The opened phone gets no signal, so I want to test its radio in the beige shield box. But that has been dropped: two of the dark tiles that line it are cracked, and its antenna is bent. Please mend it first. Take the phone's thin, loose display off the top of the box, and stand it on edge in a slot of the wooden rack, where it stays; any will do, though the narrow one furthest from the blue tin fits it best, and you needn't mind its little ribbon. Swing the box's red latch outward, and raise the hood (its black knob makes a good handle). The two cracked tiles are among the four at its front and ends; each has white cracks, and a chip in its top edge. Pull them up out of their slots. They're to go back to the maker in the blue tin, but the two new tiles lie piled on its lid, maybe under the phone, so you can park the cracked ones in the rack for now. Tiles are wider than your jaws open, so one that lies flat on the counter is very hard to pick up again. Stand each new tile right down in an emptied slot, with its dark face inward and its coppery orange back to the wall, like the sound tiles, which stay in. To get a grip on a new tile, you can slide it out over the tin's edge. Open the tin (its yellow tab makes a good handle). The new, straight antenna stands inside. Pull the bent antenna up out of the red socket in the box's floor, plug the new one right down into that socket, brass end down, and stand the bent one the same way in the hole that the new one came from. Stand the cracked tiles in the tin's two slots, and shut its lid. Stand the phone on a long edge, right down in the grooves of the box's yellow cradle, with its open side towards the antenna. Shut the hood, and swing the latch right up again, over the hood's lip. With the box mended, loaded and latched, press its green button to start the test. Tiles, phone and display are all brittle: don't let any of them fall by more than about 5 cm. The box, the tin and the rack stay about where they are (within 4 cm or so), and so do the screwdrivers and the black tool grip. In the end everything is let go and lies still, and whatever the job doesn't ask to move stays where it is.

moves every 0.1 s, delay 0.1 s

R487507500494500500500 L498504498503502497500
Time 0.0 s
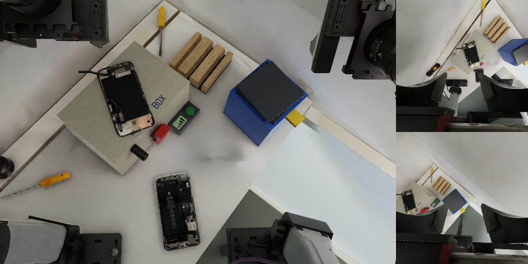C570 R559604324495560580600502505087 L461603319501589545600498502087

R473514500489500499500 L497507495505504493500
R467518500486500500500 L496508493507506491500
R467516499485502499500 L494503491510506490500
R471512499486504499500 L494503489511506490500
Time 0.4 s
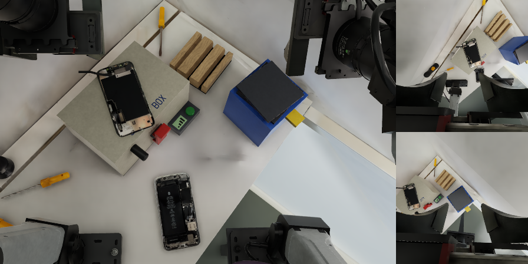C570 R550610324490569572599501512087 L459607316505589545600494501087

R467509500487502499500 L493507487509507491500
R466511499487502499500 L492510486509507491500
R466512498487501499500 L492511485509507491500
R465512498487501498500 L493512484509508491500
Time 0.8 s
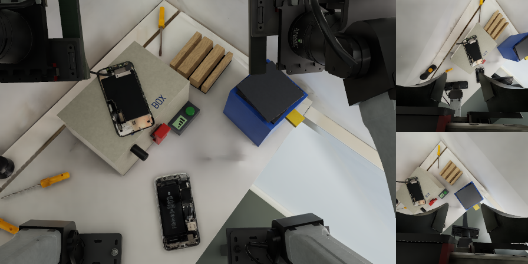C570 R537615325489578561599501516087 L455612310513585551599486499087

R477506498491502499500 L498506490509507493500
R476506498492502498500 L495508489508504494500
R473506498491501498500 L490513487507501495500
R463508499489498498500 L483519481505497495500
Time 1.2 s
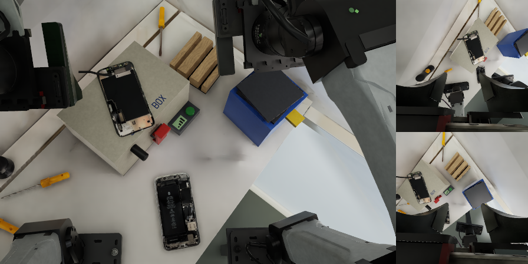C570 R527618325488584552598502519087 L452617305518582555598480498087

R474507499491500498500 L490511486505499496500
R476509497491501497500 L499502494505502497500
R473508496490500496500 L504497501505505498500
R464509497489498496500 L504498502504504499500
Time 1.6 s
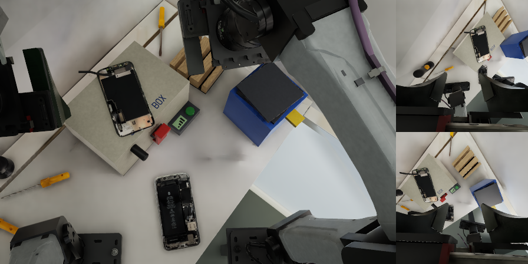C570 R516622325487589544597502524087 L448621300517580557597477503087

R462515497488498495500 L503498502503503499500
R465519494487499494500 L503498501503502499500
R467518494487499494500 L502498501502502499500
R466516495487499494500
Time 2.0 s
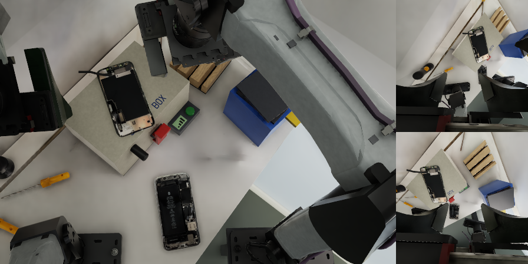C570 R502627325488593533595502530087 L448621300519579558597476500087

R465515495487498494500
R465514494488498494500
R465513492488498495500
R464512491488498496500
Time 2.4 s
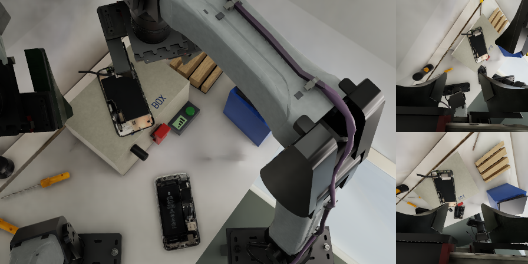C570 R488631327490596526594500534087 L448621300520578559597476499087

R468510491489498497500
R474514488489498497500
R481517485489499497500
R485517484490499497500
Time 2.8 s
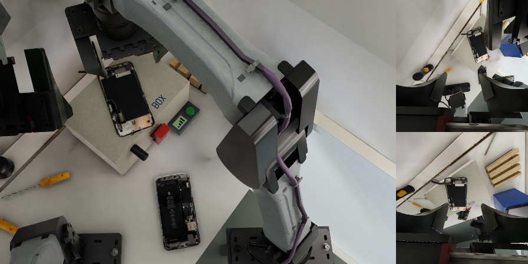C570 R477634329491597522593501537087 L448621300520578559597476499087

R488514486491499498500
R492514487493500498500
R496514487493500498500
R498515488494501498500
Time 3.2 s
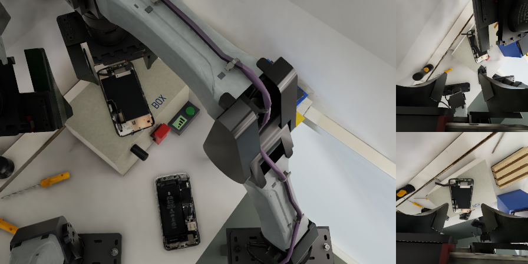C570 R474638328491598518592501538087 L448621300520578559597476499087

R499518488494500498500
R498517489494500498500
R495514491496500500500
R494511492497500500500
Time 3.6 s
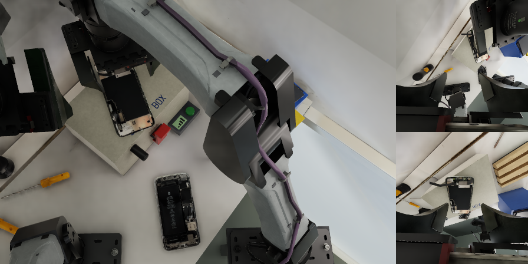C570 R475642326494599515593500538087 L448621300520578559597476499087

R495510492497500500500
R495506492
R496504492
R497504492497501500500
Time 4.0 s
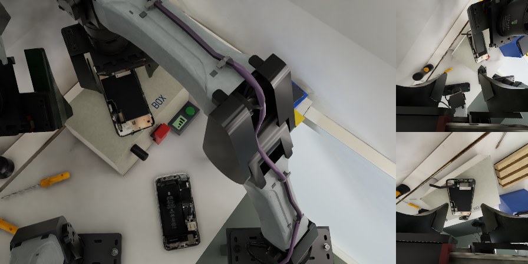C570 R474643326494599515592500538087 L448621300520578559597476499087

R497503491497501500500
R497503491497500500500
R497502492497500500500
R499502494
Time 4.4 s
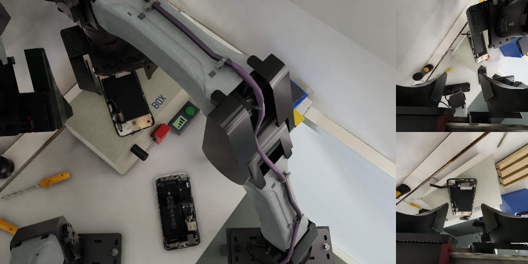C570 R473644325494599514592500538087 L448621300520578559597476499087

R501501497
R501501498
R502501499
hold
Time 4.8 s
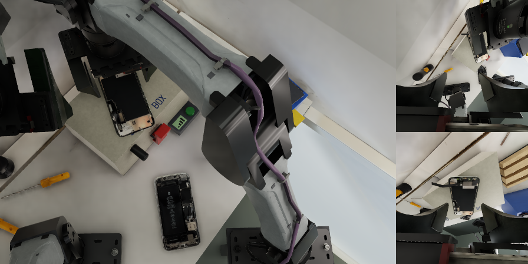C570 R473644325493599513593501538087 L448621300520578559597476499087

R499504500
R496507501500500500500
R496507501
R496510501
R496511501
R496512502
R496511502
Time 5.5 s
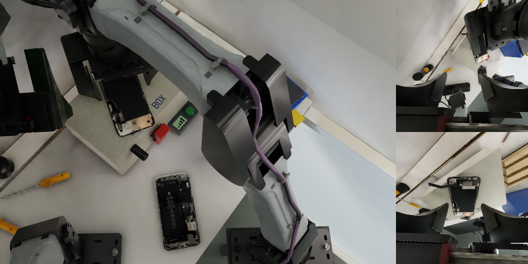C570 R473647324495599512593501538087 L448621300520578559597476499087

R496509503
R496508503
R496503503
R496502503
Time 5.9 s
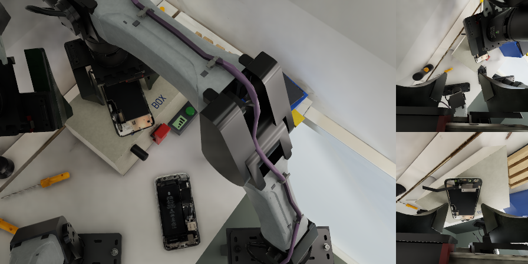C570 R474650323495599511593500538087 L448621300520578559597476499087

R496502503
R496501503
R496502503
R496501503
R496501503
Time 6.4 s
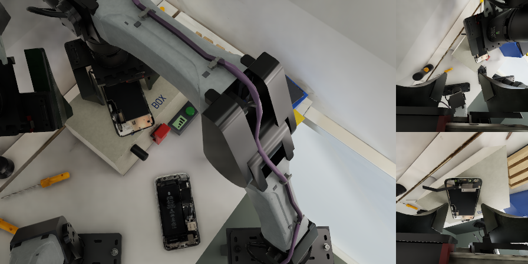C570 R474650323495599511593501538087 L448621300520578559597476499087

R496501503
R496501503
R497501503
R498501502
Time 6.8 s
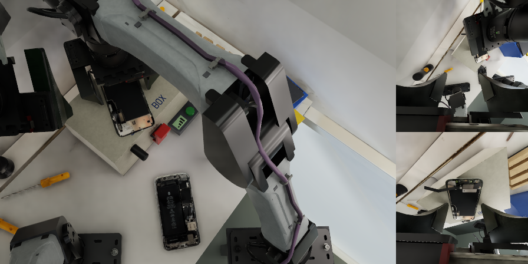C570 R473650324493599512593502538087 L448621300520578559597476499087

hold
hold
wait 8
R499501500499499500460
R499501500499500500460
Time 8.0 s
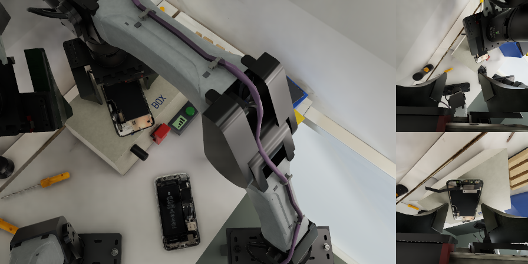C570 R472650324493599512593502538080 L448621300520578559597476499087

R500501500499500500460
R502501500499500499460
R502501501499500499460
hold
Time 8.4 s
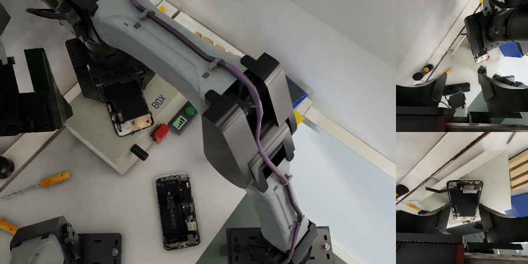C570 R472650324493599513592502538074 L448621300520578559597476499087

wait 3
R505492497498500498490
R508482494496500496490
R509476503498503498490 L513503506503500492500
R513471510499506499490 L526506512506500484500
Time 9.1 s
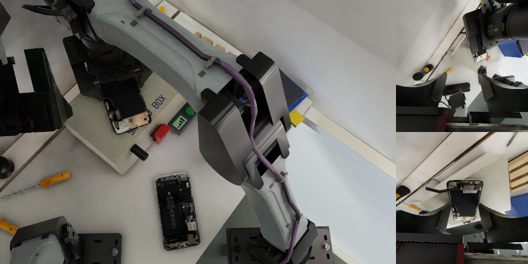C570 R470649325492599513592502538074 L448621300520578559597476499087

R521479516501511501490 L538509518509501477500
R529489521503516502490 L545505522512502472500
R534492509503516505490 L548498525514503470460
R532487498504513510490 L548494527515504469460
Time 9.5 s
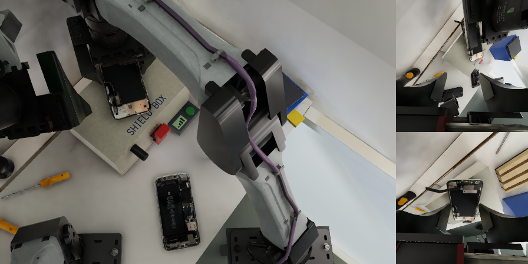C570 R474648331493599514595503530074 L456627303531572562591459501080

R525469495507509518490 L547494525514505470460
R522465500507507523490 L545495521513506471484
R513464505508505527490 L541495517511506473490
R506465504508502527490 L537494513510507475500
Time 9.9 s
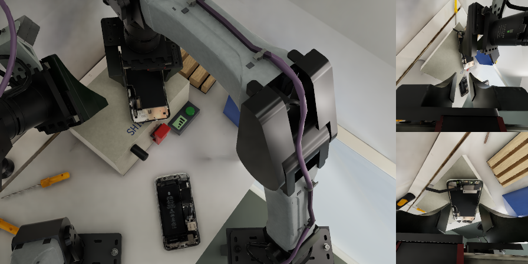C570 R484647330484598515597513520074 L467632309548557567578438497032

R498467501508500524490 L532492510509507479500
R494465500509499527490 L524489507509506485500
R493465499510499529490 L517486504508506490500
R494463498511501532490 L512485502507505494500
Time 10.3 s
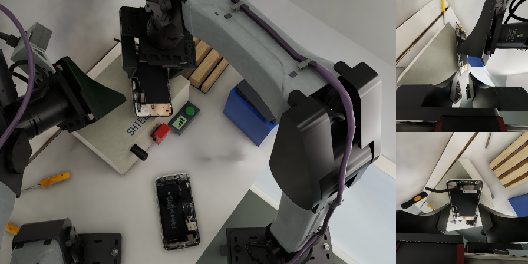C570 R485645331466592517593532517074 L474633312557545568567426494032

R494460501512503533490 L510489500506505496500
R491462502511502526490 L510491498505505496500
R490465500510502521490 L509492498505505497500
R493469498508502518490 L508494497503505497500
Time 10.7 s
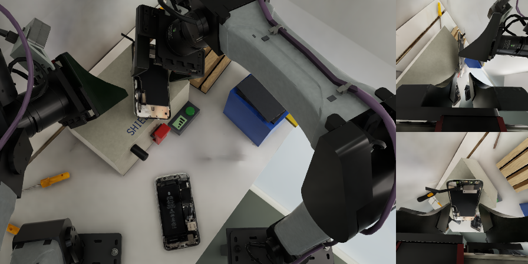C570 R485642330447582522585551515074 L475631313559541569565424490032

R498474493506503516490 L505497498502503498500
R500474493505503515490 L503500499
R499472496506503512490 L501501499
R498472498507502510490
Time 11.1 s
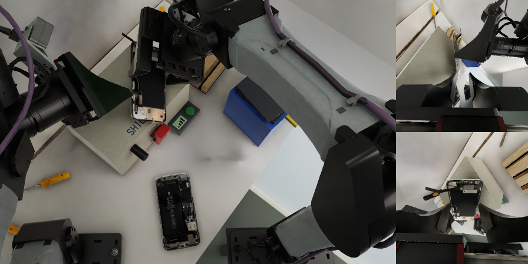C570 R485642329441577523580558513074 L476630313562538568562423486032

R498473499507501509490
R499474498506501508490
R500475498506500507490
R500476498506500507490
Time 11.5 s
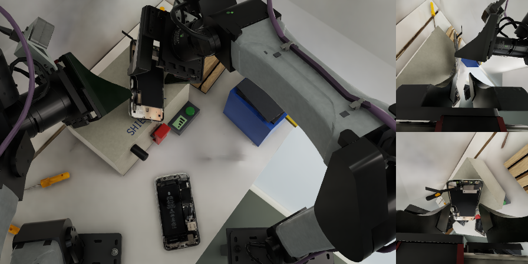C570 R484641329439575525579560513074 L477630313563538568562423486032

R500478498505500506490
R500484499504500504490
R499492499
hold
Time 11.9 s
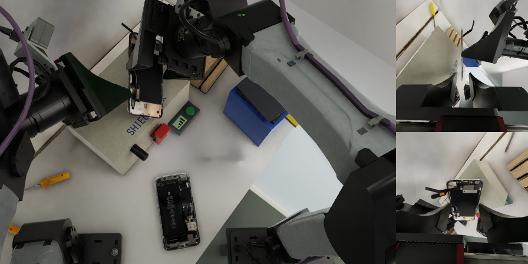C570 R484635328435570528575564515074 L477630313563538568562423486032

hold
hold
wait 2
L505503506
L509505510501499501500
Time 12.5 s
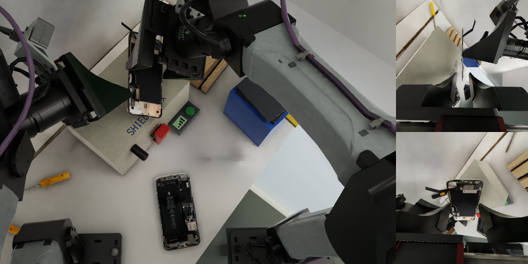C570 R484635328434570528575564515074 L477630313563538568562423485032

L510506514
L505506515502497501500
L502507515501496501500
L502506514501496501500
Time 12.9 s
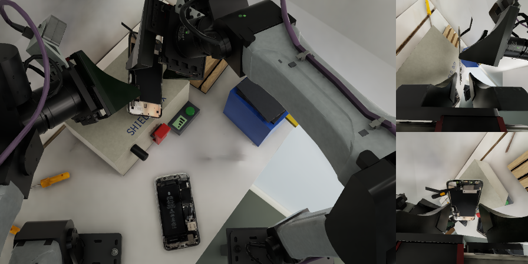C570 R484635328434570528575564515074 L480631314564538567562423484032

L504505512502497501500
L504505512502497501500
L504506512501497501500
L504506512
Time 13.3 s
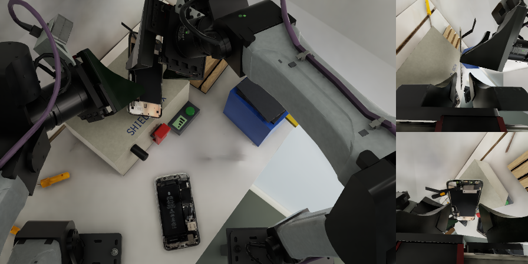C570 R484635328434570528575564515074 L482633316564538567562423484032

L502505511501497501500
L500504509501497501500
L499502508501497501500
L499502507
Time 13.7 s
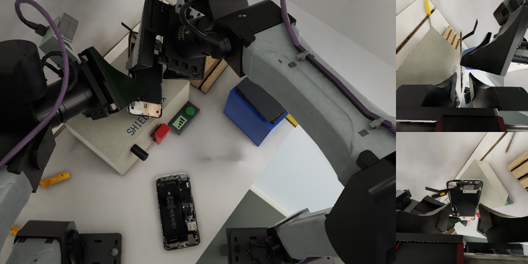C570 R484635328434570528575564515074 L483634317564538567562423485032

L499502506
L499502506
L499502505
L499501503
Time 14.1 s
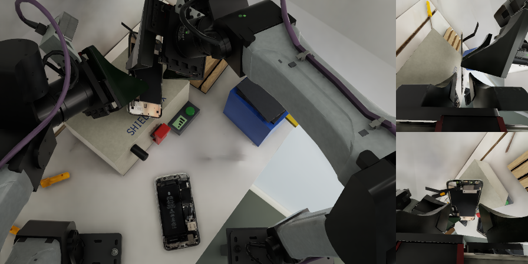C570 R484635328434570528575564515074 L483634318562538568563424485032

L499501502
hold
hold
hold
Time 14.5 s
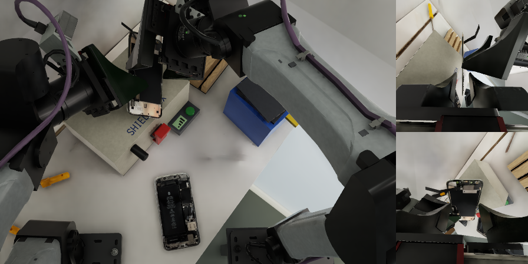C570 R484635328434570528575564515074 L482634319562538569563424485032

hold
L500501499500500500468
L500501499500500500468
L500500499500500500484
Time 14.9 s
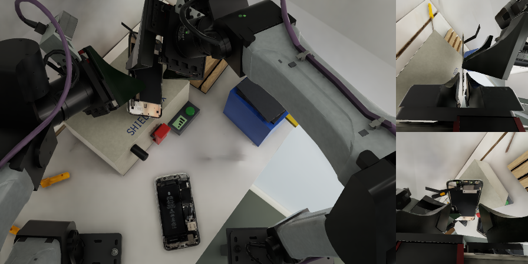C570 R484635328434570528575564515074 L483634319562538569563424485010

hold
hold
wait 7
R501500500500500500515
R500500500500500500515
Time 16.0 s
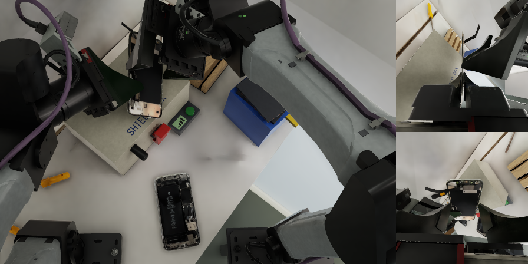C570 R484635328434570528575564515074 L483634319562538569563424485003

R500500500500500500514
hold
hold
hold
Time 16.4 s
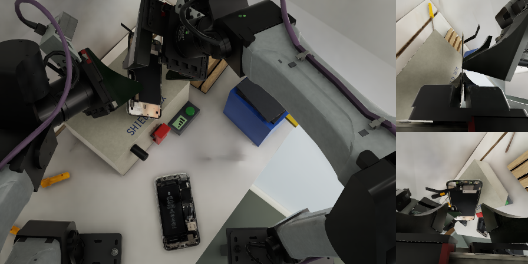C570 R484635328434570528575564515087 L482634319561538569564424486003

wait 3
R508494493498500499500
R516489486497499498500
R524480483499498498500
R527472482502496498500
R524479482506490497500 L506499514497503505498
R519488483509485495500 L511498528494504510498
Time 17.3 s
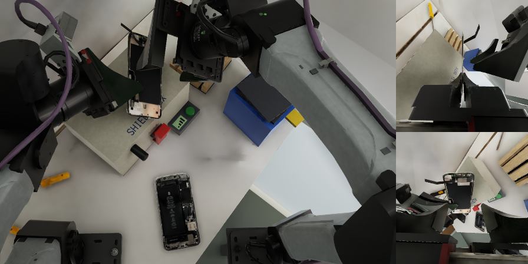C570 R492631326437572529577562515087 L483635319561539569564424486003

R514496484509484495500 L513493535494505512498
R515501482508483494500 L512493541496505513498
R517504479507484494500 L510495539498505514498
R520507476507483493500 L512498542498505515498
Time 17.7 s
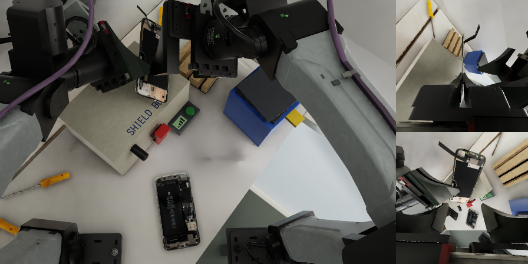C570 R497629324438572530578554531087 L486634329561550561569429490003

R514506479504487495500 L508501529499504511498
R513506480504486495500 L508501528500504512498
R513507480504486495500 L509499531501504513498
R516509478504485494500 L514496541502505515498
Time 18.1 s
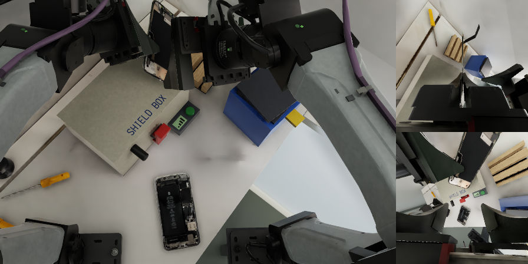C570 R503631321440574530578546543087 L489635340558558557576436489003

R521510474506483493500 L518500537505507518498
R524510472507480492500 L519505530508510522498
R525510471507482492500 L516510519508513524498
R523509471505484493500 L512512514509514525498
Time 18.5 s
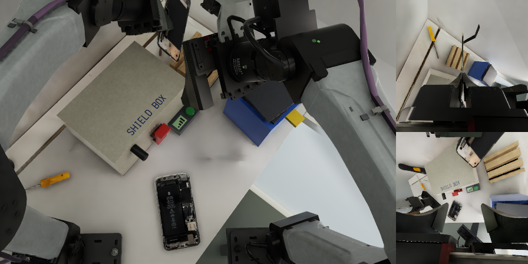C570 R510633317442576529575535556087 L496634351553565555583449480003

R514507477502488496500 L506513511508515526498
R506505482499491499500 L504513509508515526498
R499504487497494501500 L504513509508516525498
R498504488496495502500 L503514507508517525498
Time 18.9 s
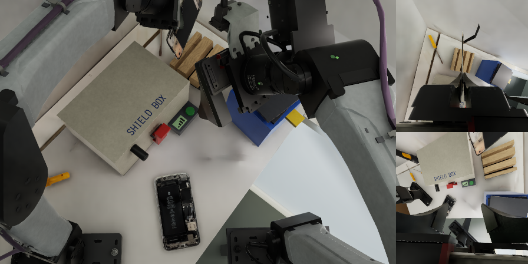C570 R516634313444578530572527565087 L500637354546572552588469464003

R497503489496496502500 L503517506507517523498
R497503489496497502500 L505518506506516521498
R498503491496498502500 L504523506504513517498
R498502493497498501500 L503524506503510514498
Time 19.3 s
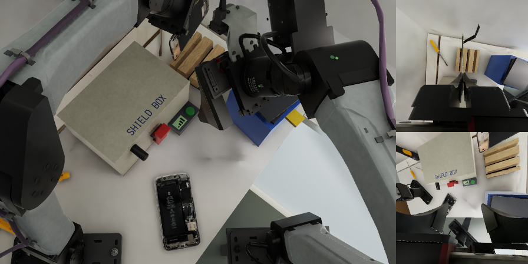C570 R516635312443578527570528566087 L502642355540577549585488449003

R499500496 L501522506503507510498
L500519506503504507498
L500518505502503505498
L500520504501502504498
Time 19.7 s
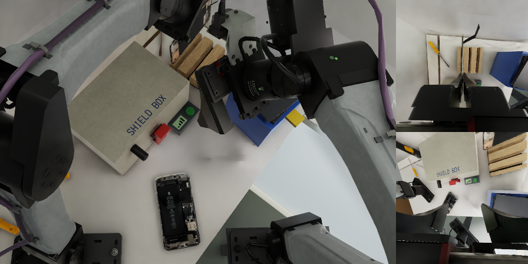C570 R515635310442578524568530566087 L503647355537580547583494444003

L500520504501502504498
L501520504501502504498
L501519504501502503498
L501519504501501503498
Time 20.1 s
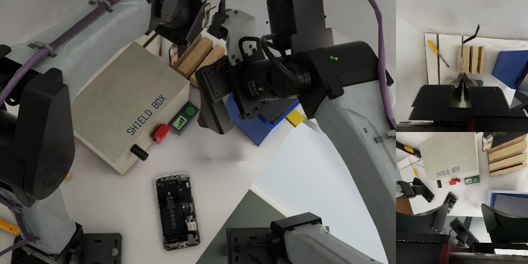C570 R515636310442578524568530566087 L502650355537580547583495444003

L501517504501501503498
L501514504501501503498
L502512504501501503498
L501511504501501503498
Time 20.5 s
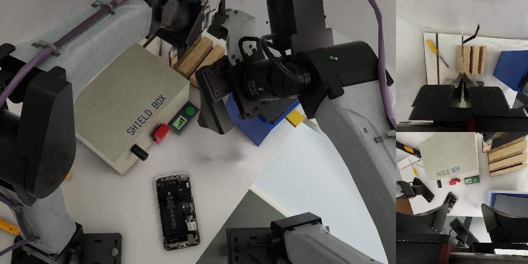C570 R515636310442578524568530566087 L502652355536580547583496444003

L501511503501502503498
L501511503500501503498
L500510502
L500506501
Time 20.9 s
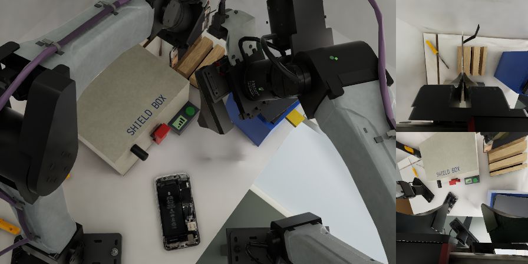C570 R515636310442578524568530566087 L502654356536581547582497443003

hold
L500498501
L500498501
L500498500
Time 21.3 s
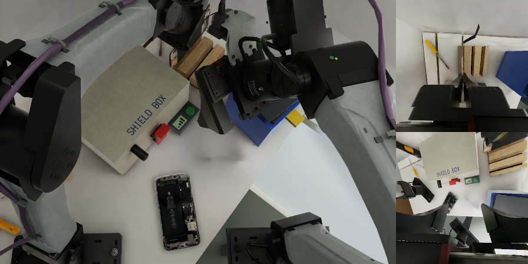C570 R515636310442578524568530566087 L502655356535581547582498443003

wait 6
L501499500
L501501500
L501502500501501499498
L501504500
L501505499
L501504499
L502503500
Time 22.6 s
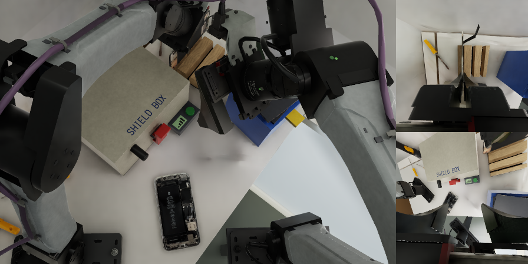C570 R515635310442578524568530566087 L502656356535581547582498443003

L502503500
L502504500
L501505500
L501507500
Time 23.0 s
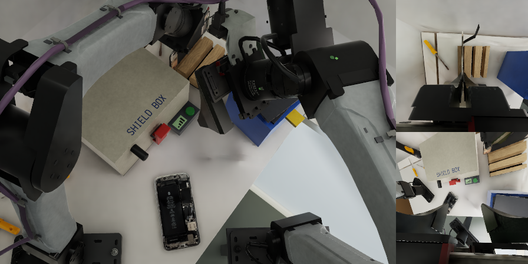C570 R515635310442578524568530566087 L502657356535581548582498443003

L501507500
L501509500
L501511500
L501513499
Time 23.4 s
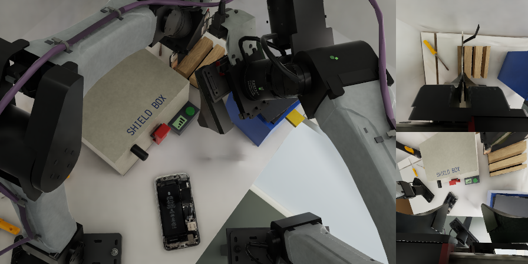C570 R515635310442578524568530566087 L502658356535580548582498443003

L501514499
L500513499
L501511500
L501509500
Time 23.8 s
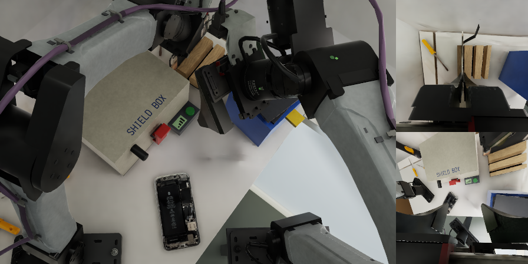C570 R515635310442578524568530566087 L502660356535580549582499443003

L501508500
L500508499
L500508499
L500508499
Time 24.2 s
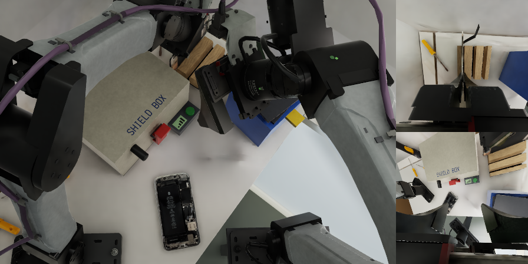C570 R515635310442578524569530566087 L502660356535580549582499443003

L500505499
L500502500
hold
hold
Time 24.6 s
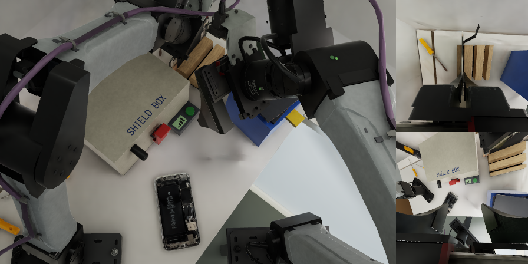C570 R515635310442578524569530566087 L502662356535580548582499443003

hold
L500499500500500500520
L500499500500500500520
L500499500500500500516
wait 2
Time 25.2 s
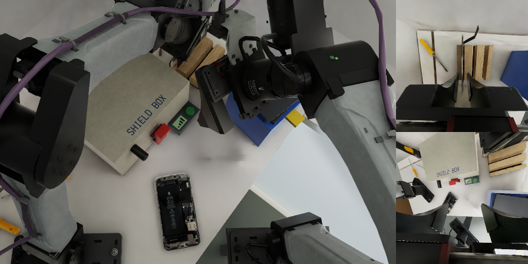C570 R515635310442578524569530566087 L502662356535580548582499443022

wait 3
L497489495497500502500
L495479491495500503500
L493465490495500502500
L493454491496499500500
L480456487496497498500
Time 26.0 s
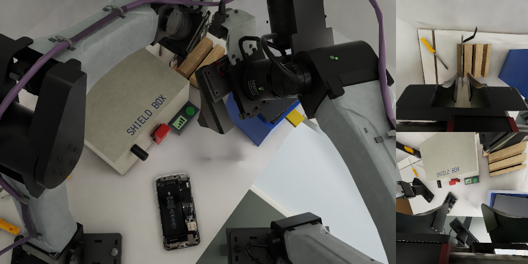C570 R515635310442578524569530566087 L502658355534583545582498442022

L470457482496496496500
L465461482496495495500
R490508501504499495500 L459468483497494494500
R480516501508498491500 L457479479496495495500
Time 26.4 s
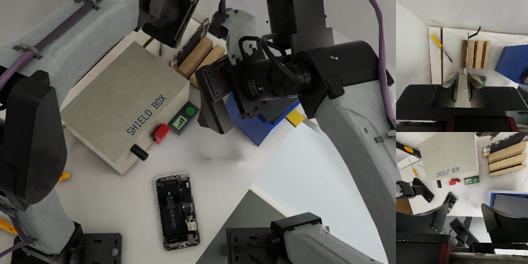C570 R515635310443578525569530566087 L495647353534582546584495446022

R473522501510498488500 L457487477495495495500
R474528499509500488461 L458485476496495495500
R477529502510502488461 L459482476498495494500
R477528503510502488476 L461481475499495494500
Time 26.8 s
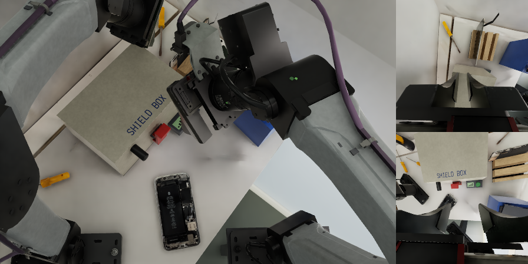C570 R506640308449581527565516574061 L481644349533582547588491453022

R478526500509501490500 L466481468498494492500
R478526498507500491500 L471484461497493491500
R480528494504499492500 L476487455495493489500
R484529498502500495500 L481489451494491488500
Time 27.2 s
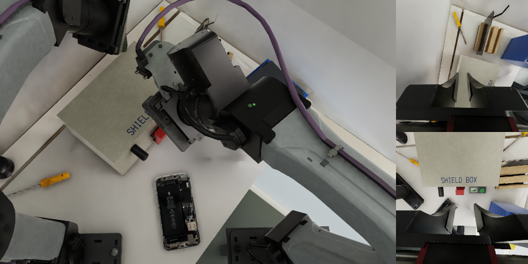C570 R497645306454583532561503579048 L470639342534580550591487460022

R488529502500501497500 L485490449493490486500
R491529506500502499500 L489493447492489485500
R493531504498501498500 L491494446491488484500
R495534501497501497500 L493496445490488483500
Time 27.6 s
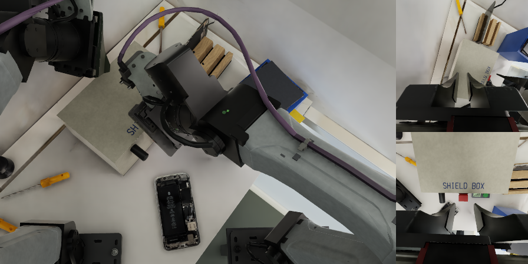C570 R493651307455583533560501580048 L464637329537577552592477469022

R497532500497501497500 L497497452491490484500
R499525498497501497500 L497498451491489483500
R500517497 L497499449490489482500
R501513497 L498500454491490484500
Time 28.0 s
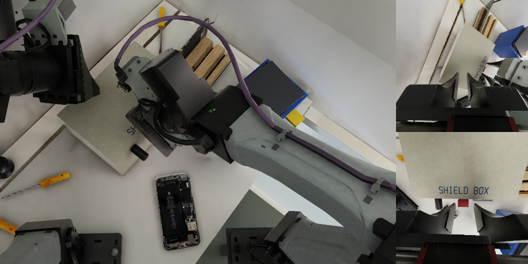C570 R492657308457585531560502580048 L461636316540575554592465481022

R501512496 L499499453492490484500
R501513496 L499499451493490483500
R502513496 L499500455493490484500
R503512496 L501499457494491485500
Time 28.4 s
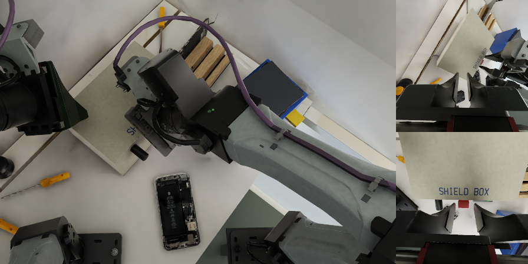C570 R491657308456584531560502580048 L457636305540571557589454495022

R503509497 L505500460495494486500
R501504499 L505501462495494487500
L508501465496495488500
L510501470497496489500
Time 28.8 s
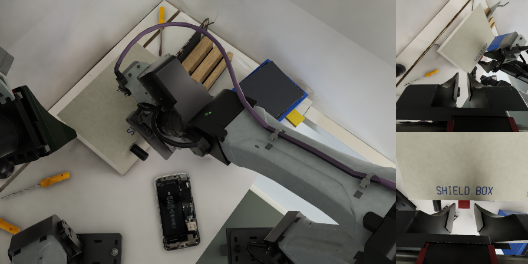C570 R492659307458586530561502579048 L454636296539569561585447506022

L512501474497497490500
L512500477498497490500
L512499479498497491500
L512499481498497491500
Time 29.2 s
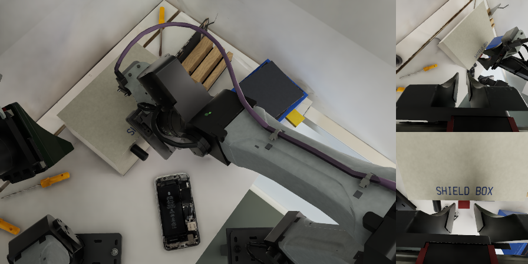C570 R492660307458586530561502579048 L453636290537568564582444512022

L513499481498497491500
L513499482498497491500
L513499485499499492500
L515499488499501492500
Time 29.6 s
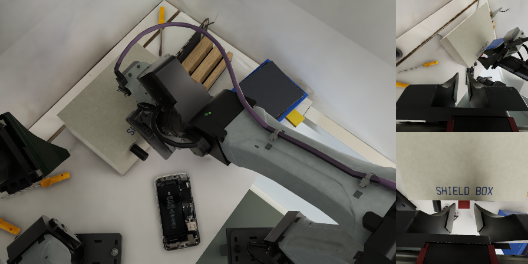C570 R492660307458586530561502579048 L452636288535567565580443517022

L515499491500501493500
L515499493499501493500
L514499493499500493500
L513498493499500493500
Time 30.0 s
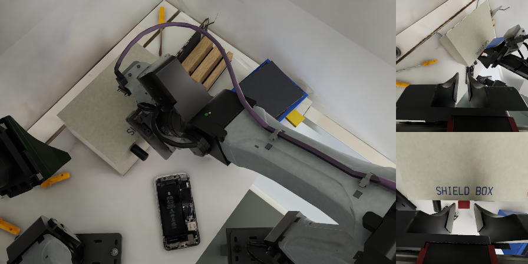C570 R492660307458586530561502579048 L453636287536567565580442516022

L512498494499500493500
L508498496500500495500
L504499498
hold
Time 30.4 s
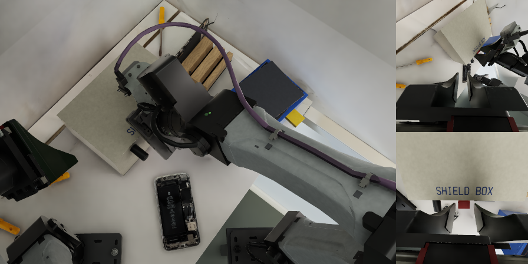C570 R492660307458586530561502579048 L456635285540565564576438516022

hold
hold
hold
hold
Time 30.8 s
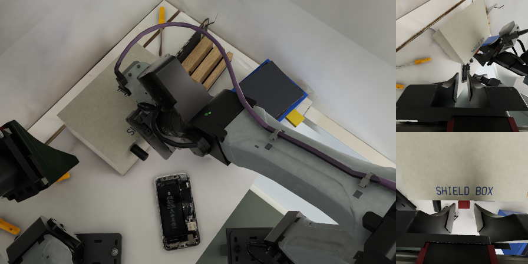C570 R492660307458586530561502579048 L456635285540565565576437516022

R501500499500500500473
R501500499500500500473
R500500499500500500483
R501499501501500500494
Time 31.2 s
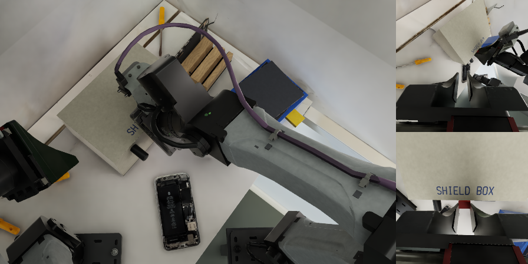C570 R492660307458586530561502579028 L456635285540565565576437516022

R501499500501500500494
R501499501501500500494
R501499501501500500504
hold
R501499500506500506500
R501498500512500513500
R502497500516500518500
R501495500517500519500
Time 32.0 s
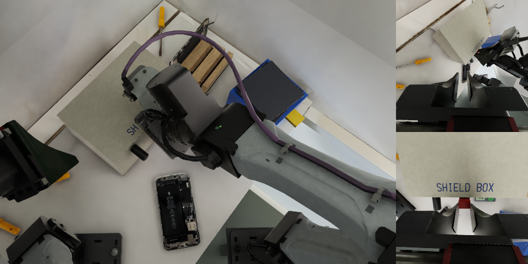C570 R492660306452580536561501579028 L456635285540565565576437516022

R501496499516499519500
R501497498515499519500
R501498499511499515500
R501499499507499511500
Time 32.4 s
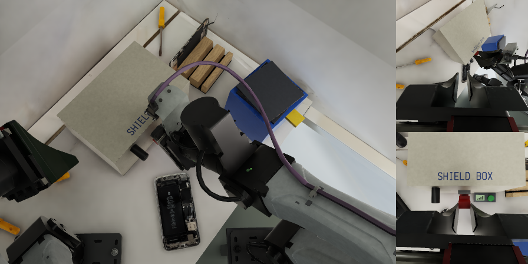C570 R494662305439563548561499579028 L456635285540565565576437516022

R501500499504499507500
R502501498503499506500
R502503497502499505500
R503504496502499505500
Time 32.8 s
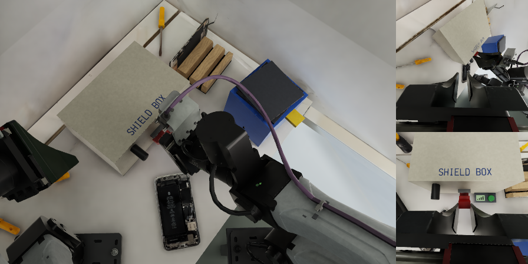C570 R495662304435555552561499579028 L456635285540565565576437516022

R503504496501499503500
R503504497
R502503497
R502503497
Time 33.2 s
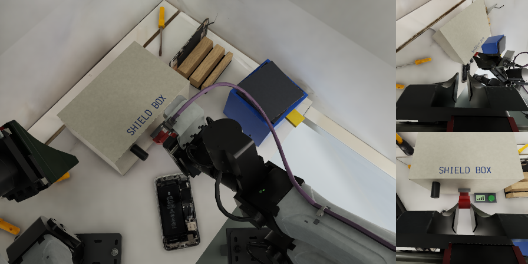C570 R495663304433551553561498579028 L456635285540565565576437516022

R502503497
R502503497
R502503497
R502503498
R501502498
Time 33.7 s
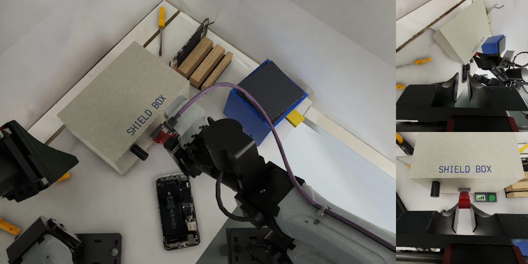C570 R496663304432551553561499579028 L456635285540565565576437516022

R501501498
R501501499
R501501499
R501501499
R501501499
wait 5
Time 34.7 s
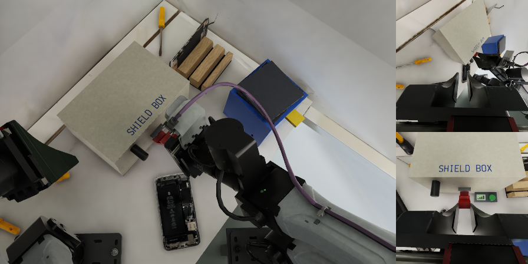C570 R496663303432552552561500580028 L456635285540565565576437516022

R501501499499500500517
R501501499499500500517
R499499500500500500513
R495494502502499502500
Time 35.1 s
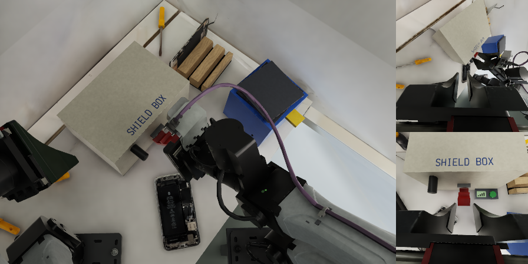C570 R497665302434555551561500579044 L456635285540565565576437516022

R494491504503499503500
R495491505503500503500
R494491504503500503500
R494492504503500503500
R500487499499500499500
R506483494495500496500
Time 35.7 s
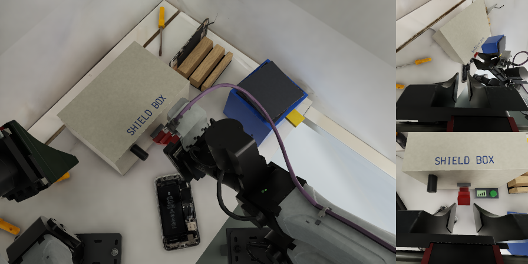C570 R497665302434555551561500579044 L456635285540565565576437516022

R506478491491502491500
R506480490487503486500
R505485484481503481500
R507489480478504477500
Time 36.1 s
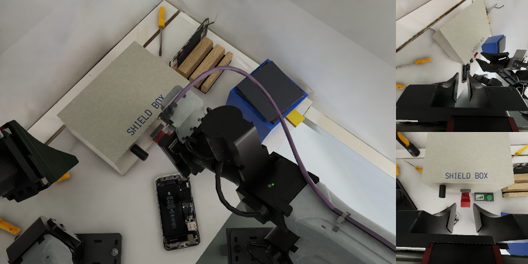C570 R495654302434558548560501580044 L456635285540565565576437516022

R505494477478505474500
R504498475478506473500
R499500475480505473500
R496498477482505474500
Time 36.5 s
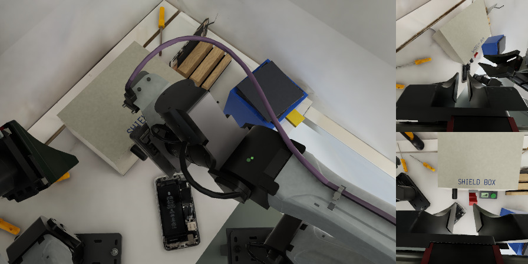C570 R490647297445575536558503581044 L456635285540565565576437516022

R493502484486504479500
R492507491490503484500
R500518497494504487500
R503523501496504490500
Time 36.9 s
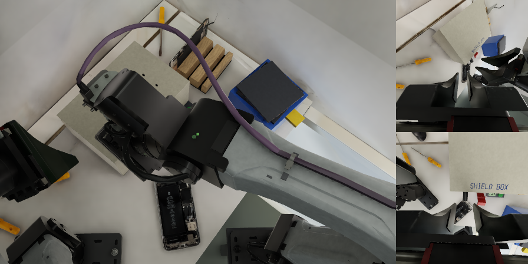C570 R482645293456586527558505581044 L456635285540565565576437516022

R506517501498504493500
R505518503499504494500
R504520503500503495500
R504524504499503494500
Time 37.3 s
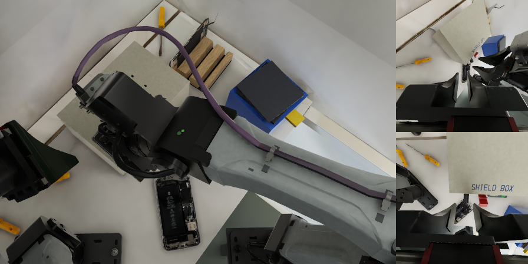C570 R481648293458587525559505581044 L456635285540565565576437516022

R506522503499503494500
R505519503499503494500
R506518503500503495500
R506520503499503494500
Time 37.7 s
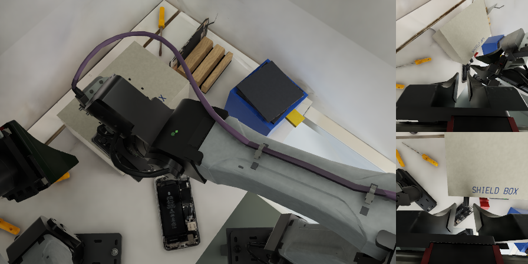C570 R481651294459588525559504581044 L456635285540565565576437516022

R507522502499503494500
R507522503499503494500
R507519502499503494500
R507515502499503494500
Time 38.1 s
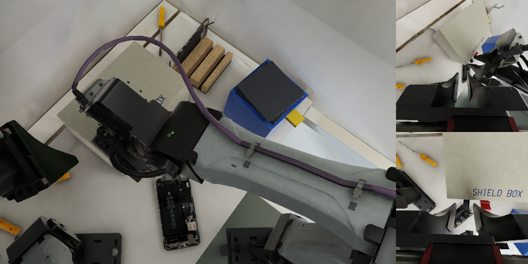C570 R480654294459588525559504581044 L456635285540565565576437516022

R508513502500503494500
R508512502500503495500
R509512501500503495500
R509512501499503494500
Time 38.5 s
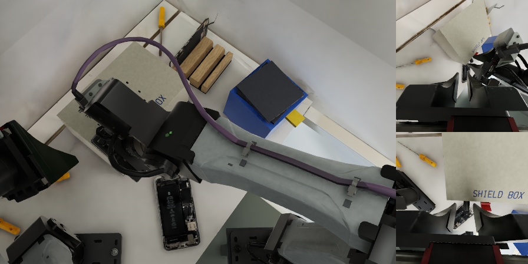C570 R480655295459588525559504581044 L456635285540565565576437516022

R509511501499503494500
R507507500499502496500
R505503499500502498500
R504501498
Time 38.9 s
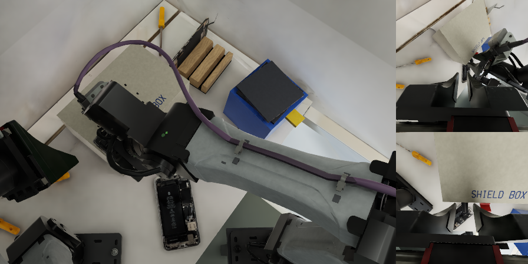C570 R481657295463589526560502580044 L456635285540565565576437516022

R503500498
R502499498
R502499498
R502499498
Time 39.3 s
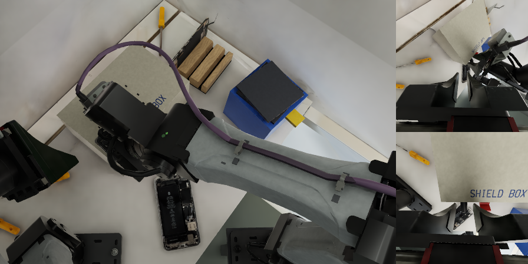C570 R482658295464589526561501579044 L456635285540565565576437516022

R502499498
R502499498
R501499498
R501498499
R500498499
R499498500
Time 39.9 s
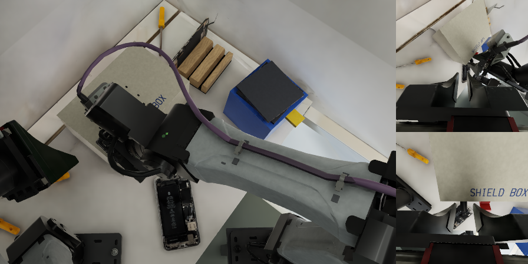C570 R482658295465590526561501579044 L456635285540565565576437516022

R499498500
hold
hold
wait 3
R499500500500499500460
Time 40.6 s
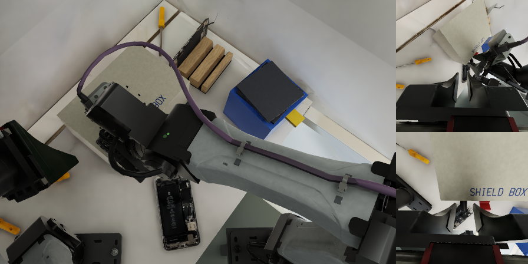C570 R482658295464590526561501579044 L456635285540565565576437516022

R499500500500499500460
R499500500500499500474
R500500501500500499486
R500500501500500499485
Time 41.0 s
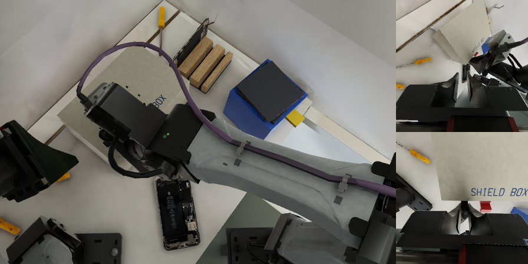C570 R482658295464590526561502579016 L456635285540565565576437516022

R500500501500500499485
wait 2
R497483504502500502490
R493467506505500505490
R485451513508500509490
R478439518511500512490
R471433525513500516490
R465429530515501519490
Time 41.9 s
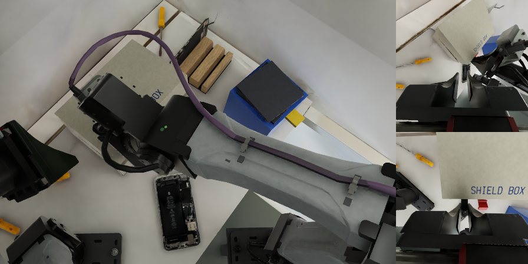C570 R481651296463589527560501580016 L456635285540565565576437516022

R468440527514501518490
R460440533516500520490
R453439539517500522490
R456444537516500520490
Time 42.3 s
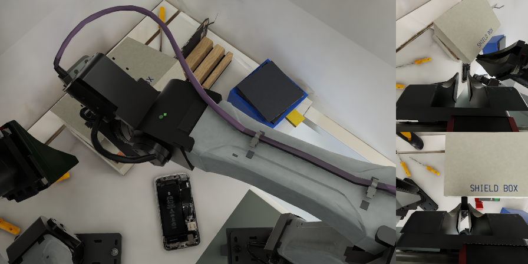C570 R476642299459586531560501580016 L456635285540565565576437516022

R450446540516500521490
R447450543517500522490
R451455539516500521490
R450457539516500522490
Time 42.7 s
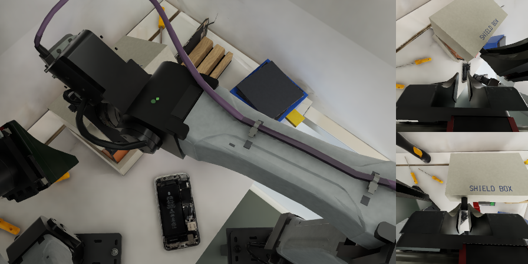C570 R471634303454582534560500580016 L456635285540565565576437516022

R444458545517500523490
R445460544517500523490
R449463541516500522490
R445466544516501523490
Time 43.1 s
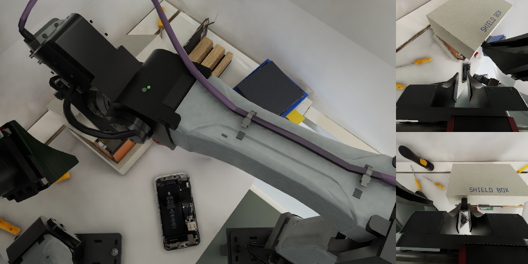C570 R467630307451579537560499580016 L456635285540565565576437516022

R449470541515501521490
R449470541515501521490
R447476543514501521490
R445479545514501520490
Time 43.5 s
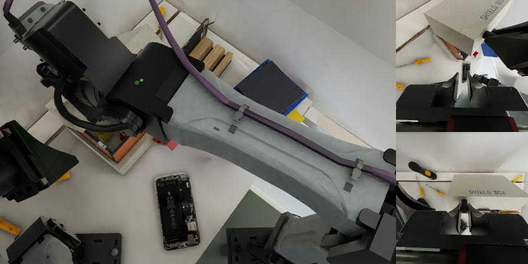C570 R461627311446573541559499580016 L456635285540565565576437516022

R444482545513501520490
R454487537511500516490
R461493531509500513490
R465496527508500511490
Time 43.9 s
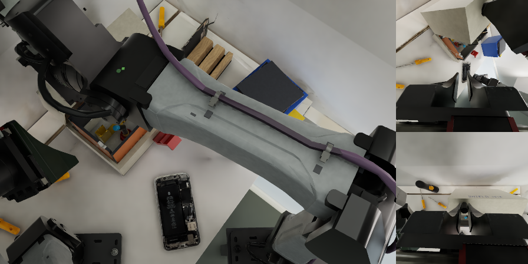C570 R452623319439564547560499580016 L456635285540565565576437516022

R466498526507500511490
R469499524507500510490
R472500522506500509490
R473501520505499508490
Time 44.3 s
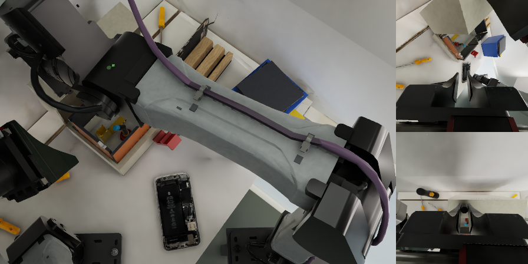C570 R447623322436559549561500580016 L456635285540565565576437516022

R474502520505499507490
R474502519505499507490
R476502517504499507490
R479502516504499506490
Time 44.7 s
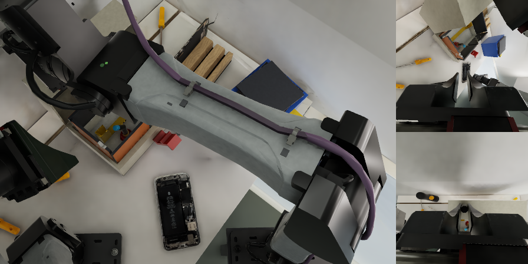C570 R444623325435557550561500580016 L456635285540565565576437516022

R481502514504499506490
R482502512503499506490
R483502512503499505490
R483502512503499505490
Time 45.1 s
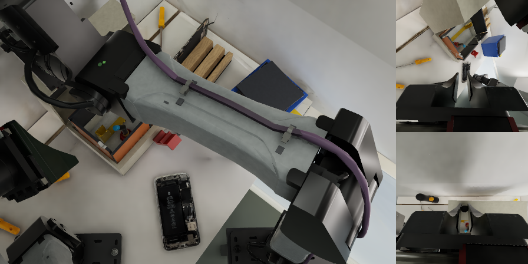C570 R444623325434556550561500580016 L456635285540565565576437516022

R483502512503499505490
R485501510503499505490
R490501506502499504490
R494499502
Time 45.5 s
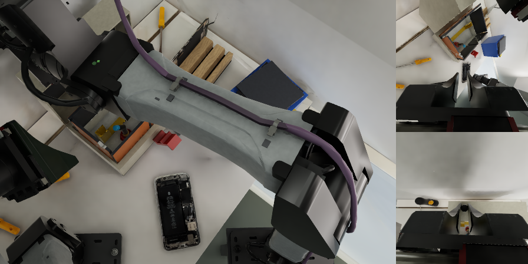C570 R440624328433553552561500580016 L456635285540565565576437516022

R497499501
R498499500
hold
hold
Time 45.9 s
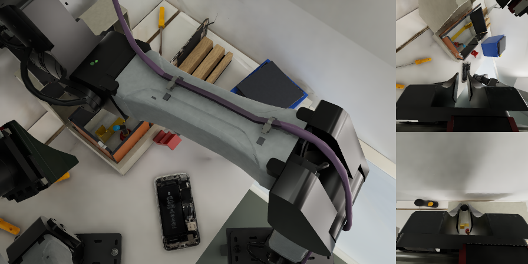C570 R439624329432552552561499580016 L456635285540565565576437516022

hold
hold
hold
hold
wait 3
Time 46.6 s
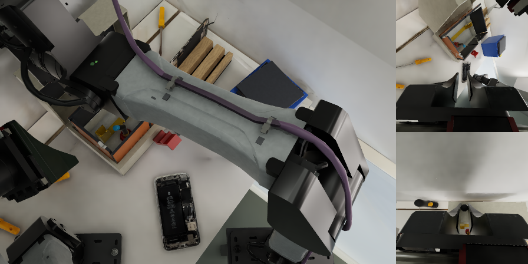C570 R439624329432552552561499580016 L456635285540565565576437516022

R500499499500500500521
R501499499500500500522
R501499499500500500519
R503500499
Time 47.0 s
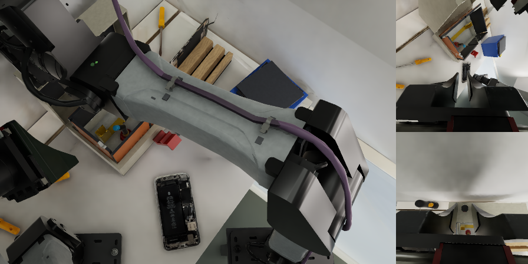C570 R439624329431550552560500580036 L456635285540565565576437516022

R503500499
R503500499
R503500499
R503500499
R503500499
R514495492499501498500
R524490484498502498500
R538486481498507498500 L504500504505504503500
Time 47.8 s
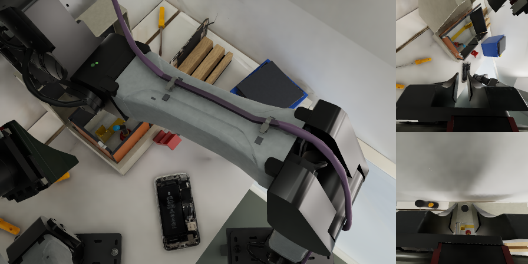C570 R439624328431551552560500580037 L456635285540565565576437516022

R547479481498512499500 L509499507511509506500
R539479489499512500500 L508499507512509506500
R540487499499517501500 L509496510515510507500
R544499507498522500500 L509494513518511507500
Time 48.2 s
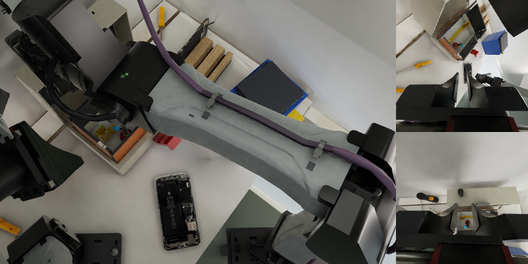C570 R450620324435553555565501576037 L458636285541563566580441507022

R539505507497520499500 L509493512517511506500
R543503509498522499500 L510491514519512506500
R547500511499524500500 L511490515520513507500
R541497508500520500500 L511491513518511506500
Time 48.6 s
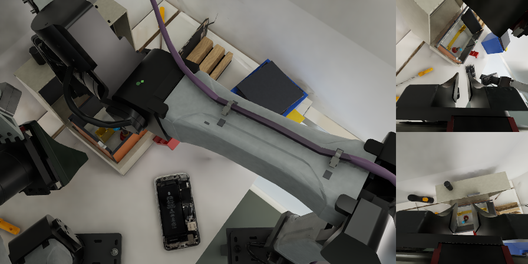C570 R459624325446556563577503564037 L460637288543558569584447492022

R544497507500522500500 L511489513519511506500
R547498505500523500500 L511488514520512506500
R545499503500520500500 L511489512518511505500
R550498502500522500500 L511489512519512505500
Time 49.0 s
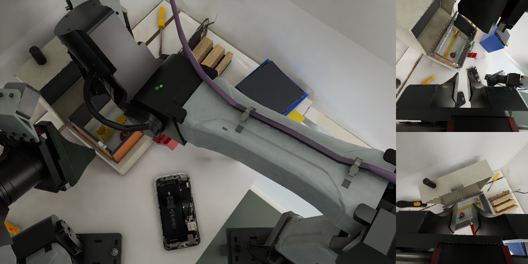C570 R469627328458557570587504550037 L463637290547552571586455475022

R552496501500523500500 L512489512520512506500
R548497500500521499500 L512489510518512506500
R551497501500522499500 L513488510520512506500
R554499501499523499500 L511488512521511507500
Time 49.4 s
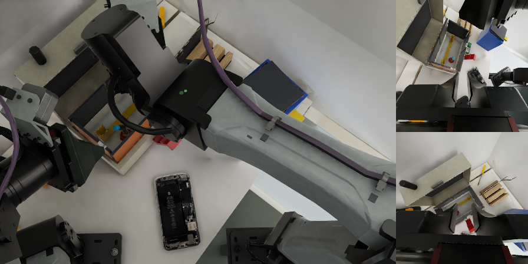C570 R480627329470558576594505533037 L466636292553546571584464460022

R548500500499520499500 L509489511519509507500
R550500500499522498509 L510488512520510507500
R552500500499523498509 L510487513522510508500
R545500500500520498506 L508489512520507507500
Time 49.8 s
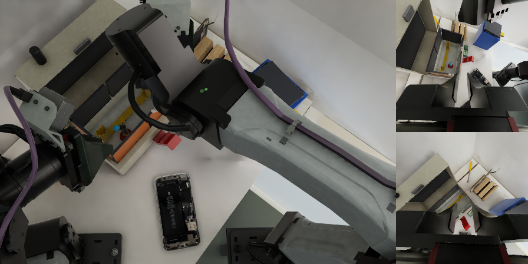C570 R492629330484560578599506516042 L470636293560539570580474446022

R549501499500522497500 L508487513522508508500
R551501499500523497500 L509485515525509509500
R544500498500520497500 L507486513522507508500
R550501498500522497500 L509485514525508508500
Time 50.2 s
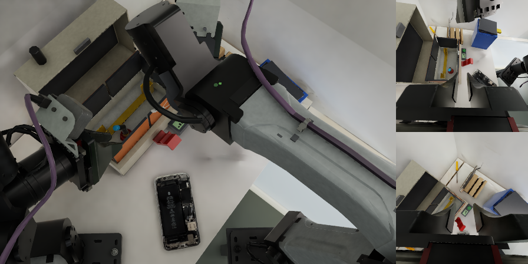C570 R503630332498561579600506498045 L473637295565534568575486435022

R552502496501523497500 L510483515527509509500
R545501495501519497500 L509484514524508508500
R549502494501521497500 L510481515526509508500
R550502494501521497500 L511480516528509508500
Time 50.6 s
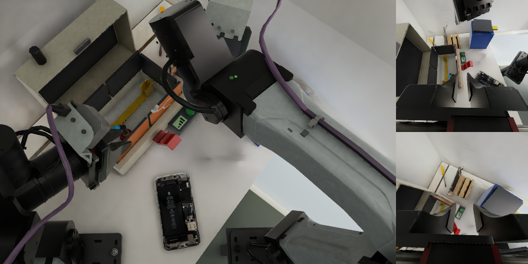C570 R514633334513562578598506480045 L477636297570529565568500426022

R545501493500519497500 L511483514525508507500
R549501493500521496500 L512484514525509508500
R550501493500522496500 L513483516526509508500
R545500493499519496500 L511485515523508507500
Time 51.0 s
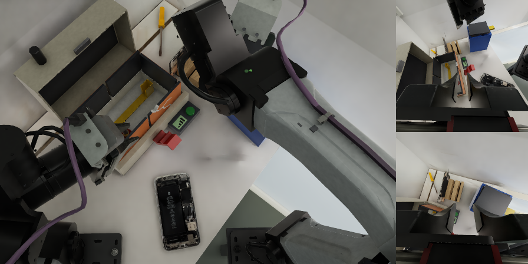C570 R525634335525562574593506463045 L481635299576524561559516421022

R549500493498521495500 L512485515524508507512
R550500493498521495500 L513484516527508508512
R542499494498518495500 L512485514524507507508
R545498496498520495500 L513485514525507507500
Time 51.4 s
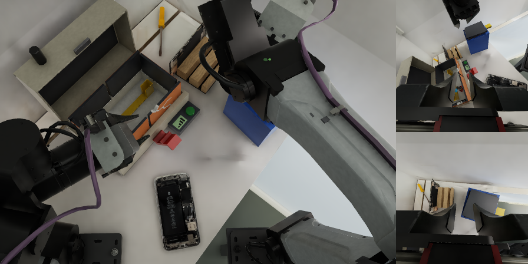C570 R537636336538563567584507446045 L485636301580522555548531418033

R546499498498521495500 L514484514528507507500
R537497499498517495500 L512484512524506506500
R538498500499517496500 L513484511526505506500
R535500501500516496500 L514481512529505506500
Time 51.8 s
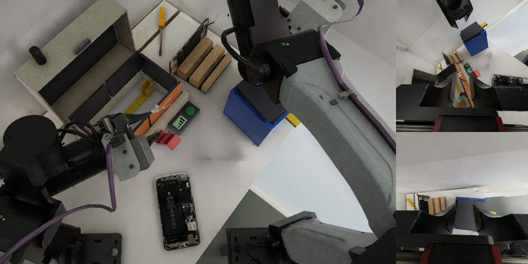C570 R549638336550564558573505432045 L488636303584521551538545419033

R529507501500513496500 L519481509532506506500
R522512502501510495500 L519479509534505506500
R513516499501506495500 L520473508536504504500
R510522495499504495500 L520468507538504503500
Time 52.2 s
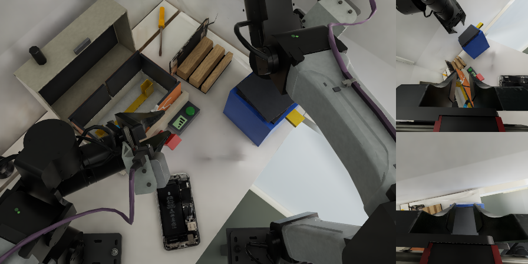C570 R555642337555565552566504425045 L495636304587518546525563427033

R509516496499504495500 L522467507539504501500
R508506499500504495500 L524466508539505500500
R507500499500503496500 L525468510539506500500
R507500498500503496500 L526466512539506499500
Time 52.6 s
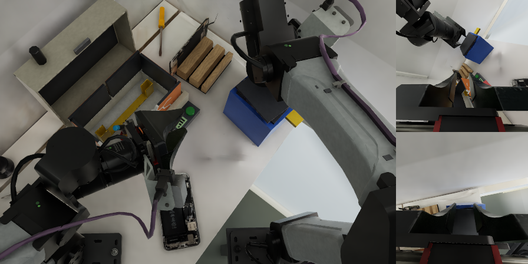C570 R556647337556565551565503424045 L502635304590514541513581443033

R507499497500503496500 L528468513540508498500
R506499497500503496500 L530471512540509498500
R506500497499503496500 L530477511539511498500
R505500497499502497500 L531479509539513497500
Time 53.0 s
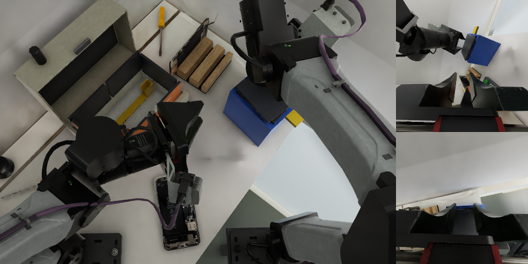C570 R556646337558564551565503424045 L510639310592514536501592462033

R504501497 L529482508535513496500
R502500497 L528486509531512496500
R501500498 L524479508527510494500
L525477508524509493500
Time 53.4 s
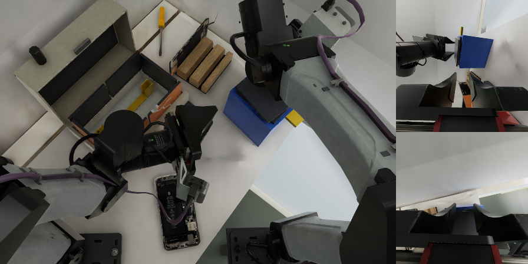C570 R558646337560563550563501423045 L516649313594518528488596476033

L524479506521508493500
L523484505517507494500
L520484503515506494500
L521480502513505494500
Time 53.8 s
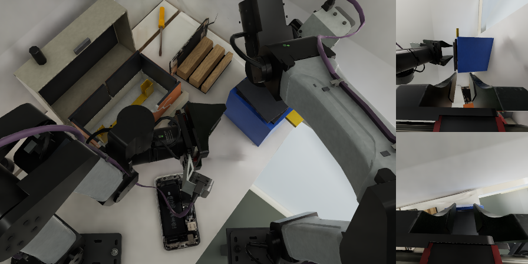C570 R558646337560563550563501423045 L521652316595517525487598485033

L520481501511504494500
L520481501510503494500
L518481503509502495500
L517481504509501495500
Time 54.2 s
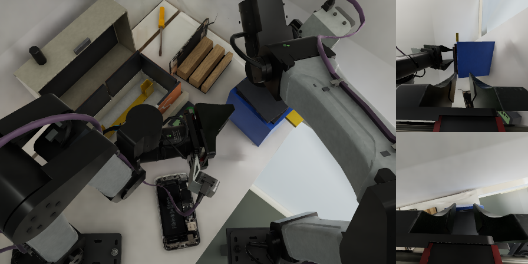C570 R558646336560563550563501423045 L525652315596516521487598488033

L516481506509500495500
L515485505508500496500
L512485506507499496500
L510484506508499495500
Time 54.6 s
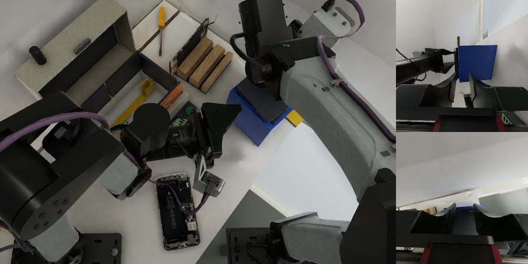C570 R558647336560563550563501423045 L528652316597515520487599490033

L508484506507498496500
L507484505507499496500
L507482505508499495500
L507482505507499495500
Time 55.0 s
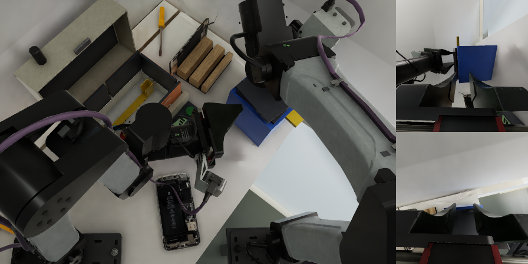C570 R558647336560563549563501423045 L528652316597515520487599490033

L506484504507499496500
L504489503505499497500
L501494501503499498500
L500497501
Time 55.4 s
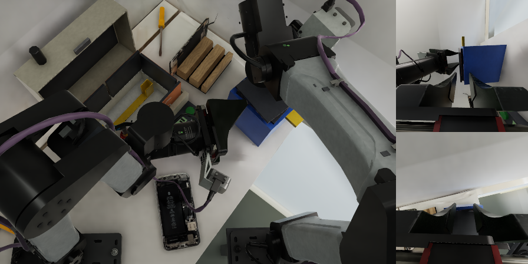C570 R558647336560563549563501423045 L530648317597511521490599496033

hold
hold
L500502499
hold
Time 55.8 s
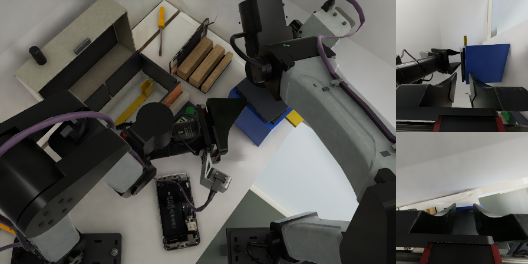C570 R558647336560563549563501423045 L530647317597509522491600497033

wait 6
R497500499
R495500497
R494500496
R493499495500499500500
R491499495
R492499494501498500500
R491499493
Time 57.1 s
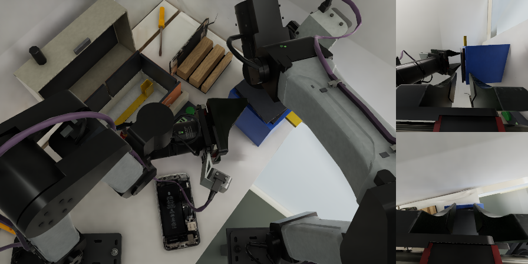C570 R556647336559563550564500424045 L530647317597509522491600497033

R492499492501498500500
R493501491
R493502490500499500500
R493503490500499499500
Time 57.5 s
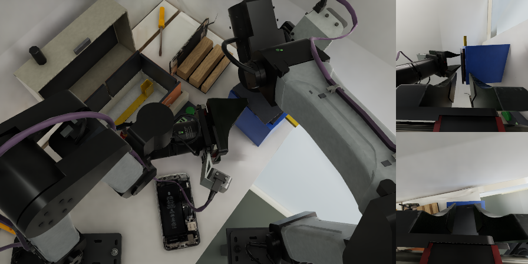C570 R553646335557563552567502425045 L530647317597509522491600497033

R494504490499498499500
R494504489
R495505489499499499500
R494505488
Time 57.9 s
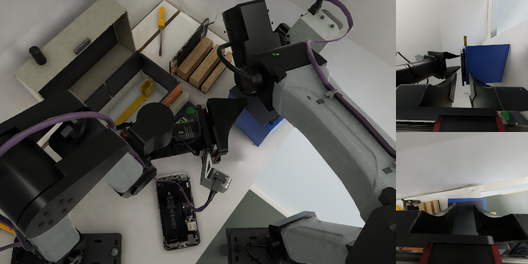C570 R551645334556563554568502427045 L530647317597509522491600497033

R495505488499499499500
R495505488499499499500
R495505488499498499500
R497506489
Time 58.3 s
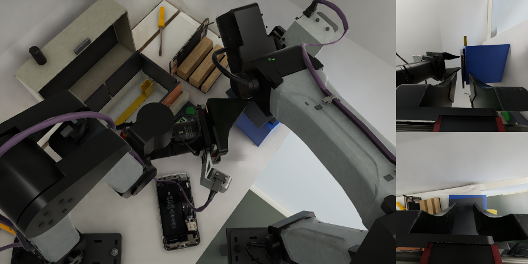C570 R549645332555563556570503429045 L530647317597509522491600497033

R499506491
R500506492
R500506493
R500506493
R500506493
R500506494
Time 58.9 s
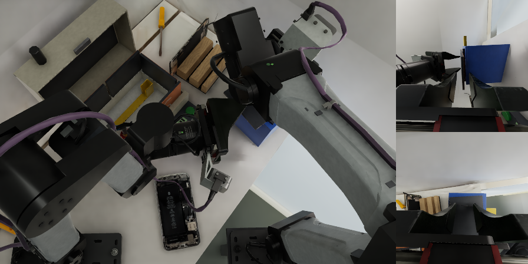C570 R548645331554562557571503429045 L530647317597509522491600497033

R500505495
R501505496
R501505496
R501505496
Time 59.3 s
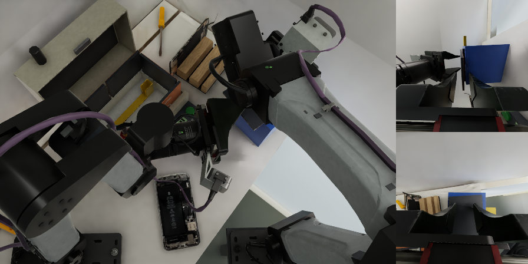C570 R548645331555561557570503429045 L530647317597509522491600497033

R500504497497500500500
R500504497497500499500
R500504497497500499500
R500504497497500499500
R500504497497500499500
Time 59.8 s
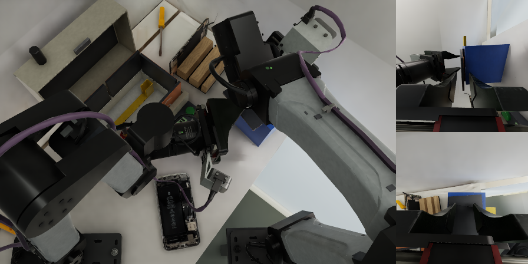C570 R548645331555561557570503429045 L530647317597509522491600497033

R500504498497500499500
R500504498497499499500
R500504498497499500500
R500504498497499500500
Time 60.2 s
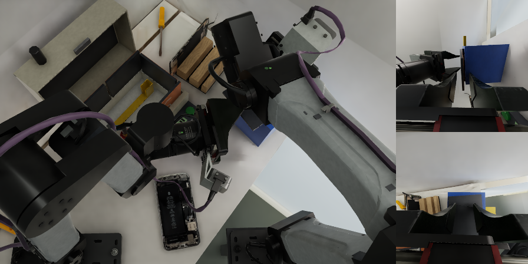C570 R548645330555561557570503429045 L530647317597510522491600497033

R500504498497499500500
R500504498497499500500
R500504498
R500504498
R500504498
R500504498 L500500500500500500466
R500503498 L500500500500500500466
R500504498 L500500500500500500483
R500504498 L500501500500500501494
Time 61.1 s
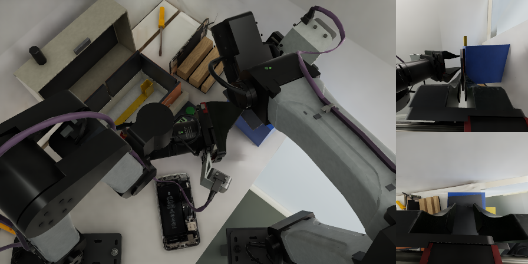C570 R548645330555561557570503428045 L530647317597509522491600497007

R500504498 L500501500500500501494
R500504498 L500501500500500501494
R500504498
R500504498497499500500
R502502500497499500500
R504500502497499500500
R506498502496499500500 L497498497
R507496503496498500500 L493496495500500500494
R508488501495499499500 L490491492500500497494
R509480500496499499500 L487487489501500495494
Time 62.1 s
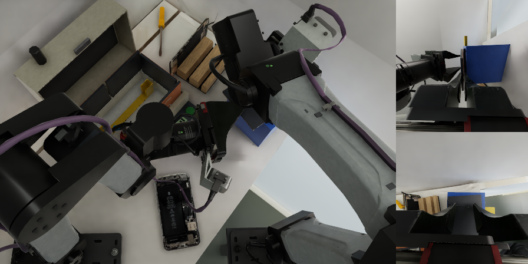C570 R549645330555563555570501429045 L530647316597510522491600496006

R506467506500500500500 L483484490498498494494
R501451516507499502500 L480480493495496493495
R500453522512500502500 L475476500490489493495
R501463520513501502500 L472473507487484493495
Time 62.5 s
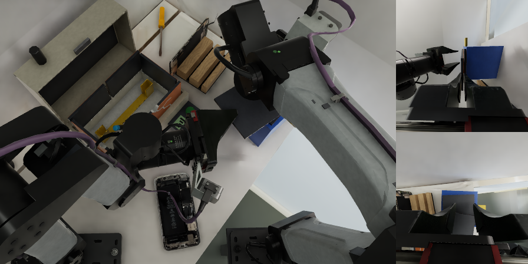C570 R550641328555567549571493430045 L525646312597510523492599493006

R502475516511501501500 L469473514485479492495
R502476516512501502500 L468481517483477493495
R501476519513501502500 L468493518480476494495
R501475519513502502500 L468497517479476494495
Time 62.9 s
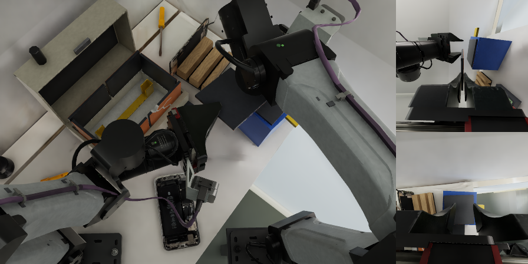C570 R551640327555568549572491431045 L516638313592508538499598481006

R500476519513501502500 L468495515479476493495
R499479516512501502500 L467492513480476491495
R500485512510501501500 L467485510481476490495
R500488510508501501500 L469479508482477489495
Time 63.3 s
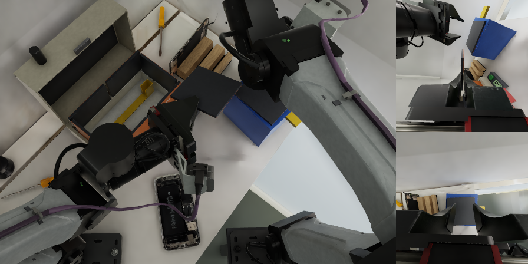C570 R551637330555566551571495430045 L506638315582514556509593464006

R500491508506501500500 L470468506483478487495
R501494505504501500500 L470456507485478484495
R501497502 L470449506487478482495
L470449504488479482495
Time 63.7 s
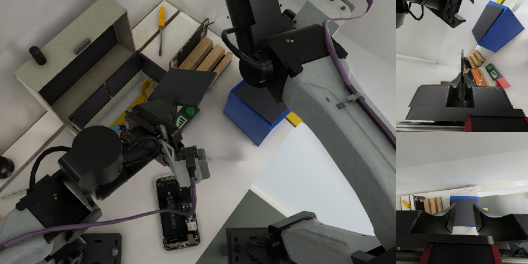C570 R550634332554564555571500430045 L496632314570518569524585453006

L478461504491484485495
L477461503492484485495
L475457503492483483495
L480456503495486484495
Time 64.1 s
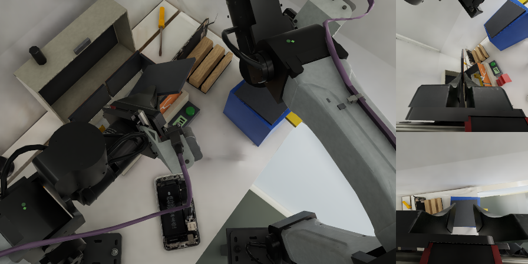C570 R551634332554563555571501429045 L488625313560521577539577449006

L477450503496484482495
L474448501495483480495
L478453502497485482495
L475451502497483481495
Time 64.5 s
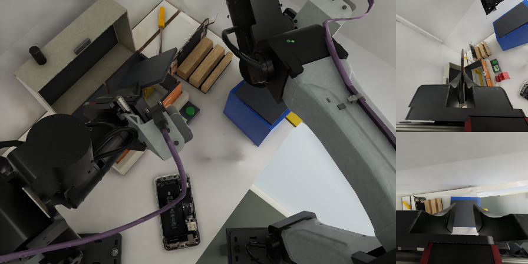C570 R551634332554563555571501429045 L483617312552522583552569449006

L471453501495482482495
R486502494498501502500 L467448500494480481495
R472502488495501504500 L466446500494479480495
R471503487494501504500 L475459501495483483495
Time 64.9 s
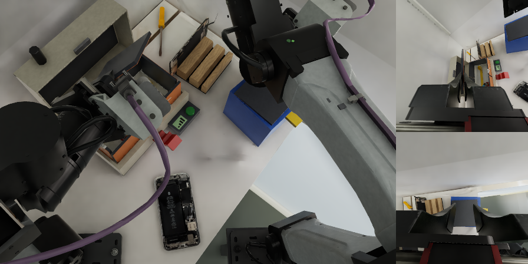C570 R549633332554563556571503429045 L475607310541524588566559453006

R466512487492500503500 L479467501494484485495
R466522485490500502500 L480470500494485486495
R459525486489499502500 L478464500495484485495
R470521488491500501500 L483466501499487486495
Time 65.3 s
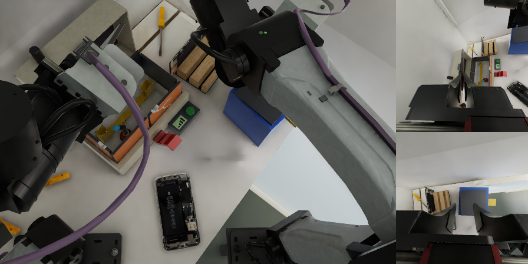C570 R537632331549566557572506431045 L468601308531530590576550458006

R470518488491500501489 L484466501500487486495
R467517487491499502489 L484466501500487486495
R458518487490497502493 L480460502499485485495
R468519486490498501500 L485464503502487486495
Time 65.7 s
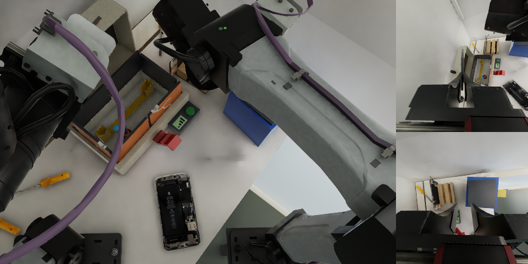C570 R526634330546568557574507433035 L463595306523534591583543464006

R469523484488498501500 L486465502502487486495
R467525482488498500500 L486466501501487487495
R459527482487497500500 L482459502501485486495
R469525482488498500500 L485464504503487487495
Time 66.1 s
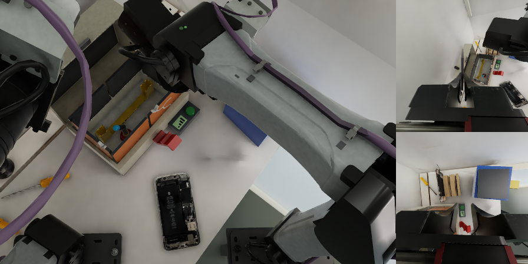C570 R515636329542571557576507435035 L459589305515537592589536471006

R471521482488499500500 L485466502502487487495
R469518482488499499500 L484466501501486487495
R464517483488498499500 L485462502501486486495
R466522480488498498500 L485461502502486486495
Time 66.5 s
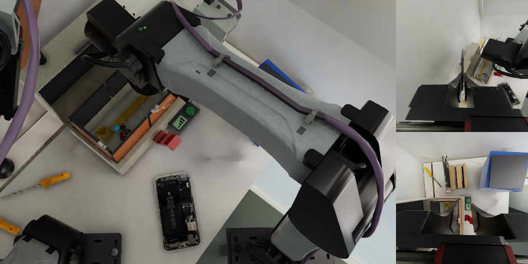C570 R503638328537573557578509438035 L453582304504539592594530483006

R476524478487499497500 L487465502502487486495
R482523479488499497500 L489467502503489487495
R486521481489500497500 L493470503504491488495
R492524482489500496500 L498478503505495490495
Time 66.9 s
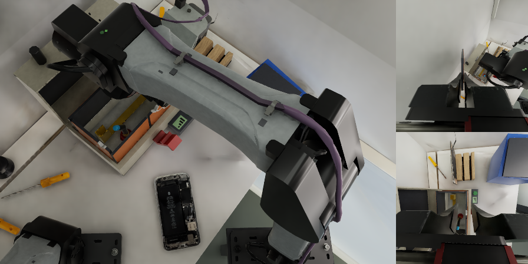C570 R494640327534575556579509440035 L447574303494541591597524496006

R496526483489500495500 L502482504505498491495
R500528483490500495500 L503485505506499492495
R500529483490500495500 L504483506507499493495
R500530483490500495500 L505481508508499493495
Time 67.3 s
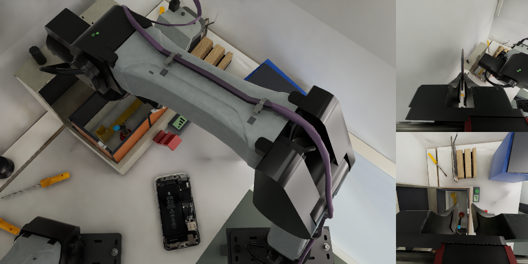C570 R492641326534576555579509439035 L446573302492544589598522498006

R500533483490500495500 L505481508509499493495
R500534484490500495500 L505482508508500494495
R499532484491499495500 L504485507507500495495
R499529485491499496500 L503487506506500496495
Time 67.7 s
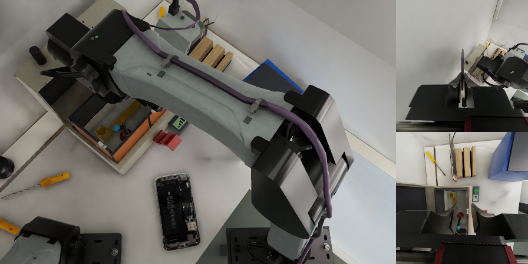C570 R492643326535576554579507439035 L447572302493542590598518499006

R499526485491499496500 L501491505505499498495
R500525486491500496500 L501496504
R500524486491500496500 L500499502
R500524486491500496500
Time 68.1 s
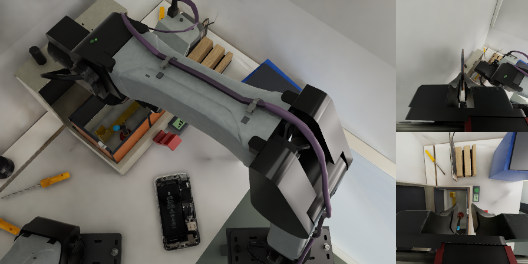C570 R492644325534577554579507439035 L447569304494537593599515500006

R501522487492500496500 L498503500
R502514490494500497500 L498503499
R503505494497500498500 L498503499
R503500497 L499503499
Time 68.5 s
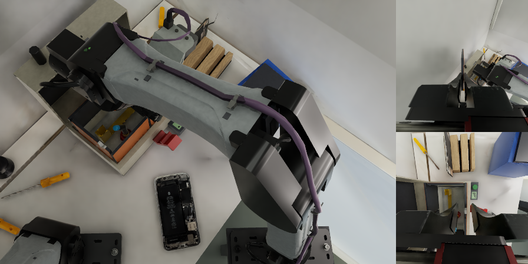C570 R491650322536579549579501439035 L447568304494537593599515500006

R503499497 L498503499
R504499497 L499503499
R504499498 L498503499
R504499498 L499502499
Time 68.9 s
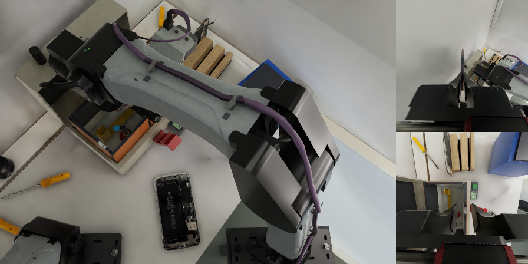C570 R491651322537579549579501439035 L447569304494537593599515501006

R503499499
R502499500
hold
hold
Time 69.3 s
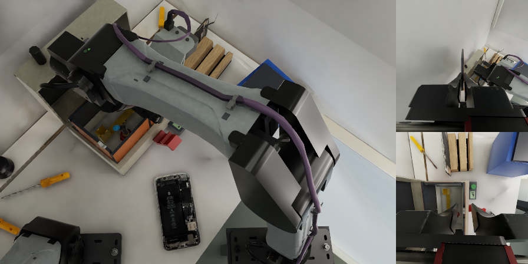C570 R492651321537579548579500439035 L447569304493537593599516501006

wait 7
R498503503501500501500
R495507505502500501500
R496511505
R495514505
R495515505502500502500
R493511507503500503500
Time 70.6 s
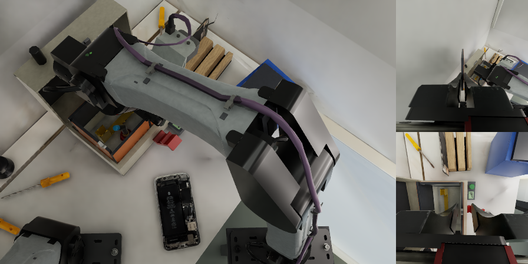C570 R493653321539579547579498439035 L447569304493538592599516501006

R492510507503500503500
R492511507503500503500
R493512506503500502500
R493512506503500502500
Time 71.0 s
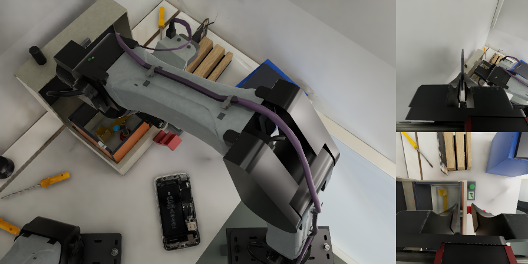C570 R493655320539579547579498439035 L447569304493538592599516501006

R493510507503500503500
R492508507503500503500
R492506507503500503500
R492505507503500503500
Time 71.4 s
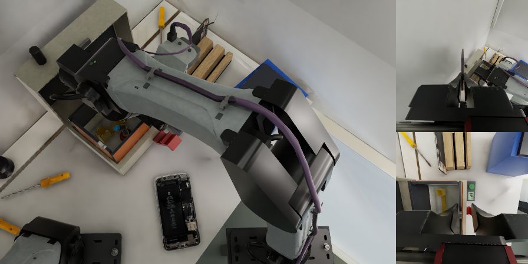C570 R494657320539579547579498439035 L447569304493538592599516501006

R493505507503500502500
R493505506502500502500
R494504505
R496503504
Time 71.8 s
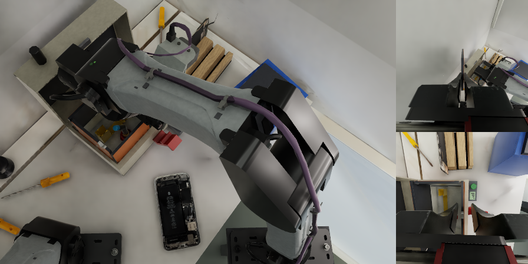C570 R492657321538579548579499439035 L447569304493538592599516501006

R497501503
R498499502
hold
hold
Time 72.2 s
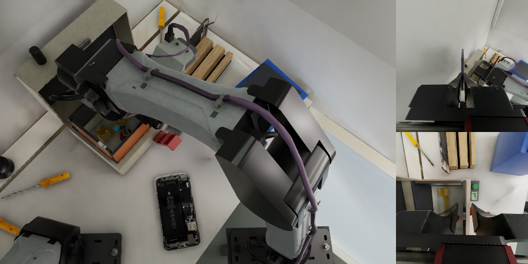C570 R492658322537579549579500439035 L447569304493538592599516501006

hold
R500498501
R500498501
R500498501
hold
R500498501
R500498501
R500498501501500500466
R500498501501500500466
R500499500501500500482
R499499500
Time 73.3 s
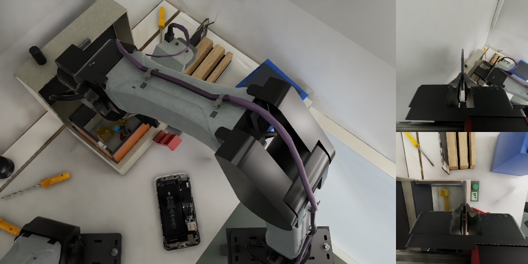C570 R492658322537579549579500439006 L447569304493538592599516501006

hold
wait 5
R503489497498500499496
R507479495497500497496
R509467493497500497496
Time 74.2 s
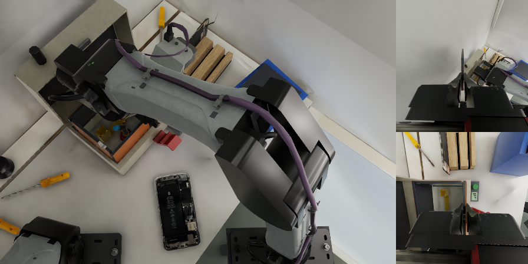C570 R492657322538579549579500439006 L447569304493538592599516501006

R511461492496500496496
R513451490497499497496
R515443488498498498496
R526453497496497496496
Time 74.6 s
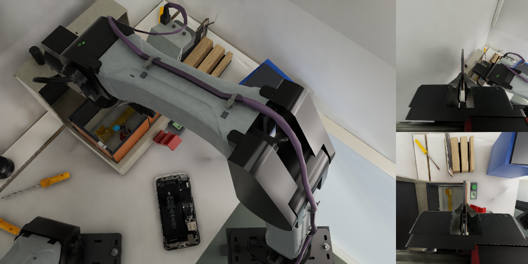C570 R491646322538579549580500439006 L447569304493538592599516501006

R536462508494496495496
R537475511494496495496
R538483520495497495496
R532486524496496496496
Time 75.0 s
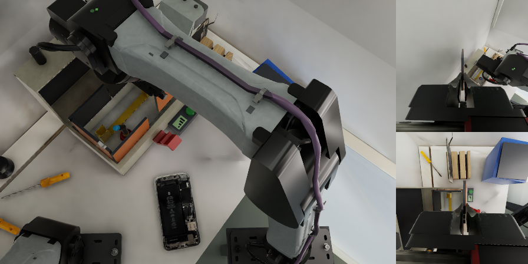C570 R497638327539579547580496440006 L447569304493538592599516501006

R528486532498495498496
R520487529500495500496
R517497534502495502496
R513505537503495503496
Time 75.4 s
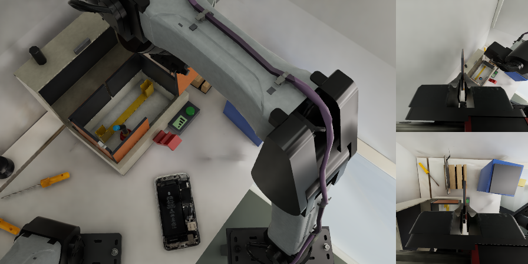C570 R505635335541579546580492441006 L447569304493538592599516501006

R511509542504495505496
R511510545504495505496
R510511544503496506496
R503512534501495505496
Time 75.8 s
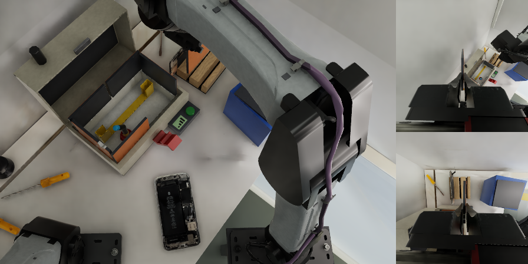C570 R510635347539577551581498441006 L447569304493538592599516501006

R498519524500495505496
R495521517500495505496
R495523513500496506496
R496526508499497505496
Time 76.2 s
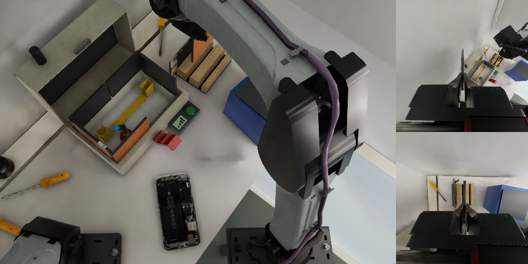C570 R512638354538577552582499442006 L447569304493538592599516501006

R497525505498497504496
R497522505498497504496
R497520504498498504496
R498520504498498504496
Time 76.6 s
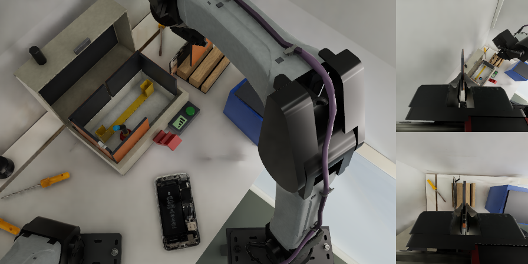C570 R512643354537577552582500443006 L447569304493538592599516501006

R499521503498498503496
R499522502497498503496
R499519502497498503496
R498516502498498503496
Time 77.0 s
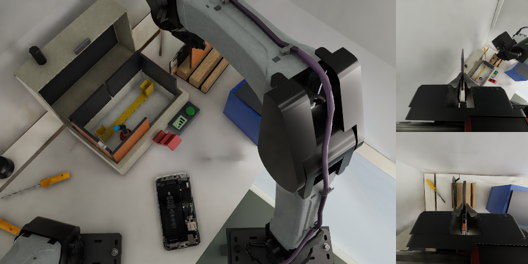C570 R512646354537577552582499443006 L447569304493538592599516501006

R499514502498498503496
R499513502498498503496
R499511502498498503496
R499511501498498503496
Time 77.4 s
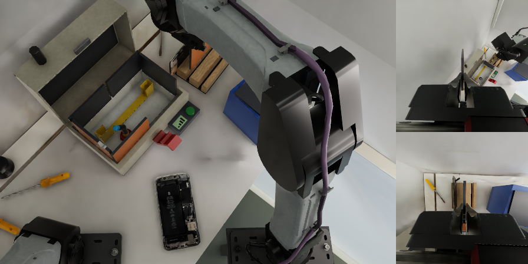C570 R511647355536577552582500443006 L447569304493538592599516501006

R499510501498498503496
R499506501499499502496
R498502501
hold
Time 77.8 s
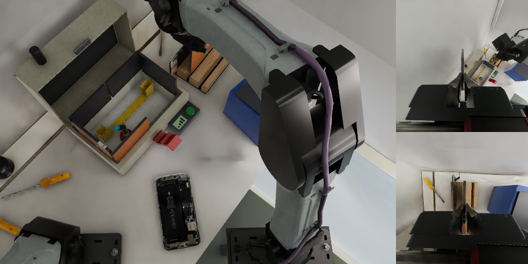C570 R511649355534579552583500444006 L447569304493538592599516501006

hold
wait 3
R500501501
R500502502501500500496
R501504502
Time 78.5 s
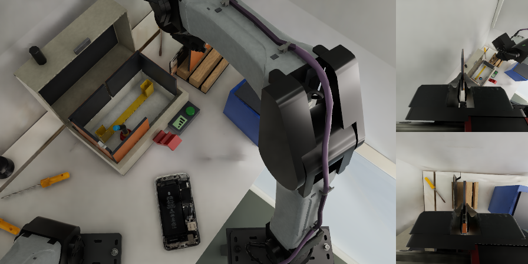C570 R511649355534579552583501445006 L447569304493538592599516501006

R501504502
R501503501
R501502502
R501502502
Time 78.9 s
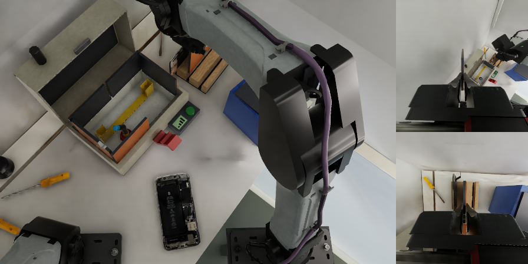C570 R511651355533579552583501445006 L447569304493538592599516501006

R501502502
R500502502
R501504502
R501505502
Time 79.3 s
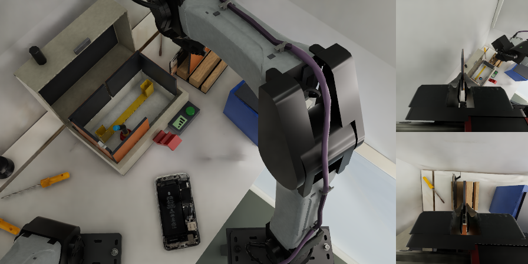C570 R511652355533579552583501445006 L447569304493538592599516501006

R500505503
R500506504
R500507504502500500496
R500508503
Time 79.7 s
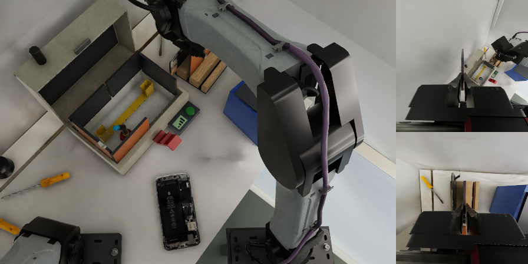C570 R511654355534579552583501445006 L447569304493538592599516501006

R500508503
R500504503
R500501504
R500500503
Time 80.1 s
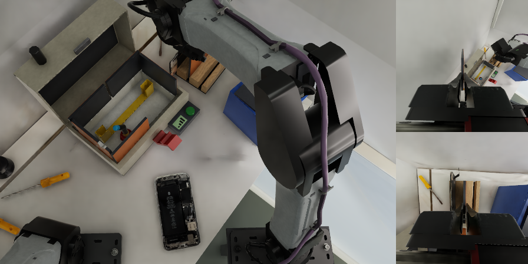C570 R511657355533579552584501445006 L447569304493538592599516501006

R500500503
R500500503
R500499503
R500499503
R500499503
R500499503
R500499503
R500499503
R500498503
R500498502
R499498502
R500498502501501500518
R499498502501500500518
R500499501500500499515
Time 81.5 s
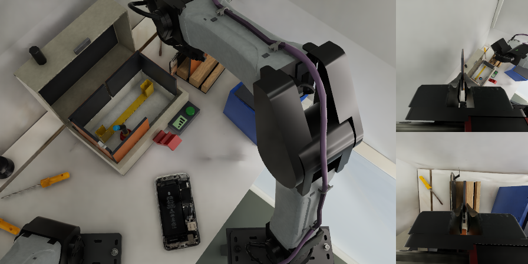C570 R511657356533578553584502445015 L447569304493538592599516501006

R502500497
R503500496
R503500496
R502500496
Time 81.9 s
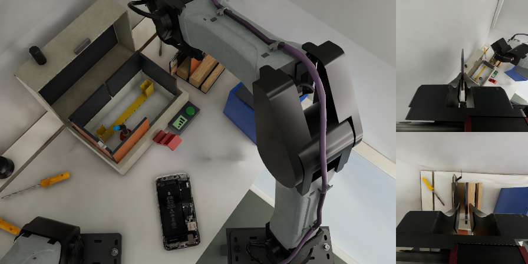C570 R511657357533577554583503445023 L447569304493538592599516501006

R502499496 L510512503495504500495
R501499497 L519523505490508500495
R502499497 L522528506488509501495
R503490493497500499500 L526539509484510501495
R506480489495500498500 L530547510481511502495
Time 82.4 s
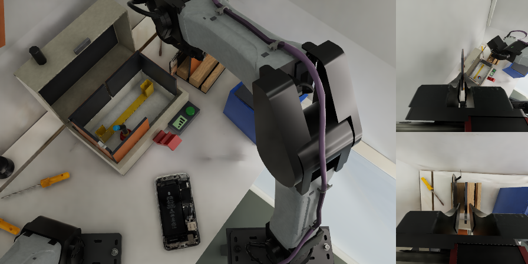C570 R511656356534578553583502445023 L451571305499540591599516494006

R506476488495500498500 L529545509482511501495
R506470490497501499500 L531545507482511501495
R507467490499501500500 L531544506482511501495
R507465492 L530542504483510501495
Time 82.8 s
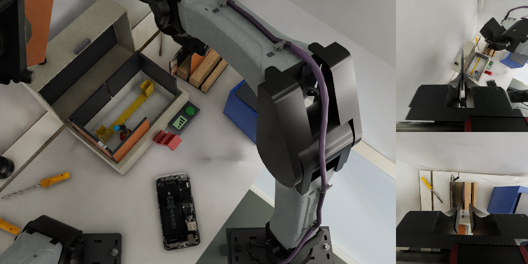C570 R512650355535579550583498445023 L459581308507553584597516481006

R518469485502502502500 L530543504482510502495
R529472477503504502500 L531544503482510502495
R538474471504504503500 L532544503482510502495
R539476468503504502500 L531544502482510501495
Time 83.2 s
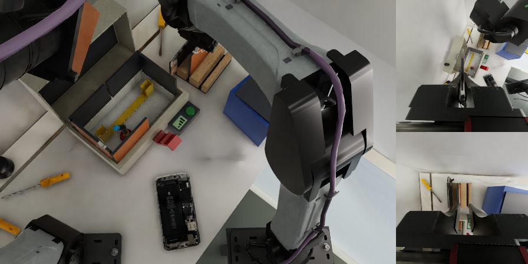C570 R517644352537579549582498443023 L468591311514565575594515469006

R537478468502503502500 L531542502483509501495
R534480469501502501500 L532542502484509501495
R526486474 L526534501487507500495
R526487472500501501500 L525535502487507501495
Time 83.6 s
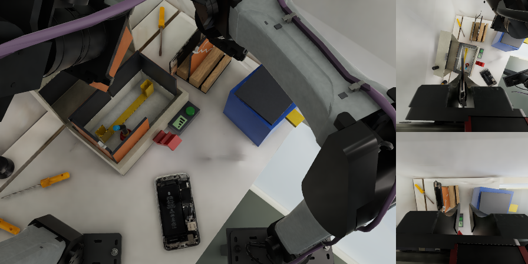C570 R529638344539578549579500438023 L476601313519575563590512458006

R528488469500502501500 L526537502487507501495
R533487465 L529543503485508502495
R526487471501501502500 L524538501486507502495
R525488471501502502500 L524535500487507502495
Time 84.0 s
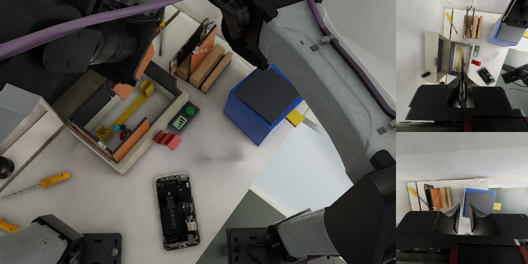C570 R539634338542577548576499435023 L483610315522582553587509451006

R525490470501502502500 L526533499487507501495
R530490466501503502500 L530537498485509502495
R522492472501502503500 L523532497487507502495
R510495481501500503500 L523532499488507502495
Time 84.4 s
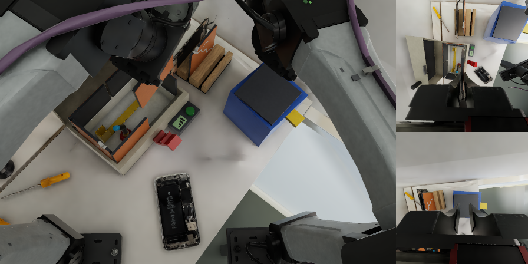C570 R549629331545576547573500431023 L490618316523587543583505445006

R499502489499498503500 L525531500489507501495
R496506492498497503500 L520536503490507501495
R496506493499497503500 L512540505491506501495
R496506493499497503500 L500537504494504501495
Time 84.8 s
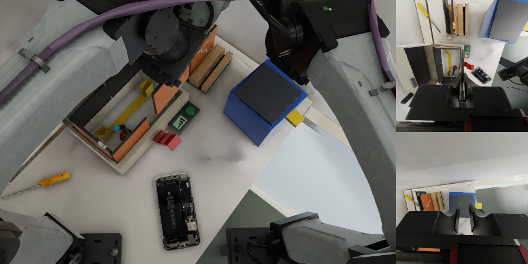C570 R552628329546576547572500430023 L496625319525590536581501441006

R496503494500498504500 L493536502494504502495
R496498497502499503500 L490533502494503502495
R497498500 L491524501495502501495
R498500500 L492522500495502501495
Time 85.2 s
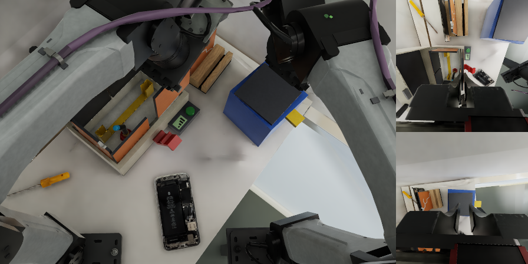C570 R551629327543577547573501432023 L496633320525591534579501439006

L492522498495502501495
L491522497494502502495
R500500502 L490522496494501502495
R500499502 L491520497494501501495
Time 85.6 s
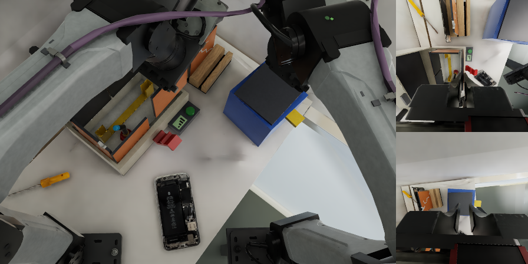C570 R551629326543577547573501432023 L495636322525591534579501439006

R500499502 L491522496494501501495
R500499502 L491521496494502502495
R499499502 L493518494494502502495
R500499502 L494515494494502501495
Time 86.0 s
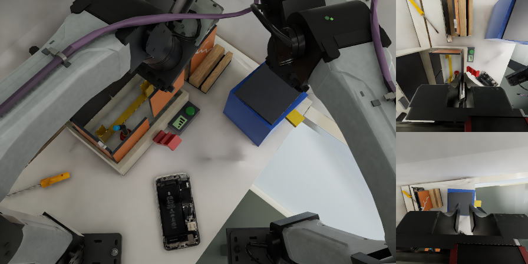C570 R551629326543577547573501432023 L494638323525591534579501439006

R500499502 L494515493494501501495
R500499502 L493515493494501502495
R500499502 L493515492494501502495
R500499502 L493514492494501502495
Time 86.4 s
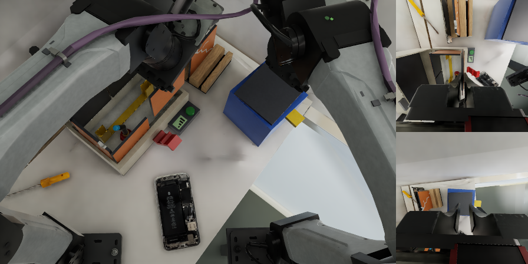C570 R551629327543577547573501432023 L494638323525591534579501439006

L494512493494501502495
L497508495496501501495
L498506495497501501495
L498505495497501501495
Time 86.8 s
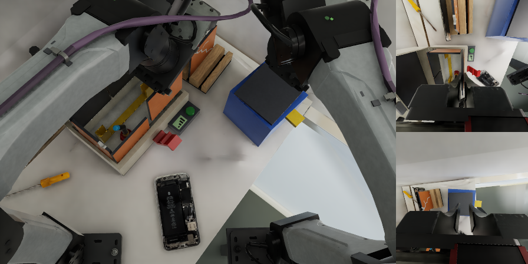C570 R551629327542577547573502432023 L492641322525592531579499438006

L498503497
L498501498
L498500498
hold
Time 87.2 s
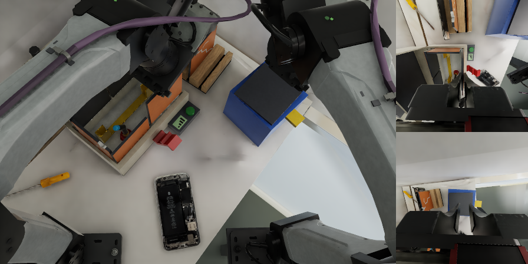C570 R551629327542577547573502432023 L492642321525592529578498437006

hold
hold
hold
L501499501
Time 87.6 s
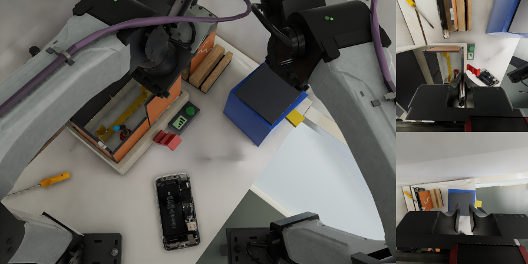C570 R551629327542577547573502432023 L492642321525593528578498438006

L501499501
L501498501
L501498502
L501500502
L501501503
L501502504501499500495
L501503504
L501504504
L501504504
L501505504
L501507504
L502508504
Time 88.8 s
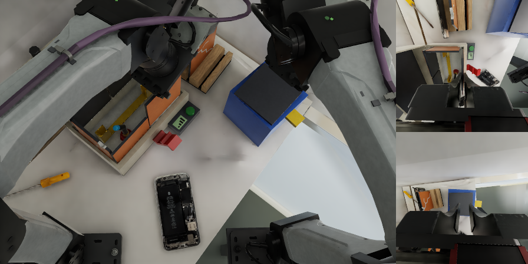C570 R551629327542577547573502432023 L492642321524593527578498438006

L502509503
L503509502
L503509501
L504509501
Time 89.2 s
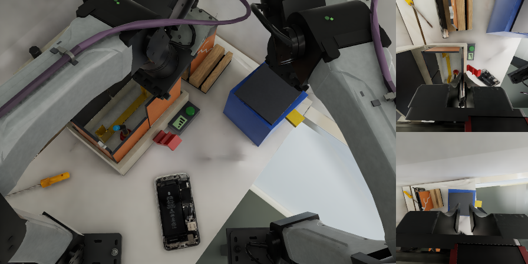C570 R551629327542577547573502432023 L492644321524593527578498438006

L505509499
L505509499
L504509500
L504509501
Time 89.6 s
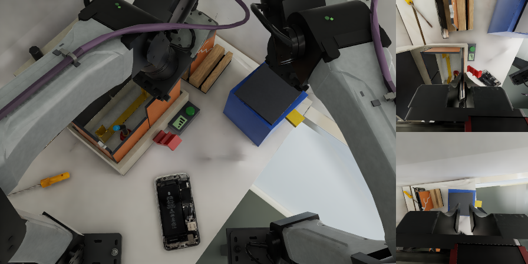C570 R551629327542577547573502432023 L492646321524593528578499438006

L504509501
L504510501
L504512501
L504514501
L503516500
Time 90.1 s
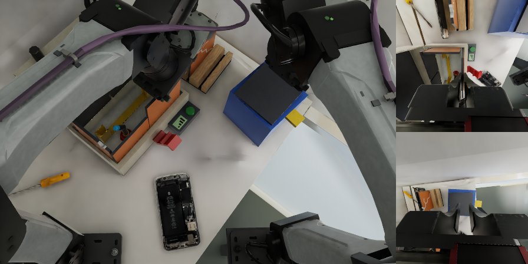C570 R551629327542577547573502432023 L492646321524593528578499438006

L502515499
L501514497
L500513496
L500512495
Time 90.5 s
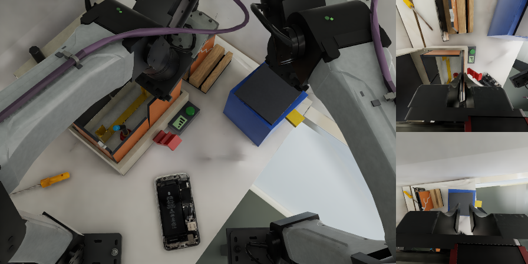C570 R551629327542577547573502432023 L493647322525592530578499438006

L499512495
L499512495
L498511494
L498510494
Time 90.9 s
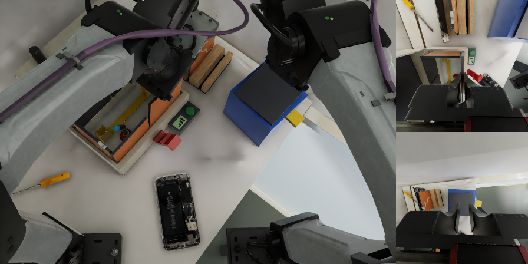C570 R551629327542577547573502432023 L493647323526591531578499438006

L498510493498499502495
L497510493498499502495
L497510493498499502495
L496509492497499503495
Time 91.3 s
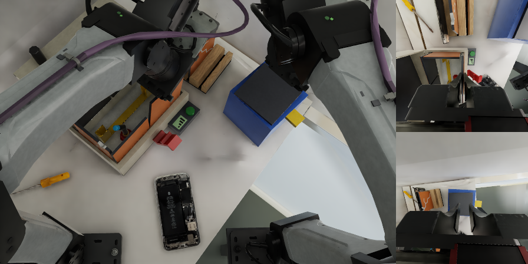C570 R551629327542577547573502432023 L493648323527591532579499438006

L496508492497499503495
L496508491497500503495
L496508491497500503495
L496508491496499503495
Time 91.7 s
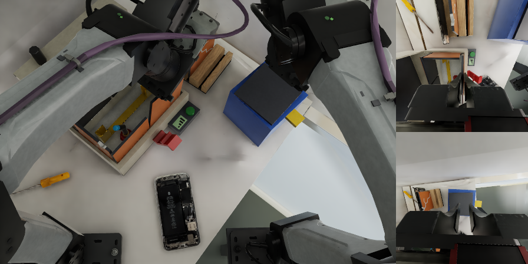C570 R551629327542577547573502432023 L494648323527591532578499438006

L495507491496499503495
L495507492496499503495
L495502491496499503495
L494498490495499504495
L495493490496499503495
L495488490496499503495
L495484492496499503495
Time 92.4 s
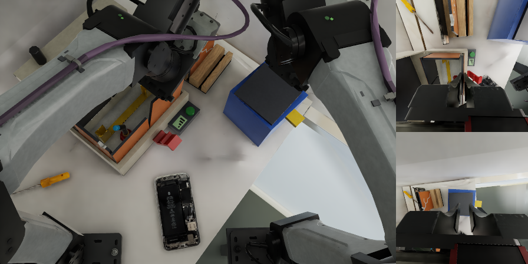C570 R551629327542577547573502432023 L494648323527591533578499438006

L495480492496500502495
L494479493497500502495
L493479494497500502495
L493482495497500502495
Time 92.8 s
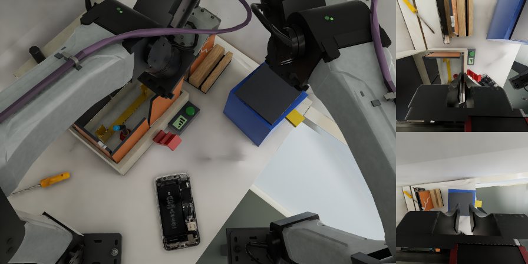C570 R551629327542577547573502432023 L494645323526591532579499438006

L493485494497500501495
L494489494
L495490494
L495489494
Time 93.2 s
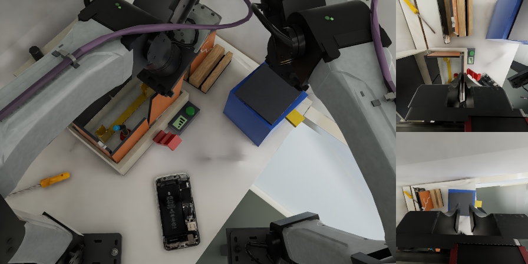C570 R551629327542577548573502432023 L494644323526591532579499438006

L495489494
L495491494
L496494494
L495498495
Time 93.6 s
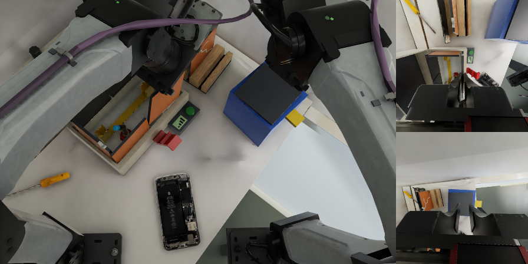C570 R551629327542577548573502432023 L494642323527591531578499438006

L495499495
L495500496
L495500496
L496501496
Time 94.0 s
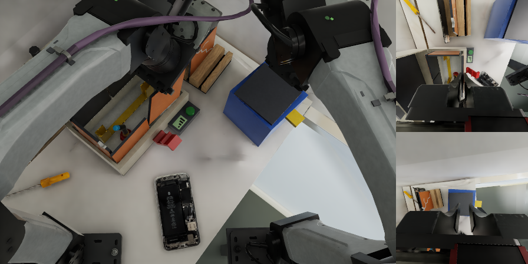C570 R551629327542577548573502432023 L494641323527591531578498438006

L496501496
L496501496
L496501496
L496501496
L497501497
L497502497
L497502497
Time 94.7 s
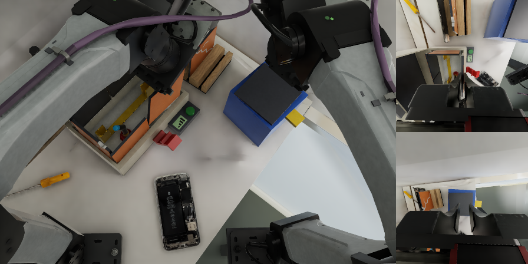C570 R551629327542577548573502432023 L493641322527591531578498438006

L498502498
L498502498
L499502498
L499502498
L499503499
L499502499
L499502499
L500502499
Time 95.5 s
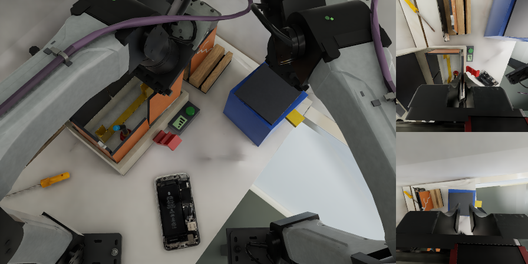C570 R551629327542577548573502432023 L493641322527592530578498437006

L500502499
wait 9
L501500502
L501500502
L501499502
L500501502501500501495
L499502502
L498503501500499502495
L496504501
L497503501
L497503501
L497503501
L497503501
L497502502
L497502502
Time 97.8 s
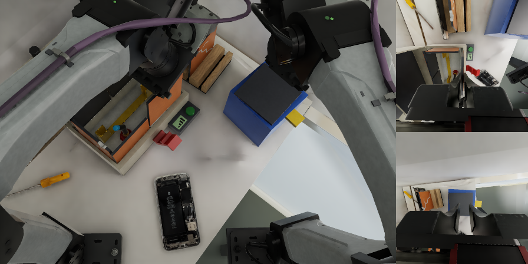C570 R551629327543577548573502432023 L492642321526592529578498438006

L497501502
L498501502
L498501501
L498501501
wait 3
L499500502503500498495
L500499503506500496495
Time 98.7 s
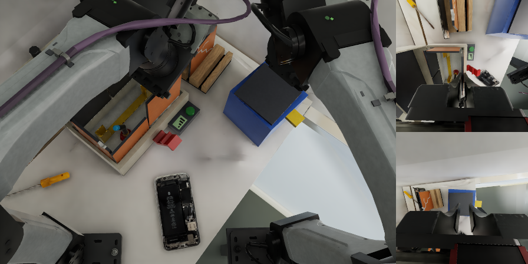C570 R551629327543577548573502432023 L492642321525592529578499438006

L501498503506500495495
L504491506506500494495
L506489506505501495495
L506489506505501495495
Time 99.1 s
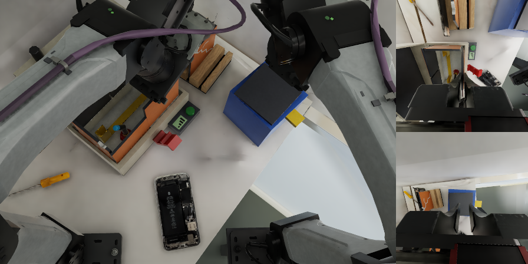C570 R551629327543577548573502432023 L490645320524592530579499439006

L506489506505501495495
L506489506505501495495
L507490506505501495495
L507491506504501496495
L507493506504501496495
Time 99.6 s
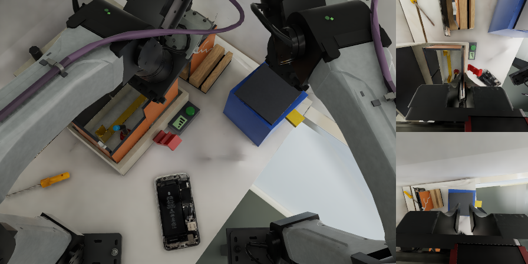C570 R551629327543577548573502432023 L490644320524592531579499439006

L507494507503501496495
L507494507503501496495
L507495506503501497495
L507495506503501497495
L506495505503501497495
L506495505503501497495
L506496505503501497495
L506497505502501498495
L506497505502501498495
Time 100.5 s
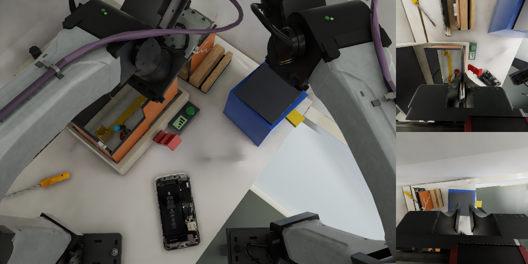C570 R551629327543577548573502432023 L490643320525591532579500439006

L505498504
L505498504
L504498504
L503498503
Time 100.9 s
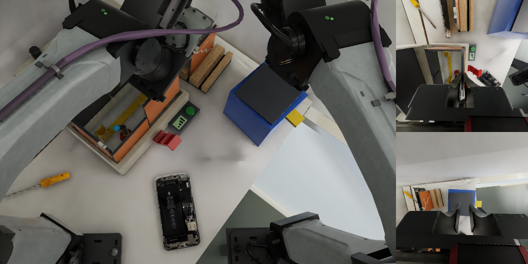C570 R551629327543577548573502432023 L490643320526591532579499439006

L503499502
L502499501
L502499501
hold
hold
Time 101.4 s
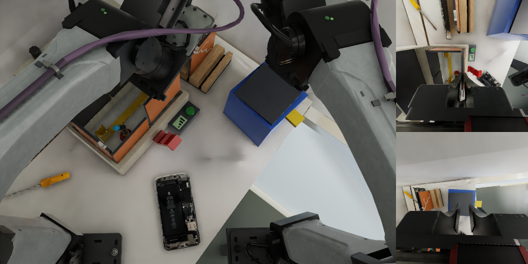C570 R551629327543577548573502432023 L491642321527590533579499439006

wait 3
L500502499498500501495
L500502499497500502495
L500502498497500502495
L499504496496500503495
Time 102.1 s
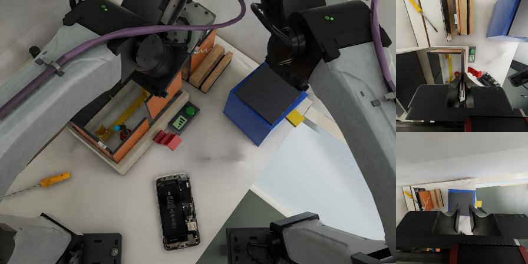C570 R551629327543577548573502432023 L492642322527590534579499439006

L497504494495500504495
L497504494494500504495
L498504494495500504495
L499503495496500504495
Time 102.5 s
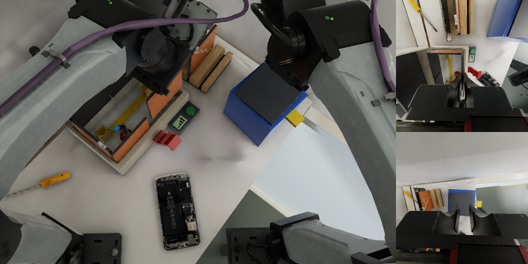C570 R551629327543577548573502432023 L492642322526591531579499439006

L499502496497500503495
L499501497498500502495
L498501497
L498502497
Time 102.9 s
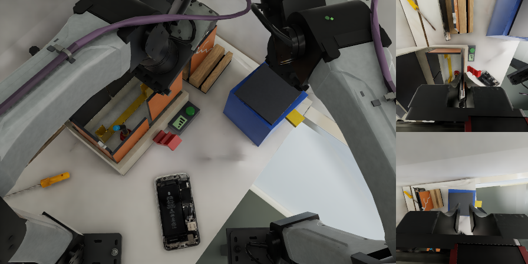C570 R551629327543577548573502432023 L492642322525592529579499438006

L498501497
L498501498
L499501498
hold
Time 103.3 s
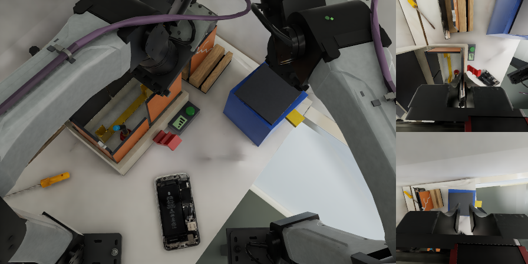C570 R551629327543577548573502432023 L492642321524593528579499438006

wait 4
L499501500
L499501499
L499503499
L500504498
L500505498
L500507499
L500508499
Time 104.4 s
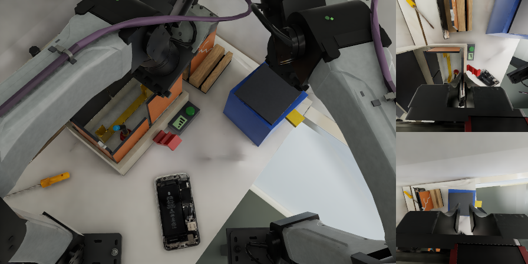C570 R551629327543577548573502432023 L492642321524593528578498438006

L500509499
L501511499
L502512499
L502512499
L502512500
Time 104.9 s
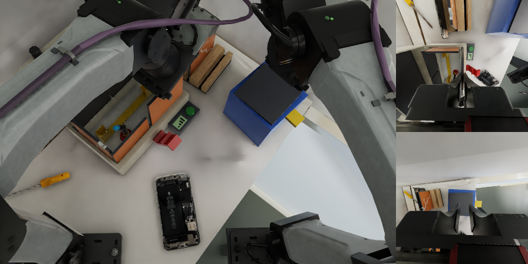C570 R551629327543577548573502432023 L492643320524593528578498438006

L501514500
L501516500
L501519500
L501521500
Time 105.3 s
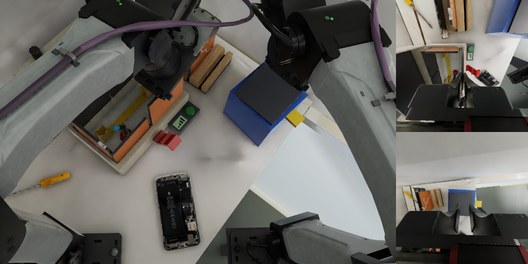C570 R551629327543577548573502432023 L493643320524593528578499438006

L501523500
L500526499
L500526499
L500526499
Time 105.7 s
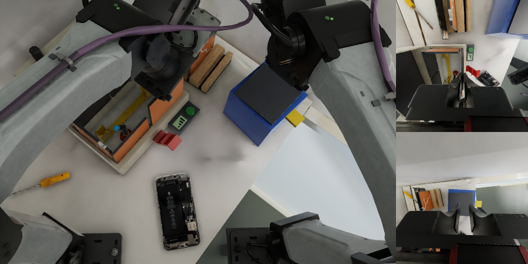C570 R551629327543577548573502432023 L493643320525592530578499438006

L500526499497500502495
L500526499497500502495
L500526499497500502495
L500526499497500502495
L500526499497500502495
L500526499497500502495
L500526499497500502495
L500526499497500502495
L500526499497500502495
L500526499497500502495
L500526499497500502495
L500500500500500500495
hold
hold
hold
hold
hold
L500500500
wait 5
L500497499
L499495499
L498494499
L498492501499500501495
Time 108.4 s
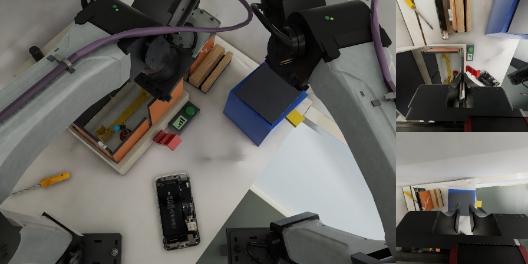C570 R551629327543577548573502432023 L493643320525592530578499437006

L498492502
L497492503
L496496502
L496499501
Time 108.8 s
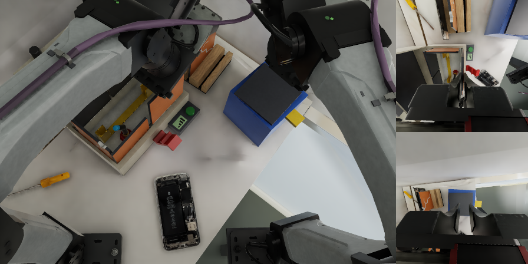C570 R551629327543577548573502432023 L493641320525592529578499437006

L498501501
L498502502
L498503501
L498504501
L498504501
L498504501
L498504501
L498504501
L498504501
L498504501
L498503501
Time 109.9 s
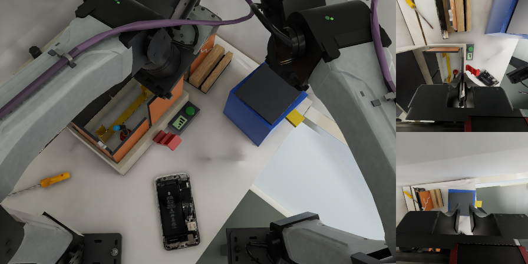C570 R551629327543577548573502432023 L493642320524593529578499437006

L499500502
L499499503
L499498502
L499499501
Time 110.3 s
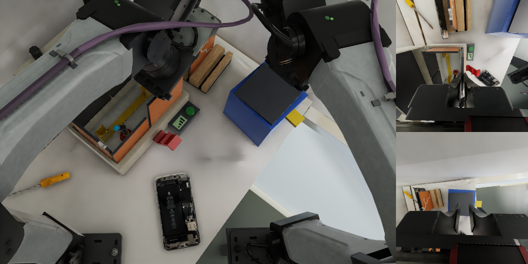C570 R551629327543577548573502432023 L492643320524593529578499437006

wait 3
L499499500
hold
L498499501
hold
L499501501
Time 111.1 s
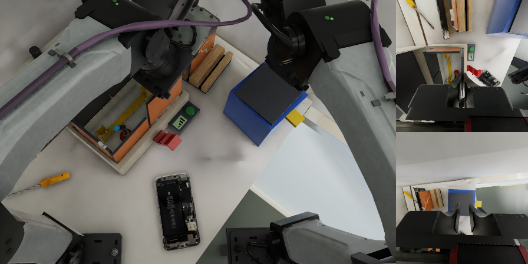C570 R551629327543577548573502432023 L492643321524593529578499437006

L500502500
L500503500
L500504500
L501504501
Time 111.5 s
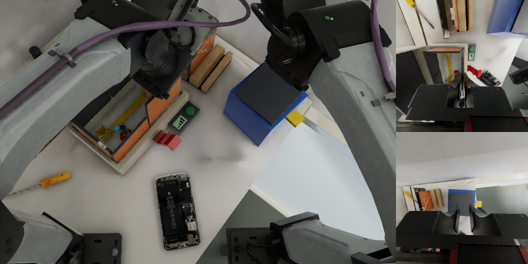C570 R551629327543577548573502432023 L492644321524593529578499437006

L501504501
L502504501
L502504501
L502505501
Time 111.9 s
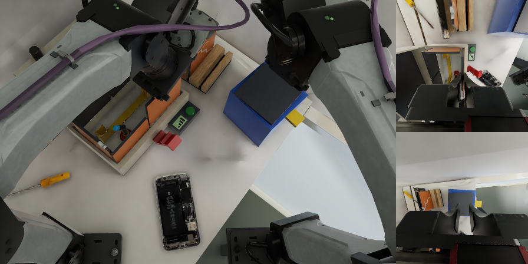C570 R551629327543577548573502432023 L492645321524593529578499437006

L502505501
L502507500
L503507500
L503508500
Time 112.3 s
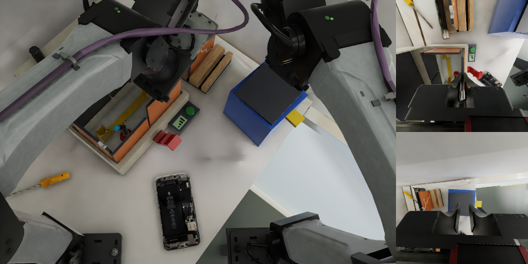C570 R551629327543577548573502432023 L492646321524592529578499437006

L502508500
L502509499
L502510498
L501507498
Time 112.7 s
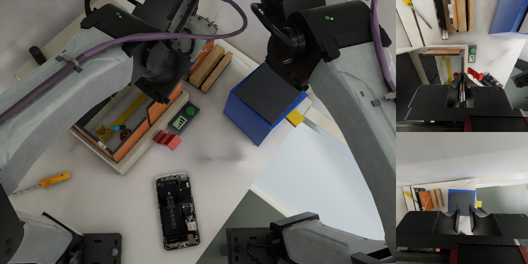C570 R551629327543577548573502432023 L492649321525592530578499437006

L501505499
L501503499
L501502499
L501502499
L501502499
L501502499
L501502499
L501502499
L501502499
L501502499
L501502499
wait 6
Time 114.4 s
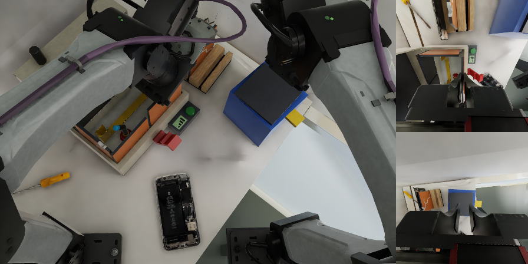C570 R551629327543577548573502432023 L492650321525592529578499437006

hold
R504505514506499497500 L501504501500499499495
R508509528512499493500 L502508503501499498495
R510511532513500492500 L503508504
R509514530515499490523 L502510502
R508515528516499488523 L500512500500499499495
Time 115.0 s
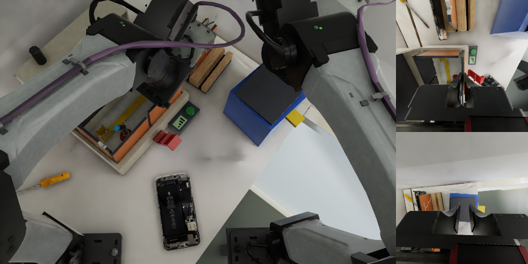C570 R551633332545572553574503433027 L492653321525592529578499437006

R509521522511499490514 L500509500
R510517520508500493500 L501503500
R506513517507500496500
R504518511504500497500
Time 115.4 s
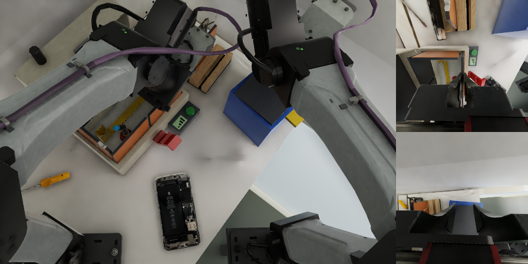C570 R554640336550565558575502434046 L492656321525592530578499438006

R504522504 L501499500500500499517
R505523501500501498500 L501499499500500499517
R504515501 L501499500500500499514
R504508503
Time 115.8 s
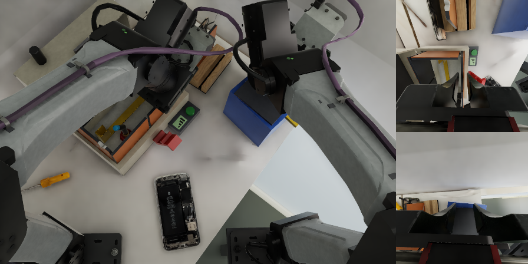C570 R554647337550565558575500434046 L492656321525592530578499438022

R504503503 L498486496499499500500
R504503502 L496473492497499502500
R504504501 L502460496499495497500
R504504501 L510449502503491492500
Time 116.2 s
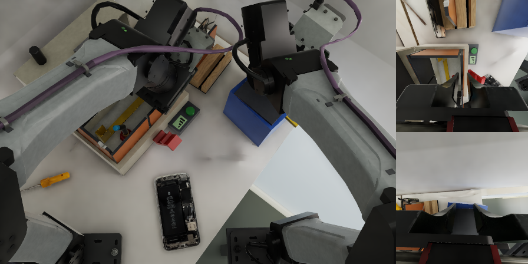C570 R554647337550564558575501434046 L491654320524593528578499438022

R503503500 L509460501503492492500
R502501501 L512471498504490488500
L516480496504487483500
L521486495505484479500
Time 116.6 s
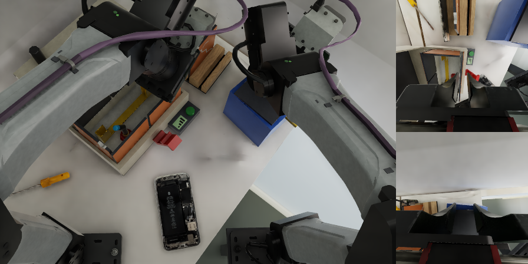C570 R555648338551563558575501433046 L494646322527590534583495445022

L525490494505483476500
L528491496506482474500
L529489498507482473500
L530485500507481472500
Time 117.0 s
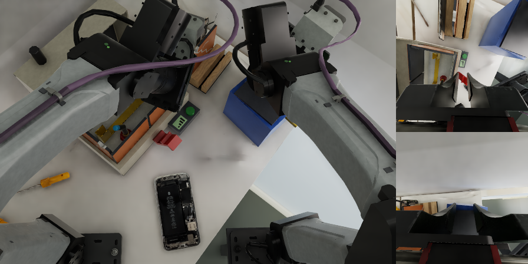C570 R555648338551563558575501433046 L498648318536584541590482459022

L530481502508480471500
L529479504509479472500
L526478505510478473500
L525476507510477473500
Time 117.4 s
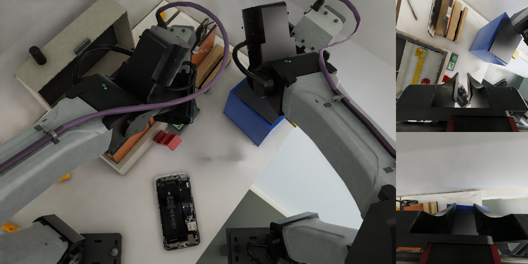C570 R555648338551563558575501433046 L506650314545574550589463474022

L523476508510476473500
L522475509510476472512
L522475508510476472512
L521474508510476471508
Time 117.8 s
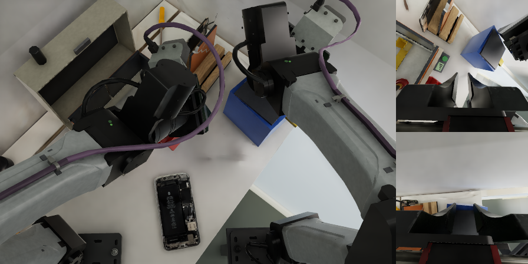C570 R555648338551563558575501433046 L512651312548562562584448488029

L520472508510476470500
L518470509510476468500
L516469510510477467500
L515470509509477466500
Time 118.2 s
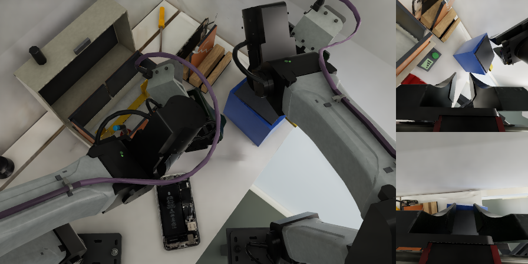C570 R555648338551563558575501433046 L518651310547549573573432498034

L514473509509477467500
L512476508508477468500
L510476507507476467500
L508475507506475467500
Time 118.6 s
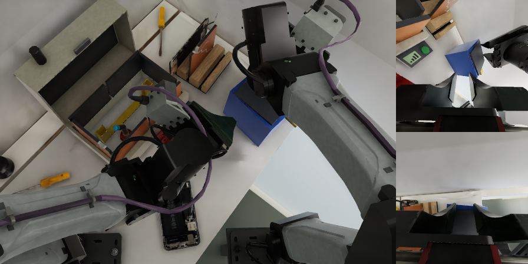C570 R555648338551563558575501433046 L523652309544535583556417505034

L507475505506474467500
L505476503505474467500
L503477501505473468500
L503477499505474468500
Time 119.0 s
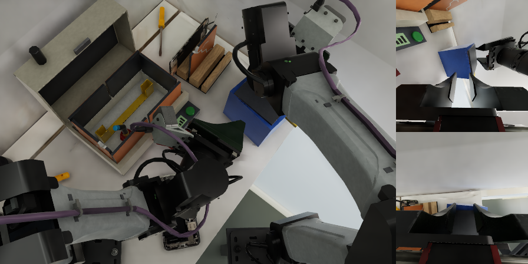C570 R555648338551563558575501433046 L528652307535523591535407510034

L505475497505475467500
L511478501505480471500
L513482504505484476500
L510486506504488482500
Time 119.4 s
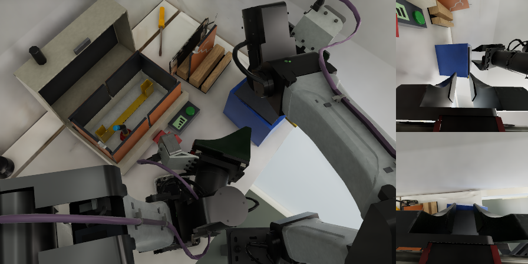C570 R555648338551563558575501433046 L532652304523514596514402511034

L507486509503491486500
L504485511503493489500
L504486513502494492500
L503489513502495494500
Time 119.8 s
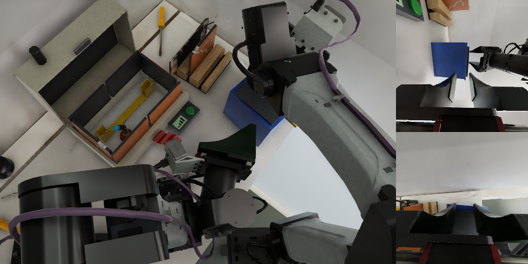C570 R555648338551563558575501433046 L534651306520510598505401509034

L502491515502495495500
L502493515501496496500
L504493514501497497500
L505492511501498497500
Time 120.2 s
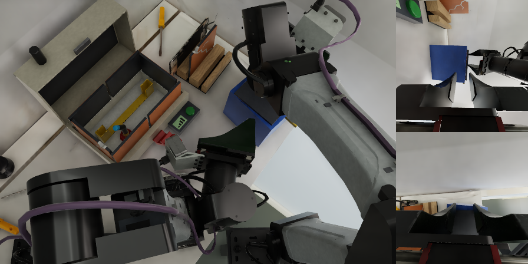C570 R555648338551563558575501433046 L534651309517509598502400509034

L506493508501499497500
L506494505
L506494504
L505493505
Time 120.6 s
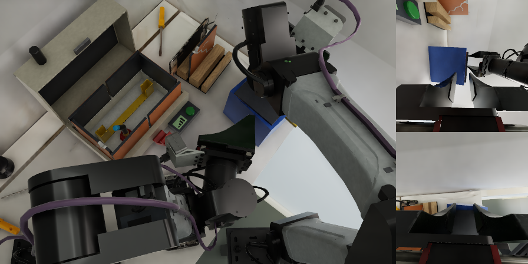C570 R555648338551563558575501433046 L534651310516509598501400509034

L505493505
L504494504
L502497502
hold
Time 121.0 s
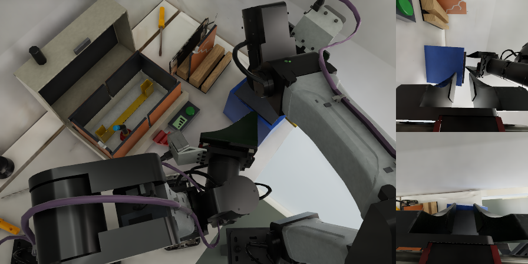C570 R555648338551563558575501433046 L535649311516508598499400508034

hold
hold
R499501496
R498501494500501500500
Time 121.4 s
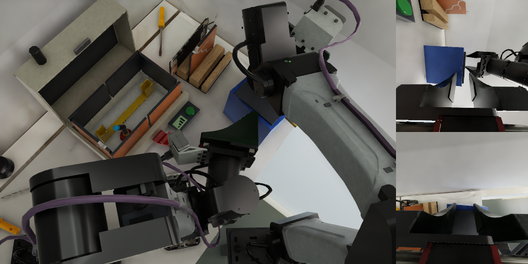C570 R555648338551563558575501433046 L535649311516508598499400508034

R496501492
R496501490500503500500
R494501489
R493502488
R492502487499502501500
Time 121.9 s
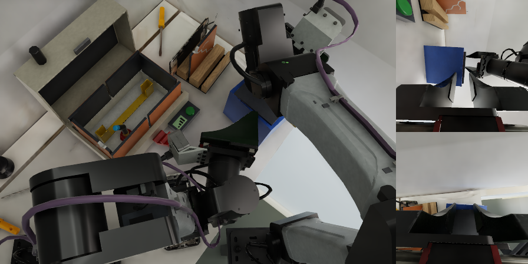C570 R555648337554562558573500432046 L535649311516508598499400508034

R491503487499502502500
R490503486499502502500
R489504486499502503500
R488504486498502503500
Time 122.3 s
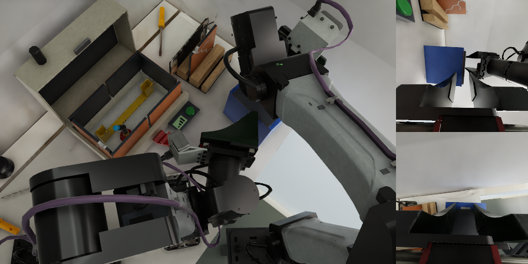C570 R554648335556560557571500430046 L535649311516508598499400508034

R488504485498501504500
R487505485497501504500
R487505485497500504500
R486505486496500505500
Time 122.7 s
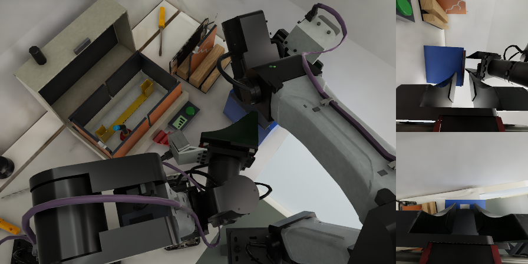C570 R553647333559558556569500428046 L535649311516508598499400508034

R485505487496499505500
R486505488496498505500
R487505490496498505500
R488505491496498505500
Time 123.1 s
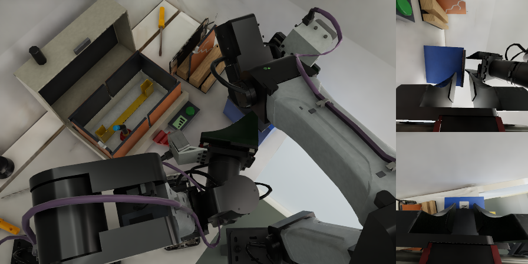C570 R552647332560558555568500426046 L535649311516508598499400508034

R489505492496497505500
R489505493496497505500
R489506493495497505500
R490505493496497505500
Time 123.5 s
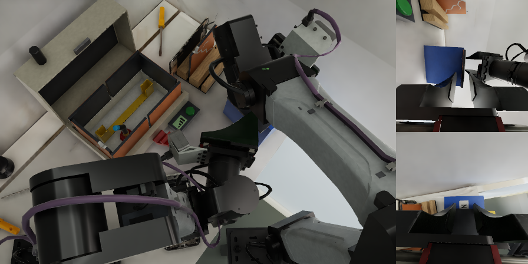C570 R551647331560558555567500426046 L535649311516508598499400508034

R492505495496497504500
R494505496497497504500
R495504497497498503500
R495505497497498503500
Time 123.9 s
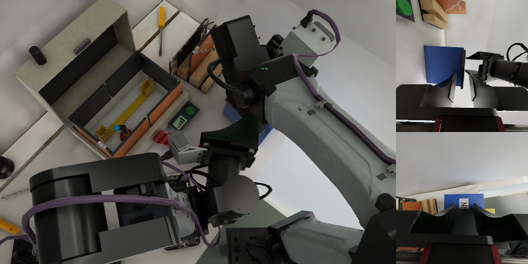C570 R550647330559559555568500427046 L535649311516508598499400508034

R496504498497498503500
R496504498498498503500
R496504498498498502500
R496504498498498502500
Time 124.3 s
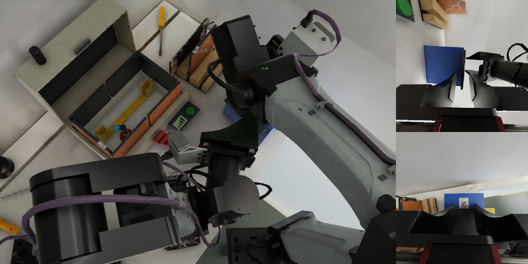C570 R550647330558560555568500427046 L535649311516508598499400508034

R497504499498498502500
R497504499498498502500
R497504499498498502500
R497504499
R497504499
R497504499
R497504499
R497504499
R494505496498498502500
R492506493497497502500
R492506493497498502500
R495505495498498501500
R501504499499500501500 L500500500500500500466
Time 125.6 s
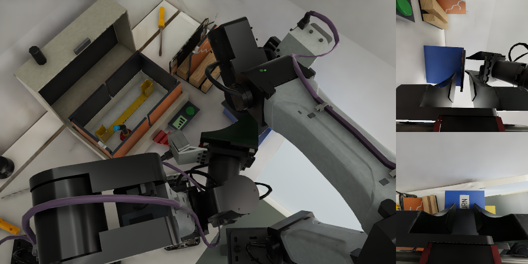C570 R548648329556561555570500428046 L535649311516508598499400508034

R504503503 L500500500500500500466
R504503503 L500500500500500500483
R503504503 L500503500500500502494
R505501505 L499503500500500501494
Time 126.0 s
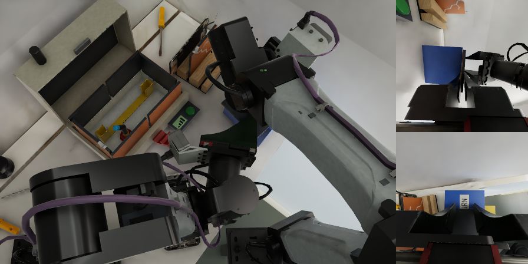C570 R548648329556562555570500428046 L535648311516507599498400507007

R507498507 L499503500500500501494
R509495506499500500500 L496498497
R509491506498500499500 L493494495501499500494
R510478504 L489487491504499500494
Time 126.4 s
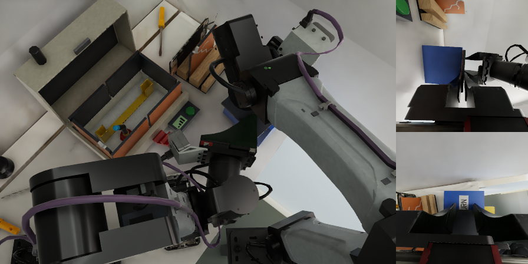C570 R549648329555564554570500429046 L535648311516507599498400507007

R510466503499501497500 L485480488507500500494
R510454506505503499500 L477477486507500504494
R511444512513505502500 L474474484507500506495
R515454507520509507500 L465476486503501511495
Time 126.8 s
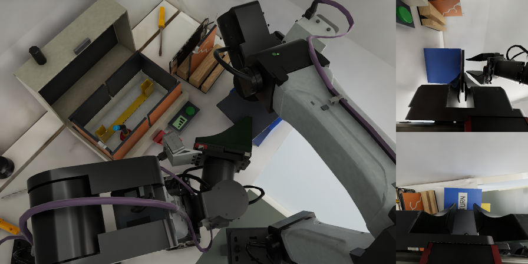C570 R548644327551570550572498430046 L532647309517505598503400504006

R518465499524511511500 L459480489500501515495
R518476492527514514500 L453488492497502517495
R517487489526515516500 L453499493496503520495
R515487491527515516500 L456511493494503521495
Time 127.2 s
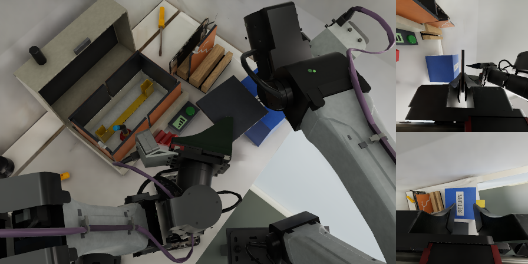C570 R551638322544572554566515426046 L521638305518505598511401504006

R515482495529515517500 L459515494494503522495
R515477498530515517500 L462514492493504520495
R516476500530516517500 L463513491493504519495
R515478501530516516500 L463513491493504518495
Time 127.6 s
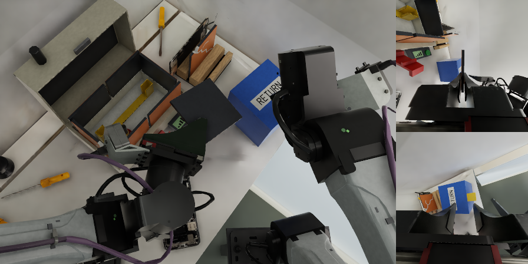C570 R553640312536573558552536423046 L509636304519513597524403508006

R514481501530515516500 L464514490492504518495
R513482501531515516500 L464513490491504517495
R512482501531515515500 L464508489490505516495
R511480502531515515500 L465502487488506514495
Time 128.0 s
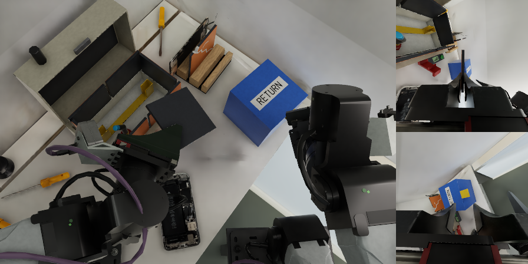C570 R555642305529570565532557424046 L498638301520523595537408514006

R512479503531515515500 L464500485487507513495
R516483503530518513500 L462500481484509514495
R519486503529519511500 L459503477481510516495
R516484507523514506500 L471503480485510513495
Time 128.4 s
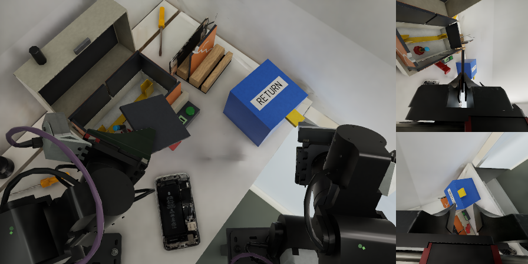C570 R557644301527563573509574434046 L486636298520537591545414525006

R515486511519512501500 L473499477486510512495
R514489514516509497500 L473496475485510512495
R515490515515509494500 L474489478488507509495
R517487517515509493500 L473482478490506509495
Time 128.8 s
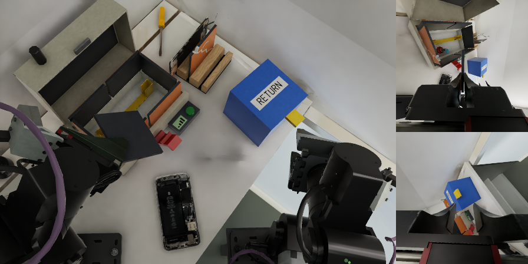C570 R556649300525561575499578437046 L476635294516555582554425539006

R519483519516510491500 L473483476490506510495
R521479519517511491500 L477486481492506509495
R520479521518511491500 L478486482493505510495
R520479524519511491500 L480488482492507511495
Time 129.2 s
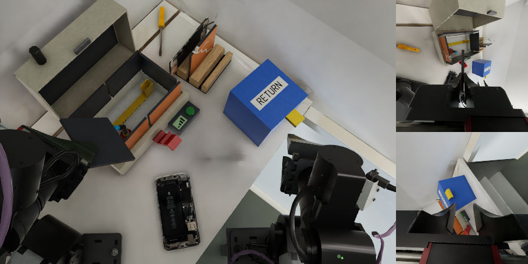C570 R554655300523563574499576435046 L465629289509564576557434549006

R519477526519510491500 L479486485493507512495
R520473527520510492500 L478486490495506511495
R521468528520511492500 L480492494496507511495
R520470528518511493500 L480496497497507510495
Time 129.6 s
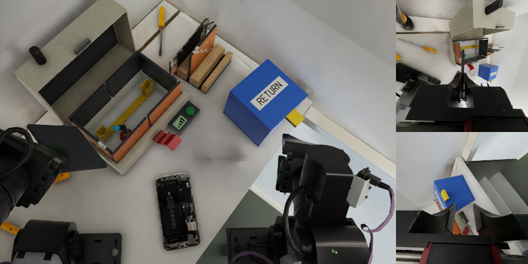C570 R553659302523562575501577436046 L455626286497572569558445560006

R520472527517510493500 L478500500498506509495
R520473527516510493500 L477501502499505508495
R521471525516510493500 L486499502501508507495
R520469525516510493500 L490499502501510506495
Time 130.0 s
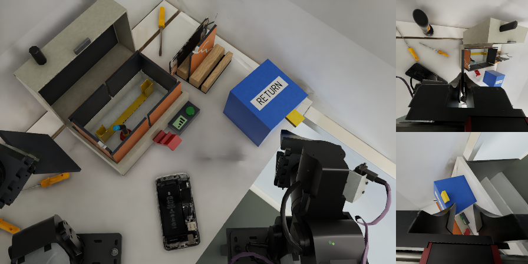C570 R553660304523562575501577436046 L445627285487577562556454569006

R520468524517510493500 L491499502502509505495
R520468524517510493500 L488499501502507505495
R520469523517510492500 L490499502502507504495
R520470522516510492500 L494499502502508504495
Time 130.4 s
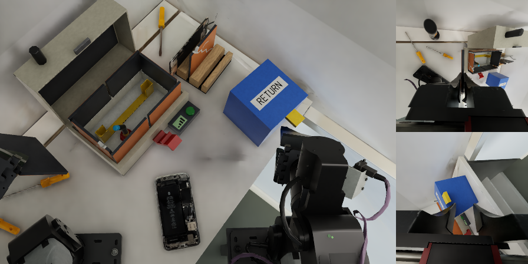C570 R553659306523562575500577436046 L440629285485579560557457570006

R520470521516510493500 L497499502502508503495
R520471523516511493500 L500498502503507503495
R520472525516511493500 L502497502503506503495
R520473527516510493500 L504497502503506503495
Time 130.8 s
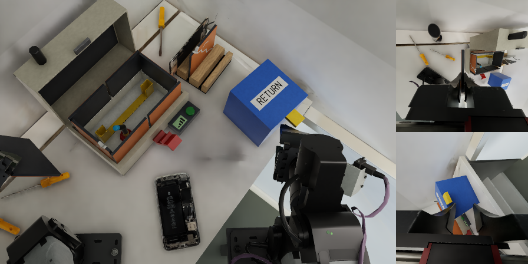C570 R553660307523562575501577436046 L438629284485579559559459569006

R519472527516510493500 L504497502503505502495
R518469526517509494500 L504497502503505502495
R517466525518509494500 L504497502503504502495
R516465525519508494500 L503497502503504502495
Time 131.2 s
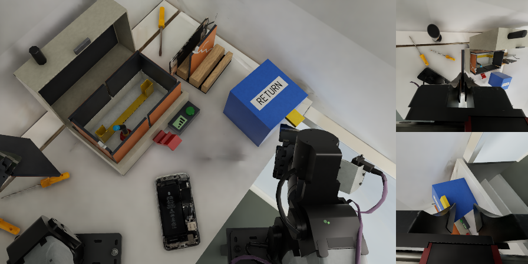C570 R554662308525564573501575434046 L438629285486579560560459569006

R516465524519508495500 L502497502503502502495
R515465524519508495500 L501498502502502501495
R515465524519508495500 L500498502
R515465524519508495500 L499499501
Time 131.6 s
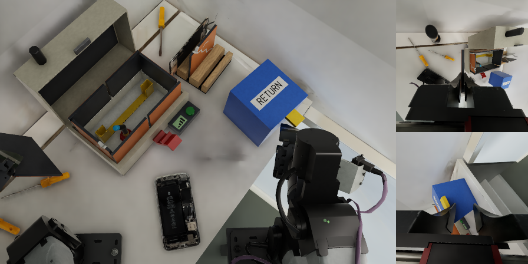C570 R554662308526564573501575434045 L439629285487578562562458566006

R514465523519507495500
R512467522518506496500
R509470519516504497500
R506474517514503498500
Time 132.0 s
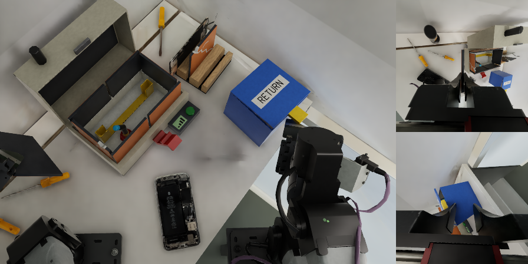C570 R556659310531559575500579438045 L439629285487577562563458566006

R503477514512501499500
R500481512510500500500
R498484510509499501500
R497487508507498501500
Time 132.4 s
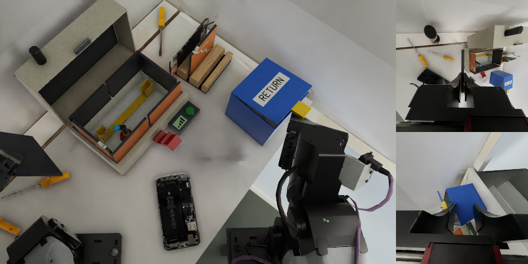C570 R558656312535553577500582443044 L439629285487577562563458565006

R497491506505498501500
R496497502
R497505498497498501500
R498507496496499500500
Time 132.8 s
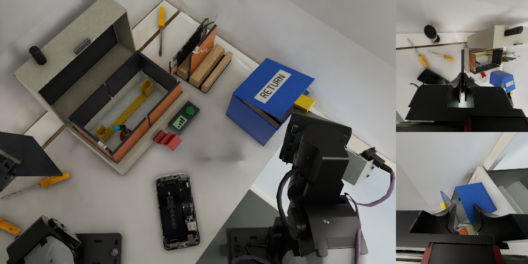C570 R558651315534547582500587450044 L439629285487577562563458565006

R498507496496499500500
R499507496496499500500
R500507496496500500500
R499507496496500500500
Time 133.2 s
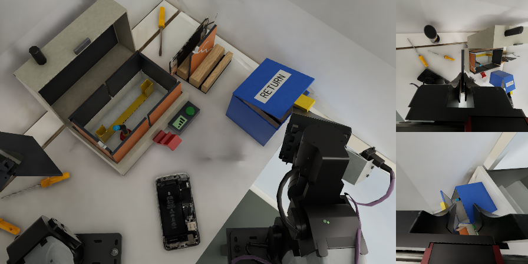C570 R557651315533547582500587450044 L439629285487578562563458566006

R500507496496500500500
R501507496496500500500
R501506496496500500500
R500505497
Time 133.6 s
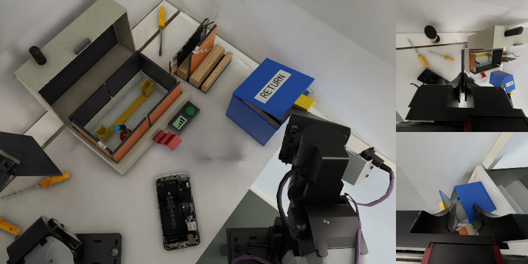C570 R557652315533548581500586449044 L439629285487577562563458566006

R500503498
hold
hold
hold
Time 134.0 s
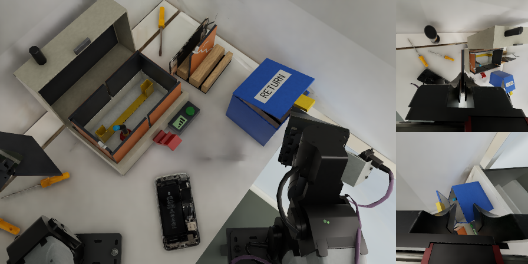C570 R557653314532550580500585447044 L439629285487577562563458566006

hold
R500498501
R500497501
R500497501
R500497501
R500497501
R500497501
R500498501
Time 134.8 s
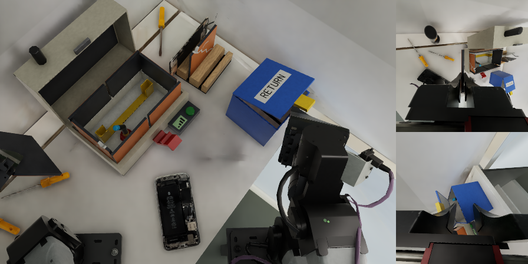C570 R557653314532550580500585447044 L439628285487577562563458566006

hold
hold
hold
R501495500498494495464
R502490500495488490464
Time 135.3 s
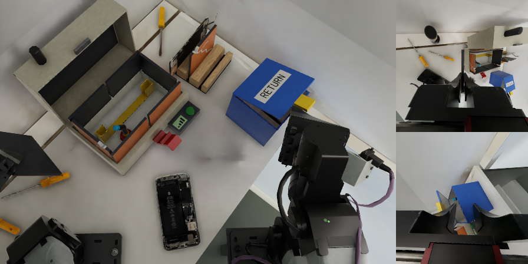C570 R557653314532550580501585447038 L439628285487577562563458566006

R503487500492482486477
R500491498488478483500
R498493498487480484500
R497490498487482485500
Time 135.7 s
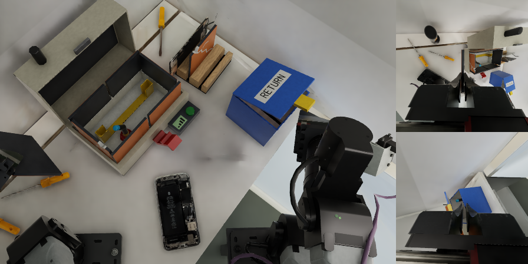C570 R561648314531550581517581443007 L439628285487577562563458566006

R496483502487485484500
R495478504487488483500
R492474509488488483500
R490469512490488482500
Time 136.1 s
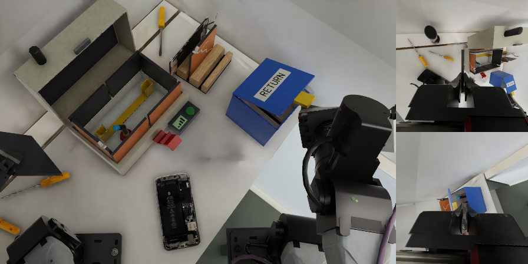C570 R559641316526556578538569438006 L439628285487577562563458566006

R490470514490489482500
R490473515490490481500
R489476517490490481500
R488478517491490481500
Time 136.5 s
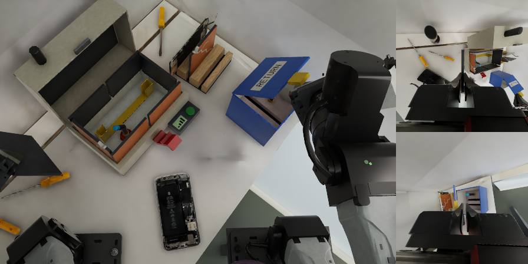C570 R553631322523560577558555440006 L439628285487577562563458566006

R486481519491490482500
R484483520492490483500
R491490513494494487500
R492493511494494487500
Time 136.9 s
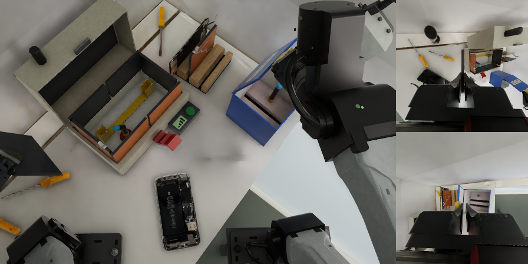C570 R546625329521563575574540446006 L439628285487577562563458566006

R493495510494495488500
R489494513495494488500
R494497508497497491500
R496498505497497491500
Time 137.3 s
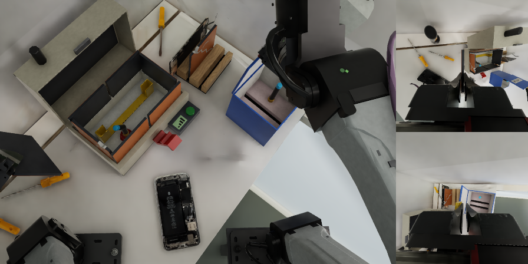C570 R541623334521565573581530450006 L439628285487577562563458566006

R497498504497497492500
R495498506497497492500
R496498506498498493500
R497498505498498493500
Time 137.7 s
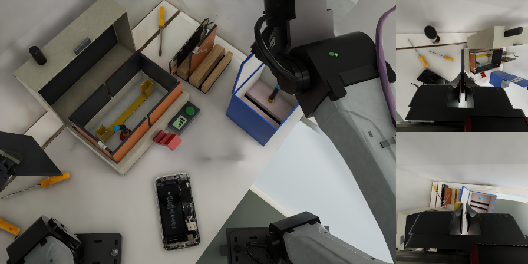C570 R539623336521566572585524453006 L439628285487577562563458566006

R497499505498498493500
R497499505498498493500
R496499505498498493500
R499499503499499494500
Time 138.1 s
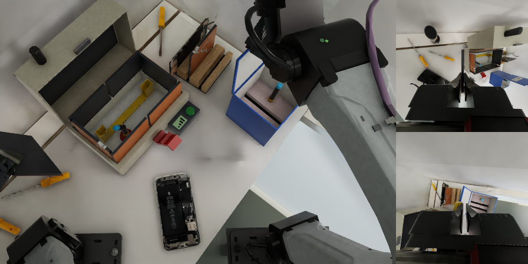C570 R537623338521567571588519456006 L439628285487577562563458566006

R500500500499500496500
R502500499500501497500
R502500499500501497500
R502500498500501497500
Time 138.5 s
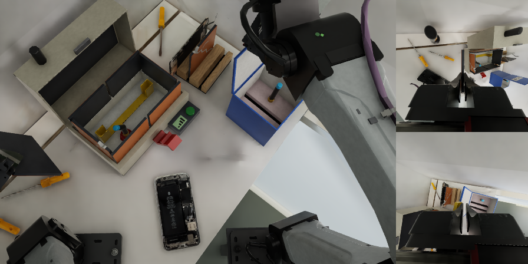C570 R537623339521567571589518458006 L439628285487577562563458566006

R502500499500501497500
R502500499500502497500
R502500499
R502500499
R502501499
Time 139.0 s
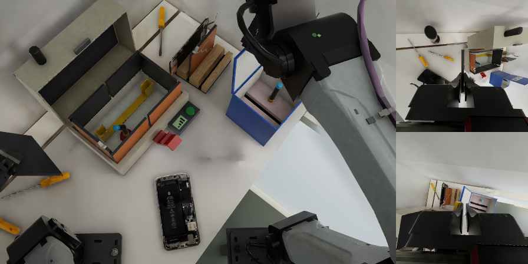C570 R537622339523566572589516457006 L439628285487577562563458566006

R501501498
R501501499
hold
hold
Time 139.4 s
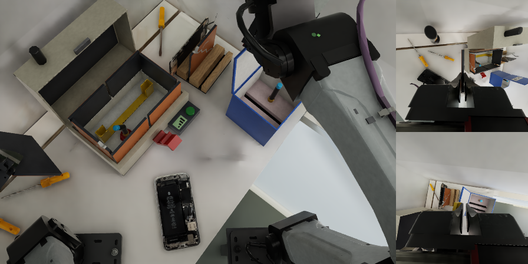C570 R537622338524566571589515456006 L439628285487577562563458566006

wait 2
R503490493497500500500
R507481486495499499500
R499469481496495499500
R490465477496491498500
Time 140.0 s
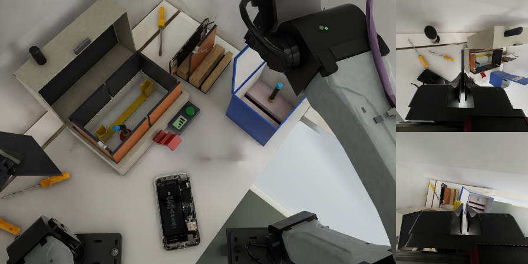C570 R538618337524567571589514456006 L439628285487577562563458566006

R476475475497485498500
R465483474497480498500
R468493476497482498500
R467497477498480499500
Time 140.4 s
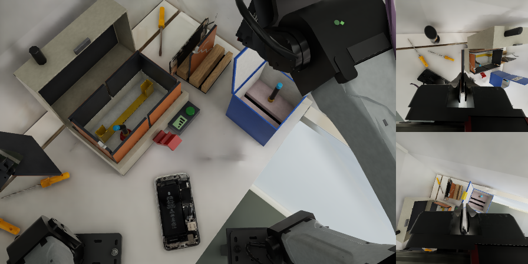C570 R530609332516567572594512468006 L439628285487577562563458566006

R464499478500477501500
R470500482500480501500
R469512485500478502500
R466522490500476502500
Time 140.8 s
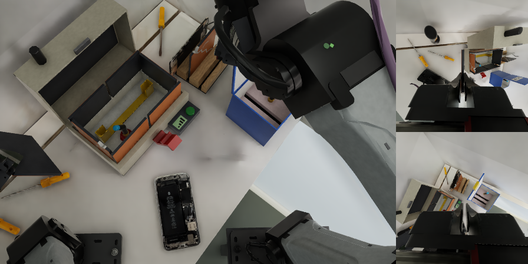C570 R521608326504567574598510486006 L439628285487577562563458566006

R469521493500479502500
R465518495501478503500
R462517495502478503500
R467517495502481503500
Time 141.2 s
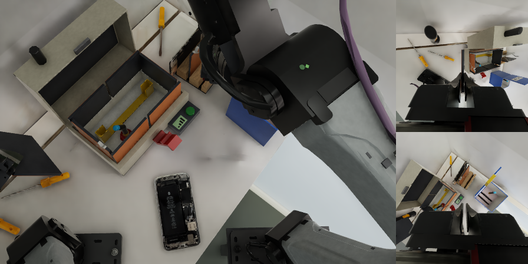C570 R514616323493570571600507503006 L439628285487577562563458566006

R463516491501480502525
R459513490502479502525
R461512490501481502516
R459515489500480501500
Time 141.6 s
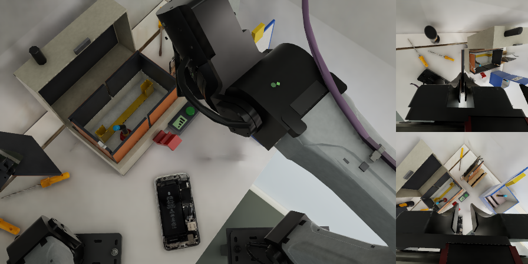C570 R504621319482571568598506520031 L439628285487577562563458566006

R457517490499480500500
R456519489499480500500
R455522488498479500500
R455523487498478500500
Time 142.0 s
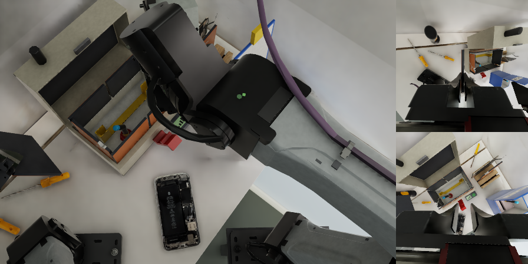C570 R494625315473572563593503536031 L439628285487577562563458566006

R456522488498479500500
R454522486498478499500
R453522486497477499500
R459517488498479500500
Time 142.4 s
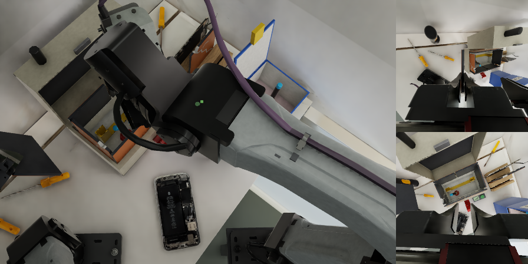C570 R483631311466576556585501552031 L439628285487577562563458566006

R456513488498479501500
R452507488500479503500
R454503490500481504500
R455506489500482505500
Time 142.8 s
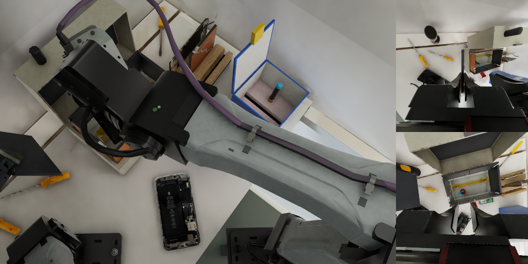C570 R473637307462580547575498566031 L439628285487577562563458566006

R459508491500483505500
R464506492500486505500
R471509494500488505500
R478510496501491506500
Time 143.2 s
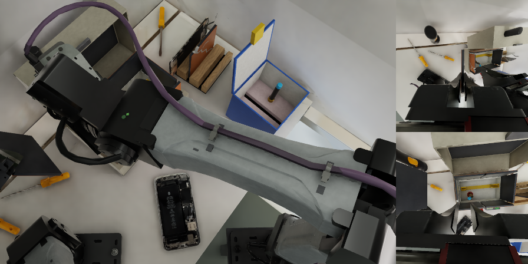C570 R465642304458581541567497574031 L439628285487577562563458566006

R481511497501493506500
R485513496500493505500
R489518494499494503500
R492518494498494502500
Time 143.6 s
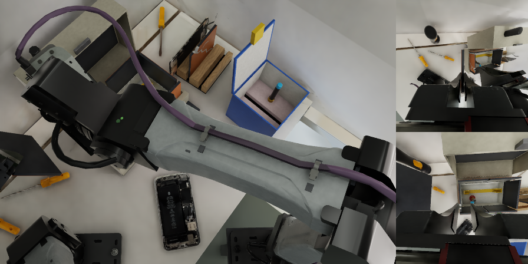C570 R462643304454579542565498576031 L439628285487577562563458566006

R493518494498495502500
R493518494498495502500
R493519494498495502500
R493519494498495502500
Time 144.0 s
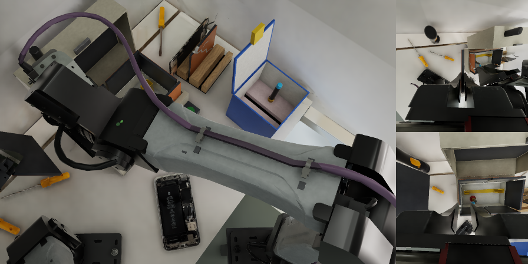C570 R462646304454579541565498576031 L439628285487577562563458566006

R493516494498495502500
R493513494498495503500
R493510494498495503500
R494510494498495503500
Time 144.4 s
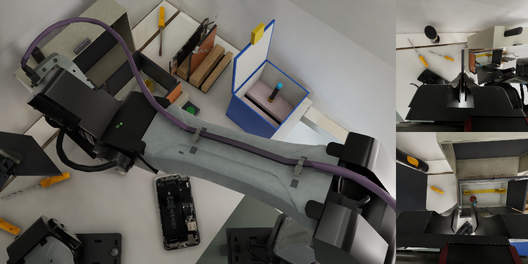C570 R461648304455579541565498576031 L439628285487577562563458566006

R494509494498495502500
R495509494498495502500
R496507495499496502500
R496505497499497501500
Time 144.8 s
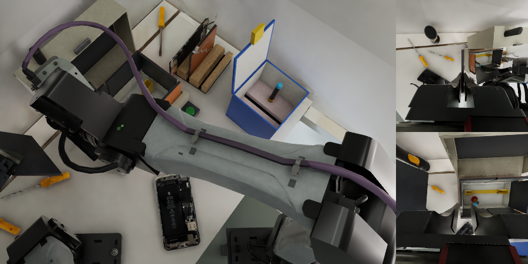C570 R461649303453579539563499578031 L439628285487577562563458566006

R497501499
R497499500
R499498500
hold
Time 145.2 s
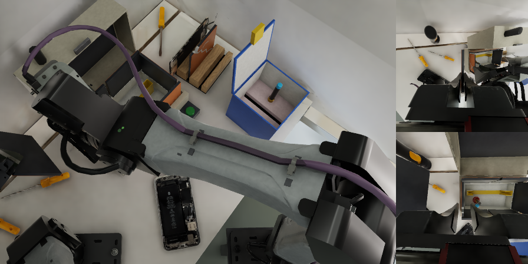C570 R460650303451579537561500579031 L439628285487577562563458566006

hold
R496503500501500501500
R493507500501499502500
R495512500
R499515499
R502515499
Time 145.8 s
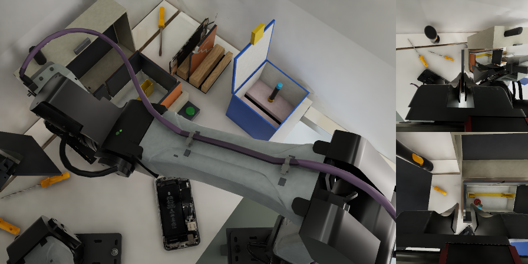C570 R458652302450578537560501580031 L439628285487577562563458566006

R501510499
R501509500499500499500
R502510499
R503512498
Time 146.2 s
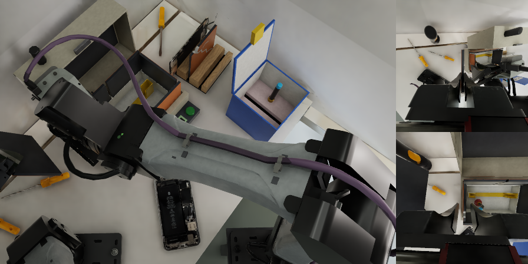C570 R458654302450578537560501580031 L439628285487577562563458566006

R504513498
R504510499
R503508499
R502505500
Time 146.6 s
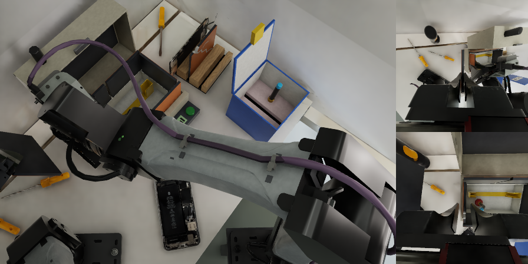C570 R459657302450578537560501580031 L439628285487577562563458566006

R502504500
R503505499
R503505499
R503505499
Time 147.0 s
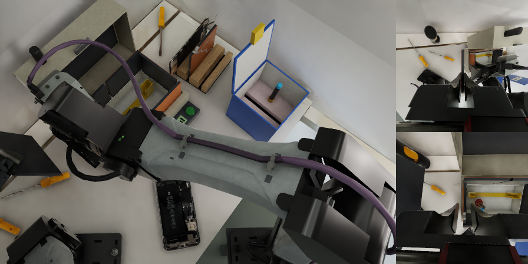C570 R459657302450578537560501580031 L439628285487577562563458566006

R502503500
hold
hold
hold
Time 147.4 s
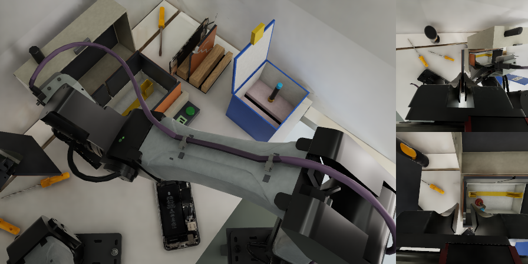C570 R459658302450579537560501580031 L439628285487577562563458566006

R501500500500501500470
R501500500500501500470
R501500500500501500484
hold
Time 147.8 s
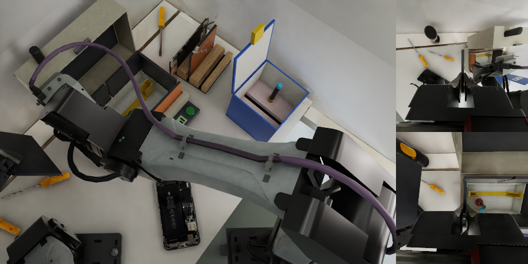C570 R459658302450579537560501580006 L439628285487577562563458566006

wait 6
R502495498499500499496
R505489497499500498496
R505482497
R506476496498500497496
R507465496498500497496
R508458496498500497496
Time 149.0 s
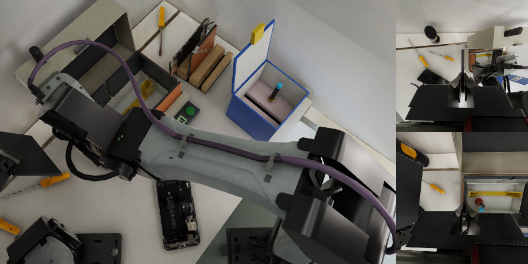C570 R459656302451579536560501580006 L439628285487577562563458566006

R508453495
R509450495
R509448495
R508447496
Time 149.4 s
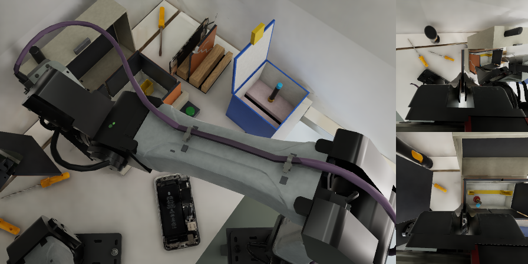C570 R460648302453581535560500580006 L439628285487577562563458566006

R505444497501500502496 L497502501498493503495
R504441497501500504496 L494504502495485506495
R516443495501501508496 L495505504495485508495
R529444493501502512496 L492506505496483509495
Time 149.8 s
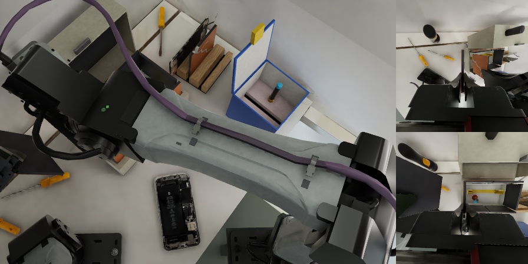C570 R459637302453581535560500580006 L441629286486579560564461566006

R533451492501502512496 L487505504497482509495
R541466494501503512496 L487506504497483509495
R544483494500503510496 L490507505497486508495
R548493494499503509496 L493508507497488508495
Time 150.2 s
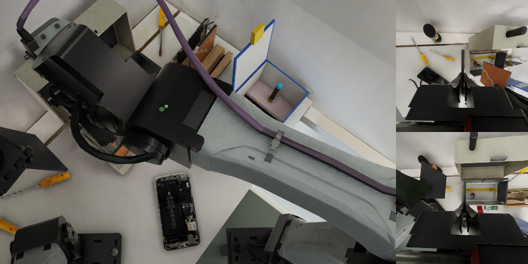C570 R469625301445575538562506578006 L442629287478580556562467571006

R532487498501501510496 L492507506498489507495
R528482502503499512496 L492507505498489507495
R529484504504497512496 L493507505498489508495
R537488506505497512496 L496508506496490509495
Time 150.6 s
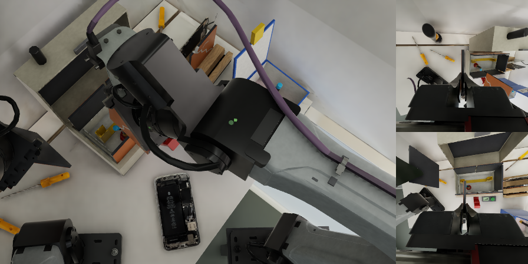C570 R482627300444573538565512575006 L443630289473580553560471574006

R525485504505496510496 L495507504497492508495
R522484504505495509496 L493507501497490509495
R523487506504494508496 L494506498498490510495
R533492508503495508496 L498507497497492511495
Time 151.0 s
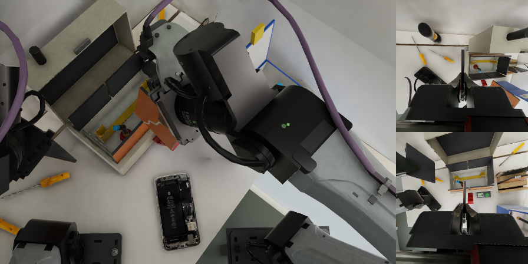C570 R493628303440570539566516573006 L445632292469581550559475577006

R525490505504495506496 L494506495497492510495
R524489498503494503496 L492505494497491510495
R527490492502493499496 L493503493498492511495
R539492492500496496496 L497504493497494512495
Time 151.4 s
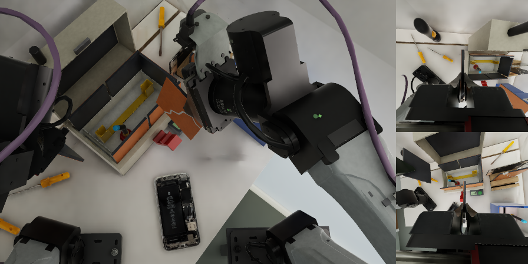C570 R503629308439568541568518571006 L448634293465581548559479578006

R534491491500497496496 L496502494497495511495
R531488482500492495496 L495499495498494511495
R531483477501489494496 L496497496499495511495
R536480473501487493496 L499497496499497511495
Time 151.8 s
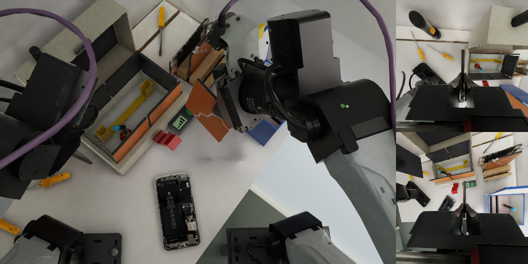C570 R516631308444573539570516569006 L452636293462581544559484579006

R529482474501488494496 L495498496499497511495
R527479482502489494496 L495499498500498511495
R527476492503491495496 L497500499500499511495
R525474498504492496496 L497500500500500510495
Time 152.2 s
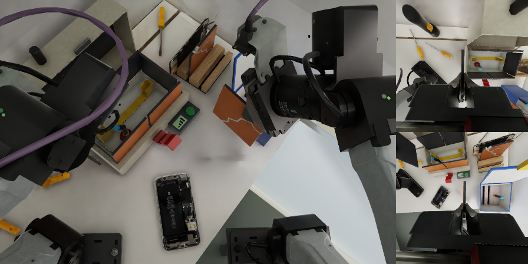C570 R528628306449578537568510573006 L456638294460582542560489579006

R524479508504494496496 L497501500500500511495
R521484513504493497496 L496501501500500511495
R514486510504494499496 L494499501501500510495
R512488512504495499496 L492499503502499509495
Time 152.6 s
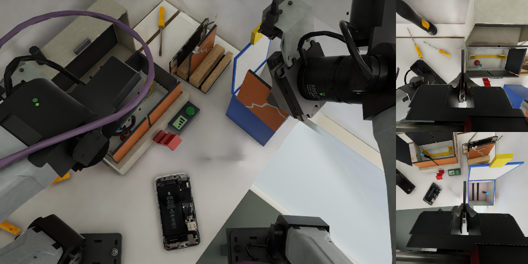C570 R537625312453579539568504573006 L460640294459582540562493578006

R509489513504495500496 L491499504503499508495
R505488510503496501496 L491499504503500508495
R505492511503496501496 L492501504503500508495
R503493511504496501496 L492502504502500509495
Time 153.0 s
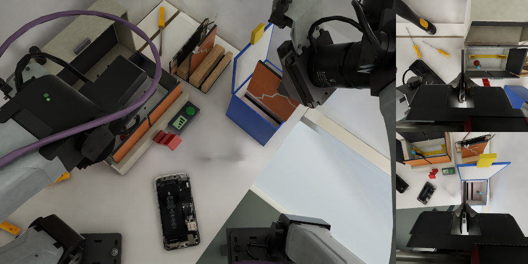C570 R542626316455580538567503574006 L461641295458582540562493578006

R501492510505496501496 L491503502502500509495
R500494510506497502496 L491504502502500509495
R498495508506497502496 L490503502502500508495
R497498507505497502496 L489504501501499509495
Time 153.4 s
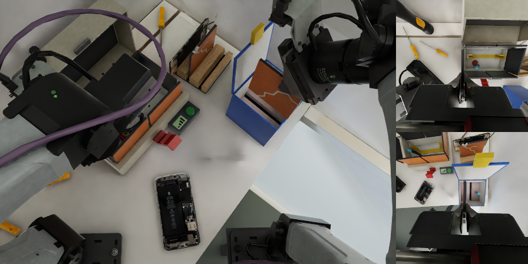C570 R543628318455581538566502575006 L462642297459581540562493578006

R496500504503497502496 L488504500501499509495
R496501502503498502496 L488505500501499509495
R496501502502498502496 L488505500502499509495
R496503501502498502496 L488506500501500509495
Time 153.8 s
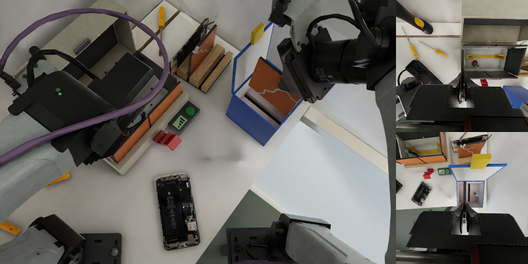C570 R543629320455580539566501575006 L462642297458582540562493578006

R496502502502498502496 L488506500501499509495
R496500501502498502496 L488504500501500509495
R496496501502498502496 L488503500502500509495
R496494501502498502496 L488503499502500508495
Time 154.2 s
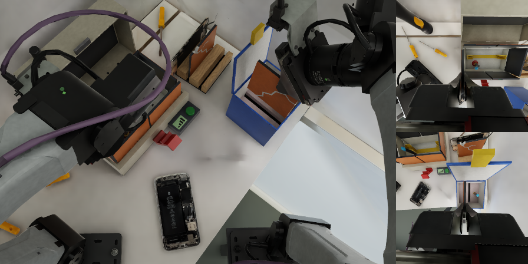C570 R543632320455580539566501575006 L462643298458582539562494578006

R496494500502498502496 L488503499502500508495
R496495500502498502496 L488502499502500508495
R496495499502498502496 L489500500502500507495
R496495499502498502496 L491499499501499506495
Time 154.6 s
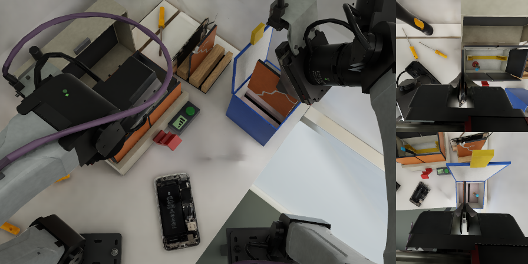C570 R543632320455580539566501575006 L461644298456580540562495578006

R496495499502498502496 L493499499501499504495
R497495499 L495500498500500503495
R499496499 L496501497
R500496499 L497500496
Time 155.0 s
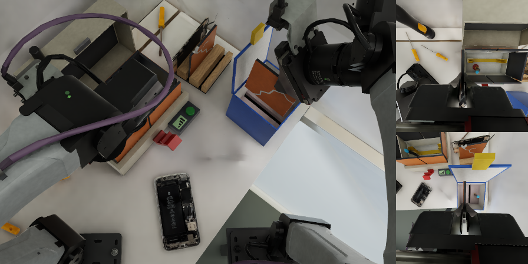C570 R542631320453579539565502576006 L460644298453577542562495578006

R500497499 L498500497
R500497499 L499500497
R500497499 L499500498
R501498499 L499500498
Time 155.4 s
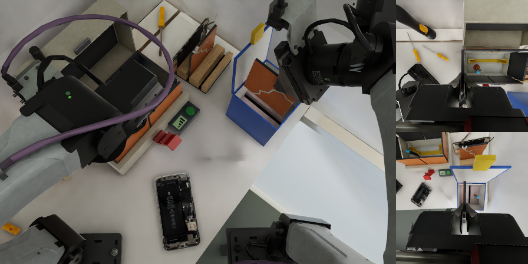C570 R542631320452578539564501576006 L460644298452577542562496578006

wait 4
R501503501 L502500500
R501507502 L504500501
R501510503500501499496 L505500503
R502513505 L506500504
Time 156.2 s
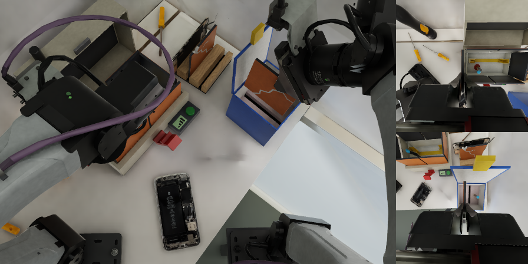C570 R542631320452578540564500577006 L460644298452577541563497578006

R502522505 L507500505
R503529505501501499496 L508500507
R503534503 L508500507
R503531503 L507500507
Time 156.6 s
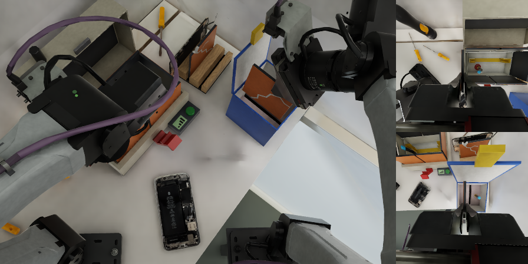C570 R542637320452579538564502577006 L460645298451577540563499578006

R503525505 L507499508502499498495
R503516506503501499496 L508499508502499498495
R503514506 L508499508502499498495
R502514505 L508499508502499497495
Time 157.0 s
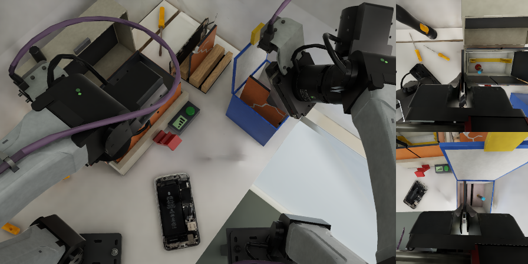C570 R542643319452579538564502577006 L460645298450577539563501578006

R502516503 L507499508503499497495
R502516502 L508499508503499497495
R502514502 L507499507503499497495
R502514502500501499496 L507499507502499497495
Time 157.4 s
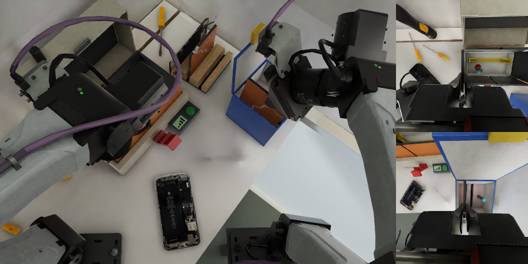C570 R542647319452579539564502577006 L460646298450577539562500578006

R502514502 L506499507502500497495
R502512502 L506500506502500497495
R502511502 L506499505
R502509501 L504499504
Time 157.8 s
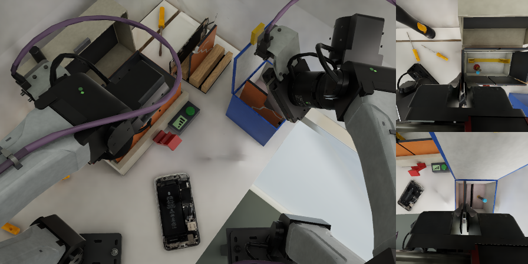C570 R542648320452579539564501577006 L461646299451577540562499578006

R502508501 L503499502
R502509501 L502499501
R502509501
R502507501
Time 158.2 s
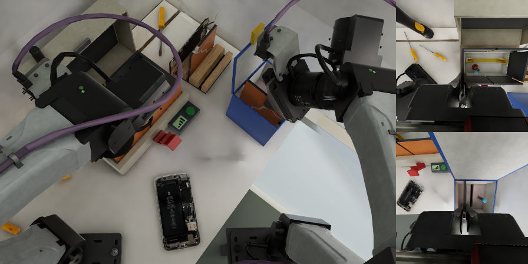C570 R542649320452578540564501577006 L462646300452577541562497578006

R502505501
R502504501
R502504500
R502503499
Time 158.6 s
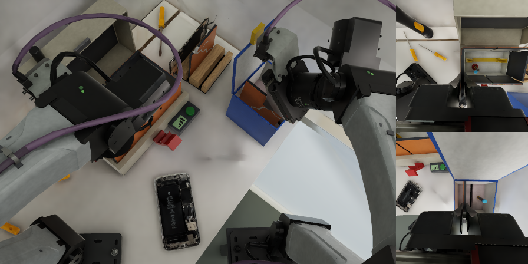C570 R542650320452578540564500577006 L462646300452578541562497578006

R501503499
R501502499
hold
hold
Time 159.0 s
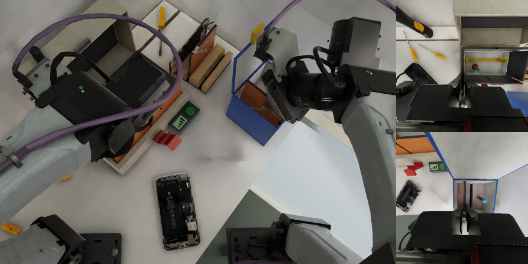C570 R542650320453579540565500576006 L462646300452578541562497578006

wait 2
R499501499 L500500501
R499502500
R499504500 L500500502
R500504500 L500500502
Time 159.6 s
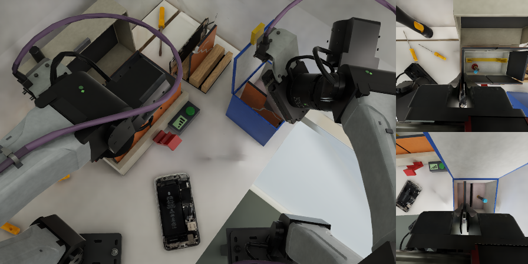C570 R542651320453579539565501576006 L462646300452578541562497578006

R500505501 L500501502
R500504501 L500502502
R500504502502499500496 L500504502
R500504502 L499505502
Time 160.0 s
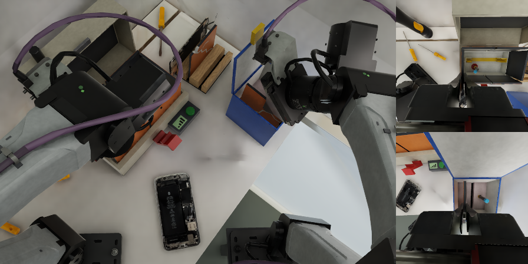C570 R542652319453579539565501576006 L462645300453578541563497578006

R500504503 L499506501
R499504503 L498507500
R499505503 L497508499
R499506502 L497509498
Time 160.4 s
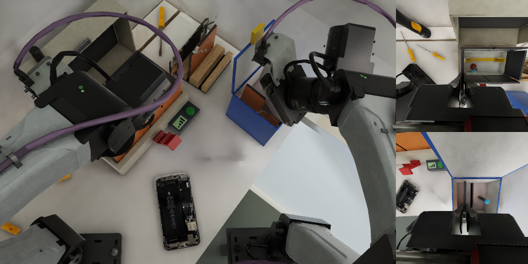C570 R542654320453579539565501576006 L463645301454578543563495578006

R499507501 L496511498
R499507501 L496512497498499502495
R499505501 L495512497498499503495
R499503501 L495512496498499503495
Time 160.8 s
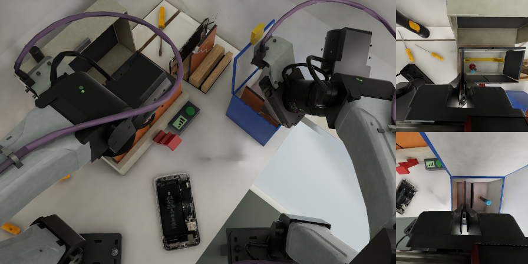C570 R542656320453579540565501576006 L463646301454578543563494578006

L495512496498499503495
L495511496498499502495
R498500501 L495510496498499502495
R498500501 L495510496498499502495
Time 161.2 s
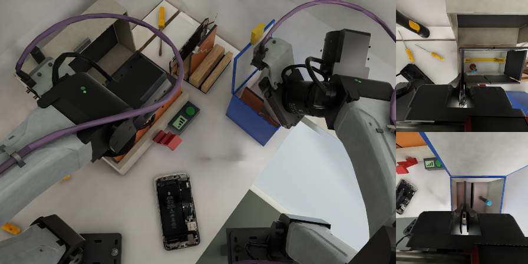C570 R542657320454579540565501576006 L463646301454578543563494578006

L495510496498499502495
L495510496498499503495
L496507497
L497504499
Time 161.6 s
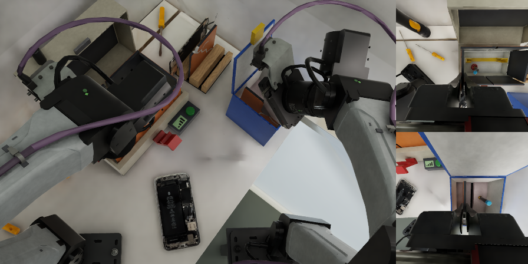C570 R542657320454579540565500576006 L462648300453578542563497578006

L498502500
hold
hold
hold
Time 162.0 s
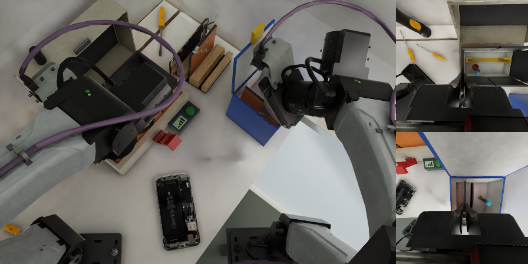C570 R542657320454579540565500576006 L462649300452578541563498578006

hold
hold
L498499501
L498499501
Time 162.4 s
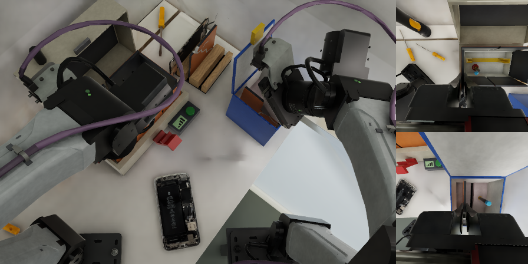C570 R542657320453579540565500576006 L462649300452578541562497578006

L498499501
L498499502
L498499502
L498499502
hold
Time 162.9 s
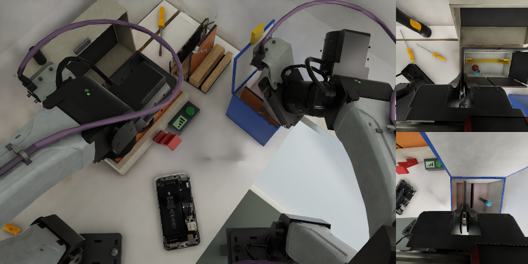C570 R542657320453579540565500576006 L462649300452578541562497579006

L500501501
L500502500
L500503500
L500503500
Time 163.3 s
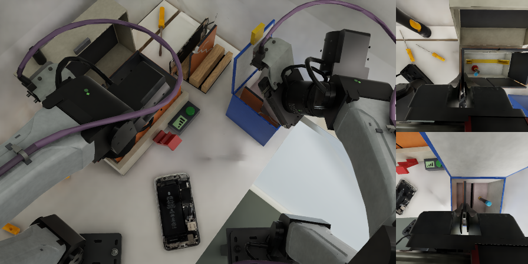C570 R542657320453579540565500576006 L462649301452577541562497579006

L500503500
L500503500
L500505500
L500505500
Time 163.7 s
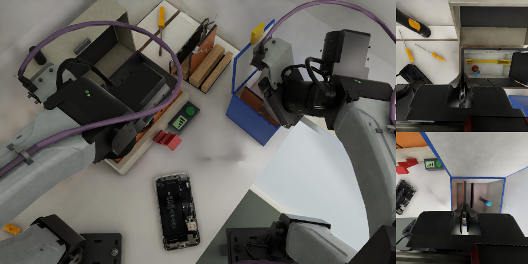C570 R542657320453579540565500576006 L462650301452577541562497579006

L500506500
L500507500
L500509500
L499510499
L499510499
L499510499
L499510499
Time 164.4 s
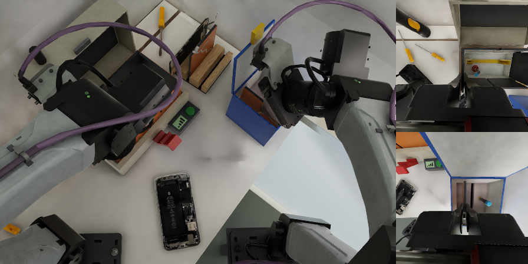C570 R542657320453579540565500576006 L462650301452577541562496579006

L499510499
L499510499
L499510499
L499510499
L499510499
L499510499
L499510499
L499510499
L499510499
L499510499
L500509498
L500507497
L500506497
L501504496499500502495
L502502497500500502495
L502500498502500502495
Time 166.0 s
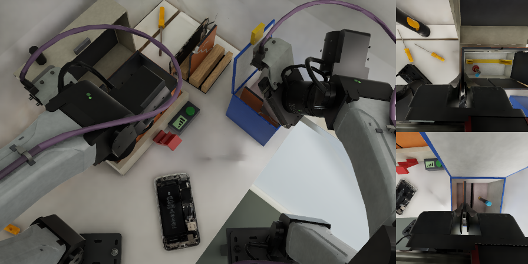C570 R542657320453579540565500576006 L462652300452577541562497579006

L502500497
L502500497502500502495
L502500496
L502500496
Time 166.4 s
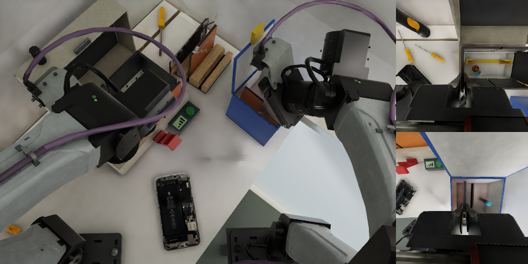C570 R542657320453579540565500576006 L462652300451576542562497578006

L502501496
L502501496
L502502496
L502503497
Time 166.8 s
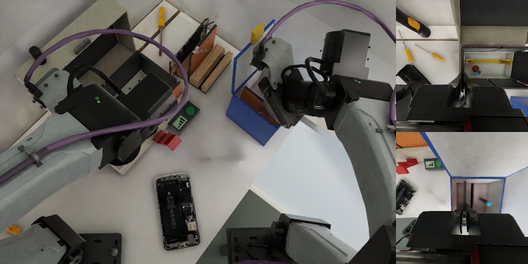C570 R542657320453579540565500576006 L462652300450575543562497578006

L502504497
L502504497
L503505497
L502505497
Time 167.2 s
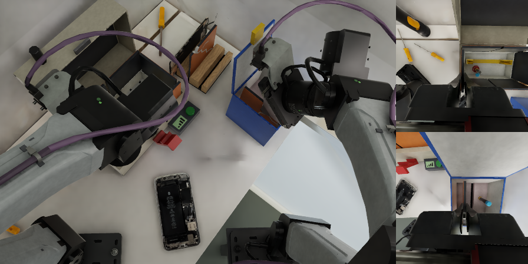C570 R542657320453579540565500576006 L462652300450575543561496579006

L502505498499501500495
L501504499498502499495
L500504500498502499495
L500504500497502498495
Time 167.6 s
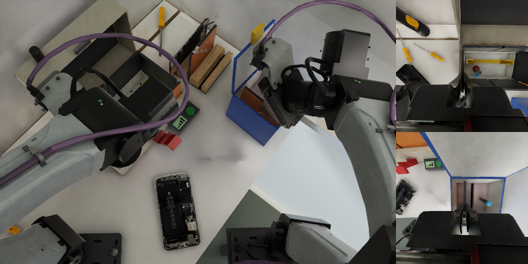C570 R542657320453579540565500576006 L462653300450575543562497578006

L499503501497501498495
L499503500497501497495
hold
hold
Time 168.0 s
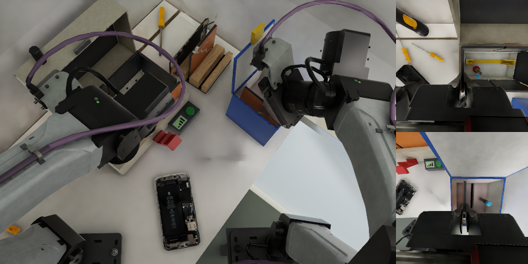C570 R542657320453579540565500576006 L462654300451577541562497579006

hold
hold
hold
hold
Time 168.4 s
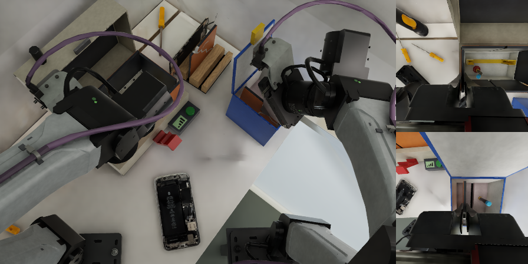C570 R542657320453579540565500576006 L462655300452577541562497578006

hold
hold
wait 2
R500500500500500500514 L501504501
R500500500500500500512 L502508502
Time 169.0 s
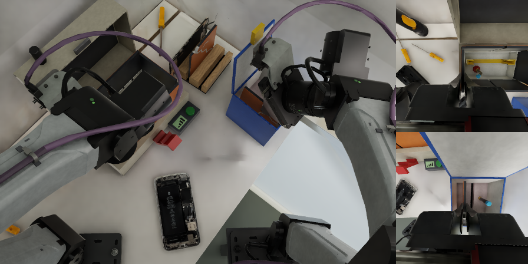C570 R542657320453579540565500576006 L462654300452577541563497578006

R500500500500500500510 L501511501
L501513500499500501495
R500490496497500501500 L501510500
R499480492495501501500 L501506500
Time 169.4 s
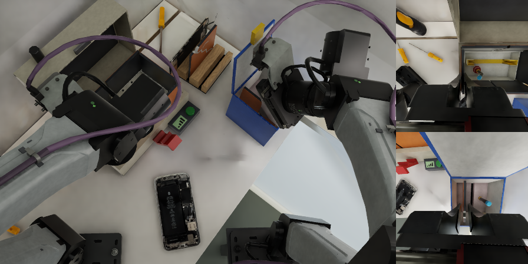C570 R542657320453579540565500576018 L462657300453578542563497578006

R502468496496504501500 L501504500
R504460501499507501500 L501503500
R507464502499513502500 L501503500499500501515
R509470500499517502500 L501503500499500501515
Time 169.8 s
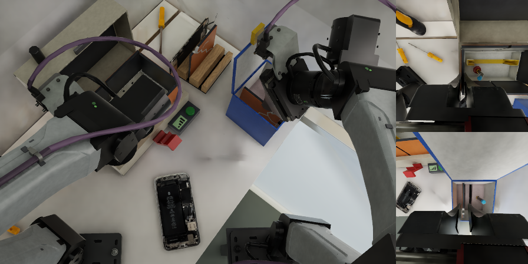C570 R542649322453578540566501575018 L462657300452578541563497578006

R513477501499521502500 L501503500499500501513
R517480503500523501500
R518484505501525499500 L497487496499500501500
R519485507502525498500 L494473492497500503500
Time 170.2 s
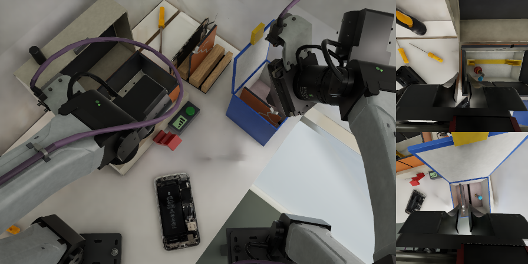C570 R544645322457578546577506564018 L461658300452578540563499578020

R518486510502525497500 L496462496498502502500
R518489511501525497500 L501455501499505501500
R516491512501525497511 L503461502499513501500
R514490514502524496511 L504469501497521503500
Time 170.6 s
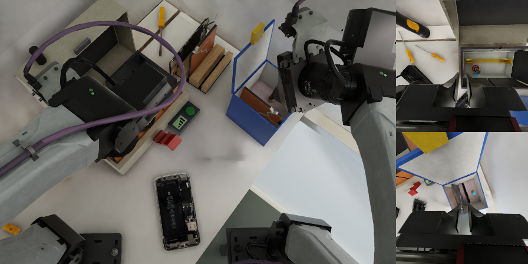C570 R547644323467579552589507546019 L462650301452578541564499577020

R513490515502523496508 L504477501497526504500
R513490515503523496500 L507481503497528505500
R514489513504523495500 L511485506499529503500
R514489512505522495500 L514488508499530502500
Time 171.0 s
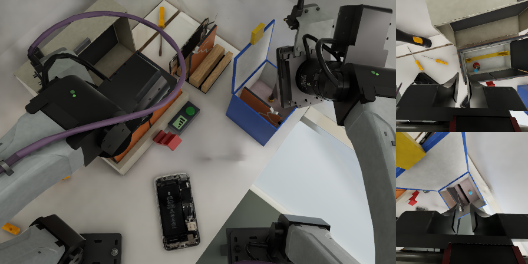C570 R548644325478581555595506529028 L462645301458577548579506561020

R514489510505522495500 L516490507499530500500
R514489508506522495500 L515494505498530500500
R513489507506522495500 L515497504498530500500
R512489506507521496500 L515497504498531500500
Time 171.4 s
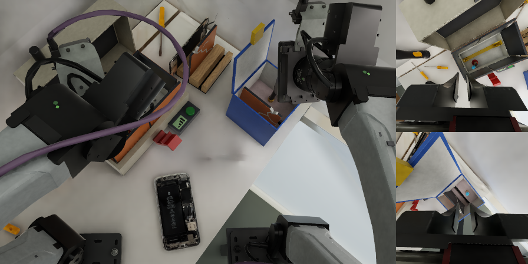C570 R549644326488581557599504514028 L464642302469577556592509538020

R511491508506521496500 L515496505498531500500
R511493510506521497500 L514496506499530499500
R509494513505520497500 L514496506500530499500
R509495516505519497500 L514496506500530498500
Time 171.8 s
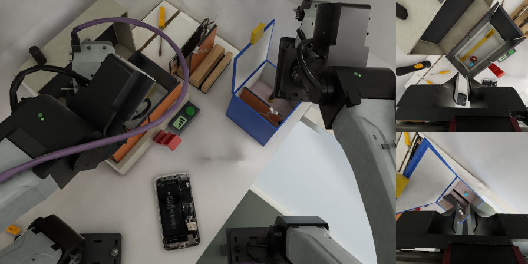C570 R550643327498580560600503500028 L465642302483579559599512512020

R507502517505516497500 L516495507501531498500
R507504518506513497500 L516495508502531497500
R507507515505511497500 L517495508502532497500
R507513511503510497500 L517495508503532496500
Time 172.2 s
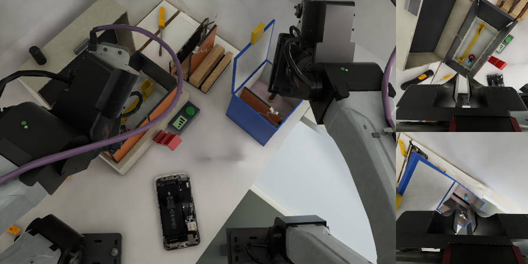C570 R550646330504580560599503490028 L466643303497581559598514486020

R506509508502508497500 L518494507503532496500
R507503507503507496500 L518495506503533495500
R507496507504506496500 L518495507503533495500
R507496507504505496500 L517495507504533495500
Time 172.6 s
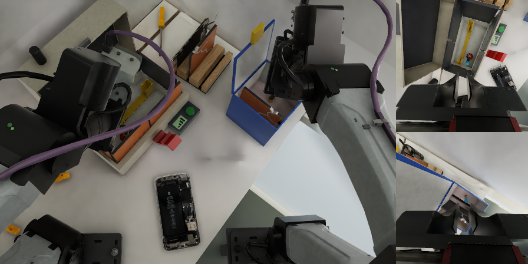C570 R549650331506581558599503486028 L466644304511582556591514461020

R507496505503505496500 L518494507505533495500
R507497505503505496500 L518494507505533495500
R506497504503504497500 L516497508505530494500
R504498503502503498500 L513500510505527494500
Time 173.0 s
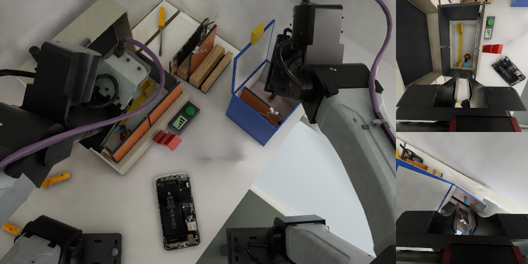C570 R550649332508580560599502484028 L467645305526583550578512439020

R503499501 L512505509505520494500
L512506508505515494500
L512505507505511494500
L511499508505508494500
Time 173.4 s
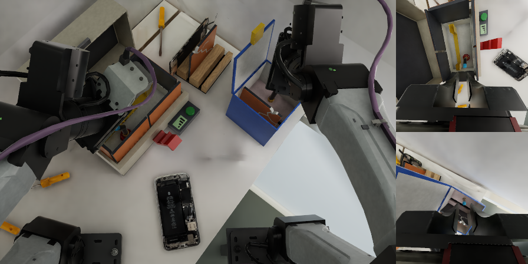C570 R551649333511579561598500481028 L466649305533583544568511428020

L511498508505506494500
L511499508505506494500
L510502507505506494500
L510502507504506494500
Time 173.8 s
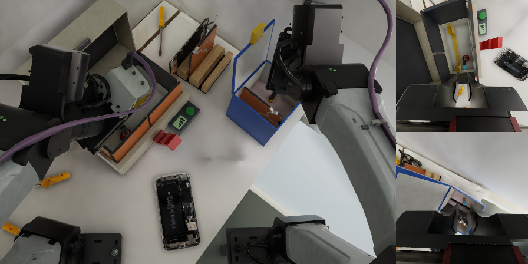C570 R551649333511579561598500481028 L467651306535583544566511426020

L510500507504506495500
L510496508505505495500
L510494507505505494500
L510493507505504494500
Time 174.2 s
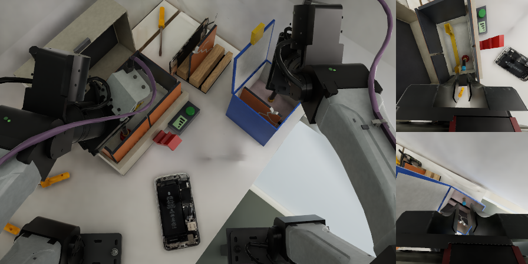C570 R551649333511579561598500481028 L467653306536583543565511425020

L509493506504504494500
L509493506504504494500
L508494505504503495500
L506495503503502497500
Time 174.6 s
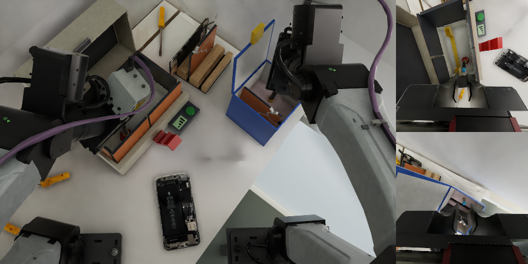C570 R551649333511579561598500481028 L468652307539581544563511423020

L503496502
L502497501
hold
hold
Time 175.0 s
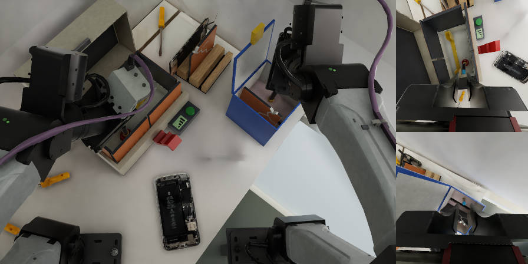C570 R551649333511579561598500481028 L469652308541579545563511423020

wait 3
R499505502 L501502503501500500500
R500509504 L503505506502500499500
R500512503 L503510505
R500512504 L501514502
R500510504 L501514500
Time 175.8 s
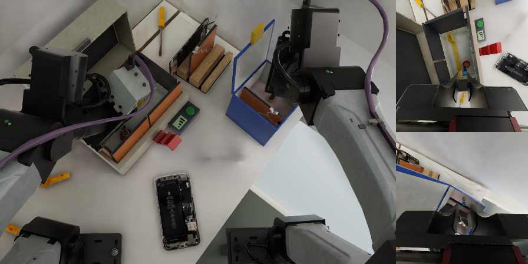C570 R551652332511579560598500481028 L469652309542578547563513423020

R500505506 L500511499
R500505506 L499515495496499501500
R500506505 L497518493495499502500
R500509503 L497520492494499502500
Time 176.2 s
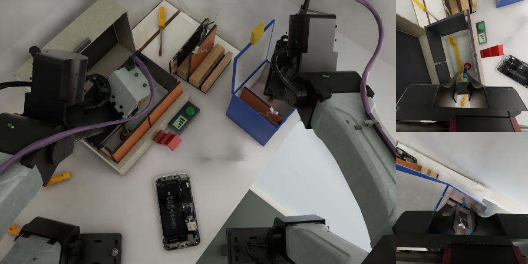C570 R551654332511579560598500481028 L470654310543576549563514423020

R500508503 L498515495496499501500
R500504504 L499511498
R500501505 L499508499
R500500505 L499506500
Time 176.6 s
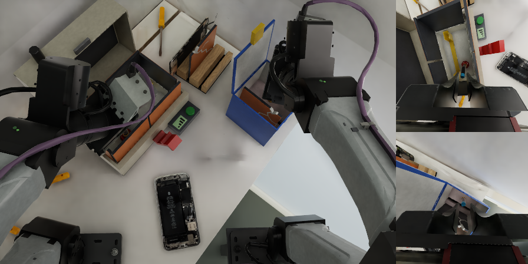C570 R551656331511579560598500481028 L469657308542578547562512423020

R500500505 L499505499
R500500505 L500506499
R500501504 L500506498
R500500503 L499505499
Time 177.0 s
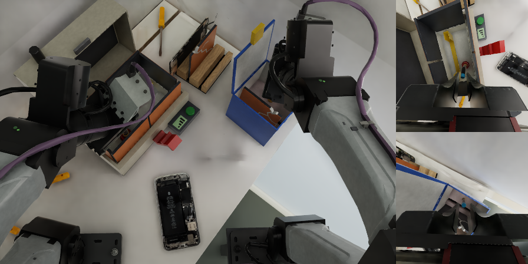C570 R551656332511579560598500481028 L469657309542578547562512423020

L499503499
hold
hold
hold
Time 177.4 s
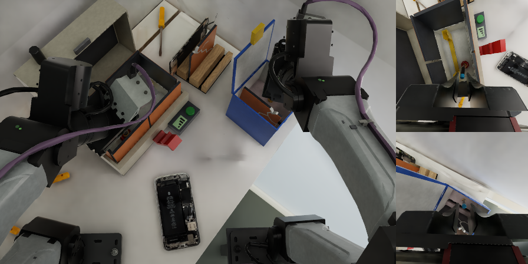C570 R551656332511579561598500481028 L469658308542578546562511423020

R500499500500500500472 L499500500500500500480
R500499500500500500472 L499501500500500500480
R500499500500500500486 L500501500500500500490
R500499500500500500491 L500501500500500501490
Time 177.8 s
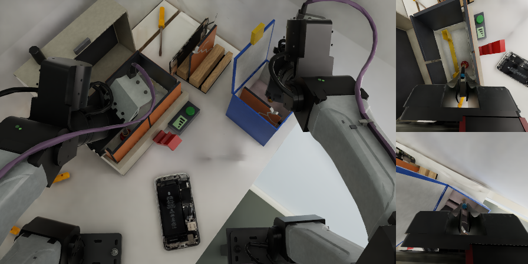C570 R551656332511579561598500481011 L470658308542578546563511423011

R500499500500500500491 L500501500500500501490
R500499500500500500491
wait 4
R500492495498500500491 L498493495498500501490
R500485490495500500491 L497485491495500502490
R499470491496500500491 L495472492496499502490
R498459491498499500491 L493459495497497502490
R493446484502497499491 L486448496501489502490
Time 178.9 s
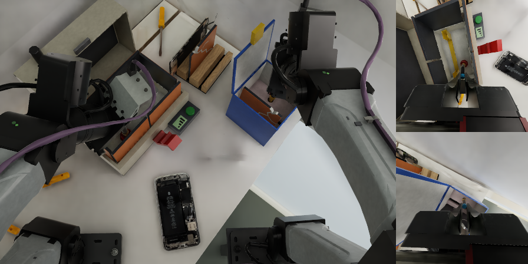C570 R551652333511580560598500482011 L469654308542580544563510423011

R488437476506494499491 L481441496503482502490
R482433466509491499491 L482438481501481499490
R482434459510490499491 L485438467497482496490
R482447459509488500491 L483452460492486494490
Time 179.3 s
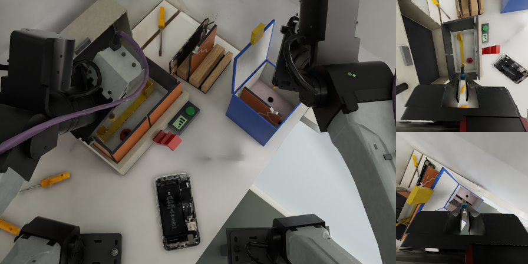C570 R547632329506573568599503488011 L466637308534578553572514433011

R484457462508488501491 L480466458490490493490
R484465466508488501491 L478478460488492493490
R488477476505491501491 L486486467490496494490
R482484478503487503491 L483492473495495495490
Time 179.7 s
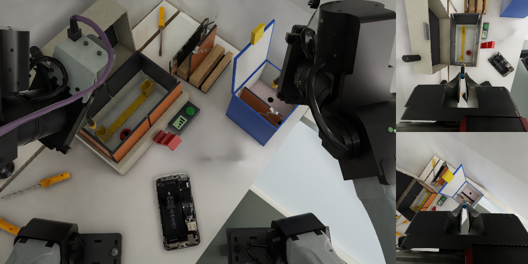C570 R542618319497564576600505499011 L459627299530579553582507443011

R477489479501483504491 L476498478498492496490
R476491480501483504491 L476498482500491497490
R472495485500481506491 L483512481496493497490
R469501491498480507491 L489526479493494496490
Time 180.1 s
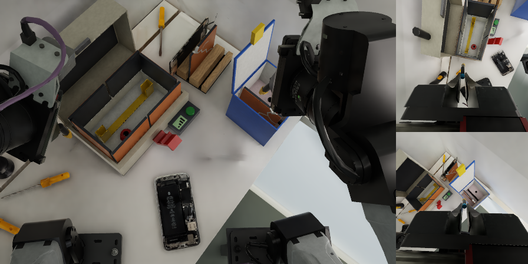C570 R536616314485563576599508513011 L450627295523579556590505456011

R472504494497481506491 L492528480492494495490
R469509499496481506491 L489527481493492494490
R466513504496480506491 L487524483495491493490
R466515507496481506491 L487524483496491492490
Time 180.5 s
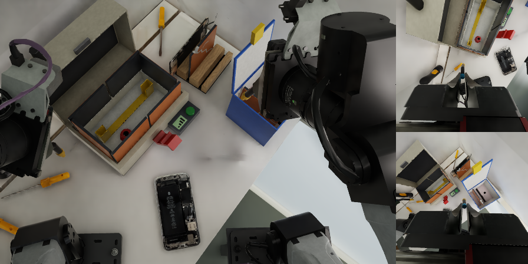C570 R529617313469565570595515528011 L445637290518584551595499468011

R461514511496482504491 L496514488498497494490
R457512514497483502491 L505503494501503495490
R459508515499484501491 L509496497503505496490
R459497515503486501491 L510496497503504496490
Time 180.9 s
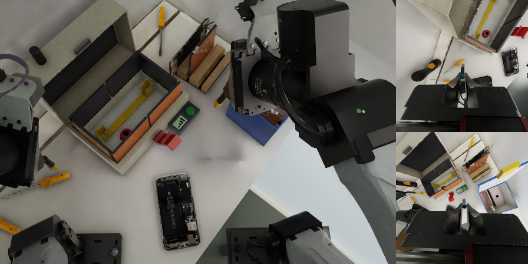C570 R518625315458572556589519542011 L441642287516585549597495476011

R458486516507487501491 L509496497502504496490
R452478517510487501491 L509496496502503496490
R463478517510491501491 L508497496501502497490
R465483519510491502491 L506498496
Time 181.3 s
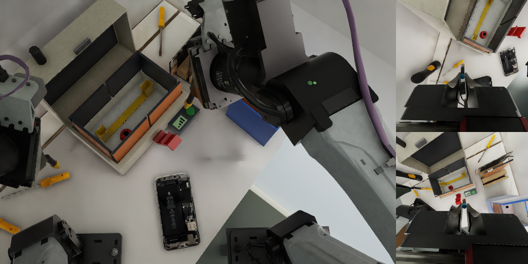C570 R504626316449572547580520556011 L442642287519584551596495474011

R465487521509490503491 L504499497
R458488523509487504491 L502500498
R466487520509489504491
R465492517508488505491
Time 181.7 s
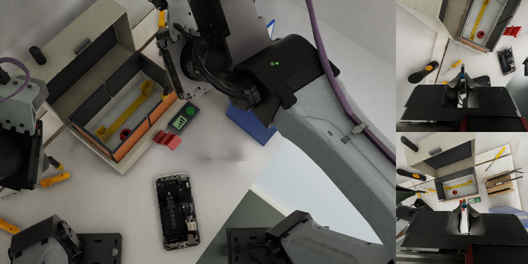C570 R493627320445571544574518564011 L443642286520584551596493473011

R462497514507487505491
R456503514506485504491
R457510504505488499491
R462513495505491494491
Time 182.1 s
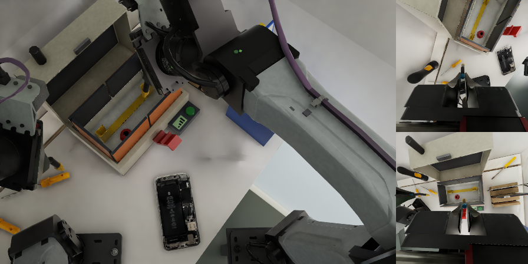C570 R484632323441571538567517572011 L443642286521584550596493473011

R467512490505495492491
R475514489506498490491
R481516490507501489491
R487511493507502491491
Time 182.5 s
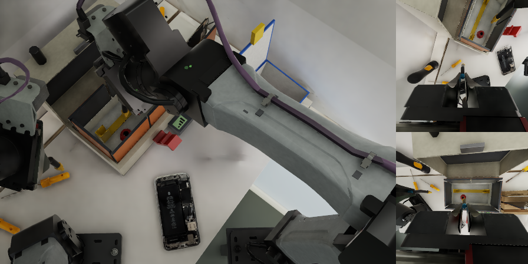C570 R473639315443576531559511580011 L443642286521584550596493473011

R492515496505503494491
R497518499504505496491
R499521500503505496491
R500523499502504497491
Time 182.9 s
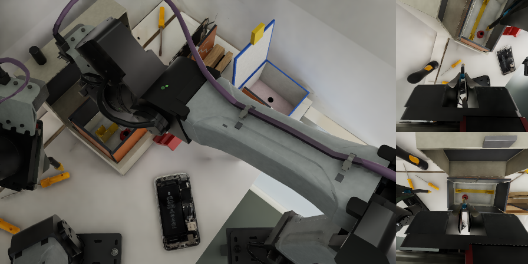C570 R470643311448578534558504581011 L443642286521584550596493473011

R500520502502504498491
R501516504502504499491
R500514505502503500491
R500513504501503500491
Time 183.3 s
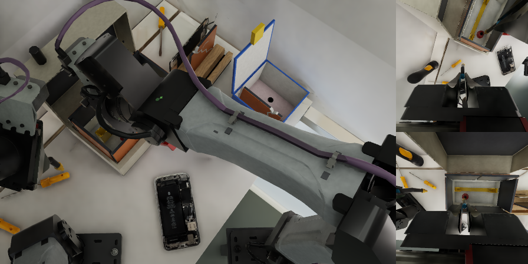C570 R470648310450579534558502581011 L443642286521584550596493473011

R501514503501503500491
R501514502501503500491
R501513502501503500491
R501509503501503500491
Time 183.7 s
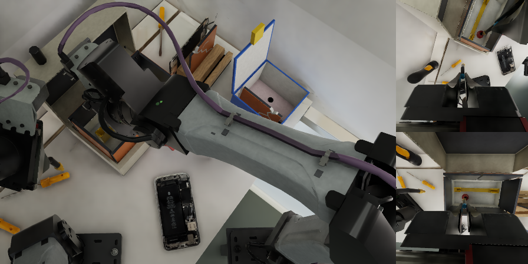C570 R470650310449579534559502581011 L443642286521584550596493473011

R500506503501503500491
R501505503501503499491
R501506502501503499491
R501506502501503499491
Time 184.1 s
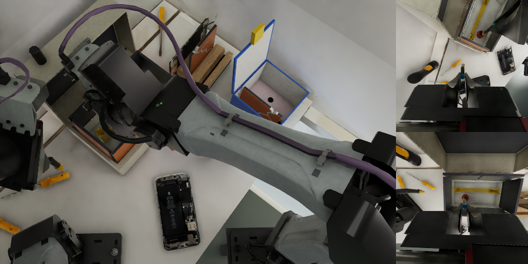C570 R470651311449579535559502581011 L443642286521584550596493473011

R501505502
R501503501
hold
hold
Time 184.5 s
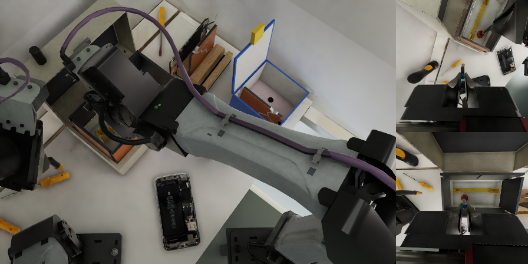C570 R470652311451579537561501580011 L443642286520584550596493473011

hold
hold
R501502500
R501503500
R501504500
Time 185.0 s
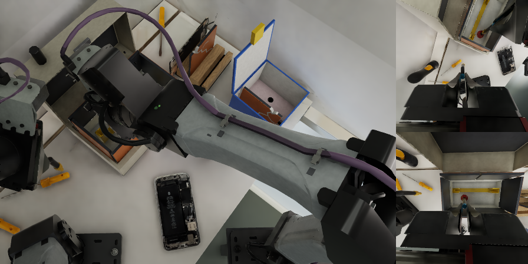C570 R471653311451579537561501579011 L443642286520584550596493473011

R500504501500499499491
R500504501
R500504501
R500504501
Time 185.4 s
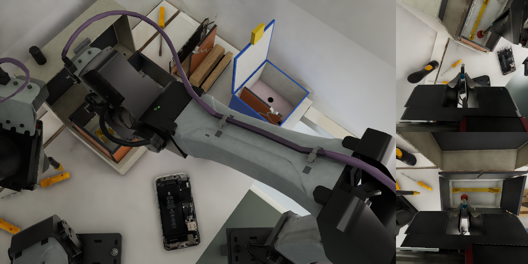C570 R471654311451579537561501579011 L443642286520584550596493473011

R500504501
R500505501
R499506501
R500507501
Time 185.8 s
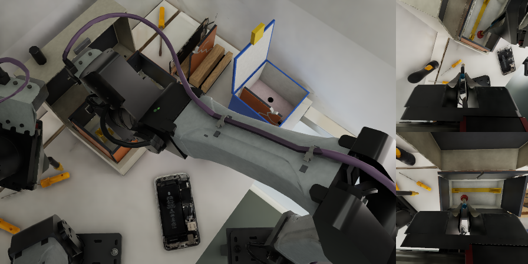C570 R471655311451579537561501579011 L443642286520584550596493473011

R501509500
R501506500
R500504500
hold
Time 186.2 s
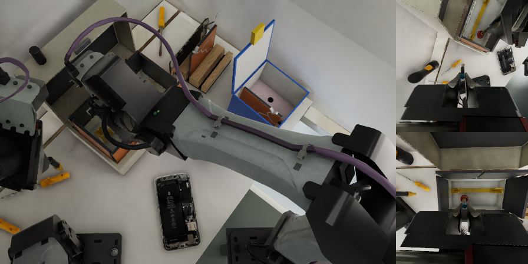C570 R471657311451579537561501579011 L443642286520584551596493473011

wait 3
R500502500
R501503500
R501502500500500500514
R500501500500500500512
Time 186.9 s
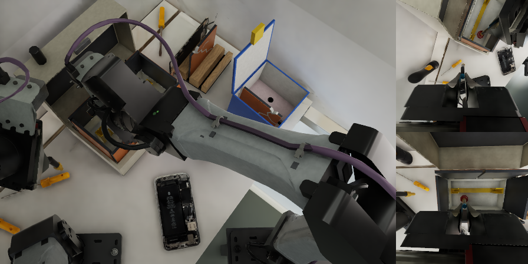C570 R471658311451579537561501579011 L443642286520584551596493473011

R500500500500499500510
hold
hold
hold
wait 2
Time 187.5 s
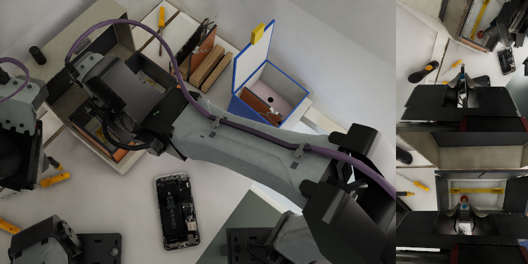C570 R471658311451579537561500579023 L443642286520584551596493473011

R505491496498500498500
R509481493496500495500
R509467494497501496500
R506452497498501499500
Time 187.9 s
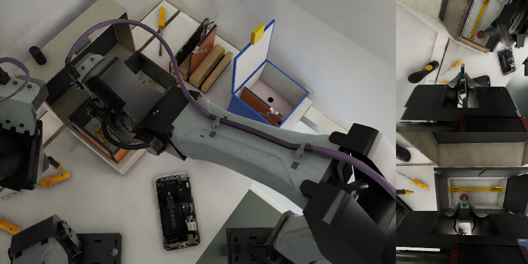C570 R471657311453581536561500580023 L443642286520584551596493473011

R517452497499505502500 L510488499499501498490
R531456494499509504500 L520477499498502497490
R539462492499512505500 L528470497496502496490
R546471492498515505500 L530472496494502495490
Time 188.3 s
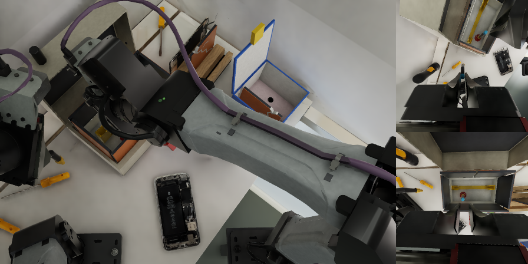C570 R474646311452579538563501578023 L446636288522582553595494469011

R551484488496516503500 L529477496493502495490
R555491486495516501500 L527478499494502496490
R554489485496516501500 L528481504497502497490
R553485486497516502500 L529484508500502498490
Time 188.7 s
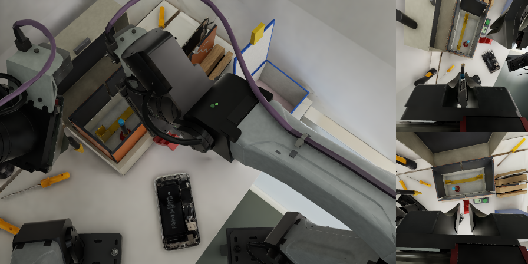C570 R487640310454577544572504569023 L456625291530581551591491461011

R552483485497515502500 L529487512503502499490
R551484486497515502500 L532489517505502498490
R549487484496515503500 L535490521507503497490
R547489482496514503500 L539491522508504496490
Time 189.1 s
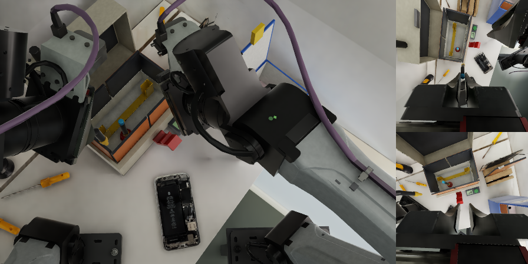C570 R501634310457575551581507558023 L467621293537579549587489452011

R535493483495510502500 L529492520507501497490
R533493483496510503500 L530492520506502497490
R534493483496511505500 L533492520505504497490
R540489483497513506500 L541493520504508497490
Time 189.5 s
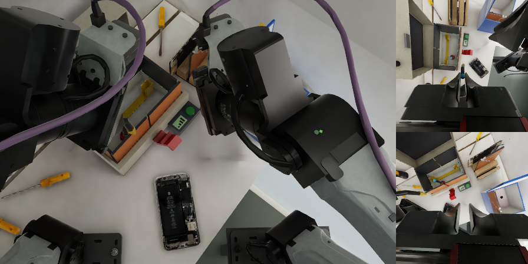C570 R513631309463574557588508547023 L478620297542577548583489446011

R529491483498509505500 L531494516504506497490
R526492481497508505500 L530494519504504498490
R528492481497508505500 L532493522505504498490
R536489481498511505500 L541492525505506499490
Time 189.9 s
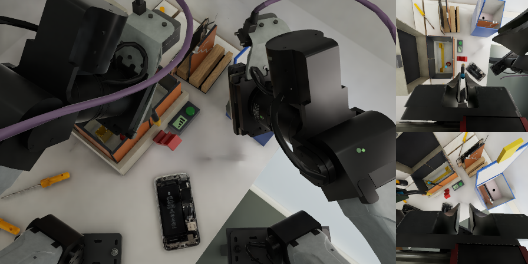C570 R523627309468571562593511535023 L488620302546577544578488439011

R536485480500511505500 L543492526507504499490
R531483480501508505500 L543490525510502499490
R527481481502507505500 L542487524513500499490
R524479482503507504500 L543483518515499498490
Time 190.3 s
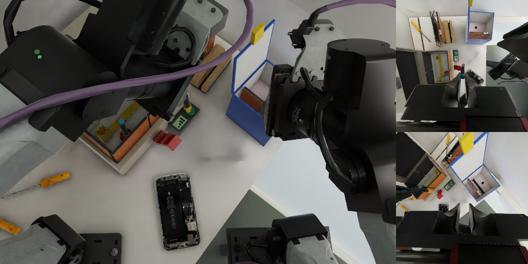C570 R537626307477571567597515518023 L501619308549576543574491433011

R521477483504506504500 L543482513515498497490
R520478483504506504500 L543481509515497496490
R522478485504508504500 L543485510512498497490
R521479485504509503500 L545491512509500499490
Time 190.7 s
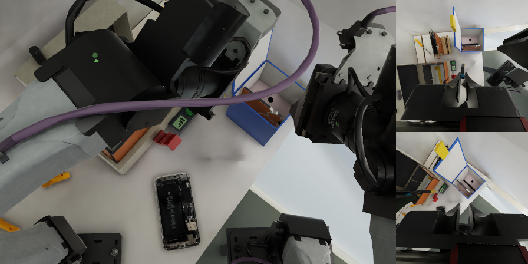C570 R549622305486569571599517503023 L515616309552570550571498429011

R520478486505510503500 L545496512507501501490
R508482488504505502500 L543505515505503503490
R497486490503500502500 L541510518503504504490
R489488492503495502500 L539514522502504505490
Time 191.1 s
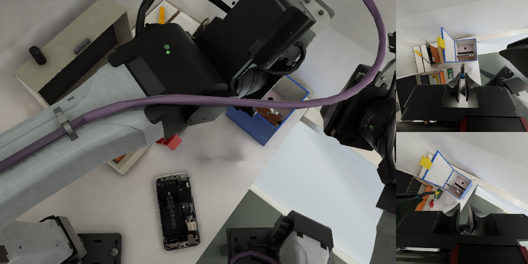C570 R559618304496567574598518489023 L529616312552569550568502427011

R489489492503496502500 L528510517503503504490
R489488493503497501500 L524516516502505505490
R490488493503497501500 L524520516501506506490
R492491494502498501500 L529525520500507506490
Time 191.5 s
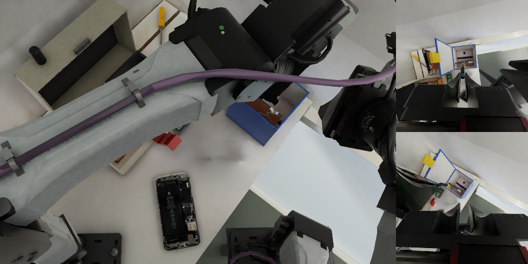C570 R557618303494566575598519492023 L537620317550572549567504426011

R494495495 L527535521498507508490
R497498497 L523540519497507508490
L517532515498506506490
L512531516498505505490
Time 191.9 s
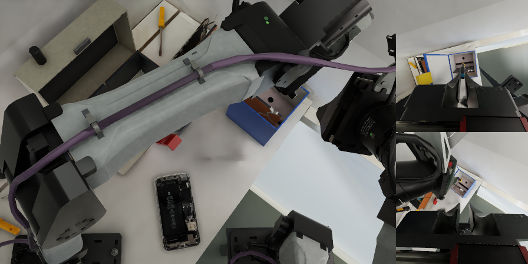C570 R555615302492565576598519494023 L546630323547576544563506422011

L511529517498505504490
L510523515499504502490
L507525512499504502490
L505525508500504501490
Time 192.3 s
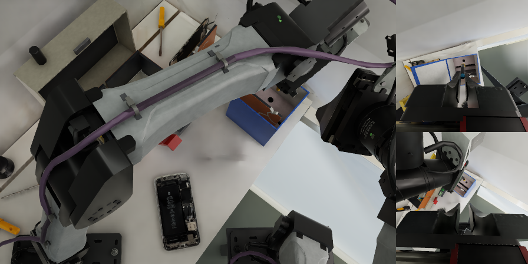C570 R555615301492565576598520494023 L548638326544580541561507421011

L504525508500504501490
L501529506499503502490
L498532504498503503490
L496532502498502503490
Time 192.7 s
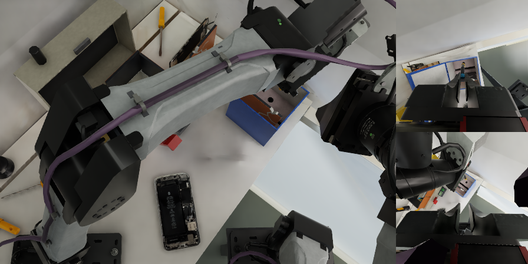C570 R555615301492565576598519494023 L550640328546578541560506420011

L496530501499502503490
L496528502499502503490
L497525502499502503490
L497523502499502502490
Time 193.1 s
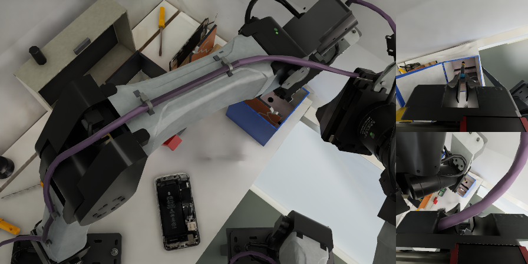C570 R555616302492565576598520494023 L549645327545579540560506420011

L497522502499502502490
L496521501499502503490
L496517502499502503490
L496516502499502503490
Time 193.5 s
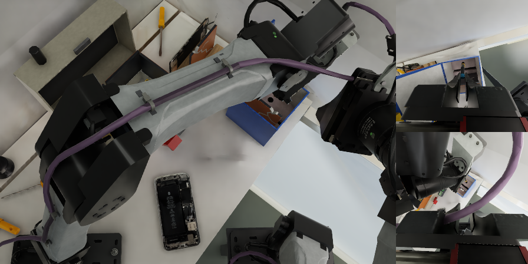C570 R555616302492565576598520494023 L549646327546579541560506420011

L496517501499502503490
L496516501499502503490
L496515501499502503490
L497512501
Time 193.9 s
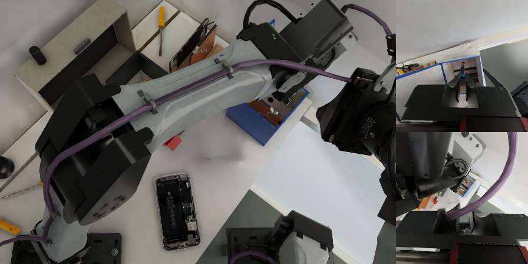C570 R555616302492565576598520494023 L549648327545580540559507420011

L499507501
L500502500
hold
hold
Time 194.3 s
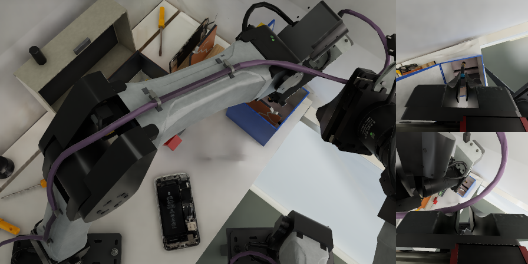C570 R555616302492565576598520494023 L548650328544581539558507419011

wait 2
L500501500
L500502499499500501490
L500504499
L500505499
L500505499
L500505500
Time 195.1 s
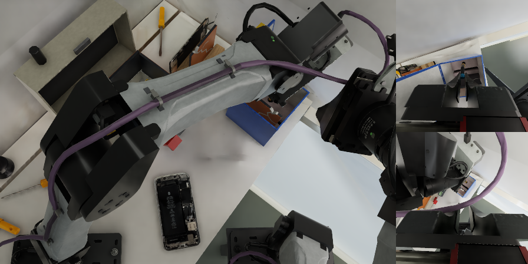C570 R555616302492565576598520494023 L548651328544581539558507419011

L500506500
L500508500
L501509500
L501509501
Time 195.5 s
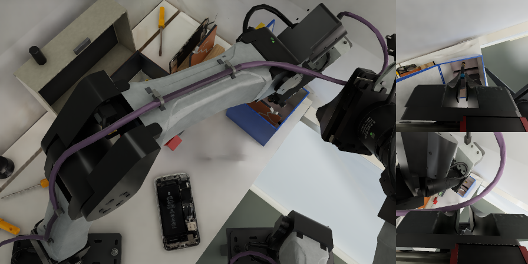C570 R555616302492565576598520494023 L548652328544581539558507419011

L501509501
L500510500
L500508500
L500506500
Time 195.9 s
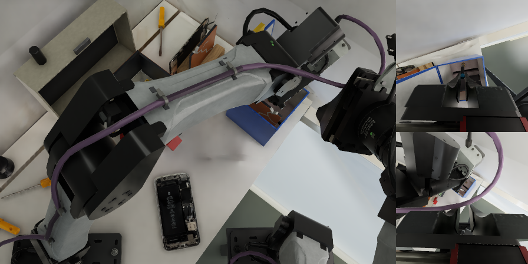C570 R555616302492565576598520494023 L549654328544581539558507419011

L500504500
L499503500
L499503500
L499503500
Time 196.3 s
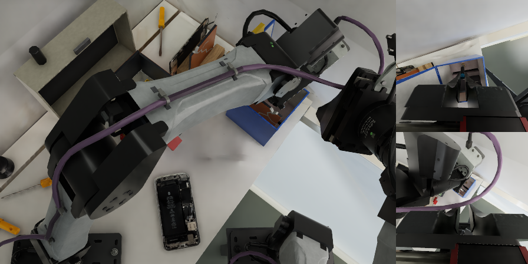C570 R555615302492565576598519494023 L549655328544581538558507419011

hold
hold
hold
hold
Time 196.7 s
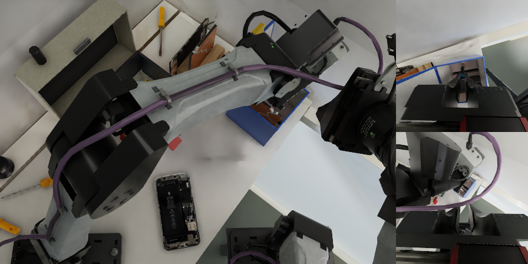C570 R555615302492565576598519494023 L549656328544581538558507419011

hold
L500501500
L500502500
L499502500500500500514
L500501500500500500511
L500500500500500500509
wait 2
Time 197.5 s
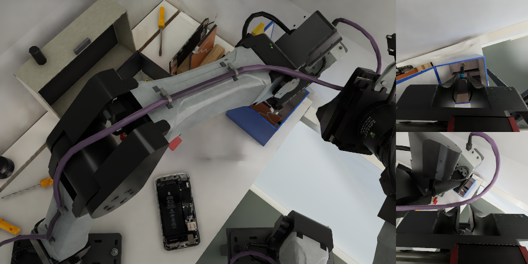C570 R555615302492565576598519494023 L549656328544582538558507419021

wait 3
L496488497498500502500
L491477494497500504500
L492462492497499503500
L494451492497497500500
L494461491498497500500
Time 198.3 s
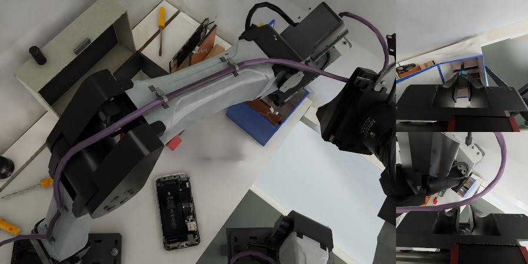C570 R555615302492565576598519494023 L548651328542583537558507419021

L488461483497494497500
L483460475496491495500
L481448469496489492500
L484453475498491493500
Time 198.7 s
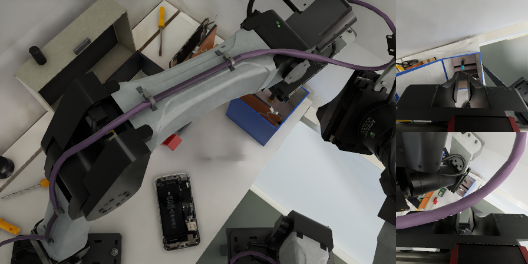C570 R555615302492565576598519494023 L546644326542583537562504421021

L481457473498491493500
L476466469496491494500
L469468464495489495500
L475470471497491495500
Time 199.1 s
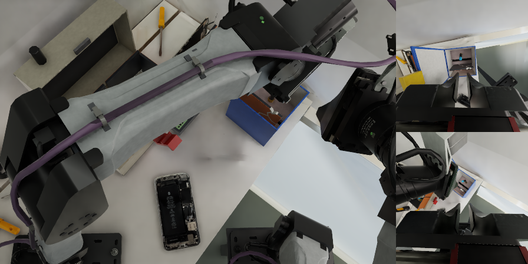C570 R555615302492565576598519494023 L542633320545580539568497426021

L471469475497492494500
L464474477497492495500
L456477475495492495500
L466478479496494495500
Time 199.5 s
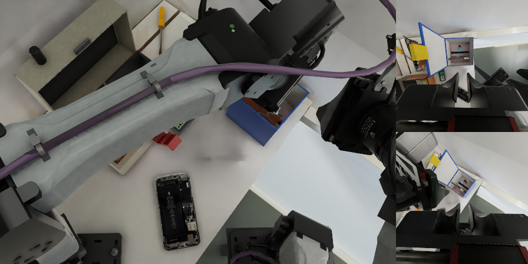C570 R555615302492565576598519494023 L535627312547579539571492430021

R502495514503504498500 L463481489496494495500
R505489527505508496500 L459487496496494496500
R507485539508512494500 L451493499494494497500
R510487533507513496500 L462491496496496498500
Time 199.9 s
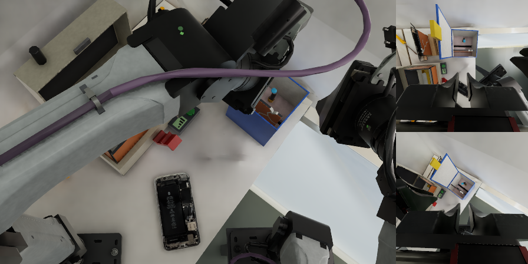C570 R555614306494564577598516494023 L524623311548578540575487435021

R509484535508514496500 L464490496497498498500
R504481537509512496500 L462493497
R497478543510509495500 L453497500497499500500
R499482535510508496500 L460495499
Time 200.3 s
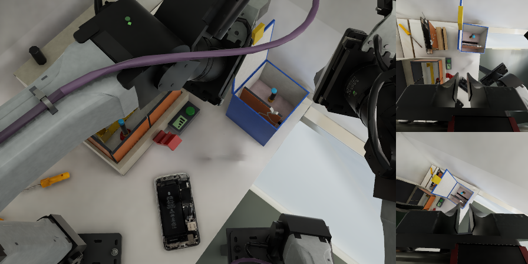C570 R554611316502560580599512488023 L513623313547579541579484441021

R500484534509508496500 L462492493500498500500
R497487534507507497500 L460492488501496501500
R492486538506505497500 L452493487501492502500
R493487532506505498500 L459492489502492501500
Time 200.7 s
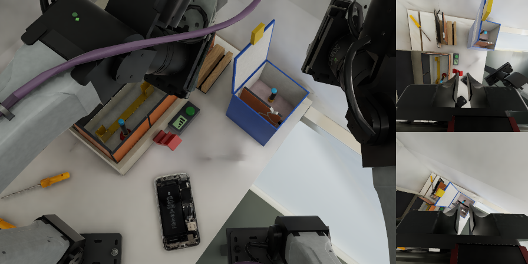C570 R552609327508557582599508485023 L501622315544579543582484446021

R487487530505504498508 L461491485503490502500
R480485527504503499508 L461492480503489504500
R472480531504502499506 L455492477504486504500
R479485524503503500500 L461492482503486504500
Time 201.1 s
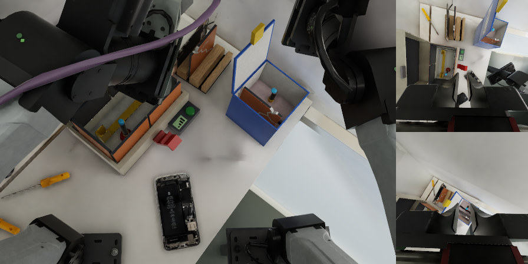C570 R546607337509556582599505486030 L491620311540577549586486452021

R479493522501507498500 L458494485503486503500
R477497521501510497500 L456496487503486503500
R470499525500512495500 L450498486503485503500
R480502517500511496500 L461496486503489503500
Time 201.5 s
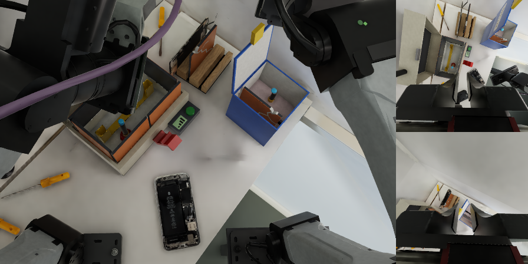C570 R536604345512554583599503484030 L481618308533576556592488462021

R484509514499514496500 L461495487503489503500
R484515511499515495500 L457497489503488504500
R475519514498516495500 L449499489504486504500
R482520508497513495500 L462498488503490503500
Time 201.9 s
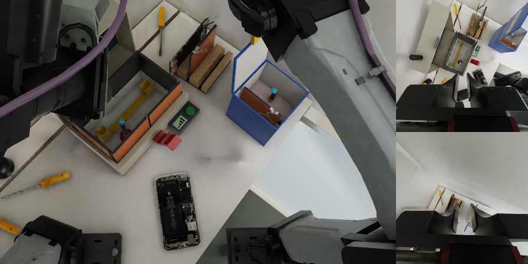C570 R527606353521553582597500476030 L469616307524573563596490475021

R486525504495512497500 L468498485504492503500
R489527500494511498500 L472498485503492504500
R481532502492510499500 L466498484504489504500
R482532499492508499500 L472497485503492503500
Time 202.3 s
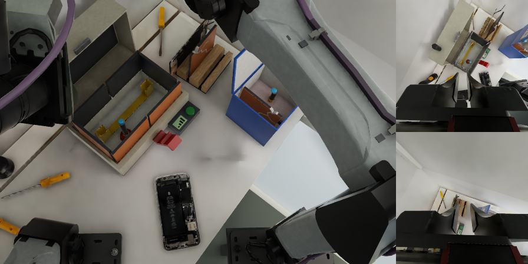C570 R519612357528555579595499468030 L458615305513571569599494488021

R486539494489509502500 L470498485504489503500
R490542490487511504500 L468499484504488503500
R490543490486511506500 L468499483504487503500
R490550487482511508500 L479499486502492502500
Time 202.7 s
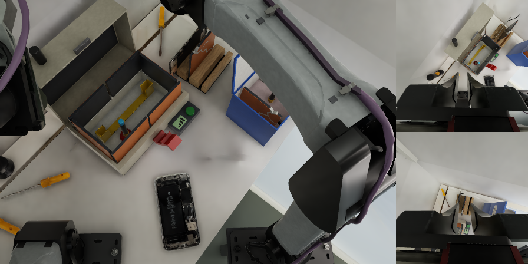C570 R513621359531561573592500461030 L447614302500567574600497503021

R490554482480511510500 L493500489
R493544481482509509500 L502501492
R497540480483509508500 L503501492
R500536480485508506500 L503501492
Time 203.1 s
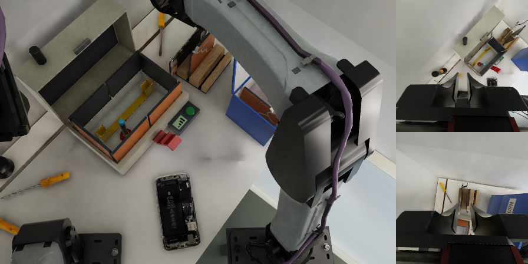C570 R509633359530572562588504453030 L443613300495566575600498509021

R502534481486508505500 L503501492
R503531482487506502500 L502501493
R504530482488504501500 L502501495
R505528482489503499500 L501501498
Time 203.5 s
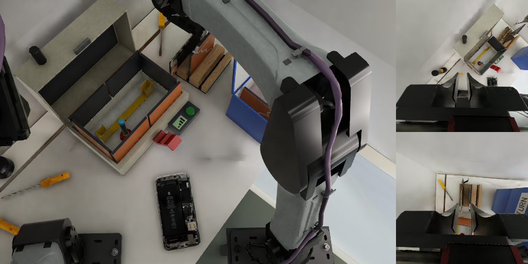C570 R507638358528577557585508448030 L443613299495566575600498508021

R507529482489503498500
R508531481488502497500
R507532482489502497500
R507532483489502497500
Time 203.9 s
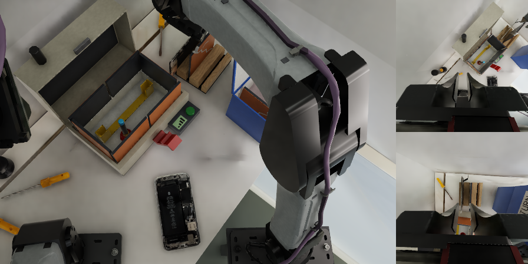C570 R507641357527579555584508447030 L444613298496566575600498507021

R506532484490502497500
R505528486491502498500
R505525487492502498500
R505521488492502498500
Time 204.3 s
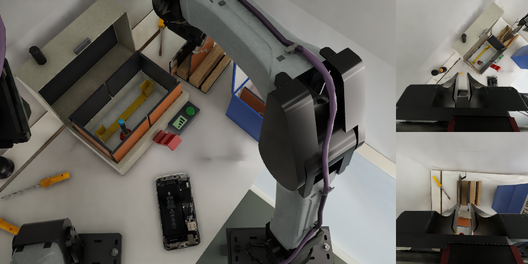C570 R508644356528580553584506446030 L444613298496566575600498507021

R505521488493502498500
R506521488492501498500
R505520487492501498500
R505517489493501498500
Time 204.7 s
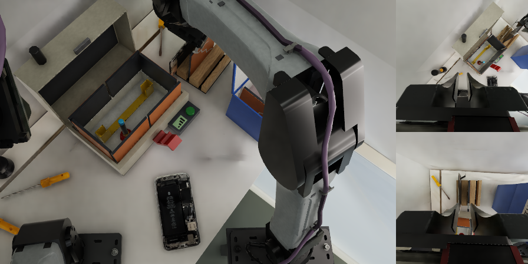C570 R508646355528581551584505446030 L444613298496566575600498507021

R504511491495501498500
R503506492496500498500
R503502494
R502501495
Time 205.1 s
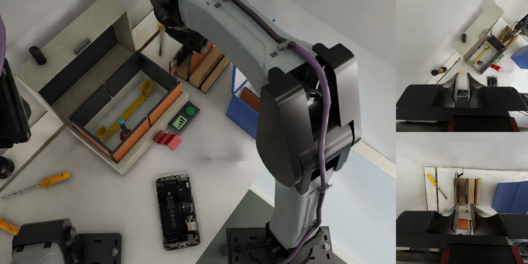C570 R509649354529582549583503445030 L444613298496566575600498507021

R502501496
R502500497
hold
hold
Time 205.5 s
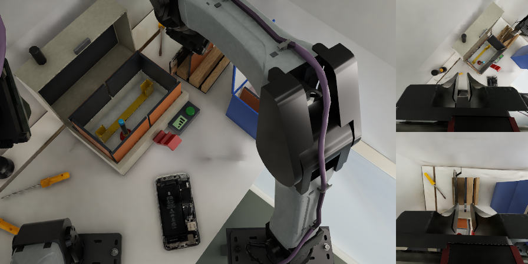C570 R509649353530583547583501445030 L444613298496566575600498507021

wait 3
R499504502
R499509503
R499513503
R499515503
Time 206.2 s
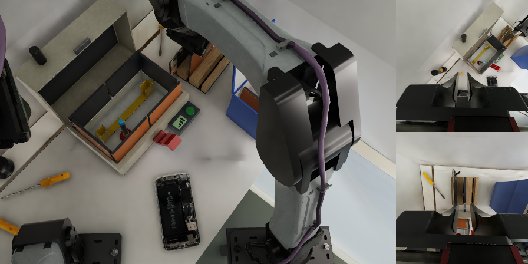C570 R510650352531583546583500445030 L444613298496566575600498507021

R498513504
R496509507504500502500
R496507508505500502500
R495506509505500502500
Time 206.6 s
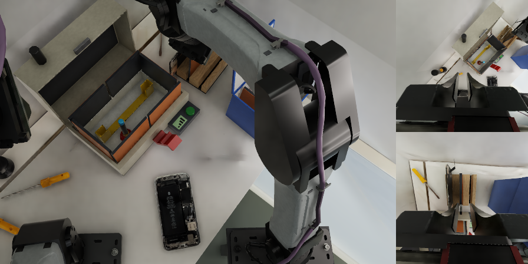C570 R511655350533584543583496445030 L444613298496566575600498507021

R495506509505500502500
R495502510505500502500
R495501509505500502500
R495499509505500502500
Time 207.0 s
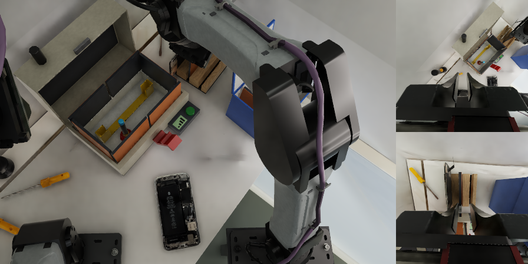C570 R511657350532584543583496445030 L444613298496566575600498507021

R496499509504500502500
R496498509504500502500
R496498509504500502500
R496498508504500502500
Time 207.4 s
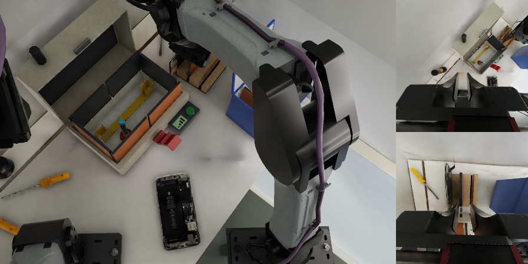C570 R511657351532584544583497445030 L444613298496566575600498507021

R497499506503500501500
R499499503
hold
hold
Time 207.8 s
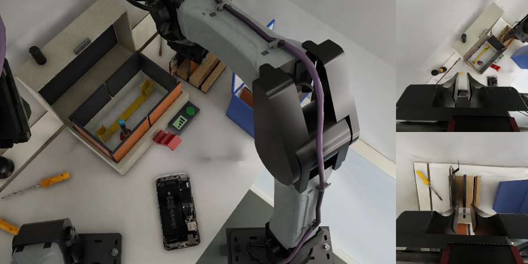C570 R510657353530583547583501445030 L444613298496566575600498507021

hold
hold
R501500499500500500470
R501500500500500500470
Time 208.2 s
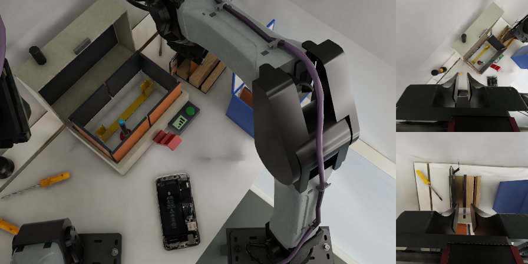C570 R510657353530583547583501445023 L444613298496566575600498507021

R500499500500500500485
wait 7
R503490496498500499496
R505482492496500498496
R504468491496500498496
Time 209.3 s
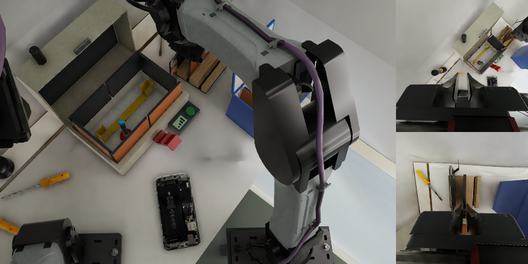C570 R510657353531583546583500445006 L444613298496566575600498507021

R504457491497499498496
R499448488498493498496
R496443486499488499496
R494445483501481500496
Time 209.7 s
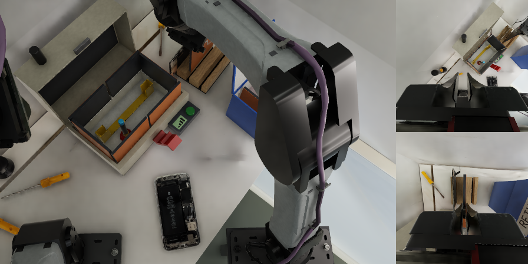C570 R510648352531583546584498446006 L444613298496566575600498507021

R490446480503475502496
R489452477503471503496
R491462476502469502496
R490473478501468501496
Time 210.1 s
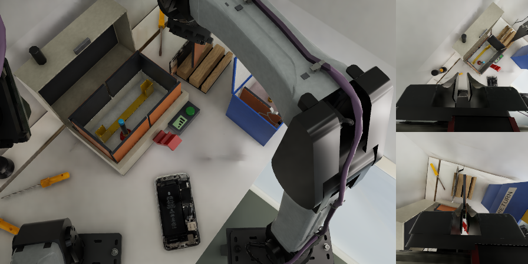C570 R509636347522583551593498465006 L444613298496566575600498507021

R488477480501468502496
R486476480502468503496
R486472478504468505496
R487471476505468506496
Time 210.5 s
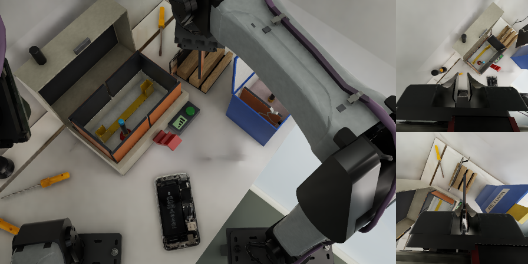C570 R510632340509586551599495491006 L444613298496566575600498507021

R487472474505468506496
R488474474505468506496
R488477474505468506496
R491479472505467506496
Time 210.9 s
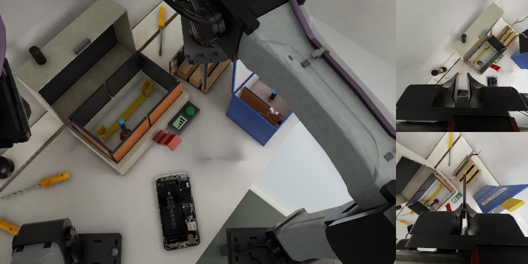C570 R510628331494586550598496519006 L444613298496566575600498507021

R493480470505467506496
R498480467505467506496
R503481464504467506496
R511484461503467506496
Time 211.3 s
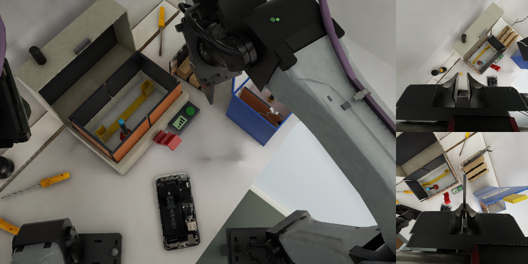C570 R511625322478586547589498546006 L444613298496566575600498507021

R516487457502467505496
R510491464501473504496
R512492465501474504496
R516494465500474504496
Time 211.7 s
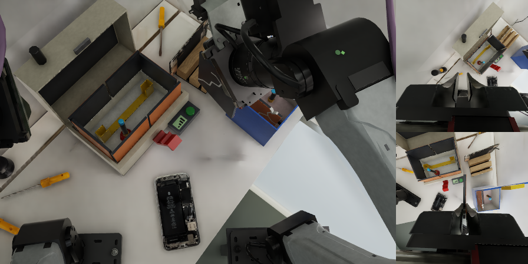C570 R518622313466585541575498566006 L444613298496566575600498507021

R519495465500476504496
R524492470501480504496
R526491476503483505496
R525492481503487505496
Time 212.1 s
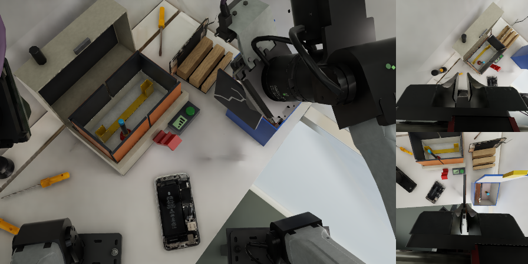C570 R529622307461585535566499575006 L444613298496566575600498507021

R524490491504490505496
R521488500505492505496
R523485508505494505496
R523486520505496504496
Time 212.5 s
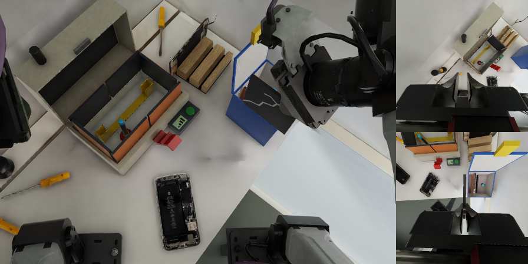C570 R542622306461586534565499576006 L444613298496566575600498507021

R519488526505497505496
R513489525505497505496
R505495527505497505496
R500498527506497505496
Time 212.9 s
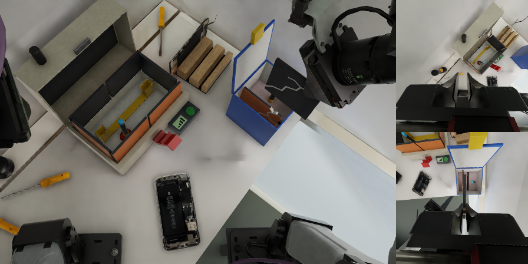C570 R552623314462586534567500574006 L444613298496566575600498507021

R496499528507496505496
R494500526508497505496
R492501522509497504496
R489502517508497505496
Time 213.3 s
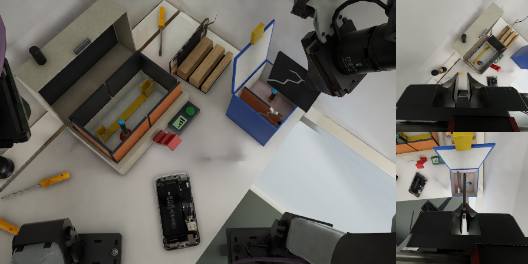C570 R553626319462586533567501574006 L444613298496566575600498507021

R488504513506497505496
R487500511506497505496
R488500510505498505496
R487501508505498506496
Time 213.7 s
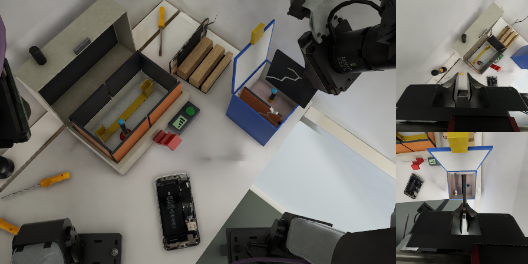C570 R553629321462586535567499575006 L444613298496566575600498507021

R487503507504498506496
R487503506504498506496
R487499507504498506496
R488496507505498505496
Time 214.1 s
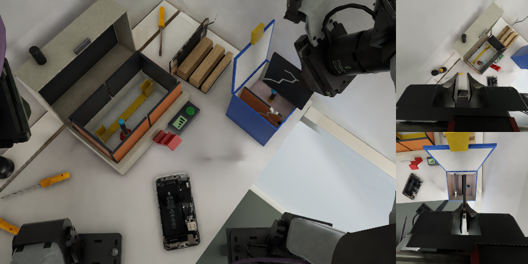C570 R553632322462586534566500575006 L444613298496566575600498507021

R488494507505498505496
R488494506505498505496
R488495505504499506496
R489495504504499506496
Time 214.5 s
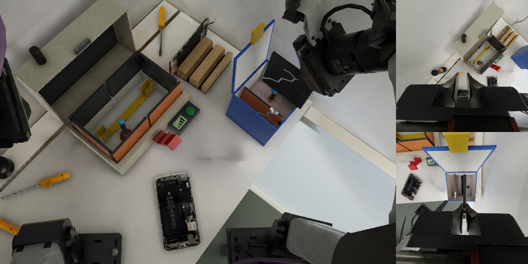C570 R553632322462586535566499575006 L444613298496566575600498507021

R490494503504499505496
R492494502503499504496
R495495501503499502496
R497496500
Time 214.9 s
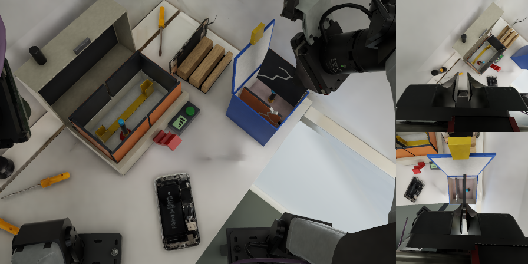C570 R550632323458584536566501575006 L444613298496566575600498507021

R499496499
R500498499
hold
hold
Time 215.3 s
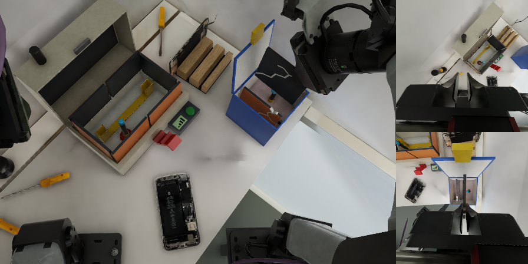C570 R550630323457582537565500576006 L444613298496566575600498507021

hold
R500504500
R498508500
R498510501
R499510503501500499496
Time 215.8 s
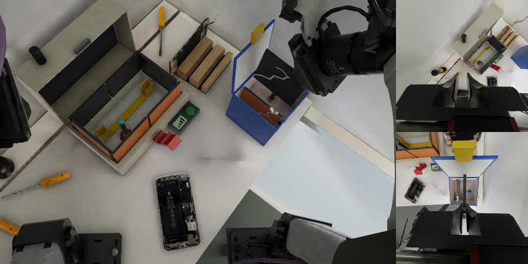C570 R549632323457583536565501576006 L444613298496566575600498507021

R502515505
R502521505
R503525503
R503524503
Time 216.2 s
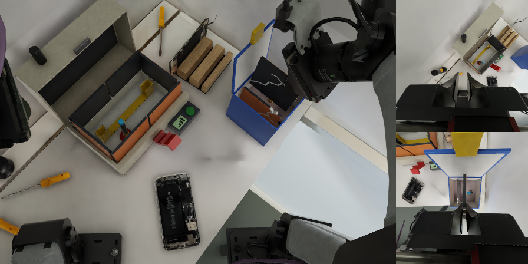C570 R548638323456583535565502576006 L444613298496566575600498507021

R503519504502500499496
R504510506503500499496
R504508506
R504509505
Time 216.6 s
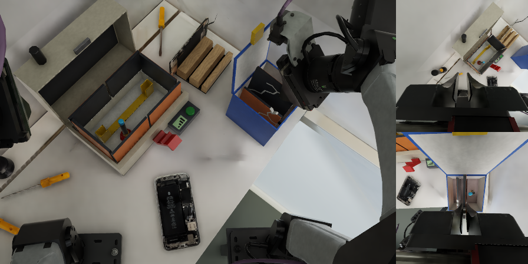C570 R548645322456583535565502576006 L444613298496566575600498507021

R503511502
R503510502
R504508503501500499496
R504508503
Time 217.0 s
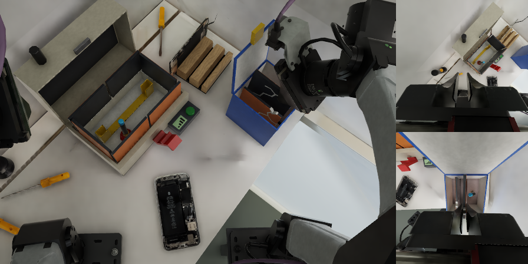C570 R548648322456583535565502576006 L444613298496566575600498507021

R504508503
R504508502
R504505502
R503503502
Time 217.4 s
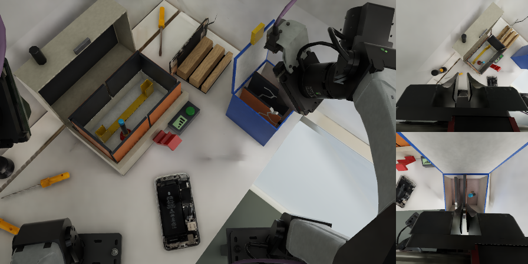C570 R548650323457583536565501576006 L444613298496566575600498507021

R503502502
R503502501
R503502501
R503503500
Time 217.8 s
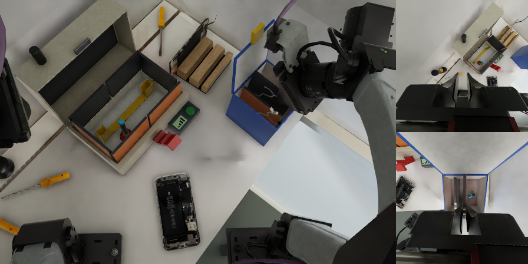C570 R548650323457582537565500576006 L444613298496566575600498507021

R502502500
R501502500
R501502500
R501502500
R501502500
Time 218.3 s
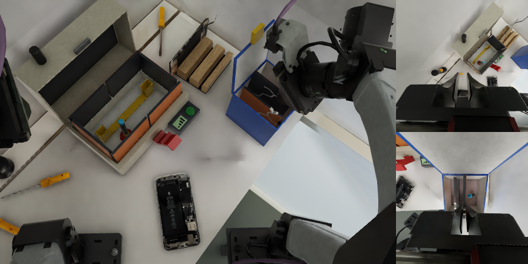C570 R548650323457582536564500576006 L444613298496566575600498507021

hold
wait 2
R502501500
R502502500
R503504499499501500496
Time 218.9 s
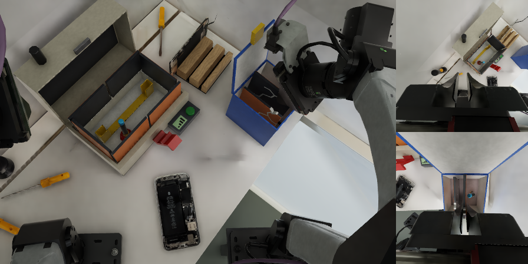C570 R549651323457583536565500576006 L444613298496566575600498507021

R502504499
R502505499
R501505499
R500506499
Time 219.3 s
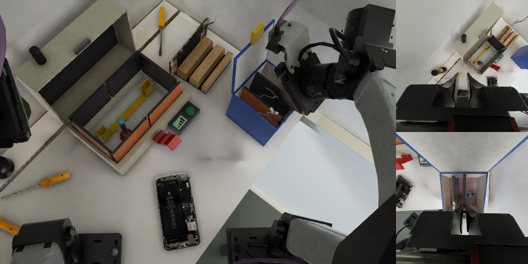C570 R550651323457583536565501576006 L444613298496566575600498507021

R500506500
R500506500
R500505501
R499505500
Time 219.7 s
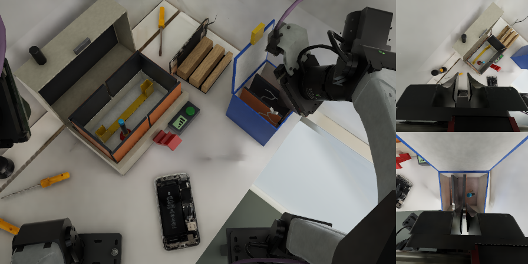C570 R550653323457583536565501576006 L444613298496566575600498507021

R499506501
R499507501
R499507501
R499508501
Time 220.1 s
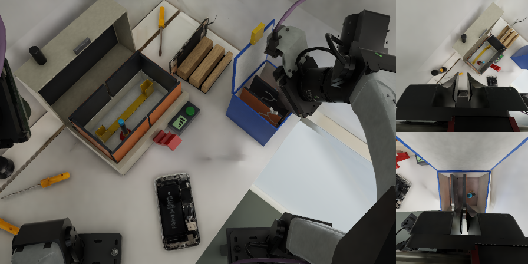C570 R550655323457583536565501576006 L444613298496566575600498507021

R499509500
R499507500
R499504500
R499502501
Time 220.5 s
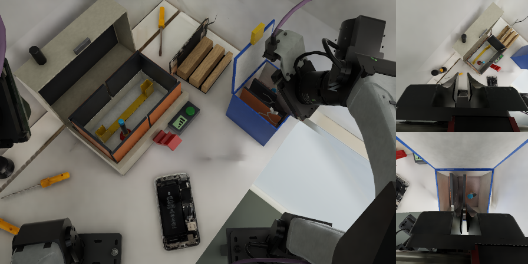C570 R550657323457583536565501576006 L444613298496566575600498507021

hold
hold
hold
hold
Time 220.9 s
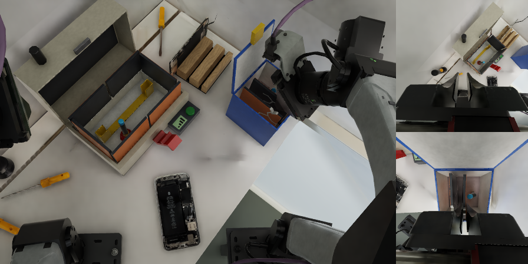C570 R550657323457583536565501576006 L444613298496566575600498507021

hold
R500500500500501500514
R500500500500501500512
R500500500500501500510
hold
R500500497
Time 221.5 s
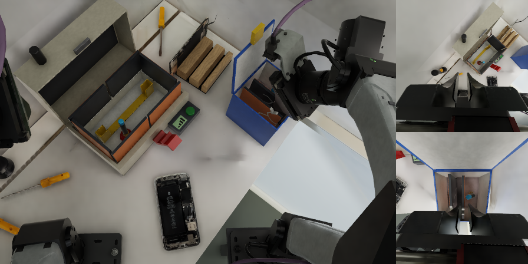C570 R550657324457582537565500576018 L444613298496566575600498507021

R500500497
R500500498
R500500498
R498488492497500501500
R496476486494499502500
R496461487495500502500
R497448491497501502500
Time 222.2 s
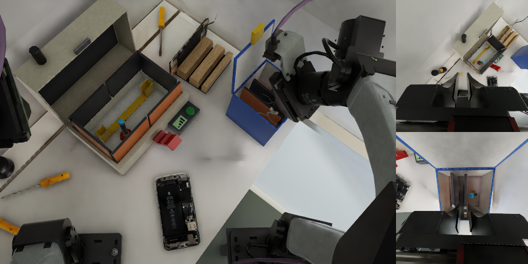C570 R549656322457583534566504575018 L444613298496566575600498507021

R496439493499502502500
R495434493498504502500
R491432497498505502491
R487432500497506502491
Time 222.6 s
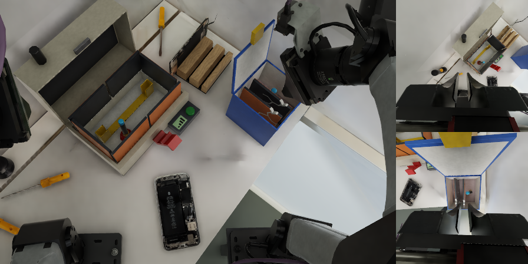C570 R549638324457582537568502573016 L444613298496566575600498507021

R481437505497506502495
R479443510495507501500
R476452518495507501500
R474457523496507500500
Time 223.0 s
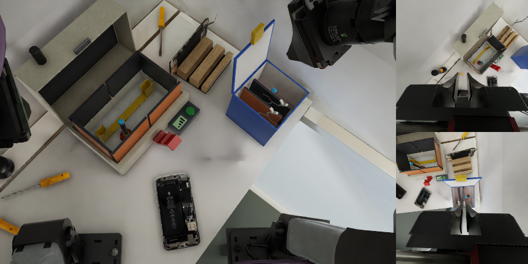C570 R543616330457580542570501571006 L444613298496566575600498507021

R473470525497506499500
R474480526499504499500
R479488522499503499500
R481499524501502499500
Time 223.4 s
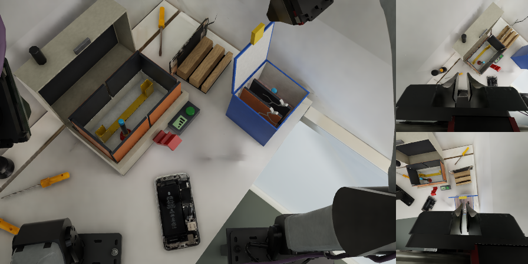C570 R533606339457580543571501570006 L444613298496566575600498507021

R481506527503501498500
R483516525505501498500
R486523526506501499500
R491532520504501499500
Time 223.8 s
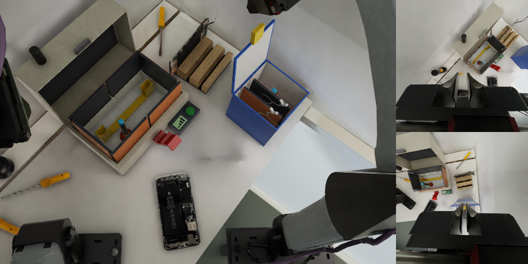C570 R526610343457581541571502570006 L444613298496566575600498507021

R494529517505501498500
R501518507506500498500
R508508498506499498500
R517495488507498499500
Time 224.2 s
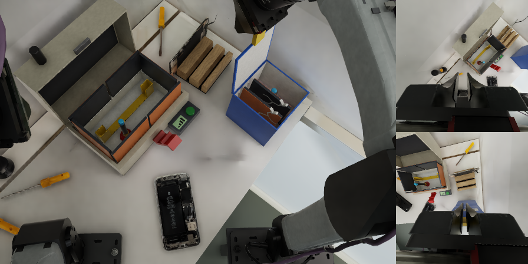C570 R525624344458583537571506570006 L444613298496566575600498507021

R522488480507497499500
R529488475506497499500
R530492470505495499500
R520495474503494499500
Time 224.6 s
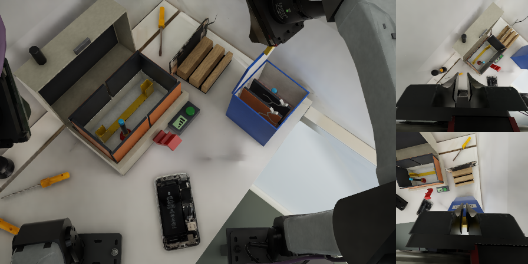C570 R532624339459582541572502569006 L444613298496566575600498507021

R520499471502494499500
R521502469502494500500
R517502472502494500500
R519505471502495500500
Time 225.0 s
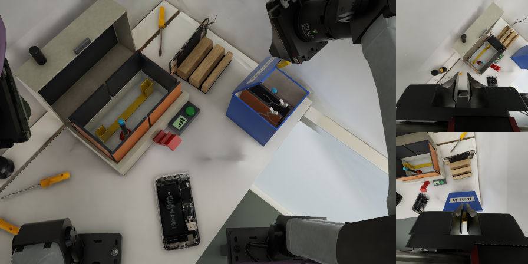C570 R541625333459581542572500569006 L444613298496566575600498507021

R518509472502495500500
R513509475502495500500
R514514477502497500500
R513518479502496500500
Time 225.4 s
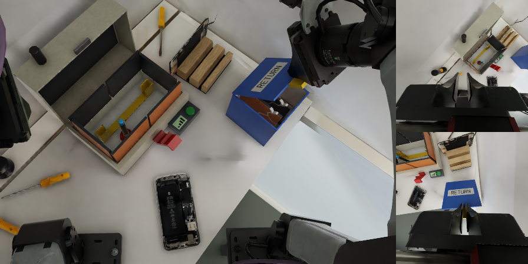C570 R549630326460582542573500569006 L444613298496566575600498507021

R510516483502497501500
R510517488503497500500
R507517493505496500500
R506518494506496500500
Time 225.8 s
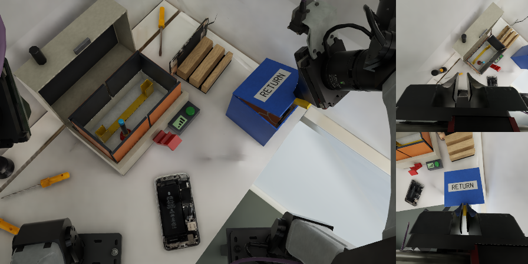C570 R553638319460583539573504568006 L444613298496566575600498507021

R505509498506497500500
R502506502507496499500
R501504504507496499500
R501506503506497500500
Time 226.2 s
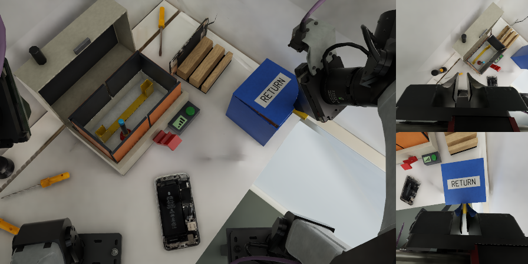C570 R555644317459583538573504568006 L444613298496566575600498507021

R501505503506497500500
R501503504506497500500
R500502504506497500500
R500502504506497500500
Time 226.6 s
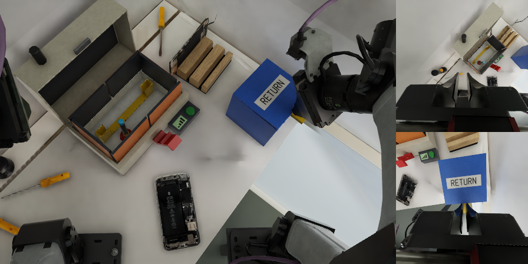C570 R555648316459583538573504568006 L444613298496566575600498507021

R500502503505498500500
R500502503505498500500
R500502503504497500500
R500502503504497500500
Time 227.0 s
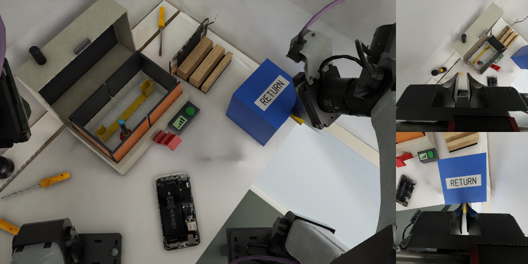C570 R555649316459582540573503568006 L444613298496566575600498507021

R500502503503497499500
R500502503503497499500
R500502502502498499500
R500502502502498499500
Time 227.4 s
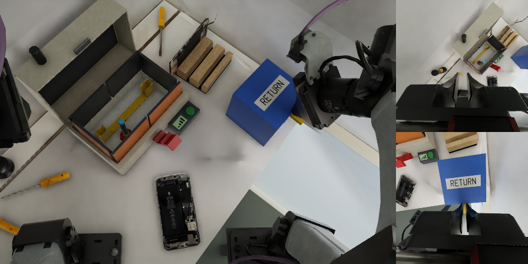C570 R555649317459581541573503568006 L444613298496566575600498507021

R500502502
R500502501
R500502500
R500502500
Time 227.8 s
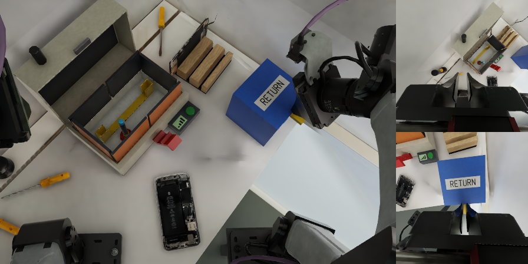C570 R555649317458581542572502569006 L444613298496566575600498507021

R500502500
R501502500
R501502500
R501502499
R498488494496503501500
R495475488492506502500
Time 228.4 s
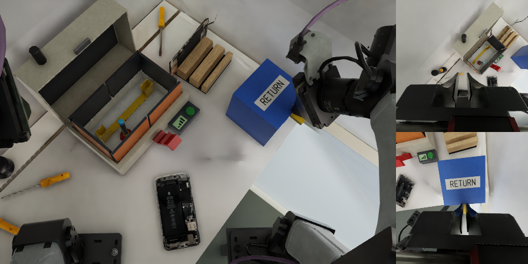C570 R555649317458581542572501570006 L444613298496566575600498507021

R484469482490511500500
R473465479490516498500
R473472478491515498500
R473479475492518499500
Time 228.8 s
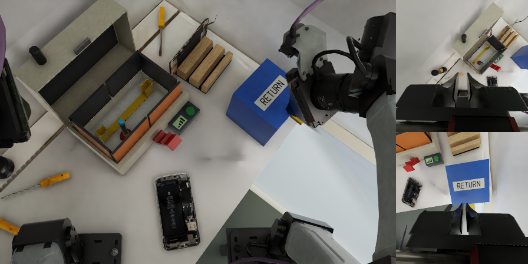C570 R549644314461583539575504567006 L444613298496566575600498507021

R474488475492520499500
R476491478494517499500
R475500477494517500500
R476507480494520501500
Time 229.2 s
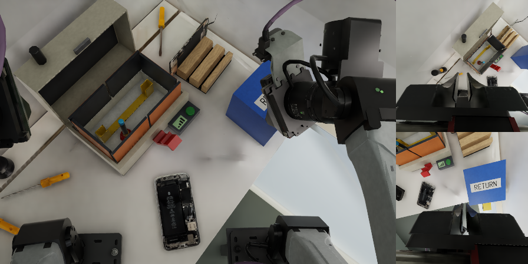C570 R539641307465586538580506559006 L444613298496566575600498507021

R480507485495517500500
R480508493497519500500
R479511500498520499500
R480511501499518499500
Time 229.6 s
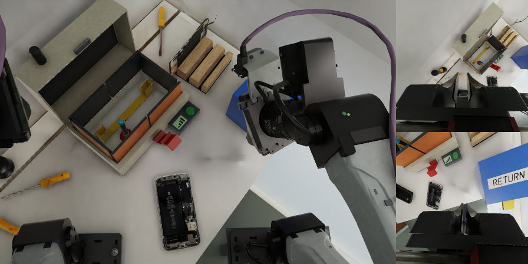C570 R531647300469589533585511551006 L444613298496566575600498507021

R478512500499520499540
R478514501500522498540
R480511502500519498540
R481511498501520498540
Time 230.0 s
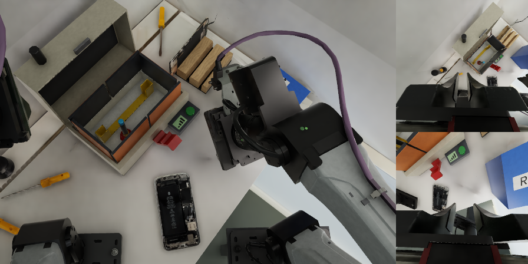C570 R522653295474592530590512543048 L444613298496566575600498507021

R479510496502520497536
R479510493502517497518
R478509489501516497500
R478507488502516498500
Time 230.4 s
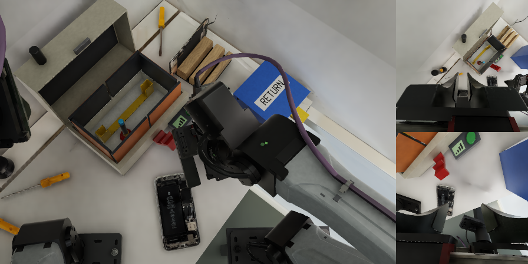C570 R515659290480594529593509534087 L444613298496566575600498507021

R478505488502514498500
R477504485502513498500
R476502484502513497500
R477499486503512498500
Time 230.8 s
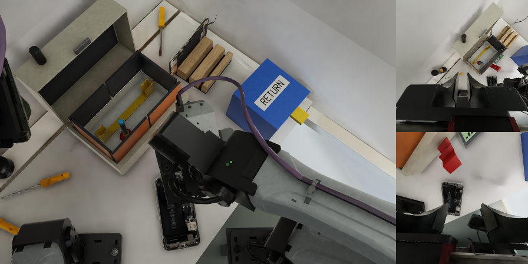C570 R508663282485595527595506530087 L444613298496566575600498507021

R479498490503512498500
R480496496505512499500
R481495497505510500500
R484495500506508500500
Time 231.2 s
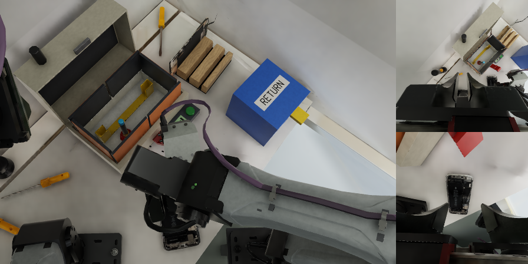C570 R503667274491596525597503526087 L444613298496566575600498507021

R488495504506507501500
R489496508506506501500
R490497509506506502500
R492499509506505501500
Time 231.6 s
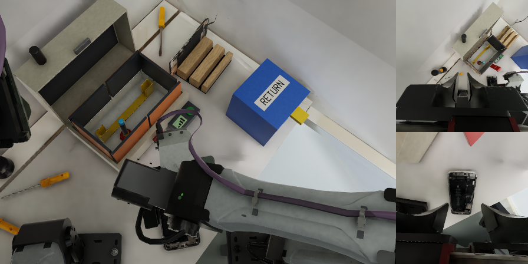C570 R501669272492596525597502523087 L444613298496566575600498507021

R493501508506504501500
R496503507505503500500
R498504506505503499500
R499502506505503499500
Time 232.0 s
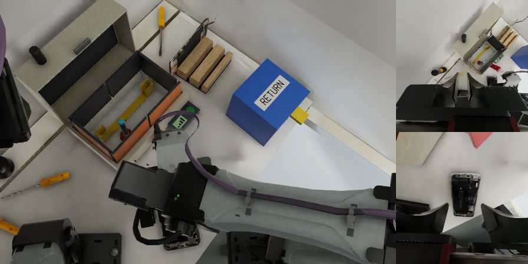C570 R499671273491596526598503522087 L444613298496566575600498507021

R499499506505503499500
R500497506505503499500
R500496506505503498500
R501496506505503498500
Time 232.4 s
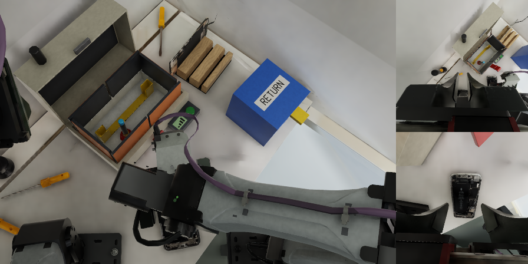C570 R499672273491596526598504522087 L444613298496566575600498507021

R501496506505503498500
R501496506504503499500
R499496505503502499500
R499496503
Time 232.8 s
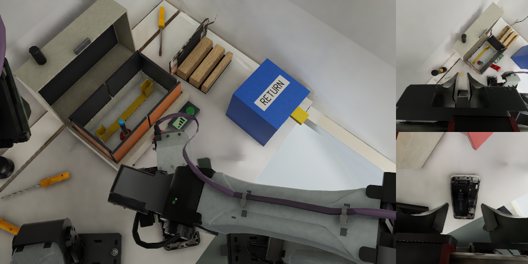C570 R499672274492595530598502520087 L444613298496566575600498507021

R498496502
R498496500
R500497500
R502499498
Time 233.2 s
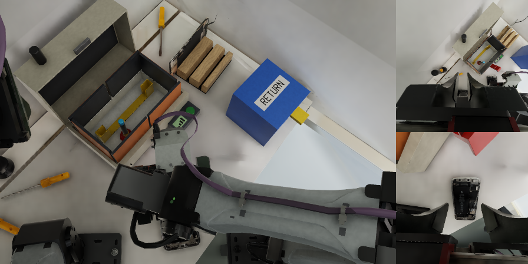C570 R498671275492595532598503519087 L444613298496566575600498507021

R503500498
R502500499
hold
hold
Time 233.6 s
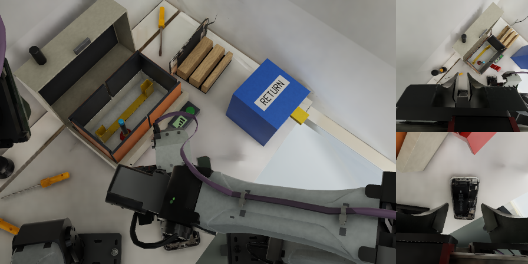C570 R498671274493595531598501519087 L444613298496566575600498507021

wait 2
R498504500
R497508500
R497512500
R497513500
R497513500
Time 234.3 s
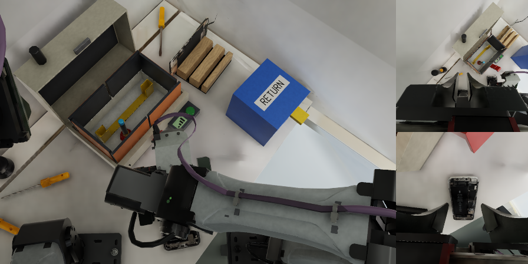C570 R499672274495595531598499519087 L444613298496566575600498507021

R498514500
R501516499499499501500
R502517499
R501514499
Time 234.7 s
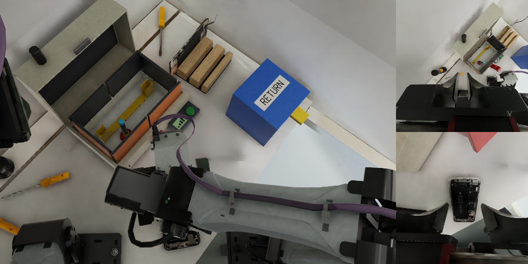C570 R499674274495595531598499519087 L444613298496566575600498507021

R501511499
R500509499
R501508499
R502509499
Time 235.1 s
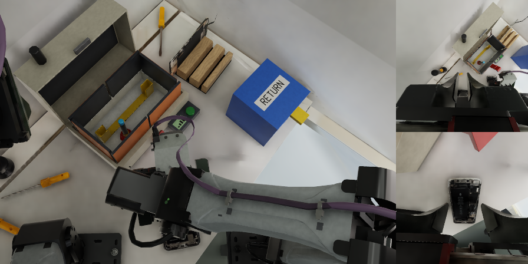C570 R498675274494595531598500519087 L444613298496566575600498507021

R502509498
R501507498
R499503499
R498502499
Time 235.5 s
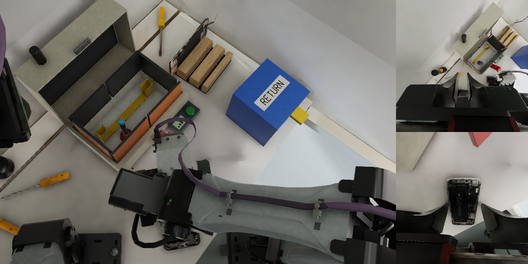C570 R499677274494595531598499519087 L444613298496566575600498507021

R498502499
R498502498
R498502499
R498502499
R498502499
R498502498
R498502498
R498502498
R497503498
R496503498
R496503498499501502460
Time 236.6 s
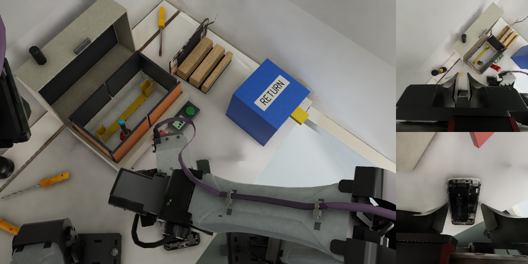C570 R499677274494595531598499520087 L444613298496566575600498507021

R496503499499501502460
R498503499499501501460
R499503498499501500460
R499503498499501500460
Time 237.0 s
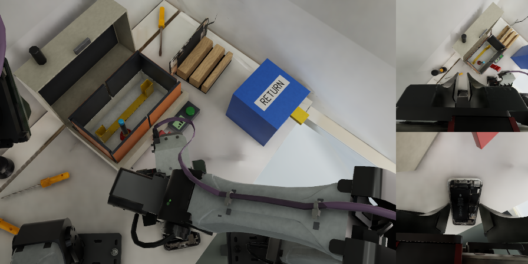C570 R498677274493595531598500520076 L444613298496566575600498507021

R499503499
R499503499
R499503498
R499503499
R500497498
R501491498
R500485498
R498479499
R498479499
R497480500
R498483500
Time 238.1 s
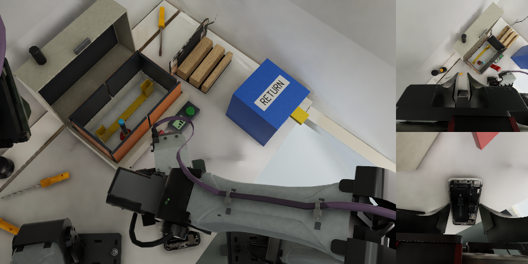C570 R498676274494595530598500520076 L444613298496566575600498507021

R499484499
R498484500
R497484500
R497486500
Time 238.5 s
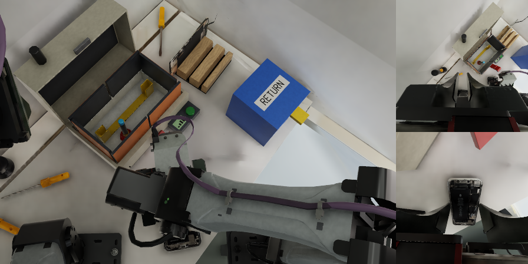C570 R498675274494595530598499520076 L444613298496566575600498507021

R499491500
R502497499
R502500499
hold
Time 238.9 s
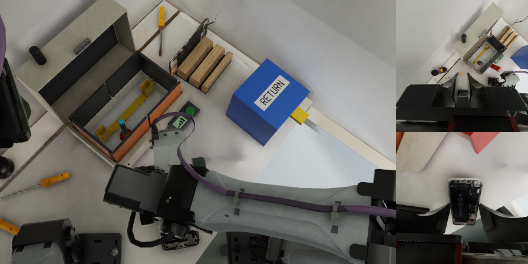C570 R498672274494595530598501519076 L444613298496566575600498507021

hold
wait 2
R495486500504505507490 L513505499499505493500
R492473499508510512490 L526511497497509486500
R488460500511511517490 L537515496496513480500
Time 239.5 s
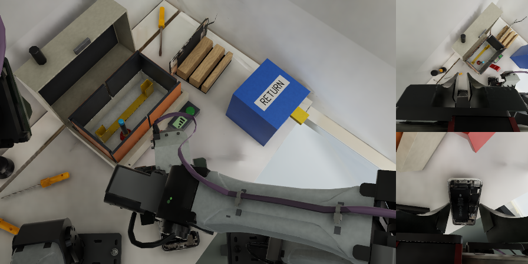C570 R498670273491595531598503517076 L445613299498566575600496505021

R487456505513511517490 L542519494494514477500
R492469509511510511490 L534514494495511481500
R493472517511508510490 L532510495496511481500
R492471523511506512490 L533510495497511481500
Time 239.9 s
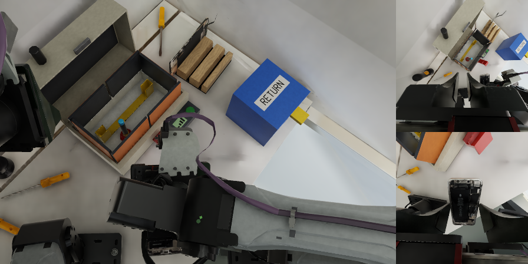C570 R493658272477590538597521511076 L454617298518568571598479494021

R491470524510504512490 L529511495496510483500
R489469534510503517490 L530511495496510482511
R488472543510502519490 L530509496497511482511
R486478540509500518490 L526508496497509484507
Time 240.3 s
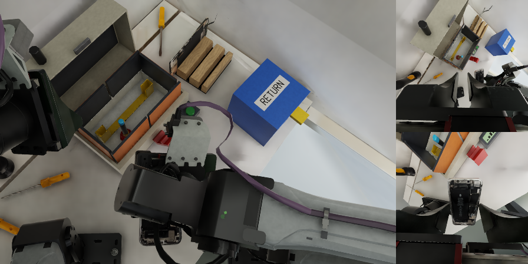C570 R492650278469584544595531507076 L461620297534566567593465487028

R486482538508499520490 L526509496496509484500
R489486538506498520490 L526509496496510483500
R490489533505498518490 L523510496496508485500
R490484534506499518490 L523510495495509485500
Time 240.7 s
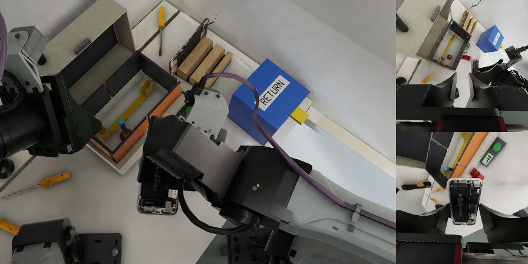C570 R493645290460578549589545501076 L467623296548563562586453481032

R487483531507498518490 L522509495495508485500
R489483532507499518490 L522509495495509486500
R490485527508499515490 L518507495495507488500
R487484523508497515490 L517505495496507489500
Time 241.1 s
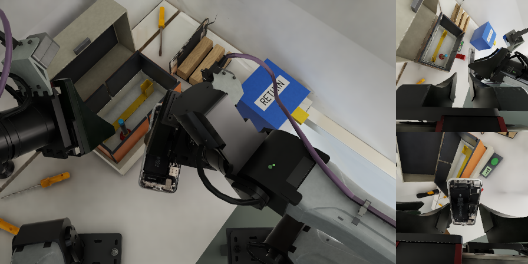C570 R494643298454573551583555496076 L471626296557559557580444478032

R485483521508497514490 L516505495496506489500
R484483521508497513490 L515506494496506490500
R486485521508498512490 L514506494495506491500
R486486519508498511490 L513505494496506492500
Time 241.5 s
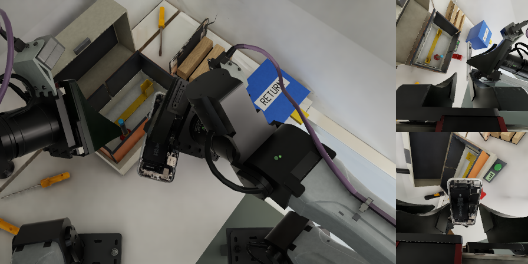C570 R493640302449569552579562496076 L474627296563556554575439476032

R486487519508499510490 L513505494496506492500
R487488519508499510490 L513505493496506492500
R487489520507499510490 L513505493496506492500
R488491519507499509490 L511504493496505493500
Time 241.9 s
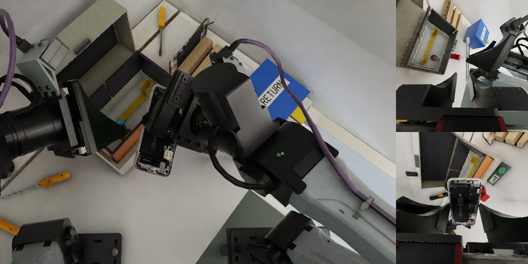C570 R492638304446565553575566497076 L475628296566554552572436475032

R488493516506499507490 L510504494496504494500
R489493513506498506490 L509503494496504495500
R489493512506498506490 L508503494496503495500
R490493512506499506490 L507504493496503495500
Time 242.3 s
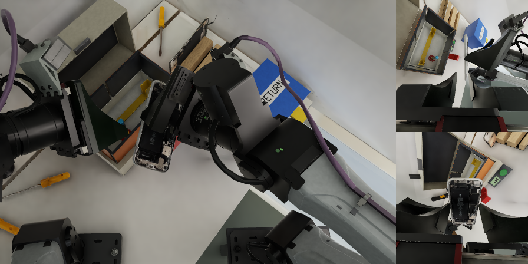C570 R492638305445564553574567497076 L476628296568553551571434474032

R490493512506499506490 L507503493497503496500
R491493511506499505490 L506503494497503497500
R492493510506499505490 L504500496498502498500
R493491509506499504490 L502500498
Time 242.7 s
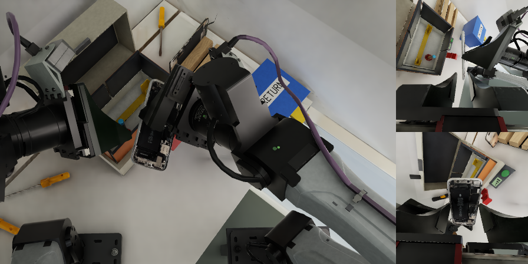C570 R491638306443563553573568497076 L478629295571552548568431474032

R494491507505500504490
R496492505504500503490
R498495503503500501490
R499498501
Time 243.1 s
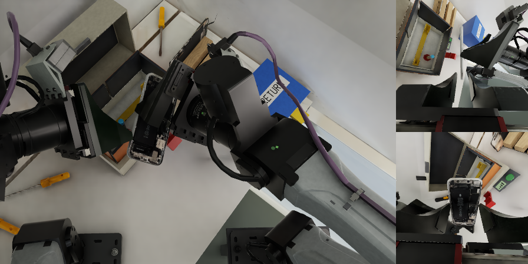C570 R489636308441559555570571500076 L478629294572551547567431474032

hold
hold
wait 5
L504504505501499500500
L509506509
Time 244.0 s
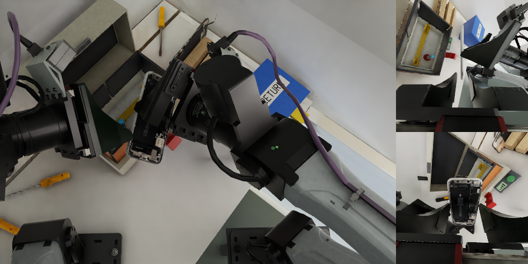C570 R489636309440558556570571501076 L478629294572551547567430474032

L507505511
L506503515504497501500
L505503516505496501500
L506505514504497502500
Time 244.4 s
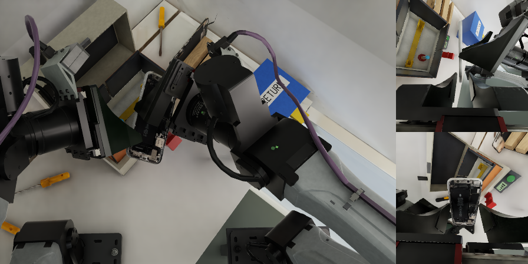C570 R489636309440558556570571501076 L482631294574551544565428474032

L502502514505497502500
L501500515505496502500
L501502515505497502500
L503503513504497502500
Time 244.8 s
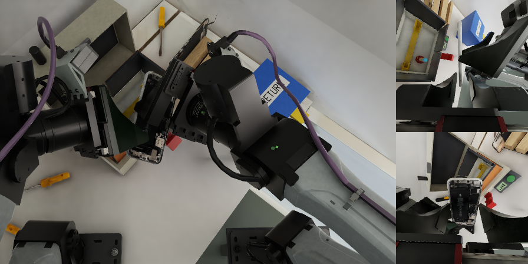C570 R489636309440558556570571501076 L484633295574551543564428474032

L503504513504497502500
L502502513504497502500
L500500513505497502500
L498498512505497502500
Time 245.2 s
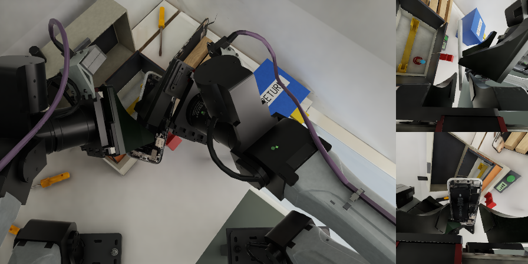C570 R489636309441558556570571501076 L486635296575552542564428474032

L497498511505497502500
L497498510505497502500
L497498510505497502500
L498498508504497501500
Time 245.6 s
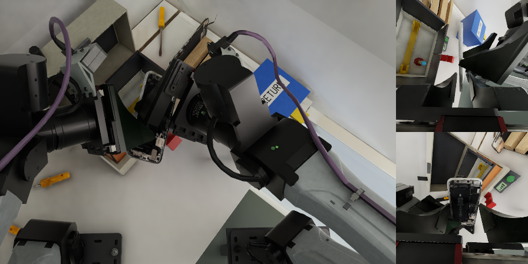C570 R489636309441558556570571501076 L486635297574552543565429474032

L498498506503498501500
L499499503
hold
hold
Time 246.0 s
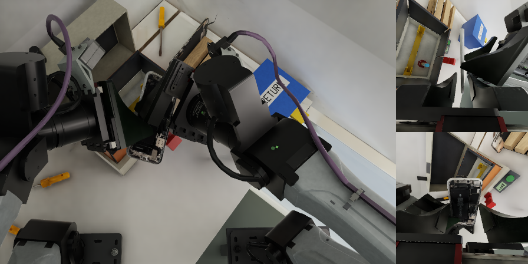C570 R489636309441558556570571501076 L485635299572551546567430473032

hold
hold
L500500499500500500468
L501500499499500500468
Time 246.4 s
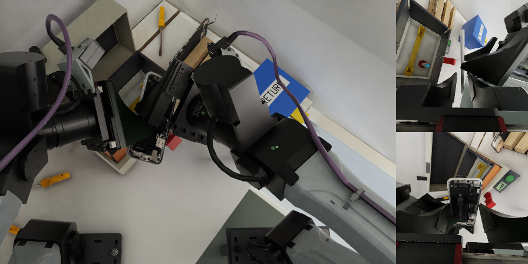C570 R489636309441558556570571500076 L485635299572551546567431473024

L500500499499500500484
L500500499500501499494
L500499499500501499493
L501500499500501499493
L501500499
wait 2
L502499498
L502499498
L501499498
R500499500500500501514
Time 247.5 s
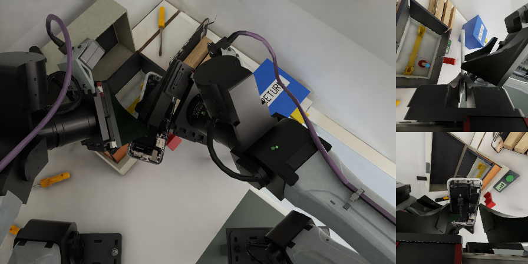C570 R489636309441558556571571500076 L485635299572552546567430474007

R500499500500500501513 L501499499
R500499500500500501512 L501499499
L501499500
hold
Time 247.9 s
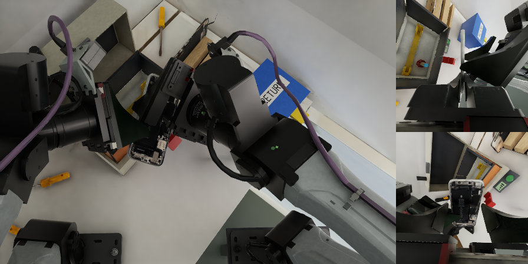C570 R489636309441558556571571500087 L486635298573551545566429473007

hold
L499498501
L499498501
L499498501
R509498490498499498500
R517496479497498496500
R520491475498493494500
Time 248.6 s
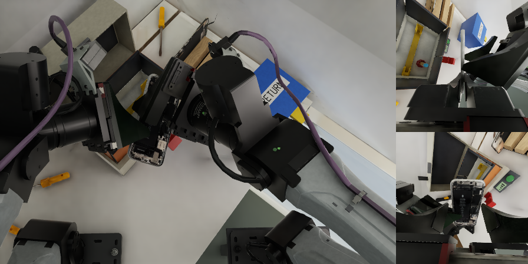C570 R490635308441557556570571501087 L486635298573551544566429473007

R520490476500488491500
R516494490501482487500 L499500511505506503493
R513497501503478484500 L499502520510512505493
R512502506503474482500 L499501522509519508493
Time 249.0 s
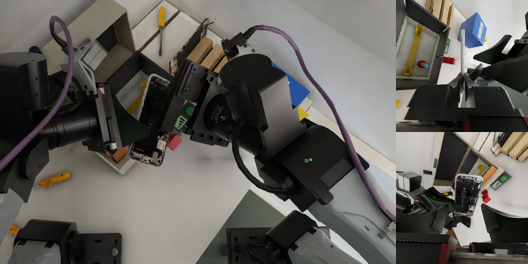C570 R495628305439557555572568511087 L485636299574552544566431470007

R511507506502472480500 L499500520507523510493
R511508508500475482500 L494487518500518513493
R512504510499479485500 L488478516494510516493
R508503504498485490500 L482480516492505521493
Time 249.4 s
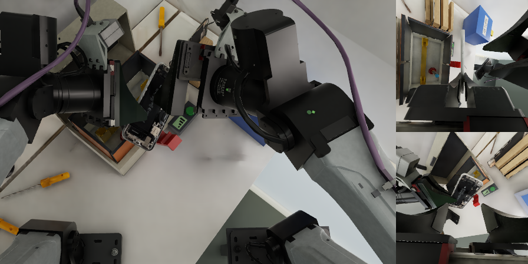C570 R499627313439563548579555529087 L484635308574559532567439458007

R504506496497489494500 L476490514492502527493
R501510488495492496500 L473502509495503529493
R500509489494494497500 L471508508499505529493
R500509490494495498500 L472510504503507528493
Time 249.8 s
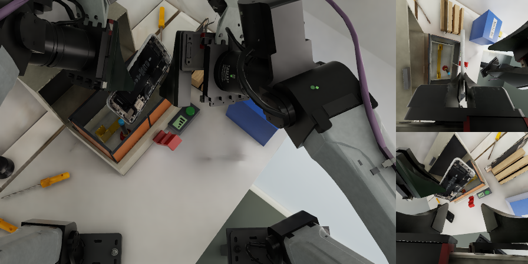C570 R501626315439565545579549536087 L478628316561573530577454456007

R500508491494496498500 L472511503507508527493
R500507493494497499500 L474510503510509525493
R500505495496498499500 L475508506513508524493
R500502497 L480509507515508521493
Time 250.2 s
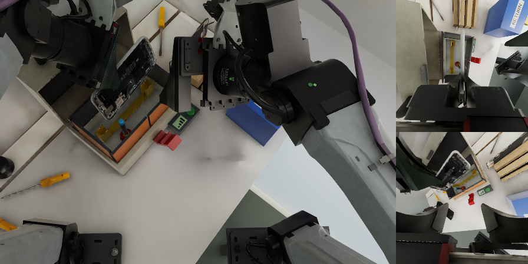C570 R501628313438568540579550537087 L471631318546583531581475447007

L485510508517507519493
L490521505513505514493
R500498501 L494529504509503509493
L494532504505501506493
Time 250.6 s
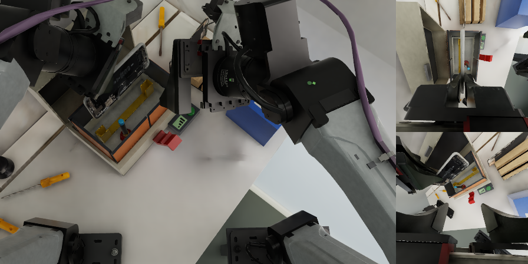C570 R501629312438569539578550537087 L468635318537585537578493438007

L495529504504500505493
L496522506504499504493
L497513507505499504493
L497511506504499503493
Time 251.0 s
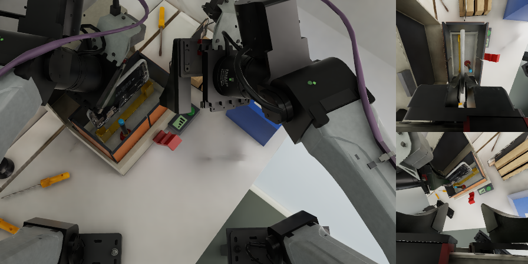C570 R501628312438568539578550537087 L468644317535586536578494438007

L497510505504499503493
L496512503503499503493
L496512501502499503493
L496510502502499503493
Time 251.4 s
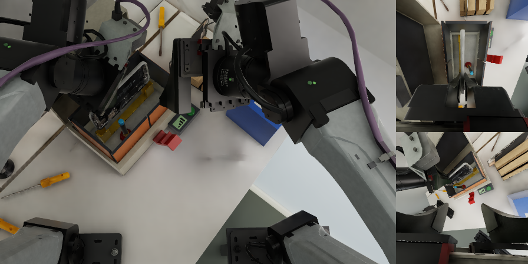C570 R501628312438568539578550537087 L468647317535586537578495438007

L496510502503499503493
L496511502502499503493
L496509502502499504493
L496505502502499504493
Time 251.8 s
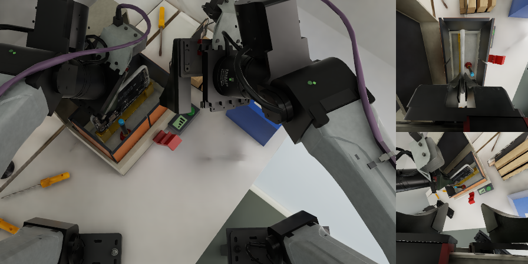C570 R501628312438568539578550537087 L468650317535586537578495438007

L496503503502499503493
L496504502502499503493
L496504501502499503493
L496504501502499504493
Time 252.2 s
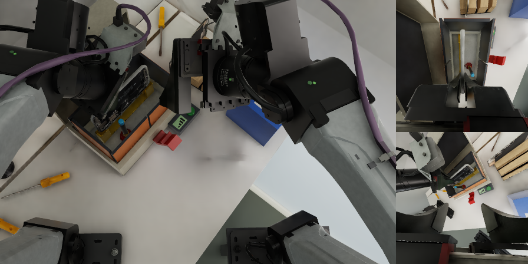C570 R501628312438568539578550537087 L468650317535586537578495438007

L497503501501499503493
L498500501
hold
hold
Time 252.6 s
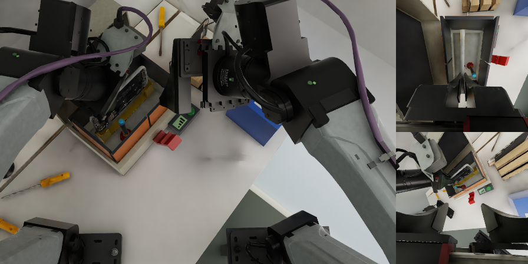C570 R501628312438568539578550537087 L467651318533586538579498438007

hold
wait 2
L501502500
L501503500
L501504500499500501493
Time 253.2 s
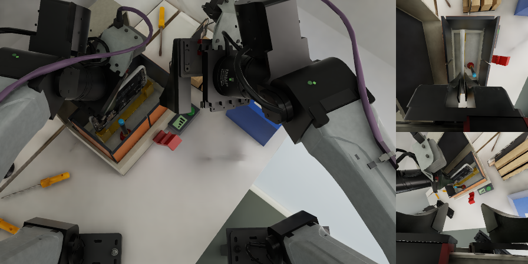C570 R501628312438568539578550537087 L467651318532586539579498438007

L501505501
L501505501
L500507501
L500508501
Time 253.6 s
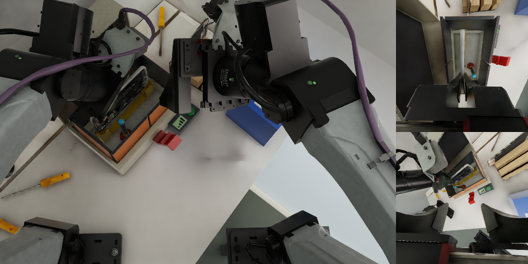C570 R501628312438568539578550537087 L467652318532586539578499438007

L500508501
L500507501
L500508501
L500509501
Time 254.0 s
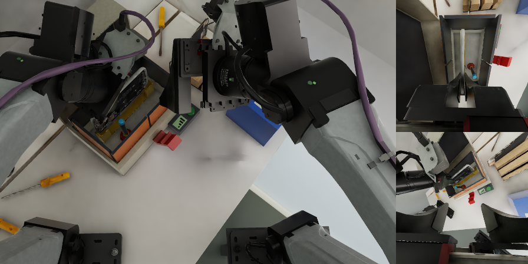C570 R501628312438568539578550537087 L467653318532586539578499438007

L500509502
L500510502
L500511502
L500514501
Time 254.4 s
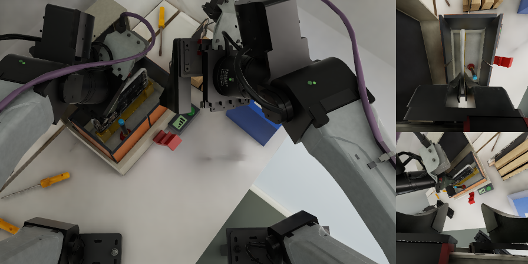C570 R501628312438568539578550537087 L467654318532586540578500438007

L499515500
L499512500
L500508501
L500507501
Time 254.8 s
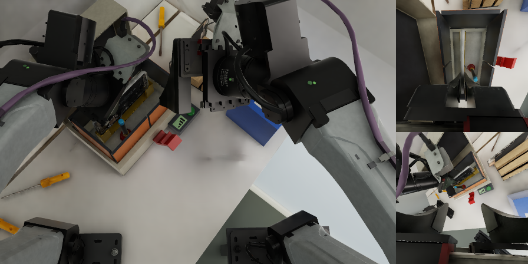C570 R501628312438568539578550537087 L467656318532586540578500438007

L499506501
L499507500
L499507500
L499505500
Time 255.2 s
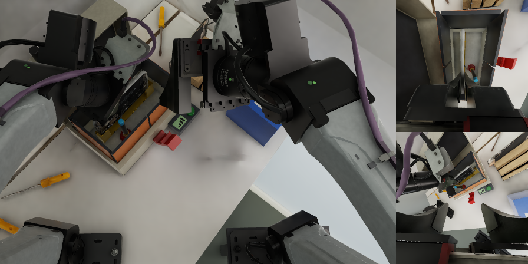C570 R501628312438568539578550537087 L467657318532586539578499438007

L499503500
hold
hold
hold
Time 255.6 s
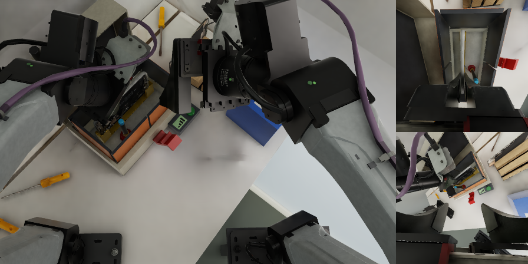C570 R501628312438568539578550537087 L467658318532587538578499438007

hold
L501504500
L501507502501500499493
L501511501500500499493
L500513500
L501509499
L501505499
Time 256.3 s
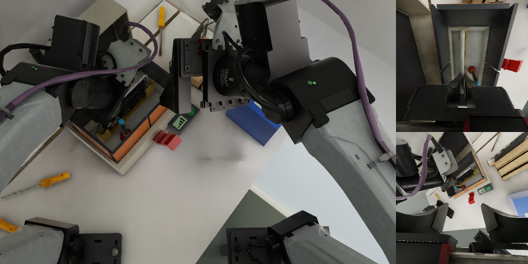C570 R501628312438568539578550537087 L467661318532587538578499438007

hold
hold
L501501499500500500514
L501501499500500500512
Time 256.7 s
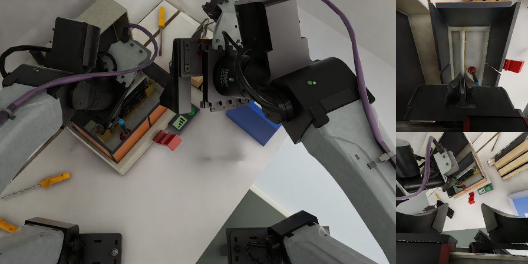C570 R501628312438568539578550537087 L467661318532587538578499438008

L500501499499500500511
hold
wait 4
L499489493497500501500
L498478487494500501500
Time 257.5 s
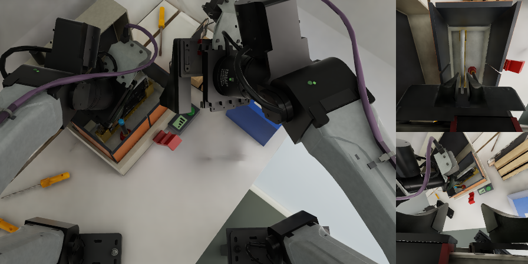C570 R501628312438568539578550537087 L467662318532587538578499438019

L498465488494499501500
L498454492497499500500
L499455480497498500500
L499460466496497499500
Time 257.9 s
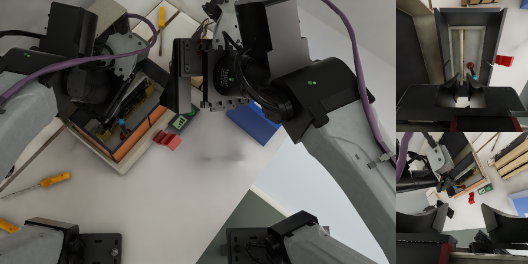C570 R501628312438568539578550537087 L467654317531588535578497438019

L499468461494497500500
L495474458493495499500
L490477457491494499500
L486479453491492498500
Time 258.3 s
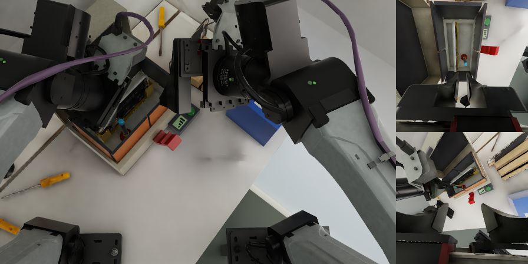C570 R501628312438568539578550537087 L467645307531589532580494440019

R486496505505498498500 L481475462491490497500
R473491510510495496500 L476471472492487496500
R464487515513494495500 L476470481492486495500
R459485519515494495500 L477473486496486495500
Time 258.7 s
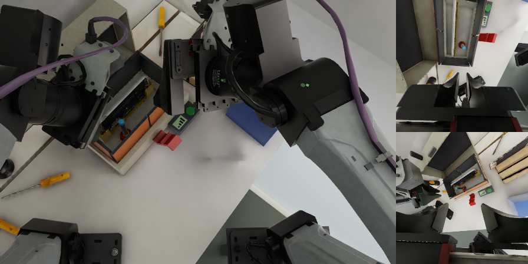C570 R496627313438567540578546543087 L461639298529591530586489450019

R460487522516495494500 L478476489498486496500
R461488521516494494500 L479479492501487497500
R460487520517493493460 L482485489504488499500
R459486519518493493460 L485492486506488500500
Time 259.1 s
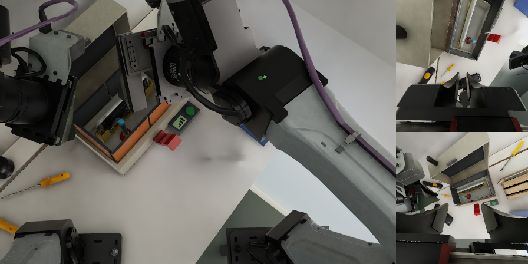C570 R483623316437564544575536555080 L453634297526591533593485467019

R460486517518493493468 L487498484506489501500
R459489516517492493492 L483501479502489501500
R458491517517492493495 L479501478500488500500
R456493516516492493500 L476499477499489500500
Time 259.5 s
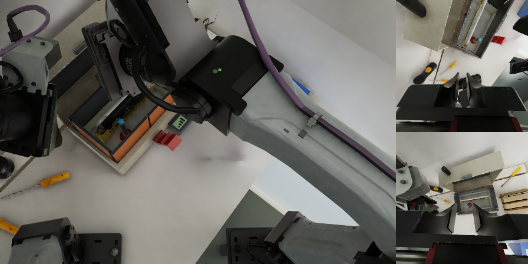C570 R470618319435560547570523567041 L448632293520588542597488478019

R456491513516492494500 L477501475500490500500
R456487511517492494500 L479502476502490500500
R463486509515493495500 L484503479503492500500
R464493511513494497500 L487508479505490502500
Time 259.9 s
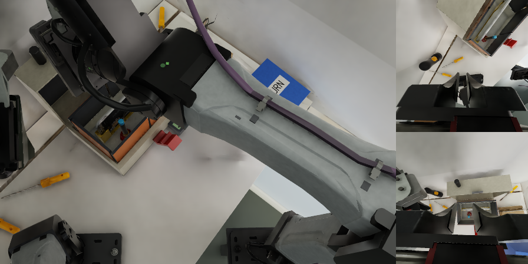C570 R457615321433556549564510576041 L438632287510588547599491496019

R465502513511496497500 L487513479507488503500
R474507512507497497500 L493511484506491503500
R478514511505498497500 L497504493505497502500
R483515512503499498500 L501498501503503501500
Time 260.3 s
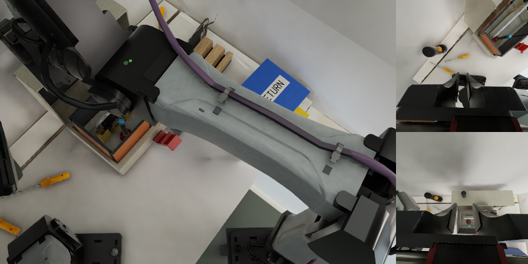C570 R448615323431553550561503579041 L434636281499586552599494511019

R485511510503500499500 L502499503502503500500
R485514511 L502499502502503500500
R486514510 L502499502502502500500
R485514510 L502499502
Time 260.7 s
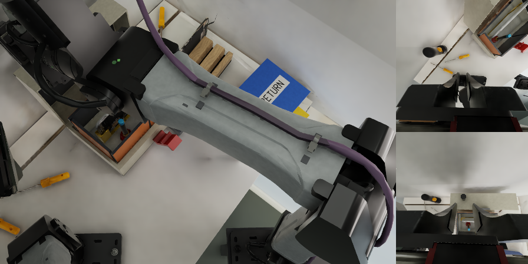C570 R445618325432552551561502579041 L435635281500585552599494509019

R488512508
R489512508
R490511507
R489513508
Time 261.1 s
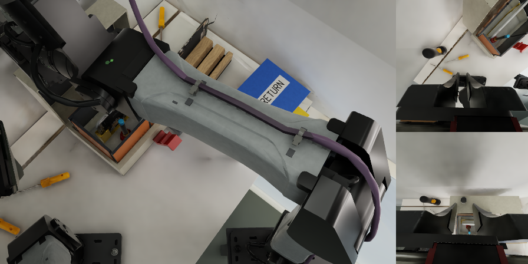C570 R443620326431552551561502579041 L435635281501585553599494508019

R489515508
R489515508
R490513508
R492510506
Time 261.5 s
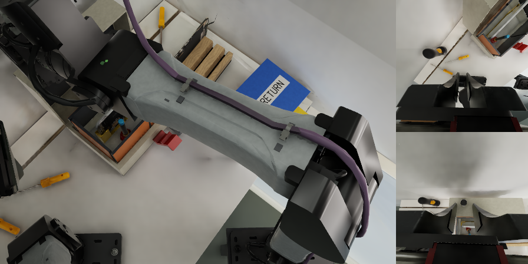C570 R442622327431552551561502579041 L435635281500584554599494508019

R493508505
R494506505
R494507505
R495507504
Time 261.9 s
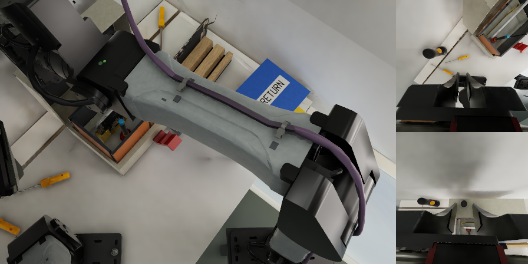C570 R441622328431552551561502579041 L435635281500584554599494508019

R496506504
R497503502
R498500501
R498498500
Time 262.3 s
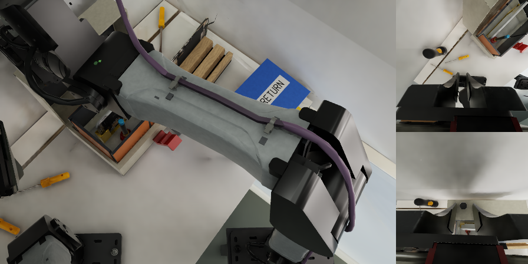C570 R440624329432552552561500579041 L435635281500584554599494508019

hold
hold
hold
hold
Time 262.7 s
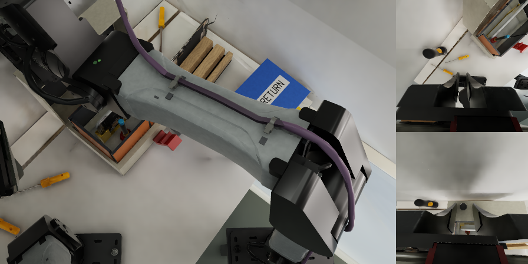C570 R440624329432552552561500579041 L435635281500584554599494508019

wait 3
R500501499499500500460
R500501500499500500460
R500501500499500500479
R501501500499500500486
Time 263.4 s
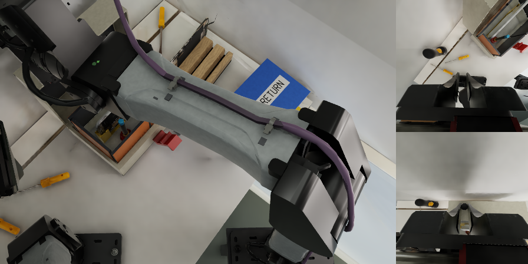C570 R440624329432552552560500580016 L435635281500584554599494508019

R501501500499500500486
R501501501499500500486
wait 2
R513503490496500496490
R523505479494499492490
R534507470491499488490
R545508461489499486490
R555508453487500485490
R553510455488500486490
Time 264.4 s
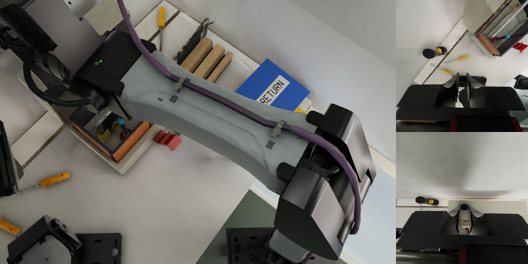C570 R443623326433555550560500580016 L435635281500584554599494508019

R554516454488500485490
R553519455488500485490
R548519459488500486490
R551525457487500486490
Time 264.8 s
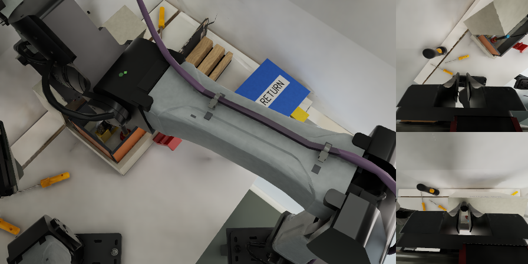C570 R452623319437561547560500580016 L435635281500584554599494508019

R553530455487500485490
R549530458488500486490
R549537457486500484490
R549542458486500484490
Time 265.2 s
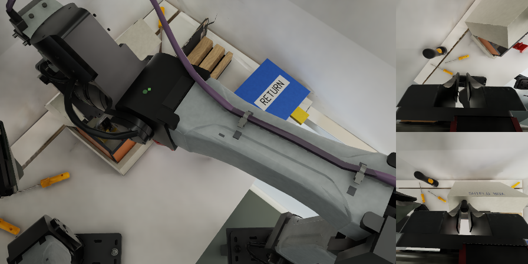C570 R459626313440566545560500580016 L435635281500584554599494508019

R546542460486500484490
R548550459484500482490
R548558459483500481490
R545555462484500481490
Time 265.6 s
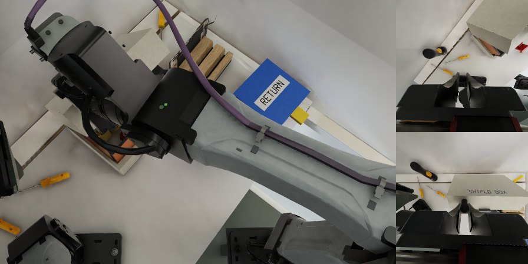C570 R465629308442568544560500580016 L435635281500584554599494508019

R540550466484500482490
R537548470485500482490
R540561466483500480490
R540560466483500480490
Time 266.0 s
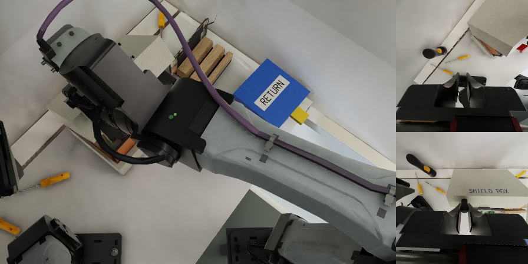C570 R468632306443570543560500580016 L435635281500584554599494508019

R538558468483500480490
R537563469482500479490
R536562470483500480490
R536561470483500480490
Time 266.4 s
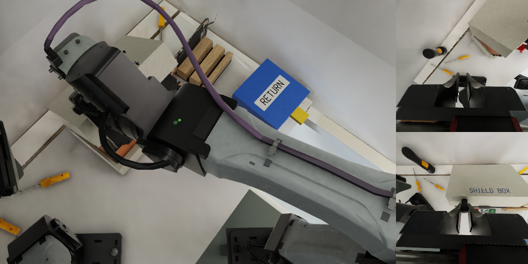C570 R470634304444572541560500580016 L435635281500584554599494508019

R534558472484500481490
R534563471483500480490
R531558474485500482490
R529559476485500483490
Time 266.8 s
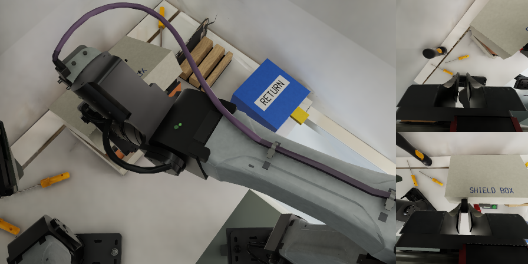C570 R473640302449577538560501580016 L435635281500584554599494508019

R526557479487500484490
R523552482489500487490
R519545485491500489490
R514535488493500492490
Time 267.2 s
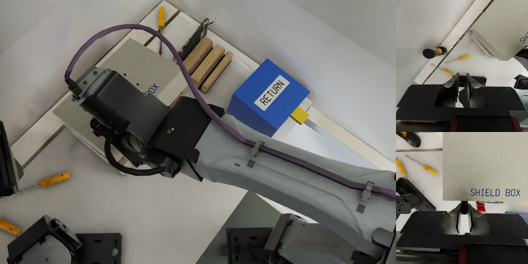C570 R478650298458585531560501580016 L435635281500584554599494508019

R512529490495500494490
R511527490495500495490
R511527490496500496490
R511527490496499495490
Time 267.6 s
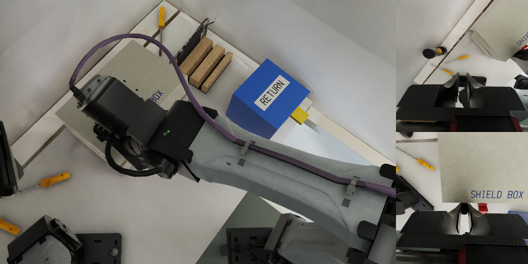C570 R479654297460587529560501580016 L435635281500584554599494508019

R510523491496499496490
R509520492496500496490
R509518492496500496490
R509517492497500497490
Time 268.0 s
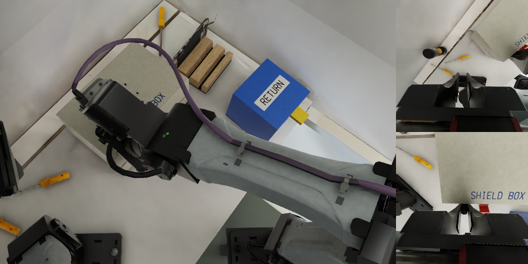C570 R480656296461588528560501580016 L435635281500584554599494508019

R509517492497499497490
R509516492497499497490
R508513493497500497490
R508510494497500497490
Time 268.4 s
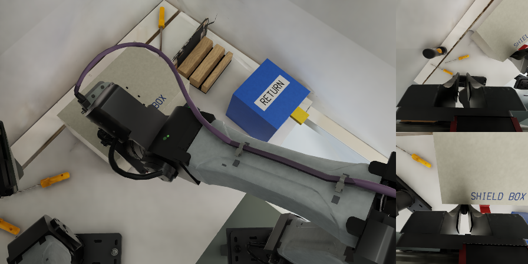C570 R480658296461588528560501580016 L435635281500584554599494508019

R508509494497500496490
R508509495497500496490
R508509495497500496490
R508509494497500496490
R508509494497500496490
R508509495497500496490
R508509494497500496490
R508509494497500496490
R508509494497500496490
R508509494497500496522
R508509495497500496522
R508509495498500497519
R505501497
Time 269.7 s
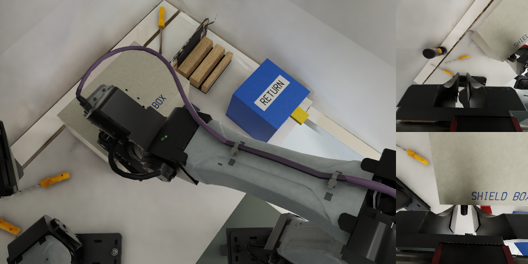C570 R482661295464589527560501580037 L435635281500584554599494508019

R502495499
R500493500
R499493500
R499493500
R500494500
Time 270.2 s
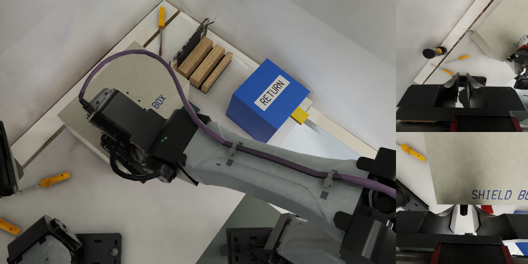C570 R482662295465590526560501580037 L435635281500584554599494508019

R507484494499500500500
R515476488498500497500
R517469489501499501500
R512464494505499507500
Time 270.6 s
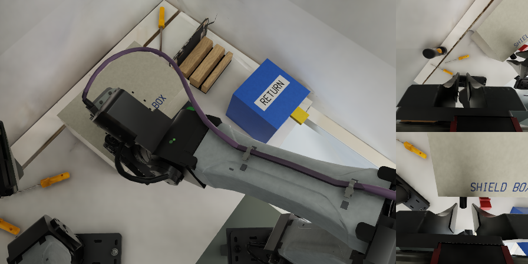C570 R485658293465590526561501580037 L435635281500584554599494508019

R515472499511499513474
R521485502514498515474
R527503505515497516484
R523507513518496519500
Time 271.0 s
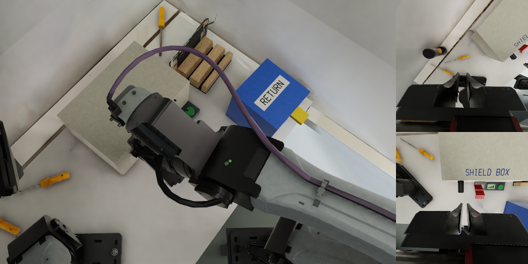C570 R493650291454582534561501579011 L435635281500584554599494508019

R513509521519495520500
R505509525520494520500
R496509527517495515500
R491509527514496512500
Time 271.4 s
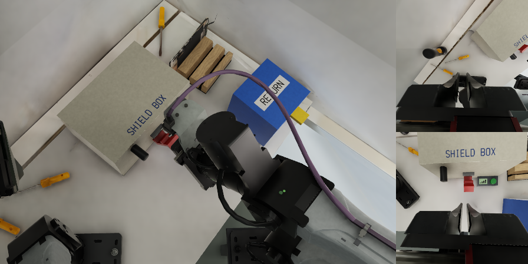C570 R503658294444570544563502578011 L435635281500584554599494508019

R482505524510496508500
R478505522506496504500
R477498519504497502500
R479488518504497502500
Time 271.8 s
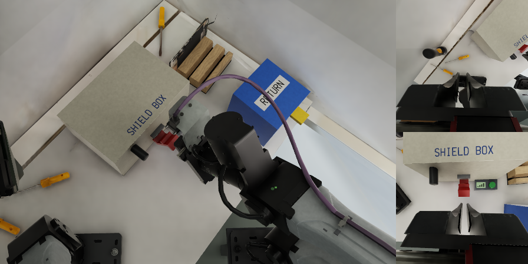C570 R502665299441567545562502578011 L435635281500584554599494508019

R476474521507497505500
R473465525508498506500
R473469523507498505500
R473473522505498504500
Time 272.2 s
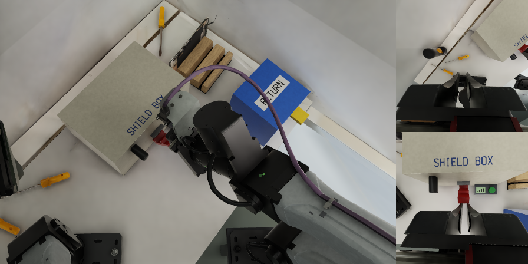C570 R498662302441567545562502579011 L435635281500584554599494508019

R478478518505498503500
R483482515505499503500
R488487511505499503500
R489488510505499503500
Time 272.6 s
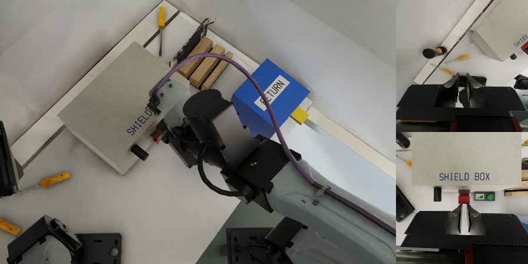C570 R495659304440567544561501580011 L435635281500584554599494508019

R489488510504499503500
R489488510504499503500
R490489509504499503500
R492490508504500502500
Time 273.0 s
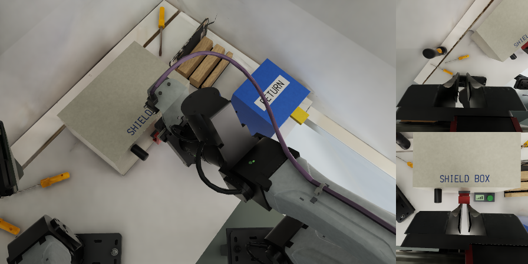C570 R494658305440567544560501580011 L435635281500584554599494508019

R494492506504500502500
R495493506504500502500
R497495505503500502500
R497494504503500502500
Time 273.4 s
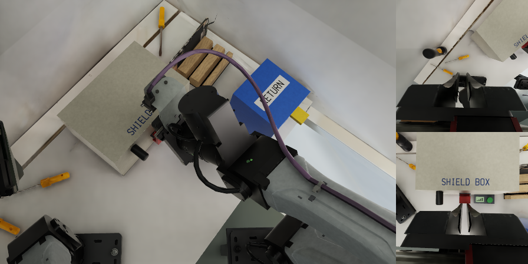C570 R493658305439566544560501580011 L435635281500584554599494508019

R497495505503500502500
R497495505503500502500
R497495505503500502500
R497494505503500502500
R497495505503500502500
R497495505503500502500
R497495505503501502500
R497495505503501502500
R509493496503500502500
R521491487502499502500
R524492485
R531504497499504499490
R535525507493507494490
R539534516491510493500
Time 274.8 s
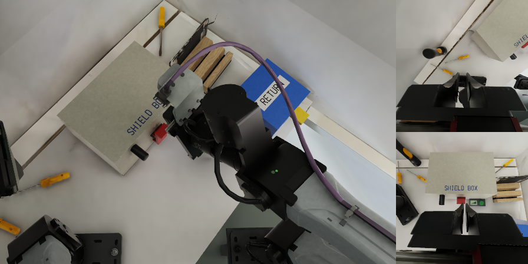C570 R496647309435554554563498578002 L435635281500584554599494508019

R531531510491507494500
R518533512493507495500
R509533515494507496500
R506532515494507496500
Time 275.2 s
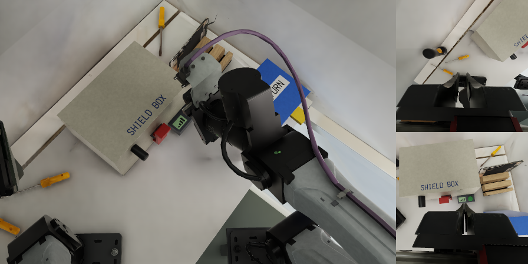C570 R503652317444559558571498571000 L435635281500584554599494508019

R510527516495507496500
R511519517495506498500
R513516517495506498500
R510510512496504499500
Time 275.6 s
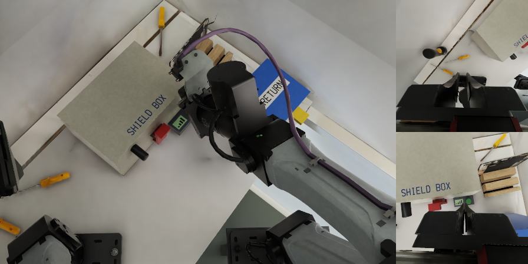C570 R504660322448564557573499568000 L435635281500584554599494508019

R506510506498502499500
R504513501497501499500
R503517499496501499500
R503518498496501498500
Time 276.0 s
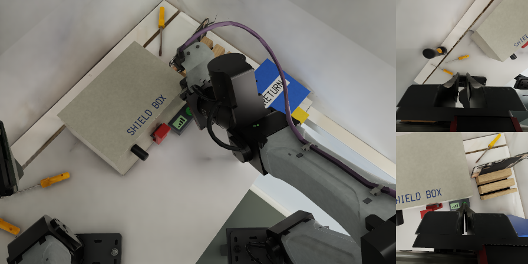C570 R504661326449564558575499566000 L435635281500584554599494508019

R503517497496501499500
R504518497496501498500
R505517495496502498500
R506516494496502498500
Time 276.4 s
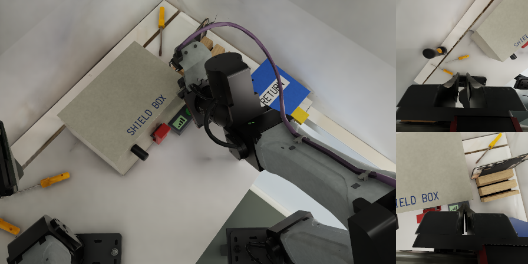C570 R503663327449563558575499566000 L435635281500584554599494508019

R507514492496501498500
R507515491495501498500
R508516489494501498500
R508517489494501497500
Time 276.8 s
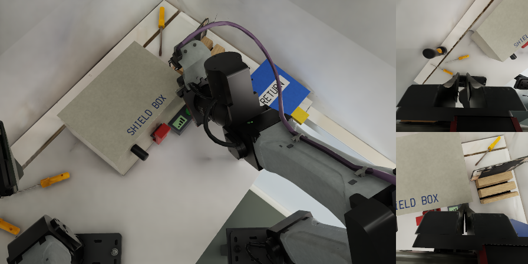C570 R502663328449562559575498566000 L435635281500584554599494508019

R508516489494501497500
R508515490494501498500
R507512492495501498500
R505509494496501498500
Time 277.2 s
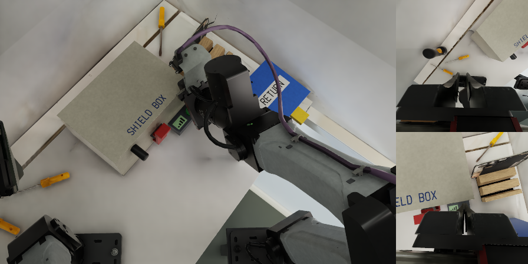C570 R503665327449564558575499566000 L435635281500584554599494508019

R503506495497501499500
R502504496
R502503497
hold
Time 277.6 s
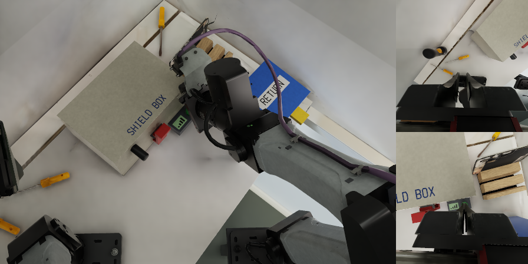C570 R504667325450566556575500566000 L435635281500584554599494508019

hold
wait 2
R500501501
R500502502
R500505502
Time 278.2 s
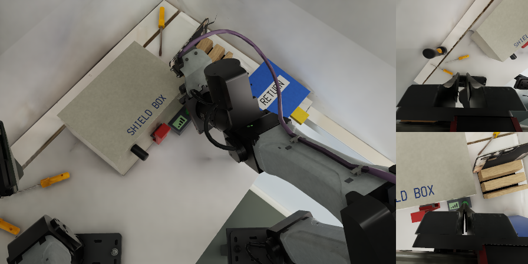C570 R504667325451567556575500566000 L435635281500584554599494508019

R500506502
R500506503
R499503505503501501500
R499504505503501501500
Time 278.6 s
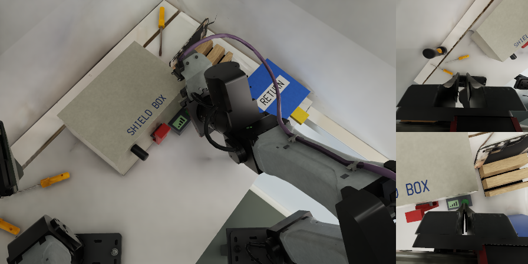C570 R505670324451568555575501566000 L435635281500584554599494508019

R499505505
R499507504
R500510502500501500500
R501510500
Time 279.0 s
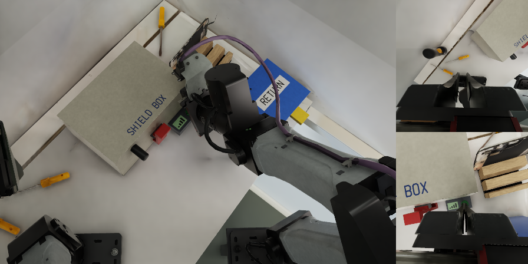C570 R504670325450566556576501566000 L435635281500584554599494508019

R502510498
R503510497
R503510496498500498500
R503510496497500498500
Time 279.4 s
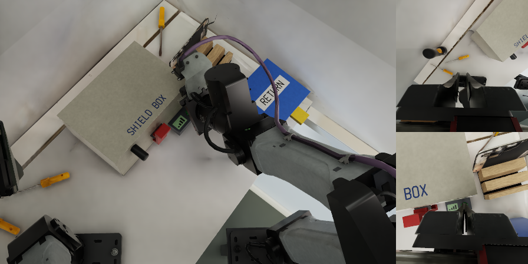C570 R504670326450565557576501565000 L435635281500584554599494508019

R504510496497500498500
R504510495497500498500
R504510495497500498500
R504510494497500498500
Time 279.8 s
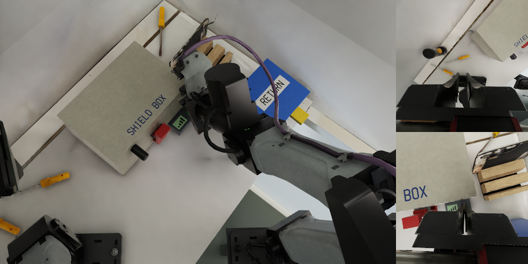C570 R504670326450564558576500565000 L435635281500584554599494508019

R504510493496500498500
R504510493496500498500
R504510493496500497500
R504510493496500497500
R504510493496500497500
R505512493496500497500
R505514493496500497500
R505514492496500497500
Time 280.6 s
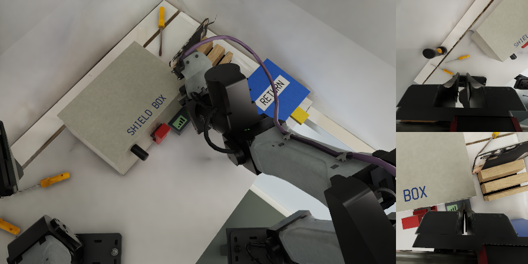C570 R504670327450564558576500565000 L435635281500584554599494508019

R506513492496500497500
R511509484492500496500
R515505477490500494500
R518497474489500494540
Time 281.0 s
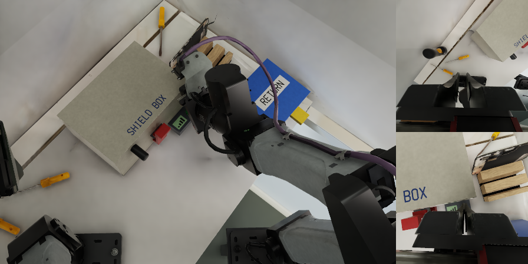C570 R504670327449563559576500565000 L435635281500584554599494508019

R518490473490500495540
R517479473493499496529
R513463479
R510447482504498501500
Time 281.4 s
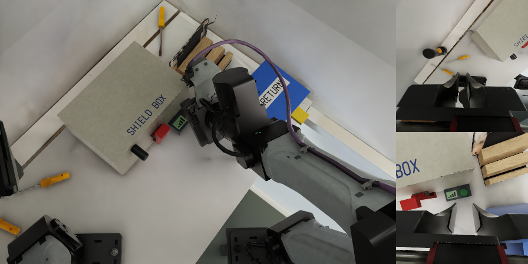C570 R511670318455573551578503563041 L435635281500584554599494508019

R508438485507497502500
R506432484508497503500
R507431482508497503500
R504449486506496502500
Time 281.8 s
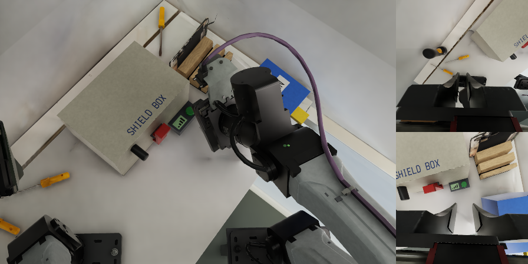C570 R515656313455571554578502562041 L435635281500584554599494508019

R501466491505496502500
R498481496503496501500
R496481499504496502500
R495478502506496503500
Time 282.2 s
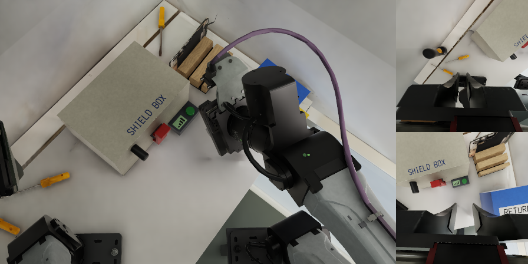C570 R517651309456572554579502562041 L435635281500584554599494508019

R494476504507496503500
R493477505507496504500
R494481505506497503500
R496490503504498502500
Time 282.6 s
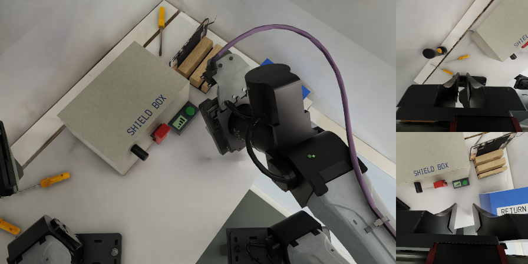C570 R516647309454569555577501564041 L435635281500584554599494508019

R498496502
R499498501
R499499501
hold
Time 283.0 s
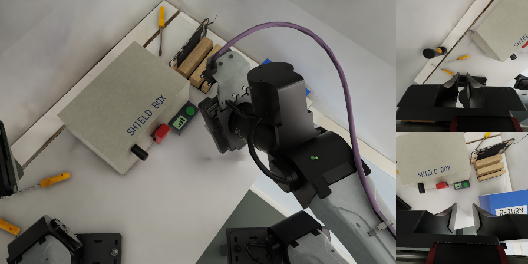C570 R516646310452568555576501565041 L435635281500584554599494508019

hold
hold
hold
hold
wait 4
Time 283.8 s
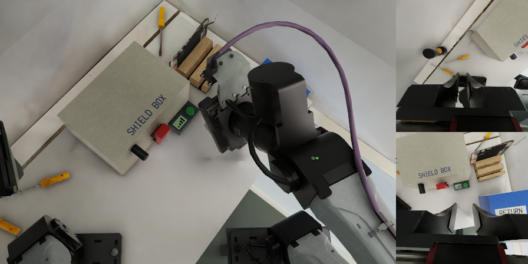C570 R516645310452567556576501565041 L435635281500584554599494508019

hold
hold
R501502500
R501502500
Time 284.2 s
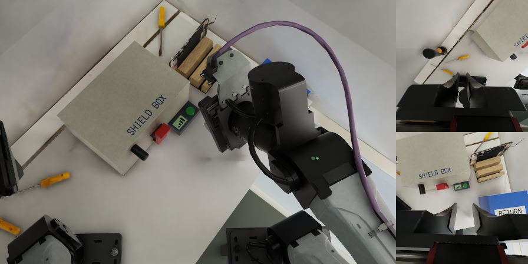C570 R516645310452567556576500565041 L435635281500584554599494508019

R501502499
R501502499
R501502499
R501502499
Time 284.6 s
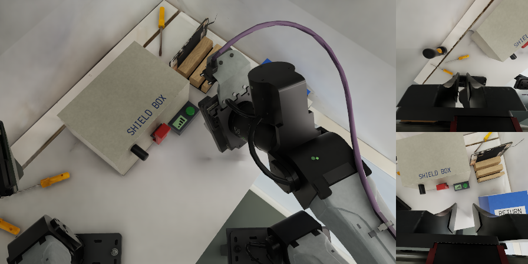C570 R516645310452567556576500565041 L435635281500584554599494508019

R501502499
R501502499
R501502499
hold
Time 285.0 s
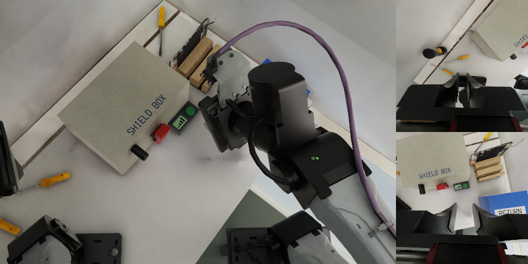C570 R516645310452567556576500565041 L435635281500584554599494508019

hold
hold
hold
hold
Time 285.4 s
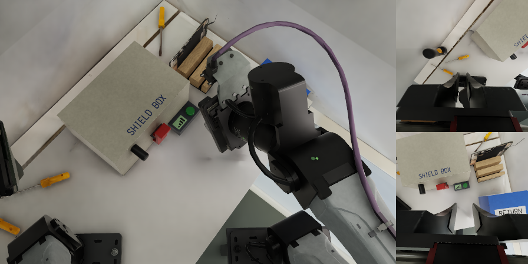C570 R516645310452567556576500565041 L435635281500584554599494508019

done
